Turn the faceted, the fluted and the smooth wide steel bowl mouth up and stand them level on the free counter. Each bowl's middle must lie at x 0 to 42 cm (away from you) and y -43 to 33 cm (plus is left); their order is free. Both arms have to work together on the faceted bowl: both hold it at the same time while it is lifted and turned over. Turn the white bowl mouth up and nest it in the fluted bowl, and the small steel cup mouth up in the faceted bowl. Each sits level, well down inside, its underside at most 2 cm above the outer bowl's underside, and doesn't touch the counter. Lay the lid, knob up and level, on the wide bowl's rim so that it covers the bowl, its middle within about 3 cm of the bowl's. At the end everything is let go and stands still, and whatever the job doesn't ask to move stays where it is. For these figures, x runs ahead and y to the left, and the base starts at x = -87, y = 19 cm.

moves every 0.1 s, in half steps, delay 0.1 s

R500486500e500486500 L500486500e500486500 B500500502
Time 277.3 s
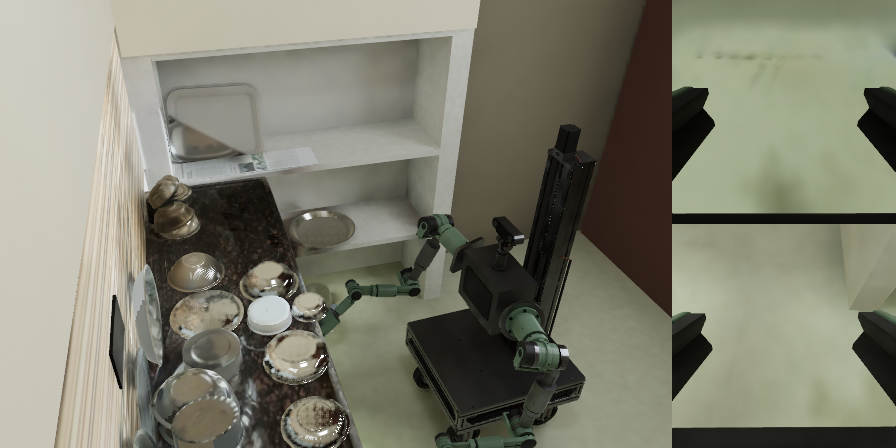C535 R460999743430566473466503594078e590971796 L538999548429567479471500596077e673973587 E500495

R505474497e504474499 L504476493e501472498
R505466497e504466499 L504468493e501464498
R503464499e503464499 L503466497e501464498
R503464499e503464499 L504466495e503464499
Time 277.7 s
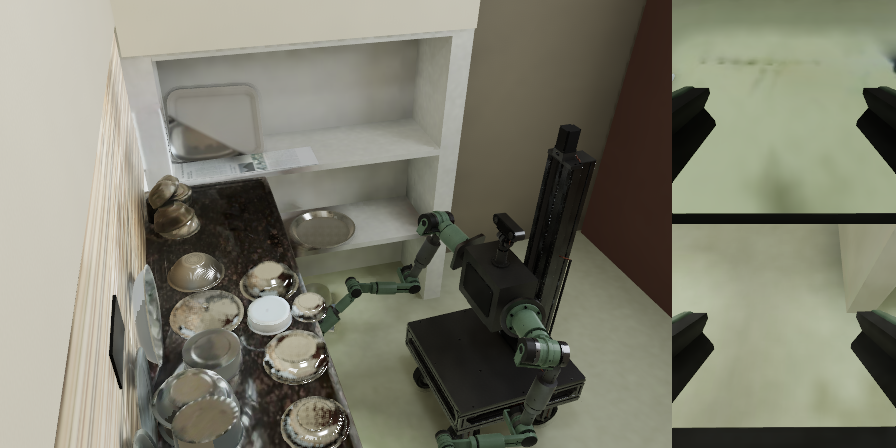C535 R460999744430566473466503594077e590967796 L538999548429567479471500596077e673969587 E500495

R503464499e503464499 L504464495e500464500
R503464499e503464499 L503464497e500464500
R503464499e503464499 L503466497e501464498
R500464500e500464500 L503466497e501464498
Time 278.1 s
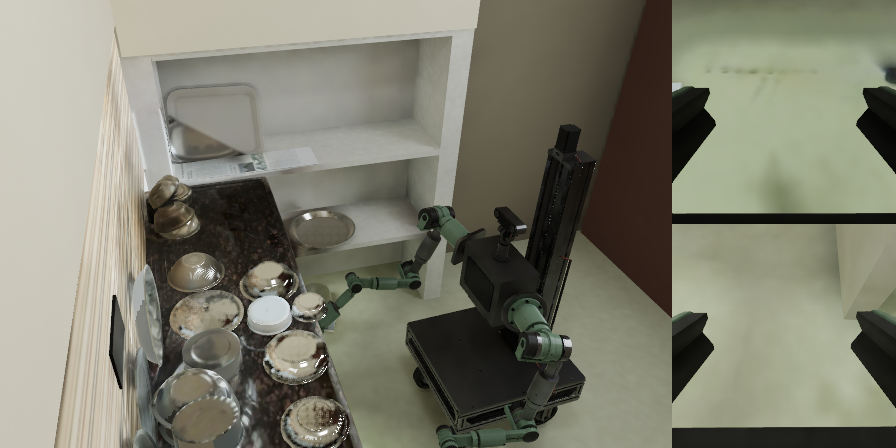C535 R460999743430566473466503594077e590960796 L538999548429567479471500596077e673962587 E500495

R500466500e500464500 L503466497e501464498
R500466500e500464500 L502466494e501464498
R501464498e500464500 L502466494e500464500
R500464500e500464500 L503466497e500464500
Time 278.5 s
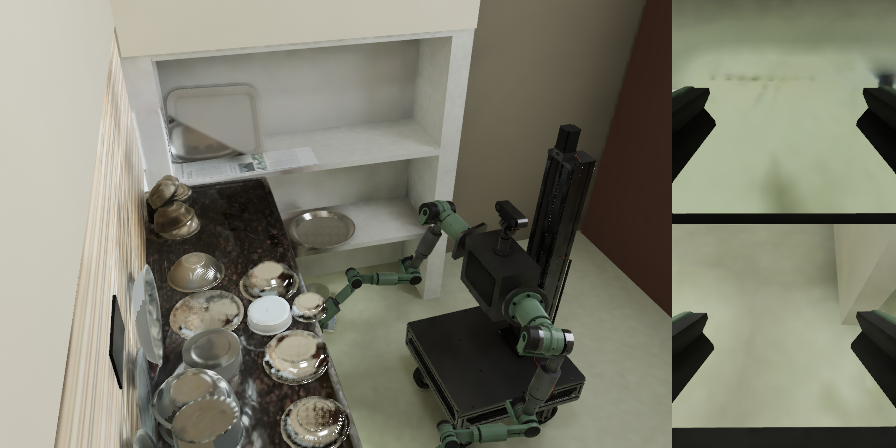C535 R460994743430566473466503594077e590953796 L538999548429567479471500596077e673955587 E500495

R500464500e500464500 L503466497e503464499
R502464501e500464500 L504466495e501464498
R502464501e502464501 L503464497e500464500
R500464500e500464500 L503466497e500462500
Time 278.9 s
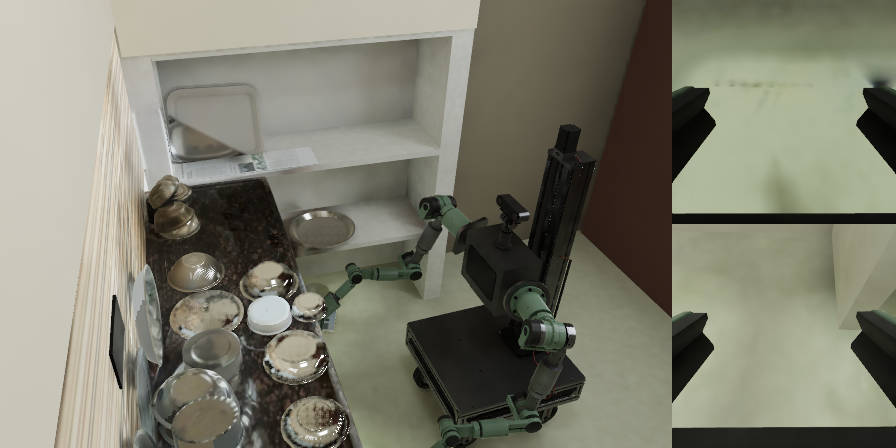C535 R460987743430566473466503594077e590946796 L538999548429567479471500596077e673948587 E500495

R501464498e500464500 L503466497e501462498
R501464498e500464500 L504466495e501464498
R500464500e500464500 L502466494e501464498
R500464500e501464498 L503466497e501464498
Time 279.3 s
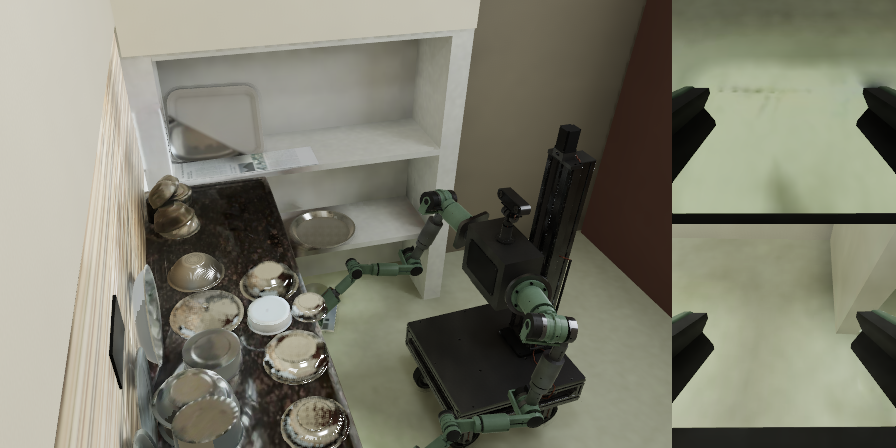C535 R460980743430566473466503594077e590939796 L538996548429567479471500596077e673941587 E500495

R500464500e500464500 L503464497e500464500
R500464500e502464501 L504466495e500464500
R502464501e502464501 L501466496e501464498
R502464501e502464501 L501466496e501464498
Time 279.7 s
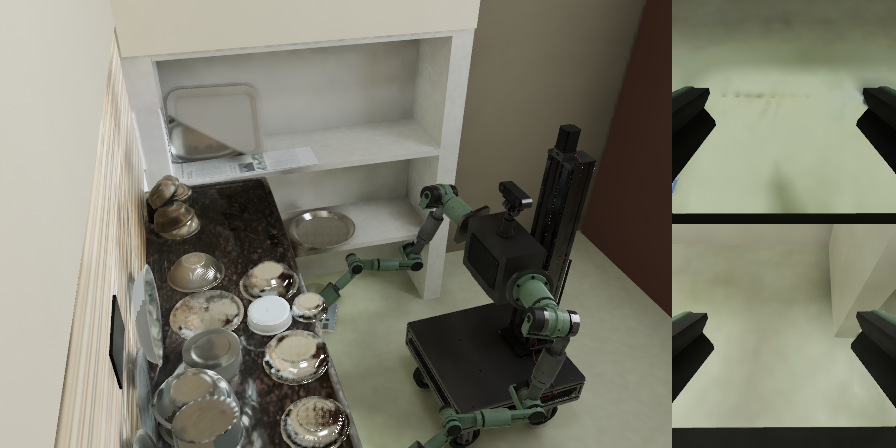C535 R460973743430566473466503594077e590932796 L538989548429567479471500596077e673934587 E500495

R500464500e500464500 L504466495e500464500
R500464500e500464500 L504466495e502464501
R500464500e500464500 L503466497e501464498
R500464500e500464500 L503466497e501464498
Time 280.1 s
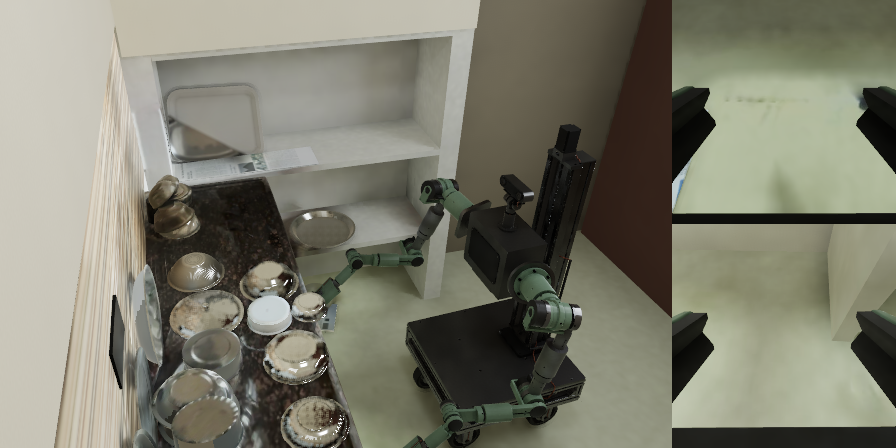C535 R460966743430566473466503594077e590925796 L538982548429567479471500596077e673927587 E500495

R500464500e500464500 L504466495e501464498
R501464498e501464498 L504466495e501462498
R500466500e501464498 L504464495e501462498
R500464500e500464500 L503464497e500464500
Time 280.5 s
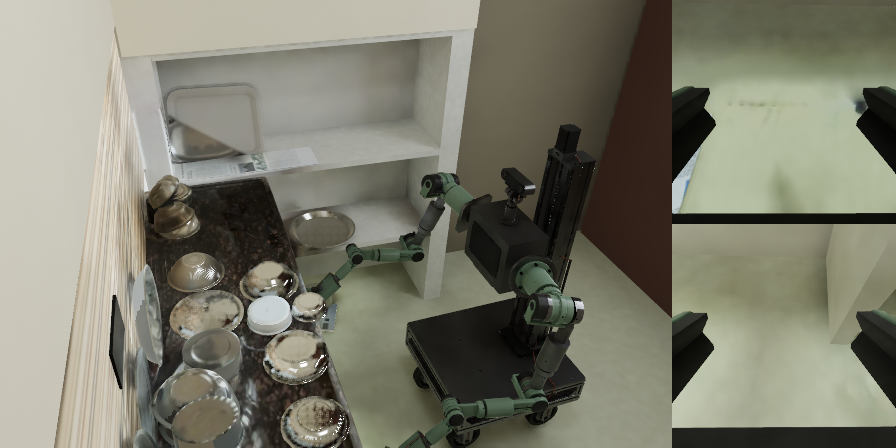C535 R460959743430566473466503594077e590918796 L538975548429567479471500596077e673920587 E500495

R500464500e500464500 L503466497e500464500
R500464500e500464500 L501466496e501464498
R500464500e502464501 L501466496e501464498
R503464499e502464501 L503466497e500464500
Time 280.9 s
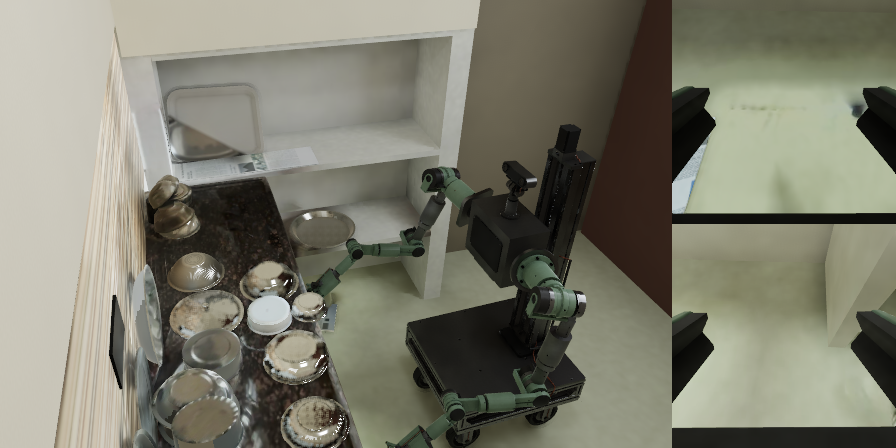C535 R460952743430566473466503594077e590911796 L538968548429567479471500596077e673913587 E500495

R500464500e502464501 L504466495e502464501
R500464500e500464500 L504466495e501464498
R500464500e500464500 L503466497e501464498
R500464500e500464500 L503466497e501464498
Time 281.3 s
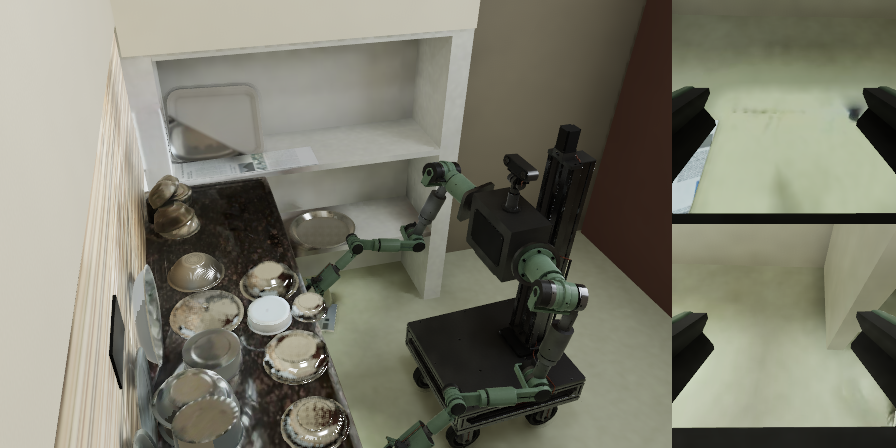C535 R460945743430566473466503594077e590904796 L538961548429567479471500596077e673906587 E500495

R500464500e500464500 L504466495e501464498
R500464500e502464501 L504466495e500464500
R500464500e500464500 L503466497e500464500
R500464500e500464500 L503466497e501464498
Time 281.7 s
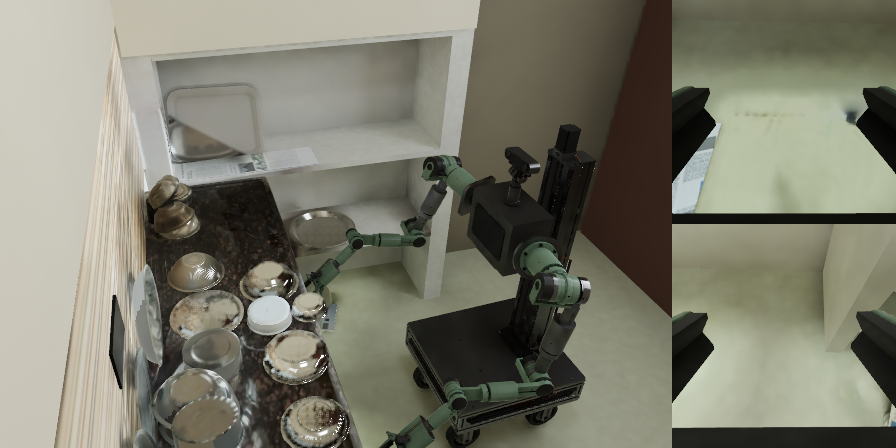C535 R460938743430566473466503594077e590897796 L538954548429567479471500596077e673899587 E500495

R500464500e500464500 L504466495e501462498
R500464500e500464500 L502466494e500462500
R500462500e500464500 L503466497e500464500
R500464500e500464500 L503464497e501464498
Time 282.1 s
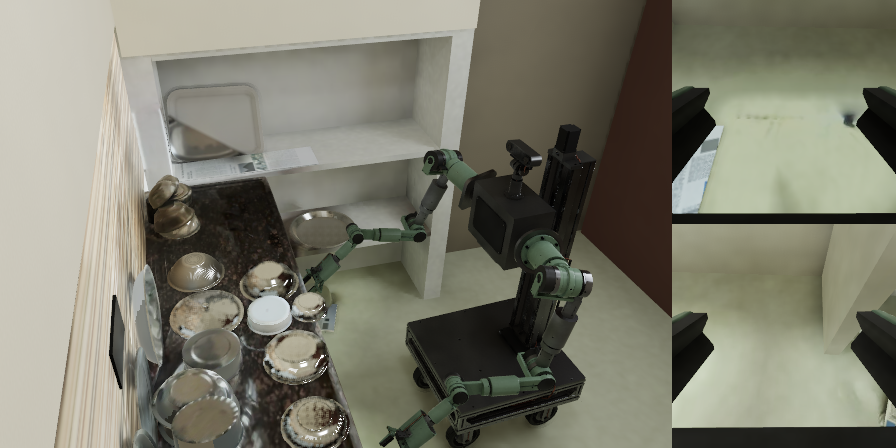C535 R460932743430566473466503594077e590891796 L538947548429567479471500596077e673893587 E500495

R501464498e500464500 L503466497e501464498
R500464500e500464500 L503466497e501464498
R500464500e500464500 L502466494e501464498
R500464500e500464500 L502466494e500464500
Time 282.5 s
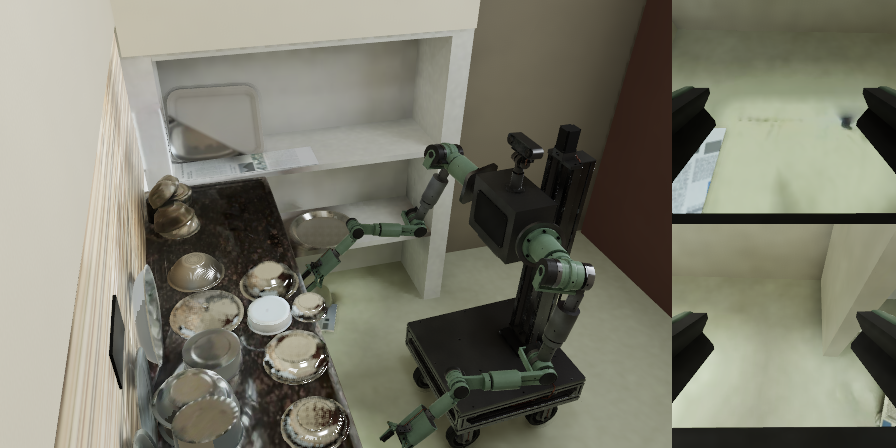C535 R460924743430566473466503594077e590883796 L538940548429567479471500596077e673885587 E500495

R500464500e500464500 L503466497e500464500
R500464500e500464500 L503466497e503464499
R500464500e500464500 L504466495e501462498
R500464500e500464500 L504466495e501464498
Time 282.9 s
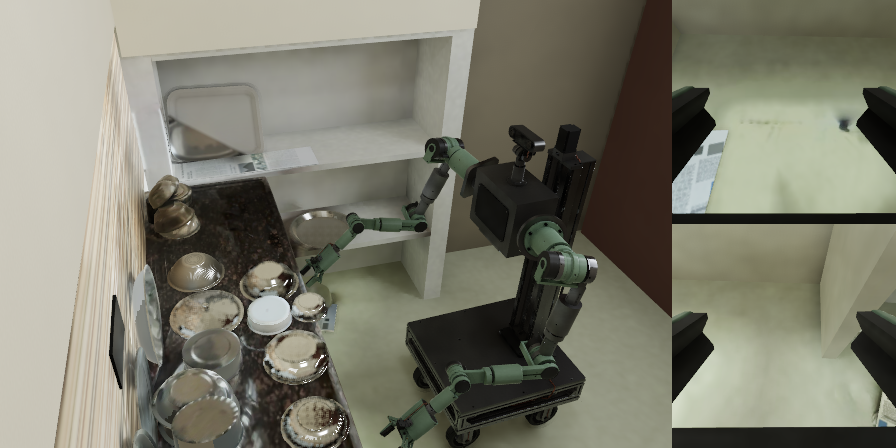C535 R460917743430566473466503594077e590876796 L538933548429567479471500596077e673878587 E500495

R500476500e500476500 L503478497e500476500
R500490500e500490500 L503492497e500490500
Re502496501 L503500497e501496498
Re501496498 L503500497e501496498
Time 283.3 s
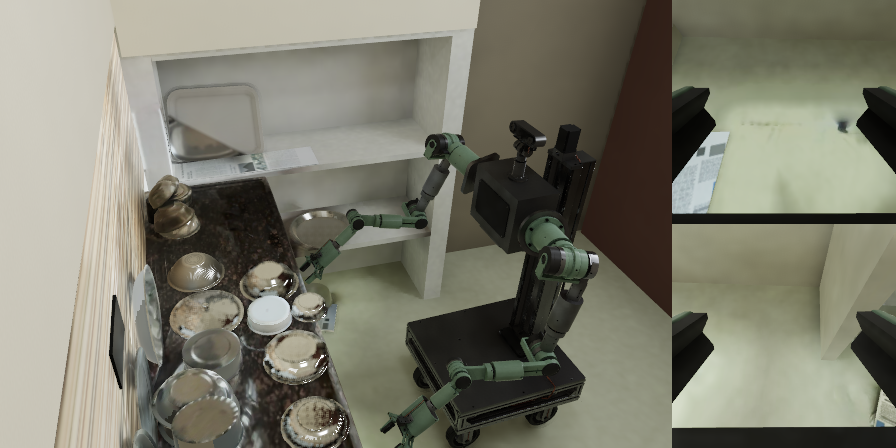C535 R460913743430566473466503594077e590873796 L538929548429567479471500596077e673874587 E500498

Re501496498 L504500495e500496500
Re500496500 Le500496500
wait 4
E480690
E480690
E492648
E499578
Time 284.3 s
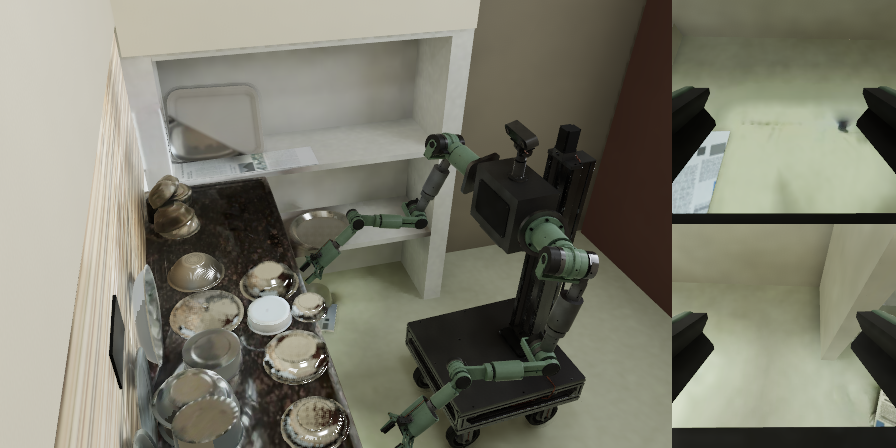C535 R460913743430566473466503594077e590873796 L538929548429567479471500596077e673874587 E496519

E500521
hold
hold
R500484500e500486500 L500486500e500486500
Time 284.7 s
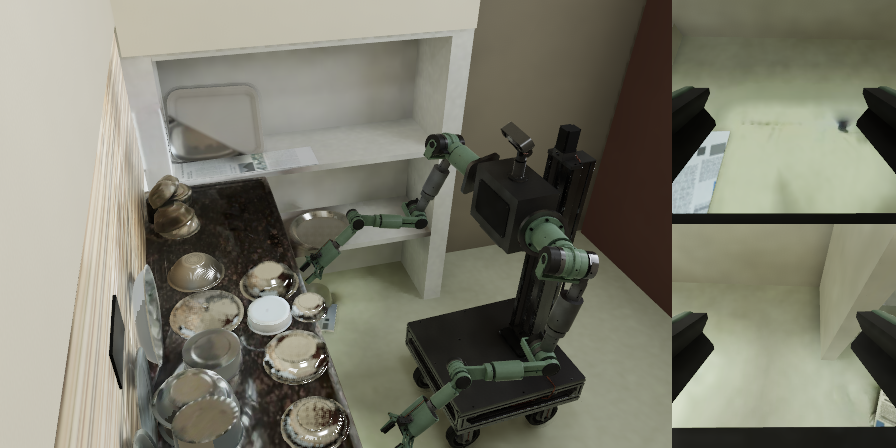C535 R460913743430566473466503594077e590872796 L538929548429567479471500596077e673874587 E496533

R500470498e500472500 L498472500e498472500
R500464500e500464500 L500464500e500464500
R500464500e500462500 L500464500e500462500
R500464500e500464500 L500464500e500462500
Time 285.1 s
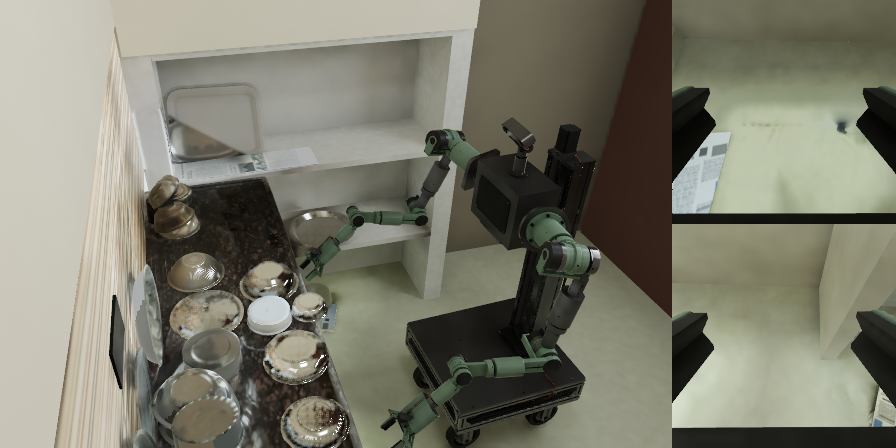C535 R460909743430566473466503594077e590867796 L538924548429567479471500596077e673869587 E496533

R500462500e500464500 L500462500e500464500
R500464500e500464500 L500464500e500464500
R500464500e500464500 L500464500e500464500
R500464500e500464500 L500464502e500464500
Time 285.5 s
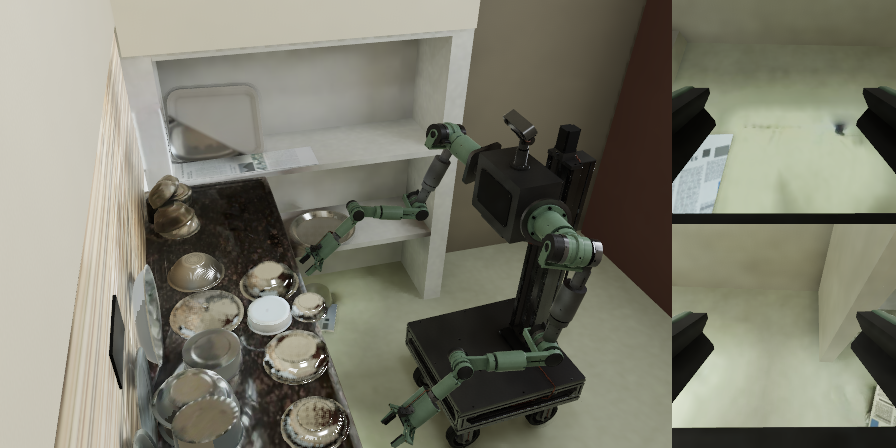C535 R460902743430566473466503594077e590860796 L538917548429567479471500596077e673862587 E496533

R500464500e500464500 L500464500e500464500
R500464500e500464500 L500464500e500464500
R500462500e500464500 L500464500e500464500
R500462500e500464500 L498464500e500464500
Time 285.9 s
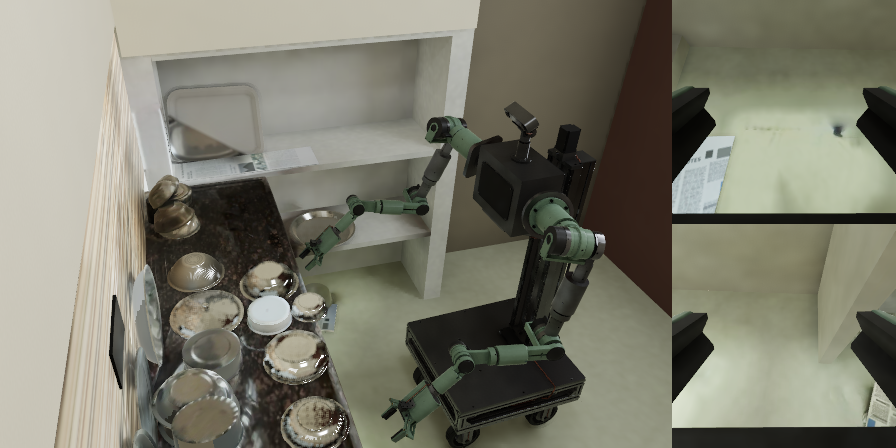C535 R460895743430566473466503594077e590853796 L538910548429567479471500596077e673855587 E496533

R500464500e500464500 L500464500e500464500
R500464500e500464500 L500464500e500464500
R500464500e500464500 L500464500e500464500
R500474500e500472500 L500474500e500474500
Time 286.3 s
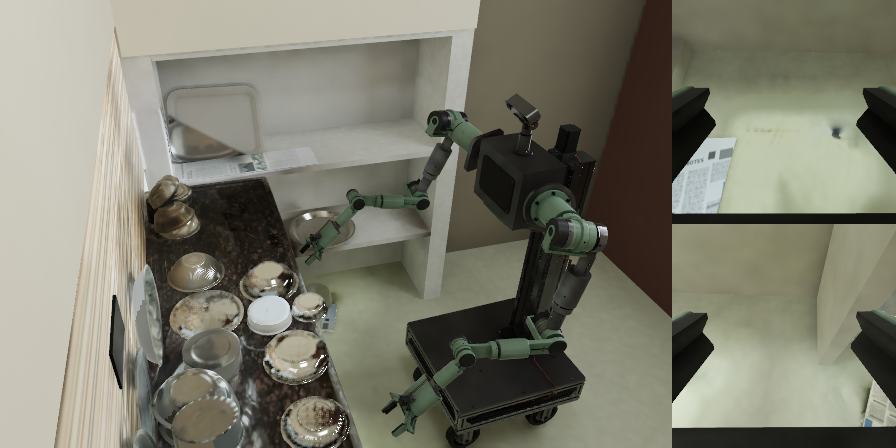C535 R460888743430566473466503594077e590847796 L538903548429567479471500596077e673849587 E496533

R500488500e500488500 L500488500e500488500
Re500494500 Le500494502
Re500494500 Le500494502
Re500494500 Le500494500
Re502494499 Le500494500
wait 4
R512478493499500498500 L499478506
R524458485497498495500 L499456512500502498500
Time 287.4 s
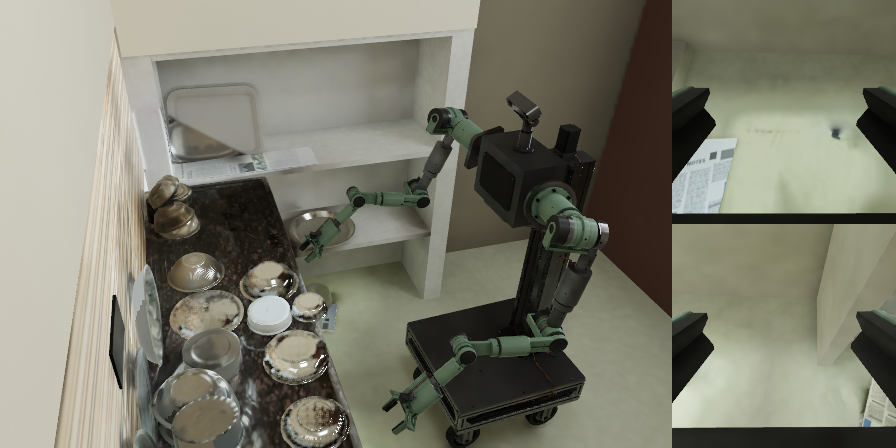C535 R461885743430566473466503594077e590845795 L538900547429567478471500596077e673846586 E496533

R539424475496498491500 L497422520501504496500
R550398465495498486500 L496396526501504494500e477492461
R552384457498502485500 L492380531501506494500e459488450
R554386458500506484500 L493380529502510492500
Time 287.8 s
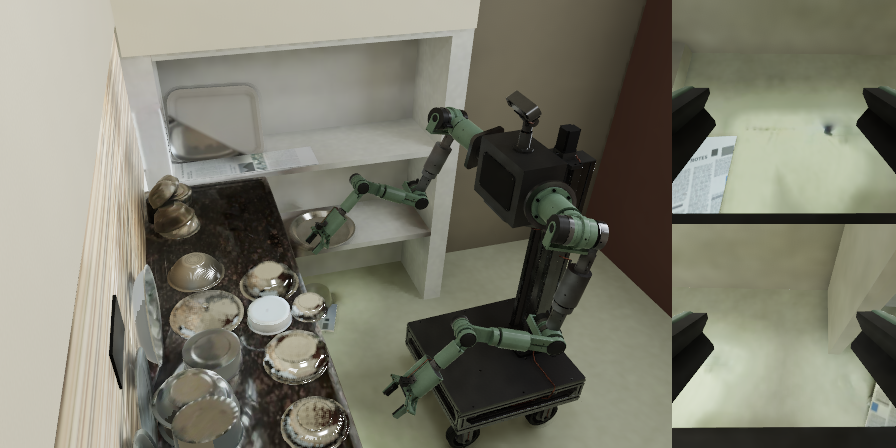C535 R470868737436571471466508594077e587843790 L538883552431570481473500596077e669845582 E496533

R552382457505510489500 L491378529502512490500
R553380460511514490500 L491376529502512490500
R555380460516522496500 L490372531502514490500
R557380463520528503500 L492374531502516490500
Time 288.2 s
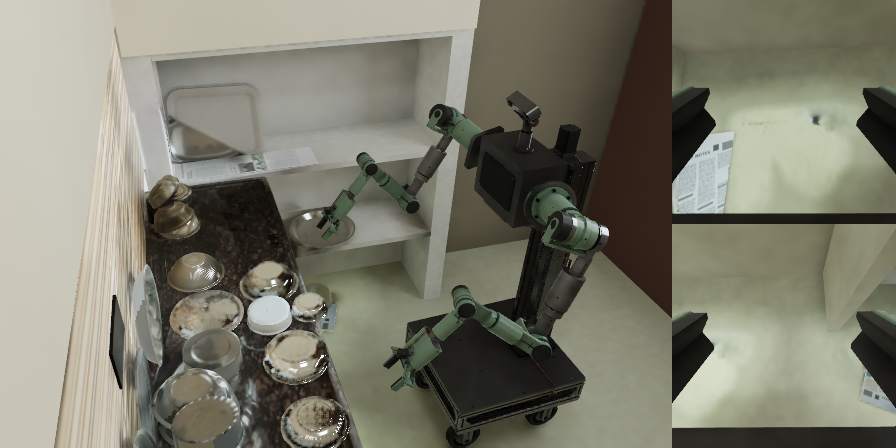C535 R482845730441578481477505597077e575837772 L537858559436576488481499598077e653841573 E496533

R563380462520528511500 L493372529504518493500
R567380465518528517500e456438415 L493372529504520493500
R570384468511526523500e461446432 L495372530501518496500
R571386473505524530500 L497372530500518500500
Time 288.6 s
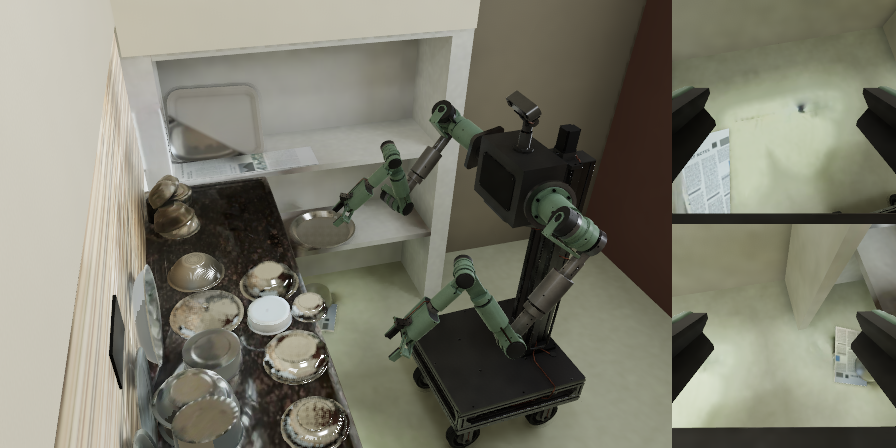C535 R495820723433574505498491600077e566826752 L536833565440580499495498600077e630829565 E496533

R577390472498518532500 L500374533501518504500
R581394475494514533500 L502372533500516508500
R569408478492510531500 L504376534499512510500
R557420479491506527500 L504378534499510512500
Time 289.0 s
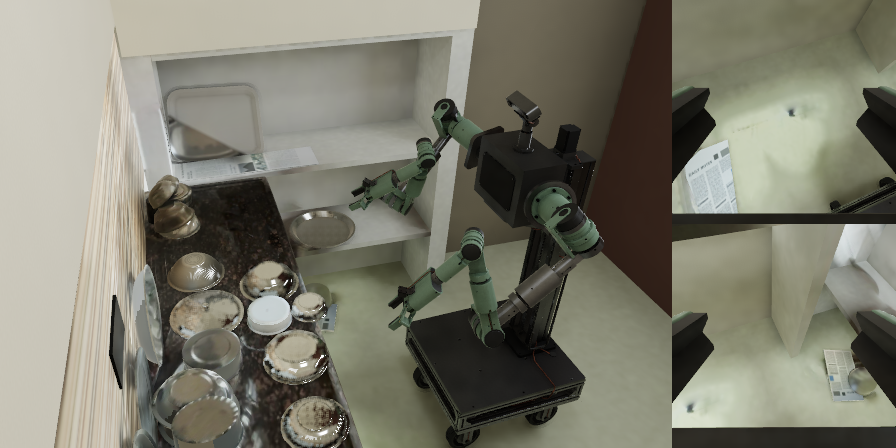C535 R511798718419556515513493599077e565818740 L537807572438578506507498600077e611815563 E496533

R539442485494502517500e533486459 L503398528498510510500
R526460488496502509500e541494467 L502414523498508510500
R514484495 L502438517500504506500
R505494497 L501458513499502504500
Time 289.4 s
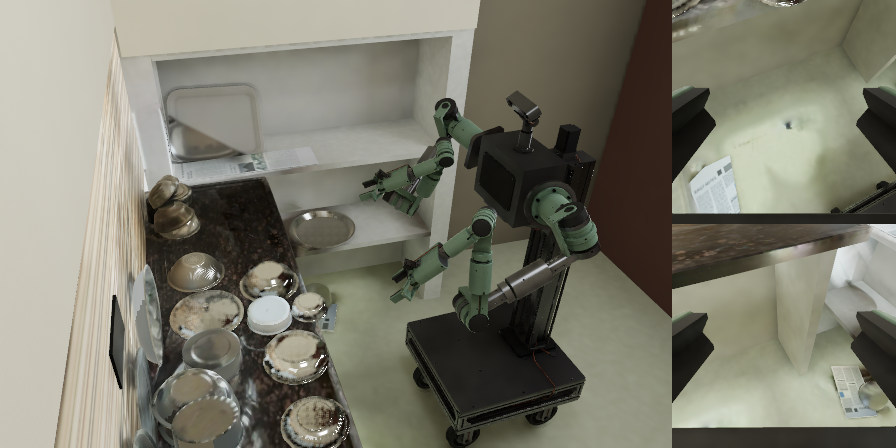C535 R519788715413548514516499599077e570814732 L538787578433574509513500599077e599802564 E496533

L499480506
L500492500e500494492
hold
hold
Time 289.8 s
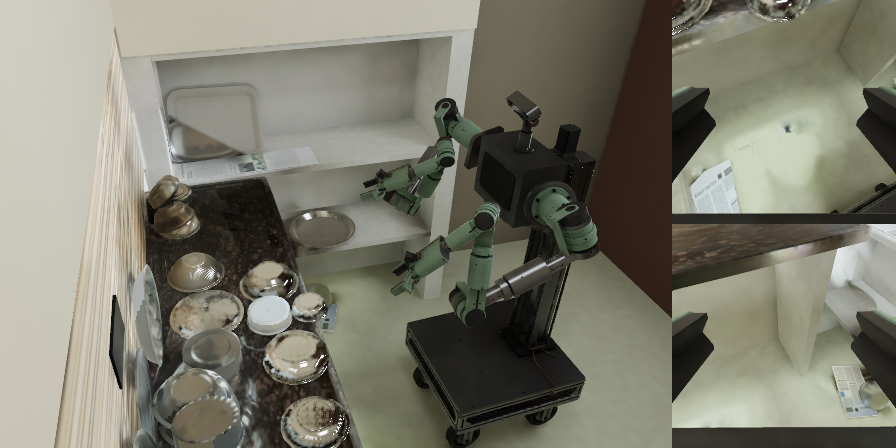C535 R519787715413547514516500599077e570814732 L538783579432573509514500599077e596798564 E496533

hold
B504503501
B508506502
B512509503
B515511503
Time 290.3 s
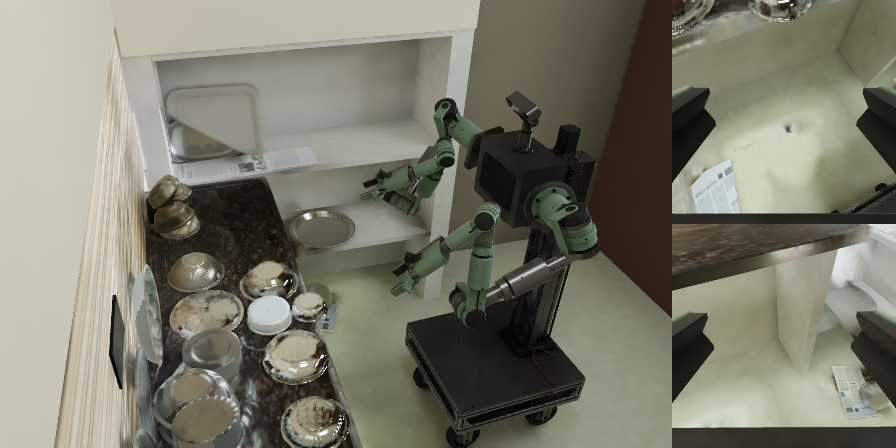C535 R519787714413547514516500599077e570814731 L538783578432573509513500599077e596798563 E496533

B516512504
B516512504
B516512504
B516512504
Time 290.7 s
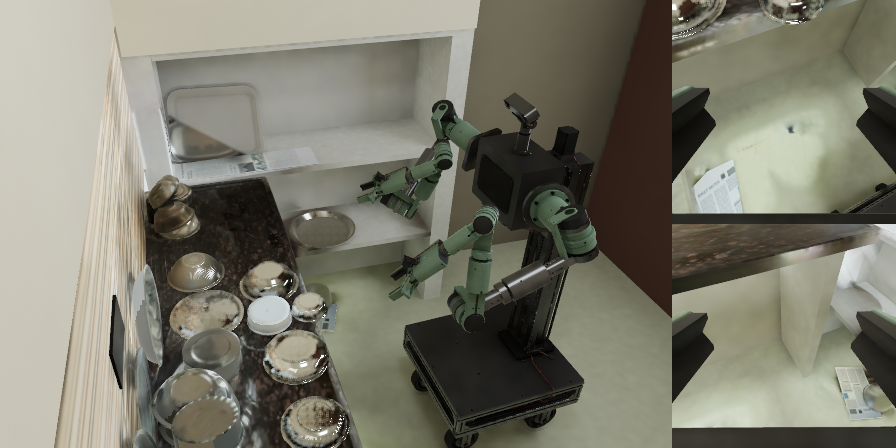C535 R516787709413547514515500599077e567814727 L536783573432573509513500599077e594798559 E496533

B516512504
B516512504
B516512504
B516512504
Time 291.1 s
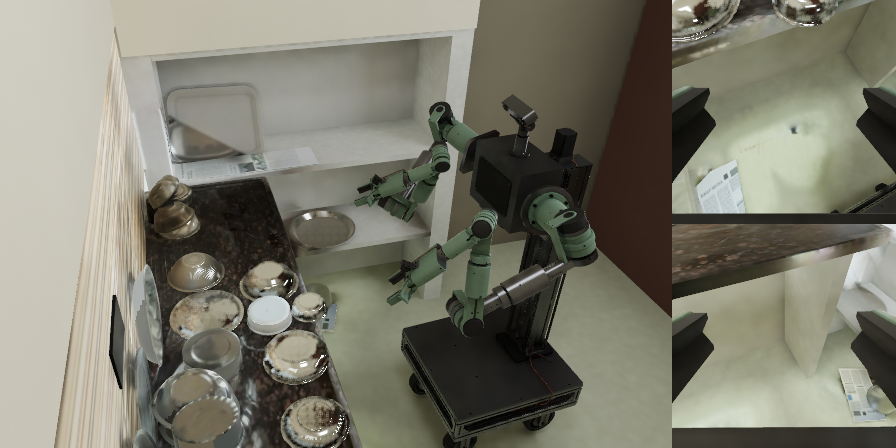C535 R513787704413547513515500599077e564814722 L534783568432573508512500599077e593798554 E496533

B516512504
B516512504
B516512504
B516512504
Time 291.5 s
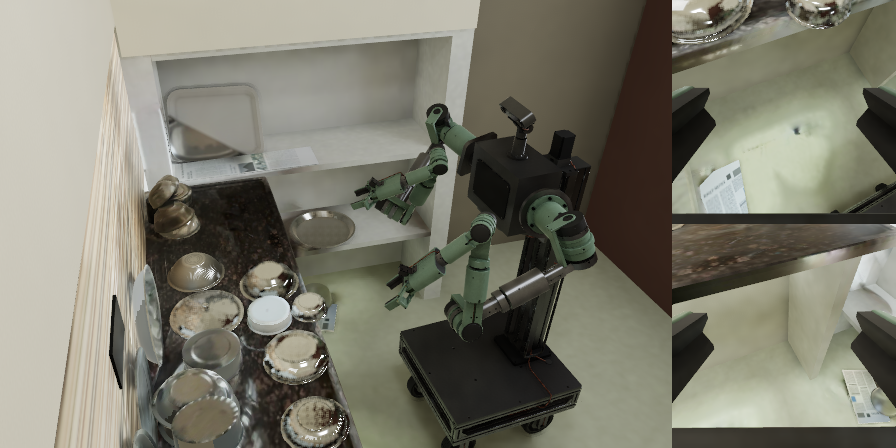C535 R511787699413547512514500599077e561814717 L532783563432573508511500599077e591798549 E496533

B516512504
B517512504
B517512504
B517513504
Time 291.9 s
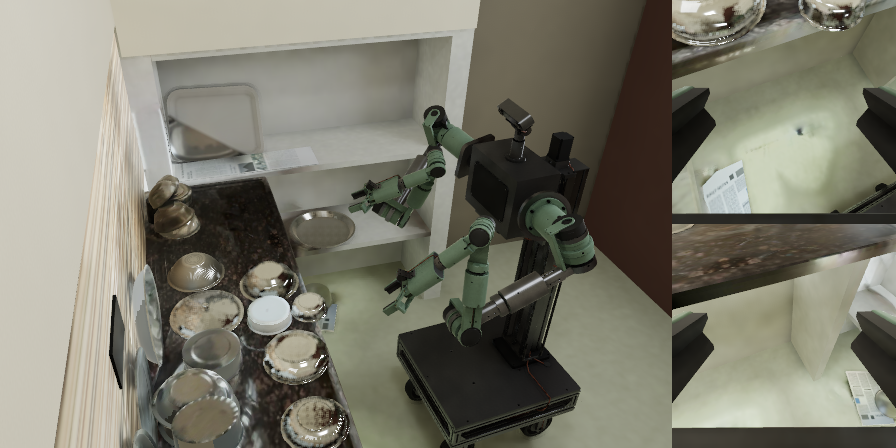C535 R508787694413547512513500599077e558814712 L531783558432573507511500599077e589798545 E496533

B516513504
B516513504
B516512504
B516512504
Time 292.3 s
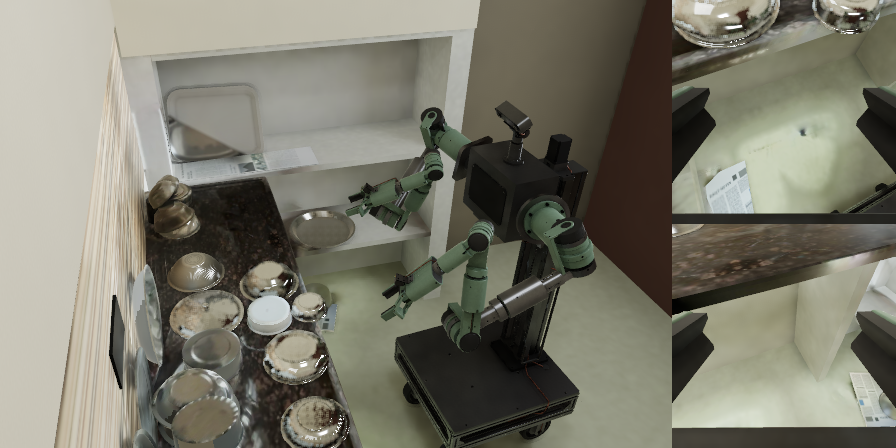C535 R505787688413547511512500599077e555814707 L529783553432573507510500600077e588798540 E496533

B516512504
B516512504
B516512504
B516512504
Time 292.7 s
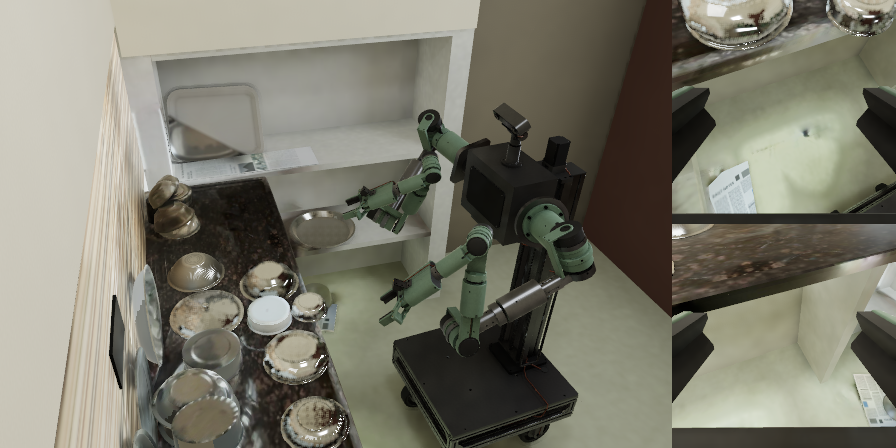C535 R503787683413547511512500599077e553814702 L527783548432573506509500600077e586798535 E496533

B516512504
B516512504
B516512504
B516512504
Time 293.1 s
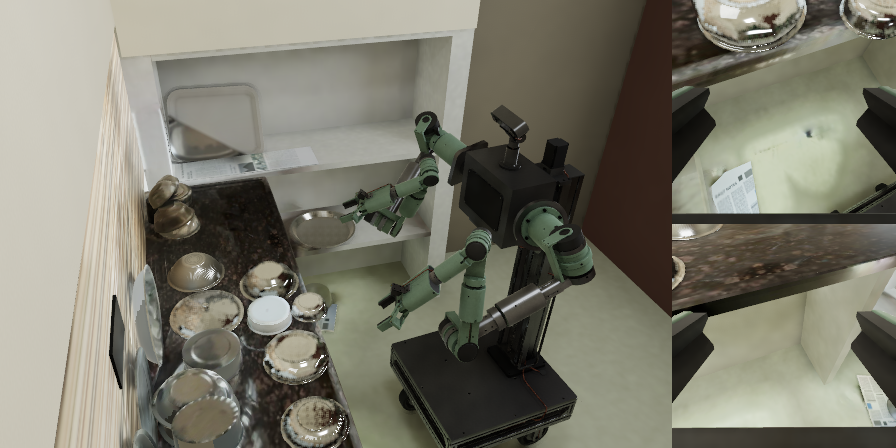C535 R500787678413547510511500599077e550814698 L526783543432573506508500600077e585798531 E496533

B516512504
B516512504
B517513504
B517513504
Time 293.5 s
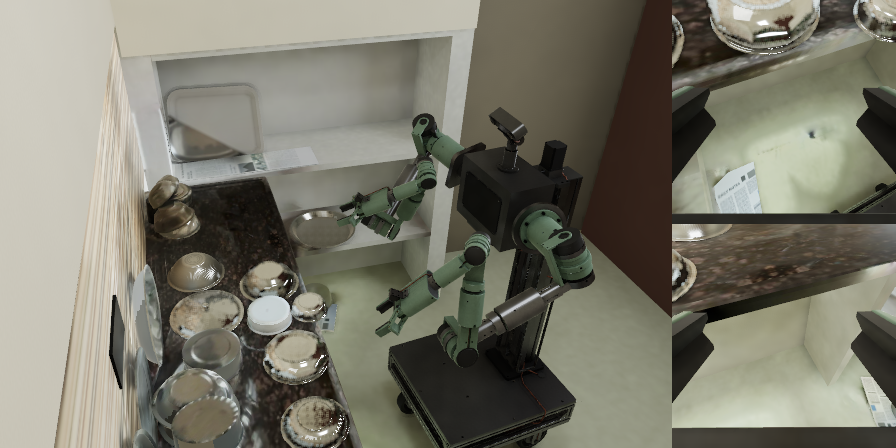C535 R497787672412547509510500599077e547814692 L524783537432573505508500600077e583798526 E496533

B517513504
B516512504
B516512504
B516512504
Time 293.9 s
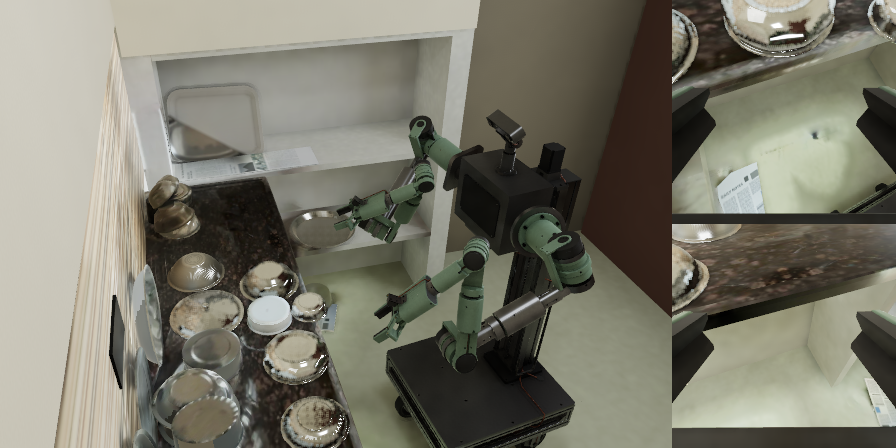C535 R495787667412547509510500600077e545814687 L523783532432573505507500600077e582798521 E496533

B516512504
B516512504
B516512504
B516512504
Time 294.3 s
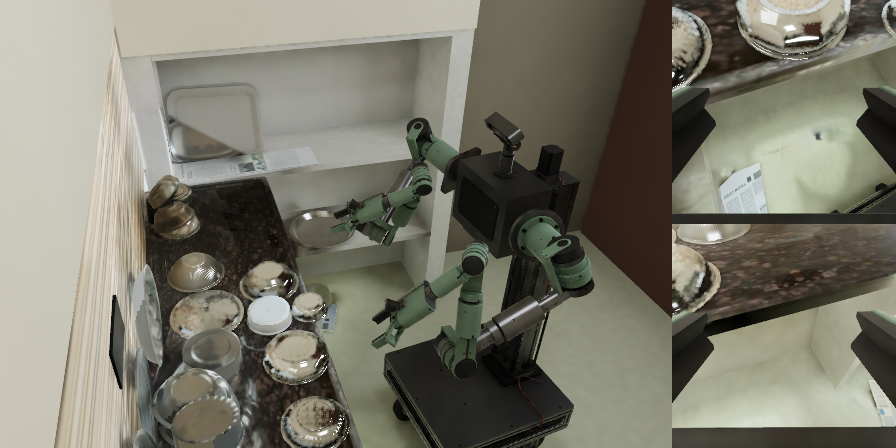C535 R492787662412547508509500600077e542814682 L521783527432573504506500600077e580798517 E496533

B516512504
B516512504
B516512504
B516512504
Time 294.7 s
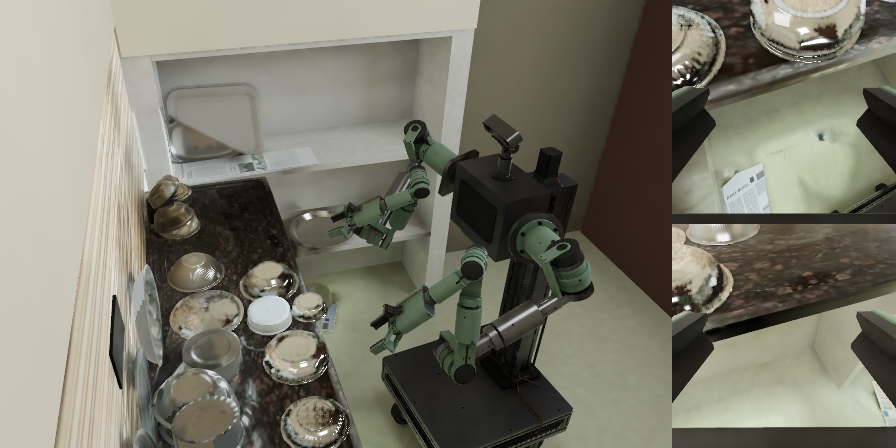C535 R490787656412547507508500600077e540814677 L520783522432573504505500600077e579798512 E496533

B516512504
B517512504
B517512504
B517513504
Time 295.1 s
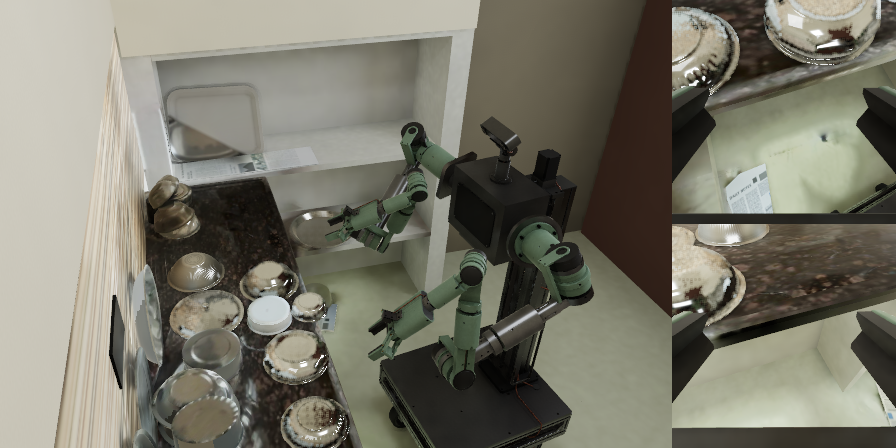C535 R488787651412547507507500600077e537814672 L518783517432573503505500600077e578798507 E496533

B516513504
B516513504
B516512504
B516512504
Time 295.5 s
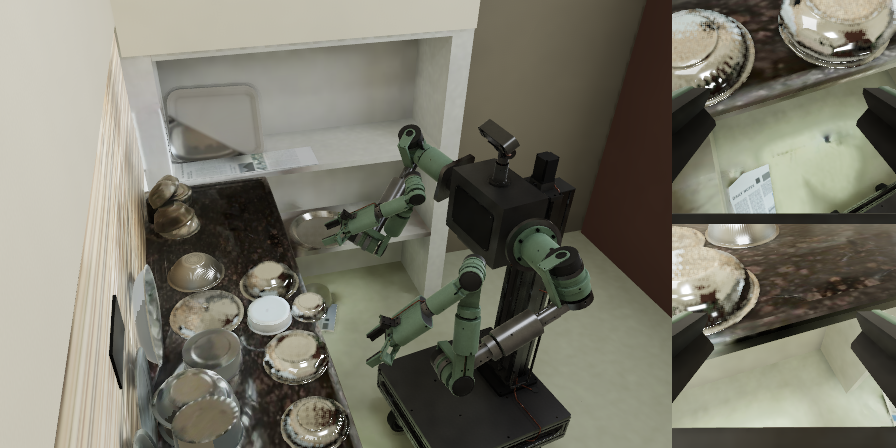C535 R485787645412547506507500600077e534814667 L517783511432573503504500600077e576798502 E496533

B516512504
B516512504
B516512504
B516512504
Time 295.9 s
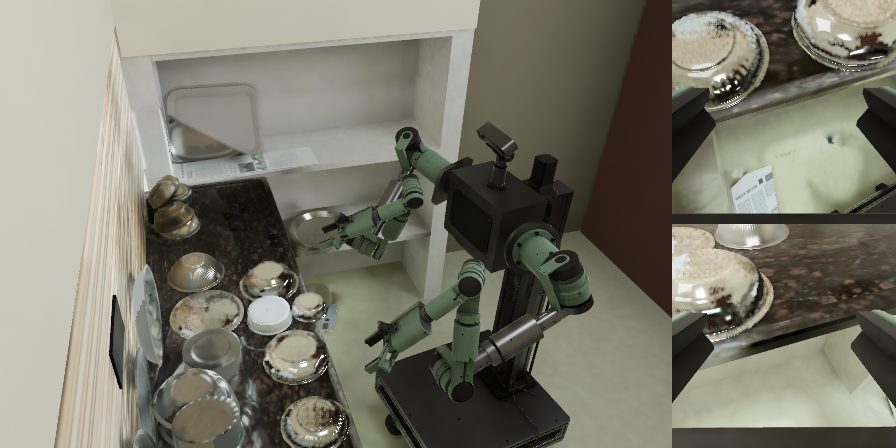C535 R483787640412547505506500600077e532814662 L516783506432573502503500600077e575798497 E496533

B516512504
B516512504
B516512505
B517512504
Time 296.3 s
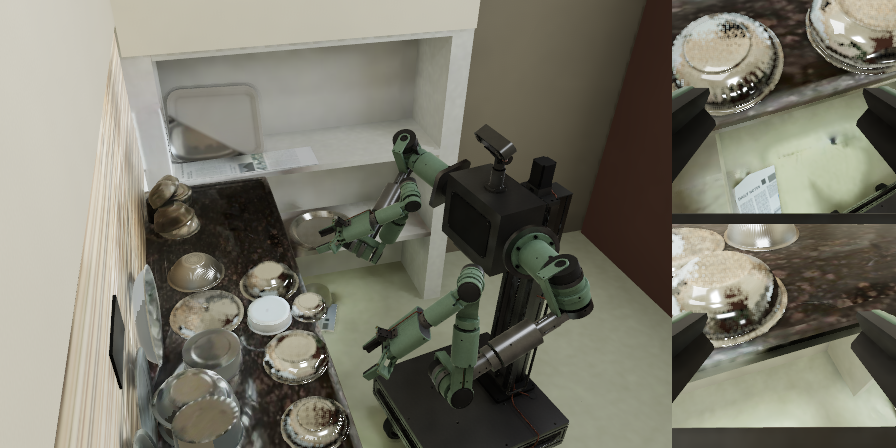C535 R481787634412547505505500600077e530814657 L514783501432573502503500600077e574798493 E496533

B517512504
B517512504
B516512504
B516512504
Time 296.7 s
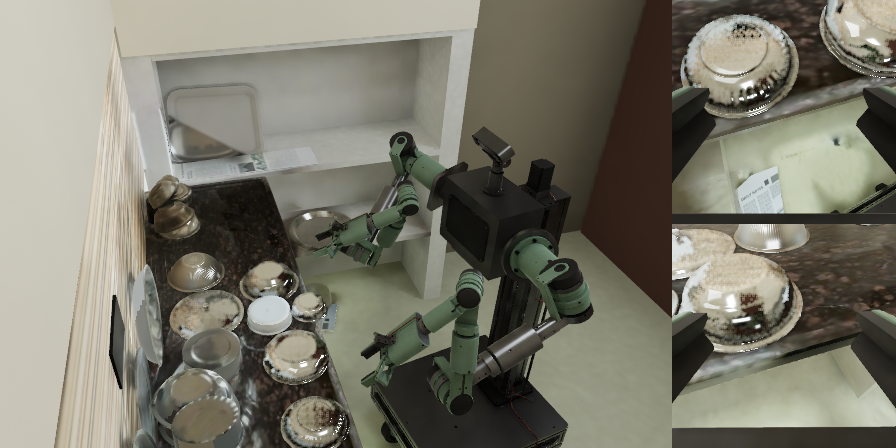C535 R478787629412547504504500600077e527814652 L513783496432573501502500600077e573798488 E496533

B516512504
B516512504
B516512504
B516512504
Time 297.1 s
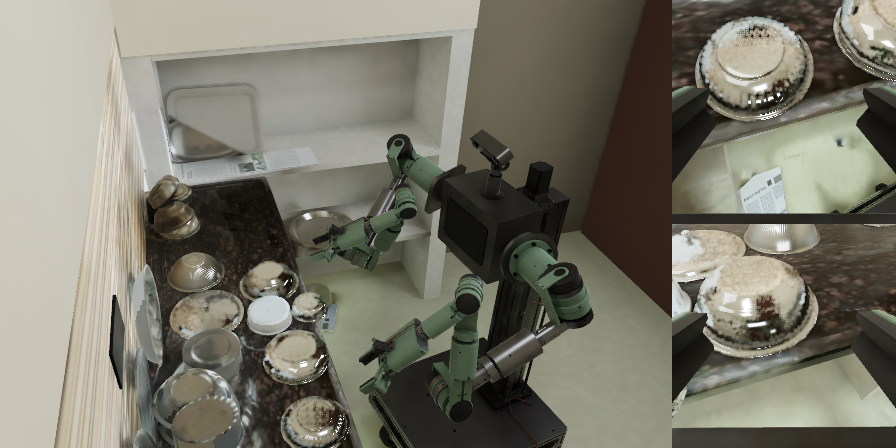C535 R476787623412547503504500600077e525814647 L512783491432573501501500600077e572798483 E496533

B516512504
B516512504
B513510503
B509507502
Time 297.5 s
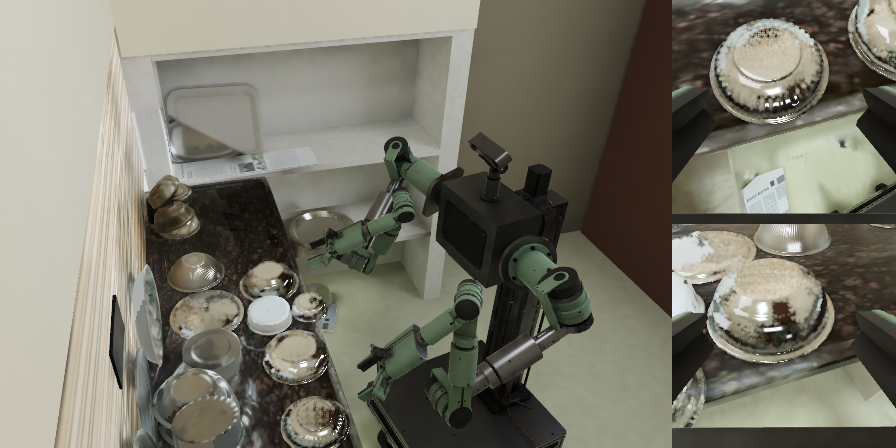C535 R474787618412547503503500600077e523814642 L511783485432573500500500600077e571798479 E496533

B505504502
hold
hold
hold
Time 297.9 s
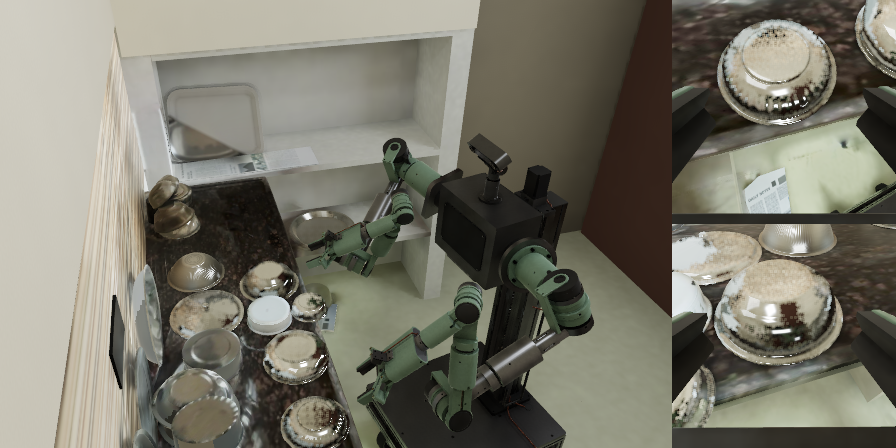C535 R474787616412547503503500600077e522814640 L510783483432573500500500600077e570798477 E496533

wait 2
R478504500500500500460 L481512499500500500460
R458508498500500500460 L461522495500500500460
R425514498500500500460 L432542492500500500460
R400520496500500500478 L411554490500500500480
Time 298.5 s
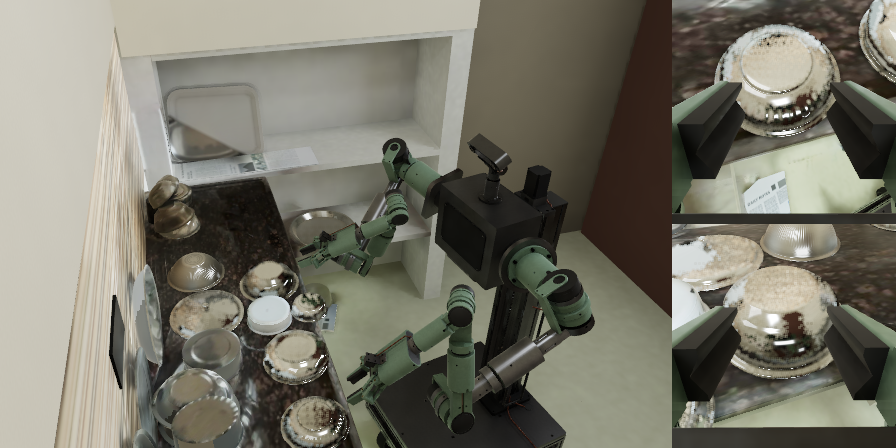C535 R467788615412547502502500600041e519815642 L504786483431572500500500600039e572800477 E496533

R395522499 L412558488
R402520497 L418552490501500498505
R425518498e460504536 L442540494
R449516499e466502530 L463530496
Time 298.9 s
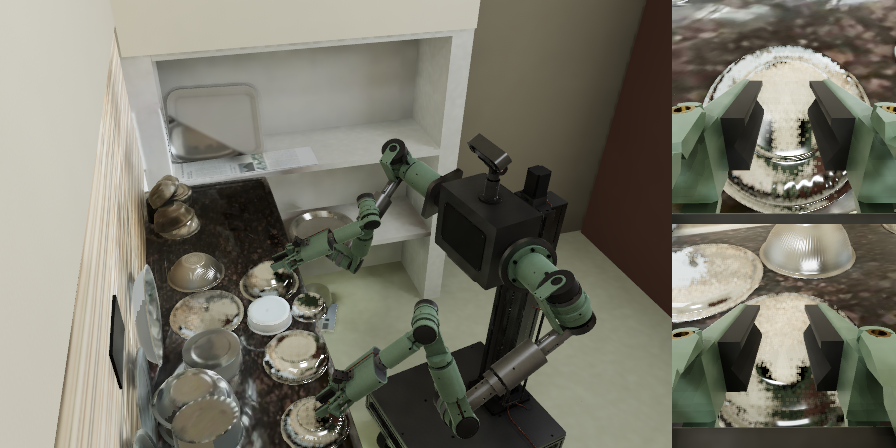C535 R447792614412547502502500600027e512818650 L487797480431573500500500600027e576805478 E496533

R471516501 L481524499
R487516501 L491520501
R496516500 L497516501
R500516500 L502514501
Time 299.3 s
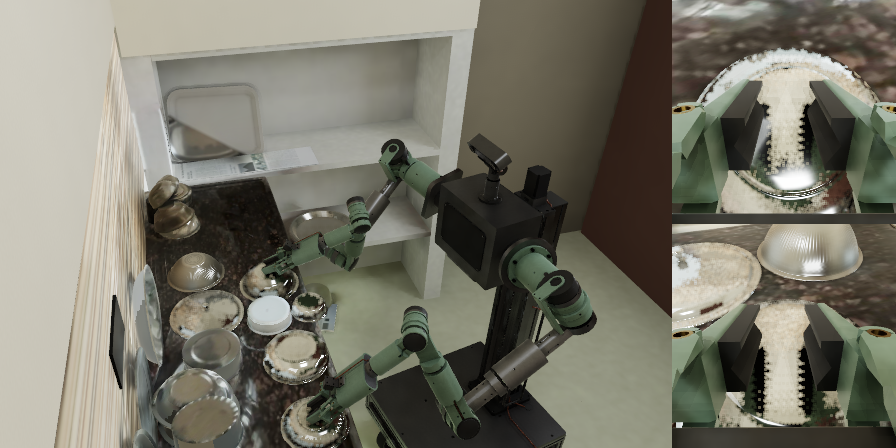C535 R441795614412547502502500600027e508819654 L483801480431573500500500600027e577808478 E496533

R507510505 L516508504
R511504509e492500510 L527502507
R527502519e492502510 L539502509
R537500526 L549502513
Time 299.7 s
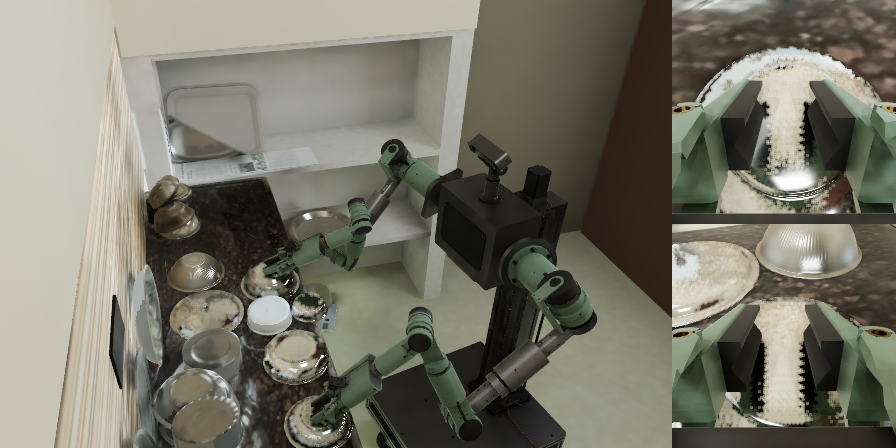C535 R443796615411546502502500600027e508821656 L486802481431572500499500600027e579810479 E496533

R542502530 L549504513
R542502530 L547504512
R542502530 L533500509
R543502528 L519498506
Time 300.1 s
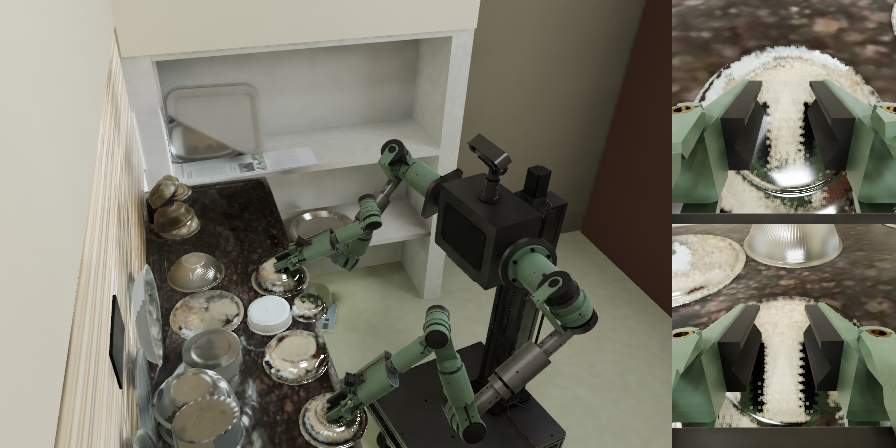C535 R451796622411546502502500600027e509822657 L496802483431572500500500600027e581812479 E496533

R534502522 L510486502
R526502517 L503470499
R513492510 L487464490499488513500
R506482502 L473460482498476525500
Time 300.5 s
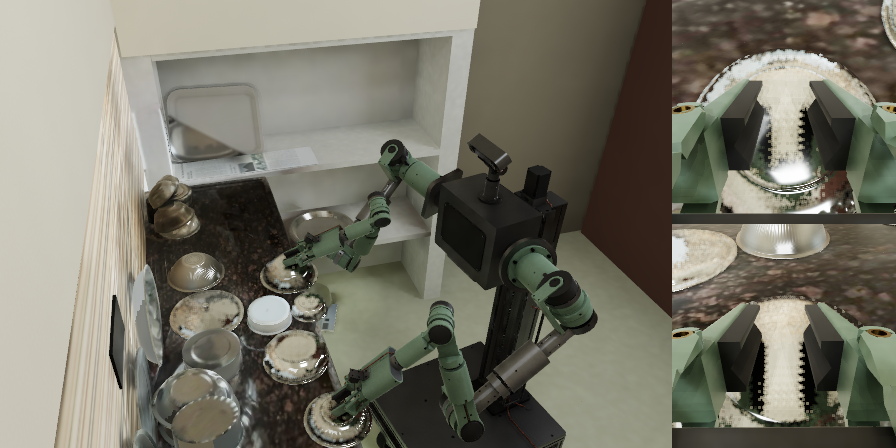C535 R457796626411546502502500600027e510822656 L497799483430572499498500600027e580812480 E496533

R504468506500502504500 L473470476497470533500
R506456511498504510500 L473474472495466539500
R516456524498514527500e520512499 L484482470494468543500
R527460535496524542500e531534519 L491486468493470545500
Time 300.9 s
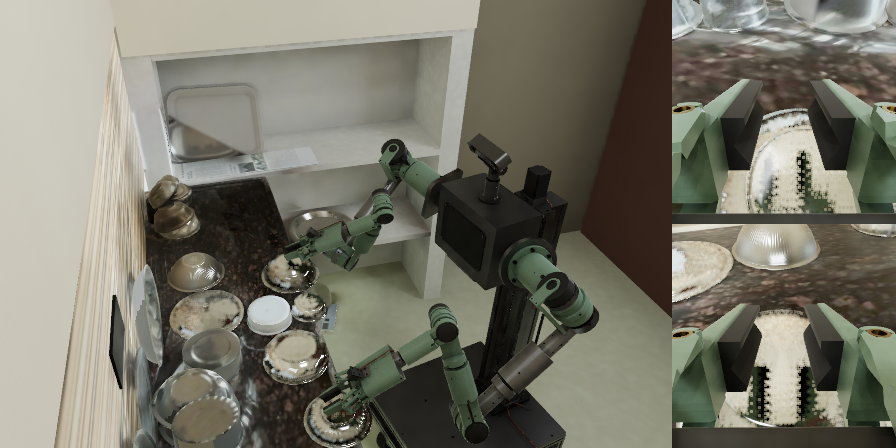C535 R459790628409541505506500600027e509820655 L491791478416551479475499597027e588820485 E496533

R537474541497528544500 L504494469495474543500
R540476544499530545500 L511498472495480543500e614580565
R546484547502532542500 L524502473497486540500e621566558
R549488545503536540500 L531508478499490534500
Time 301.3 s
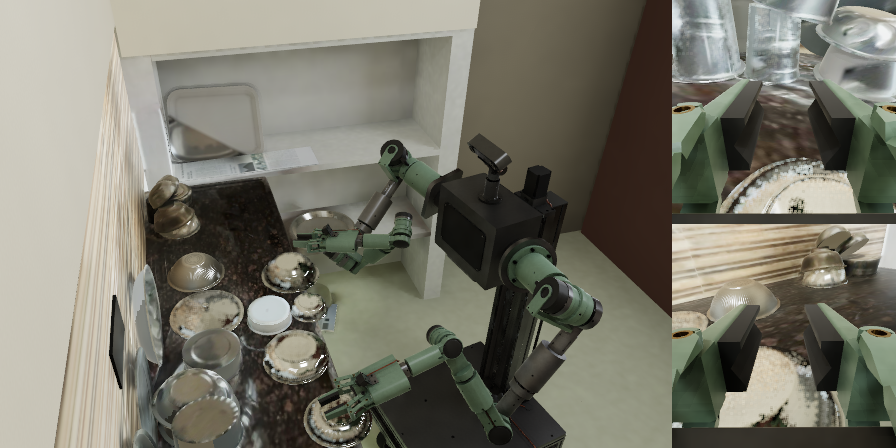C535 R466784636403514522523507597027e513826659 L491788472410523464461492592027e606835494 E496533

R553494545507538537500 L539510479503498531500
R559500545509540536500 L543512483505504530500
R563508542515542532500 L554514483511512530500
R566514540520542525500 L561518488517518528500e641502492
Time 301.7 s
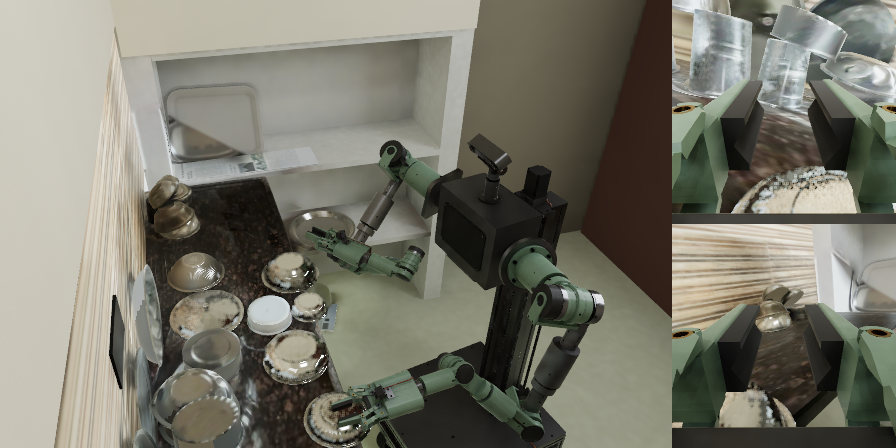C535 R478783647416483551550513586027e517831664 L500788468407498464465478591027e634844503 E496533

R564520534527540518500e555532524 L568524491523524524500e646488475
R562524527534540512500e563536532 L570526498525528523500
R557532519539536505500 L570526502531530523500
R551534512543532500500 L569530506534532522500
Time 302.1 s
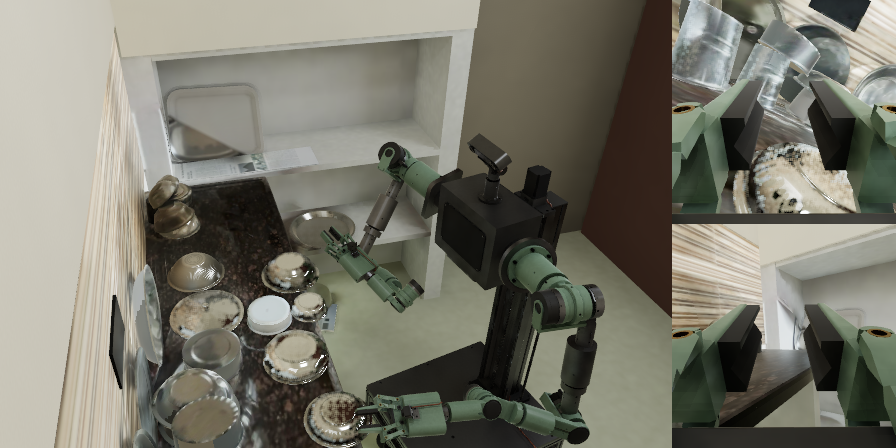C535 R491788653437460567572503570027e526837669 L513792468403484480489456589027e662842500 E496533

R543536505547528495500 L565532511537532521500
R538536498548524493500 L560532516539530520500
R530540490549522492500e554524543 L556534522538528524500
R524540484549518492500e554520541 L550538527539526527500
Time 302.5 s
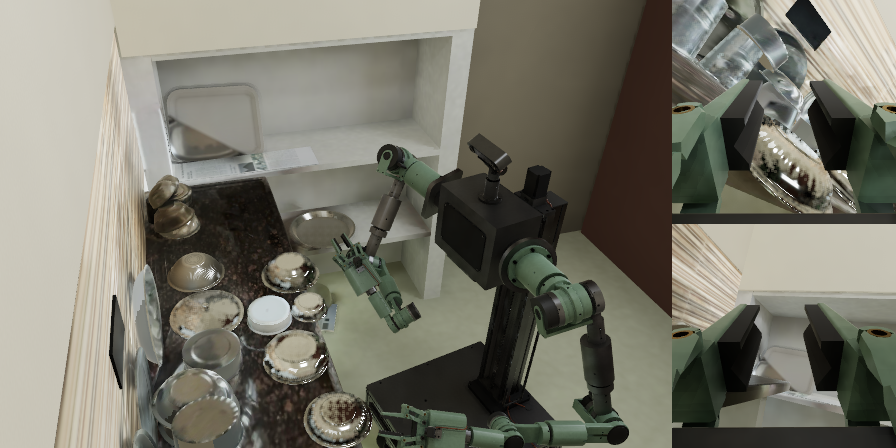C535 R500795653448440561584479550027e535842677 L527798470405470496518433572027e681835495 E496533

R516542476551516491500 L538542533540522529500
R510544470551514491500 L532540539538518533500
R496548457551512491500 L514542545537514537500
R487550447553510491500 L501540550538512539500
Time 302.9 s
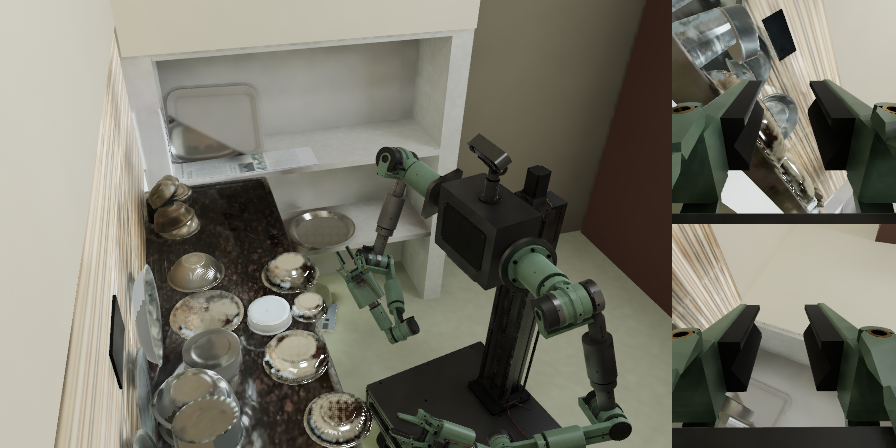C535 R503805647450424541586458528027e543845684 L535807477413450499544423547027e681835499 E496533

R467550433553508491500 L481538553535510540500
R452550422551506493500 L466534551530506543500
R443536427543504496500 L458522539524504536500
R441522437533502498500 L458512528519504527500
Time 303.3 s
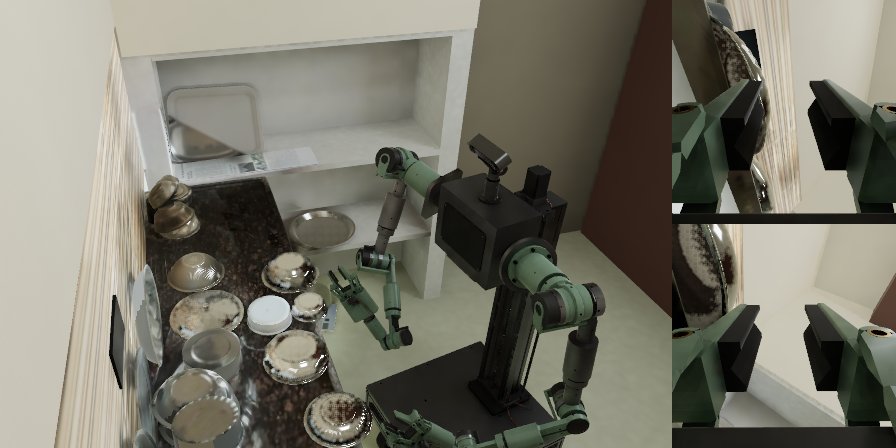C535 R495815633446417513584447505027e544846686 L531816487431429489567431525027e660844509 E496533

R454508460520502499500e489498495 L465500516512502518500
R466500478511500500500e494498498 L469496507507500509500
R482498491 L483496504
R494498498 L495498502e492498488
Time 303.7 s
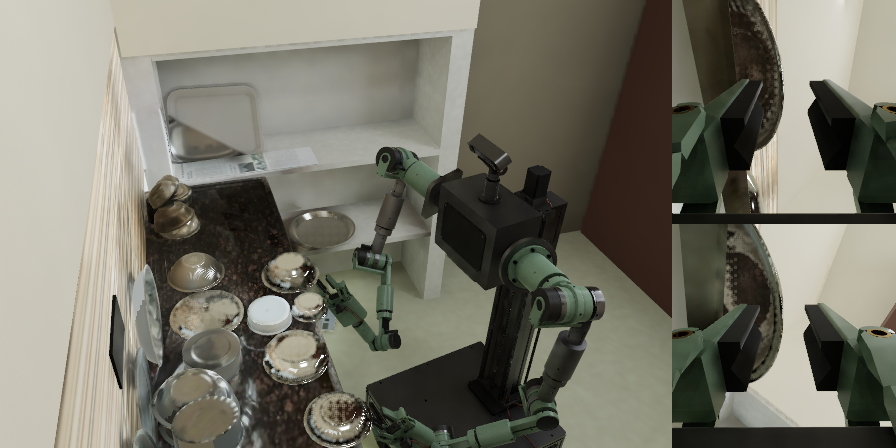C535 R486817625446416502584446497027e541845686 L524817490439422484575437519027e644846513 E496533

Le499498487
hold
hold
hold
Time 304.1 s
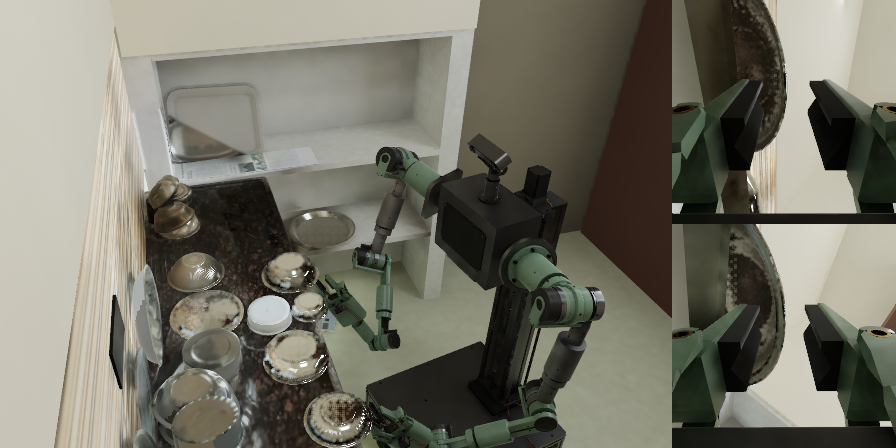C535 R486817625446416502584446497027e541846686 L523816491439422484576437518027e643846513 E496533

R496490505 L492492499
R491482507 L486486498
R489482506 L484484498
R488482504 L484484498
R488482502 L486482497e493496480
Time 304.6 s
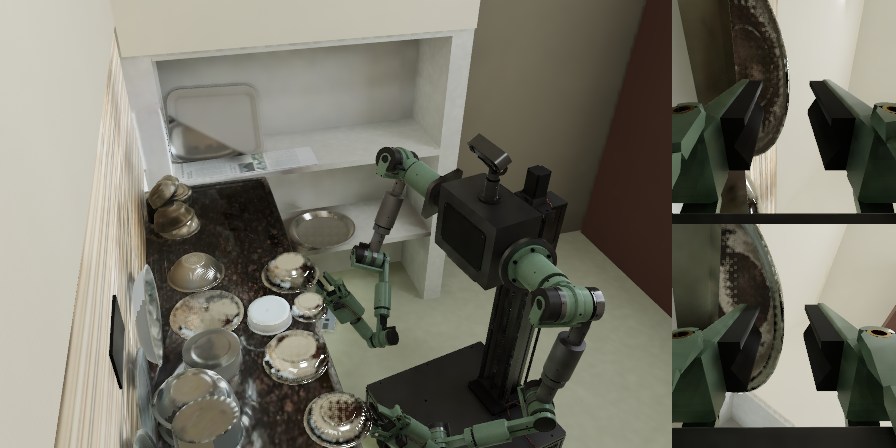C535 R484813626446416502584446497027e539846689 L521814491439422484575437518027e642846512 E496533

R488482502 L488482497e495496476
R489484500 L488486497
R489484500 L488486497
R496490500 L494490498
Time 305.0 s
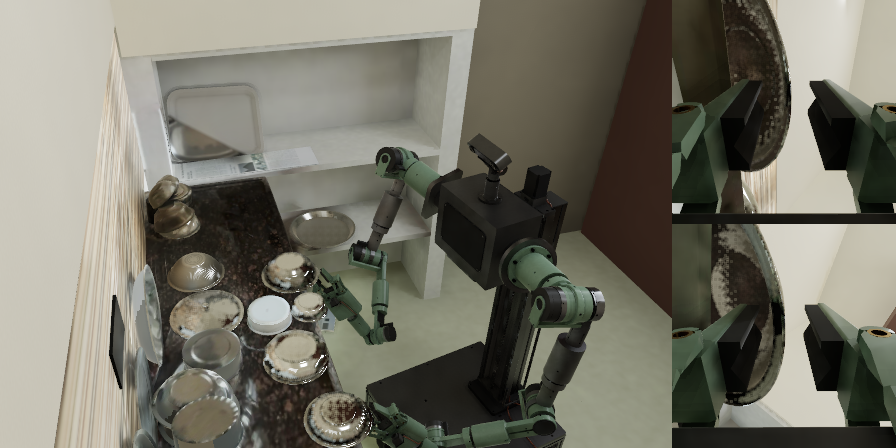C535 R482810626446416502584446497027e537846691 L519811489439422483575437518027e641846509 E496533

hold
hold
hold
R500500500500502500473 L500500500500500500472
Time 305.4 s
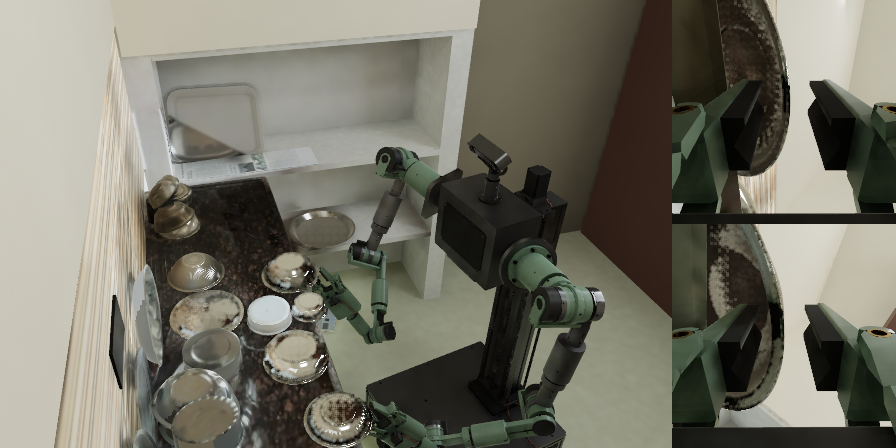C535 R481809626446416502584446497027e537846692 L518810489439422484576437518027e641846509 E496533

R500500500500502500473 L500500500500500500472
R498500499500500500482 L500500500500500500482
R499500502500500500495
R499500502500500500495
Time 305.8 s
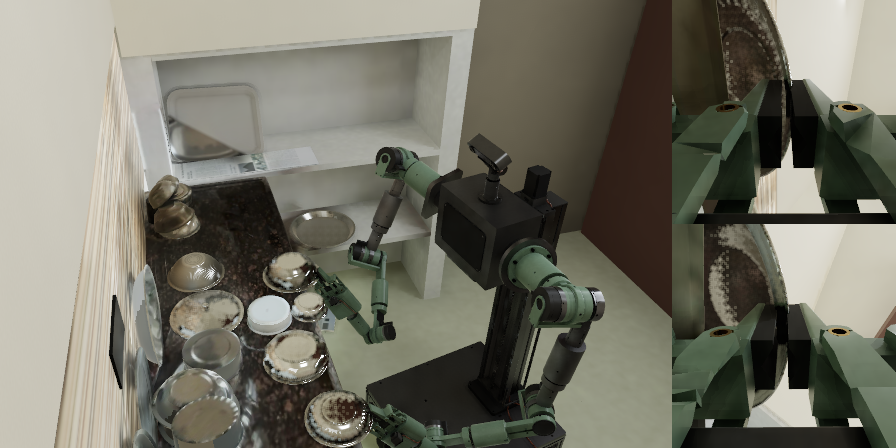C535 R482809626447415502584447497005e537846692 L518810489439422483575437519005e641846509 E496533

R500500500500500500495
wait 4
R500480504 L500476506
R503462510 L501452509
R501450524517496507495 L492422536481494499496
R498444538534494512495 L482402562462488498496
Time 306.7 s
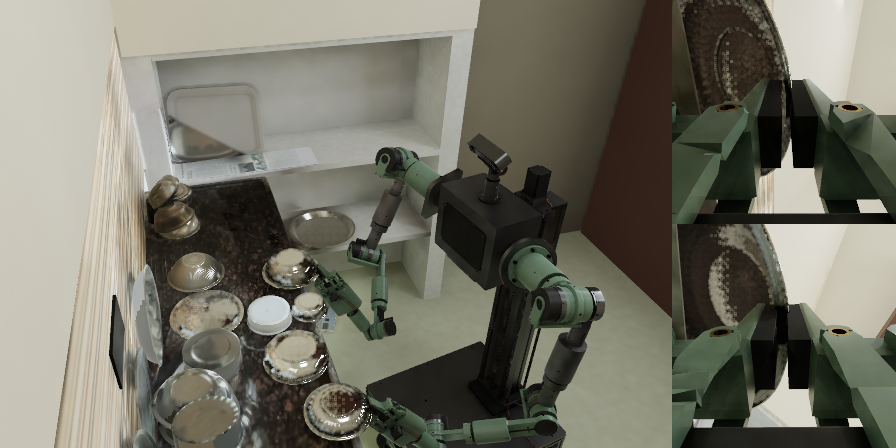C535 R482804627447415500585447496005e535846699 L518803491439422485575437521005e642846509 E496533

R491454553545494516495 L472406579452486496496
R487462553550494521495 L465418590448486494496e492494473
R482472553552494521495 L460434598449486492496e486494475
R482476553552494521495 L456446601449484492496
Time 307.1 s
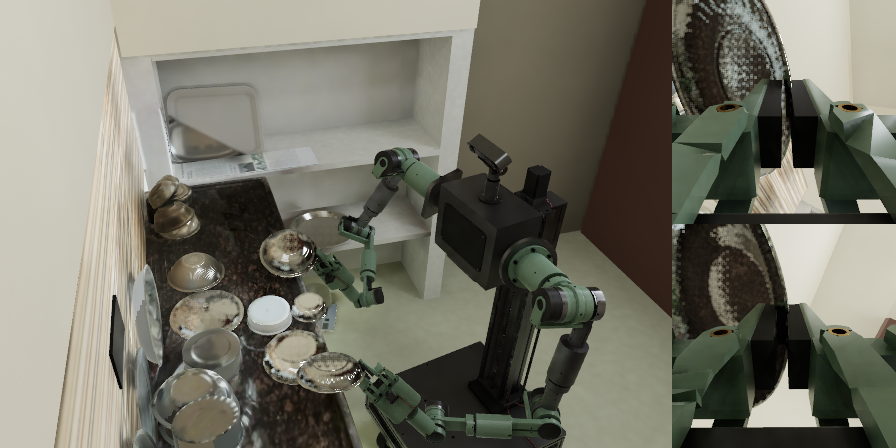C535 R480795636458415469591460486005e526840733 L512785508436423505569447550004e643845506 E496533

R479480556551496523495 L455458605449486492496
R477484556551496523495 L454464607448486490496
R476486557554498522495 L452474608448486490496
R475488557554500522495 L453480608448486490496
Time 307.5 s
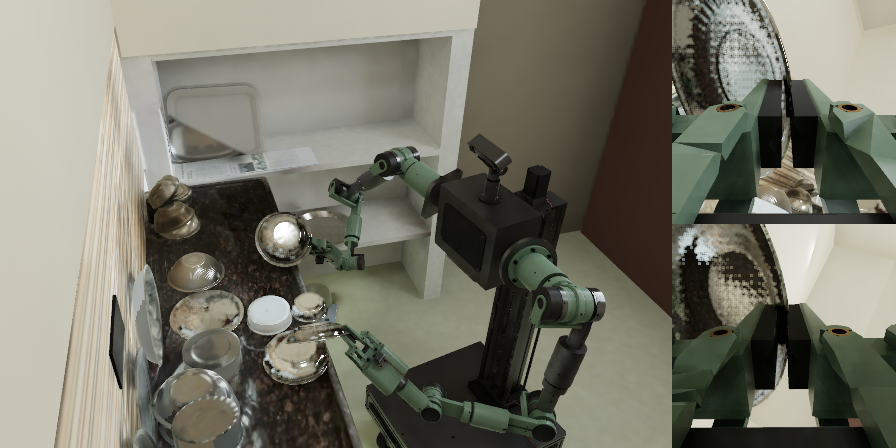C535 R475791647472427437596481478005e515818766 L502777530429434526558466574004e638845503 E496533

R472492558552500521495 L453488608447488487496
R472494558552500521495 L455492605447490487496
R471494560552500521495 L455496598447492487496
R469496561554500522495 L457500595447494487496
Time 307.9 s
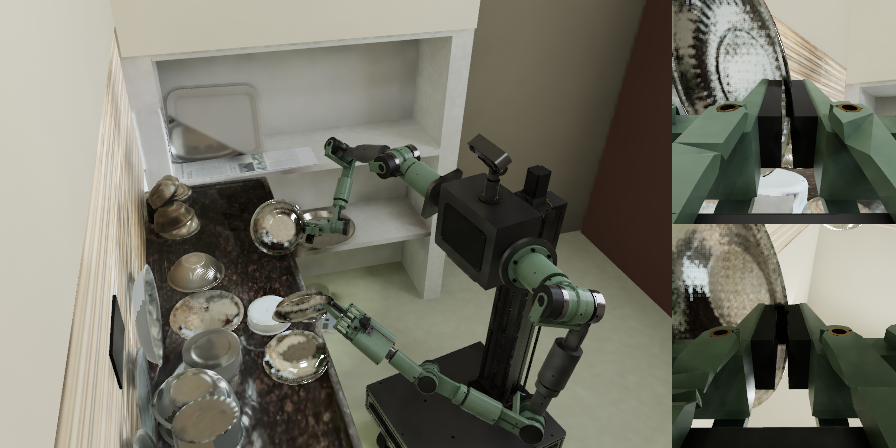C535 R469790659481452414597505476005e510783787 L492776553421456542550493586004e628842499 E496533

R466498562554502522495 L459504589447498487496
R465500564553504519495 L463506586445500486496
R465500565553504518495 L463508580445500486496
R464500567553504518495 L464508576446502489496e356382435
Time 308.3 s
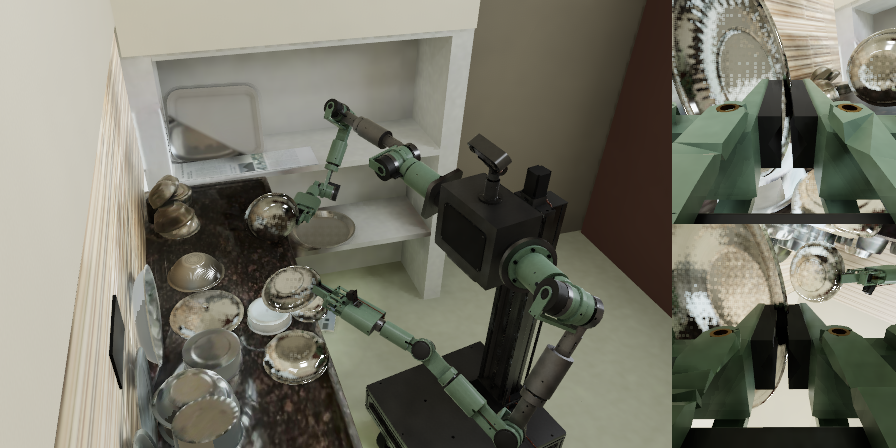C535 R462790673484486402594527480005e507743793 L483778573417484553550522584004e606829484 E496533

R462502571553504518495 L467510571446506489496
R462502573553504518495 L468510567445508486496
R458502576553506518495 L469510561444508488496
R457502578553506518495 L471510560446508489496e389344524
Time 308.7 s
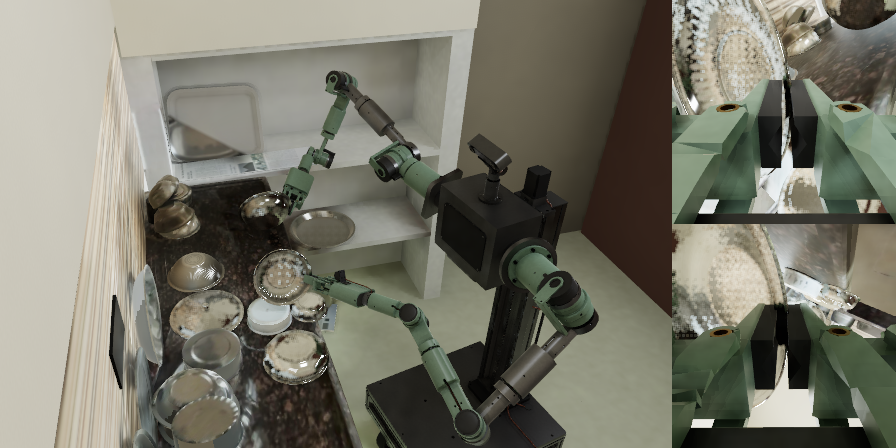C535 R453790688480522405589544491005e509706782 L477783588419515557557546568004e576800475 E496533

R455502583554506516495 L473512556448510490496e405350543
R454502587554508516495 L477514557448512490496
R453502593555508514495 L478512554447512491496
R451500599553508513495e510418407 L477512551447512491496
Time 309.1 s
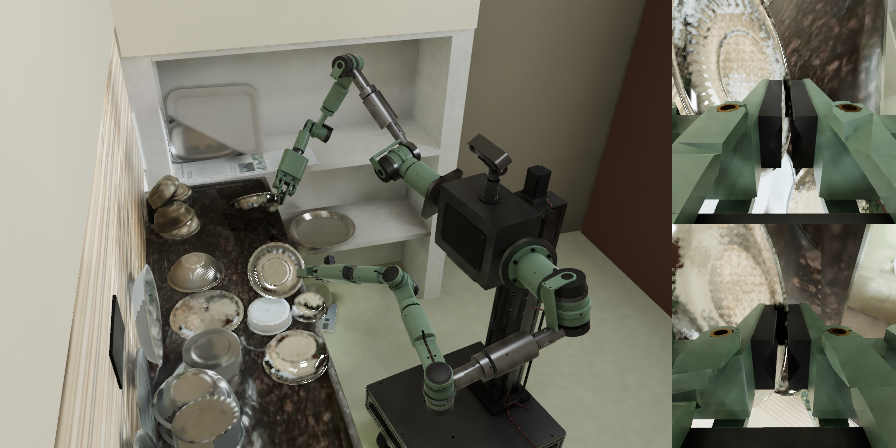C535 R444791705471554421584554505005e513683767 L471788599426544551566563541004e557768484 E496533

R450500607553510513495e505432409 L478516547447512491496
R449502613553512513495 L482516544447514491496
R452502617553510513495 L483518541449514492496
R454502617552510510495 L485518537450514495496e490434625
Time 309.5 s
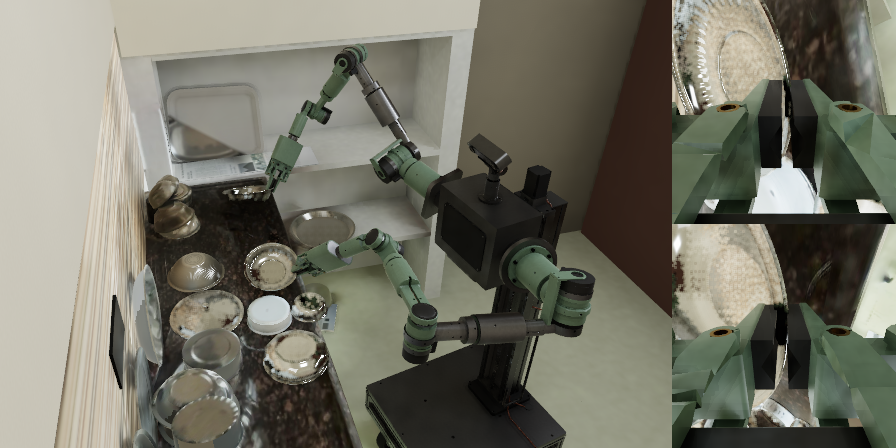C535 R434791728459576449580556520005e515670750 L466793607434566536572569507004e549743504 E496533

R463504601545510507495 L490520530457512495496
R473506582536508506495 L492520525463510496496
R486512550522506505495 L496520516477506497496
R494518526512502503495 L499520513490502498496
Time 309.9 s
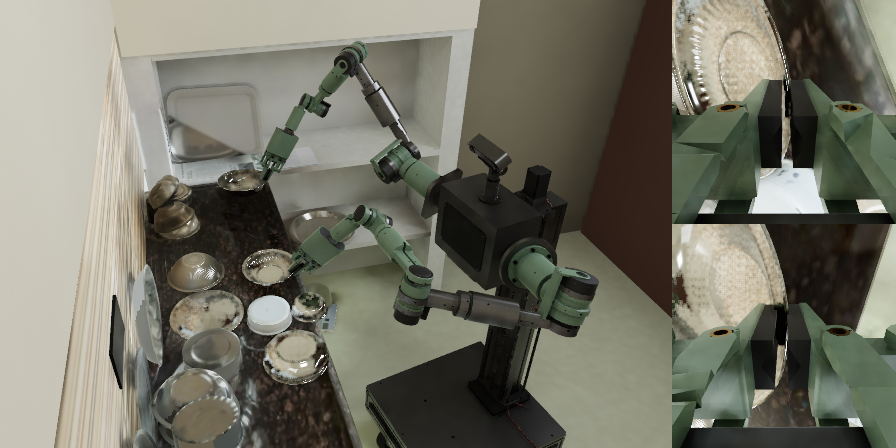C535 R427792749452585477579553531005e515666742 L464797613439576520574564481004e548733525 E496533

R498512510 L500512506
R501502503
R500500500
hold
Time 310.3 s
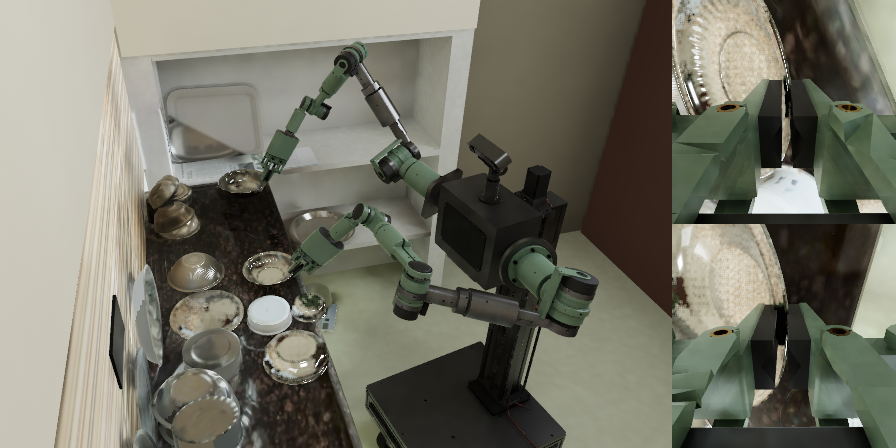C535 R427795751452585480579552532005e515666743 L463799613439577518575563479004e548734529 E496533

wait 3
R500512500 L500512500
R500526500 L500524500
R501528498 L500526500
R501526498 L500520500
R500520500 L500516500
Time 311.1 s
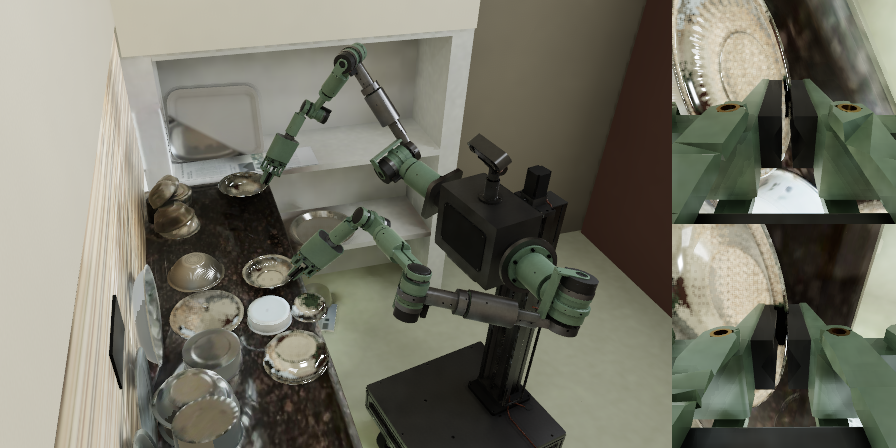C535 R427799751451585481579552532005e514668747 L463803613439577517574563478004e548736529 E496533

R500514500 L500512500
R500506500 L500506500
hold
hold
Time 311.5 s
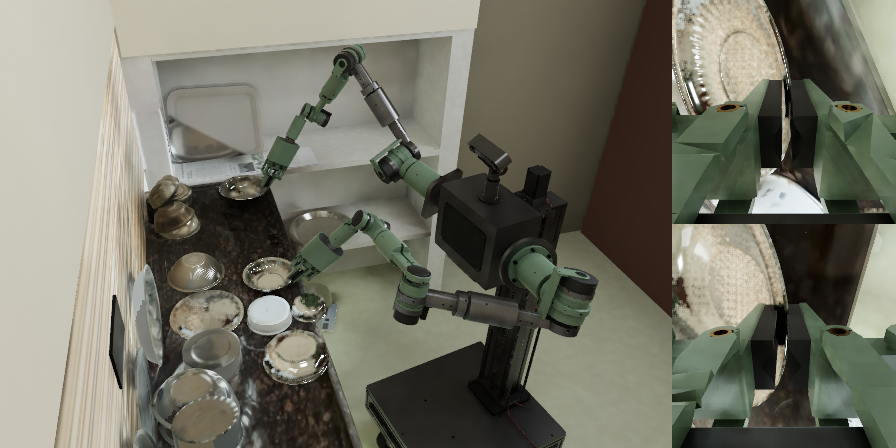C535 R427802751452585480579552532005e514670749 L463805613439577517574563478004e548737529 E496533

hold
R500500500500500500514 L502500501500500500516
R500500500500500500514 L502500501500500500516
R500500500500500500513 L500500500500500500514
R500500500500500500505
hold
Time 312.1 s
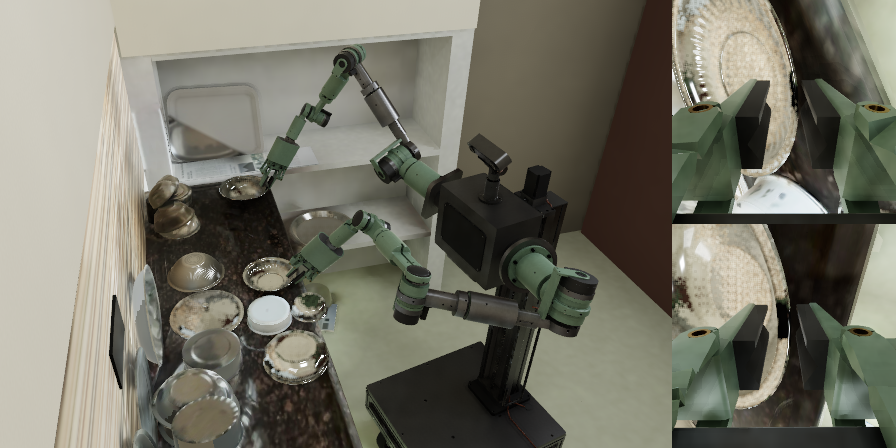C535 R427802751452585480579552532017e514670749 L463805613439577518574563478018e548737528 E496533

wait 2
R509482504 L512484496
R519466508 L525468493
R522458509 L527462492
R522458509 L526460489
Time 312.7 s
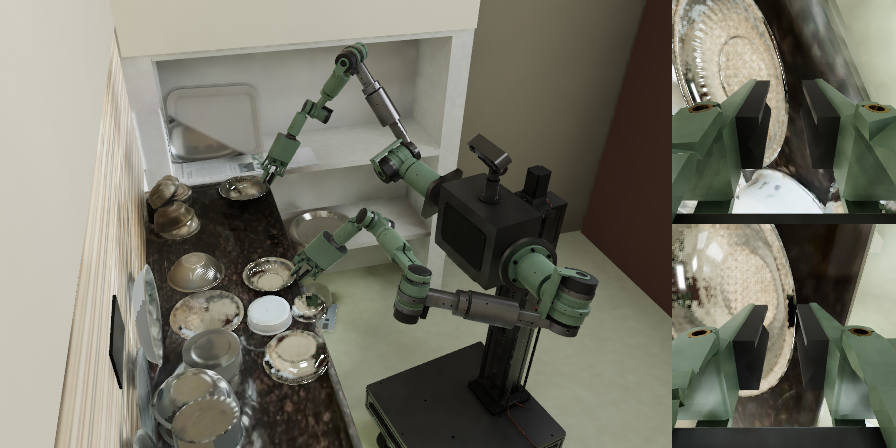C535 R428797752451585480578553532017e516667747 L467802613439578518574563478018e548735527 E496533

R513474505 L517478496
R504492502 L503492497
hold
hold
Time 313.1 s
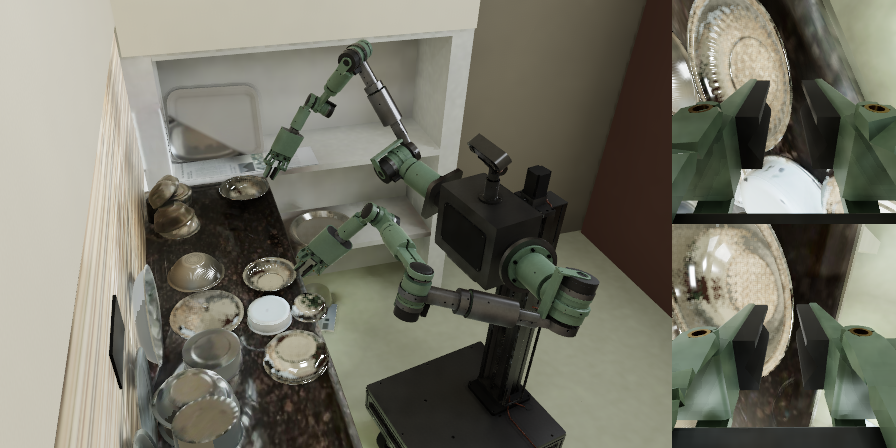C535 R431793753451585481579553533017e519665743 L469798612439577518574563478018e548731525 E496533

hold
R505486489504494500539 L506492496503498499540
R508472475509488499539 L512486492505496498540
R498472430513478499530 L517480474510490496540
R489482394515472500511 L518474460514486493527
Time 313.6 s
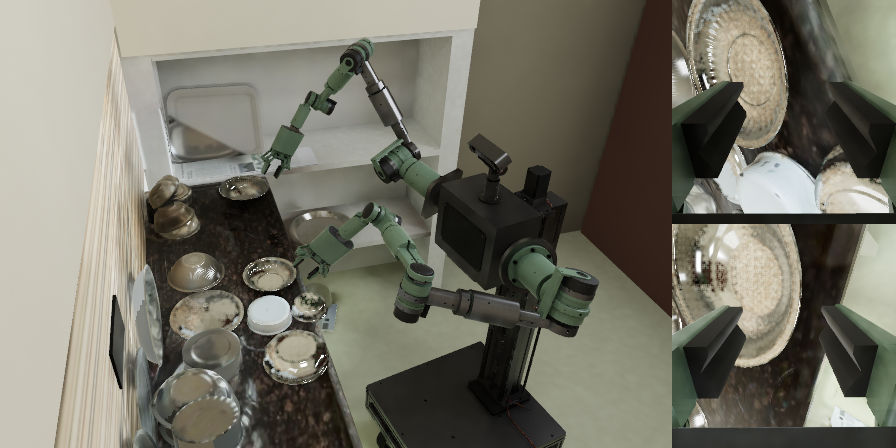C535 R432789749452586481576551540051e520662738 L471797611440578519576563482054e548731522 E496533

R483488377517468500500 L516476440518484488515
R481492376516466502500 L517480427520480487507
R480496373516464502500 L513482419520478487500
R480496373516464502500 L513486419520480487500
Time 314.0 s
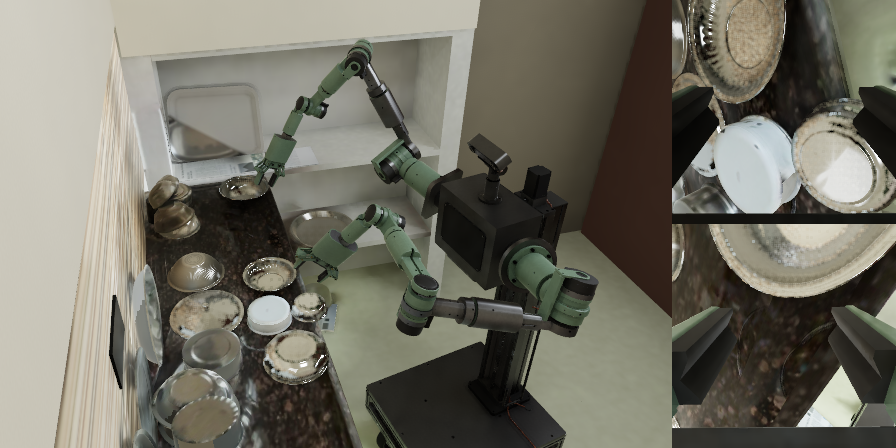C535 R428787723456588480564546562056e518659723 L475791598444580521582558500074e549730508 E496533

R480496373516460504500 L512488416522480487500
R480496373517458507500 L512488416522478487500
R483496372516456509500 L515488415520478487500e521532420
R483494372514454508500 L516490418520480487500e524536424
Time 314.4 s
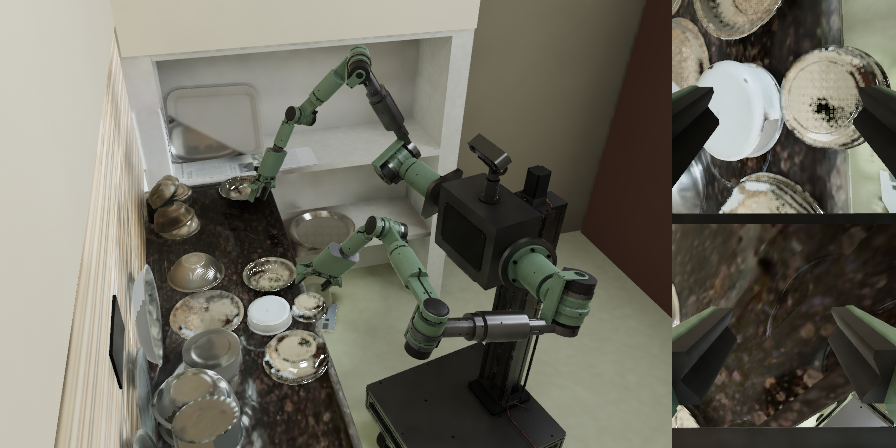C535 R425787696459589478541539583056e515659708 L478788581448581526585548522074e553733490 E496533

R483494372513454510500 L516492418522478487500
R485494371514452512500 L514490417522476487500
R485494371514452514500 L514488417520476487500
R485494371512454513500 L516488418520476489500
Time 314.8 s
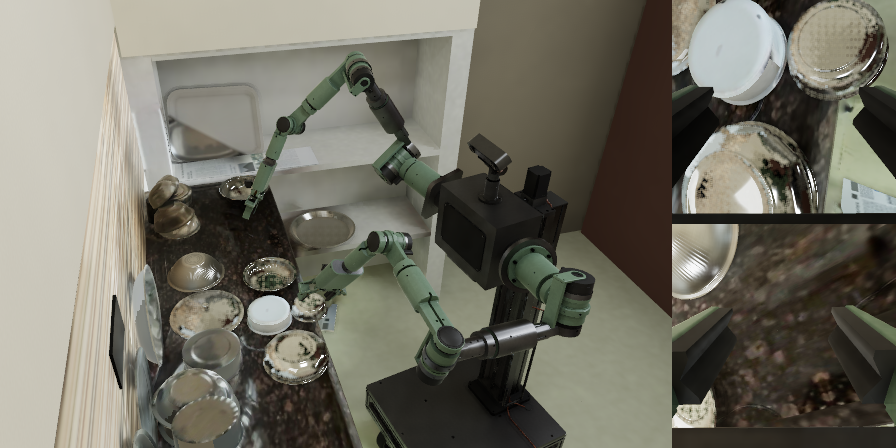C535 R421785668461588473506532595056e513661697 L481786565451582531584535542074e560738474 E496533

R485492371511456515500 L518488419521476491500e542532433
R487492372510456517500 L517488416521476491500e543534436
R488494370508458518500 L518488417521474491500
R488494370508460518500 L518488419521474491500
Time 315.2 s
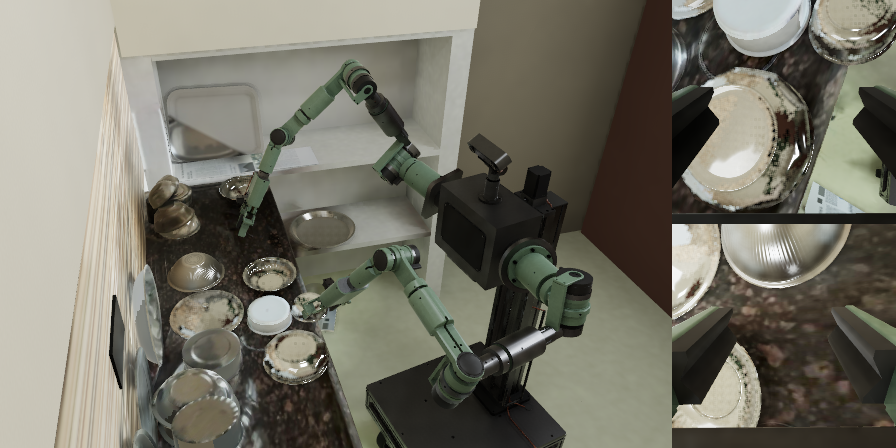C535 R418783641460585467471523593056e510664687 L485783548451580534576521561074e568743461 E496533

R487494372507462520500e488522445 L516488422518476492500
R488494370507462520500 L514488424516476493500
R489496373505468519500 L512488434515480495500
R488496374505470519500 L511490440512484496500e537522467
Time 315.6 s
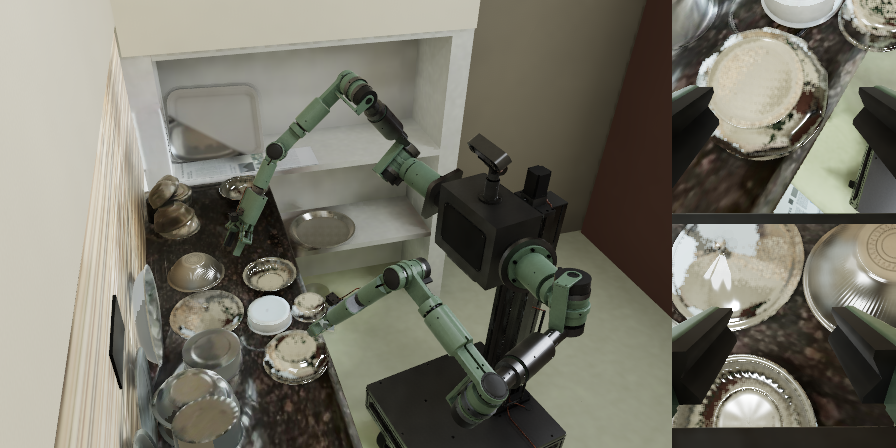C535 R415781613458581459444512582056e507669677 L488781532449578536565508576074e578746450 E496533

R490498392504476517500 L511494452510486497500e527520476
R492498408503480514500 L509496463507490499500
R493498437503486510500 L505496472505494498500
R496500457502492505500 L504496480503494499500
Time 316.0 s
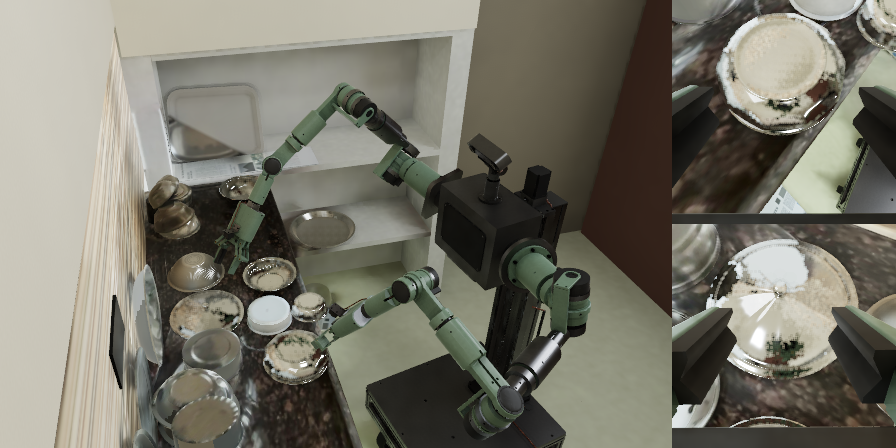C535 R413781592456577454430502571056e505674667 L490779523447577536558501582074e584749445 E496533

R498500478 L502498490
R500500494
hold
hold
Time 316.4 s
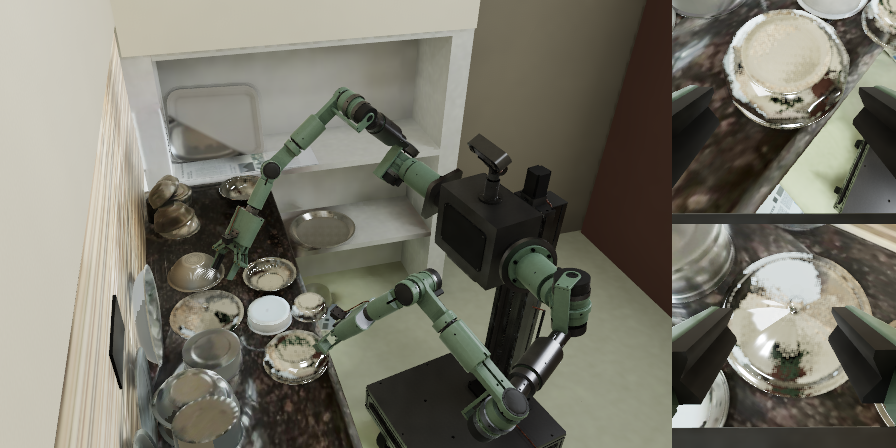C535 R413780586456577453427501569056e505676664 L491779520446577536556501583074e586749444 E496533

hold
R493516495500500500483 L489506506500500500460
R487530490500500500483 L479516513501500498460
R474554485500500500487 L459528526500500500460
R465572479 L444542536500500500477
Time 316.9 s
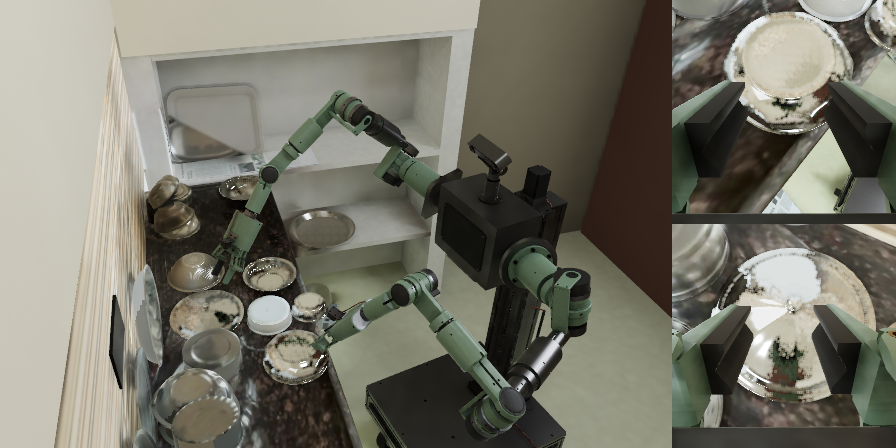C535 R411785585456577453428500569036e502679662 L487781522446576535555500583036e584750446 E496533

R468570483 L438548541
R474558485 L436550541
R481544488 L444544536
R486528488 L455536531e465526538
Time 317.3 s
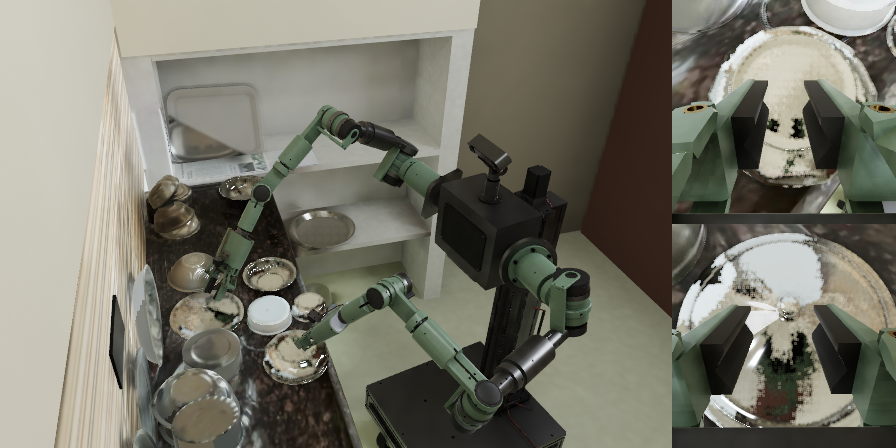C535 R405798582456577453428500569037e493689659 L474791529446576535555500583021e575754453 E496533

R487524488 L469528522e478524528
R487522488 L483524515
R489520489 L491516507
R491518490 L494514504
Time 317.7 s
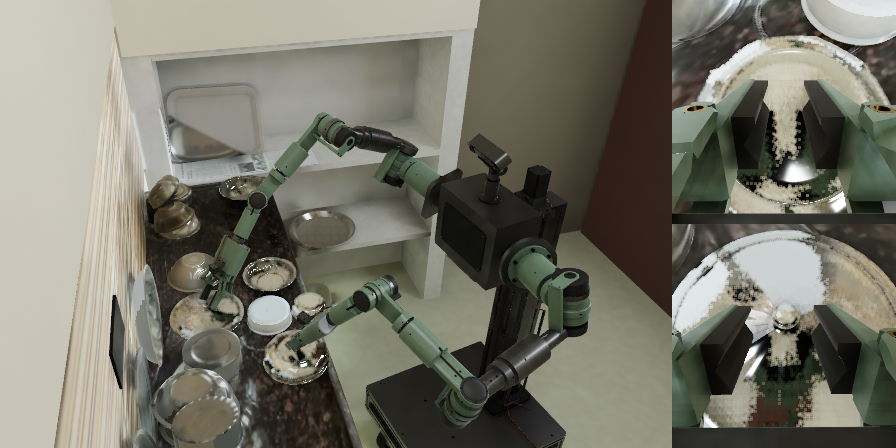C535 R402802579456577453428500569037e490693657 L468796534446576536555500583021e571758458 E496533

R496510494 L497508501
hold
hold
hold
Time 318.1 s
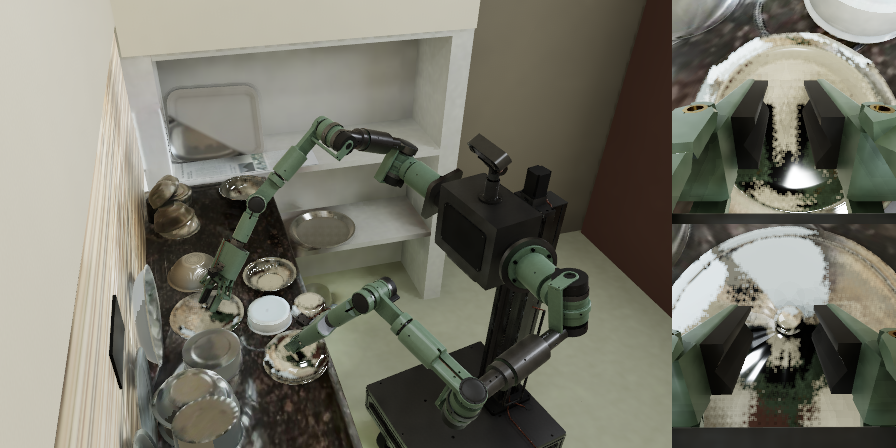C535 R401804578456577453428500569037e489695656 L468797534446576536555500583021e571759459 E496533

hold
R495498502500500500462 L500506500
R491498505500500500462 L500514500
R494500504500500500473 L507510499
R499500502500500500486 L514504497
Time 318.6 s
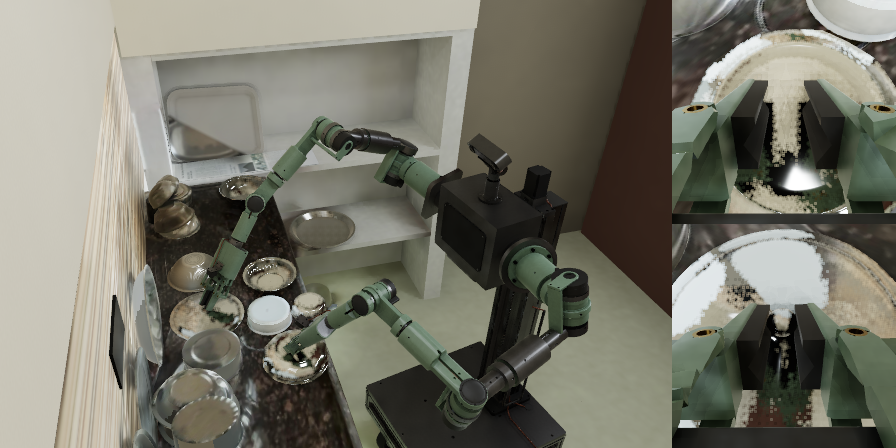C535 R400804578456576453428501569015e489695656 L468799534446576536555500583021e571760459 E496533

R499500502500500500486 L531502493
R500500500500500500486 L545500490
L550502488
L550502488
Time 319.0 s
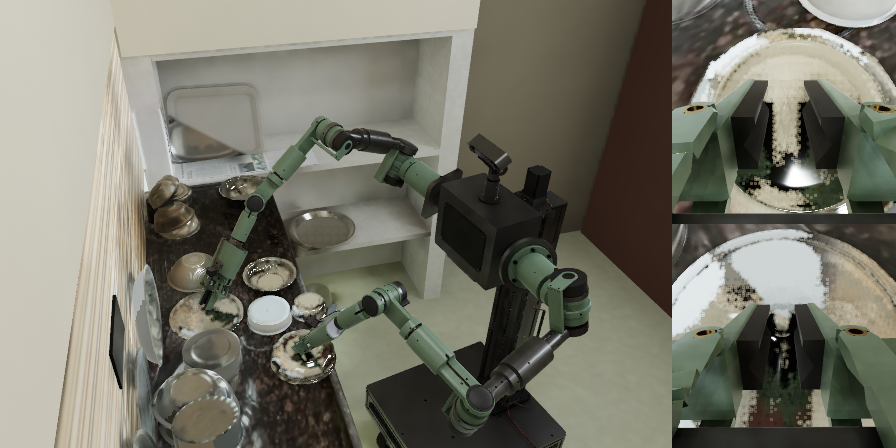C535 R400804578456576453428501569015e489696656 L475799533446576536556500583021e575761455 E496533

L552502489
L552502489
L543502489
L536502491e524516484
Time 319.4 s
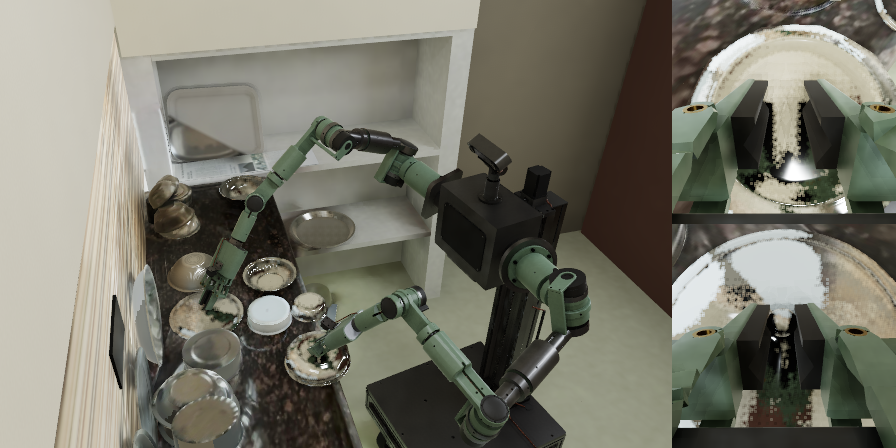C535 R400804578456576453428501569015e489696656 L485799531446576536556500583021e581762449 E496533

L524498495e512512492
L514492497
L503474503
L495460511502502501500
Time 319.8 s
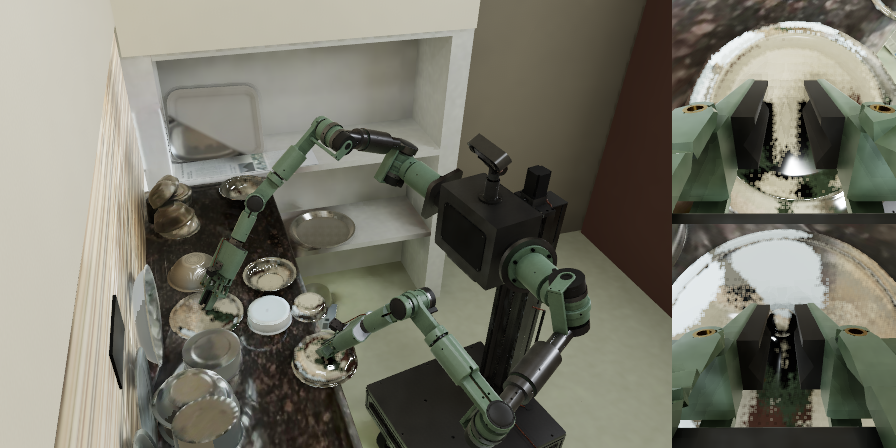C535 R400804578456576453428501569015e489696656 L490798530447577536556500583021e583763447 E496533

L486452533507508516500
L481450551511512526500
L486464546510510523500
L490478535508508516500
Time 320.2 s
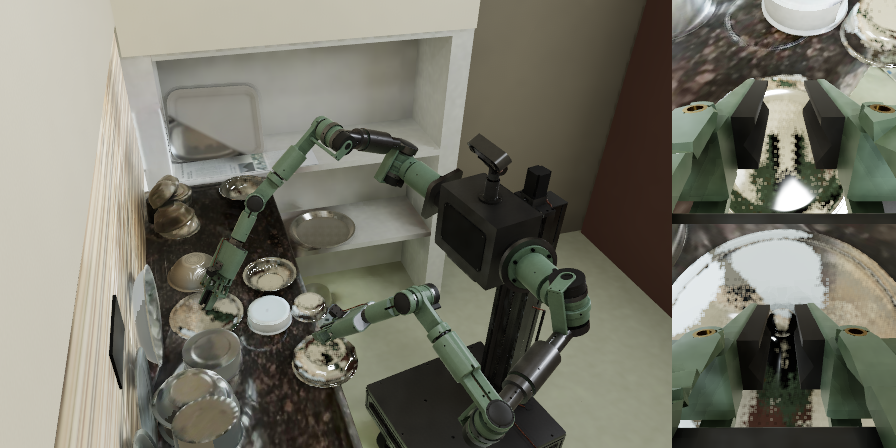C535 R400804578456576453428501569015e489696656 L487789537440568543560503580021e583763448 E496533

L495490517503504508500
L500498504
Le499510502
Le499510502
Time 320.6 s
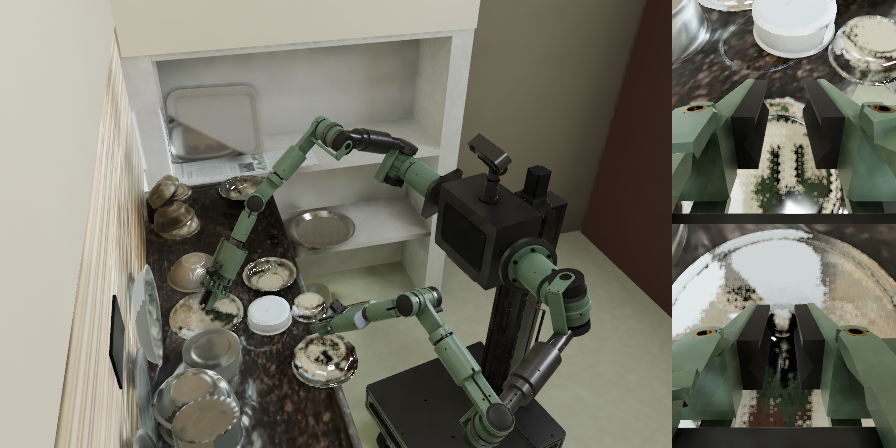C535 R400804578456576453428501569015e489696656 L486786540438563546562505578021e583766448 E496533

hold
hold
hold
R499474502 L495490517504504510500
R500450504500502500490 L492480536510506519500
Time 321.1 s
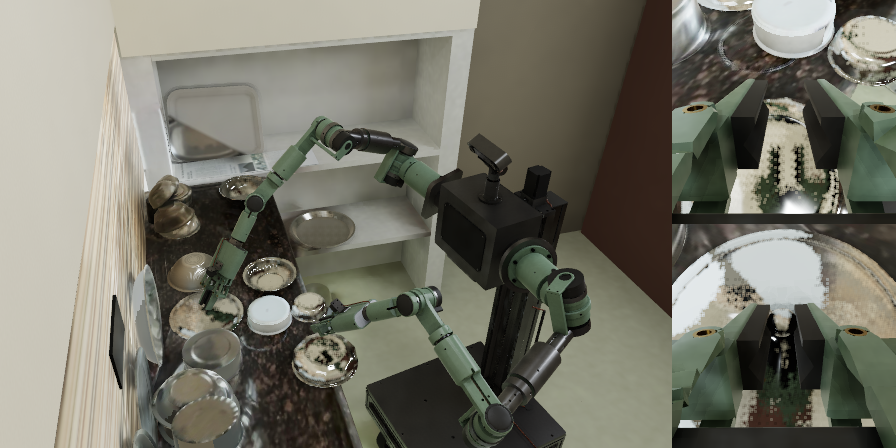C535 R400804579456577453428501569015e490695656 L486786541437562546562505578021e583768448 E496533

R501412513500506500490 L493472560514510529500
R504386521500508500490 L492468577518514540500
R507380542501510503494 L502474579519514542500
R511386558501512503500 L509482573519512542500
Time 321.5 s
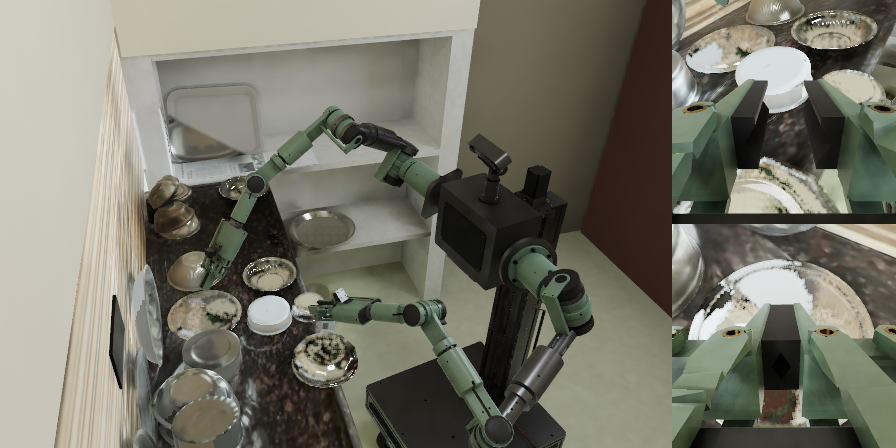C535 R401785583454577456431501573000e498686656 L484780554429540558566512574021e586780450 E496533

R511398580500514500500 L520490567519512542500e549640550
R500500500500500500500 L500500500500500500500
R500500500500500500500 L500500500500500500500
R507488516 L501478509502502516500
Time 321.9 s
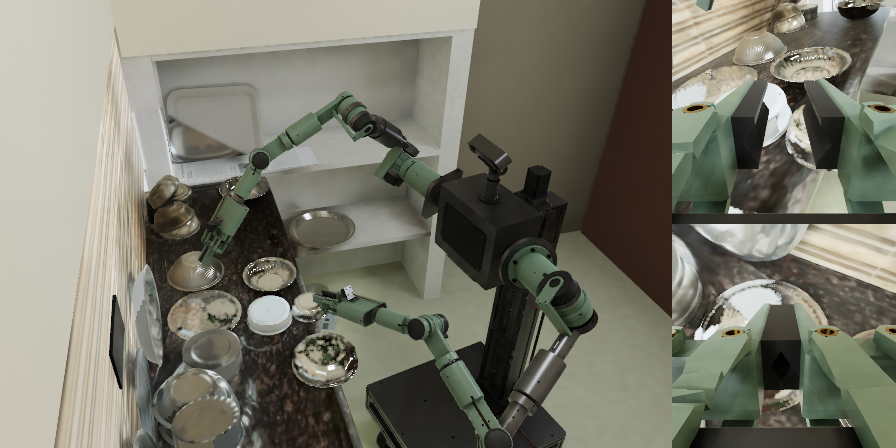C535 R402774591452577459435500576000e506678659 L485777563427523564568519571021e590796456 E496533

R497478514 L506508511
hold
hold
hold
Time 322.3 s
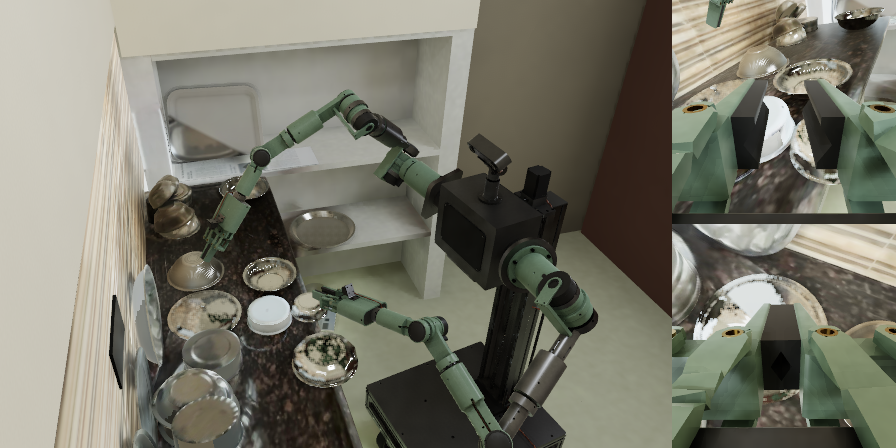C535 R401771593451577459436500577000e507677660 L486777564427520565568521571021e591799457 E496533

hold
R503518493500500500539 L503500508503502503500
R505536483500500500539 L508502516508502507500
R509566473500500500534 L526508532511504526500
R512586466500500500514 L542512545513506542500
R510590465 L566532533511504548500
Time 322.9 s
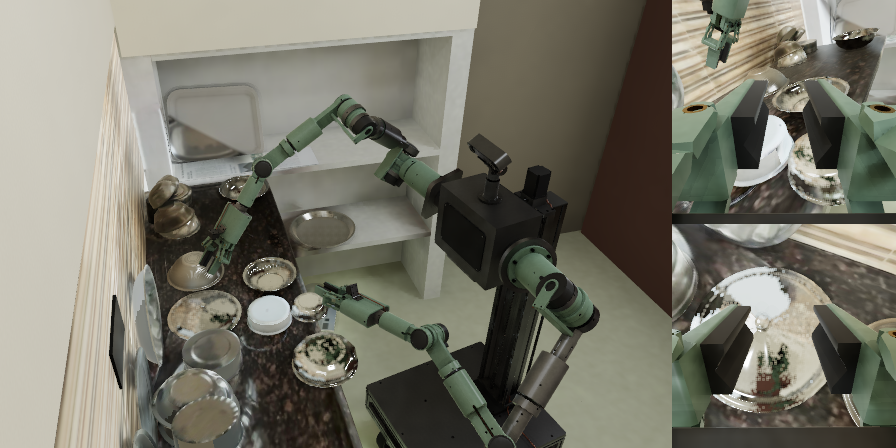C535 R402781589450576459436500577037e505680657 L489776569426504567566527570021e599810461 E496533

R503584465 L583546514506500550500
R494568472 L589564482497494546500
R488554476 L589574460491490544500
R486540481 L580578440488488540500
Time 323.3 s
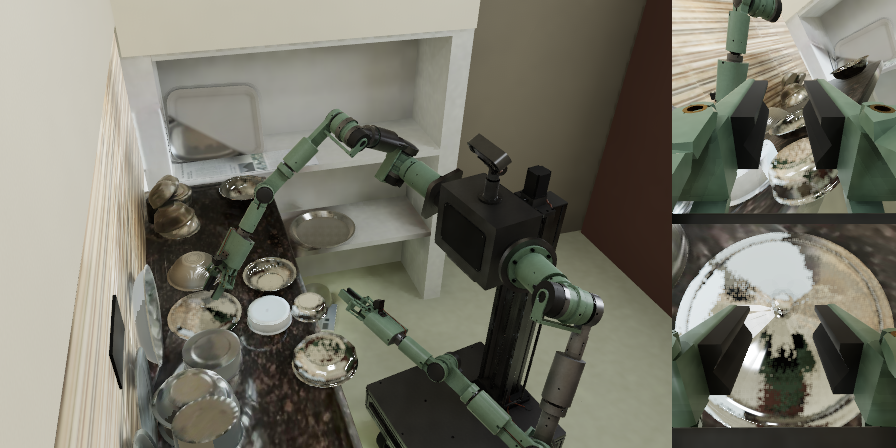C535 R403797582451577459436501577038e499689652 L507785570430477567551548571021e626830471 E496533

R486530486 L571578425487486538500
R487522490 L555570417485482537500
R487520490 L545566415487480538500
R493512495 L532558411489480539500
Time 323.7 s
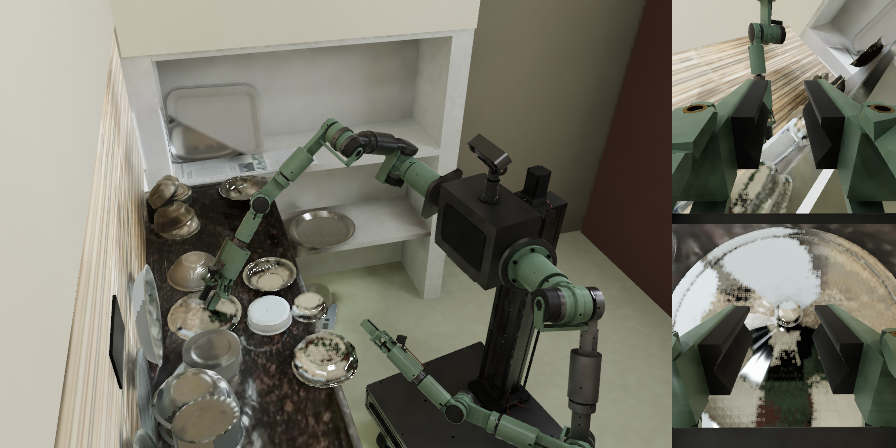C535 R401803579451577459436501577038e496694649 L519798556431464563529566570021e649832472 E496533

R500504500 L522554409489482539500
L508548406490480541500
L497542406490480541500e458522535
L486532412490480539500
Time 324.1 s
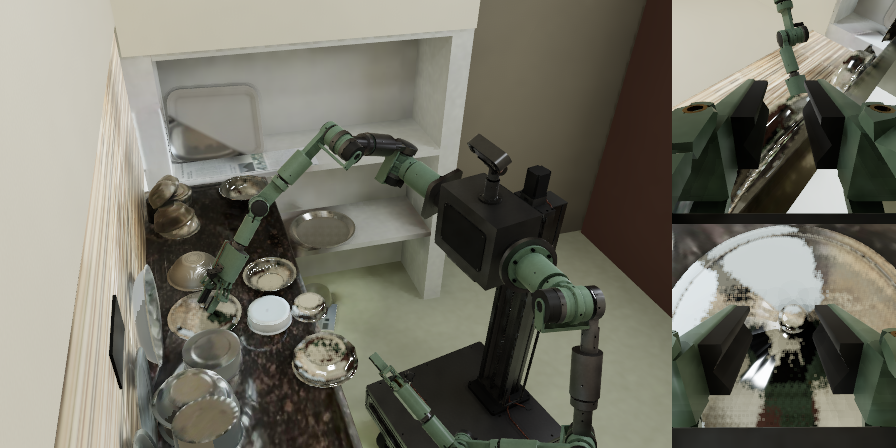C535 R400804577451577459436501577038e495696648 L524812533436447555493576564021e652835478 E496533

L477526419490480539500
L469514429492484536500
L464506440493486532500
L466500456494488526500
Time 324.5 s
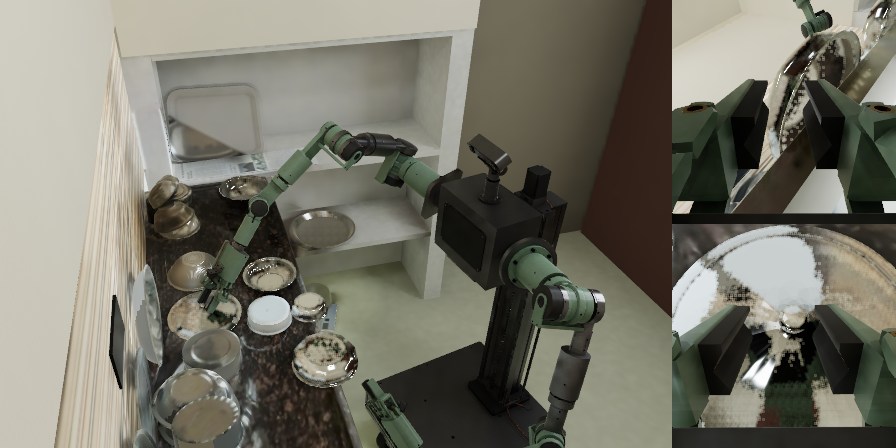C535 R400804577451577459436501577038e495696648 L519818517444435551464575556021e635838483 E496533

L472498469494490521500
L475494481497496514500
L477492486500498506500
L488492493
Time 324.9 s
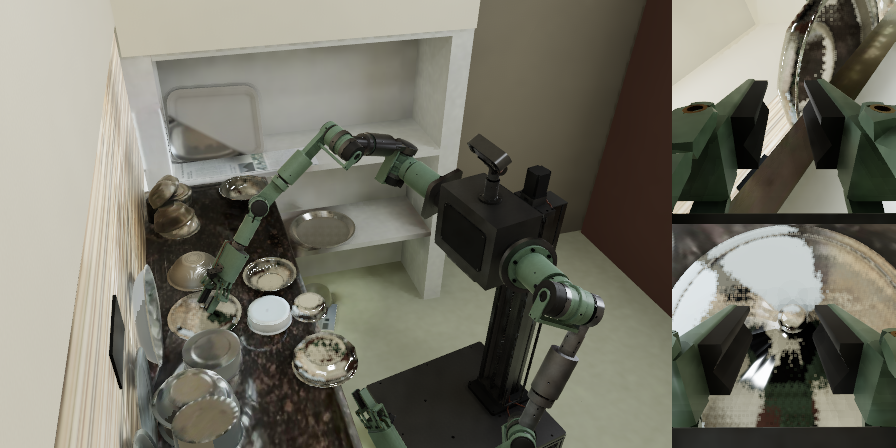C535 R400804578451577459436501577038e495696648 L513817510450430551451571551021e619836485 E496533

L496498498
hold
hold
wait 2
R493500501500500500461
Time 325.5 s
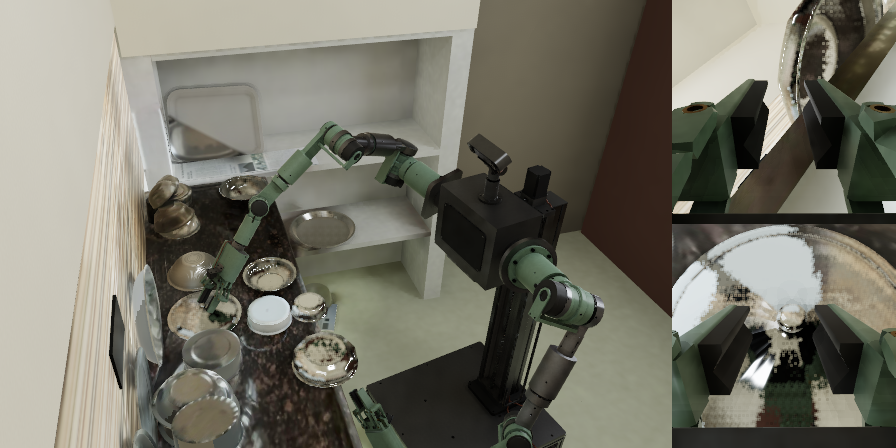C535 R400804578451577459436501577038e495696648 L512817510451429550450571551021e616835485 E496533

R487500505500500500461
R491502505500500500472
R497502501500500500486
R500500500500500500486
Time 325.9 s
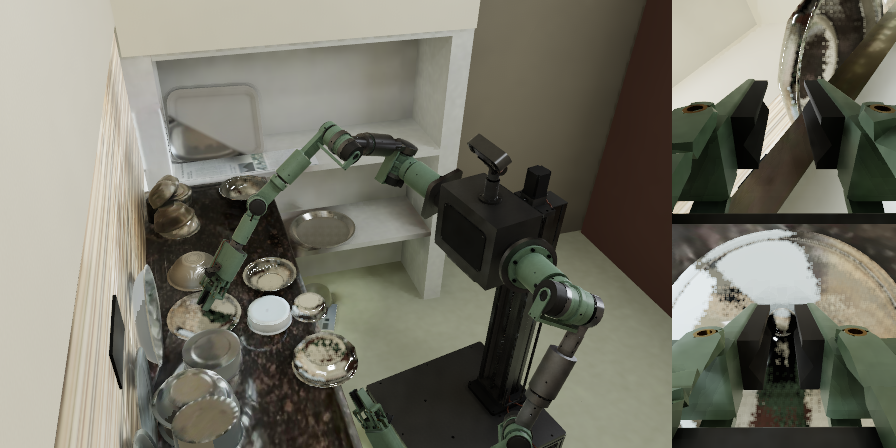C535 R398804578451577458436501577014e494696648 L512817510451429550450571551021e616835485 E496533

R500500500500500500486
R500500500
R501474503
R501448503
R503410510500502500490
R505384519500504500490
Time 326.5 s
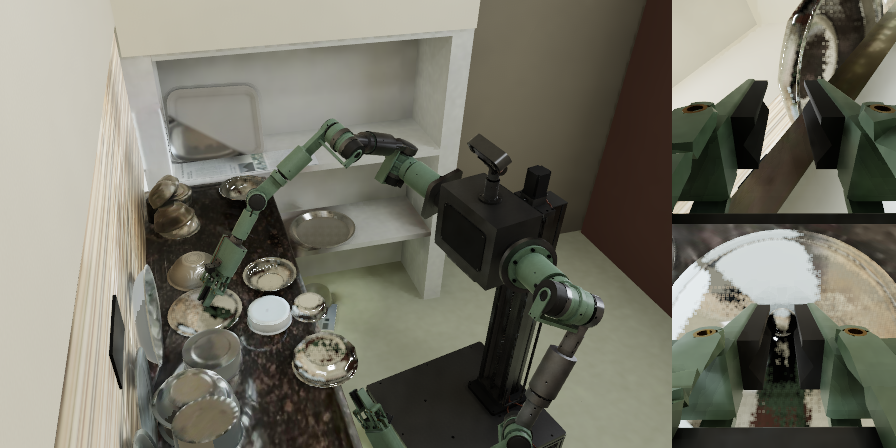C535 R399798580452578459436501577014e497693649 L512817510451429550450571551021e617835485 E496533

R508378538499506502490
R510382554499506502490
R513394574500510500490
R514406592500514500490
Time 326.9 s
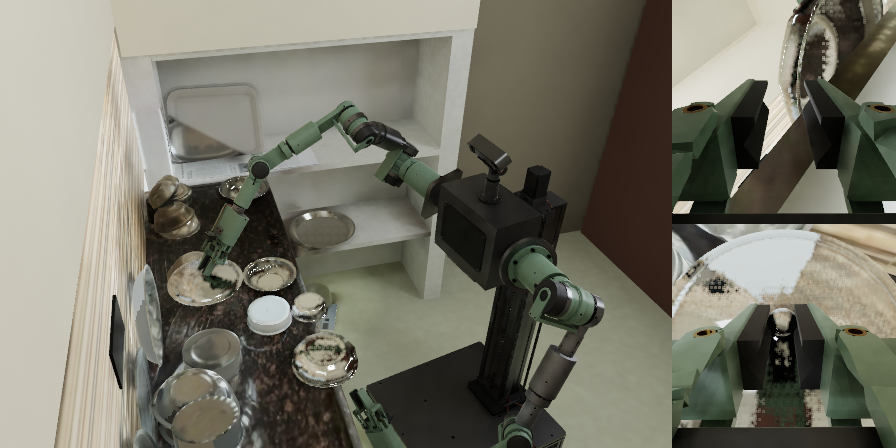C535 R401774588450577461440501580014e508680653 L512817510450429550450571551021e617835485 E496533

R514428607499516502490
R513442616499518502490
R511458621500522500490
R509470625500526500490
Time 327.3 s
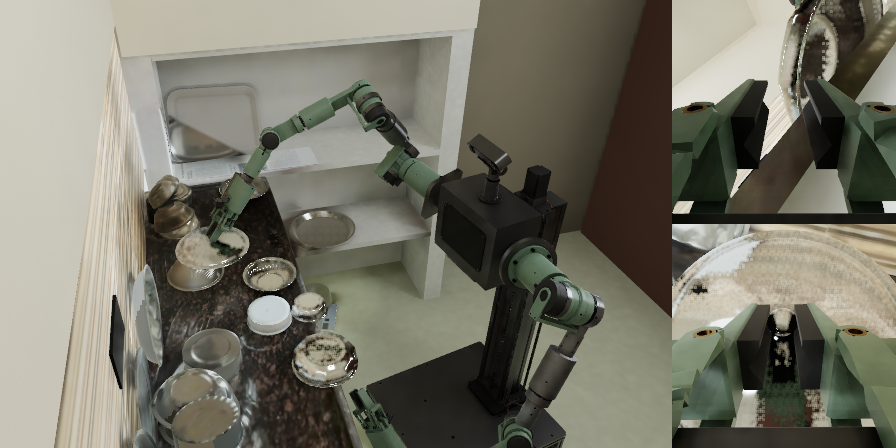C535 R404761612445578468450500587014e519669662 L512817510450429550450571551021e617835485 E496533

R510482627499526502490
R510490629499528502490
R505498630500528500490e531484515
R505504630500528500490
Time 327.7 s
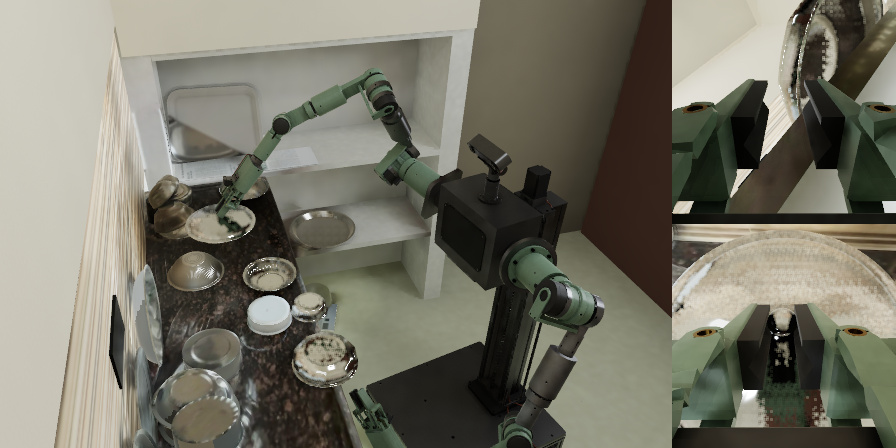C535 R406759639440578480469500595014e527663669 L512817510450429550450571551021e617835485 E496533

R506508628500530500490
R506510628500530500490
R503516629500530500490
R502520628500530500490
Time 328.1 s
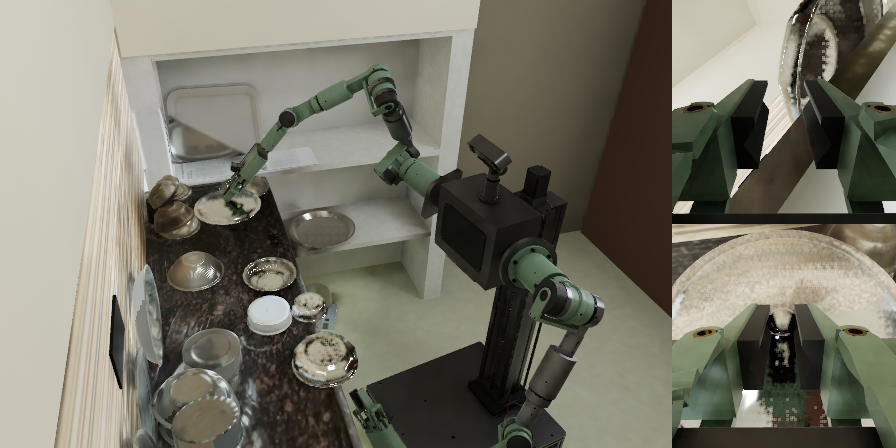C535 R407761667437578494490500600014e529661672 L512817510450429550450571551021e617835485 E496533

R502524628500528500490
R502524628499528502490
R502526628500528500490
R502530626500528500490
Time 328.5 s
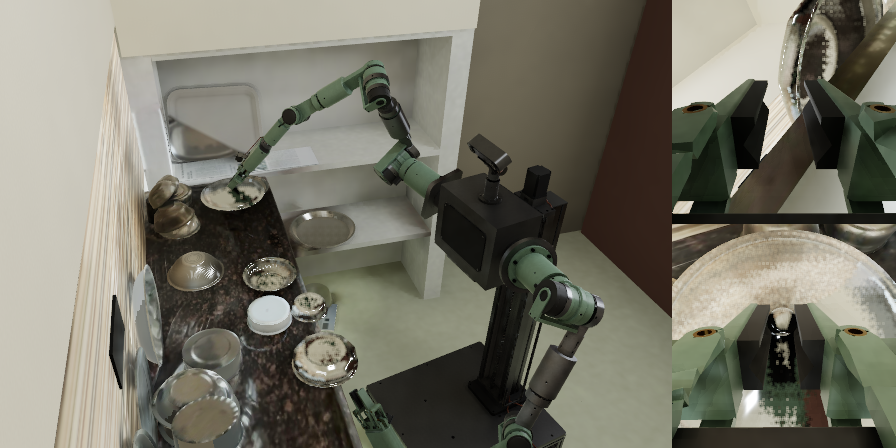C535 R407765694437577507511500599014e525660677 L512817510450429550450571551021e617835485 E496533

R500532627500528500490
R500534627500526500490
R499536625500526500490
R498538620500526500490
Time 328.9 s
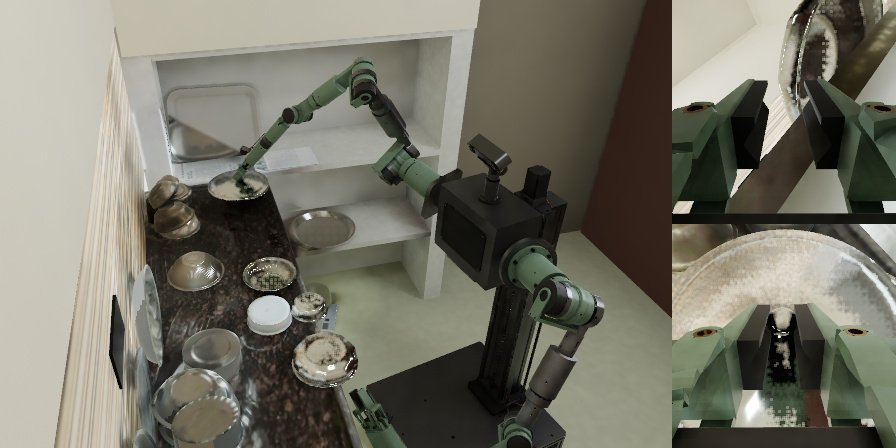C535 R407772720439577519531500595014e517660685 L512817510451429550450571551021e617835485 E496533

R498538599500524500490
R499538582500522500490
R499532551500516500490
R499530528500514500490
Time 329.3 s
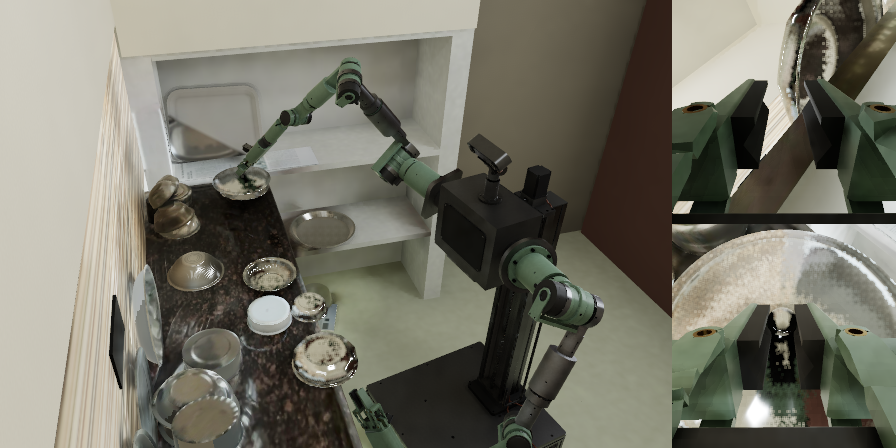C535 R407780740443577529546500589014e508663691 L512817510451429550451571551021e616835485 E496533

R500516511500508500490
R501504503
hold
hold
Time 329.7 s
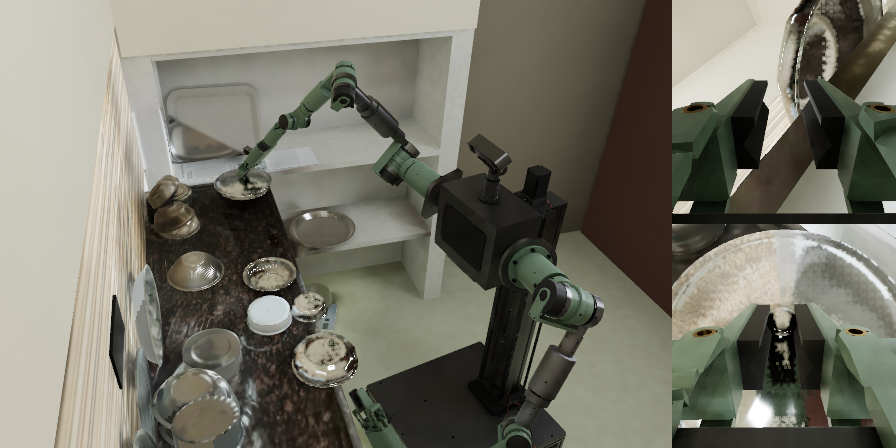C535 R407783743445577532550500586014e504665690 L512817510451429550451571551021e616835485 E496533

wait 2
R500514500
R500526500
R500526500
R500522500
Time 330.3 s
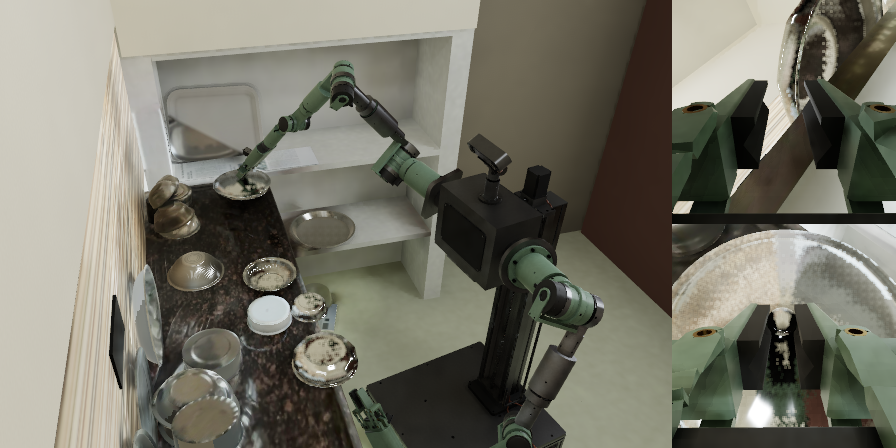C535 R406785743445577532551500586014e503666692 L512817510451429550451571551021e616835485 E496533

R500518500
R500514500
R500508500
hold
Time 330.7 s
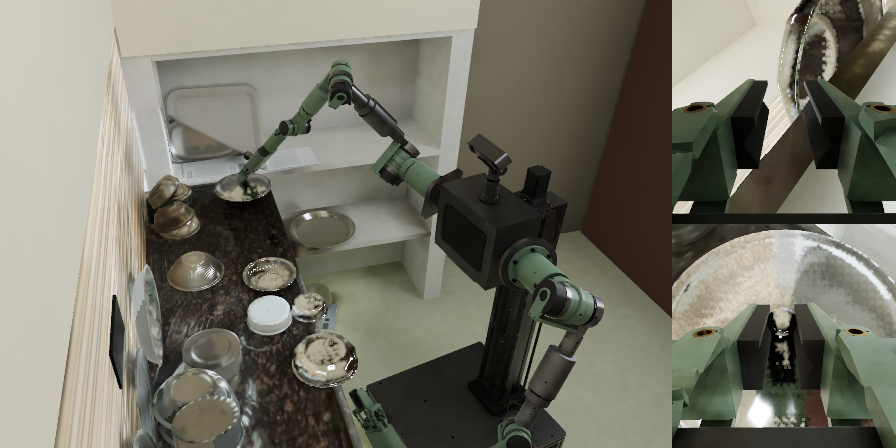C535 R407789743445577532551500586014e501666695 L512817510451429550451571551021e616835485 E496533

hold
hold
R502498501500500500514
R503496499500500500509
R512482492500500500508
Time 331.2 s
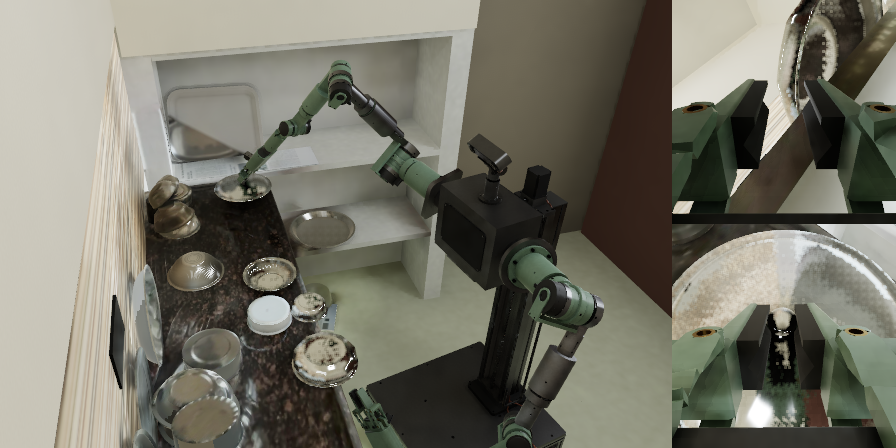C535 R407789743445577532551500586018e502666695 L512817510451429550451571551021e616835485 E496533

R523468486
R532456480
R536450476
R545466458483508493500
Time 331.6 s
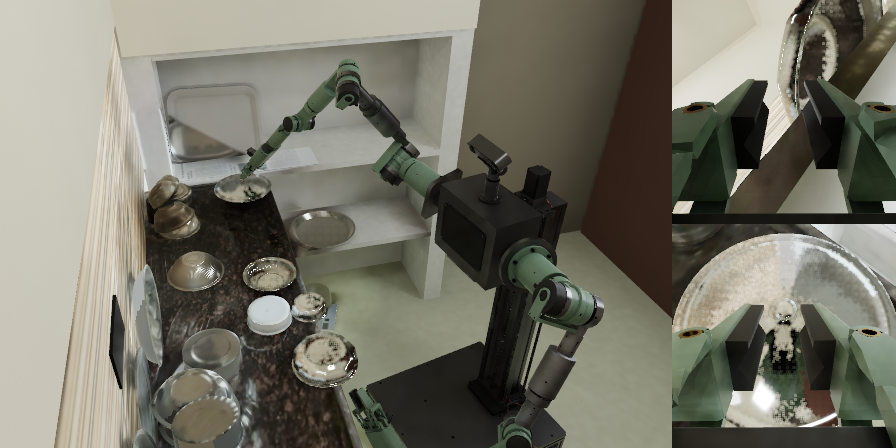C535 R412782740445577532550500586022e508664688 L512817510451429550451571551021e616835485 E496533

R555484445469518485500
R569500426462520482500
R581514412459520479500
R587522404456520476500
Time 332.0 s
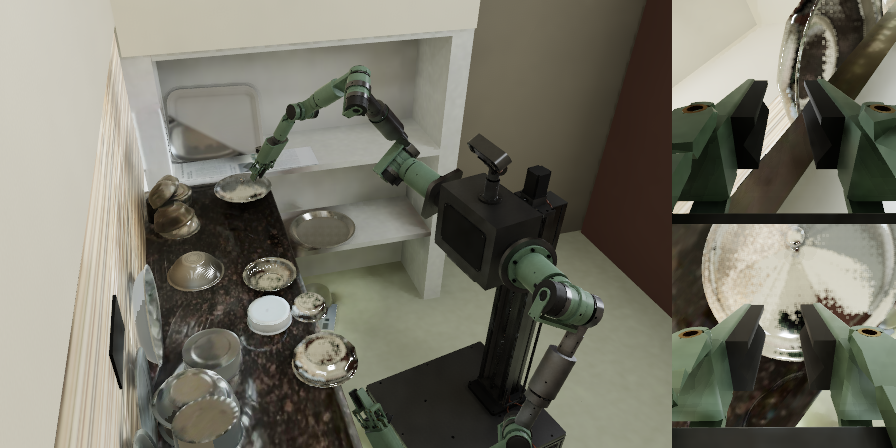C535 R425780726457588519562514578022e515664676 L512817510451429550451571551021e616835485 E496533

R585526403457518474500
R586530399458516470500
R586532399459516468500
R583532398460518464500
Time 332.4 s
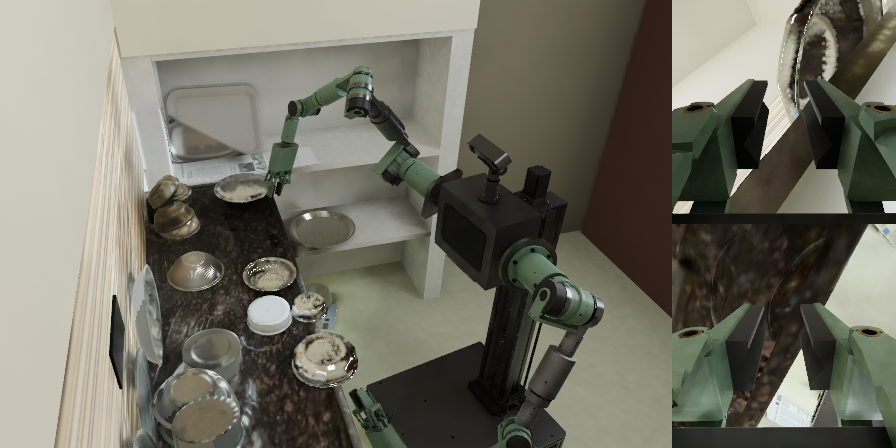C535 R443786705477597493575522562022e516664674 L512817510451429550451571551021e616835485 E496533

R582532395461518463500
R580532399466516462500
R577528402466516460500
R572528402468518457500
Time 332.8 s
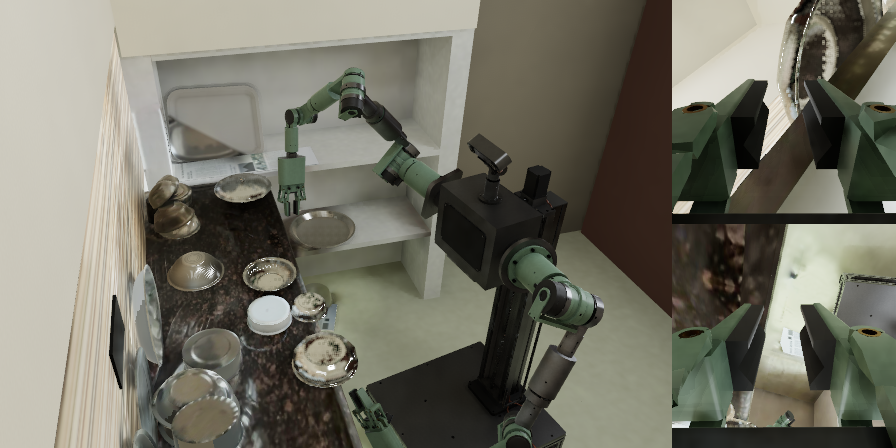C535 R458792686498596471586516548022e511665676 L512817510451429550451571551021e616835485 E496533

R568528402470520457500
R564526405472520458500e440530530
R562524406472520456500e436536536
R557522407472520456500
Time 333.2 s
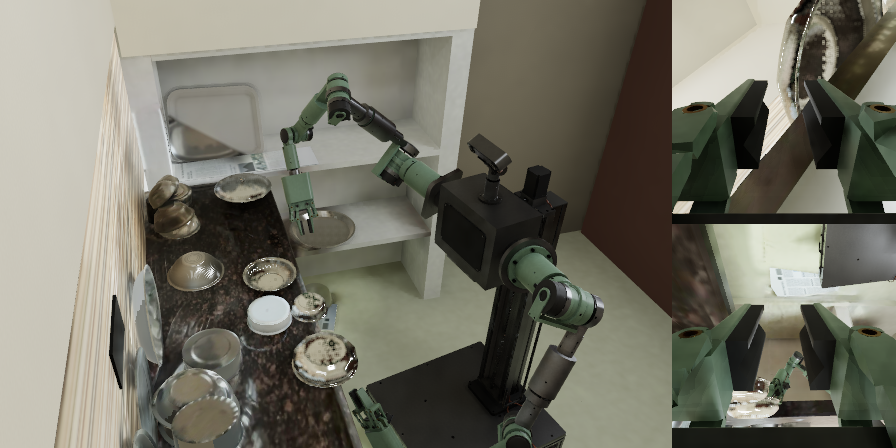C535 R474799663523581446595493531022e497673681 L512817510451429550451571551021e616835485 E496533

R555522408472522456500
R550520408472522456500
R548520409472522456500
R544520408472522458500e420586537
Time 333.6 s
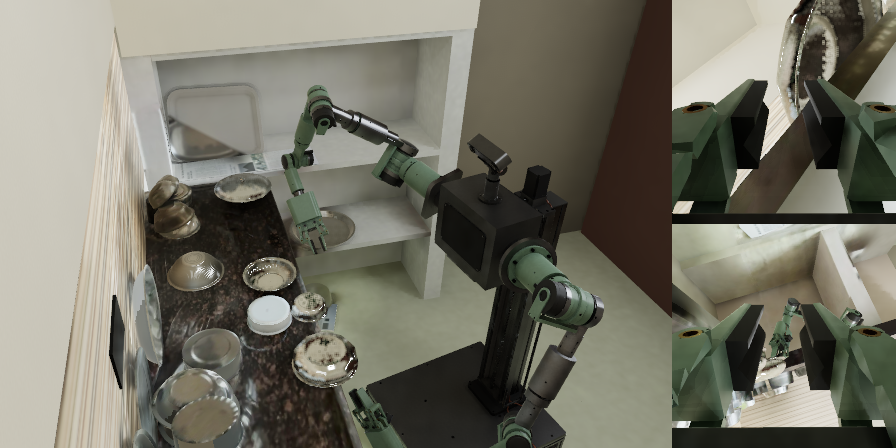C535 R486804643536558427593468521022e482685686 L512817510451429550451571551021e616835485 E496533

R541520409470524458500e422600537
R538518407470524457500
R537520409470522458500
R534520406467520459500
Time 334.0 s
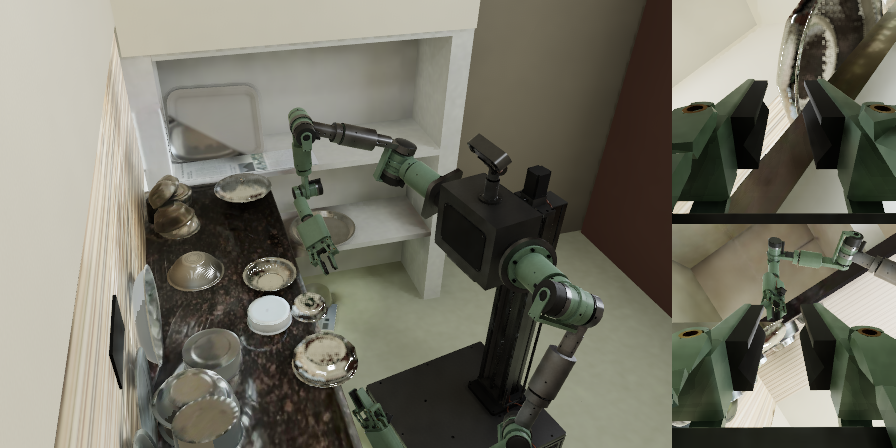C535 R495808623536528411582445516022e467708690 L512817510451429550451571551021e616835485 E496533

R529520406467520459500
R526520405466520460500e469670485
R525522407465518460500e487678478
R519520406464516462500
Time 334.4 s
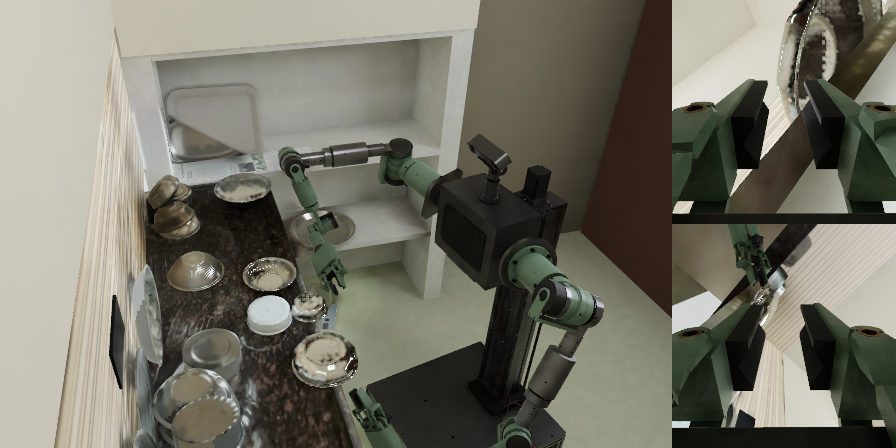C535 R501811602526494404565428522022e459741687 L512817510451429550451571551021e616835485 E496533

R517520405464514462500
R512518406462510461500
R509520409459508462500
R501516412459508462500
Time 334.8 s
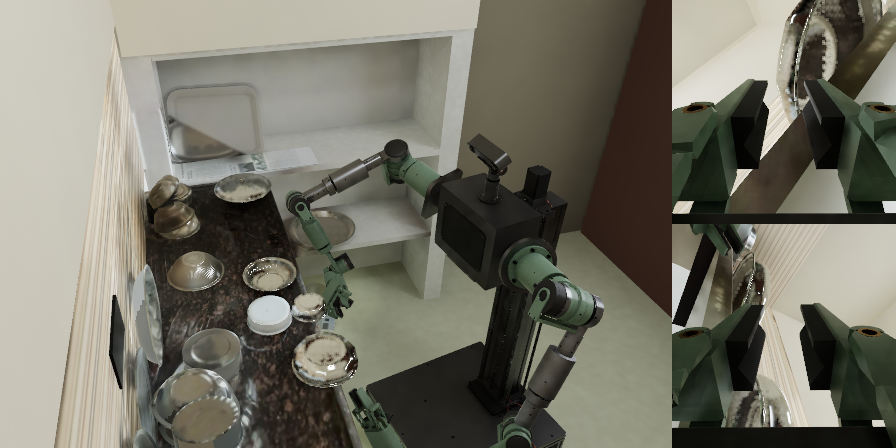C535 R503815582512462408546420539022e465776676 L512817510451429551451571551021e616835485 E496533

R500514416461506463500
R493510426466506467500
R489510435470504468500
R485506451474502472500
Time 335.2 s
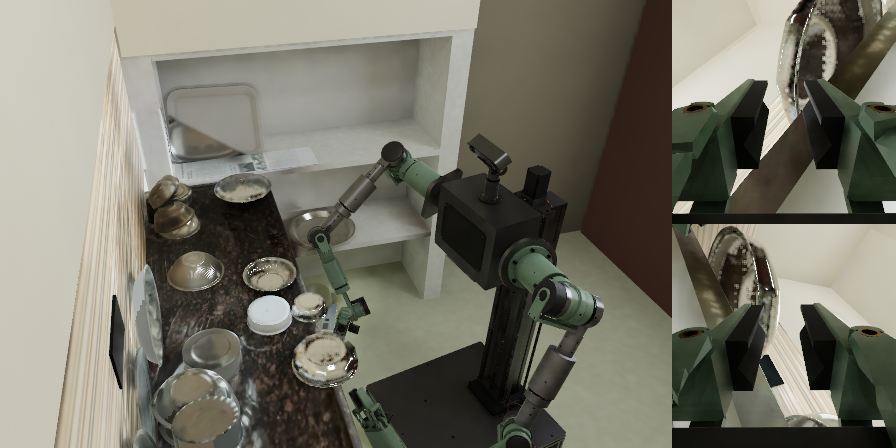C535 R501817565495438422527424559022e484803664 L512817510451429551451571551021e616835485 E496533

R489502463479502478500
R488498476486502486500
R487496484492502493500
R490496492
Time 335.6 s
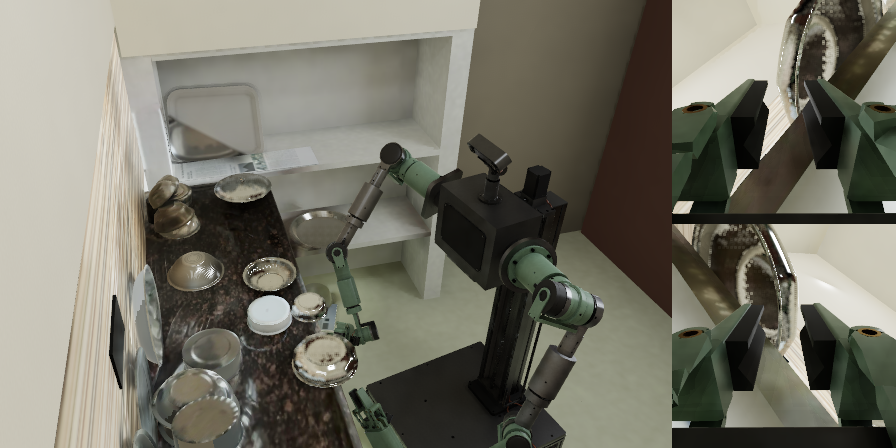C535 R498817558484429431517429569022e499813657 L512817510451429550451571551021e616835485 E496533

R496500498
hold
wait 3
R500492496 L493496508
R499484493 L485490516
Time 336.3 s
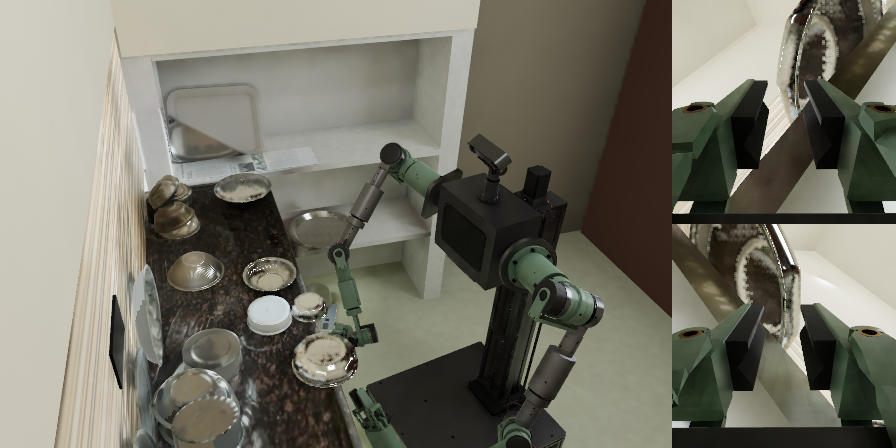C535 R497817557484429432517430569022e500813657 L512817510451429550451571551021e616835485 E496533

R497484490 L484488519500498500500
R496484490 L484486517
R496486488 L486484514
R496486488 L489484511
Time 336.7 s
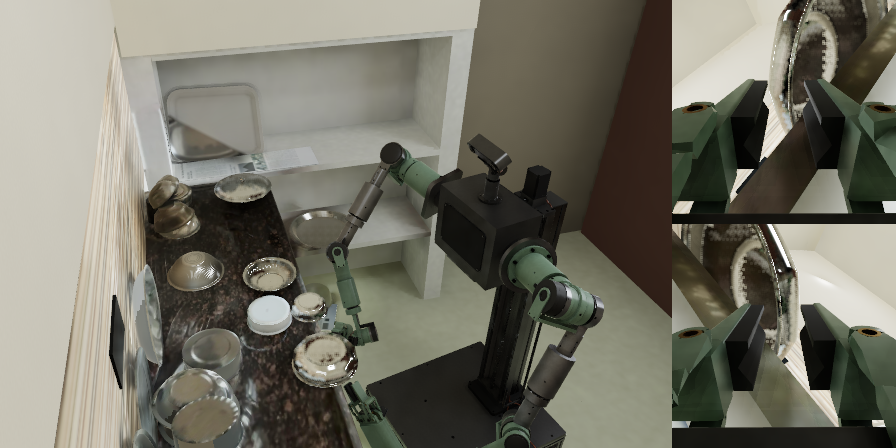C535 R497814555484429432516430569022e499811656 L508814514450429550450570550021e615836486 E496533

R496486488e493498506 L489486511
R497488490e494502509 L490486509
R497494497 L496492505
L499498502
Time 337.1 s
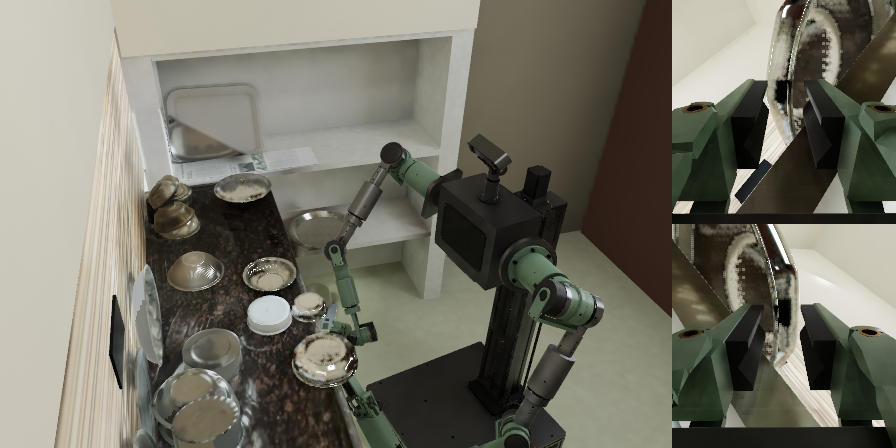C535 R496811553483429432517430569022e498811656 L506811516450429550450570550021e615836486 E496533

hold
hold
R500500500500502500478 L500498500500500500478
R500500500500502500478 L500498500500500500478
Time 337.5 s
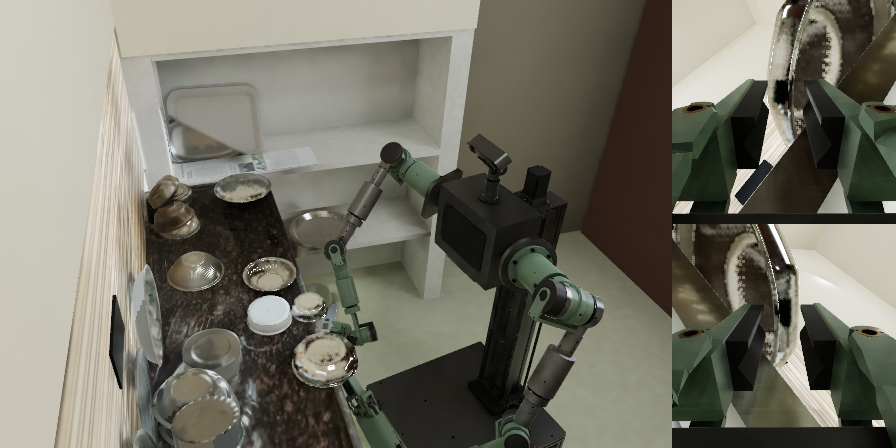C535 R496811553483429432517430569018e498811656 L506811516450429550450570550017e615836486 E496533

R500498500500500500486 L500500500500500500488
R500500500502500501490 L500500500500498500492
R500500500500502500490 L500498500500498500492
R500500500500502500490 L500500500500498500492
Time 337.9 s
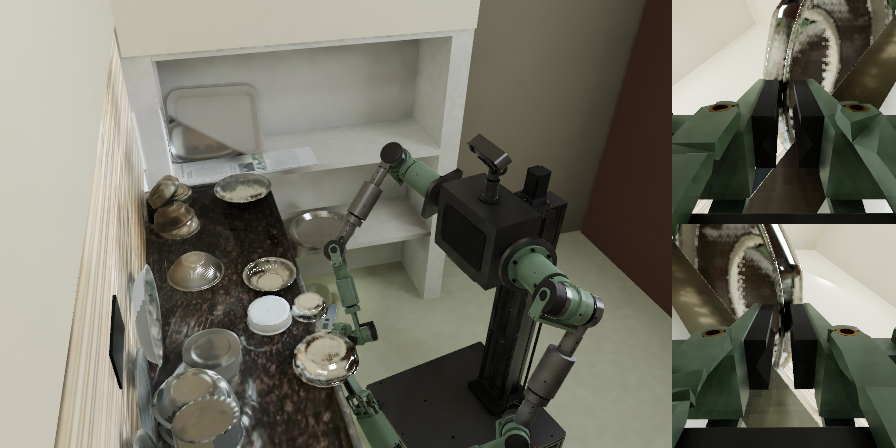C535 R496811553483429432516430569010e497811656 L506811517450429550451571551008e616836486 E496533

hold
hold
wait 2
R501480498 L501480498
R502462496 L502460496
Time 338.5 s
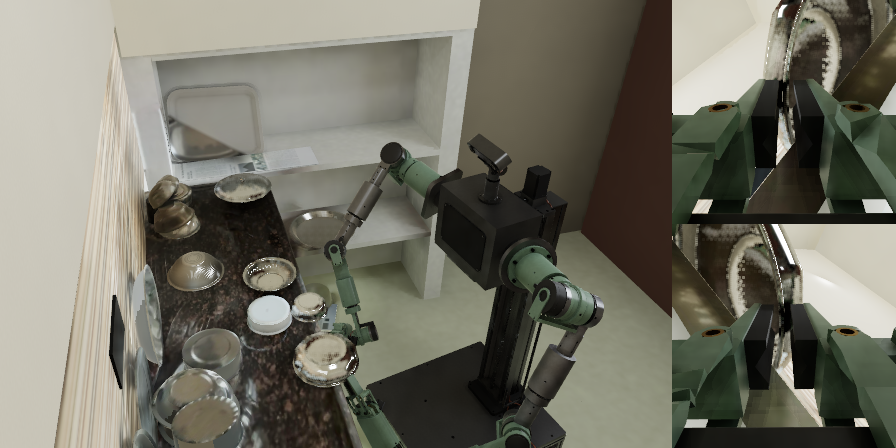C535 R496811553483429432516430569010e496810656 L506811517450429550450570551008e617836486 E496533

R499450493507502494490 L500456494505502493492
R499446491512504487490 L496460490512504487492
R496444488518504482490 L493462486518506483492
R493442486522506479490 L490464487520508478492
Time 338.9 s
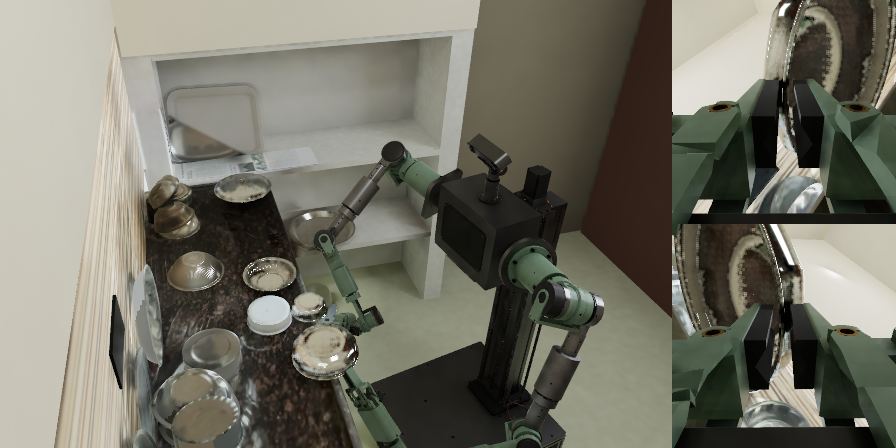C535 R496801552476435428513424564010e487801657 L505802515446429546456570556008e624837484 E496533

R488438487524508473490 L486462488524510473492
R484436485525510469490 L482462486527512470492
R482438486526512467490 L481464488528512468492
R484438487526512467490 L480466492526512467492
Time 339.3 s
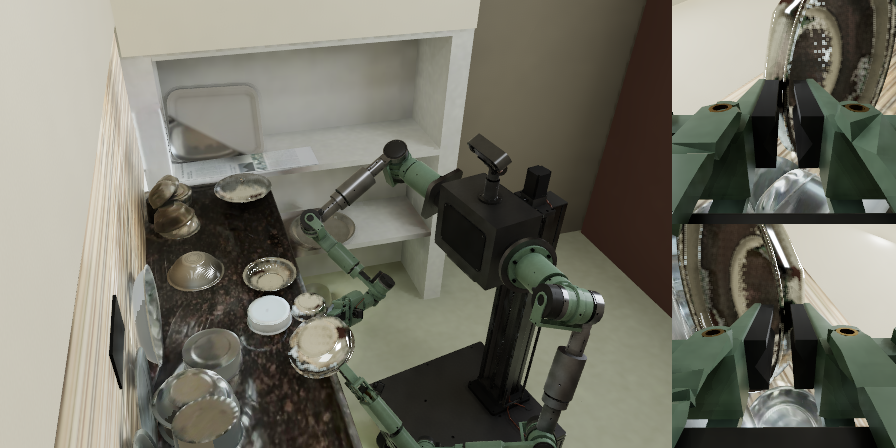C535 R494788549460455420500413549010e478786658 L501794512435434538475566571008e633837482 E496533

R482444491526510467490 L477470497525512469492
R479450494524510469490 L478472500525514469492
R480454496521512470490 L480476503523514470492
R481456499521512470490 L481476505523514470492
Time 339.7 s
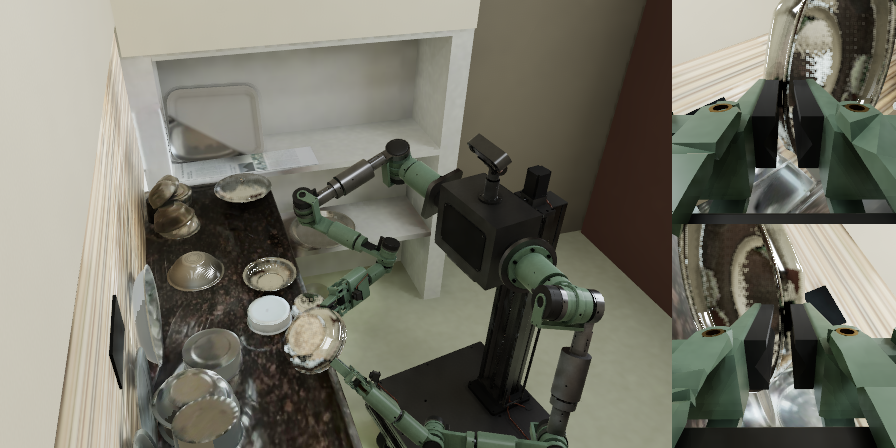C535 R490777547445482418482407532010e474771656 L496789511424444533496555583008e638836478 E496533

R478458502521512470490e497416481 L479476509523514470492
R475460503521512470490e498410484 L478478513521514470492
R474458507522514468490 L476478516522514468492
R474458511520514467491 L477478521522514466492e482492486
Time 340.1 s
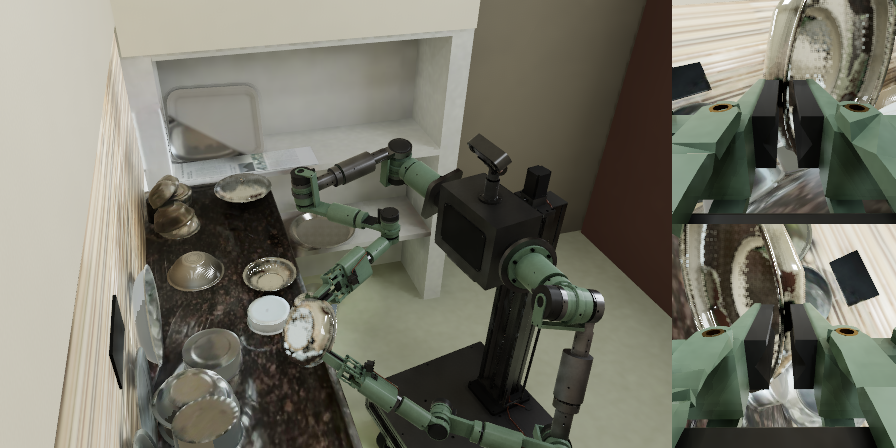C535 R485769547437509423464409520010e473755653 L491785513416458533515540590008e638834474 E496533

R469460518521514463491 L475476529523514464492
R465462522523516460491e495420511 L472476532522516461492
R465466529521516459491e495424517 L473476539523516460492
R464468535520516456491 L473474545521516459492
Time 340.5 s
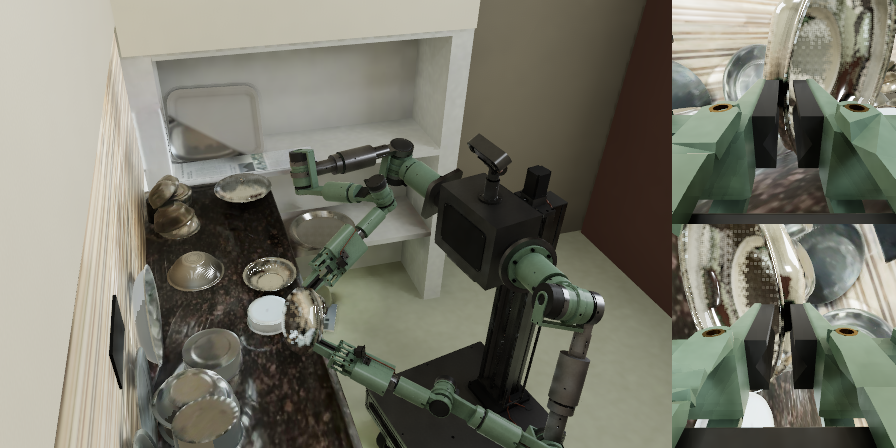C535 R479761551436538434441420510009e472741653 L486781519410477537534517592008e631831470 E496533

R460474544519516454491 L474480552520516456492
R461478549519516454491 L477478557520516456492
R460486557518516451491 L477478566519516454492
R461490564514516450491 L478480569517516453493
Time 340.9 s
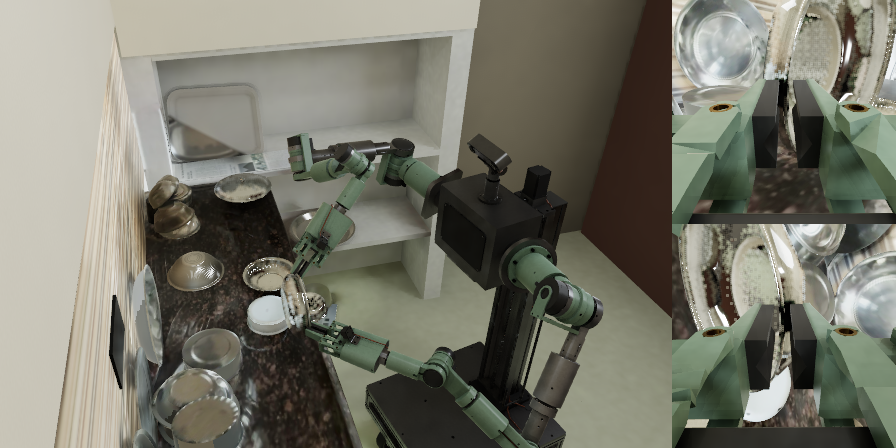C535 R470757560447568449419442508009e471732658 L480778531411501546546490588008e613823466 E496533

R463498569512516449491e481474546 L483482573513516451493
R465504574512516449491e480478548 L484484576513516451493
R468508578510514450491 L487486579512514451493
R471516581510514448491 L488490582510514450493
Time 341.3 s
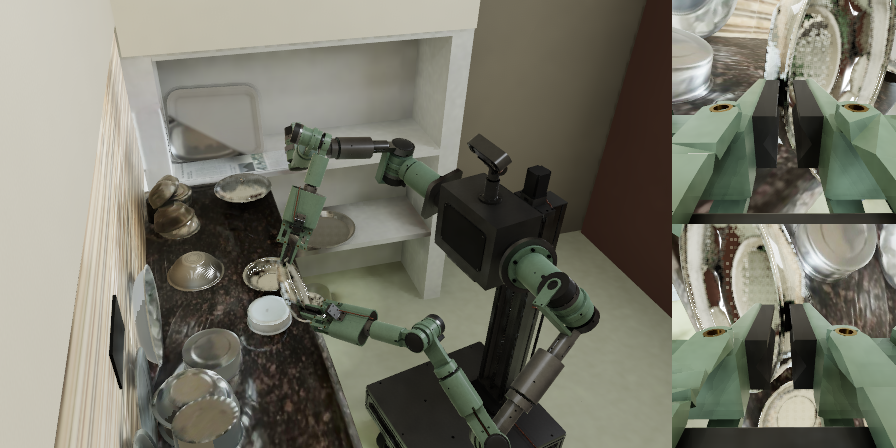C535 R463757575471587461404474513009e467728666 L477776546423527557547464581008e589805464 E496533

R474526584509514447491 L491494581508512449493
R478530586507514447491 L495496580506512448493
R482536586507512447491e475526561 L499498582506510448493
R487540585505510446491e477530562 L499500582507510447493e420418575
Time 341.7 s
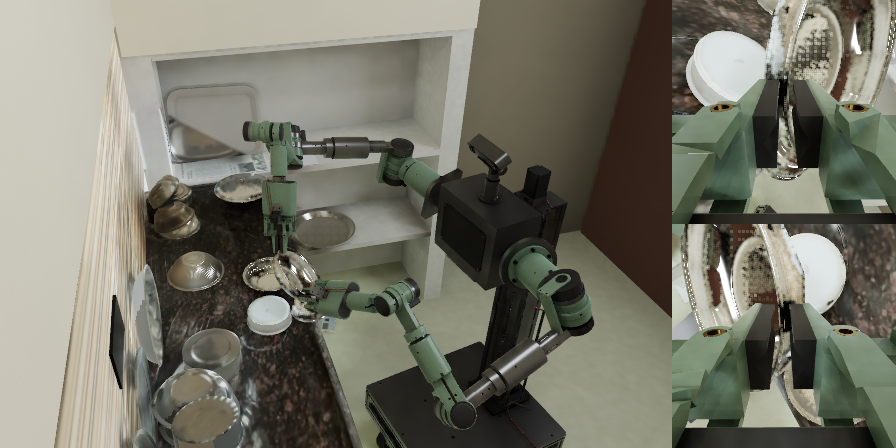C535 R457762592504595468403511522009e462733676 L476777562443550565536444575008e569786472 E496533

R492544583505510446491 L502504581505508446493e427422583
R496550583504508448491 L505508578503506445493
R501552572502506447491 L506510570503506450493
R502554564502506449491 L508512564503504450493
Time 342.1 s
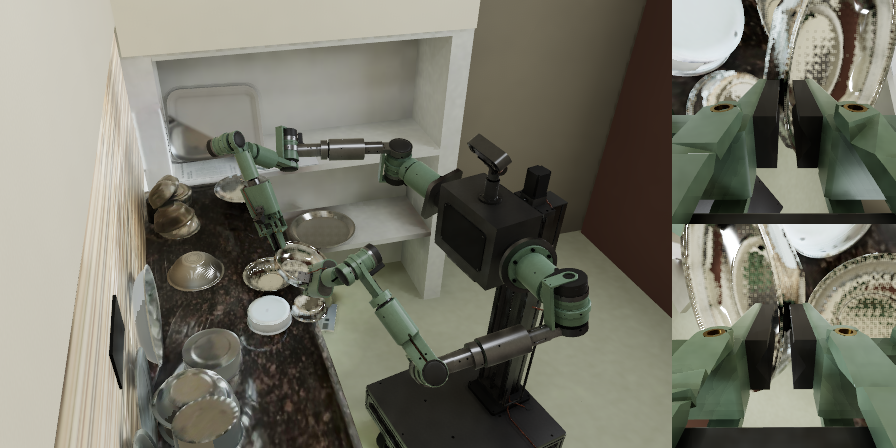C535 R455771609538587469416547529009e458741687 L476779578471566569516432571008e554770488 E496533

R503546545502504458491 L505510545501502460493
R506538528503502467491 L505506530500500468493
R505526515503502477491 L503506514501500477493
R503516508502500486491 L501502507502500484493
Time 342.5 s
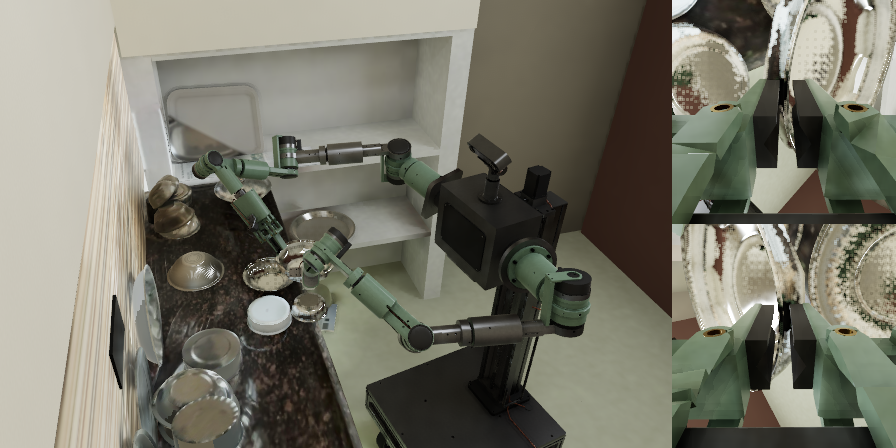C535 R456780618560574468434568532009e457750691 L477782587492571570498429571007e548758502 E496533

R501508503501500492491 L501500503500498494493
hold
hold
hold
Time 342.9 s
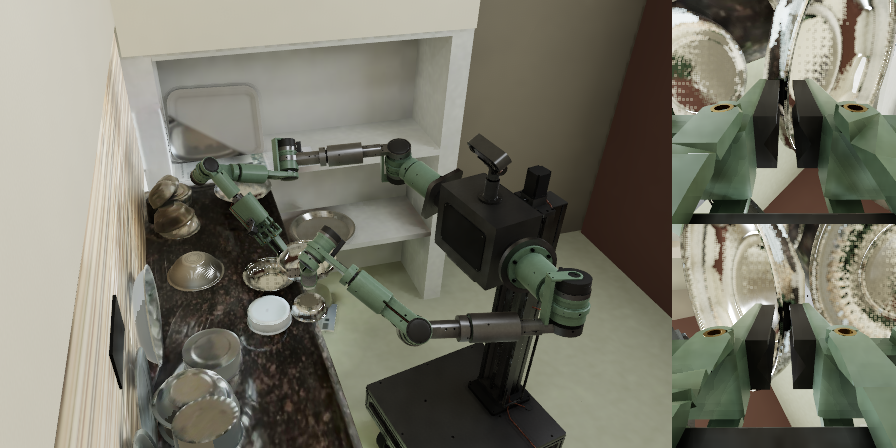C535 R456782619564570469437571531009e457751690 L478783587495571570495429571007e547756505 E496533

hold
B500495500
B501490500
B502485500
B502481500
B503480500
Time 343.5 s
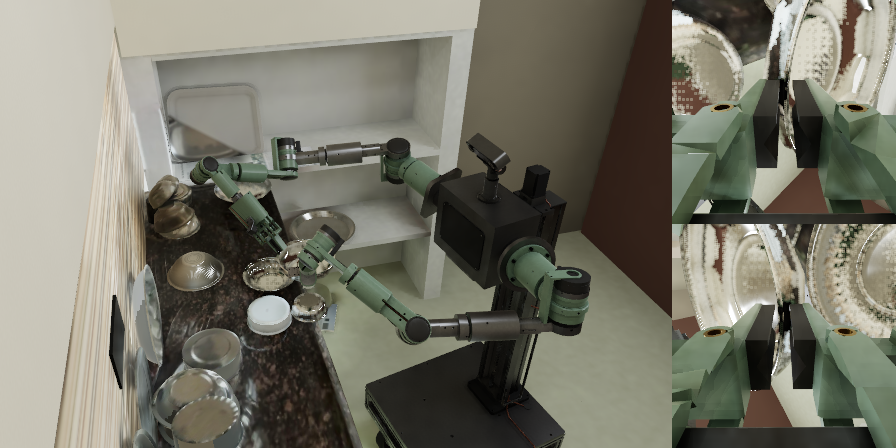C535 R455782620564570469437571532009e456751691 L477783589495571570495429571007e546756507 E496533

B503480500
B503480500
B503480500
B503480500
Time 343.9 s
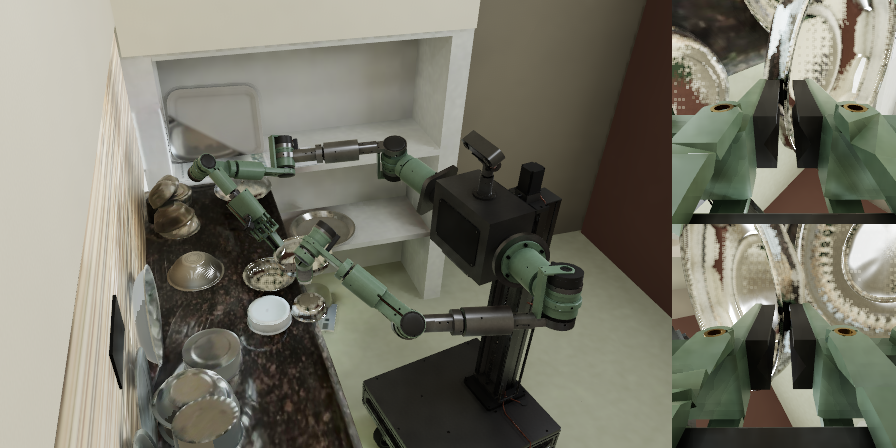C535 R452782625564570469437571532009e454751695 L474783594495571570495429571007e544756511 E496533

B503480500
B504480500
B504480500
B504481500
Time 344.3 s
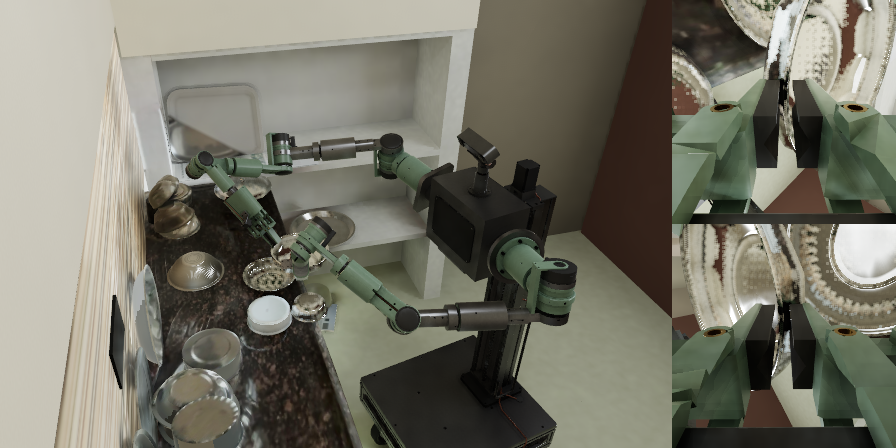C535 R450782629564570469437571532009e451751700 L472783598495571570494429571007e541756515 E496533

B503481500
B503481500
B503480500
B503480500
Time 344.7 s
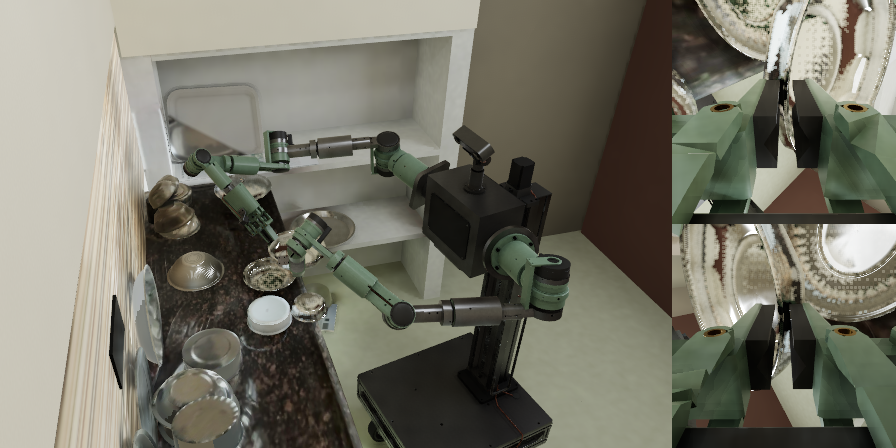C535 R447782633564570469437571532009e448751704 L469783602495571570494429571007e538756519 E496533

B503480501
B503480501
B503480500
B504480500
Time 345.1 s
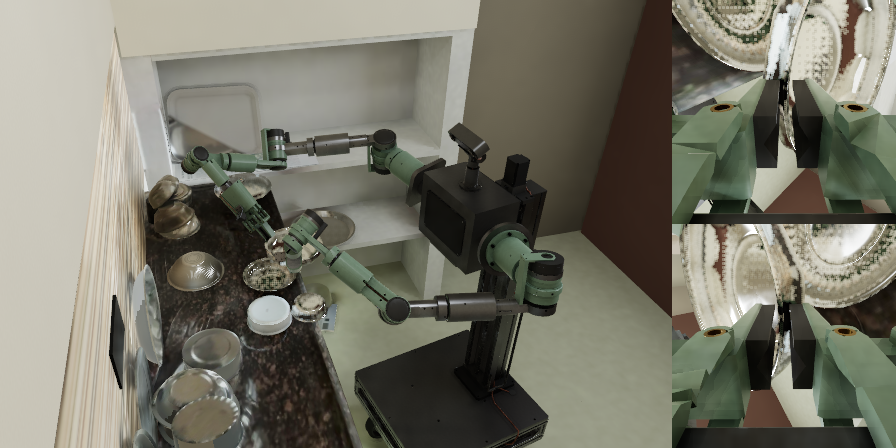C535 R445782638564570469437571532009e446751708 L466783606495571570494429571007e536756524 E496533

B504480500
B504480500
B503480500
B503480500
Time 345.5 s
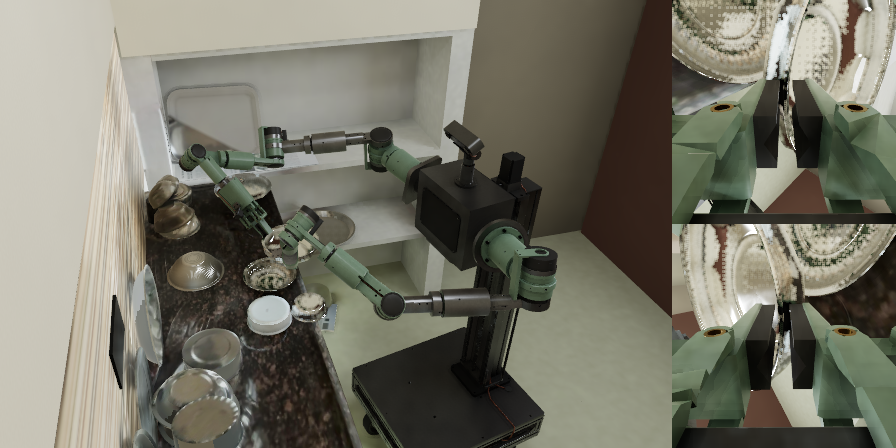C535 R442782642564570469437571532009e443751713 L464783611495571570494429571007e533756528 E496533

B503480500
B503480500
B503480500
B503480500
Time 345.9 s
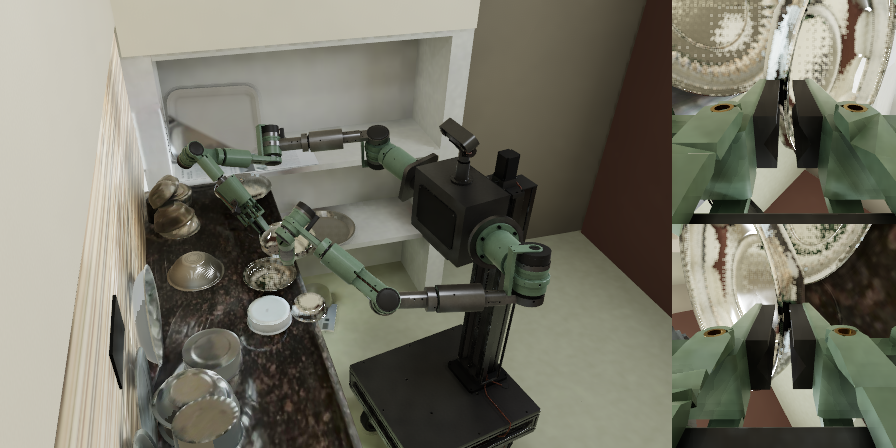C535 R439782646564570469437571532009e440751717 L461783615495571570494429571007e530756532 E496533

B503480500
B504480501
B504480500
B504481500
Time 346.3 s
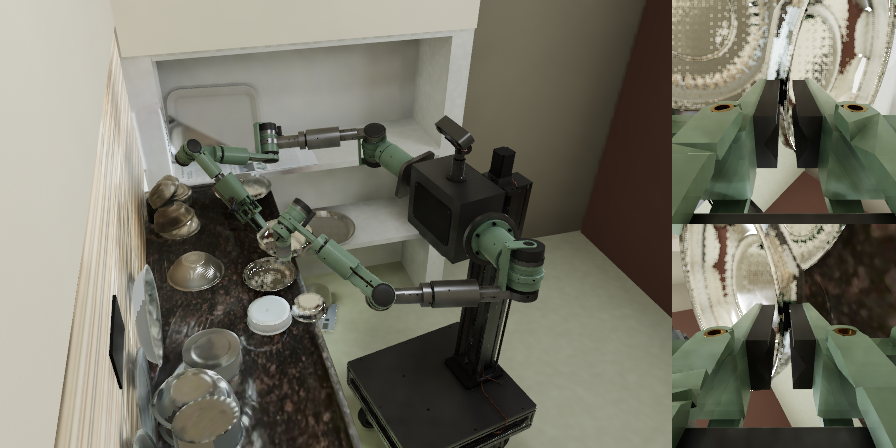C535 R436782651564570469437571532009e438751721 L458783619495571570494429571007e528756537 E496533

B503481500
B503481500
B503480500
B503480500
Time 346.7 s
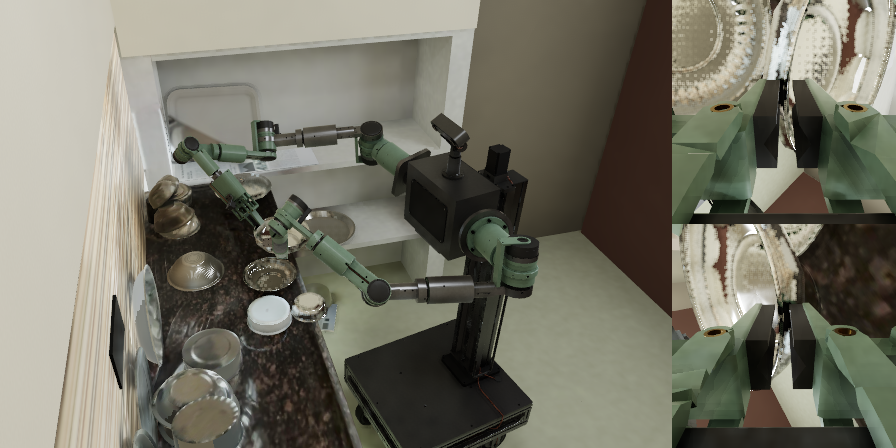C535 R434782655564570469437571532009e435751725 L456783623495571570494429571007e525756541 E496533

B503480501
B503480501
B503480500
B503480500
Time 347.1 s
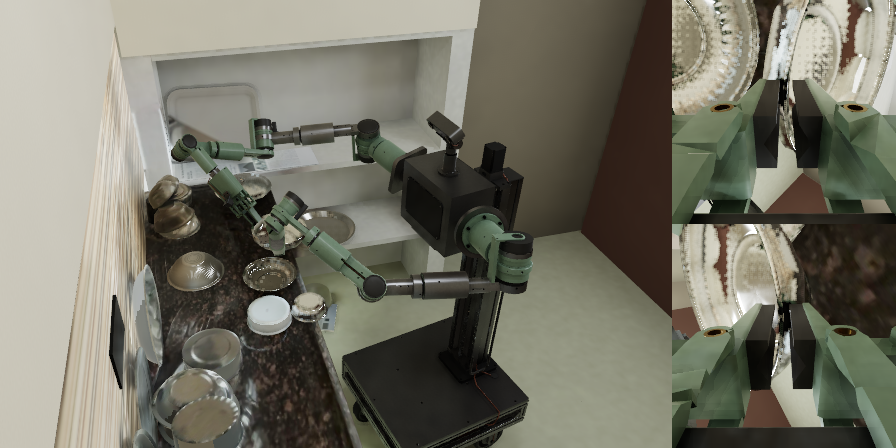C535 R431782659564570469437571532009e432751730 L453783628495571570494429571007e522756545 E496533

B504480500
B504480500
B504480500
B503480500
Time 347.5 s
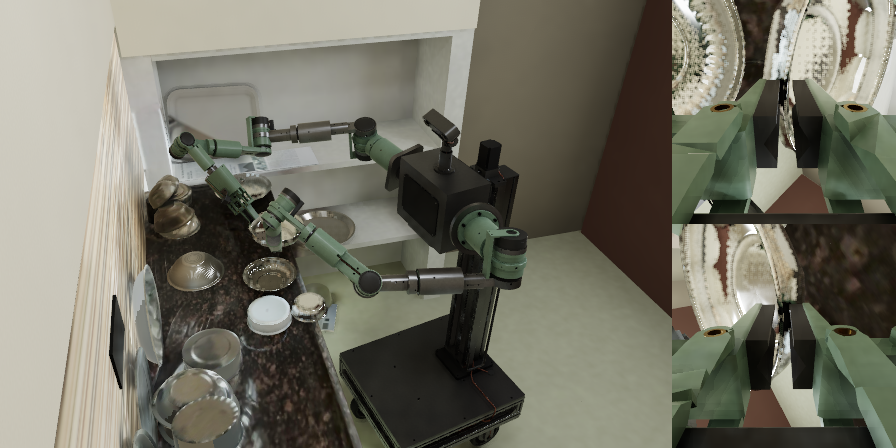C535 R428782663564570469437571532009e430751734 L450783632495571570494429571007e520756550 E496533

B503480500
B503480500
B503480500
B503480500
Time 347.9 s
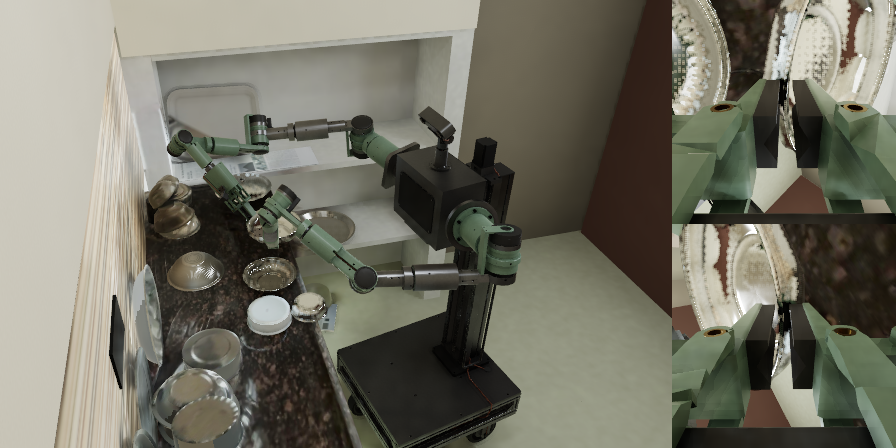C535 R426782668564570469437571532009e427751738 L447783636495571570494429571007e517756554 E496533

B503480500
B503481501
B504481500
B504481500
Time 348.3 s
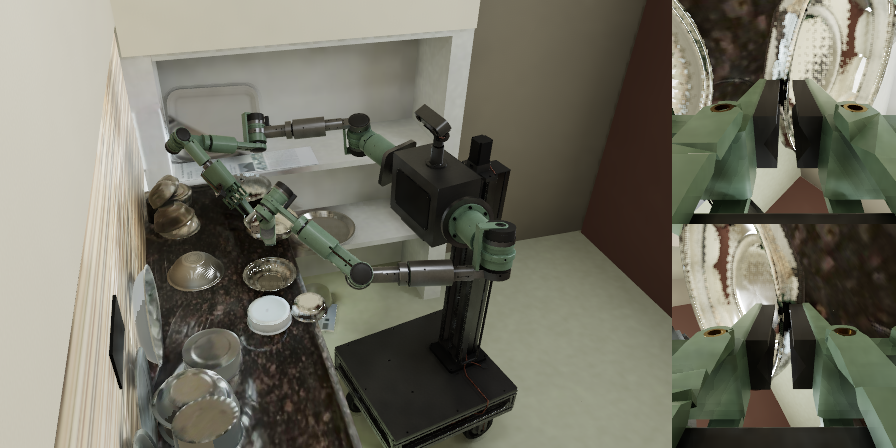C535 R423782672564570469437571532009e424751743 L445783641495571570494429571007e514756558 E496533

B504480501
B503480500
B503480500
B503480500
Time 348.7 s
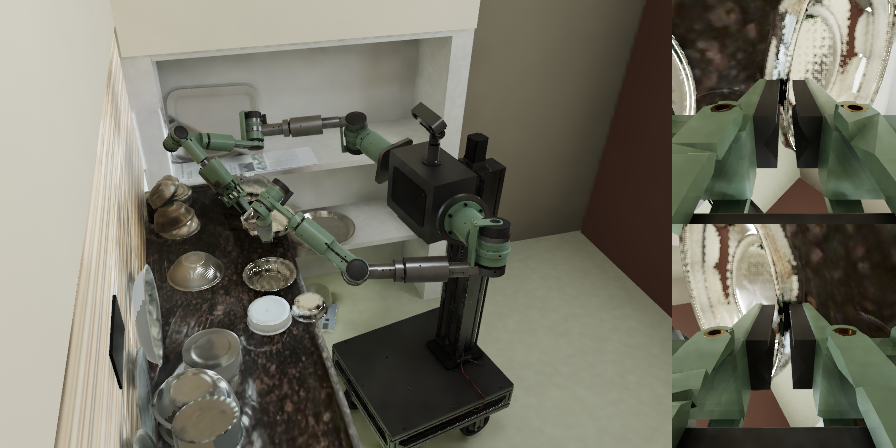C535 R420782676564570469437571532009e422751747 L442783645495571570494429571007e512756562 E496533

B503480500
B503480500
B503480500
B503480500
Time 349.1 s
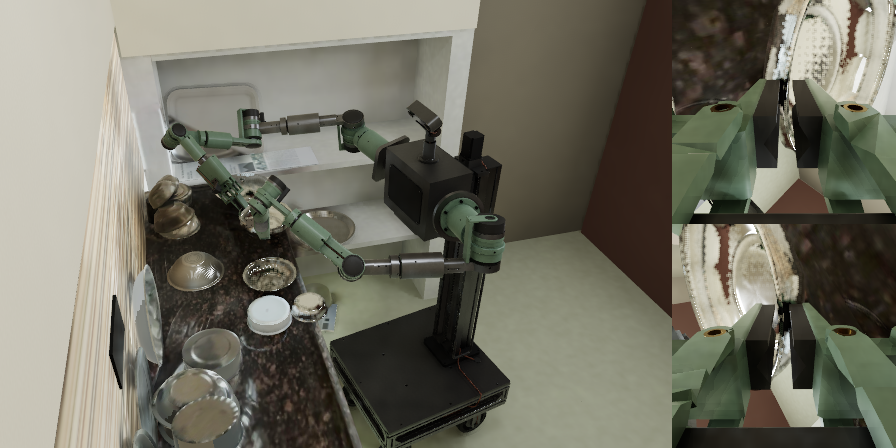C535 R418782680564570469437571532009e419751751 L440783649495571570494429571007e509756567 E496533

B503480501
B504480500
B504480500
B504480501
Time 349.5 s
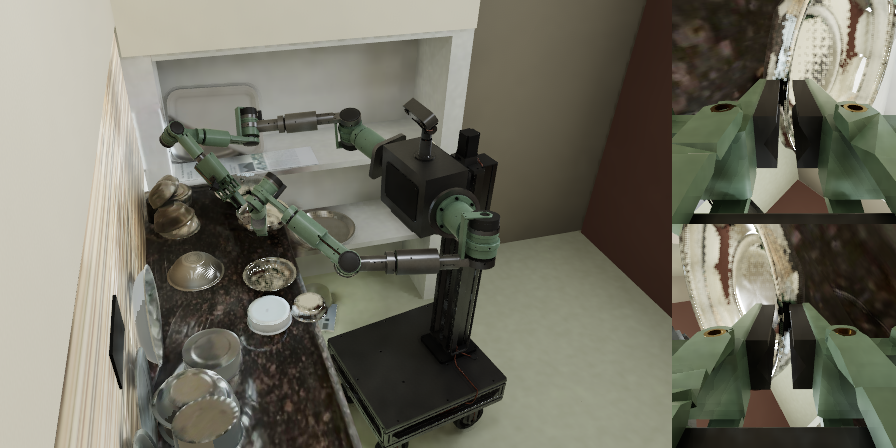C535 R415782685564570469437571532009e416751755 L437783653495571570494429571007e506756571 E496533

B503480500
B503480500
B503480500
B503485500
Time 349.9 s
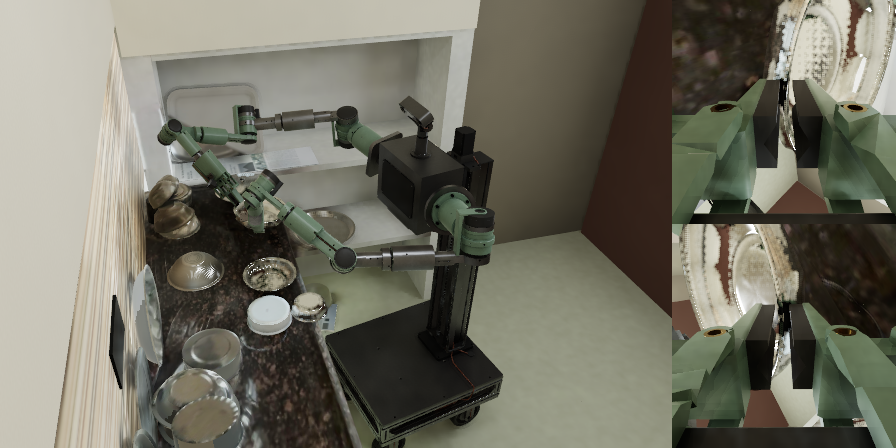C535 R412782689564570469437571532009e414751759 L434783658495571570494429571007e504756575 E496533

B502490500
B502495500
hold
hold
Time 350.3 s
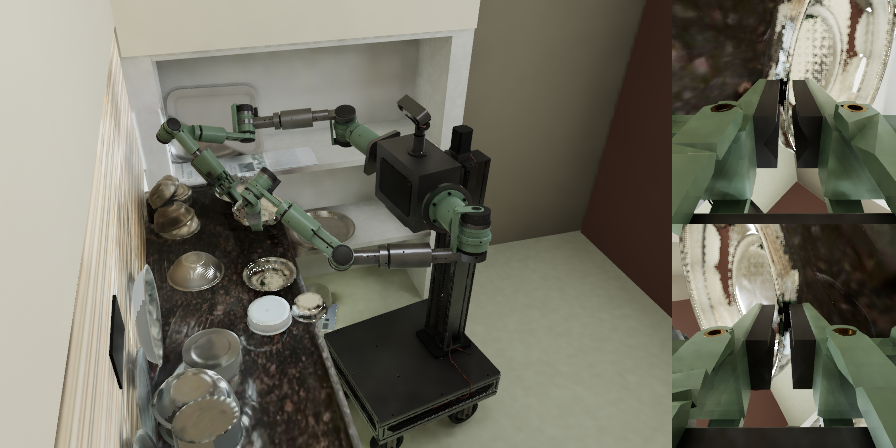C535 R411782691564570469437571532009e412751762 L433783660495571570494429571007e502756578 E496533

hold
R500518500 L500518500501500498493
R500538500501500498491 L500538500
R500552500503500497491 L499552502502500496493
R500556500 L499558502504500495493
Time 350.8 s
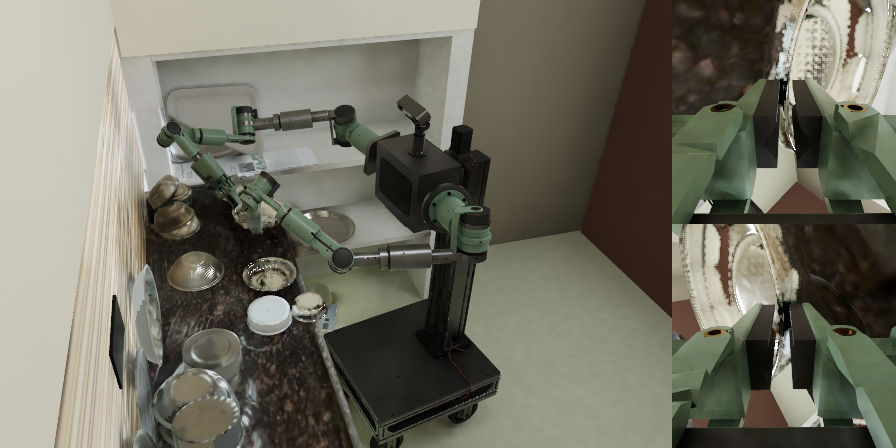C535 R411787691564570469438571532009e412754762 L432787660495571571494429570007e502759577 E496533

R500556500502500496491 L502556501
R500554500502500494491 L502554501502500496493
R502538501 L500538500
R500524500 L499524502
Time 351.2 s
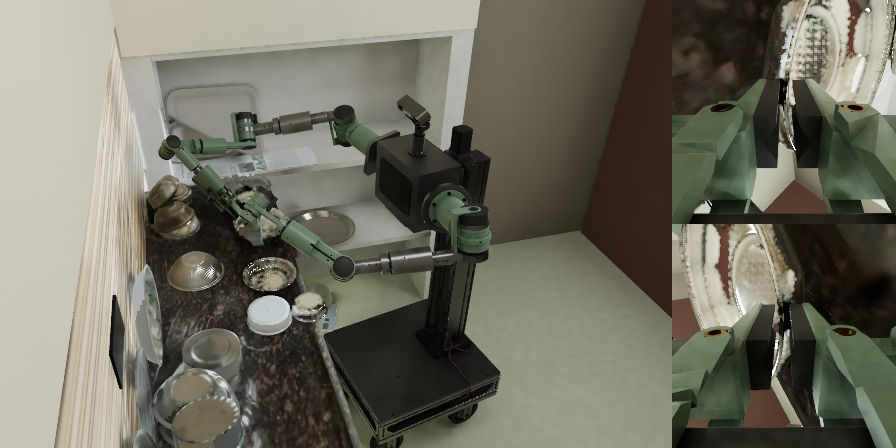C535 R411798691566569470440572533009e412759762 L432798660497569572492428569007e503766577 E496533

R500518500 L500518500
R500516500 L502516501
R500510500 L502510501
hold
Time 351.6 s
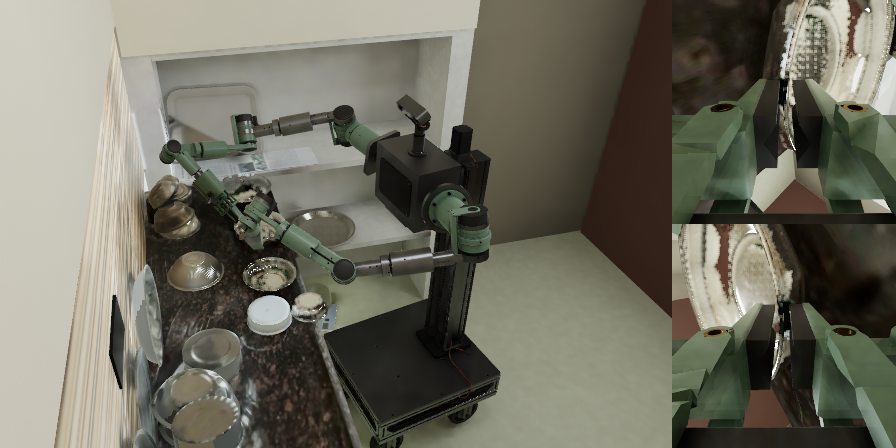C535 R411801691566569470440573533009e412761763 L432802660497569572492428569007e504768577 E496533

hold
hold
R498498499499500502514 L500498500500500500515
R497496501500500500514 L499496497500500500515
R487486505500500500512 L500484485501500498514
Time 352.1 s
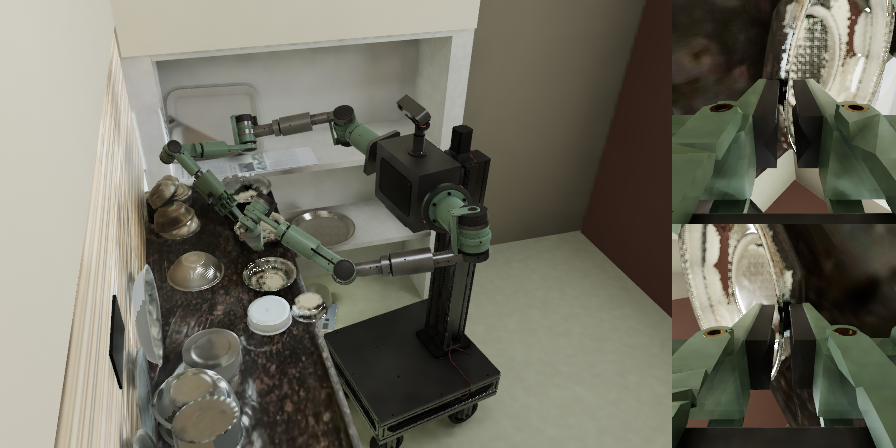C535 R411801691566569471439572532013e412761763 L432802660497569572492428569013e504769577 E496533

R475474509500502500505 L502472473501500498505
R471462512504504510500 L506460470503498503500
R473458513511506522500 L509456473506494507500
R476440512513510538500 L511458483514488512500
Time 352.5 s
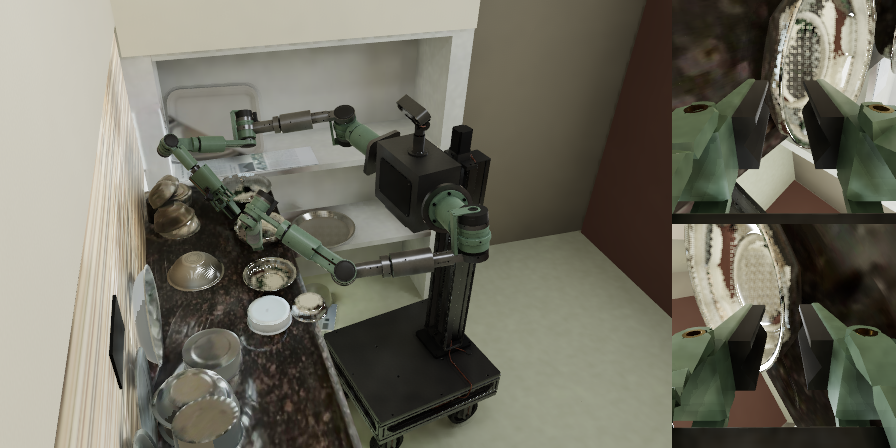C535 R407796694563572472436569534020e412755762 L433795655495568573493427568021e505769572 E496533

R478424513515512547500 L512464492521484517500
R482410517515512549500 L517466496525480523500
R486402518513514548500 L520464498527478524500
R490412520498512516500 L527468498531476525500
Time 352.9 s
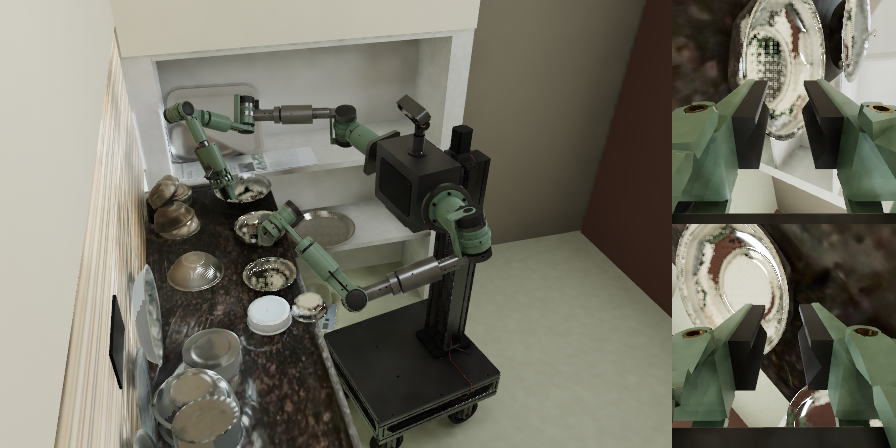C535 R403780696534591476422541547020e411744769 L436786655477554581496416554021e514784560 E496533

R495426524486510481500e502462527 L528466501534472529500
R496462520483506463500e500488517 L533472498533470531500
R500484511481502458500 L535474499533472531500
R500498506484504461500 L538480498534472529500
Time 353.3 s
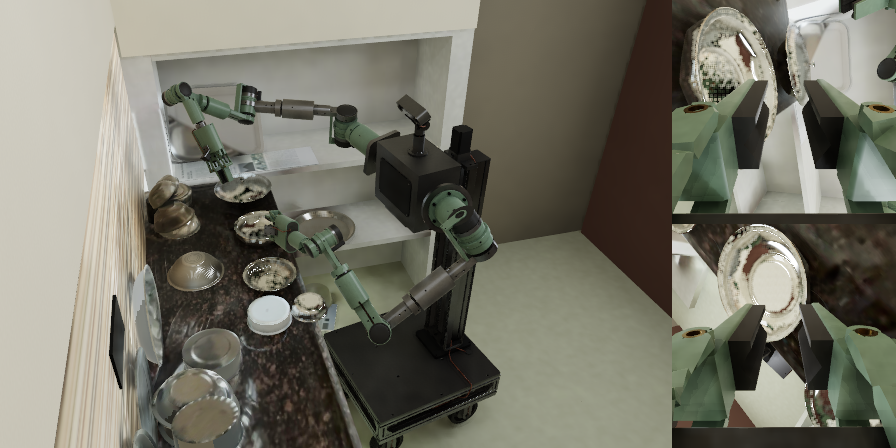C535 R402767700543584466429555545020e411738773 L442778655451525583508406533021e533810556 E496533

R501504507488502467500 L540484497536472528500
R500488504493502484500 L544492492536470528500
R499476502 L548498489534470527500
R500482500 L552508484533472526500
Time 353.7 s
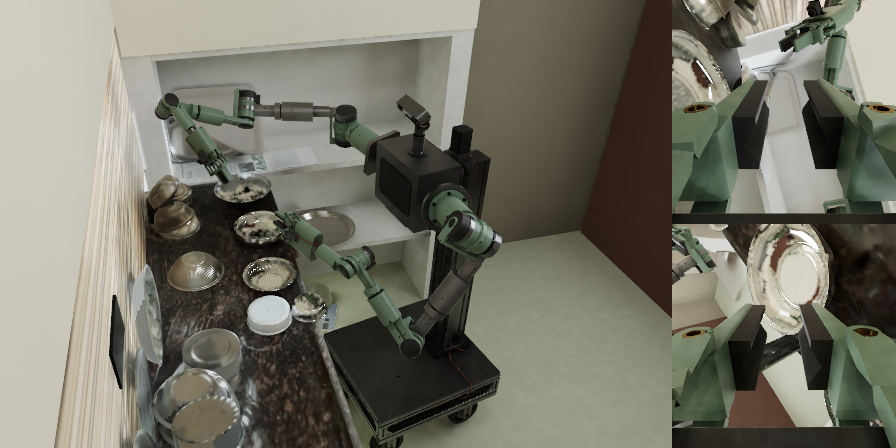C535 R402767702557572460442570541020e411741772 L450774653432491573525404512021e559834569 E496533

R500494500 L554516479531474524500
L552526474527478518500
L549532470523482513500e610506480
L547538465517486511500e584492441
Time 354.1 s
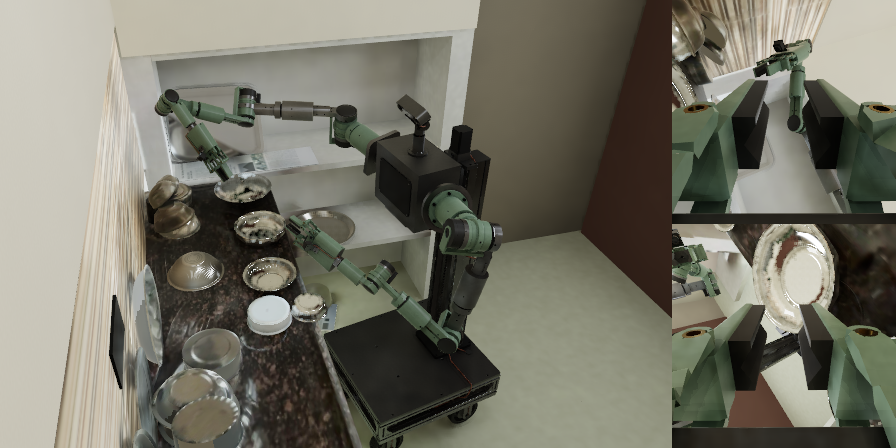C535 R402765702557572460441570541020e411739772 L461776648424465555541409498021e589845582 E496533

L547540465511488511500
L548548457508490507500
L551554449506492507500
L553566438503492508500
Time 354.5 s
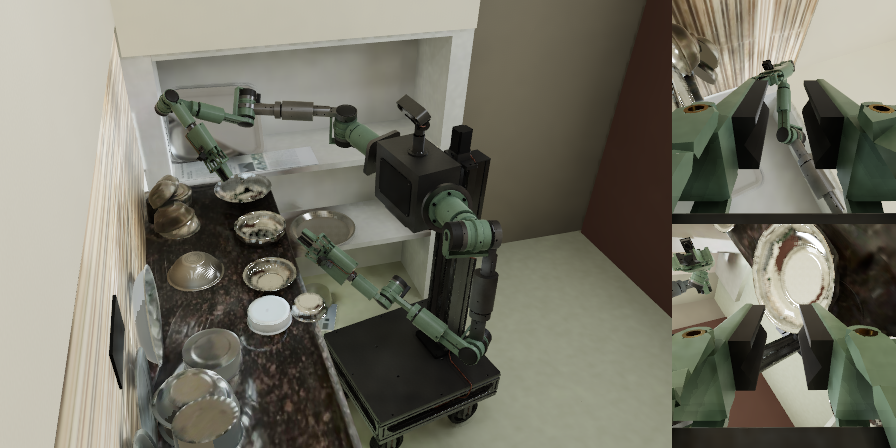C535 R402765702557572460441570541020e411739772 L471784640423454544549413494021e603842568 E496533

L557574430503490508500
L556576421503488510500
L555576417504488512500e531468450
L550570415507486516500
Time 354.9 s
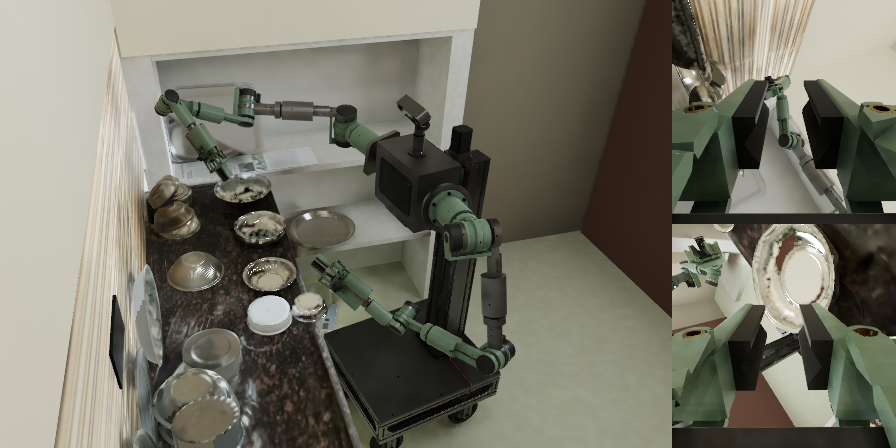C535 R402765702557572460441570541020e411739772 L481797627423448538554416495021e612835553 E496533

L545564415508482518500
L539556414510480523500
L535550415513478527500
L529536419516476530500
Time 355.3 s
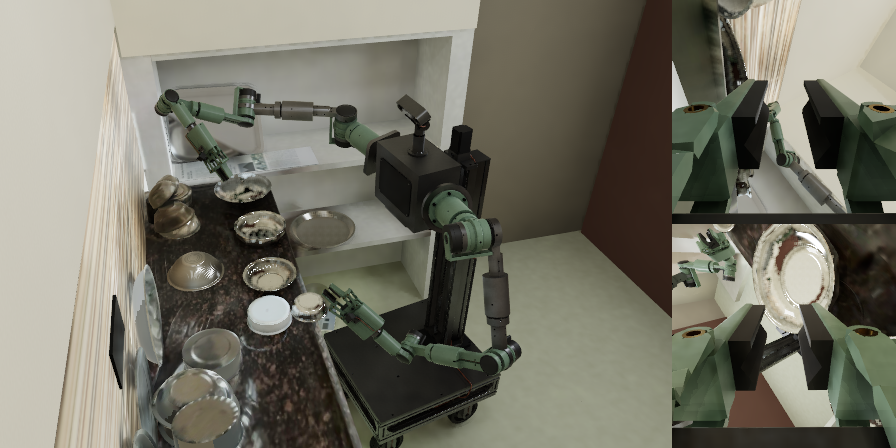C535 R402765701557572460441570541020e411739771 L492813605428434522567426499021e613835553 E496533

L524526421519474534500
L513512436518476531500e441534571
L503502451515480526500
L493494469510488517500
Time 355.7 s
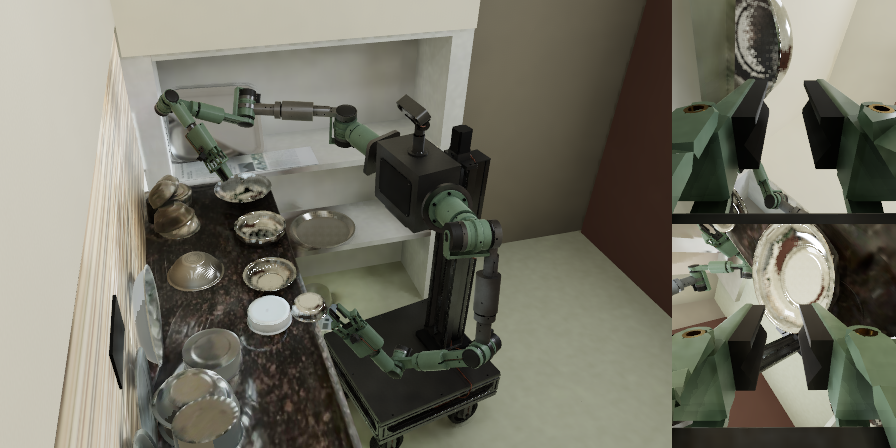C535 R402765701557572460441570541020e411739771 L496818590443418502582443505021e604841565 E496533

L486490481505494509500
L491494490
L497498497
hold
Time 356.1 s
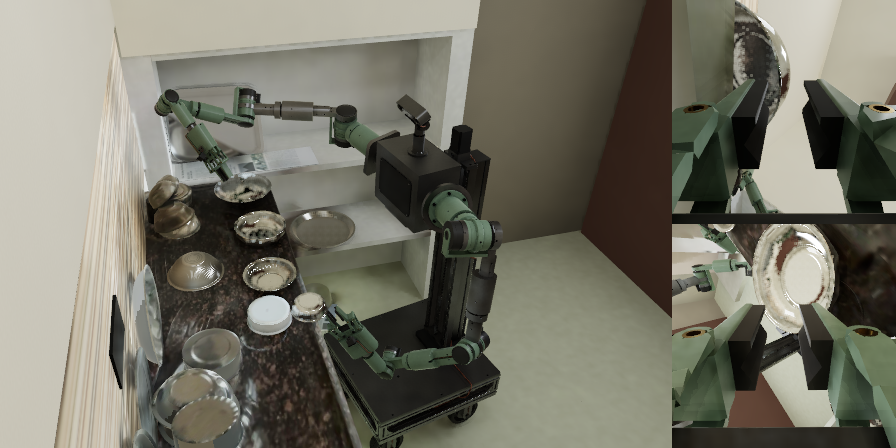C535 R402765701557572460441570541020e411739771 L495817587448415496585448507021e597842569 E496533

hold
L493494497
L485488494
L485484494
L486484497
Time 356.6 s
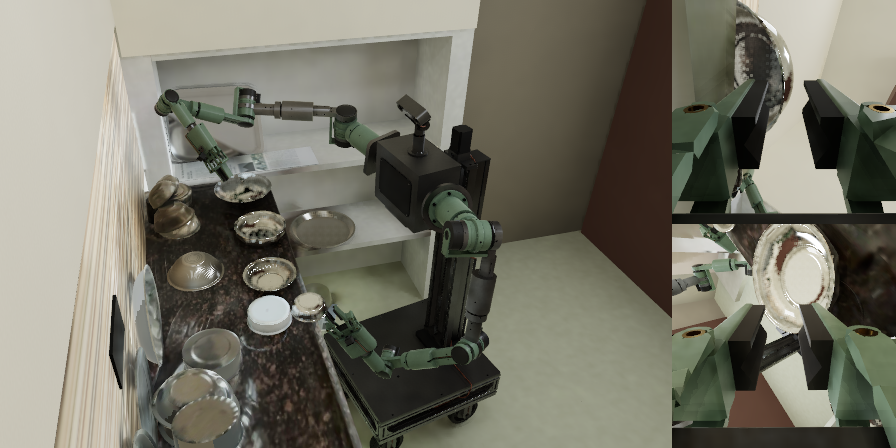C535 R402765701557572460441570541020e411739771 L493815586448415496585448506021e597842569 E496533

L488484497
L490482498
L490484498
L491486501
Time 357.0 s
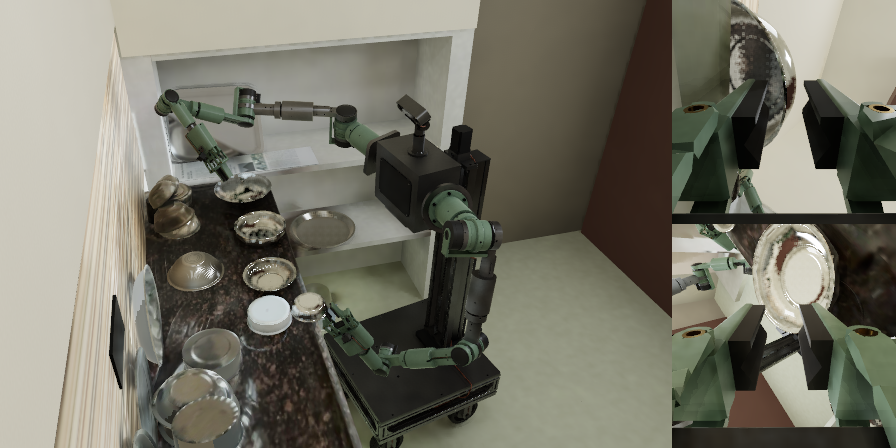C535 R402765701557572460441570541020e411739771 L491812586448415496585448506021e596842568 E496533

L496492500
hold
hold
hold
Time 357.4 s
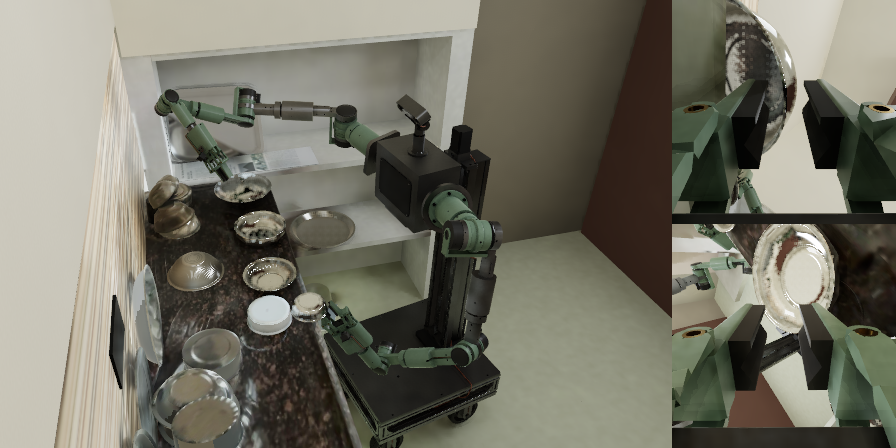C535 R402765701557572460441570541020e411739771 L490810586448415496585448506021e596842567 E496533

L498500499500500500479
L498500499502500501479
L500498500502500501488
L500498500500500500492
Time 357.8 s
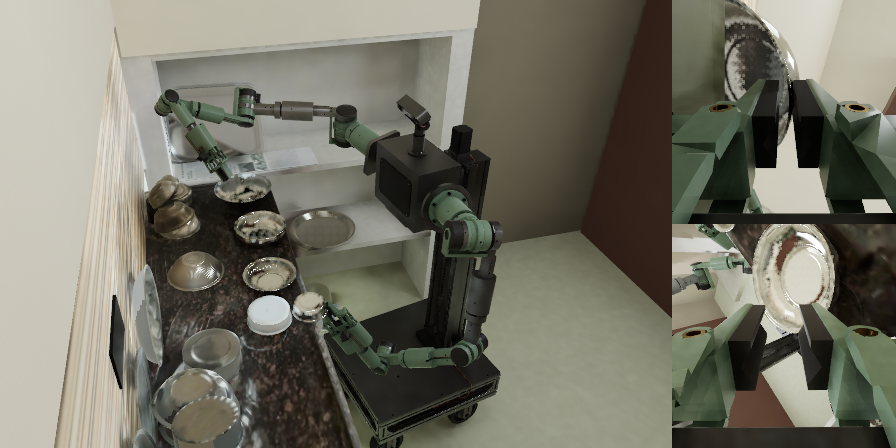C535 R402765701557572460441570541020e411739771 L490810585448415496585448506008e596842567 E496533

L500500500500500500492
L500500500500500500492
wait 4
L504478506
L511456511
L513452521477502504493
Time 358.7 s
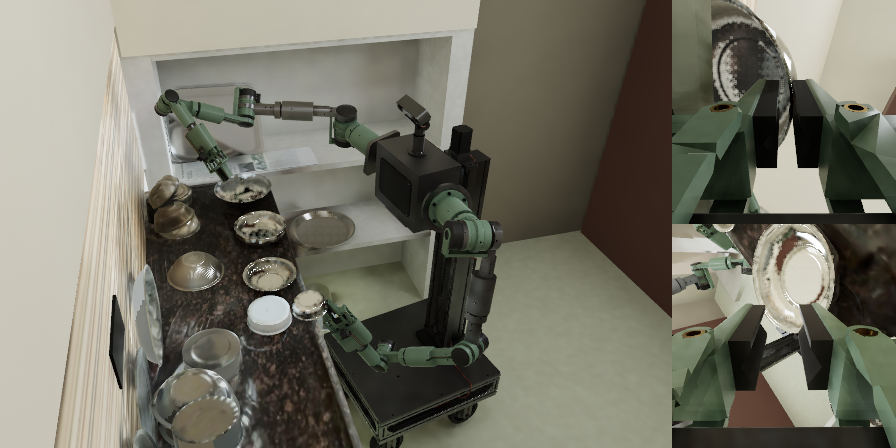C535 R402765701557572460441570541020e411739771 L490807586448415495585448506007e597841565 E496533

L513454527455502505494
L510462528446502506494
L509468530444502505494
L505472530444502505494
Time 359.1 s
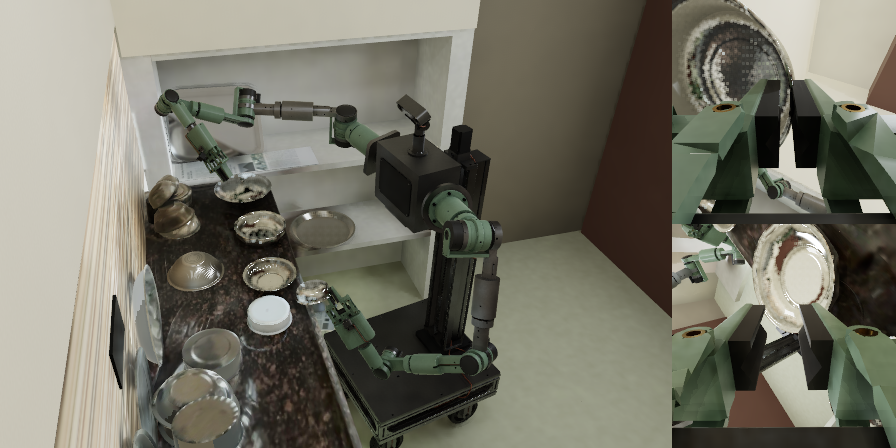C535 R402765701557572460441570541020e411739771 L493798592451416523587455520006e600835551 E496533

L505474530446504506494
L502478531444504505494
L501480530444504505494
L499482530444506505494e498432426
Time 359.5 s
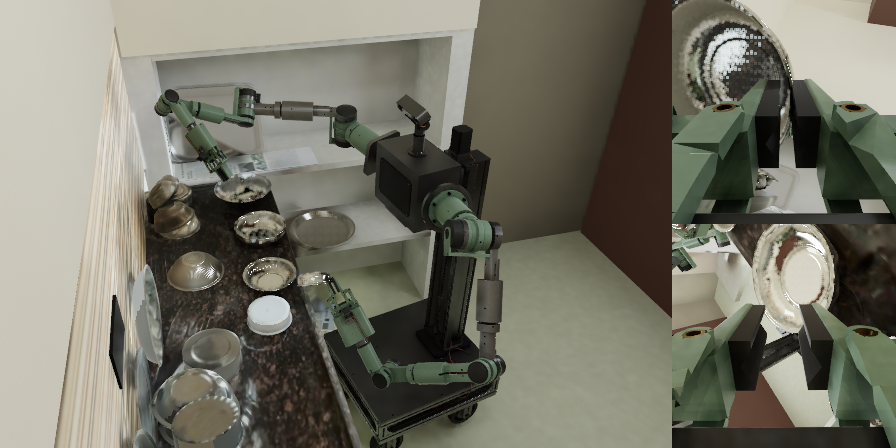C535 R402765701557572460441570541020e411739771 L494794599455431556589469533006e601823533 E496533

L498484532444506505494e492428430
L495484533445506508494
L493484532445508508494
L491484533443508507494
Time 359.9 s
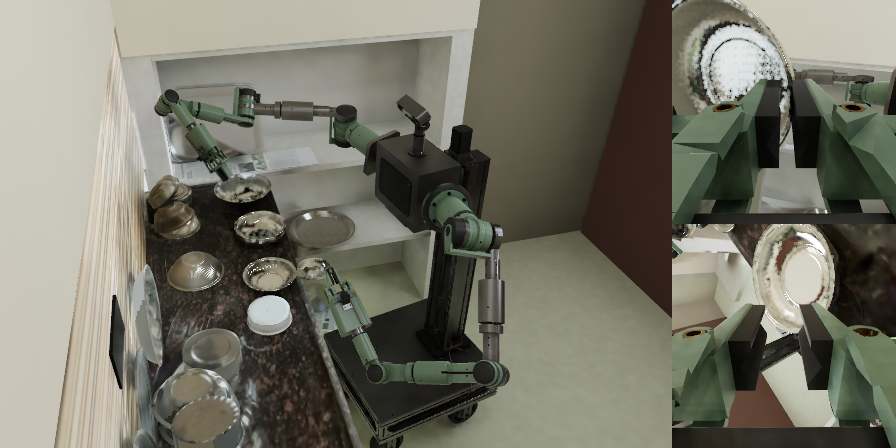C535 R402765701557572460441570541020e411739771 L493790606461457582592488538006e598807518 E496533

L488486534443510507494
L486486535445510508494
L481486536446510510494
L478484538446512510494
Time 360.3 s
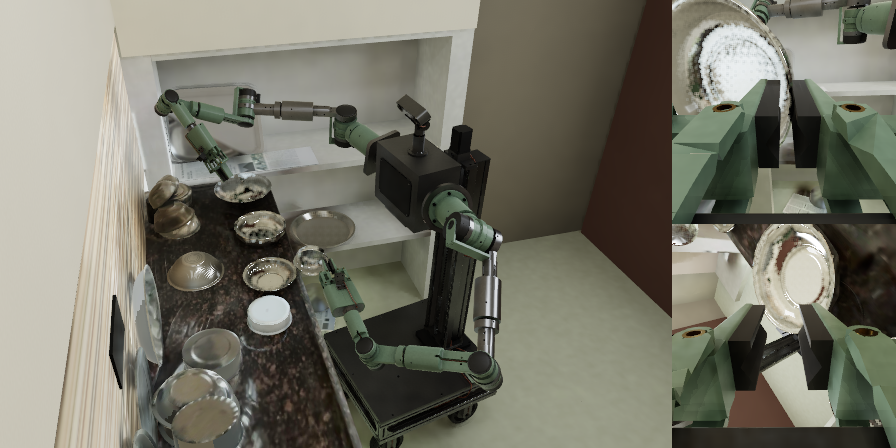C535 R402765701557572460441570541020e411739771 L490788613469492595595506532006e589787507 E496533

L474484541445514512494
L468484545446516515494
L464482550448518515494
L455482557449518520494
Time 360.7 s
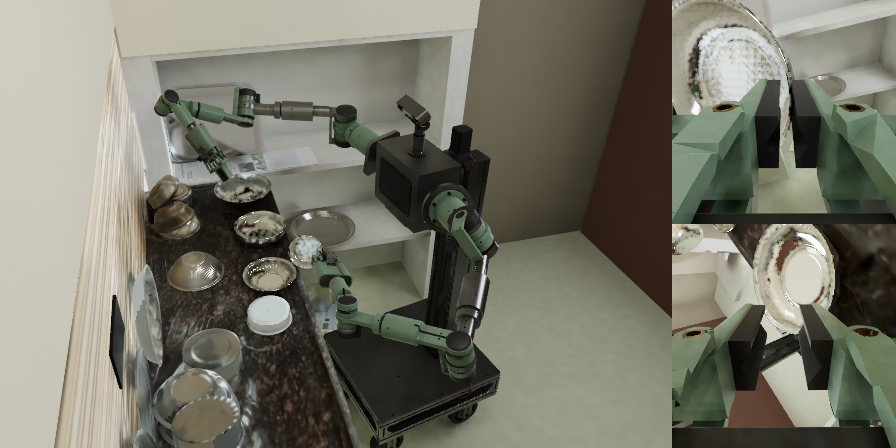C535 R402765701557572460441570541020e411739771 L485787622478528593596522516006e570766505 E496533

L450482564450520523494
L440484573451522523494
L432486580453522524494
L425490588453522526494
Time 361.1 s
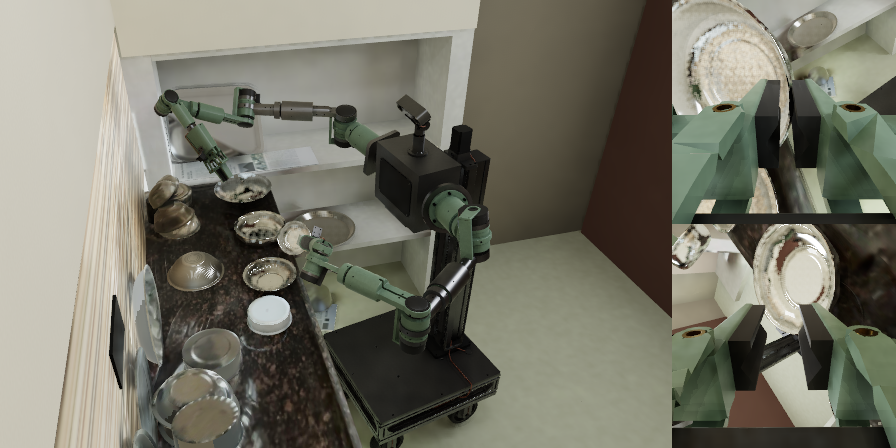C535 R402765701557572460441570541020e411739771 L474785636484558580592537491006e544746516 E496533

L419492592453520526494
L418496594451516523494
L421500593450514522494
L426504591449514520494
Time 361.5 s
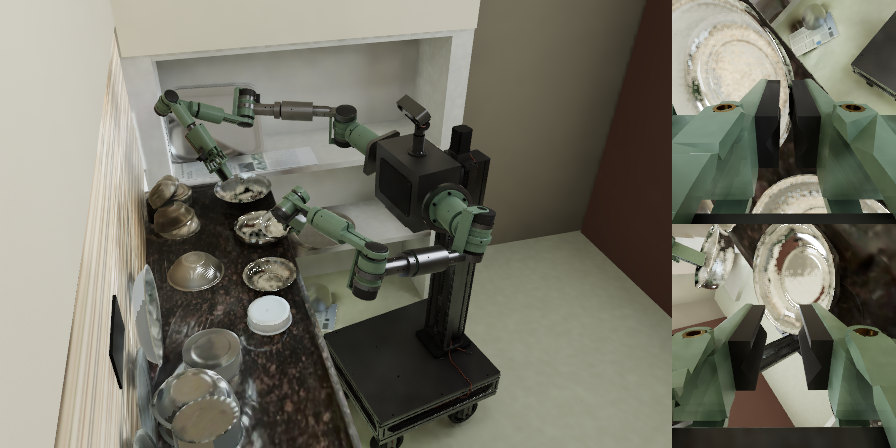C535 R402765701557572460441570541020e411739771 L456785654481579558582545465006e521725545 E496533

L429508588447512517494
L447514571455510514494
L464516556463508511494
L477518534478504506494
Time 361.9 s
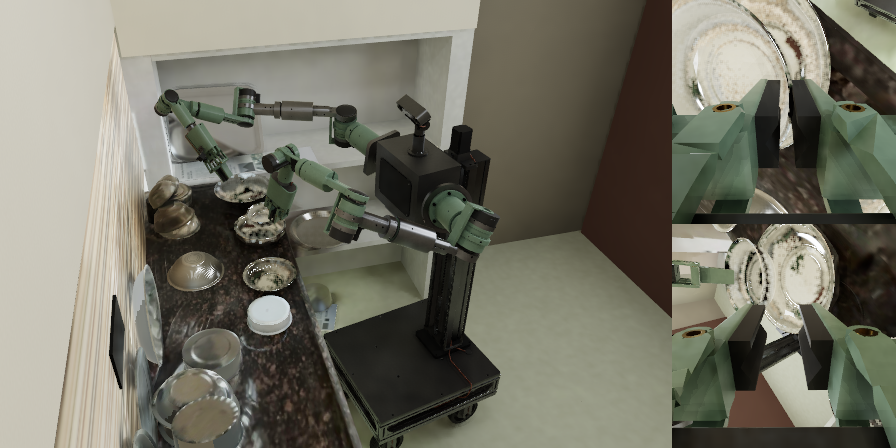C535 R402765701557572460441570541020e411739771 L443787670475592530574538445006e510711581 E496533

L489520521488502504494
L496512509
hold
hold
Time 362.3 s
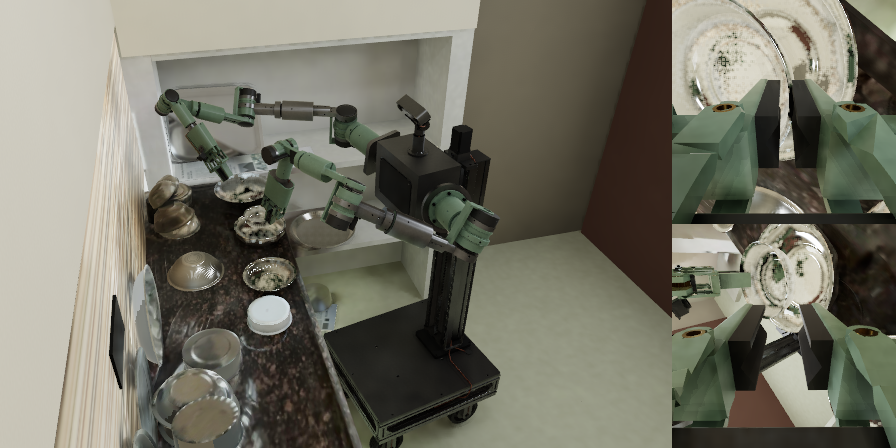C535 R402765702557572460441570542020e411739772 L440791674473594522572535440006e509711593 E496533

hold
L500514500
L498530499
L498538499
L498542499
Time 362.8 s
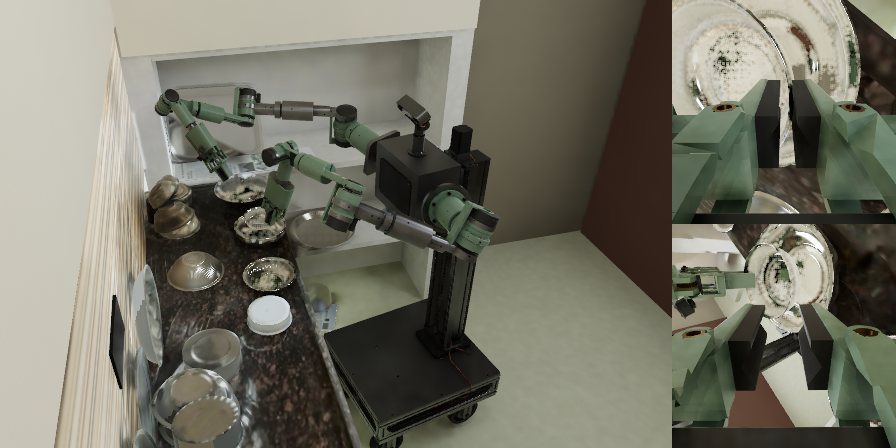C535 R402765702557572460441570542020e411739772 L440794674473594522572535440006e508712593 E496533

L500538500
L500536500
L502530501
L500524500
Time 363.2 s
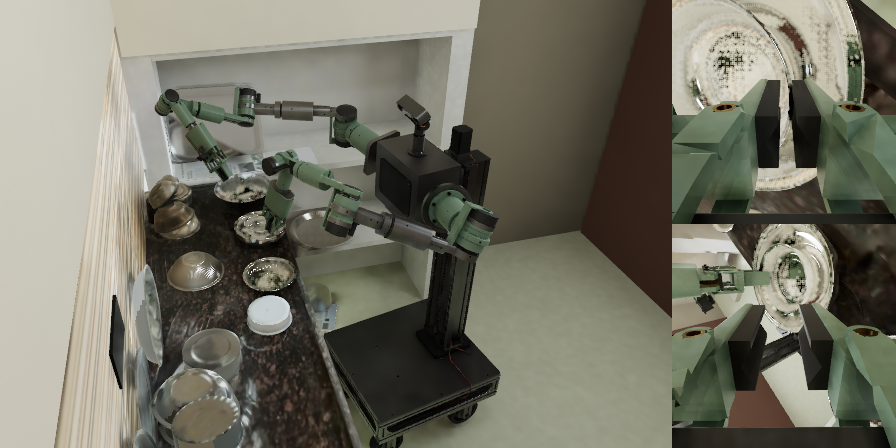C535 R402765702557572460441570542020e411739772 L440801674473594522572535440006e507716592 E496533

L500518500
L500514500
L500506500
hold
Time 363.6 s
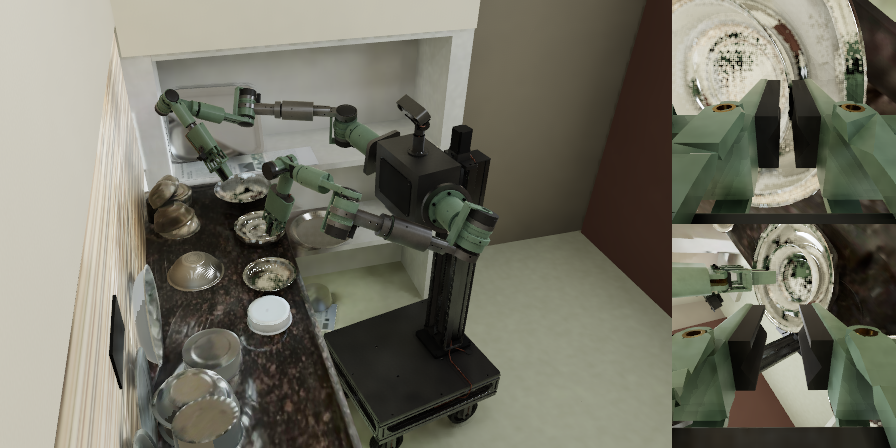C535 R402765702557572460441570542020e411739772 L440805674473594522572535440006e506717592 E496533

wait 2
L500498500500500500517
L503496499500500500517
L507480494500500500516
L510462491500500500505
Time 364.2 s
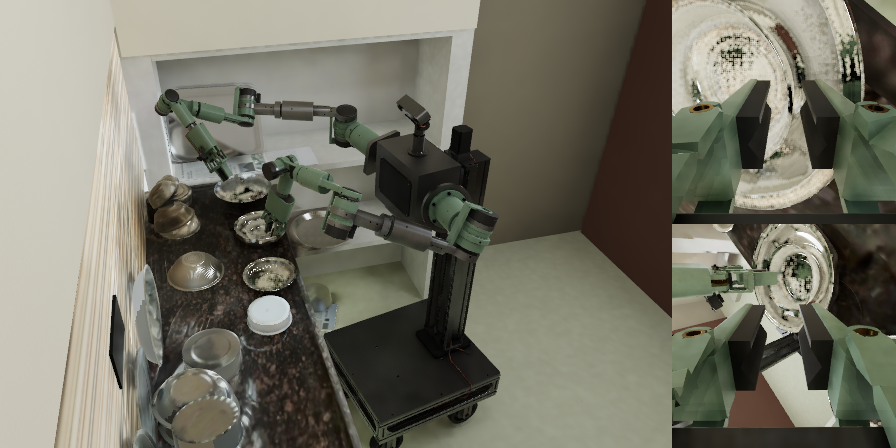C535 R402765702557572460441570542020e411739772 L440805674473594522572534440020e507717591 E496533

L515448467509494495500
L523442449516488487500
L525454411523482481500
L528470384526478478500
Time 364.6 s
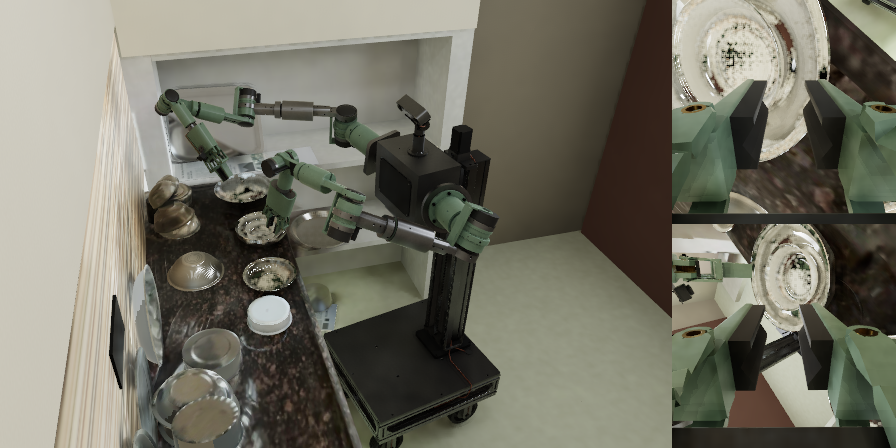C535 R402765702557572460441570542020e411739772 L444794666477593528577535447022e510714579 E496533

L524484365528474479500
L526492366527476481500
L526498366526476483500
L526500368528474483500
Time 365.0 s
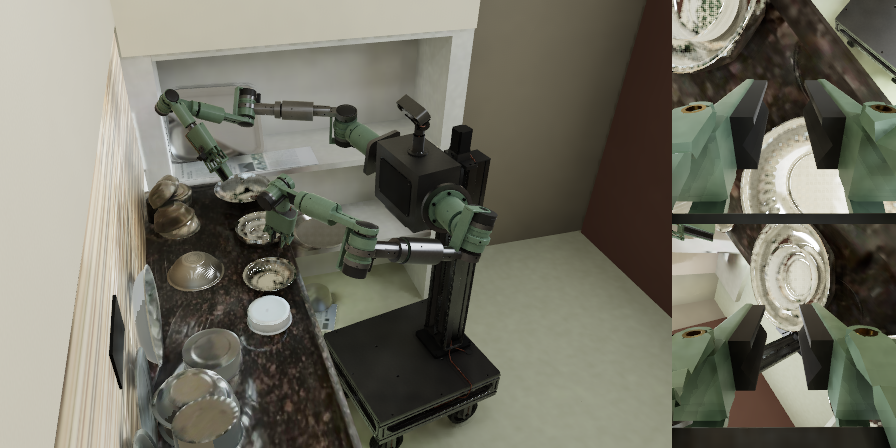C535 R402765702557572460441570542020e411739772 L450791639485589543590530468022e518720549 E496533

L526500368530474484500
L528502367529472486500
L530502368529470486500
L530502368529470488500
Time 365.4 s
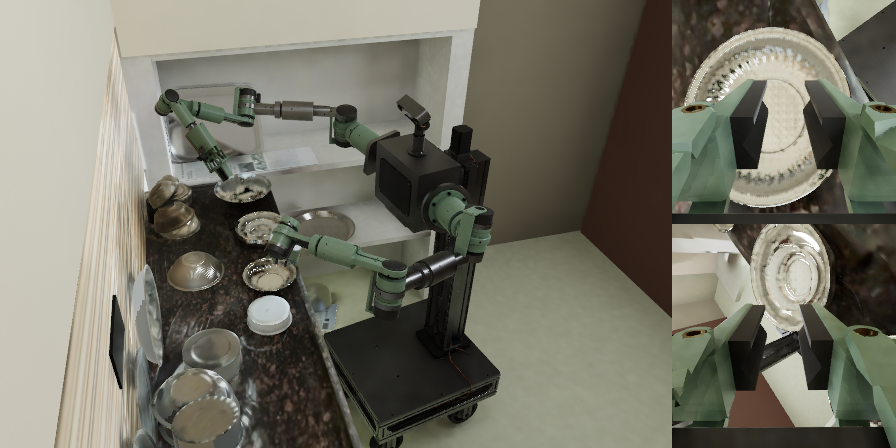C535 R402765702557572460441570542020e411739772 L456791612484580558597524493022e535732524 E496533

L530502368529468488500
L530504368528464490500
L533504366527462492500
L533502366527462492500
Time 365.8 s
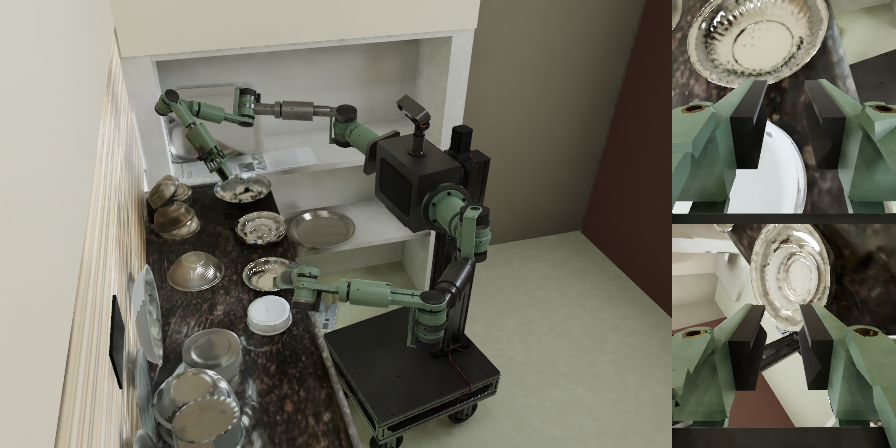C535 R402765702557572460441570542020e411739772 L462791585475568569597515521022e558741508 E496533

L532502368526460493500
L531502370524460495500
L527502386519466495500
L524502404517474496500
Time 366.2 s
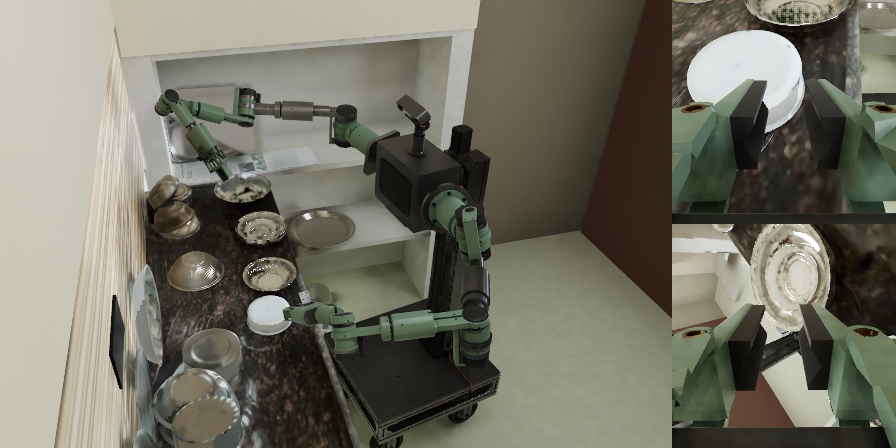C535 R402765702557572460441570541020e411739772 L469791558458556571587504549022e581746500 E496533

L516500433512482498500
L511500453507488499500
L505498478
L502500494
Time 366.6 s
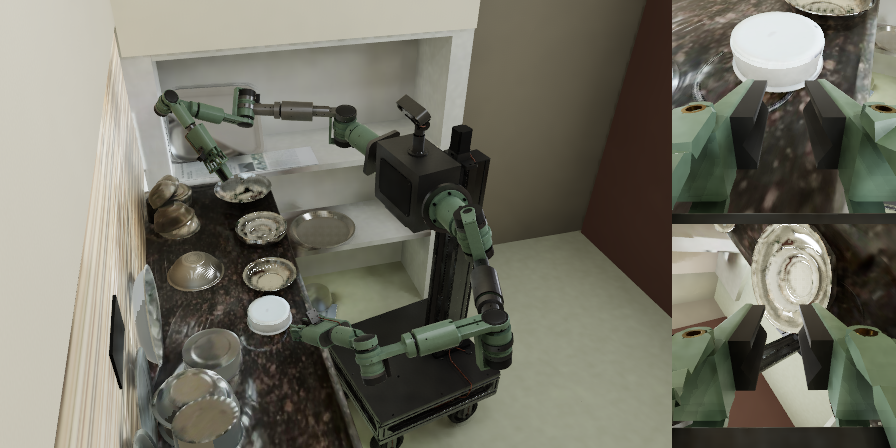C535 R402765701557572460441570541020e411739771 L472791545449552569580499560022e591746499 E496533

hold
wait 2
L485502515
L473506530
L450512557
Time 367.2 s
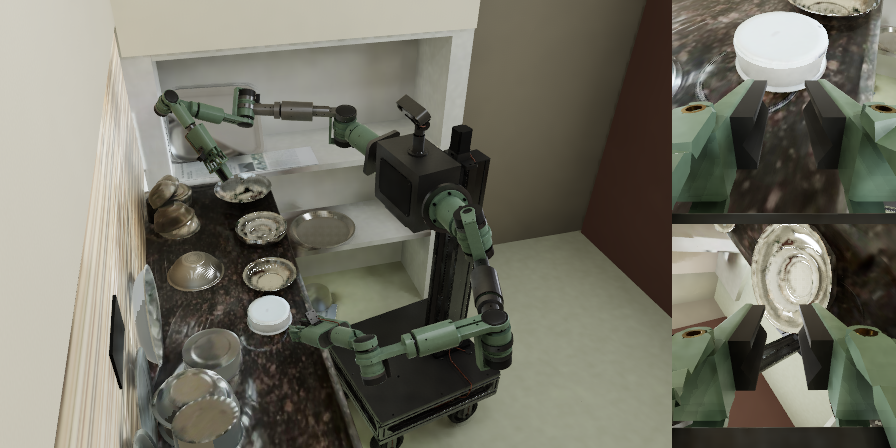C535 R402765701557572460441570541020e411739771 L471792546449552569580499560022e590747499 E496533

L431514578
L426514589
L425516586
L436514575
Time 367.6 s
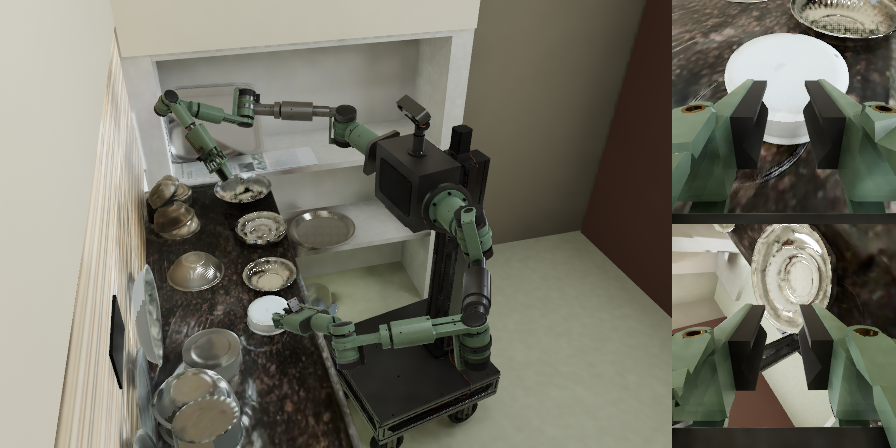C535 R402765701557572460441570541020e411739771 L459794559449551569580499560022e580749501 E496533

L446512562
L466514540
L481516525
L492516510
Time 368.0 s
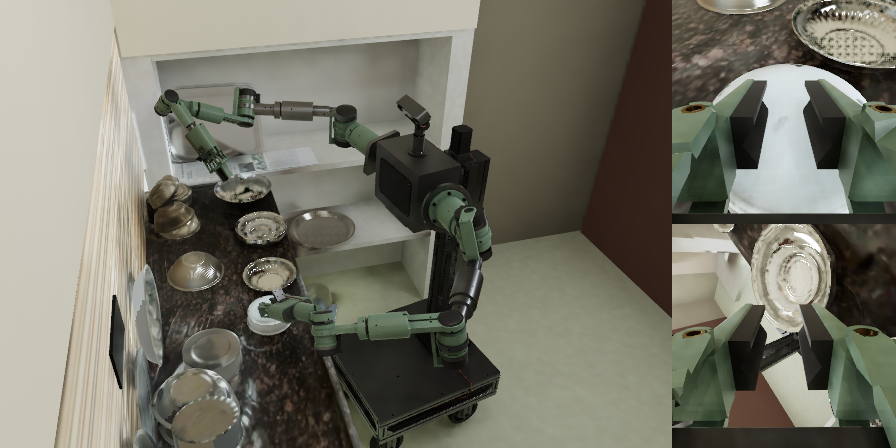C535 R402765701557572460441570541020e411739771 L447797574450551569581499559022e567752504 E496533

L497518503
L499516502
L502514501
L514508503
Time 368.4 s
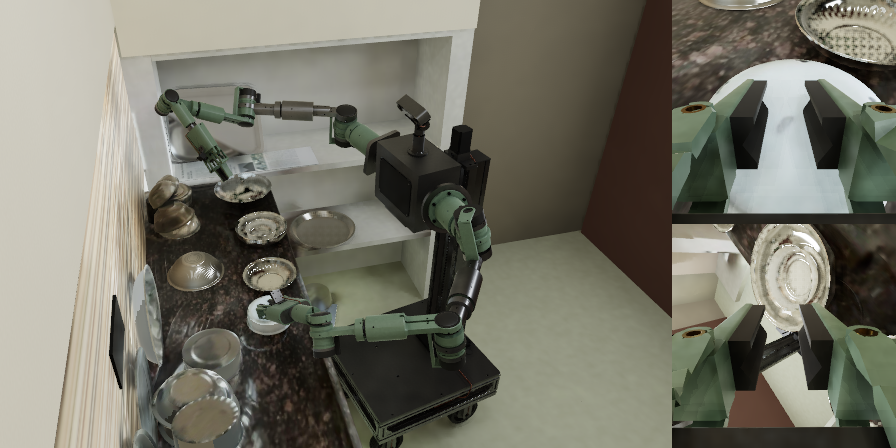C535 R402765702557572460441570541020e411739772 L446800575449551570581500559022e566753504 E496533

L524504505
L540504508
L548502509
L551502508
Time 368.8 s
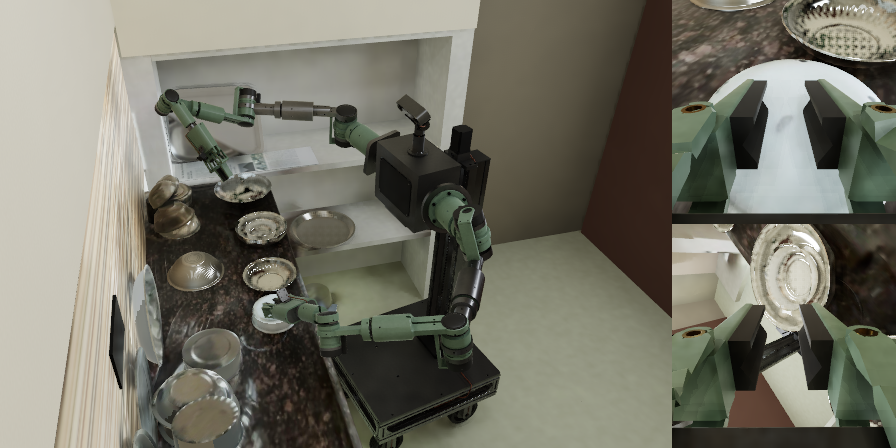C535 R402765702557572460441570542020e411739772 L451800576449550570581500559022e570753503 E496533

L553504508
L553504508
L553504508
L550504510
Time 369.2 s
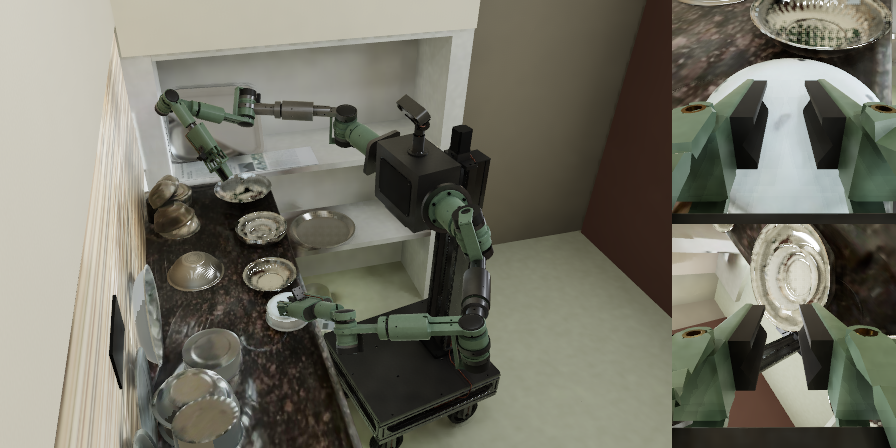C535 R402765702557572460441570542020e411739772 L461800578449550570581500559022e580751500 E496533

L550504510
L548504509
L546504508
L533502505
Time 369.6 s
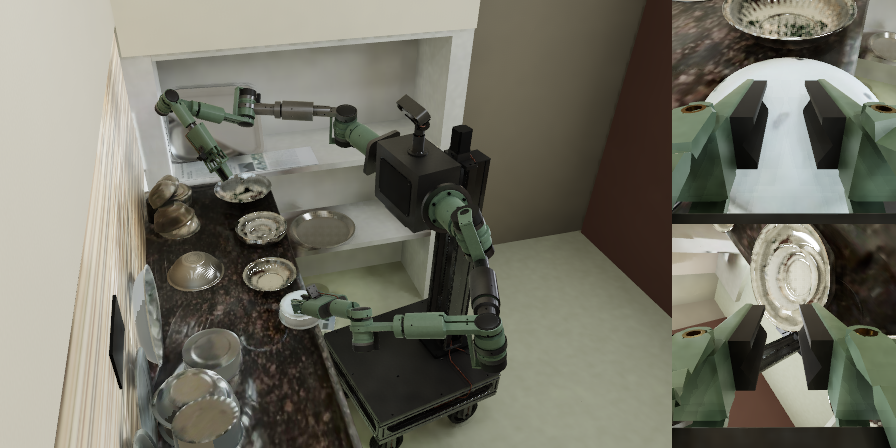C535 R402765702557572460441570542020e411739772 L471800580449550570581500559022e588749499 E496533

L519498501
L509484499
L504472500
L513462495509502499500
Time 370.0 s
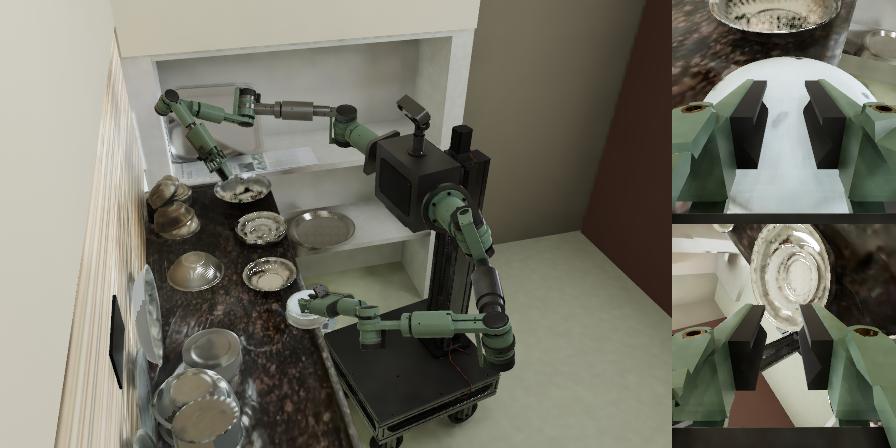C535 R402765702557572460441570541020e411739772 L476799581450551569581499559022e593748499 E496533

L522452489520504499500
L541460480536504495500
L555468477548506494500
L561486473553504491500
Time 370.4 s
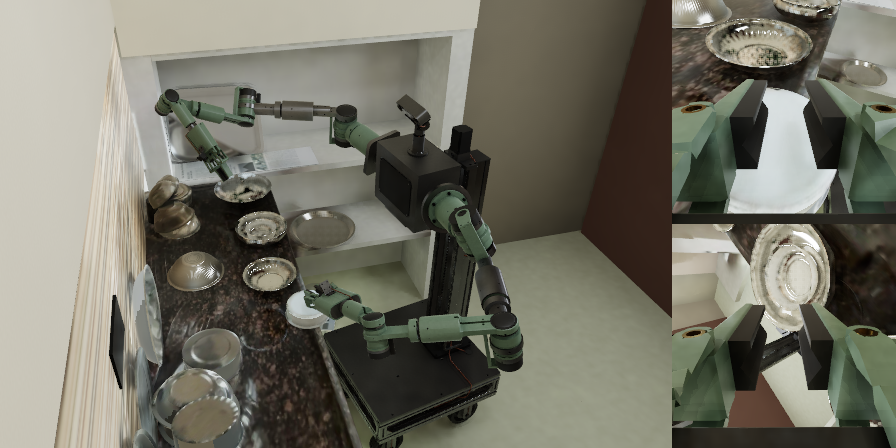C535 R402765702557572460441570542020e411739772 L482789579453537580583487555022e598749499 E496533

L561496473555504492500
L559510477555502492500
L558518480555502492500
L556534484556500495500e508576507
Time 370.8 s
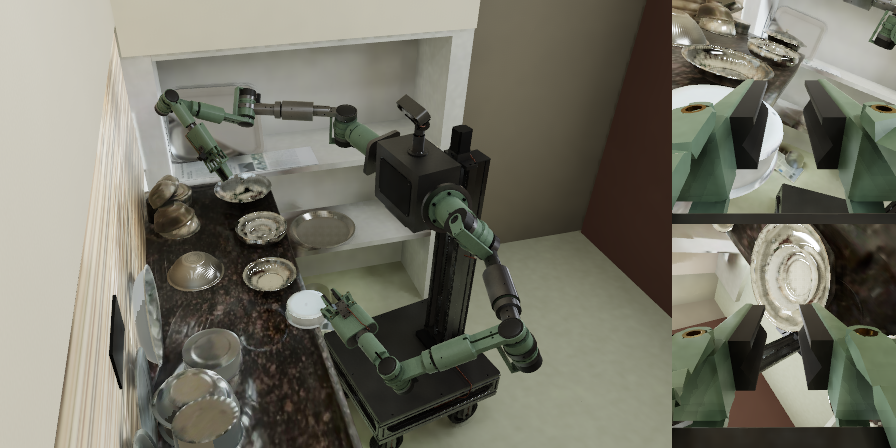C535 R402765702557572460441570541020e411739772 L494788573456505590583465543022e603756499 E496533

L550546488556496499500e505596513
L542562498556494501500
L533566505554492505500
L521566513553490507500
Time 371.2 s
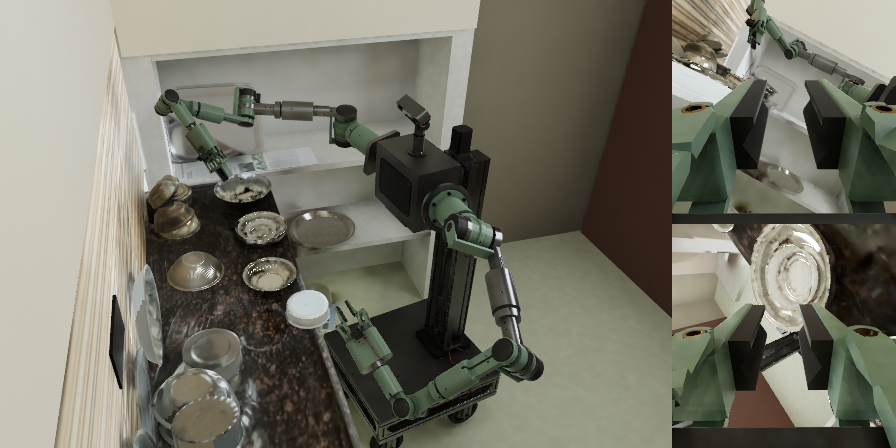C535 R402765702557572460441570541020e411739772 L504797571454469583583452528022e603776503 E496533

L510564517555488507500
L501558520555488507500
L495552522553488507500
L488542523553488507500
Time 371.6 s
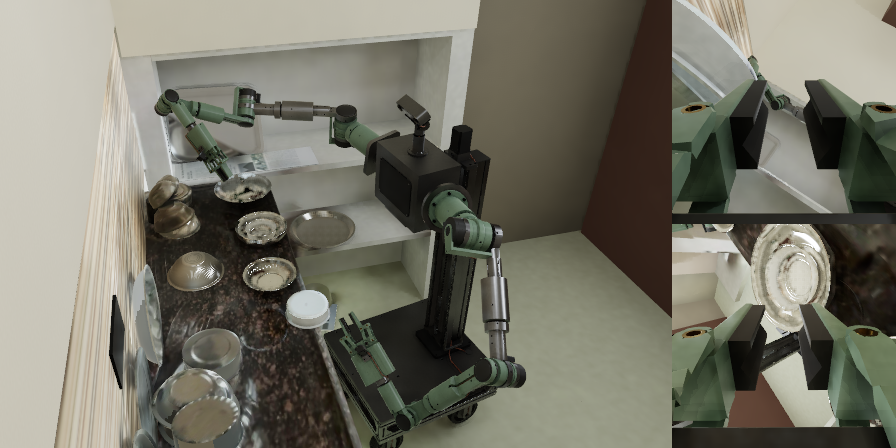C535 R402765702557572460441570541020e411739772 L505810574450437560584448515022e599805517 E496533

L484536524553488507500e476620618
L480526522553488507500e475604624
L477520519553488507500
L475510514545490506500
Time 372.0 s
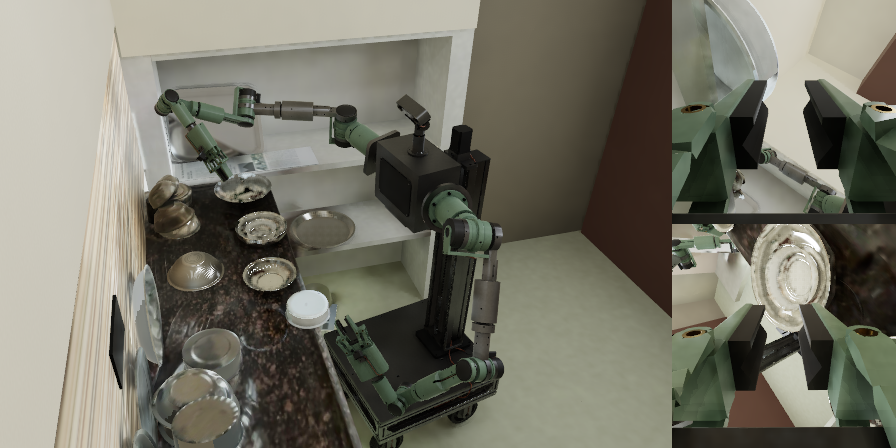C535 R402765702557572460441570541020e411739772 L502817578450418527586448502022e593828540 E496533

L477502510537492504500
L480498502524494504500
L478494500514496503500
L487494499
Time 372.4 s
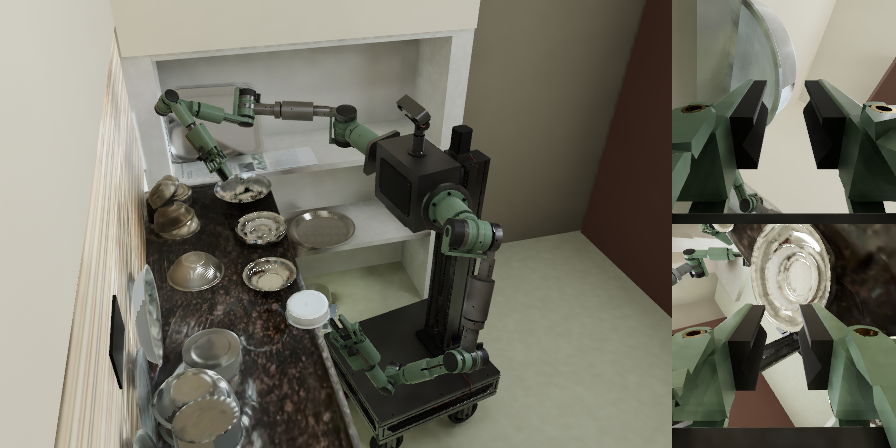C535 R402765702557572460441570541020e411739772 L497818580451413504587451495022e588837555 E496533

L496498498
hold
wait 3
L497488503
L494476504
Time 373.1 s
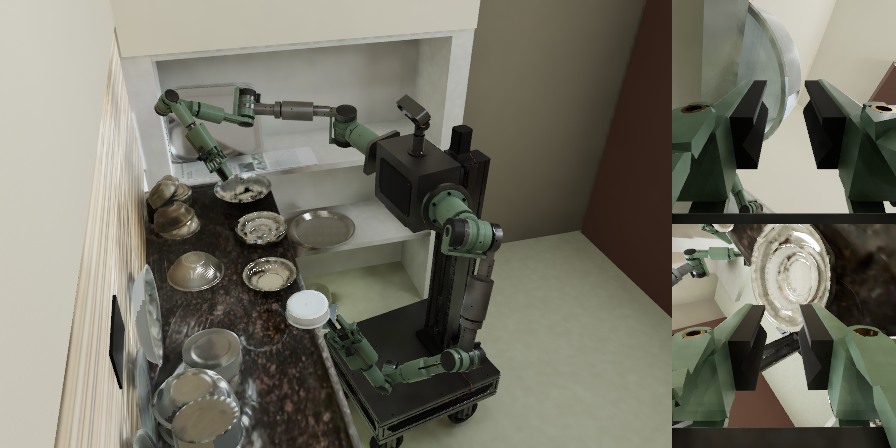C535 R402765702557572460441570541020e411739772 L496817579452412502587452495022e586837556 E496533

L490476504
L489478500
L489478500
L489480500
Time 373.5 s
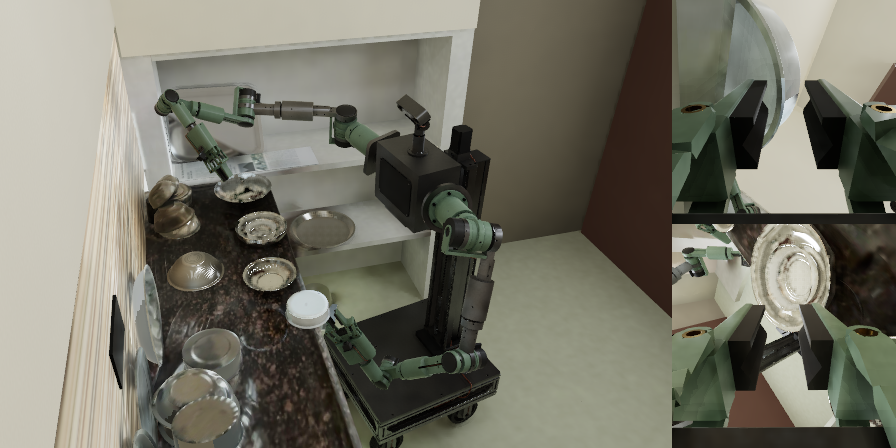C535 R402765702557572460441570541020e411739772 L494813580452412502587452494022e587836554 E496533

L494490500
hold
hold
hold
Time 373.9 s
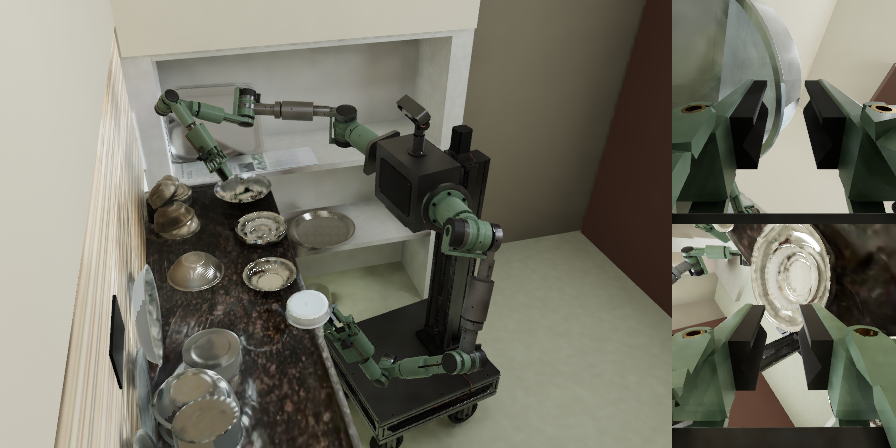C535 R402765702557572460441570541020e411739772 L493811580452412502587452494022e587835552 E496533

L500498500500500500478
L500500500500500500478
L500500500500500500487
L500498500500500500493
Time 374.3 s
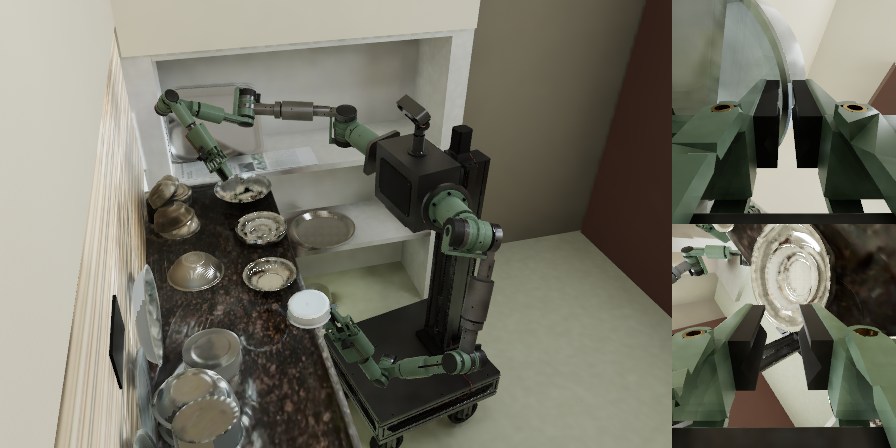C535 R402765702557572460441570541020e411739772 L493811580452412502588452495007e587835552 E496533

L500498500500500500493
L500500500500502500493
hold
hold
hold
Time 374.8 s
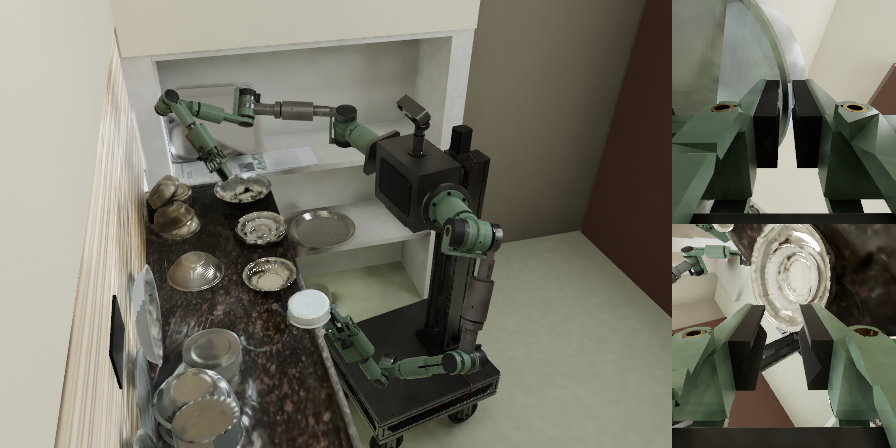C535 R402765702557572460441570541020e411739772 L493810580452412502588452494007e587835552 E496533

hold
L503478503
L507458505
L508446512478498500493
L510440519459498500494
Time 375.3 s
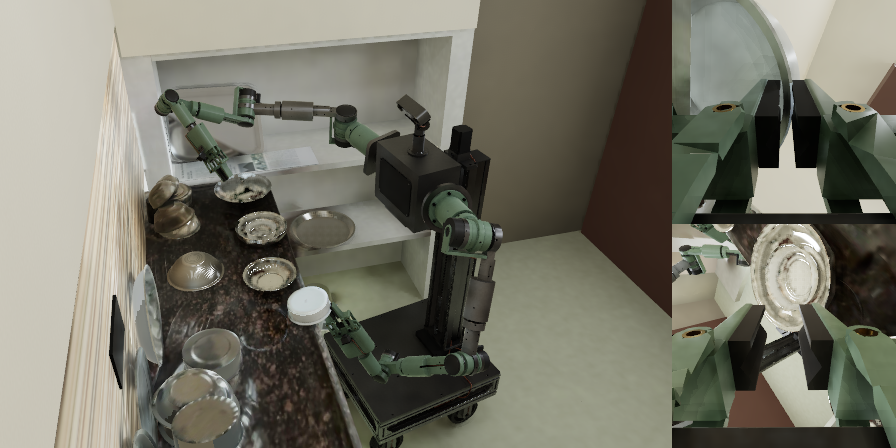C535 R402765702557572460441570541020e411739772 L493805581452412505587452496006e589832547 E496533

L508446518450500501495
L502454520445500502495
L500460522445500502495
L500464522445500501495e526424424
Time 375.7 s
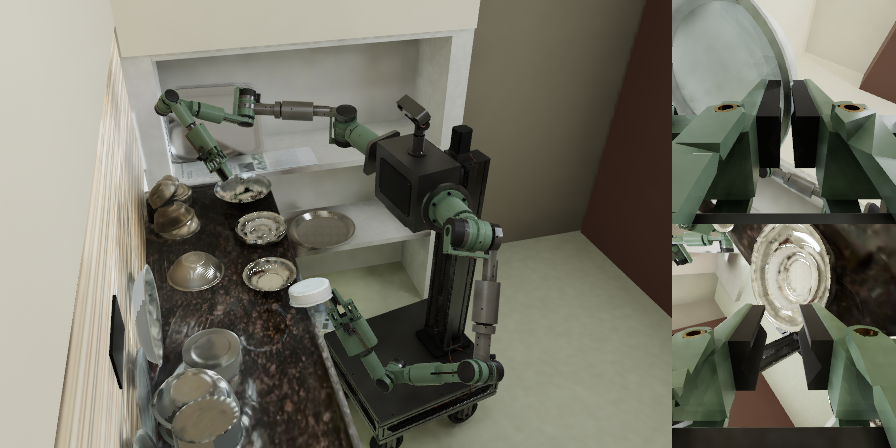C535 R402765702557572460441570541020e411739772 L494795586452420536588454514006e594820529 E496533

L495468522445500501495e524420430
L494470521445500502495
L491472522445502501495
L488470523445502501495
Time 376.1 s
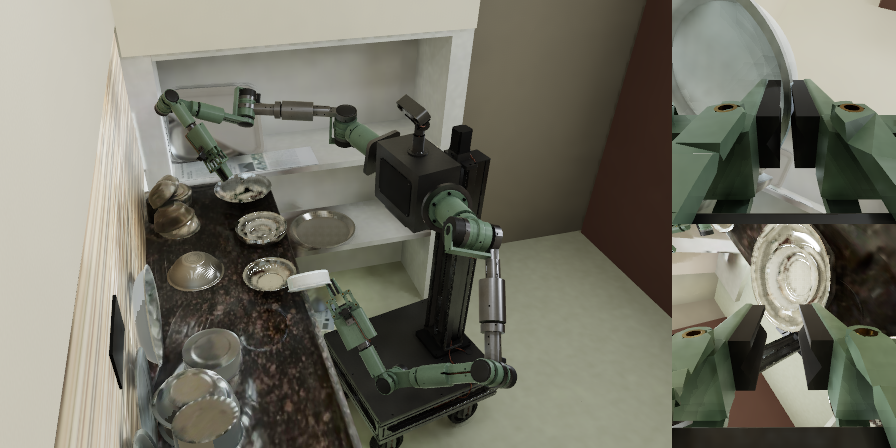C535 R402765702557572460441570541020e411739772 L493789591453440565588463530006e597802514 E496533

L483472526445504503495
L479472526445506503495
L471474529446506506495
L466474531444508510495
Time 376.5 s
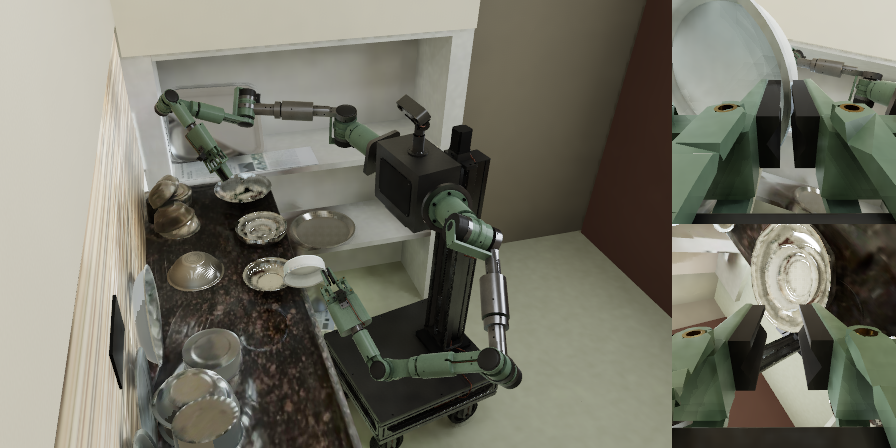C535 R402765701557572460441570541020e411739771 L489784597456470585590478539006e596782504 E496533

L460478533445510512495
L457480532447510513495e441438491
L456486529447510513495
L456492527445510514495
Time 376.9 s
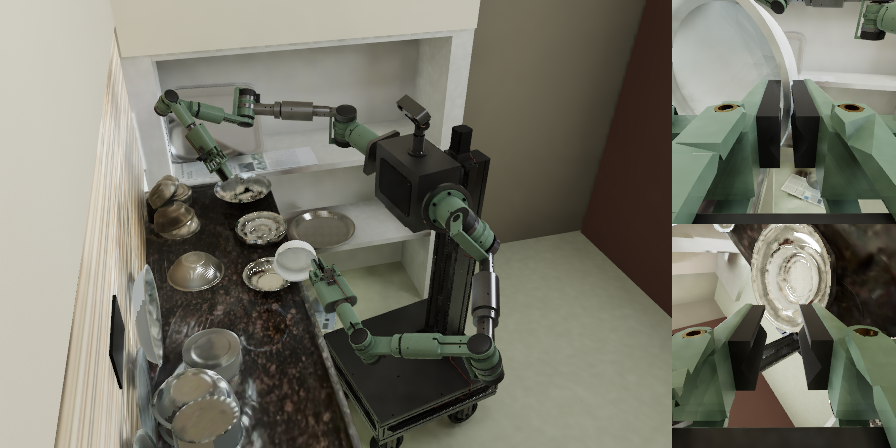C535 R402765701557572460441570541020e411739771 L482781604464503593593499536006e585766501 E496533

L459494522445510512495
L464494520445510512495
L467498517446510510495
L468498515447510508495
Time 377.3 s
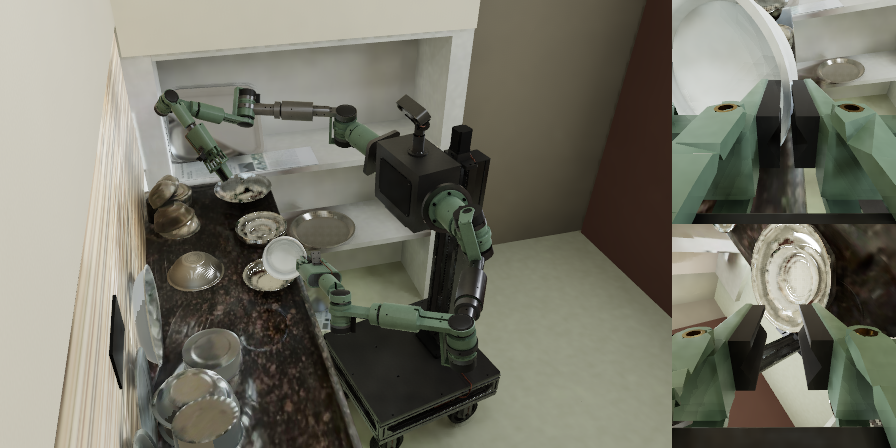C535 R402765701557572460441570541020e411739771 L474782608469538587595517526006e571751503 E496533

L469500513445510508495
L471502512445510508495
L476504512445510508495
L477502510445510508495
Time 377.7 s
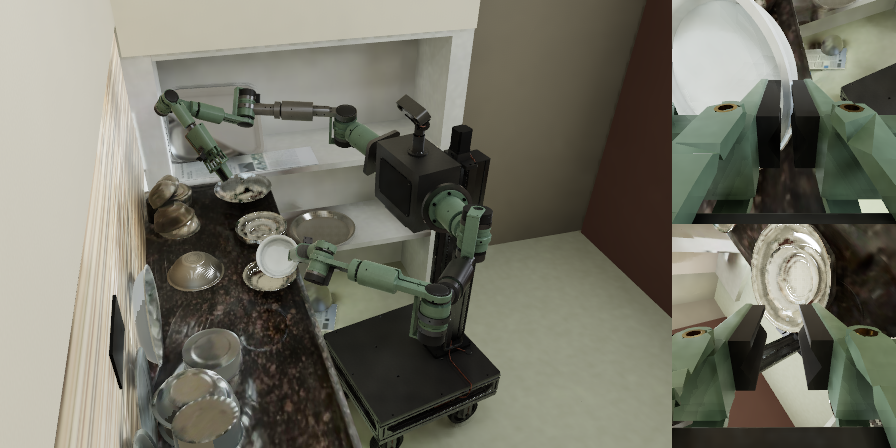C535 R402765701557572460441570541020e411739771 L468784610473569567596528510006e555732511 E496533

L477506510446510506495
L477506510446510506495
L481510509446510504495
L482512508446508504495
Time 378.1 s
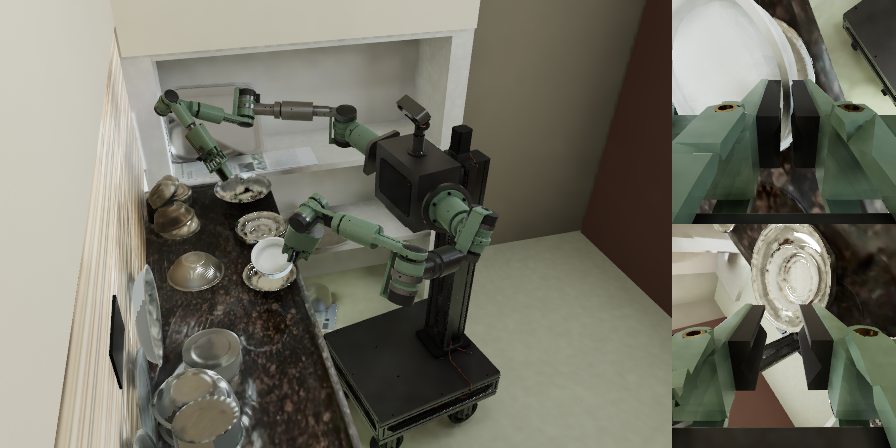C535 R402765701557572460441570541020e411739771 L464786611474589538595531492006e542714526 E496533

L487512505455508505495
L490512504462508504495e460460577
L492514503476504501495e471484549
L494518504488502502495
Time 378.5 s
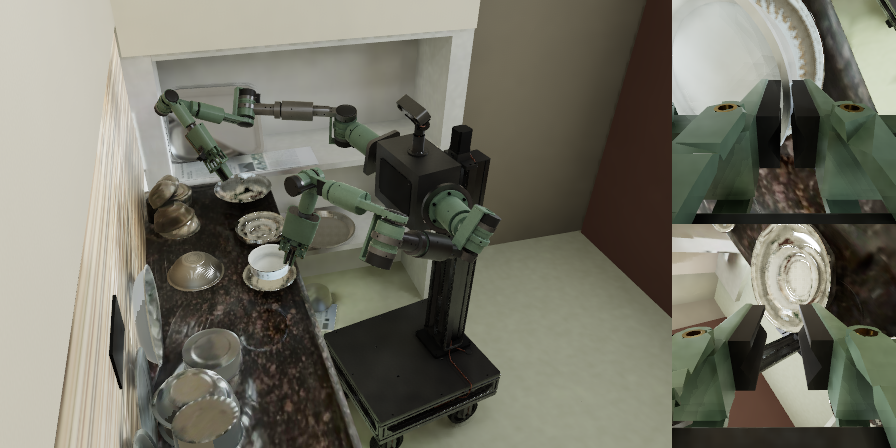C535 R402765701557572460441570541020e411739771 L461789612473596510593529477006e532703542 E496533

L497510501
hold
hold
hold
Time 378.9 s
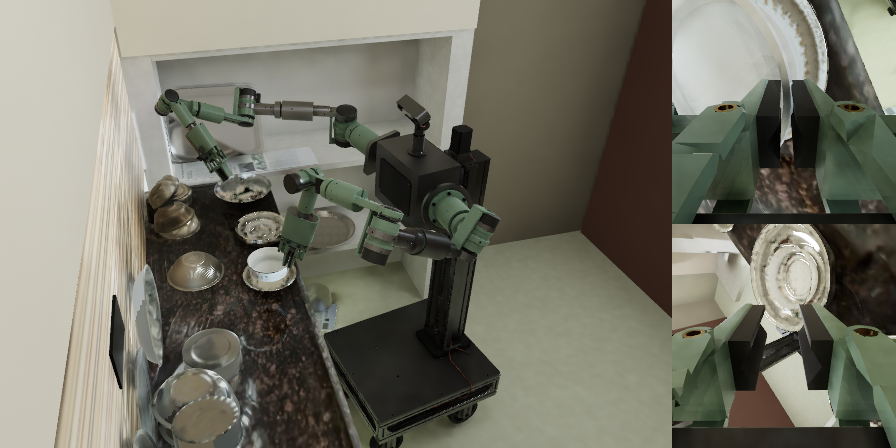C535 R402765702557572460441570542020e411739772 L460791612473596507593528476006e530703545 E496533

hold
L498514504
L498528506
L497534503
L499538502
L499530502
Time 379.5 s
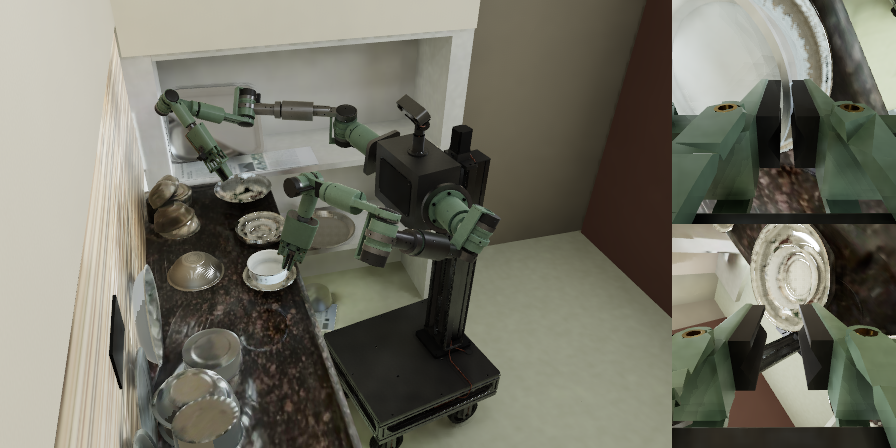C535 R402765702557572460441570542020e411739772 L459795613472596507593529476006e528704545 E496533

L500524500
L500518500
L500512500
L500506500
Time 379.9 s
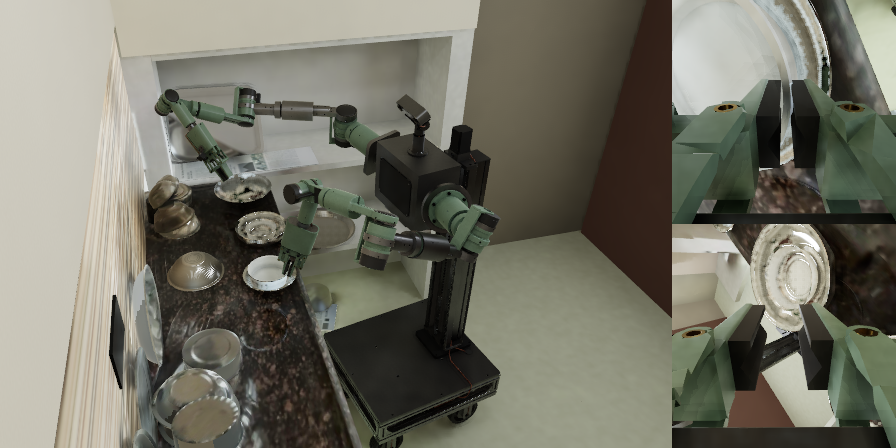C535 R402765702557572460441570542020e411739772 L459800613472596507593529476006e527706545 E496533

hold
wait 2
L501498498500500500516
L503498499500500500516
L504486500500500500514
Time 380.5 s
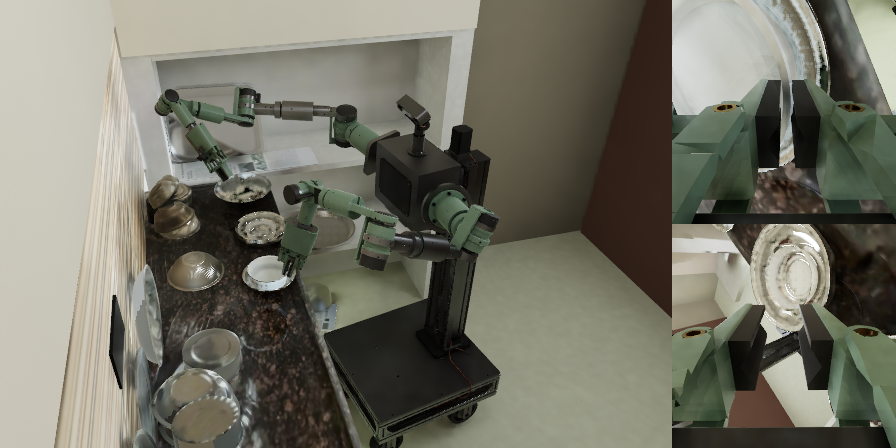C535 R402765702557572460441570542020e411739772 L459801613472596507593529476011e527706545 E496533

L507474499
L510460496
L513450495
L519434495
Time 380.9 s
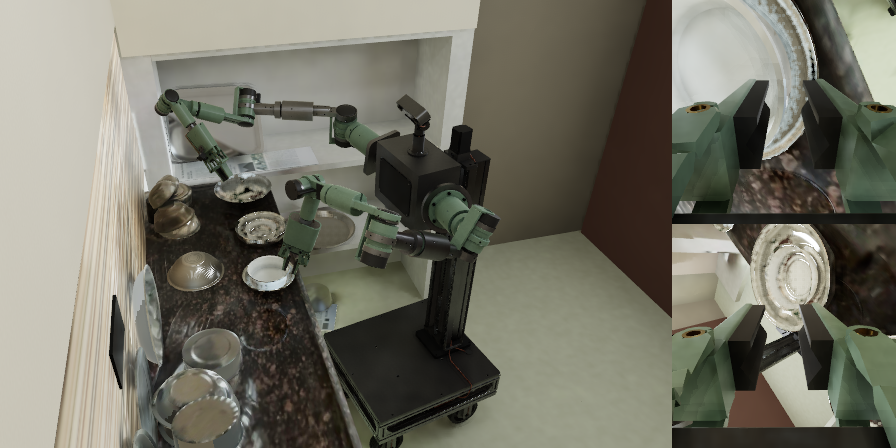C535 R402765702557572460441570542020e411739772 L462796613473596507593528476020e529704545 E496533

L522420494
L519422495
L517434494
L512454496
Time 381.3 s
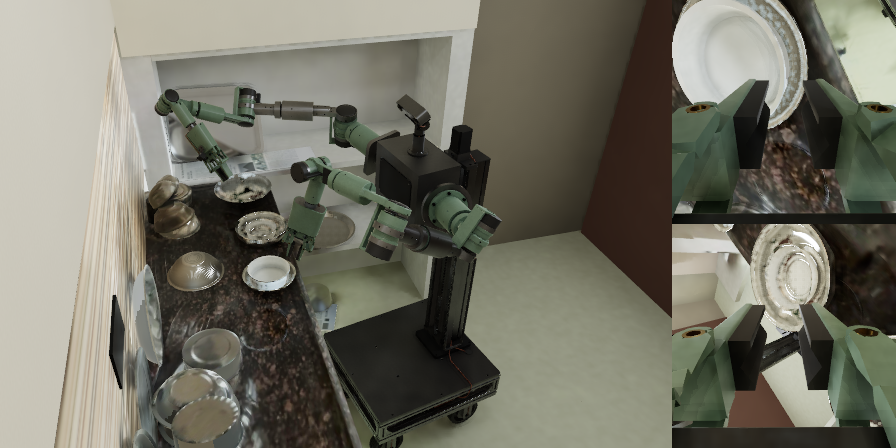C535 R402765702557572460441570542020e411739772 L466781612473596507593528476020e534698544 E496533

L508470497
L503484497
L500494500
hold
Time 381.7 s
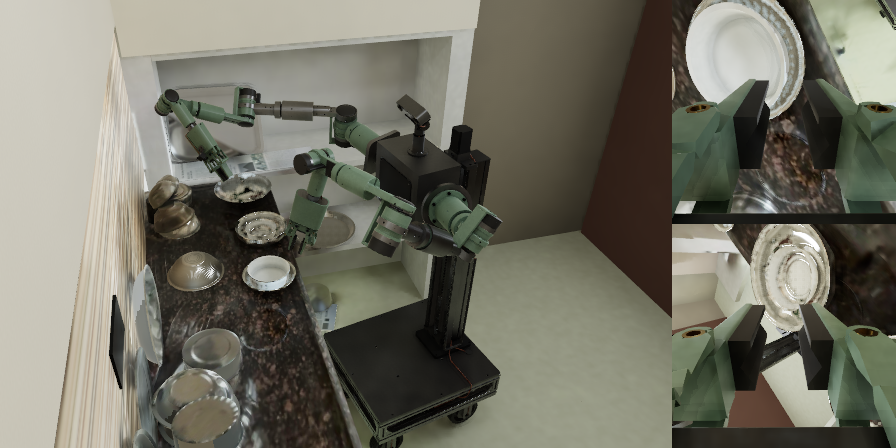C535 R402765702557572460441570542020e411739772 L467775611472596507593528476020e536696543 E496533

hold
hold
hold
hold
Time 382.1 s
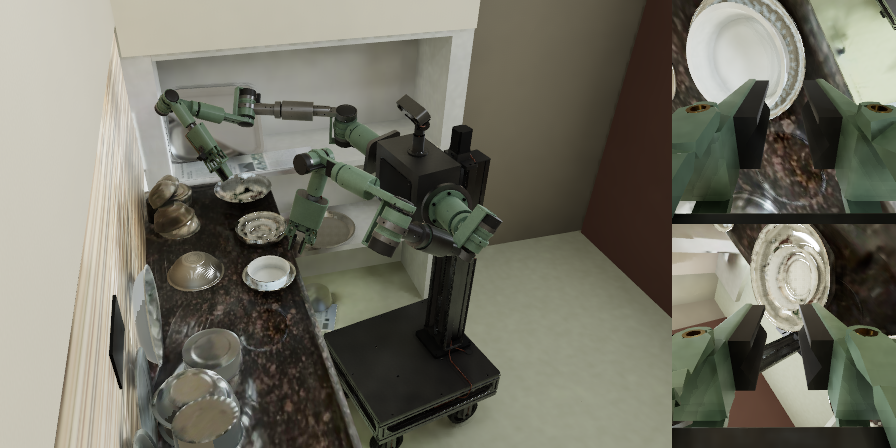C535 R402765702557572460441570542020e411739772 L467775611472596507593529476020e536696543 E496533

hold
hold
hold
hold
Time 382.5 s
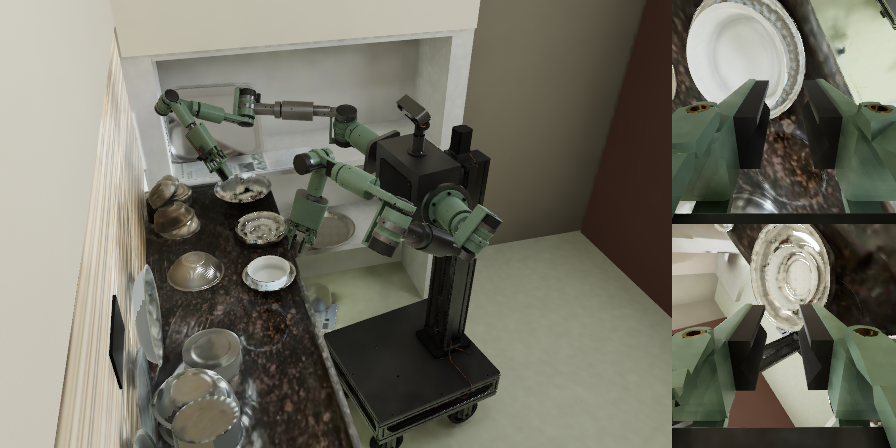C535 R402765702557572460441570542020e411739772 L467775611472596507593529476020e536696543 E496533

hold
hold
hold
hold
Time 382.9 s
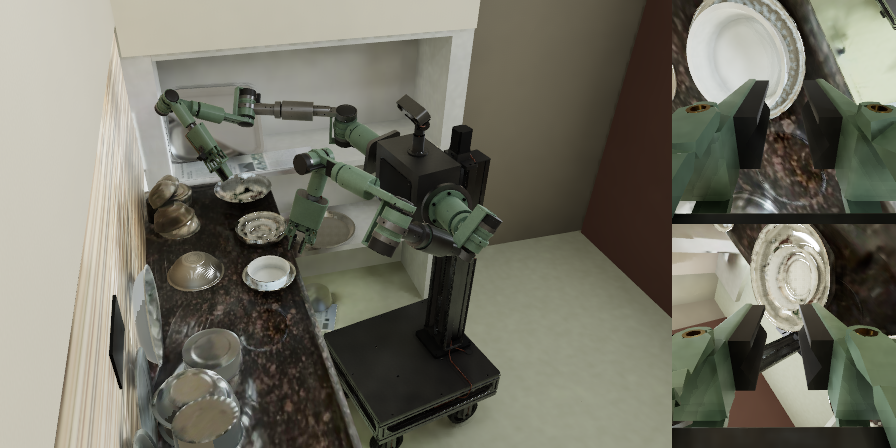C535 R402765702557572460441570542020e411739772 L467775611472596507593529476020e536696543 E496533

done
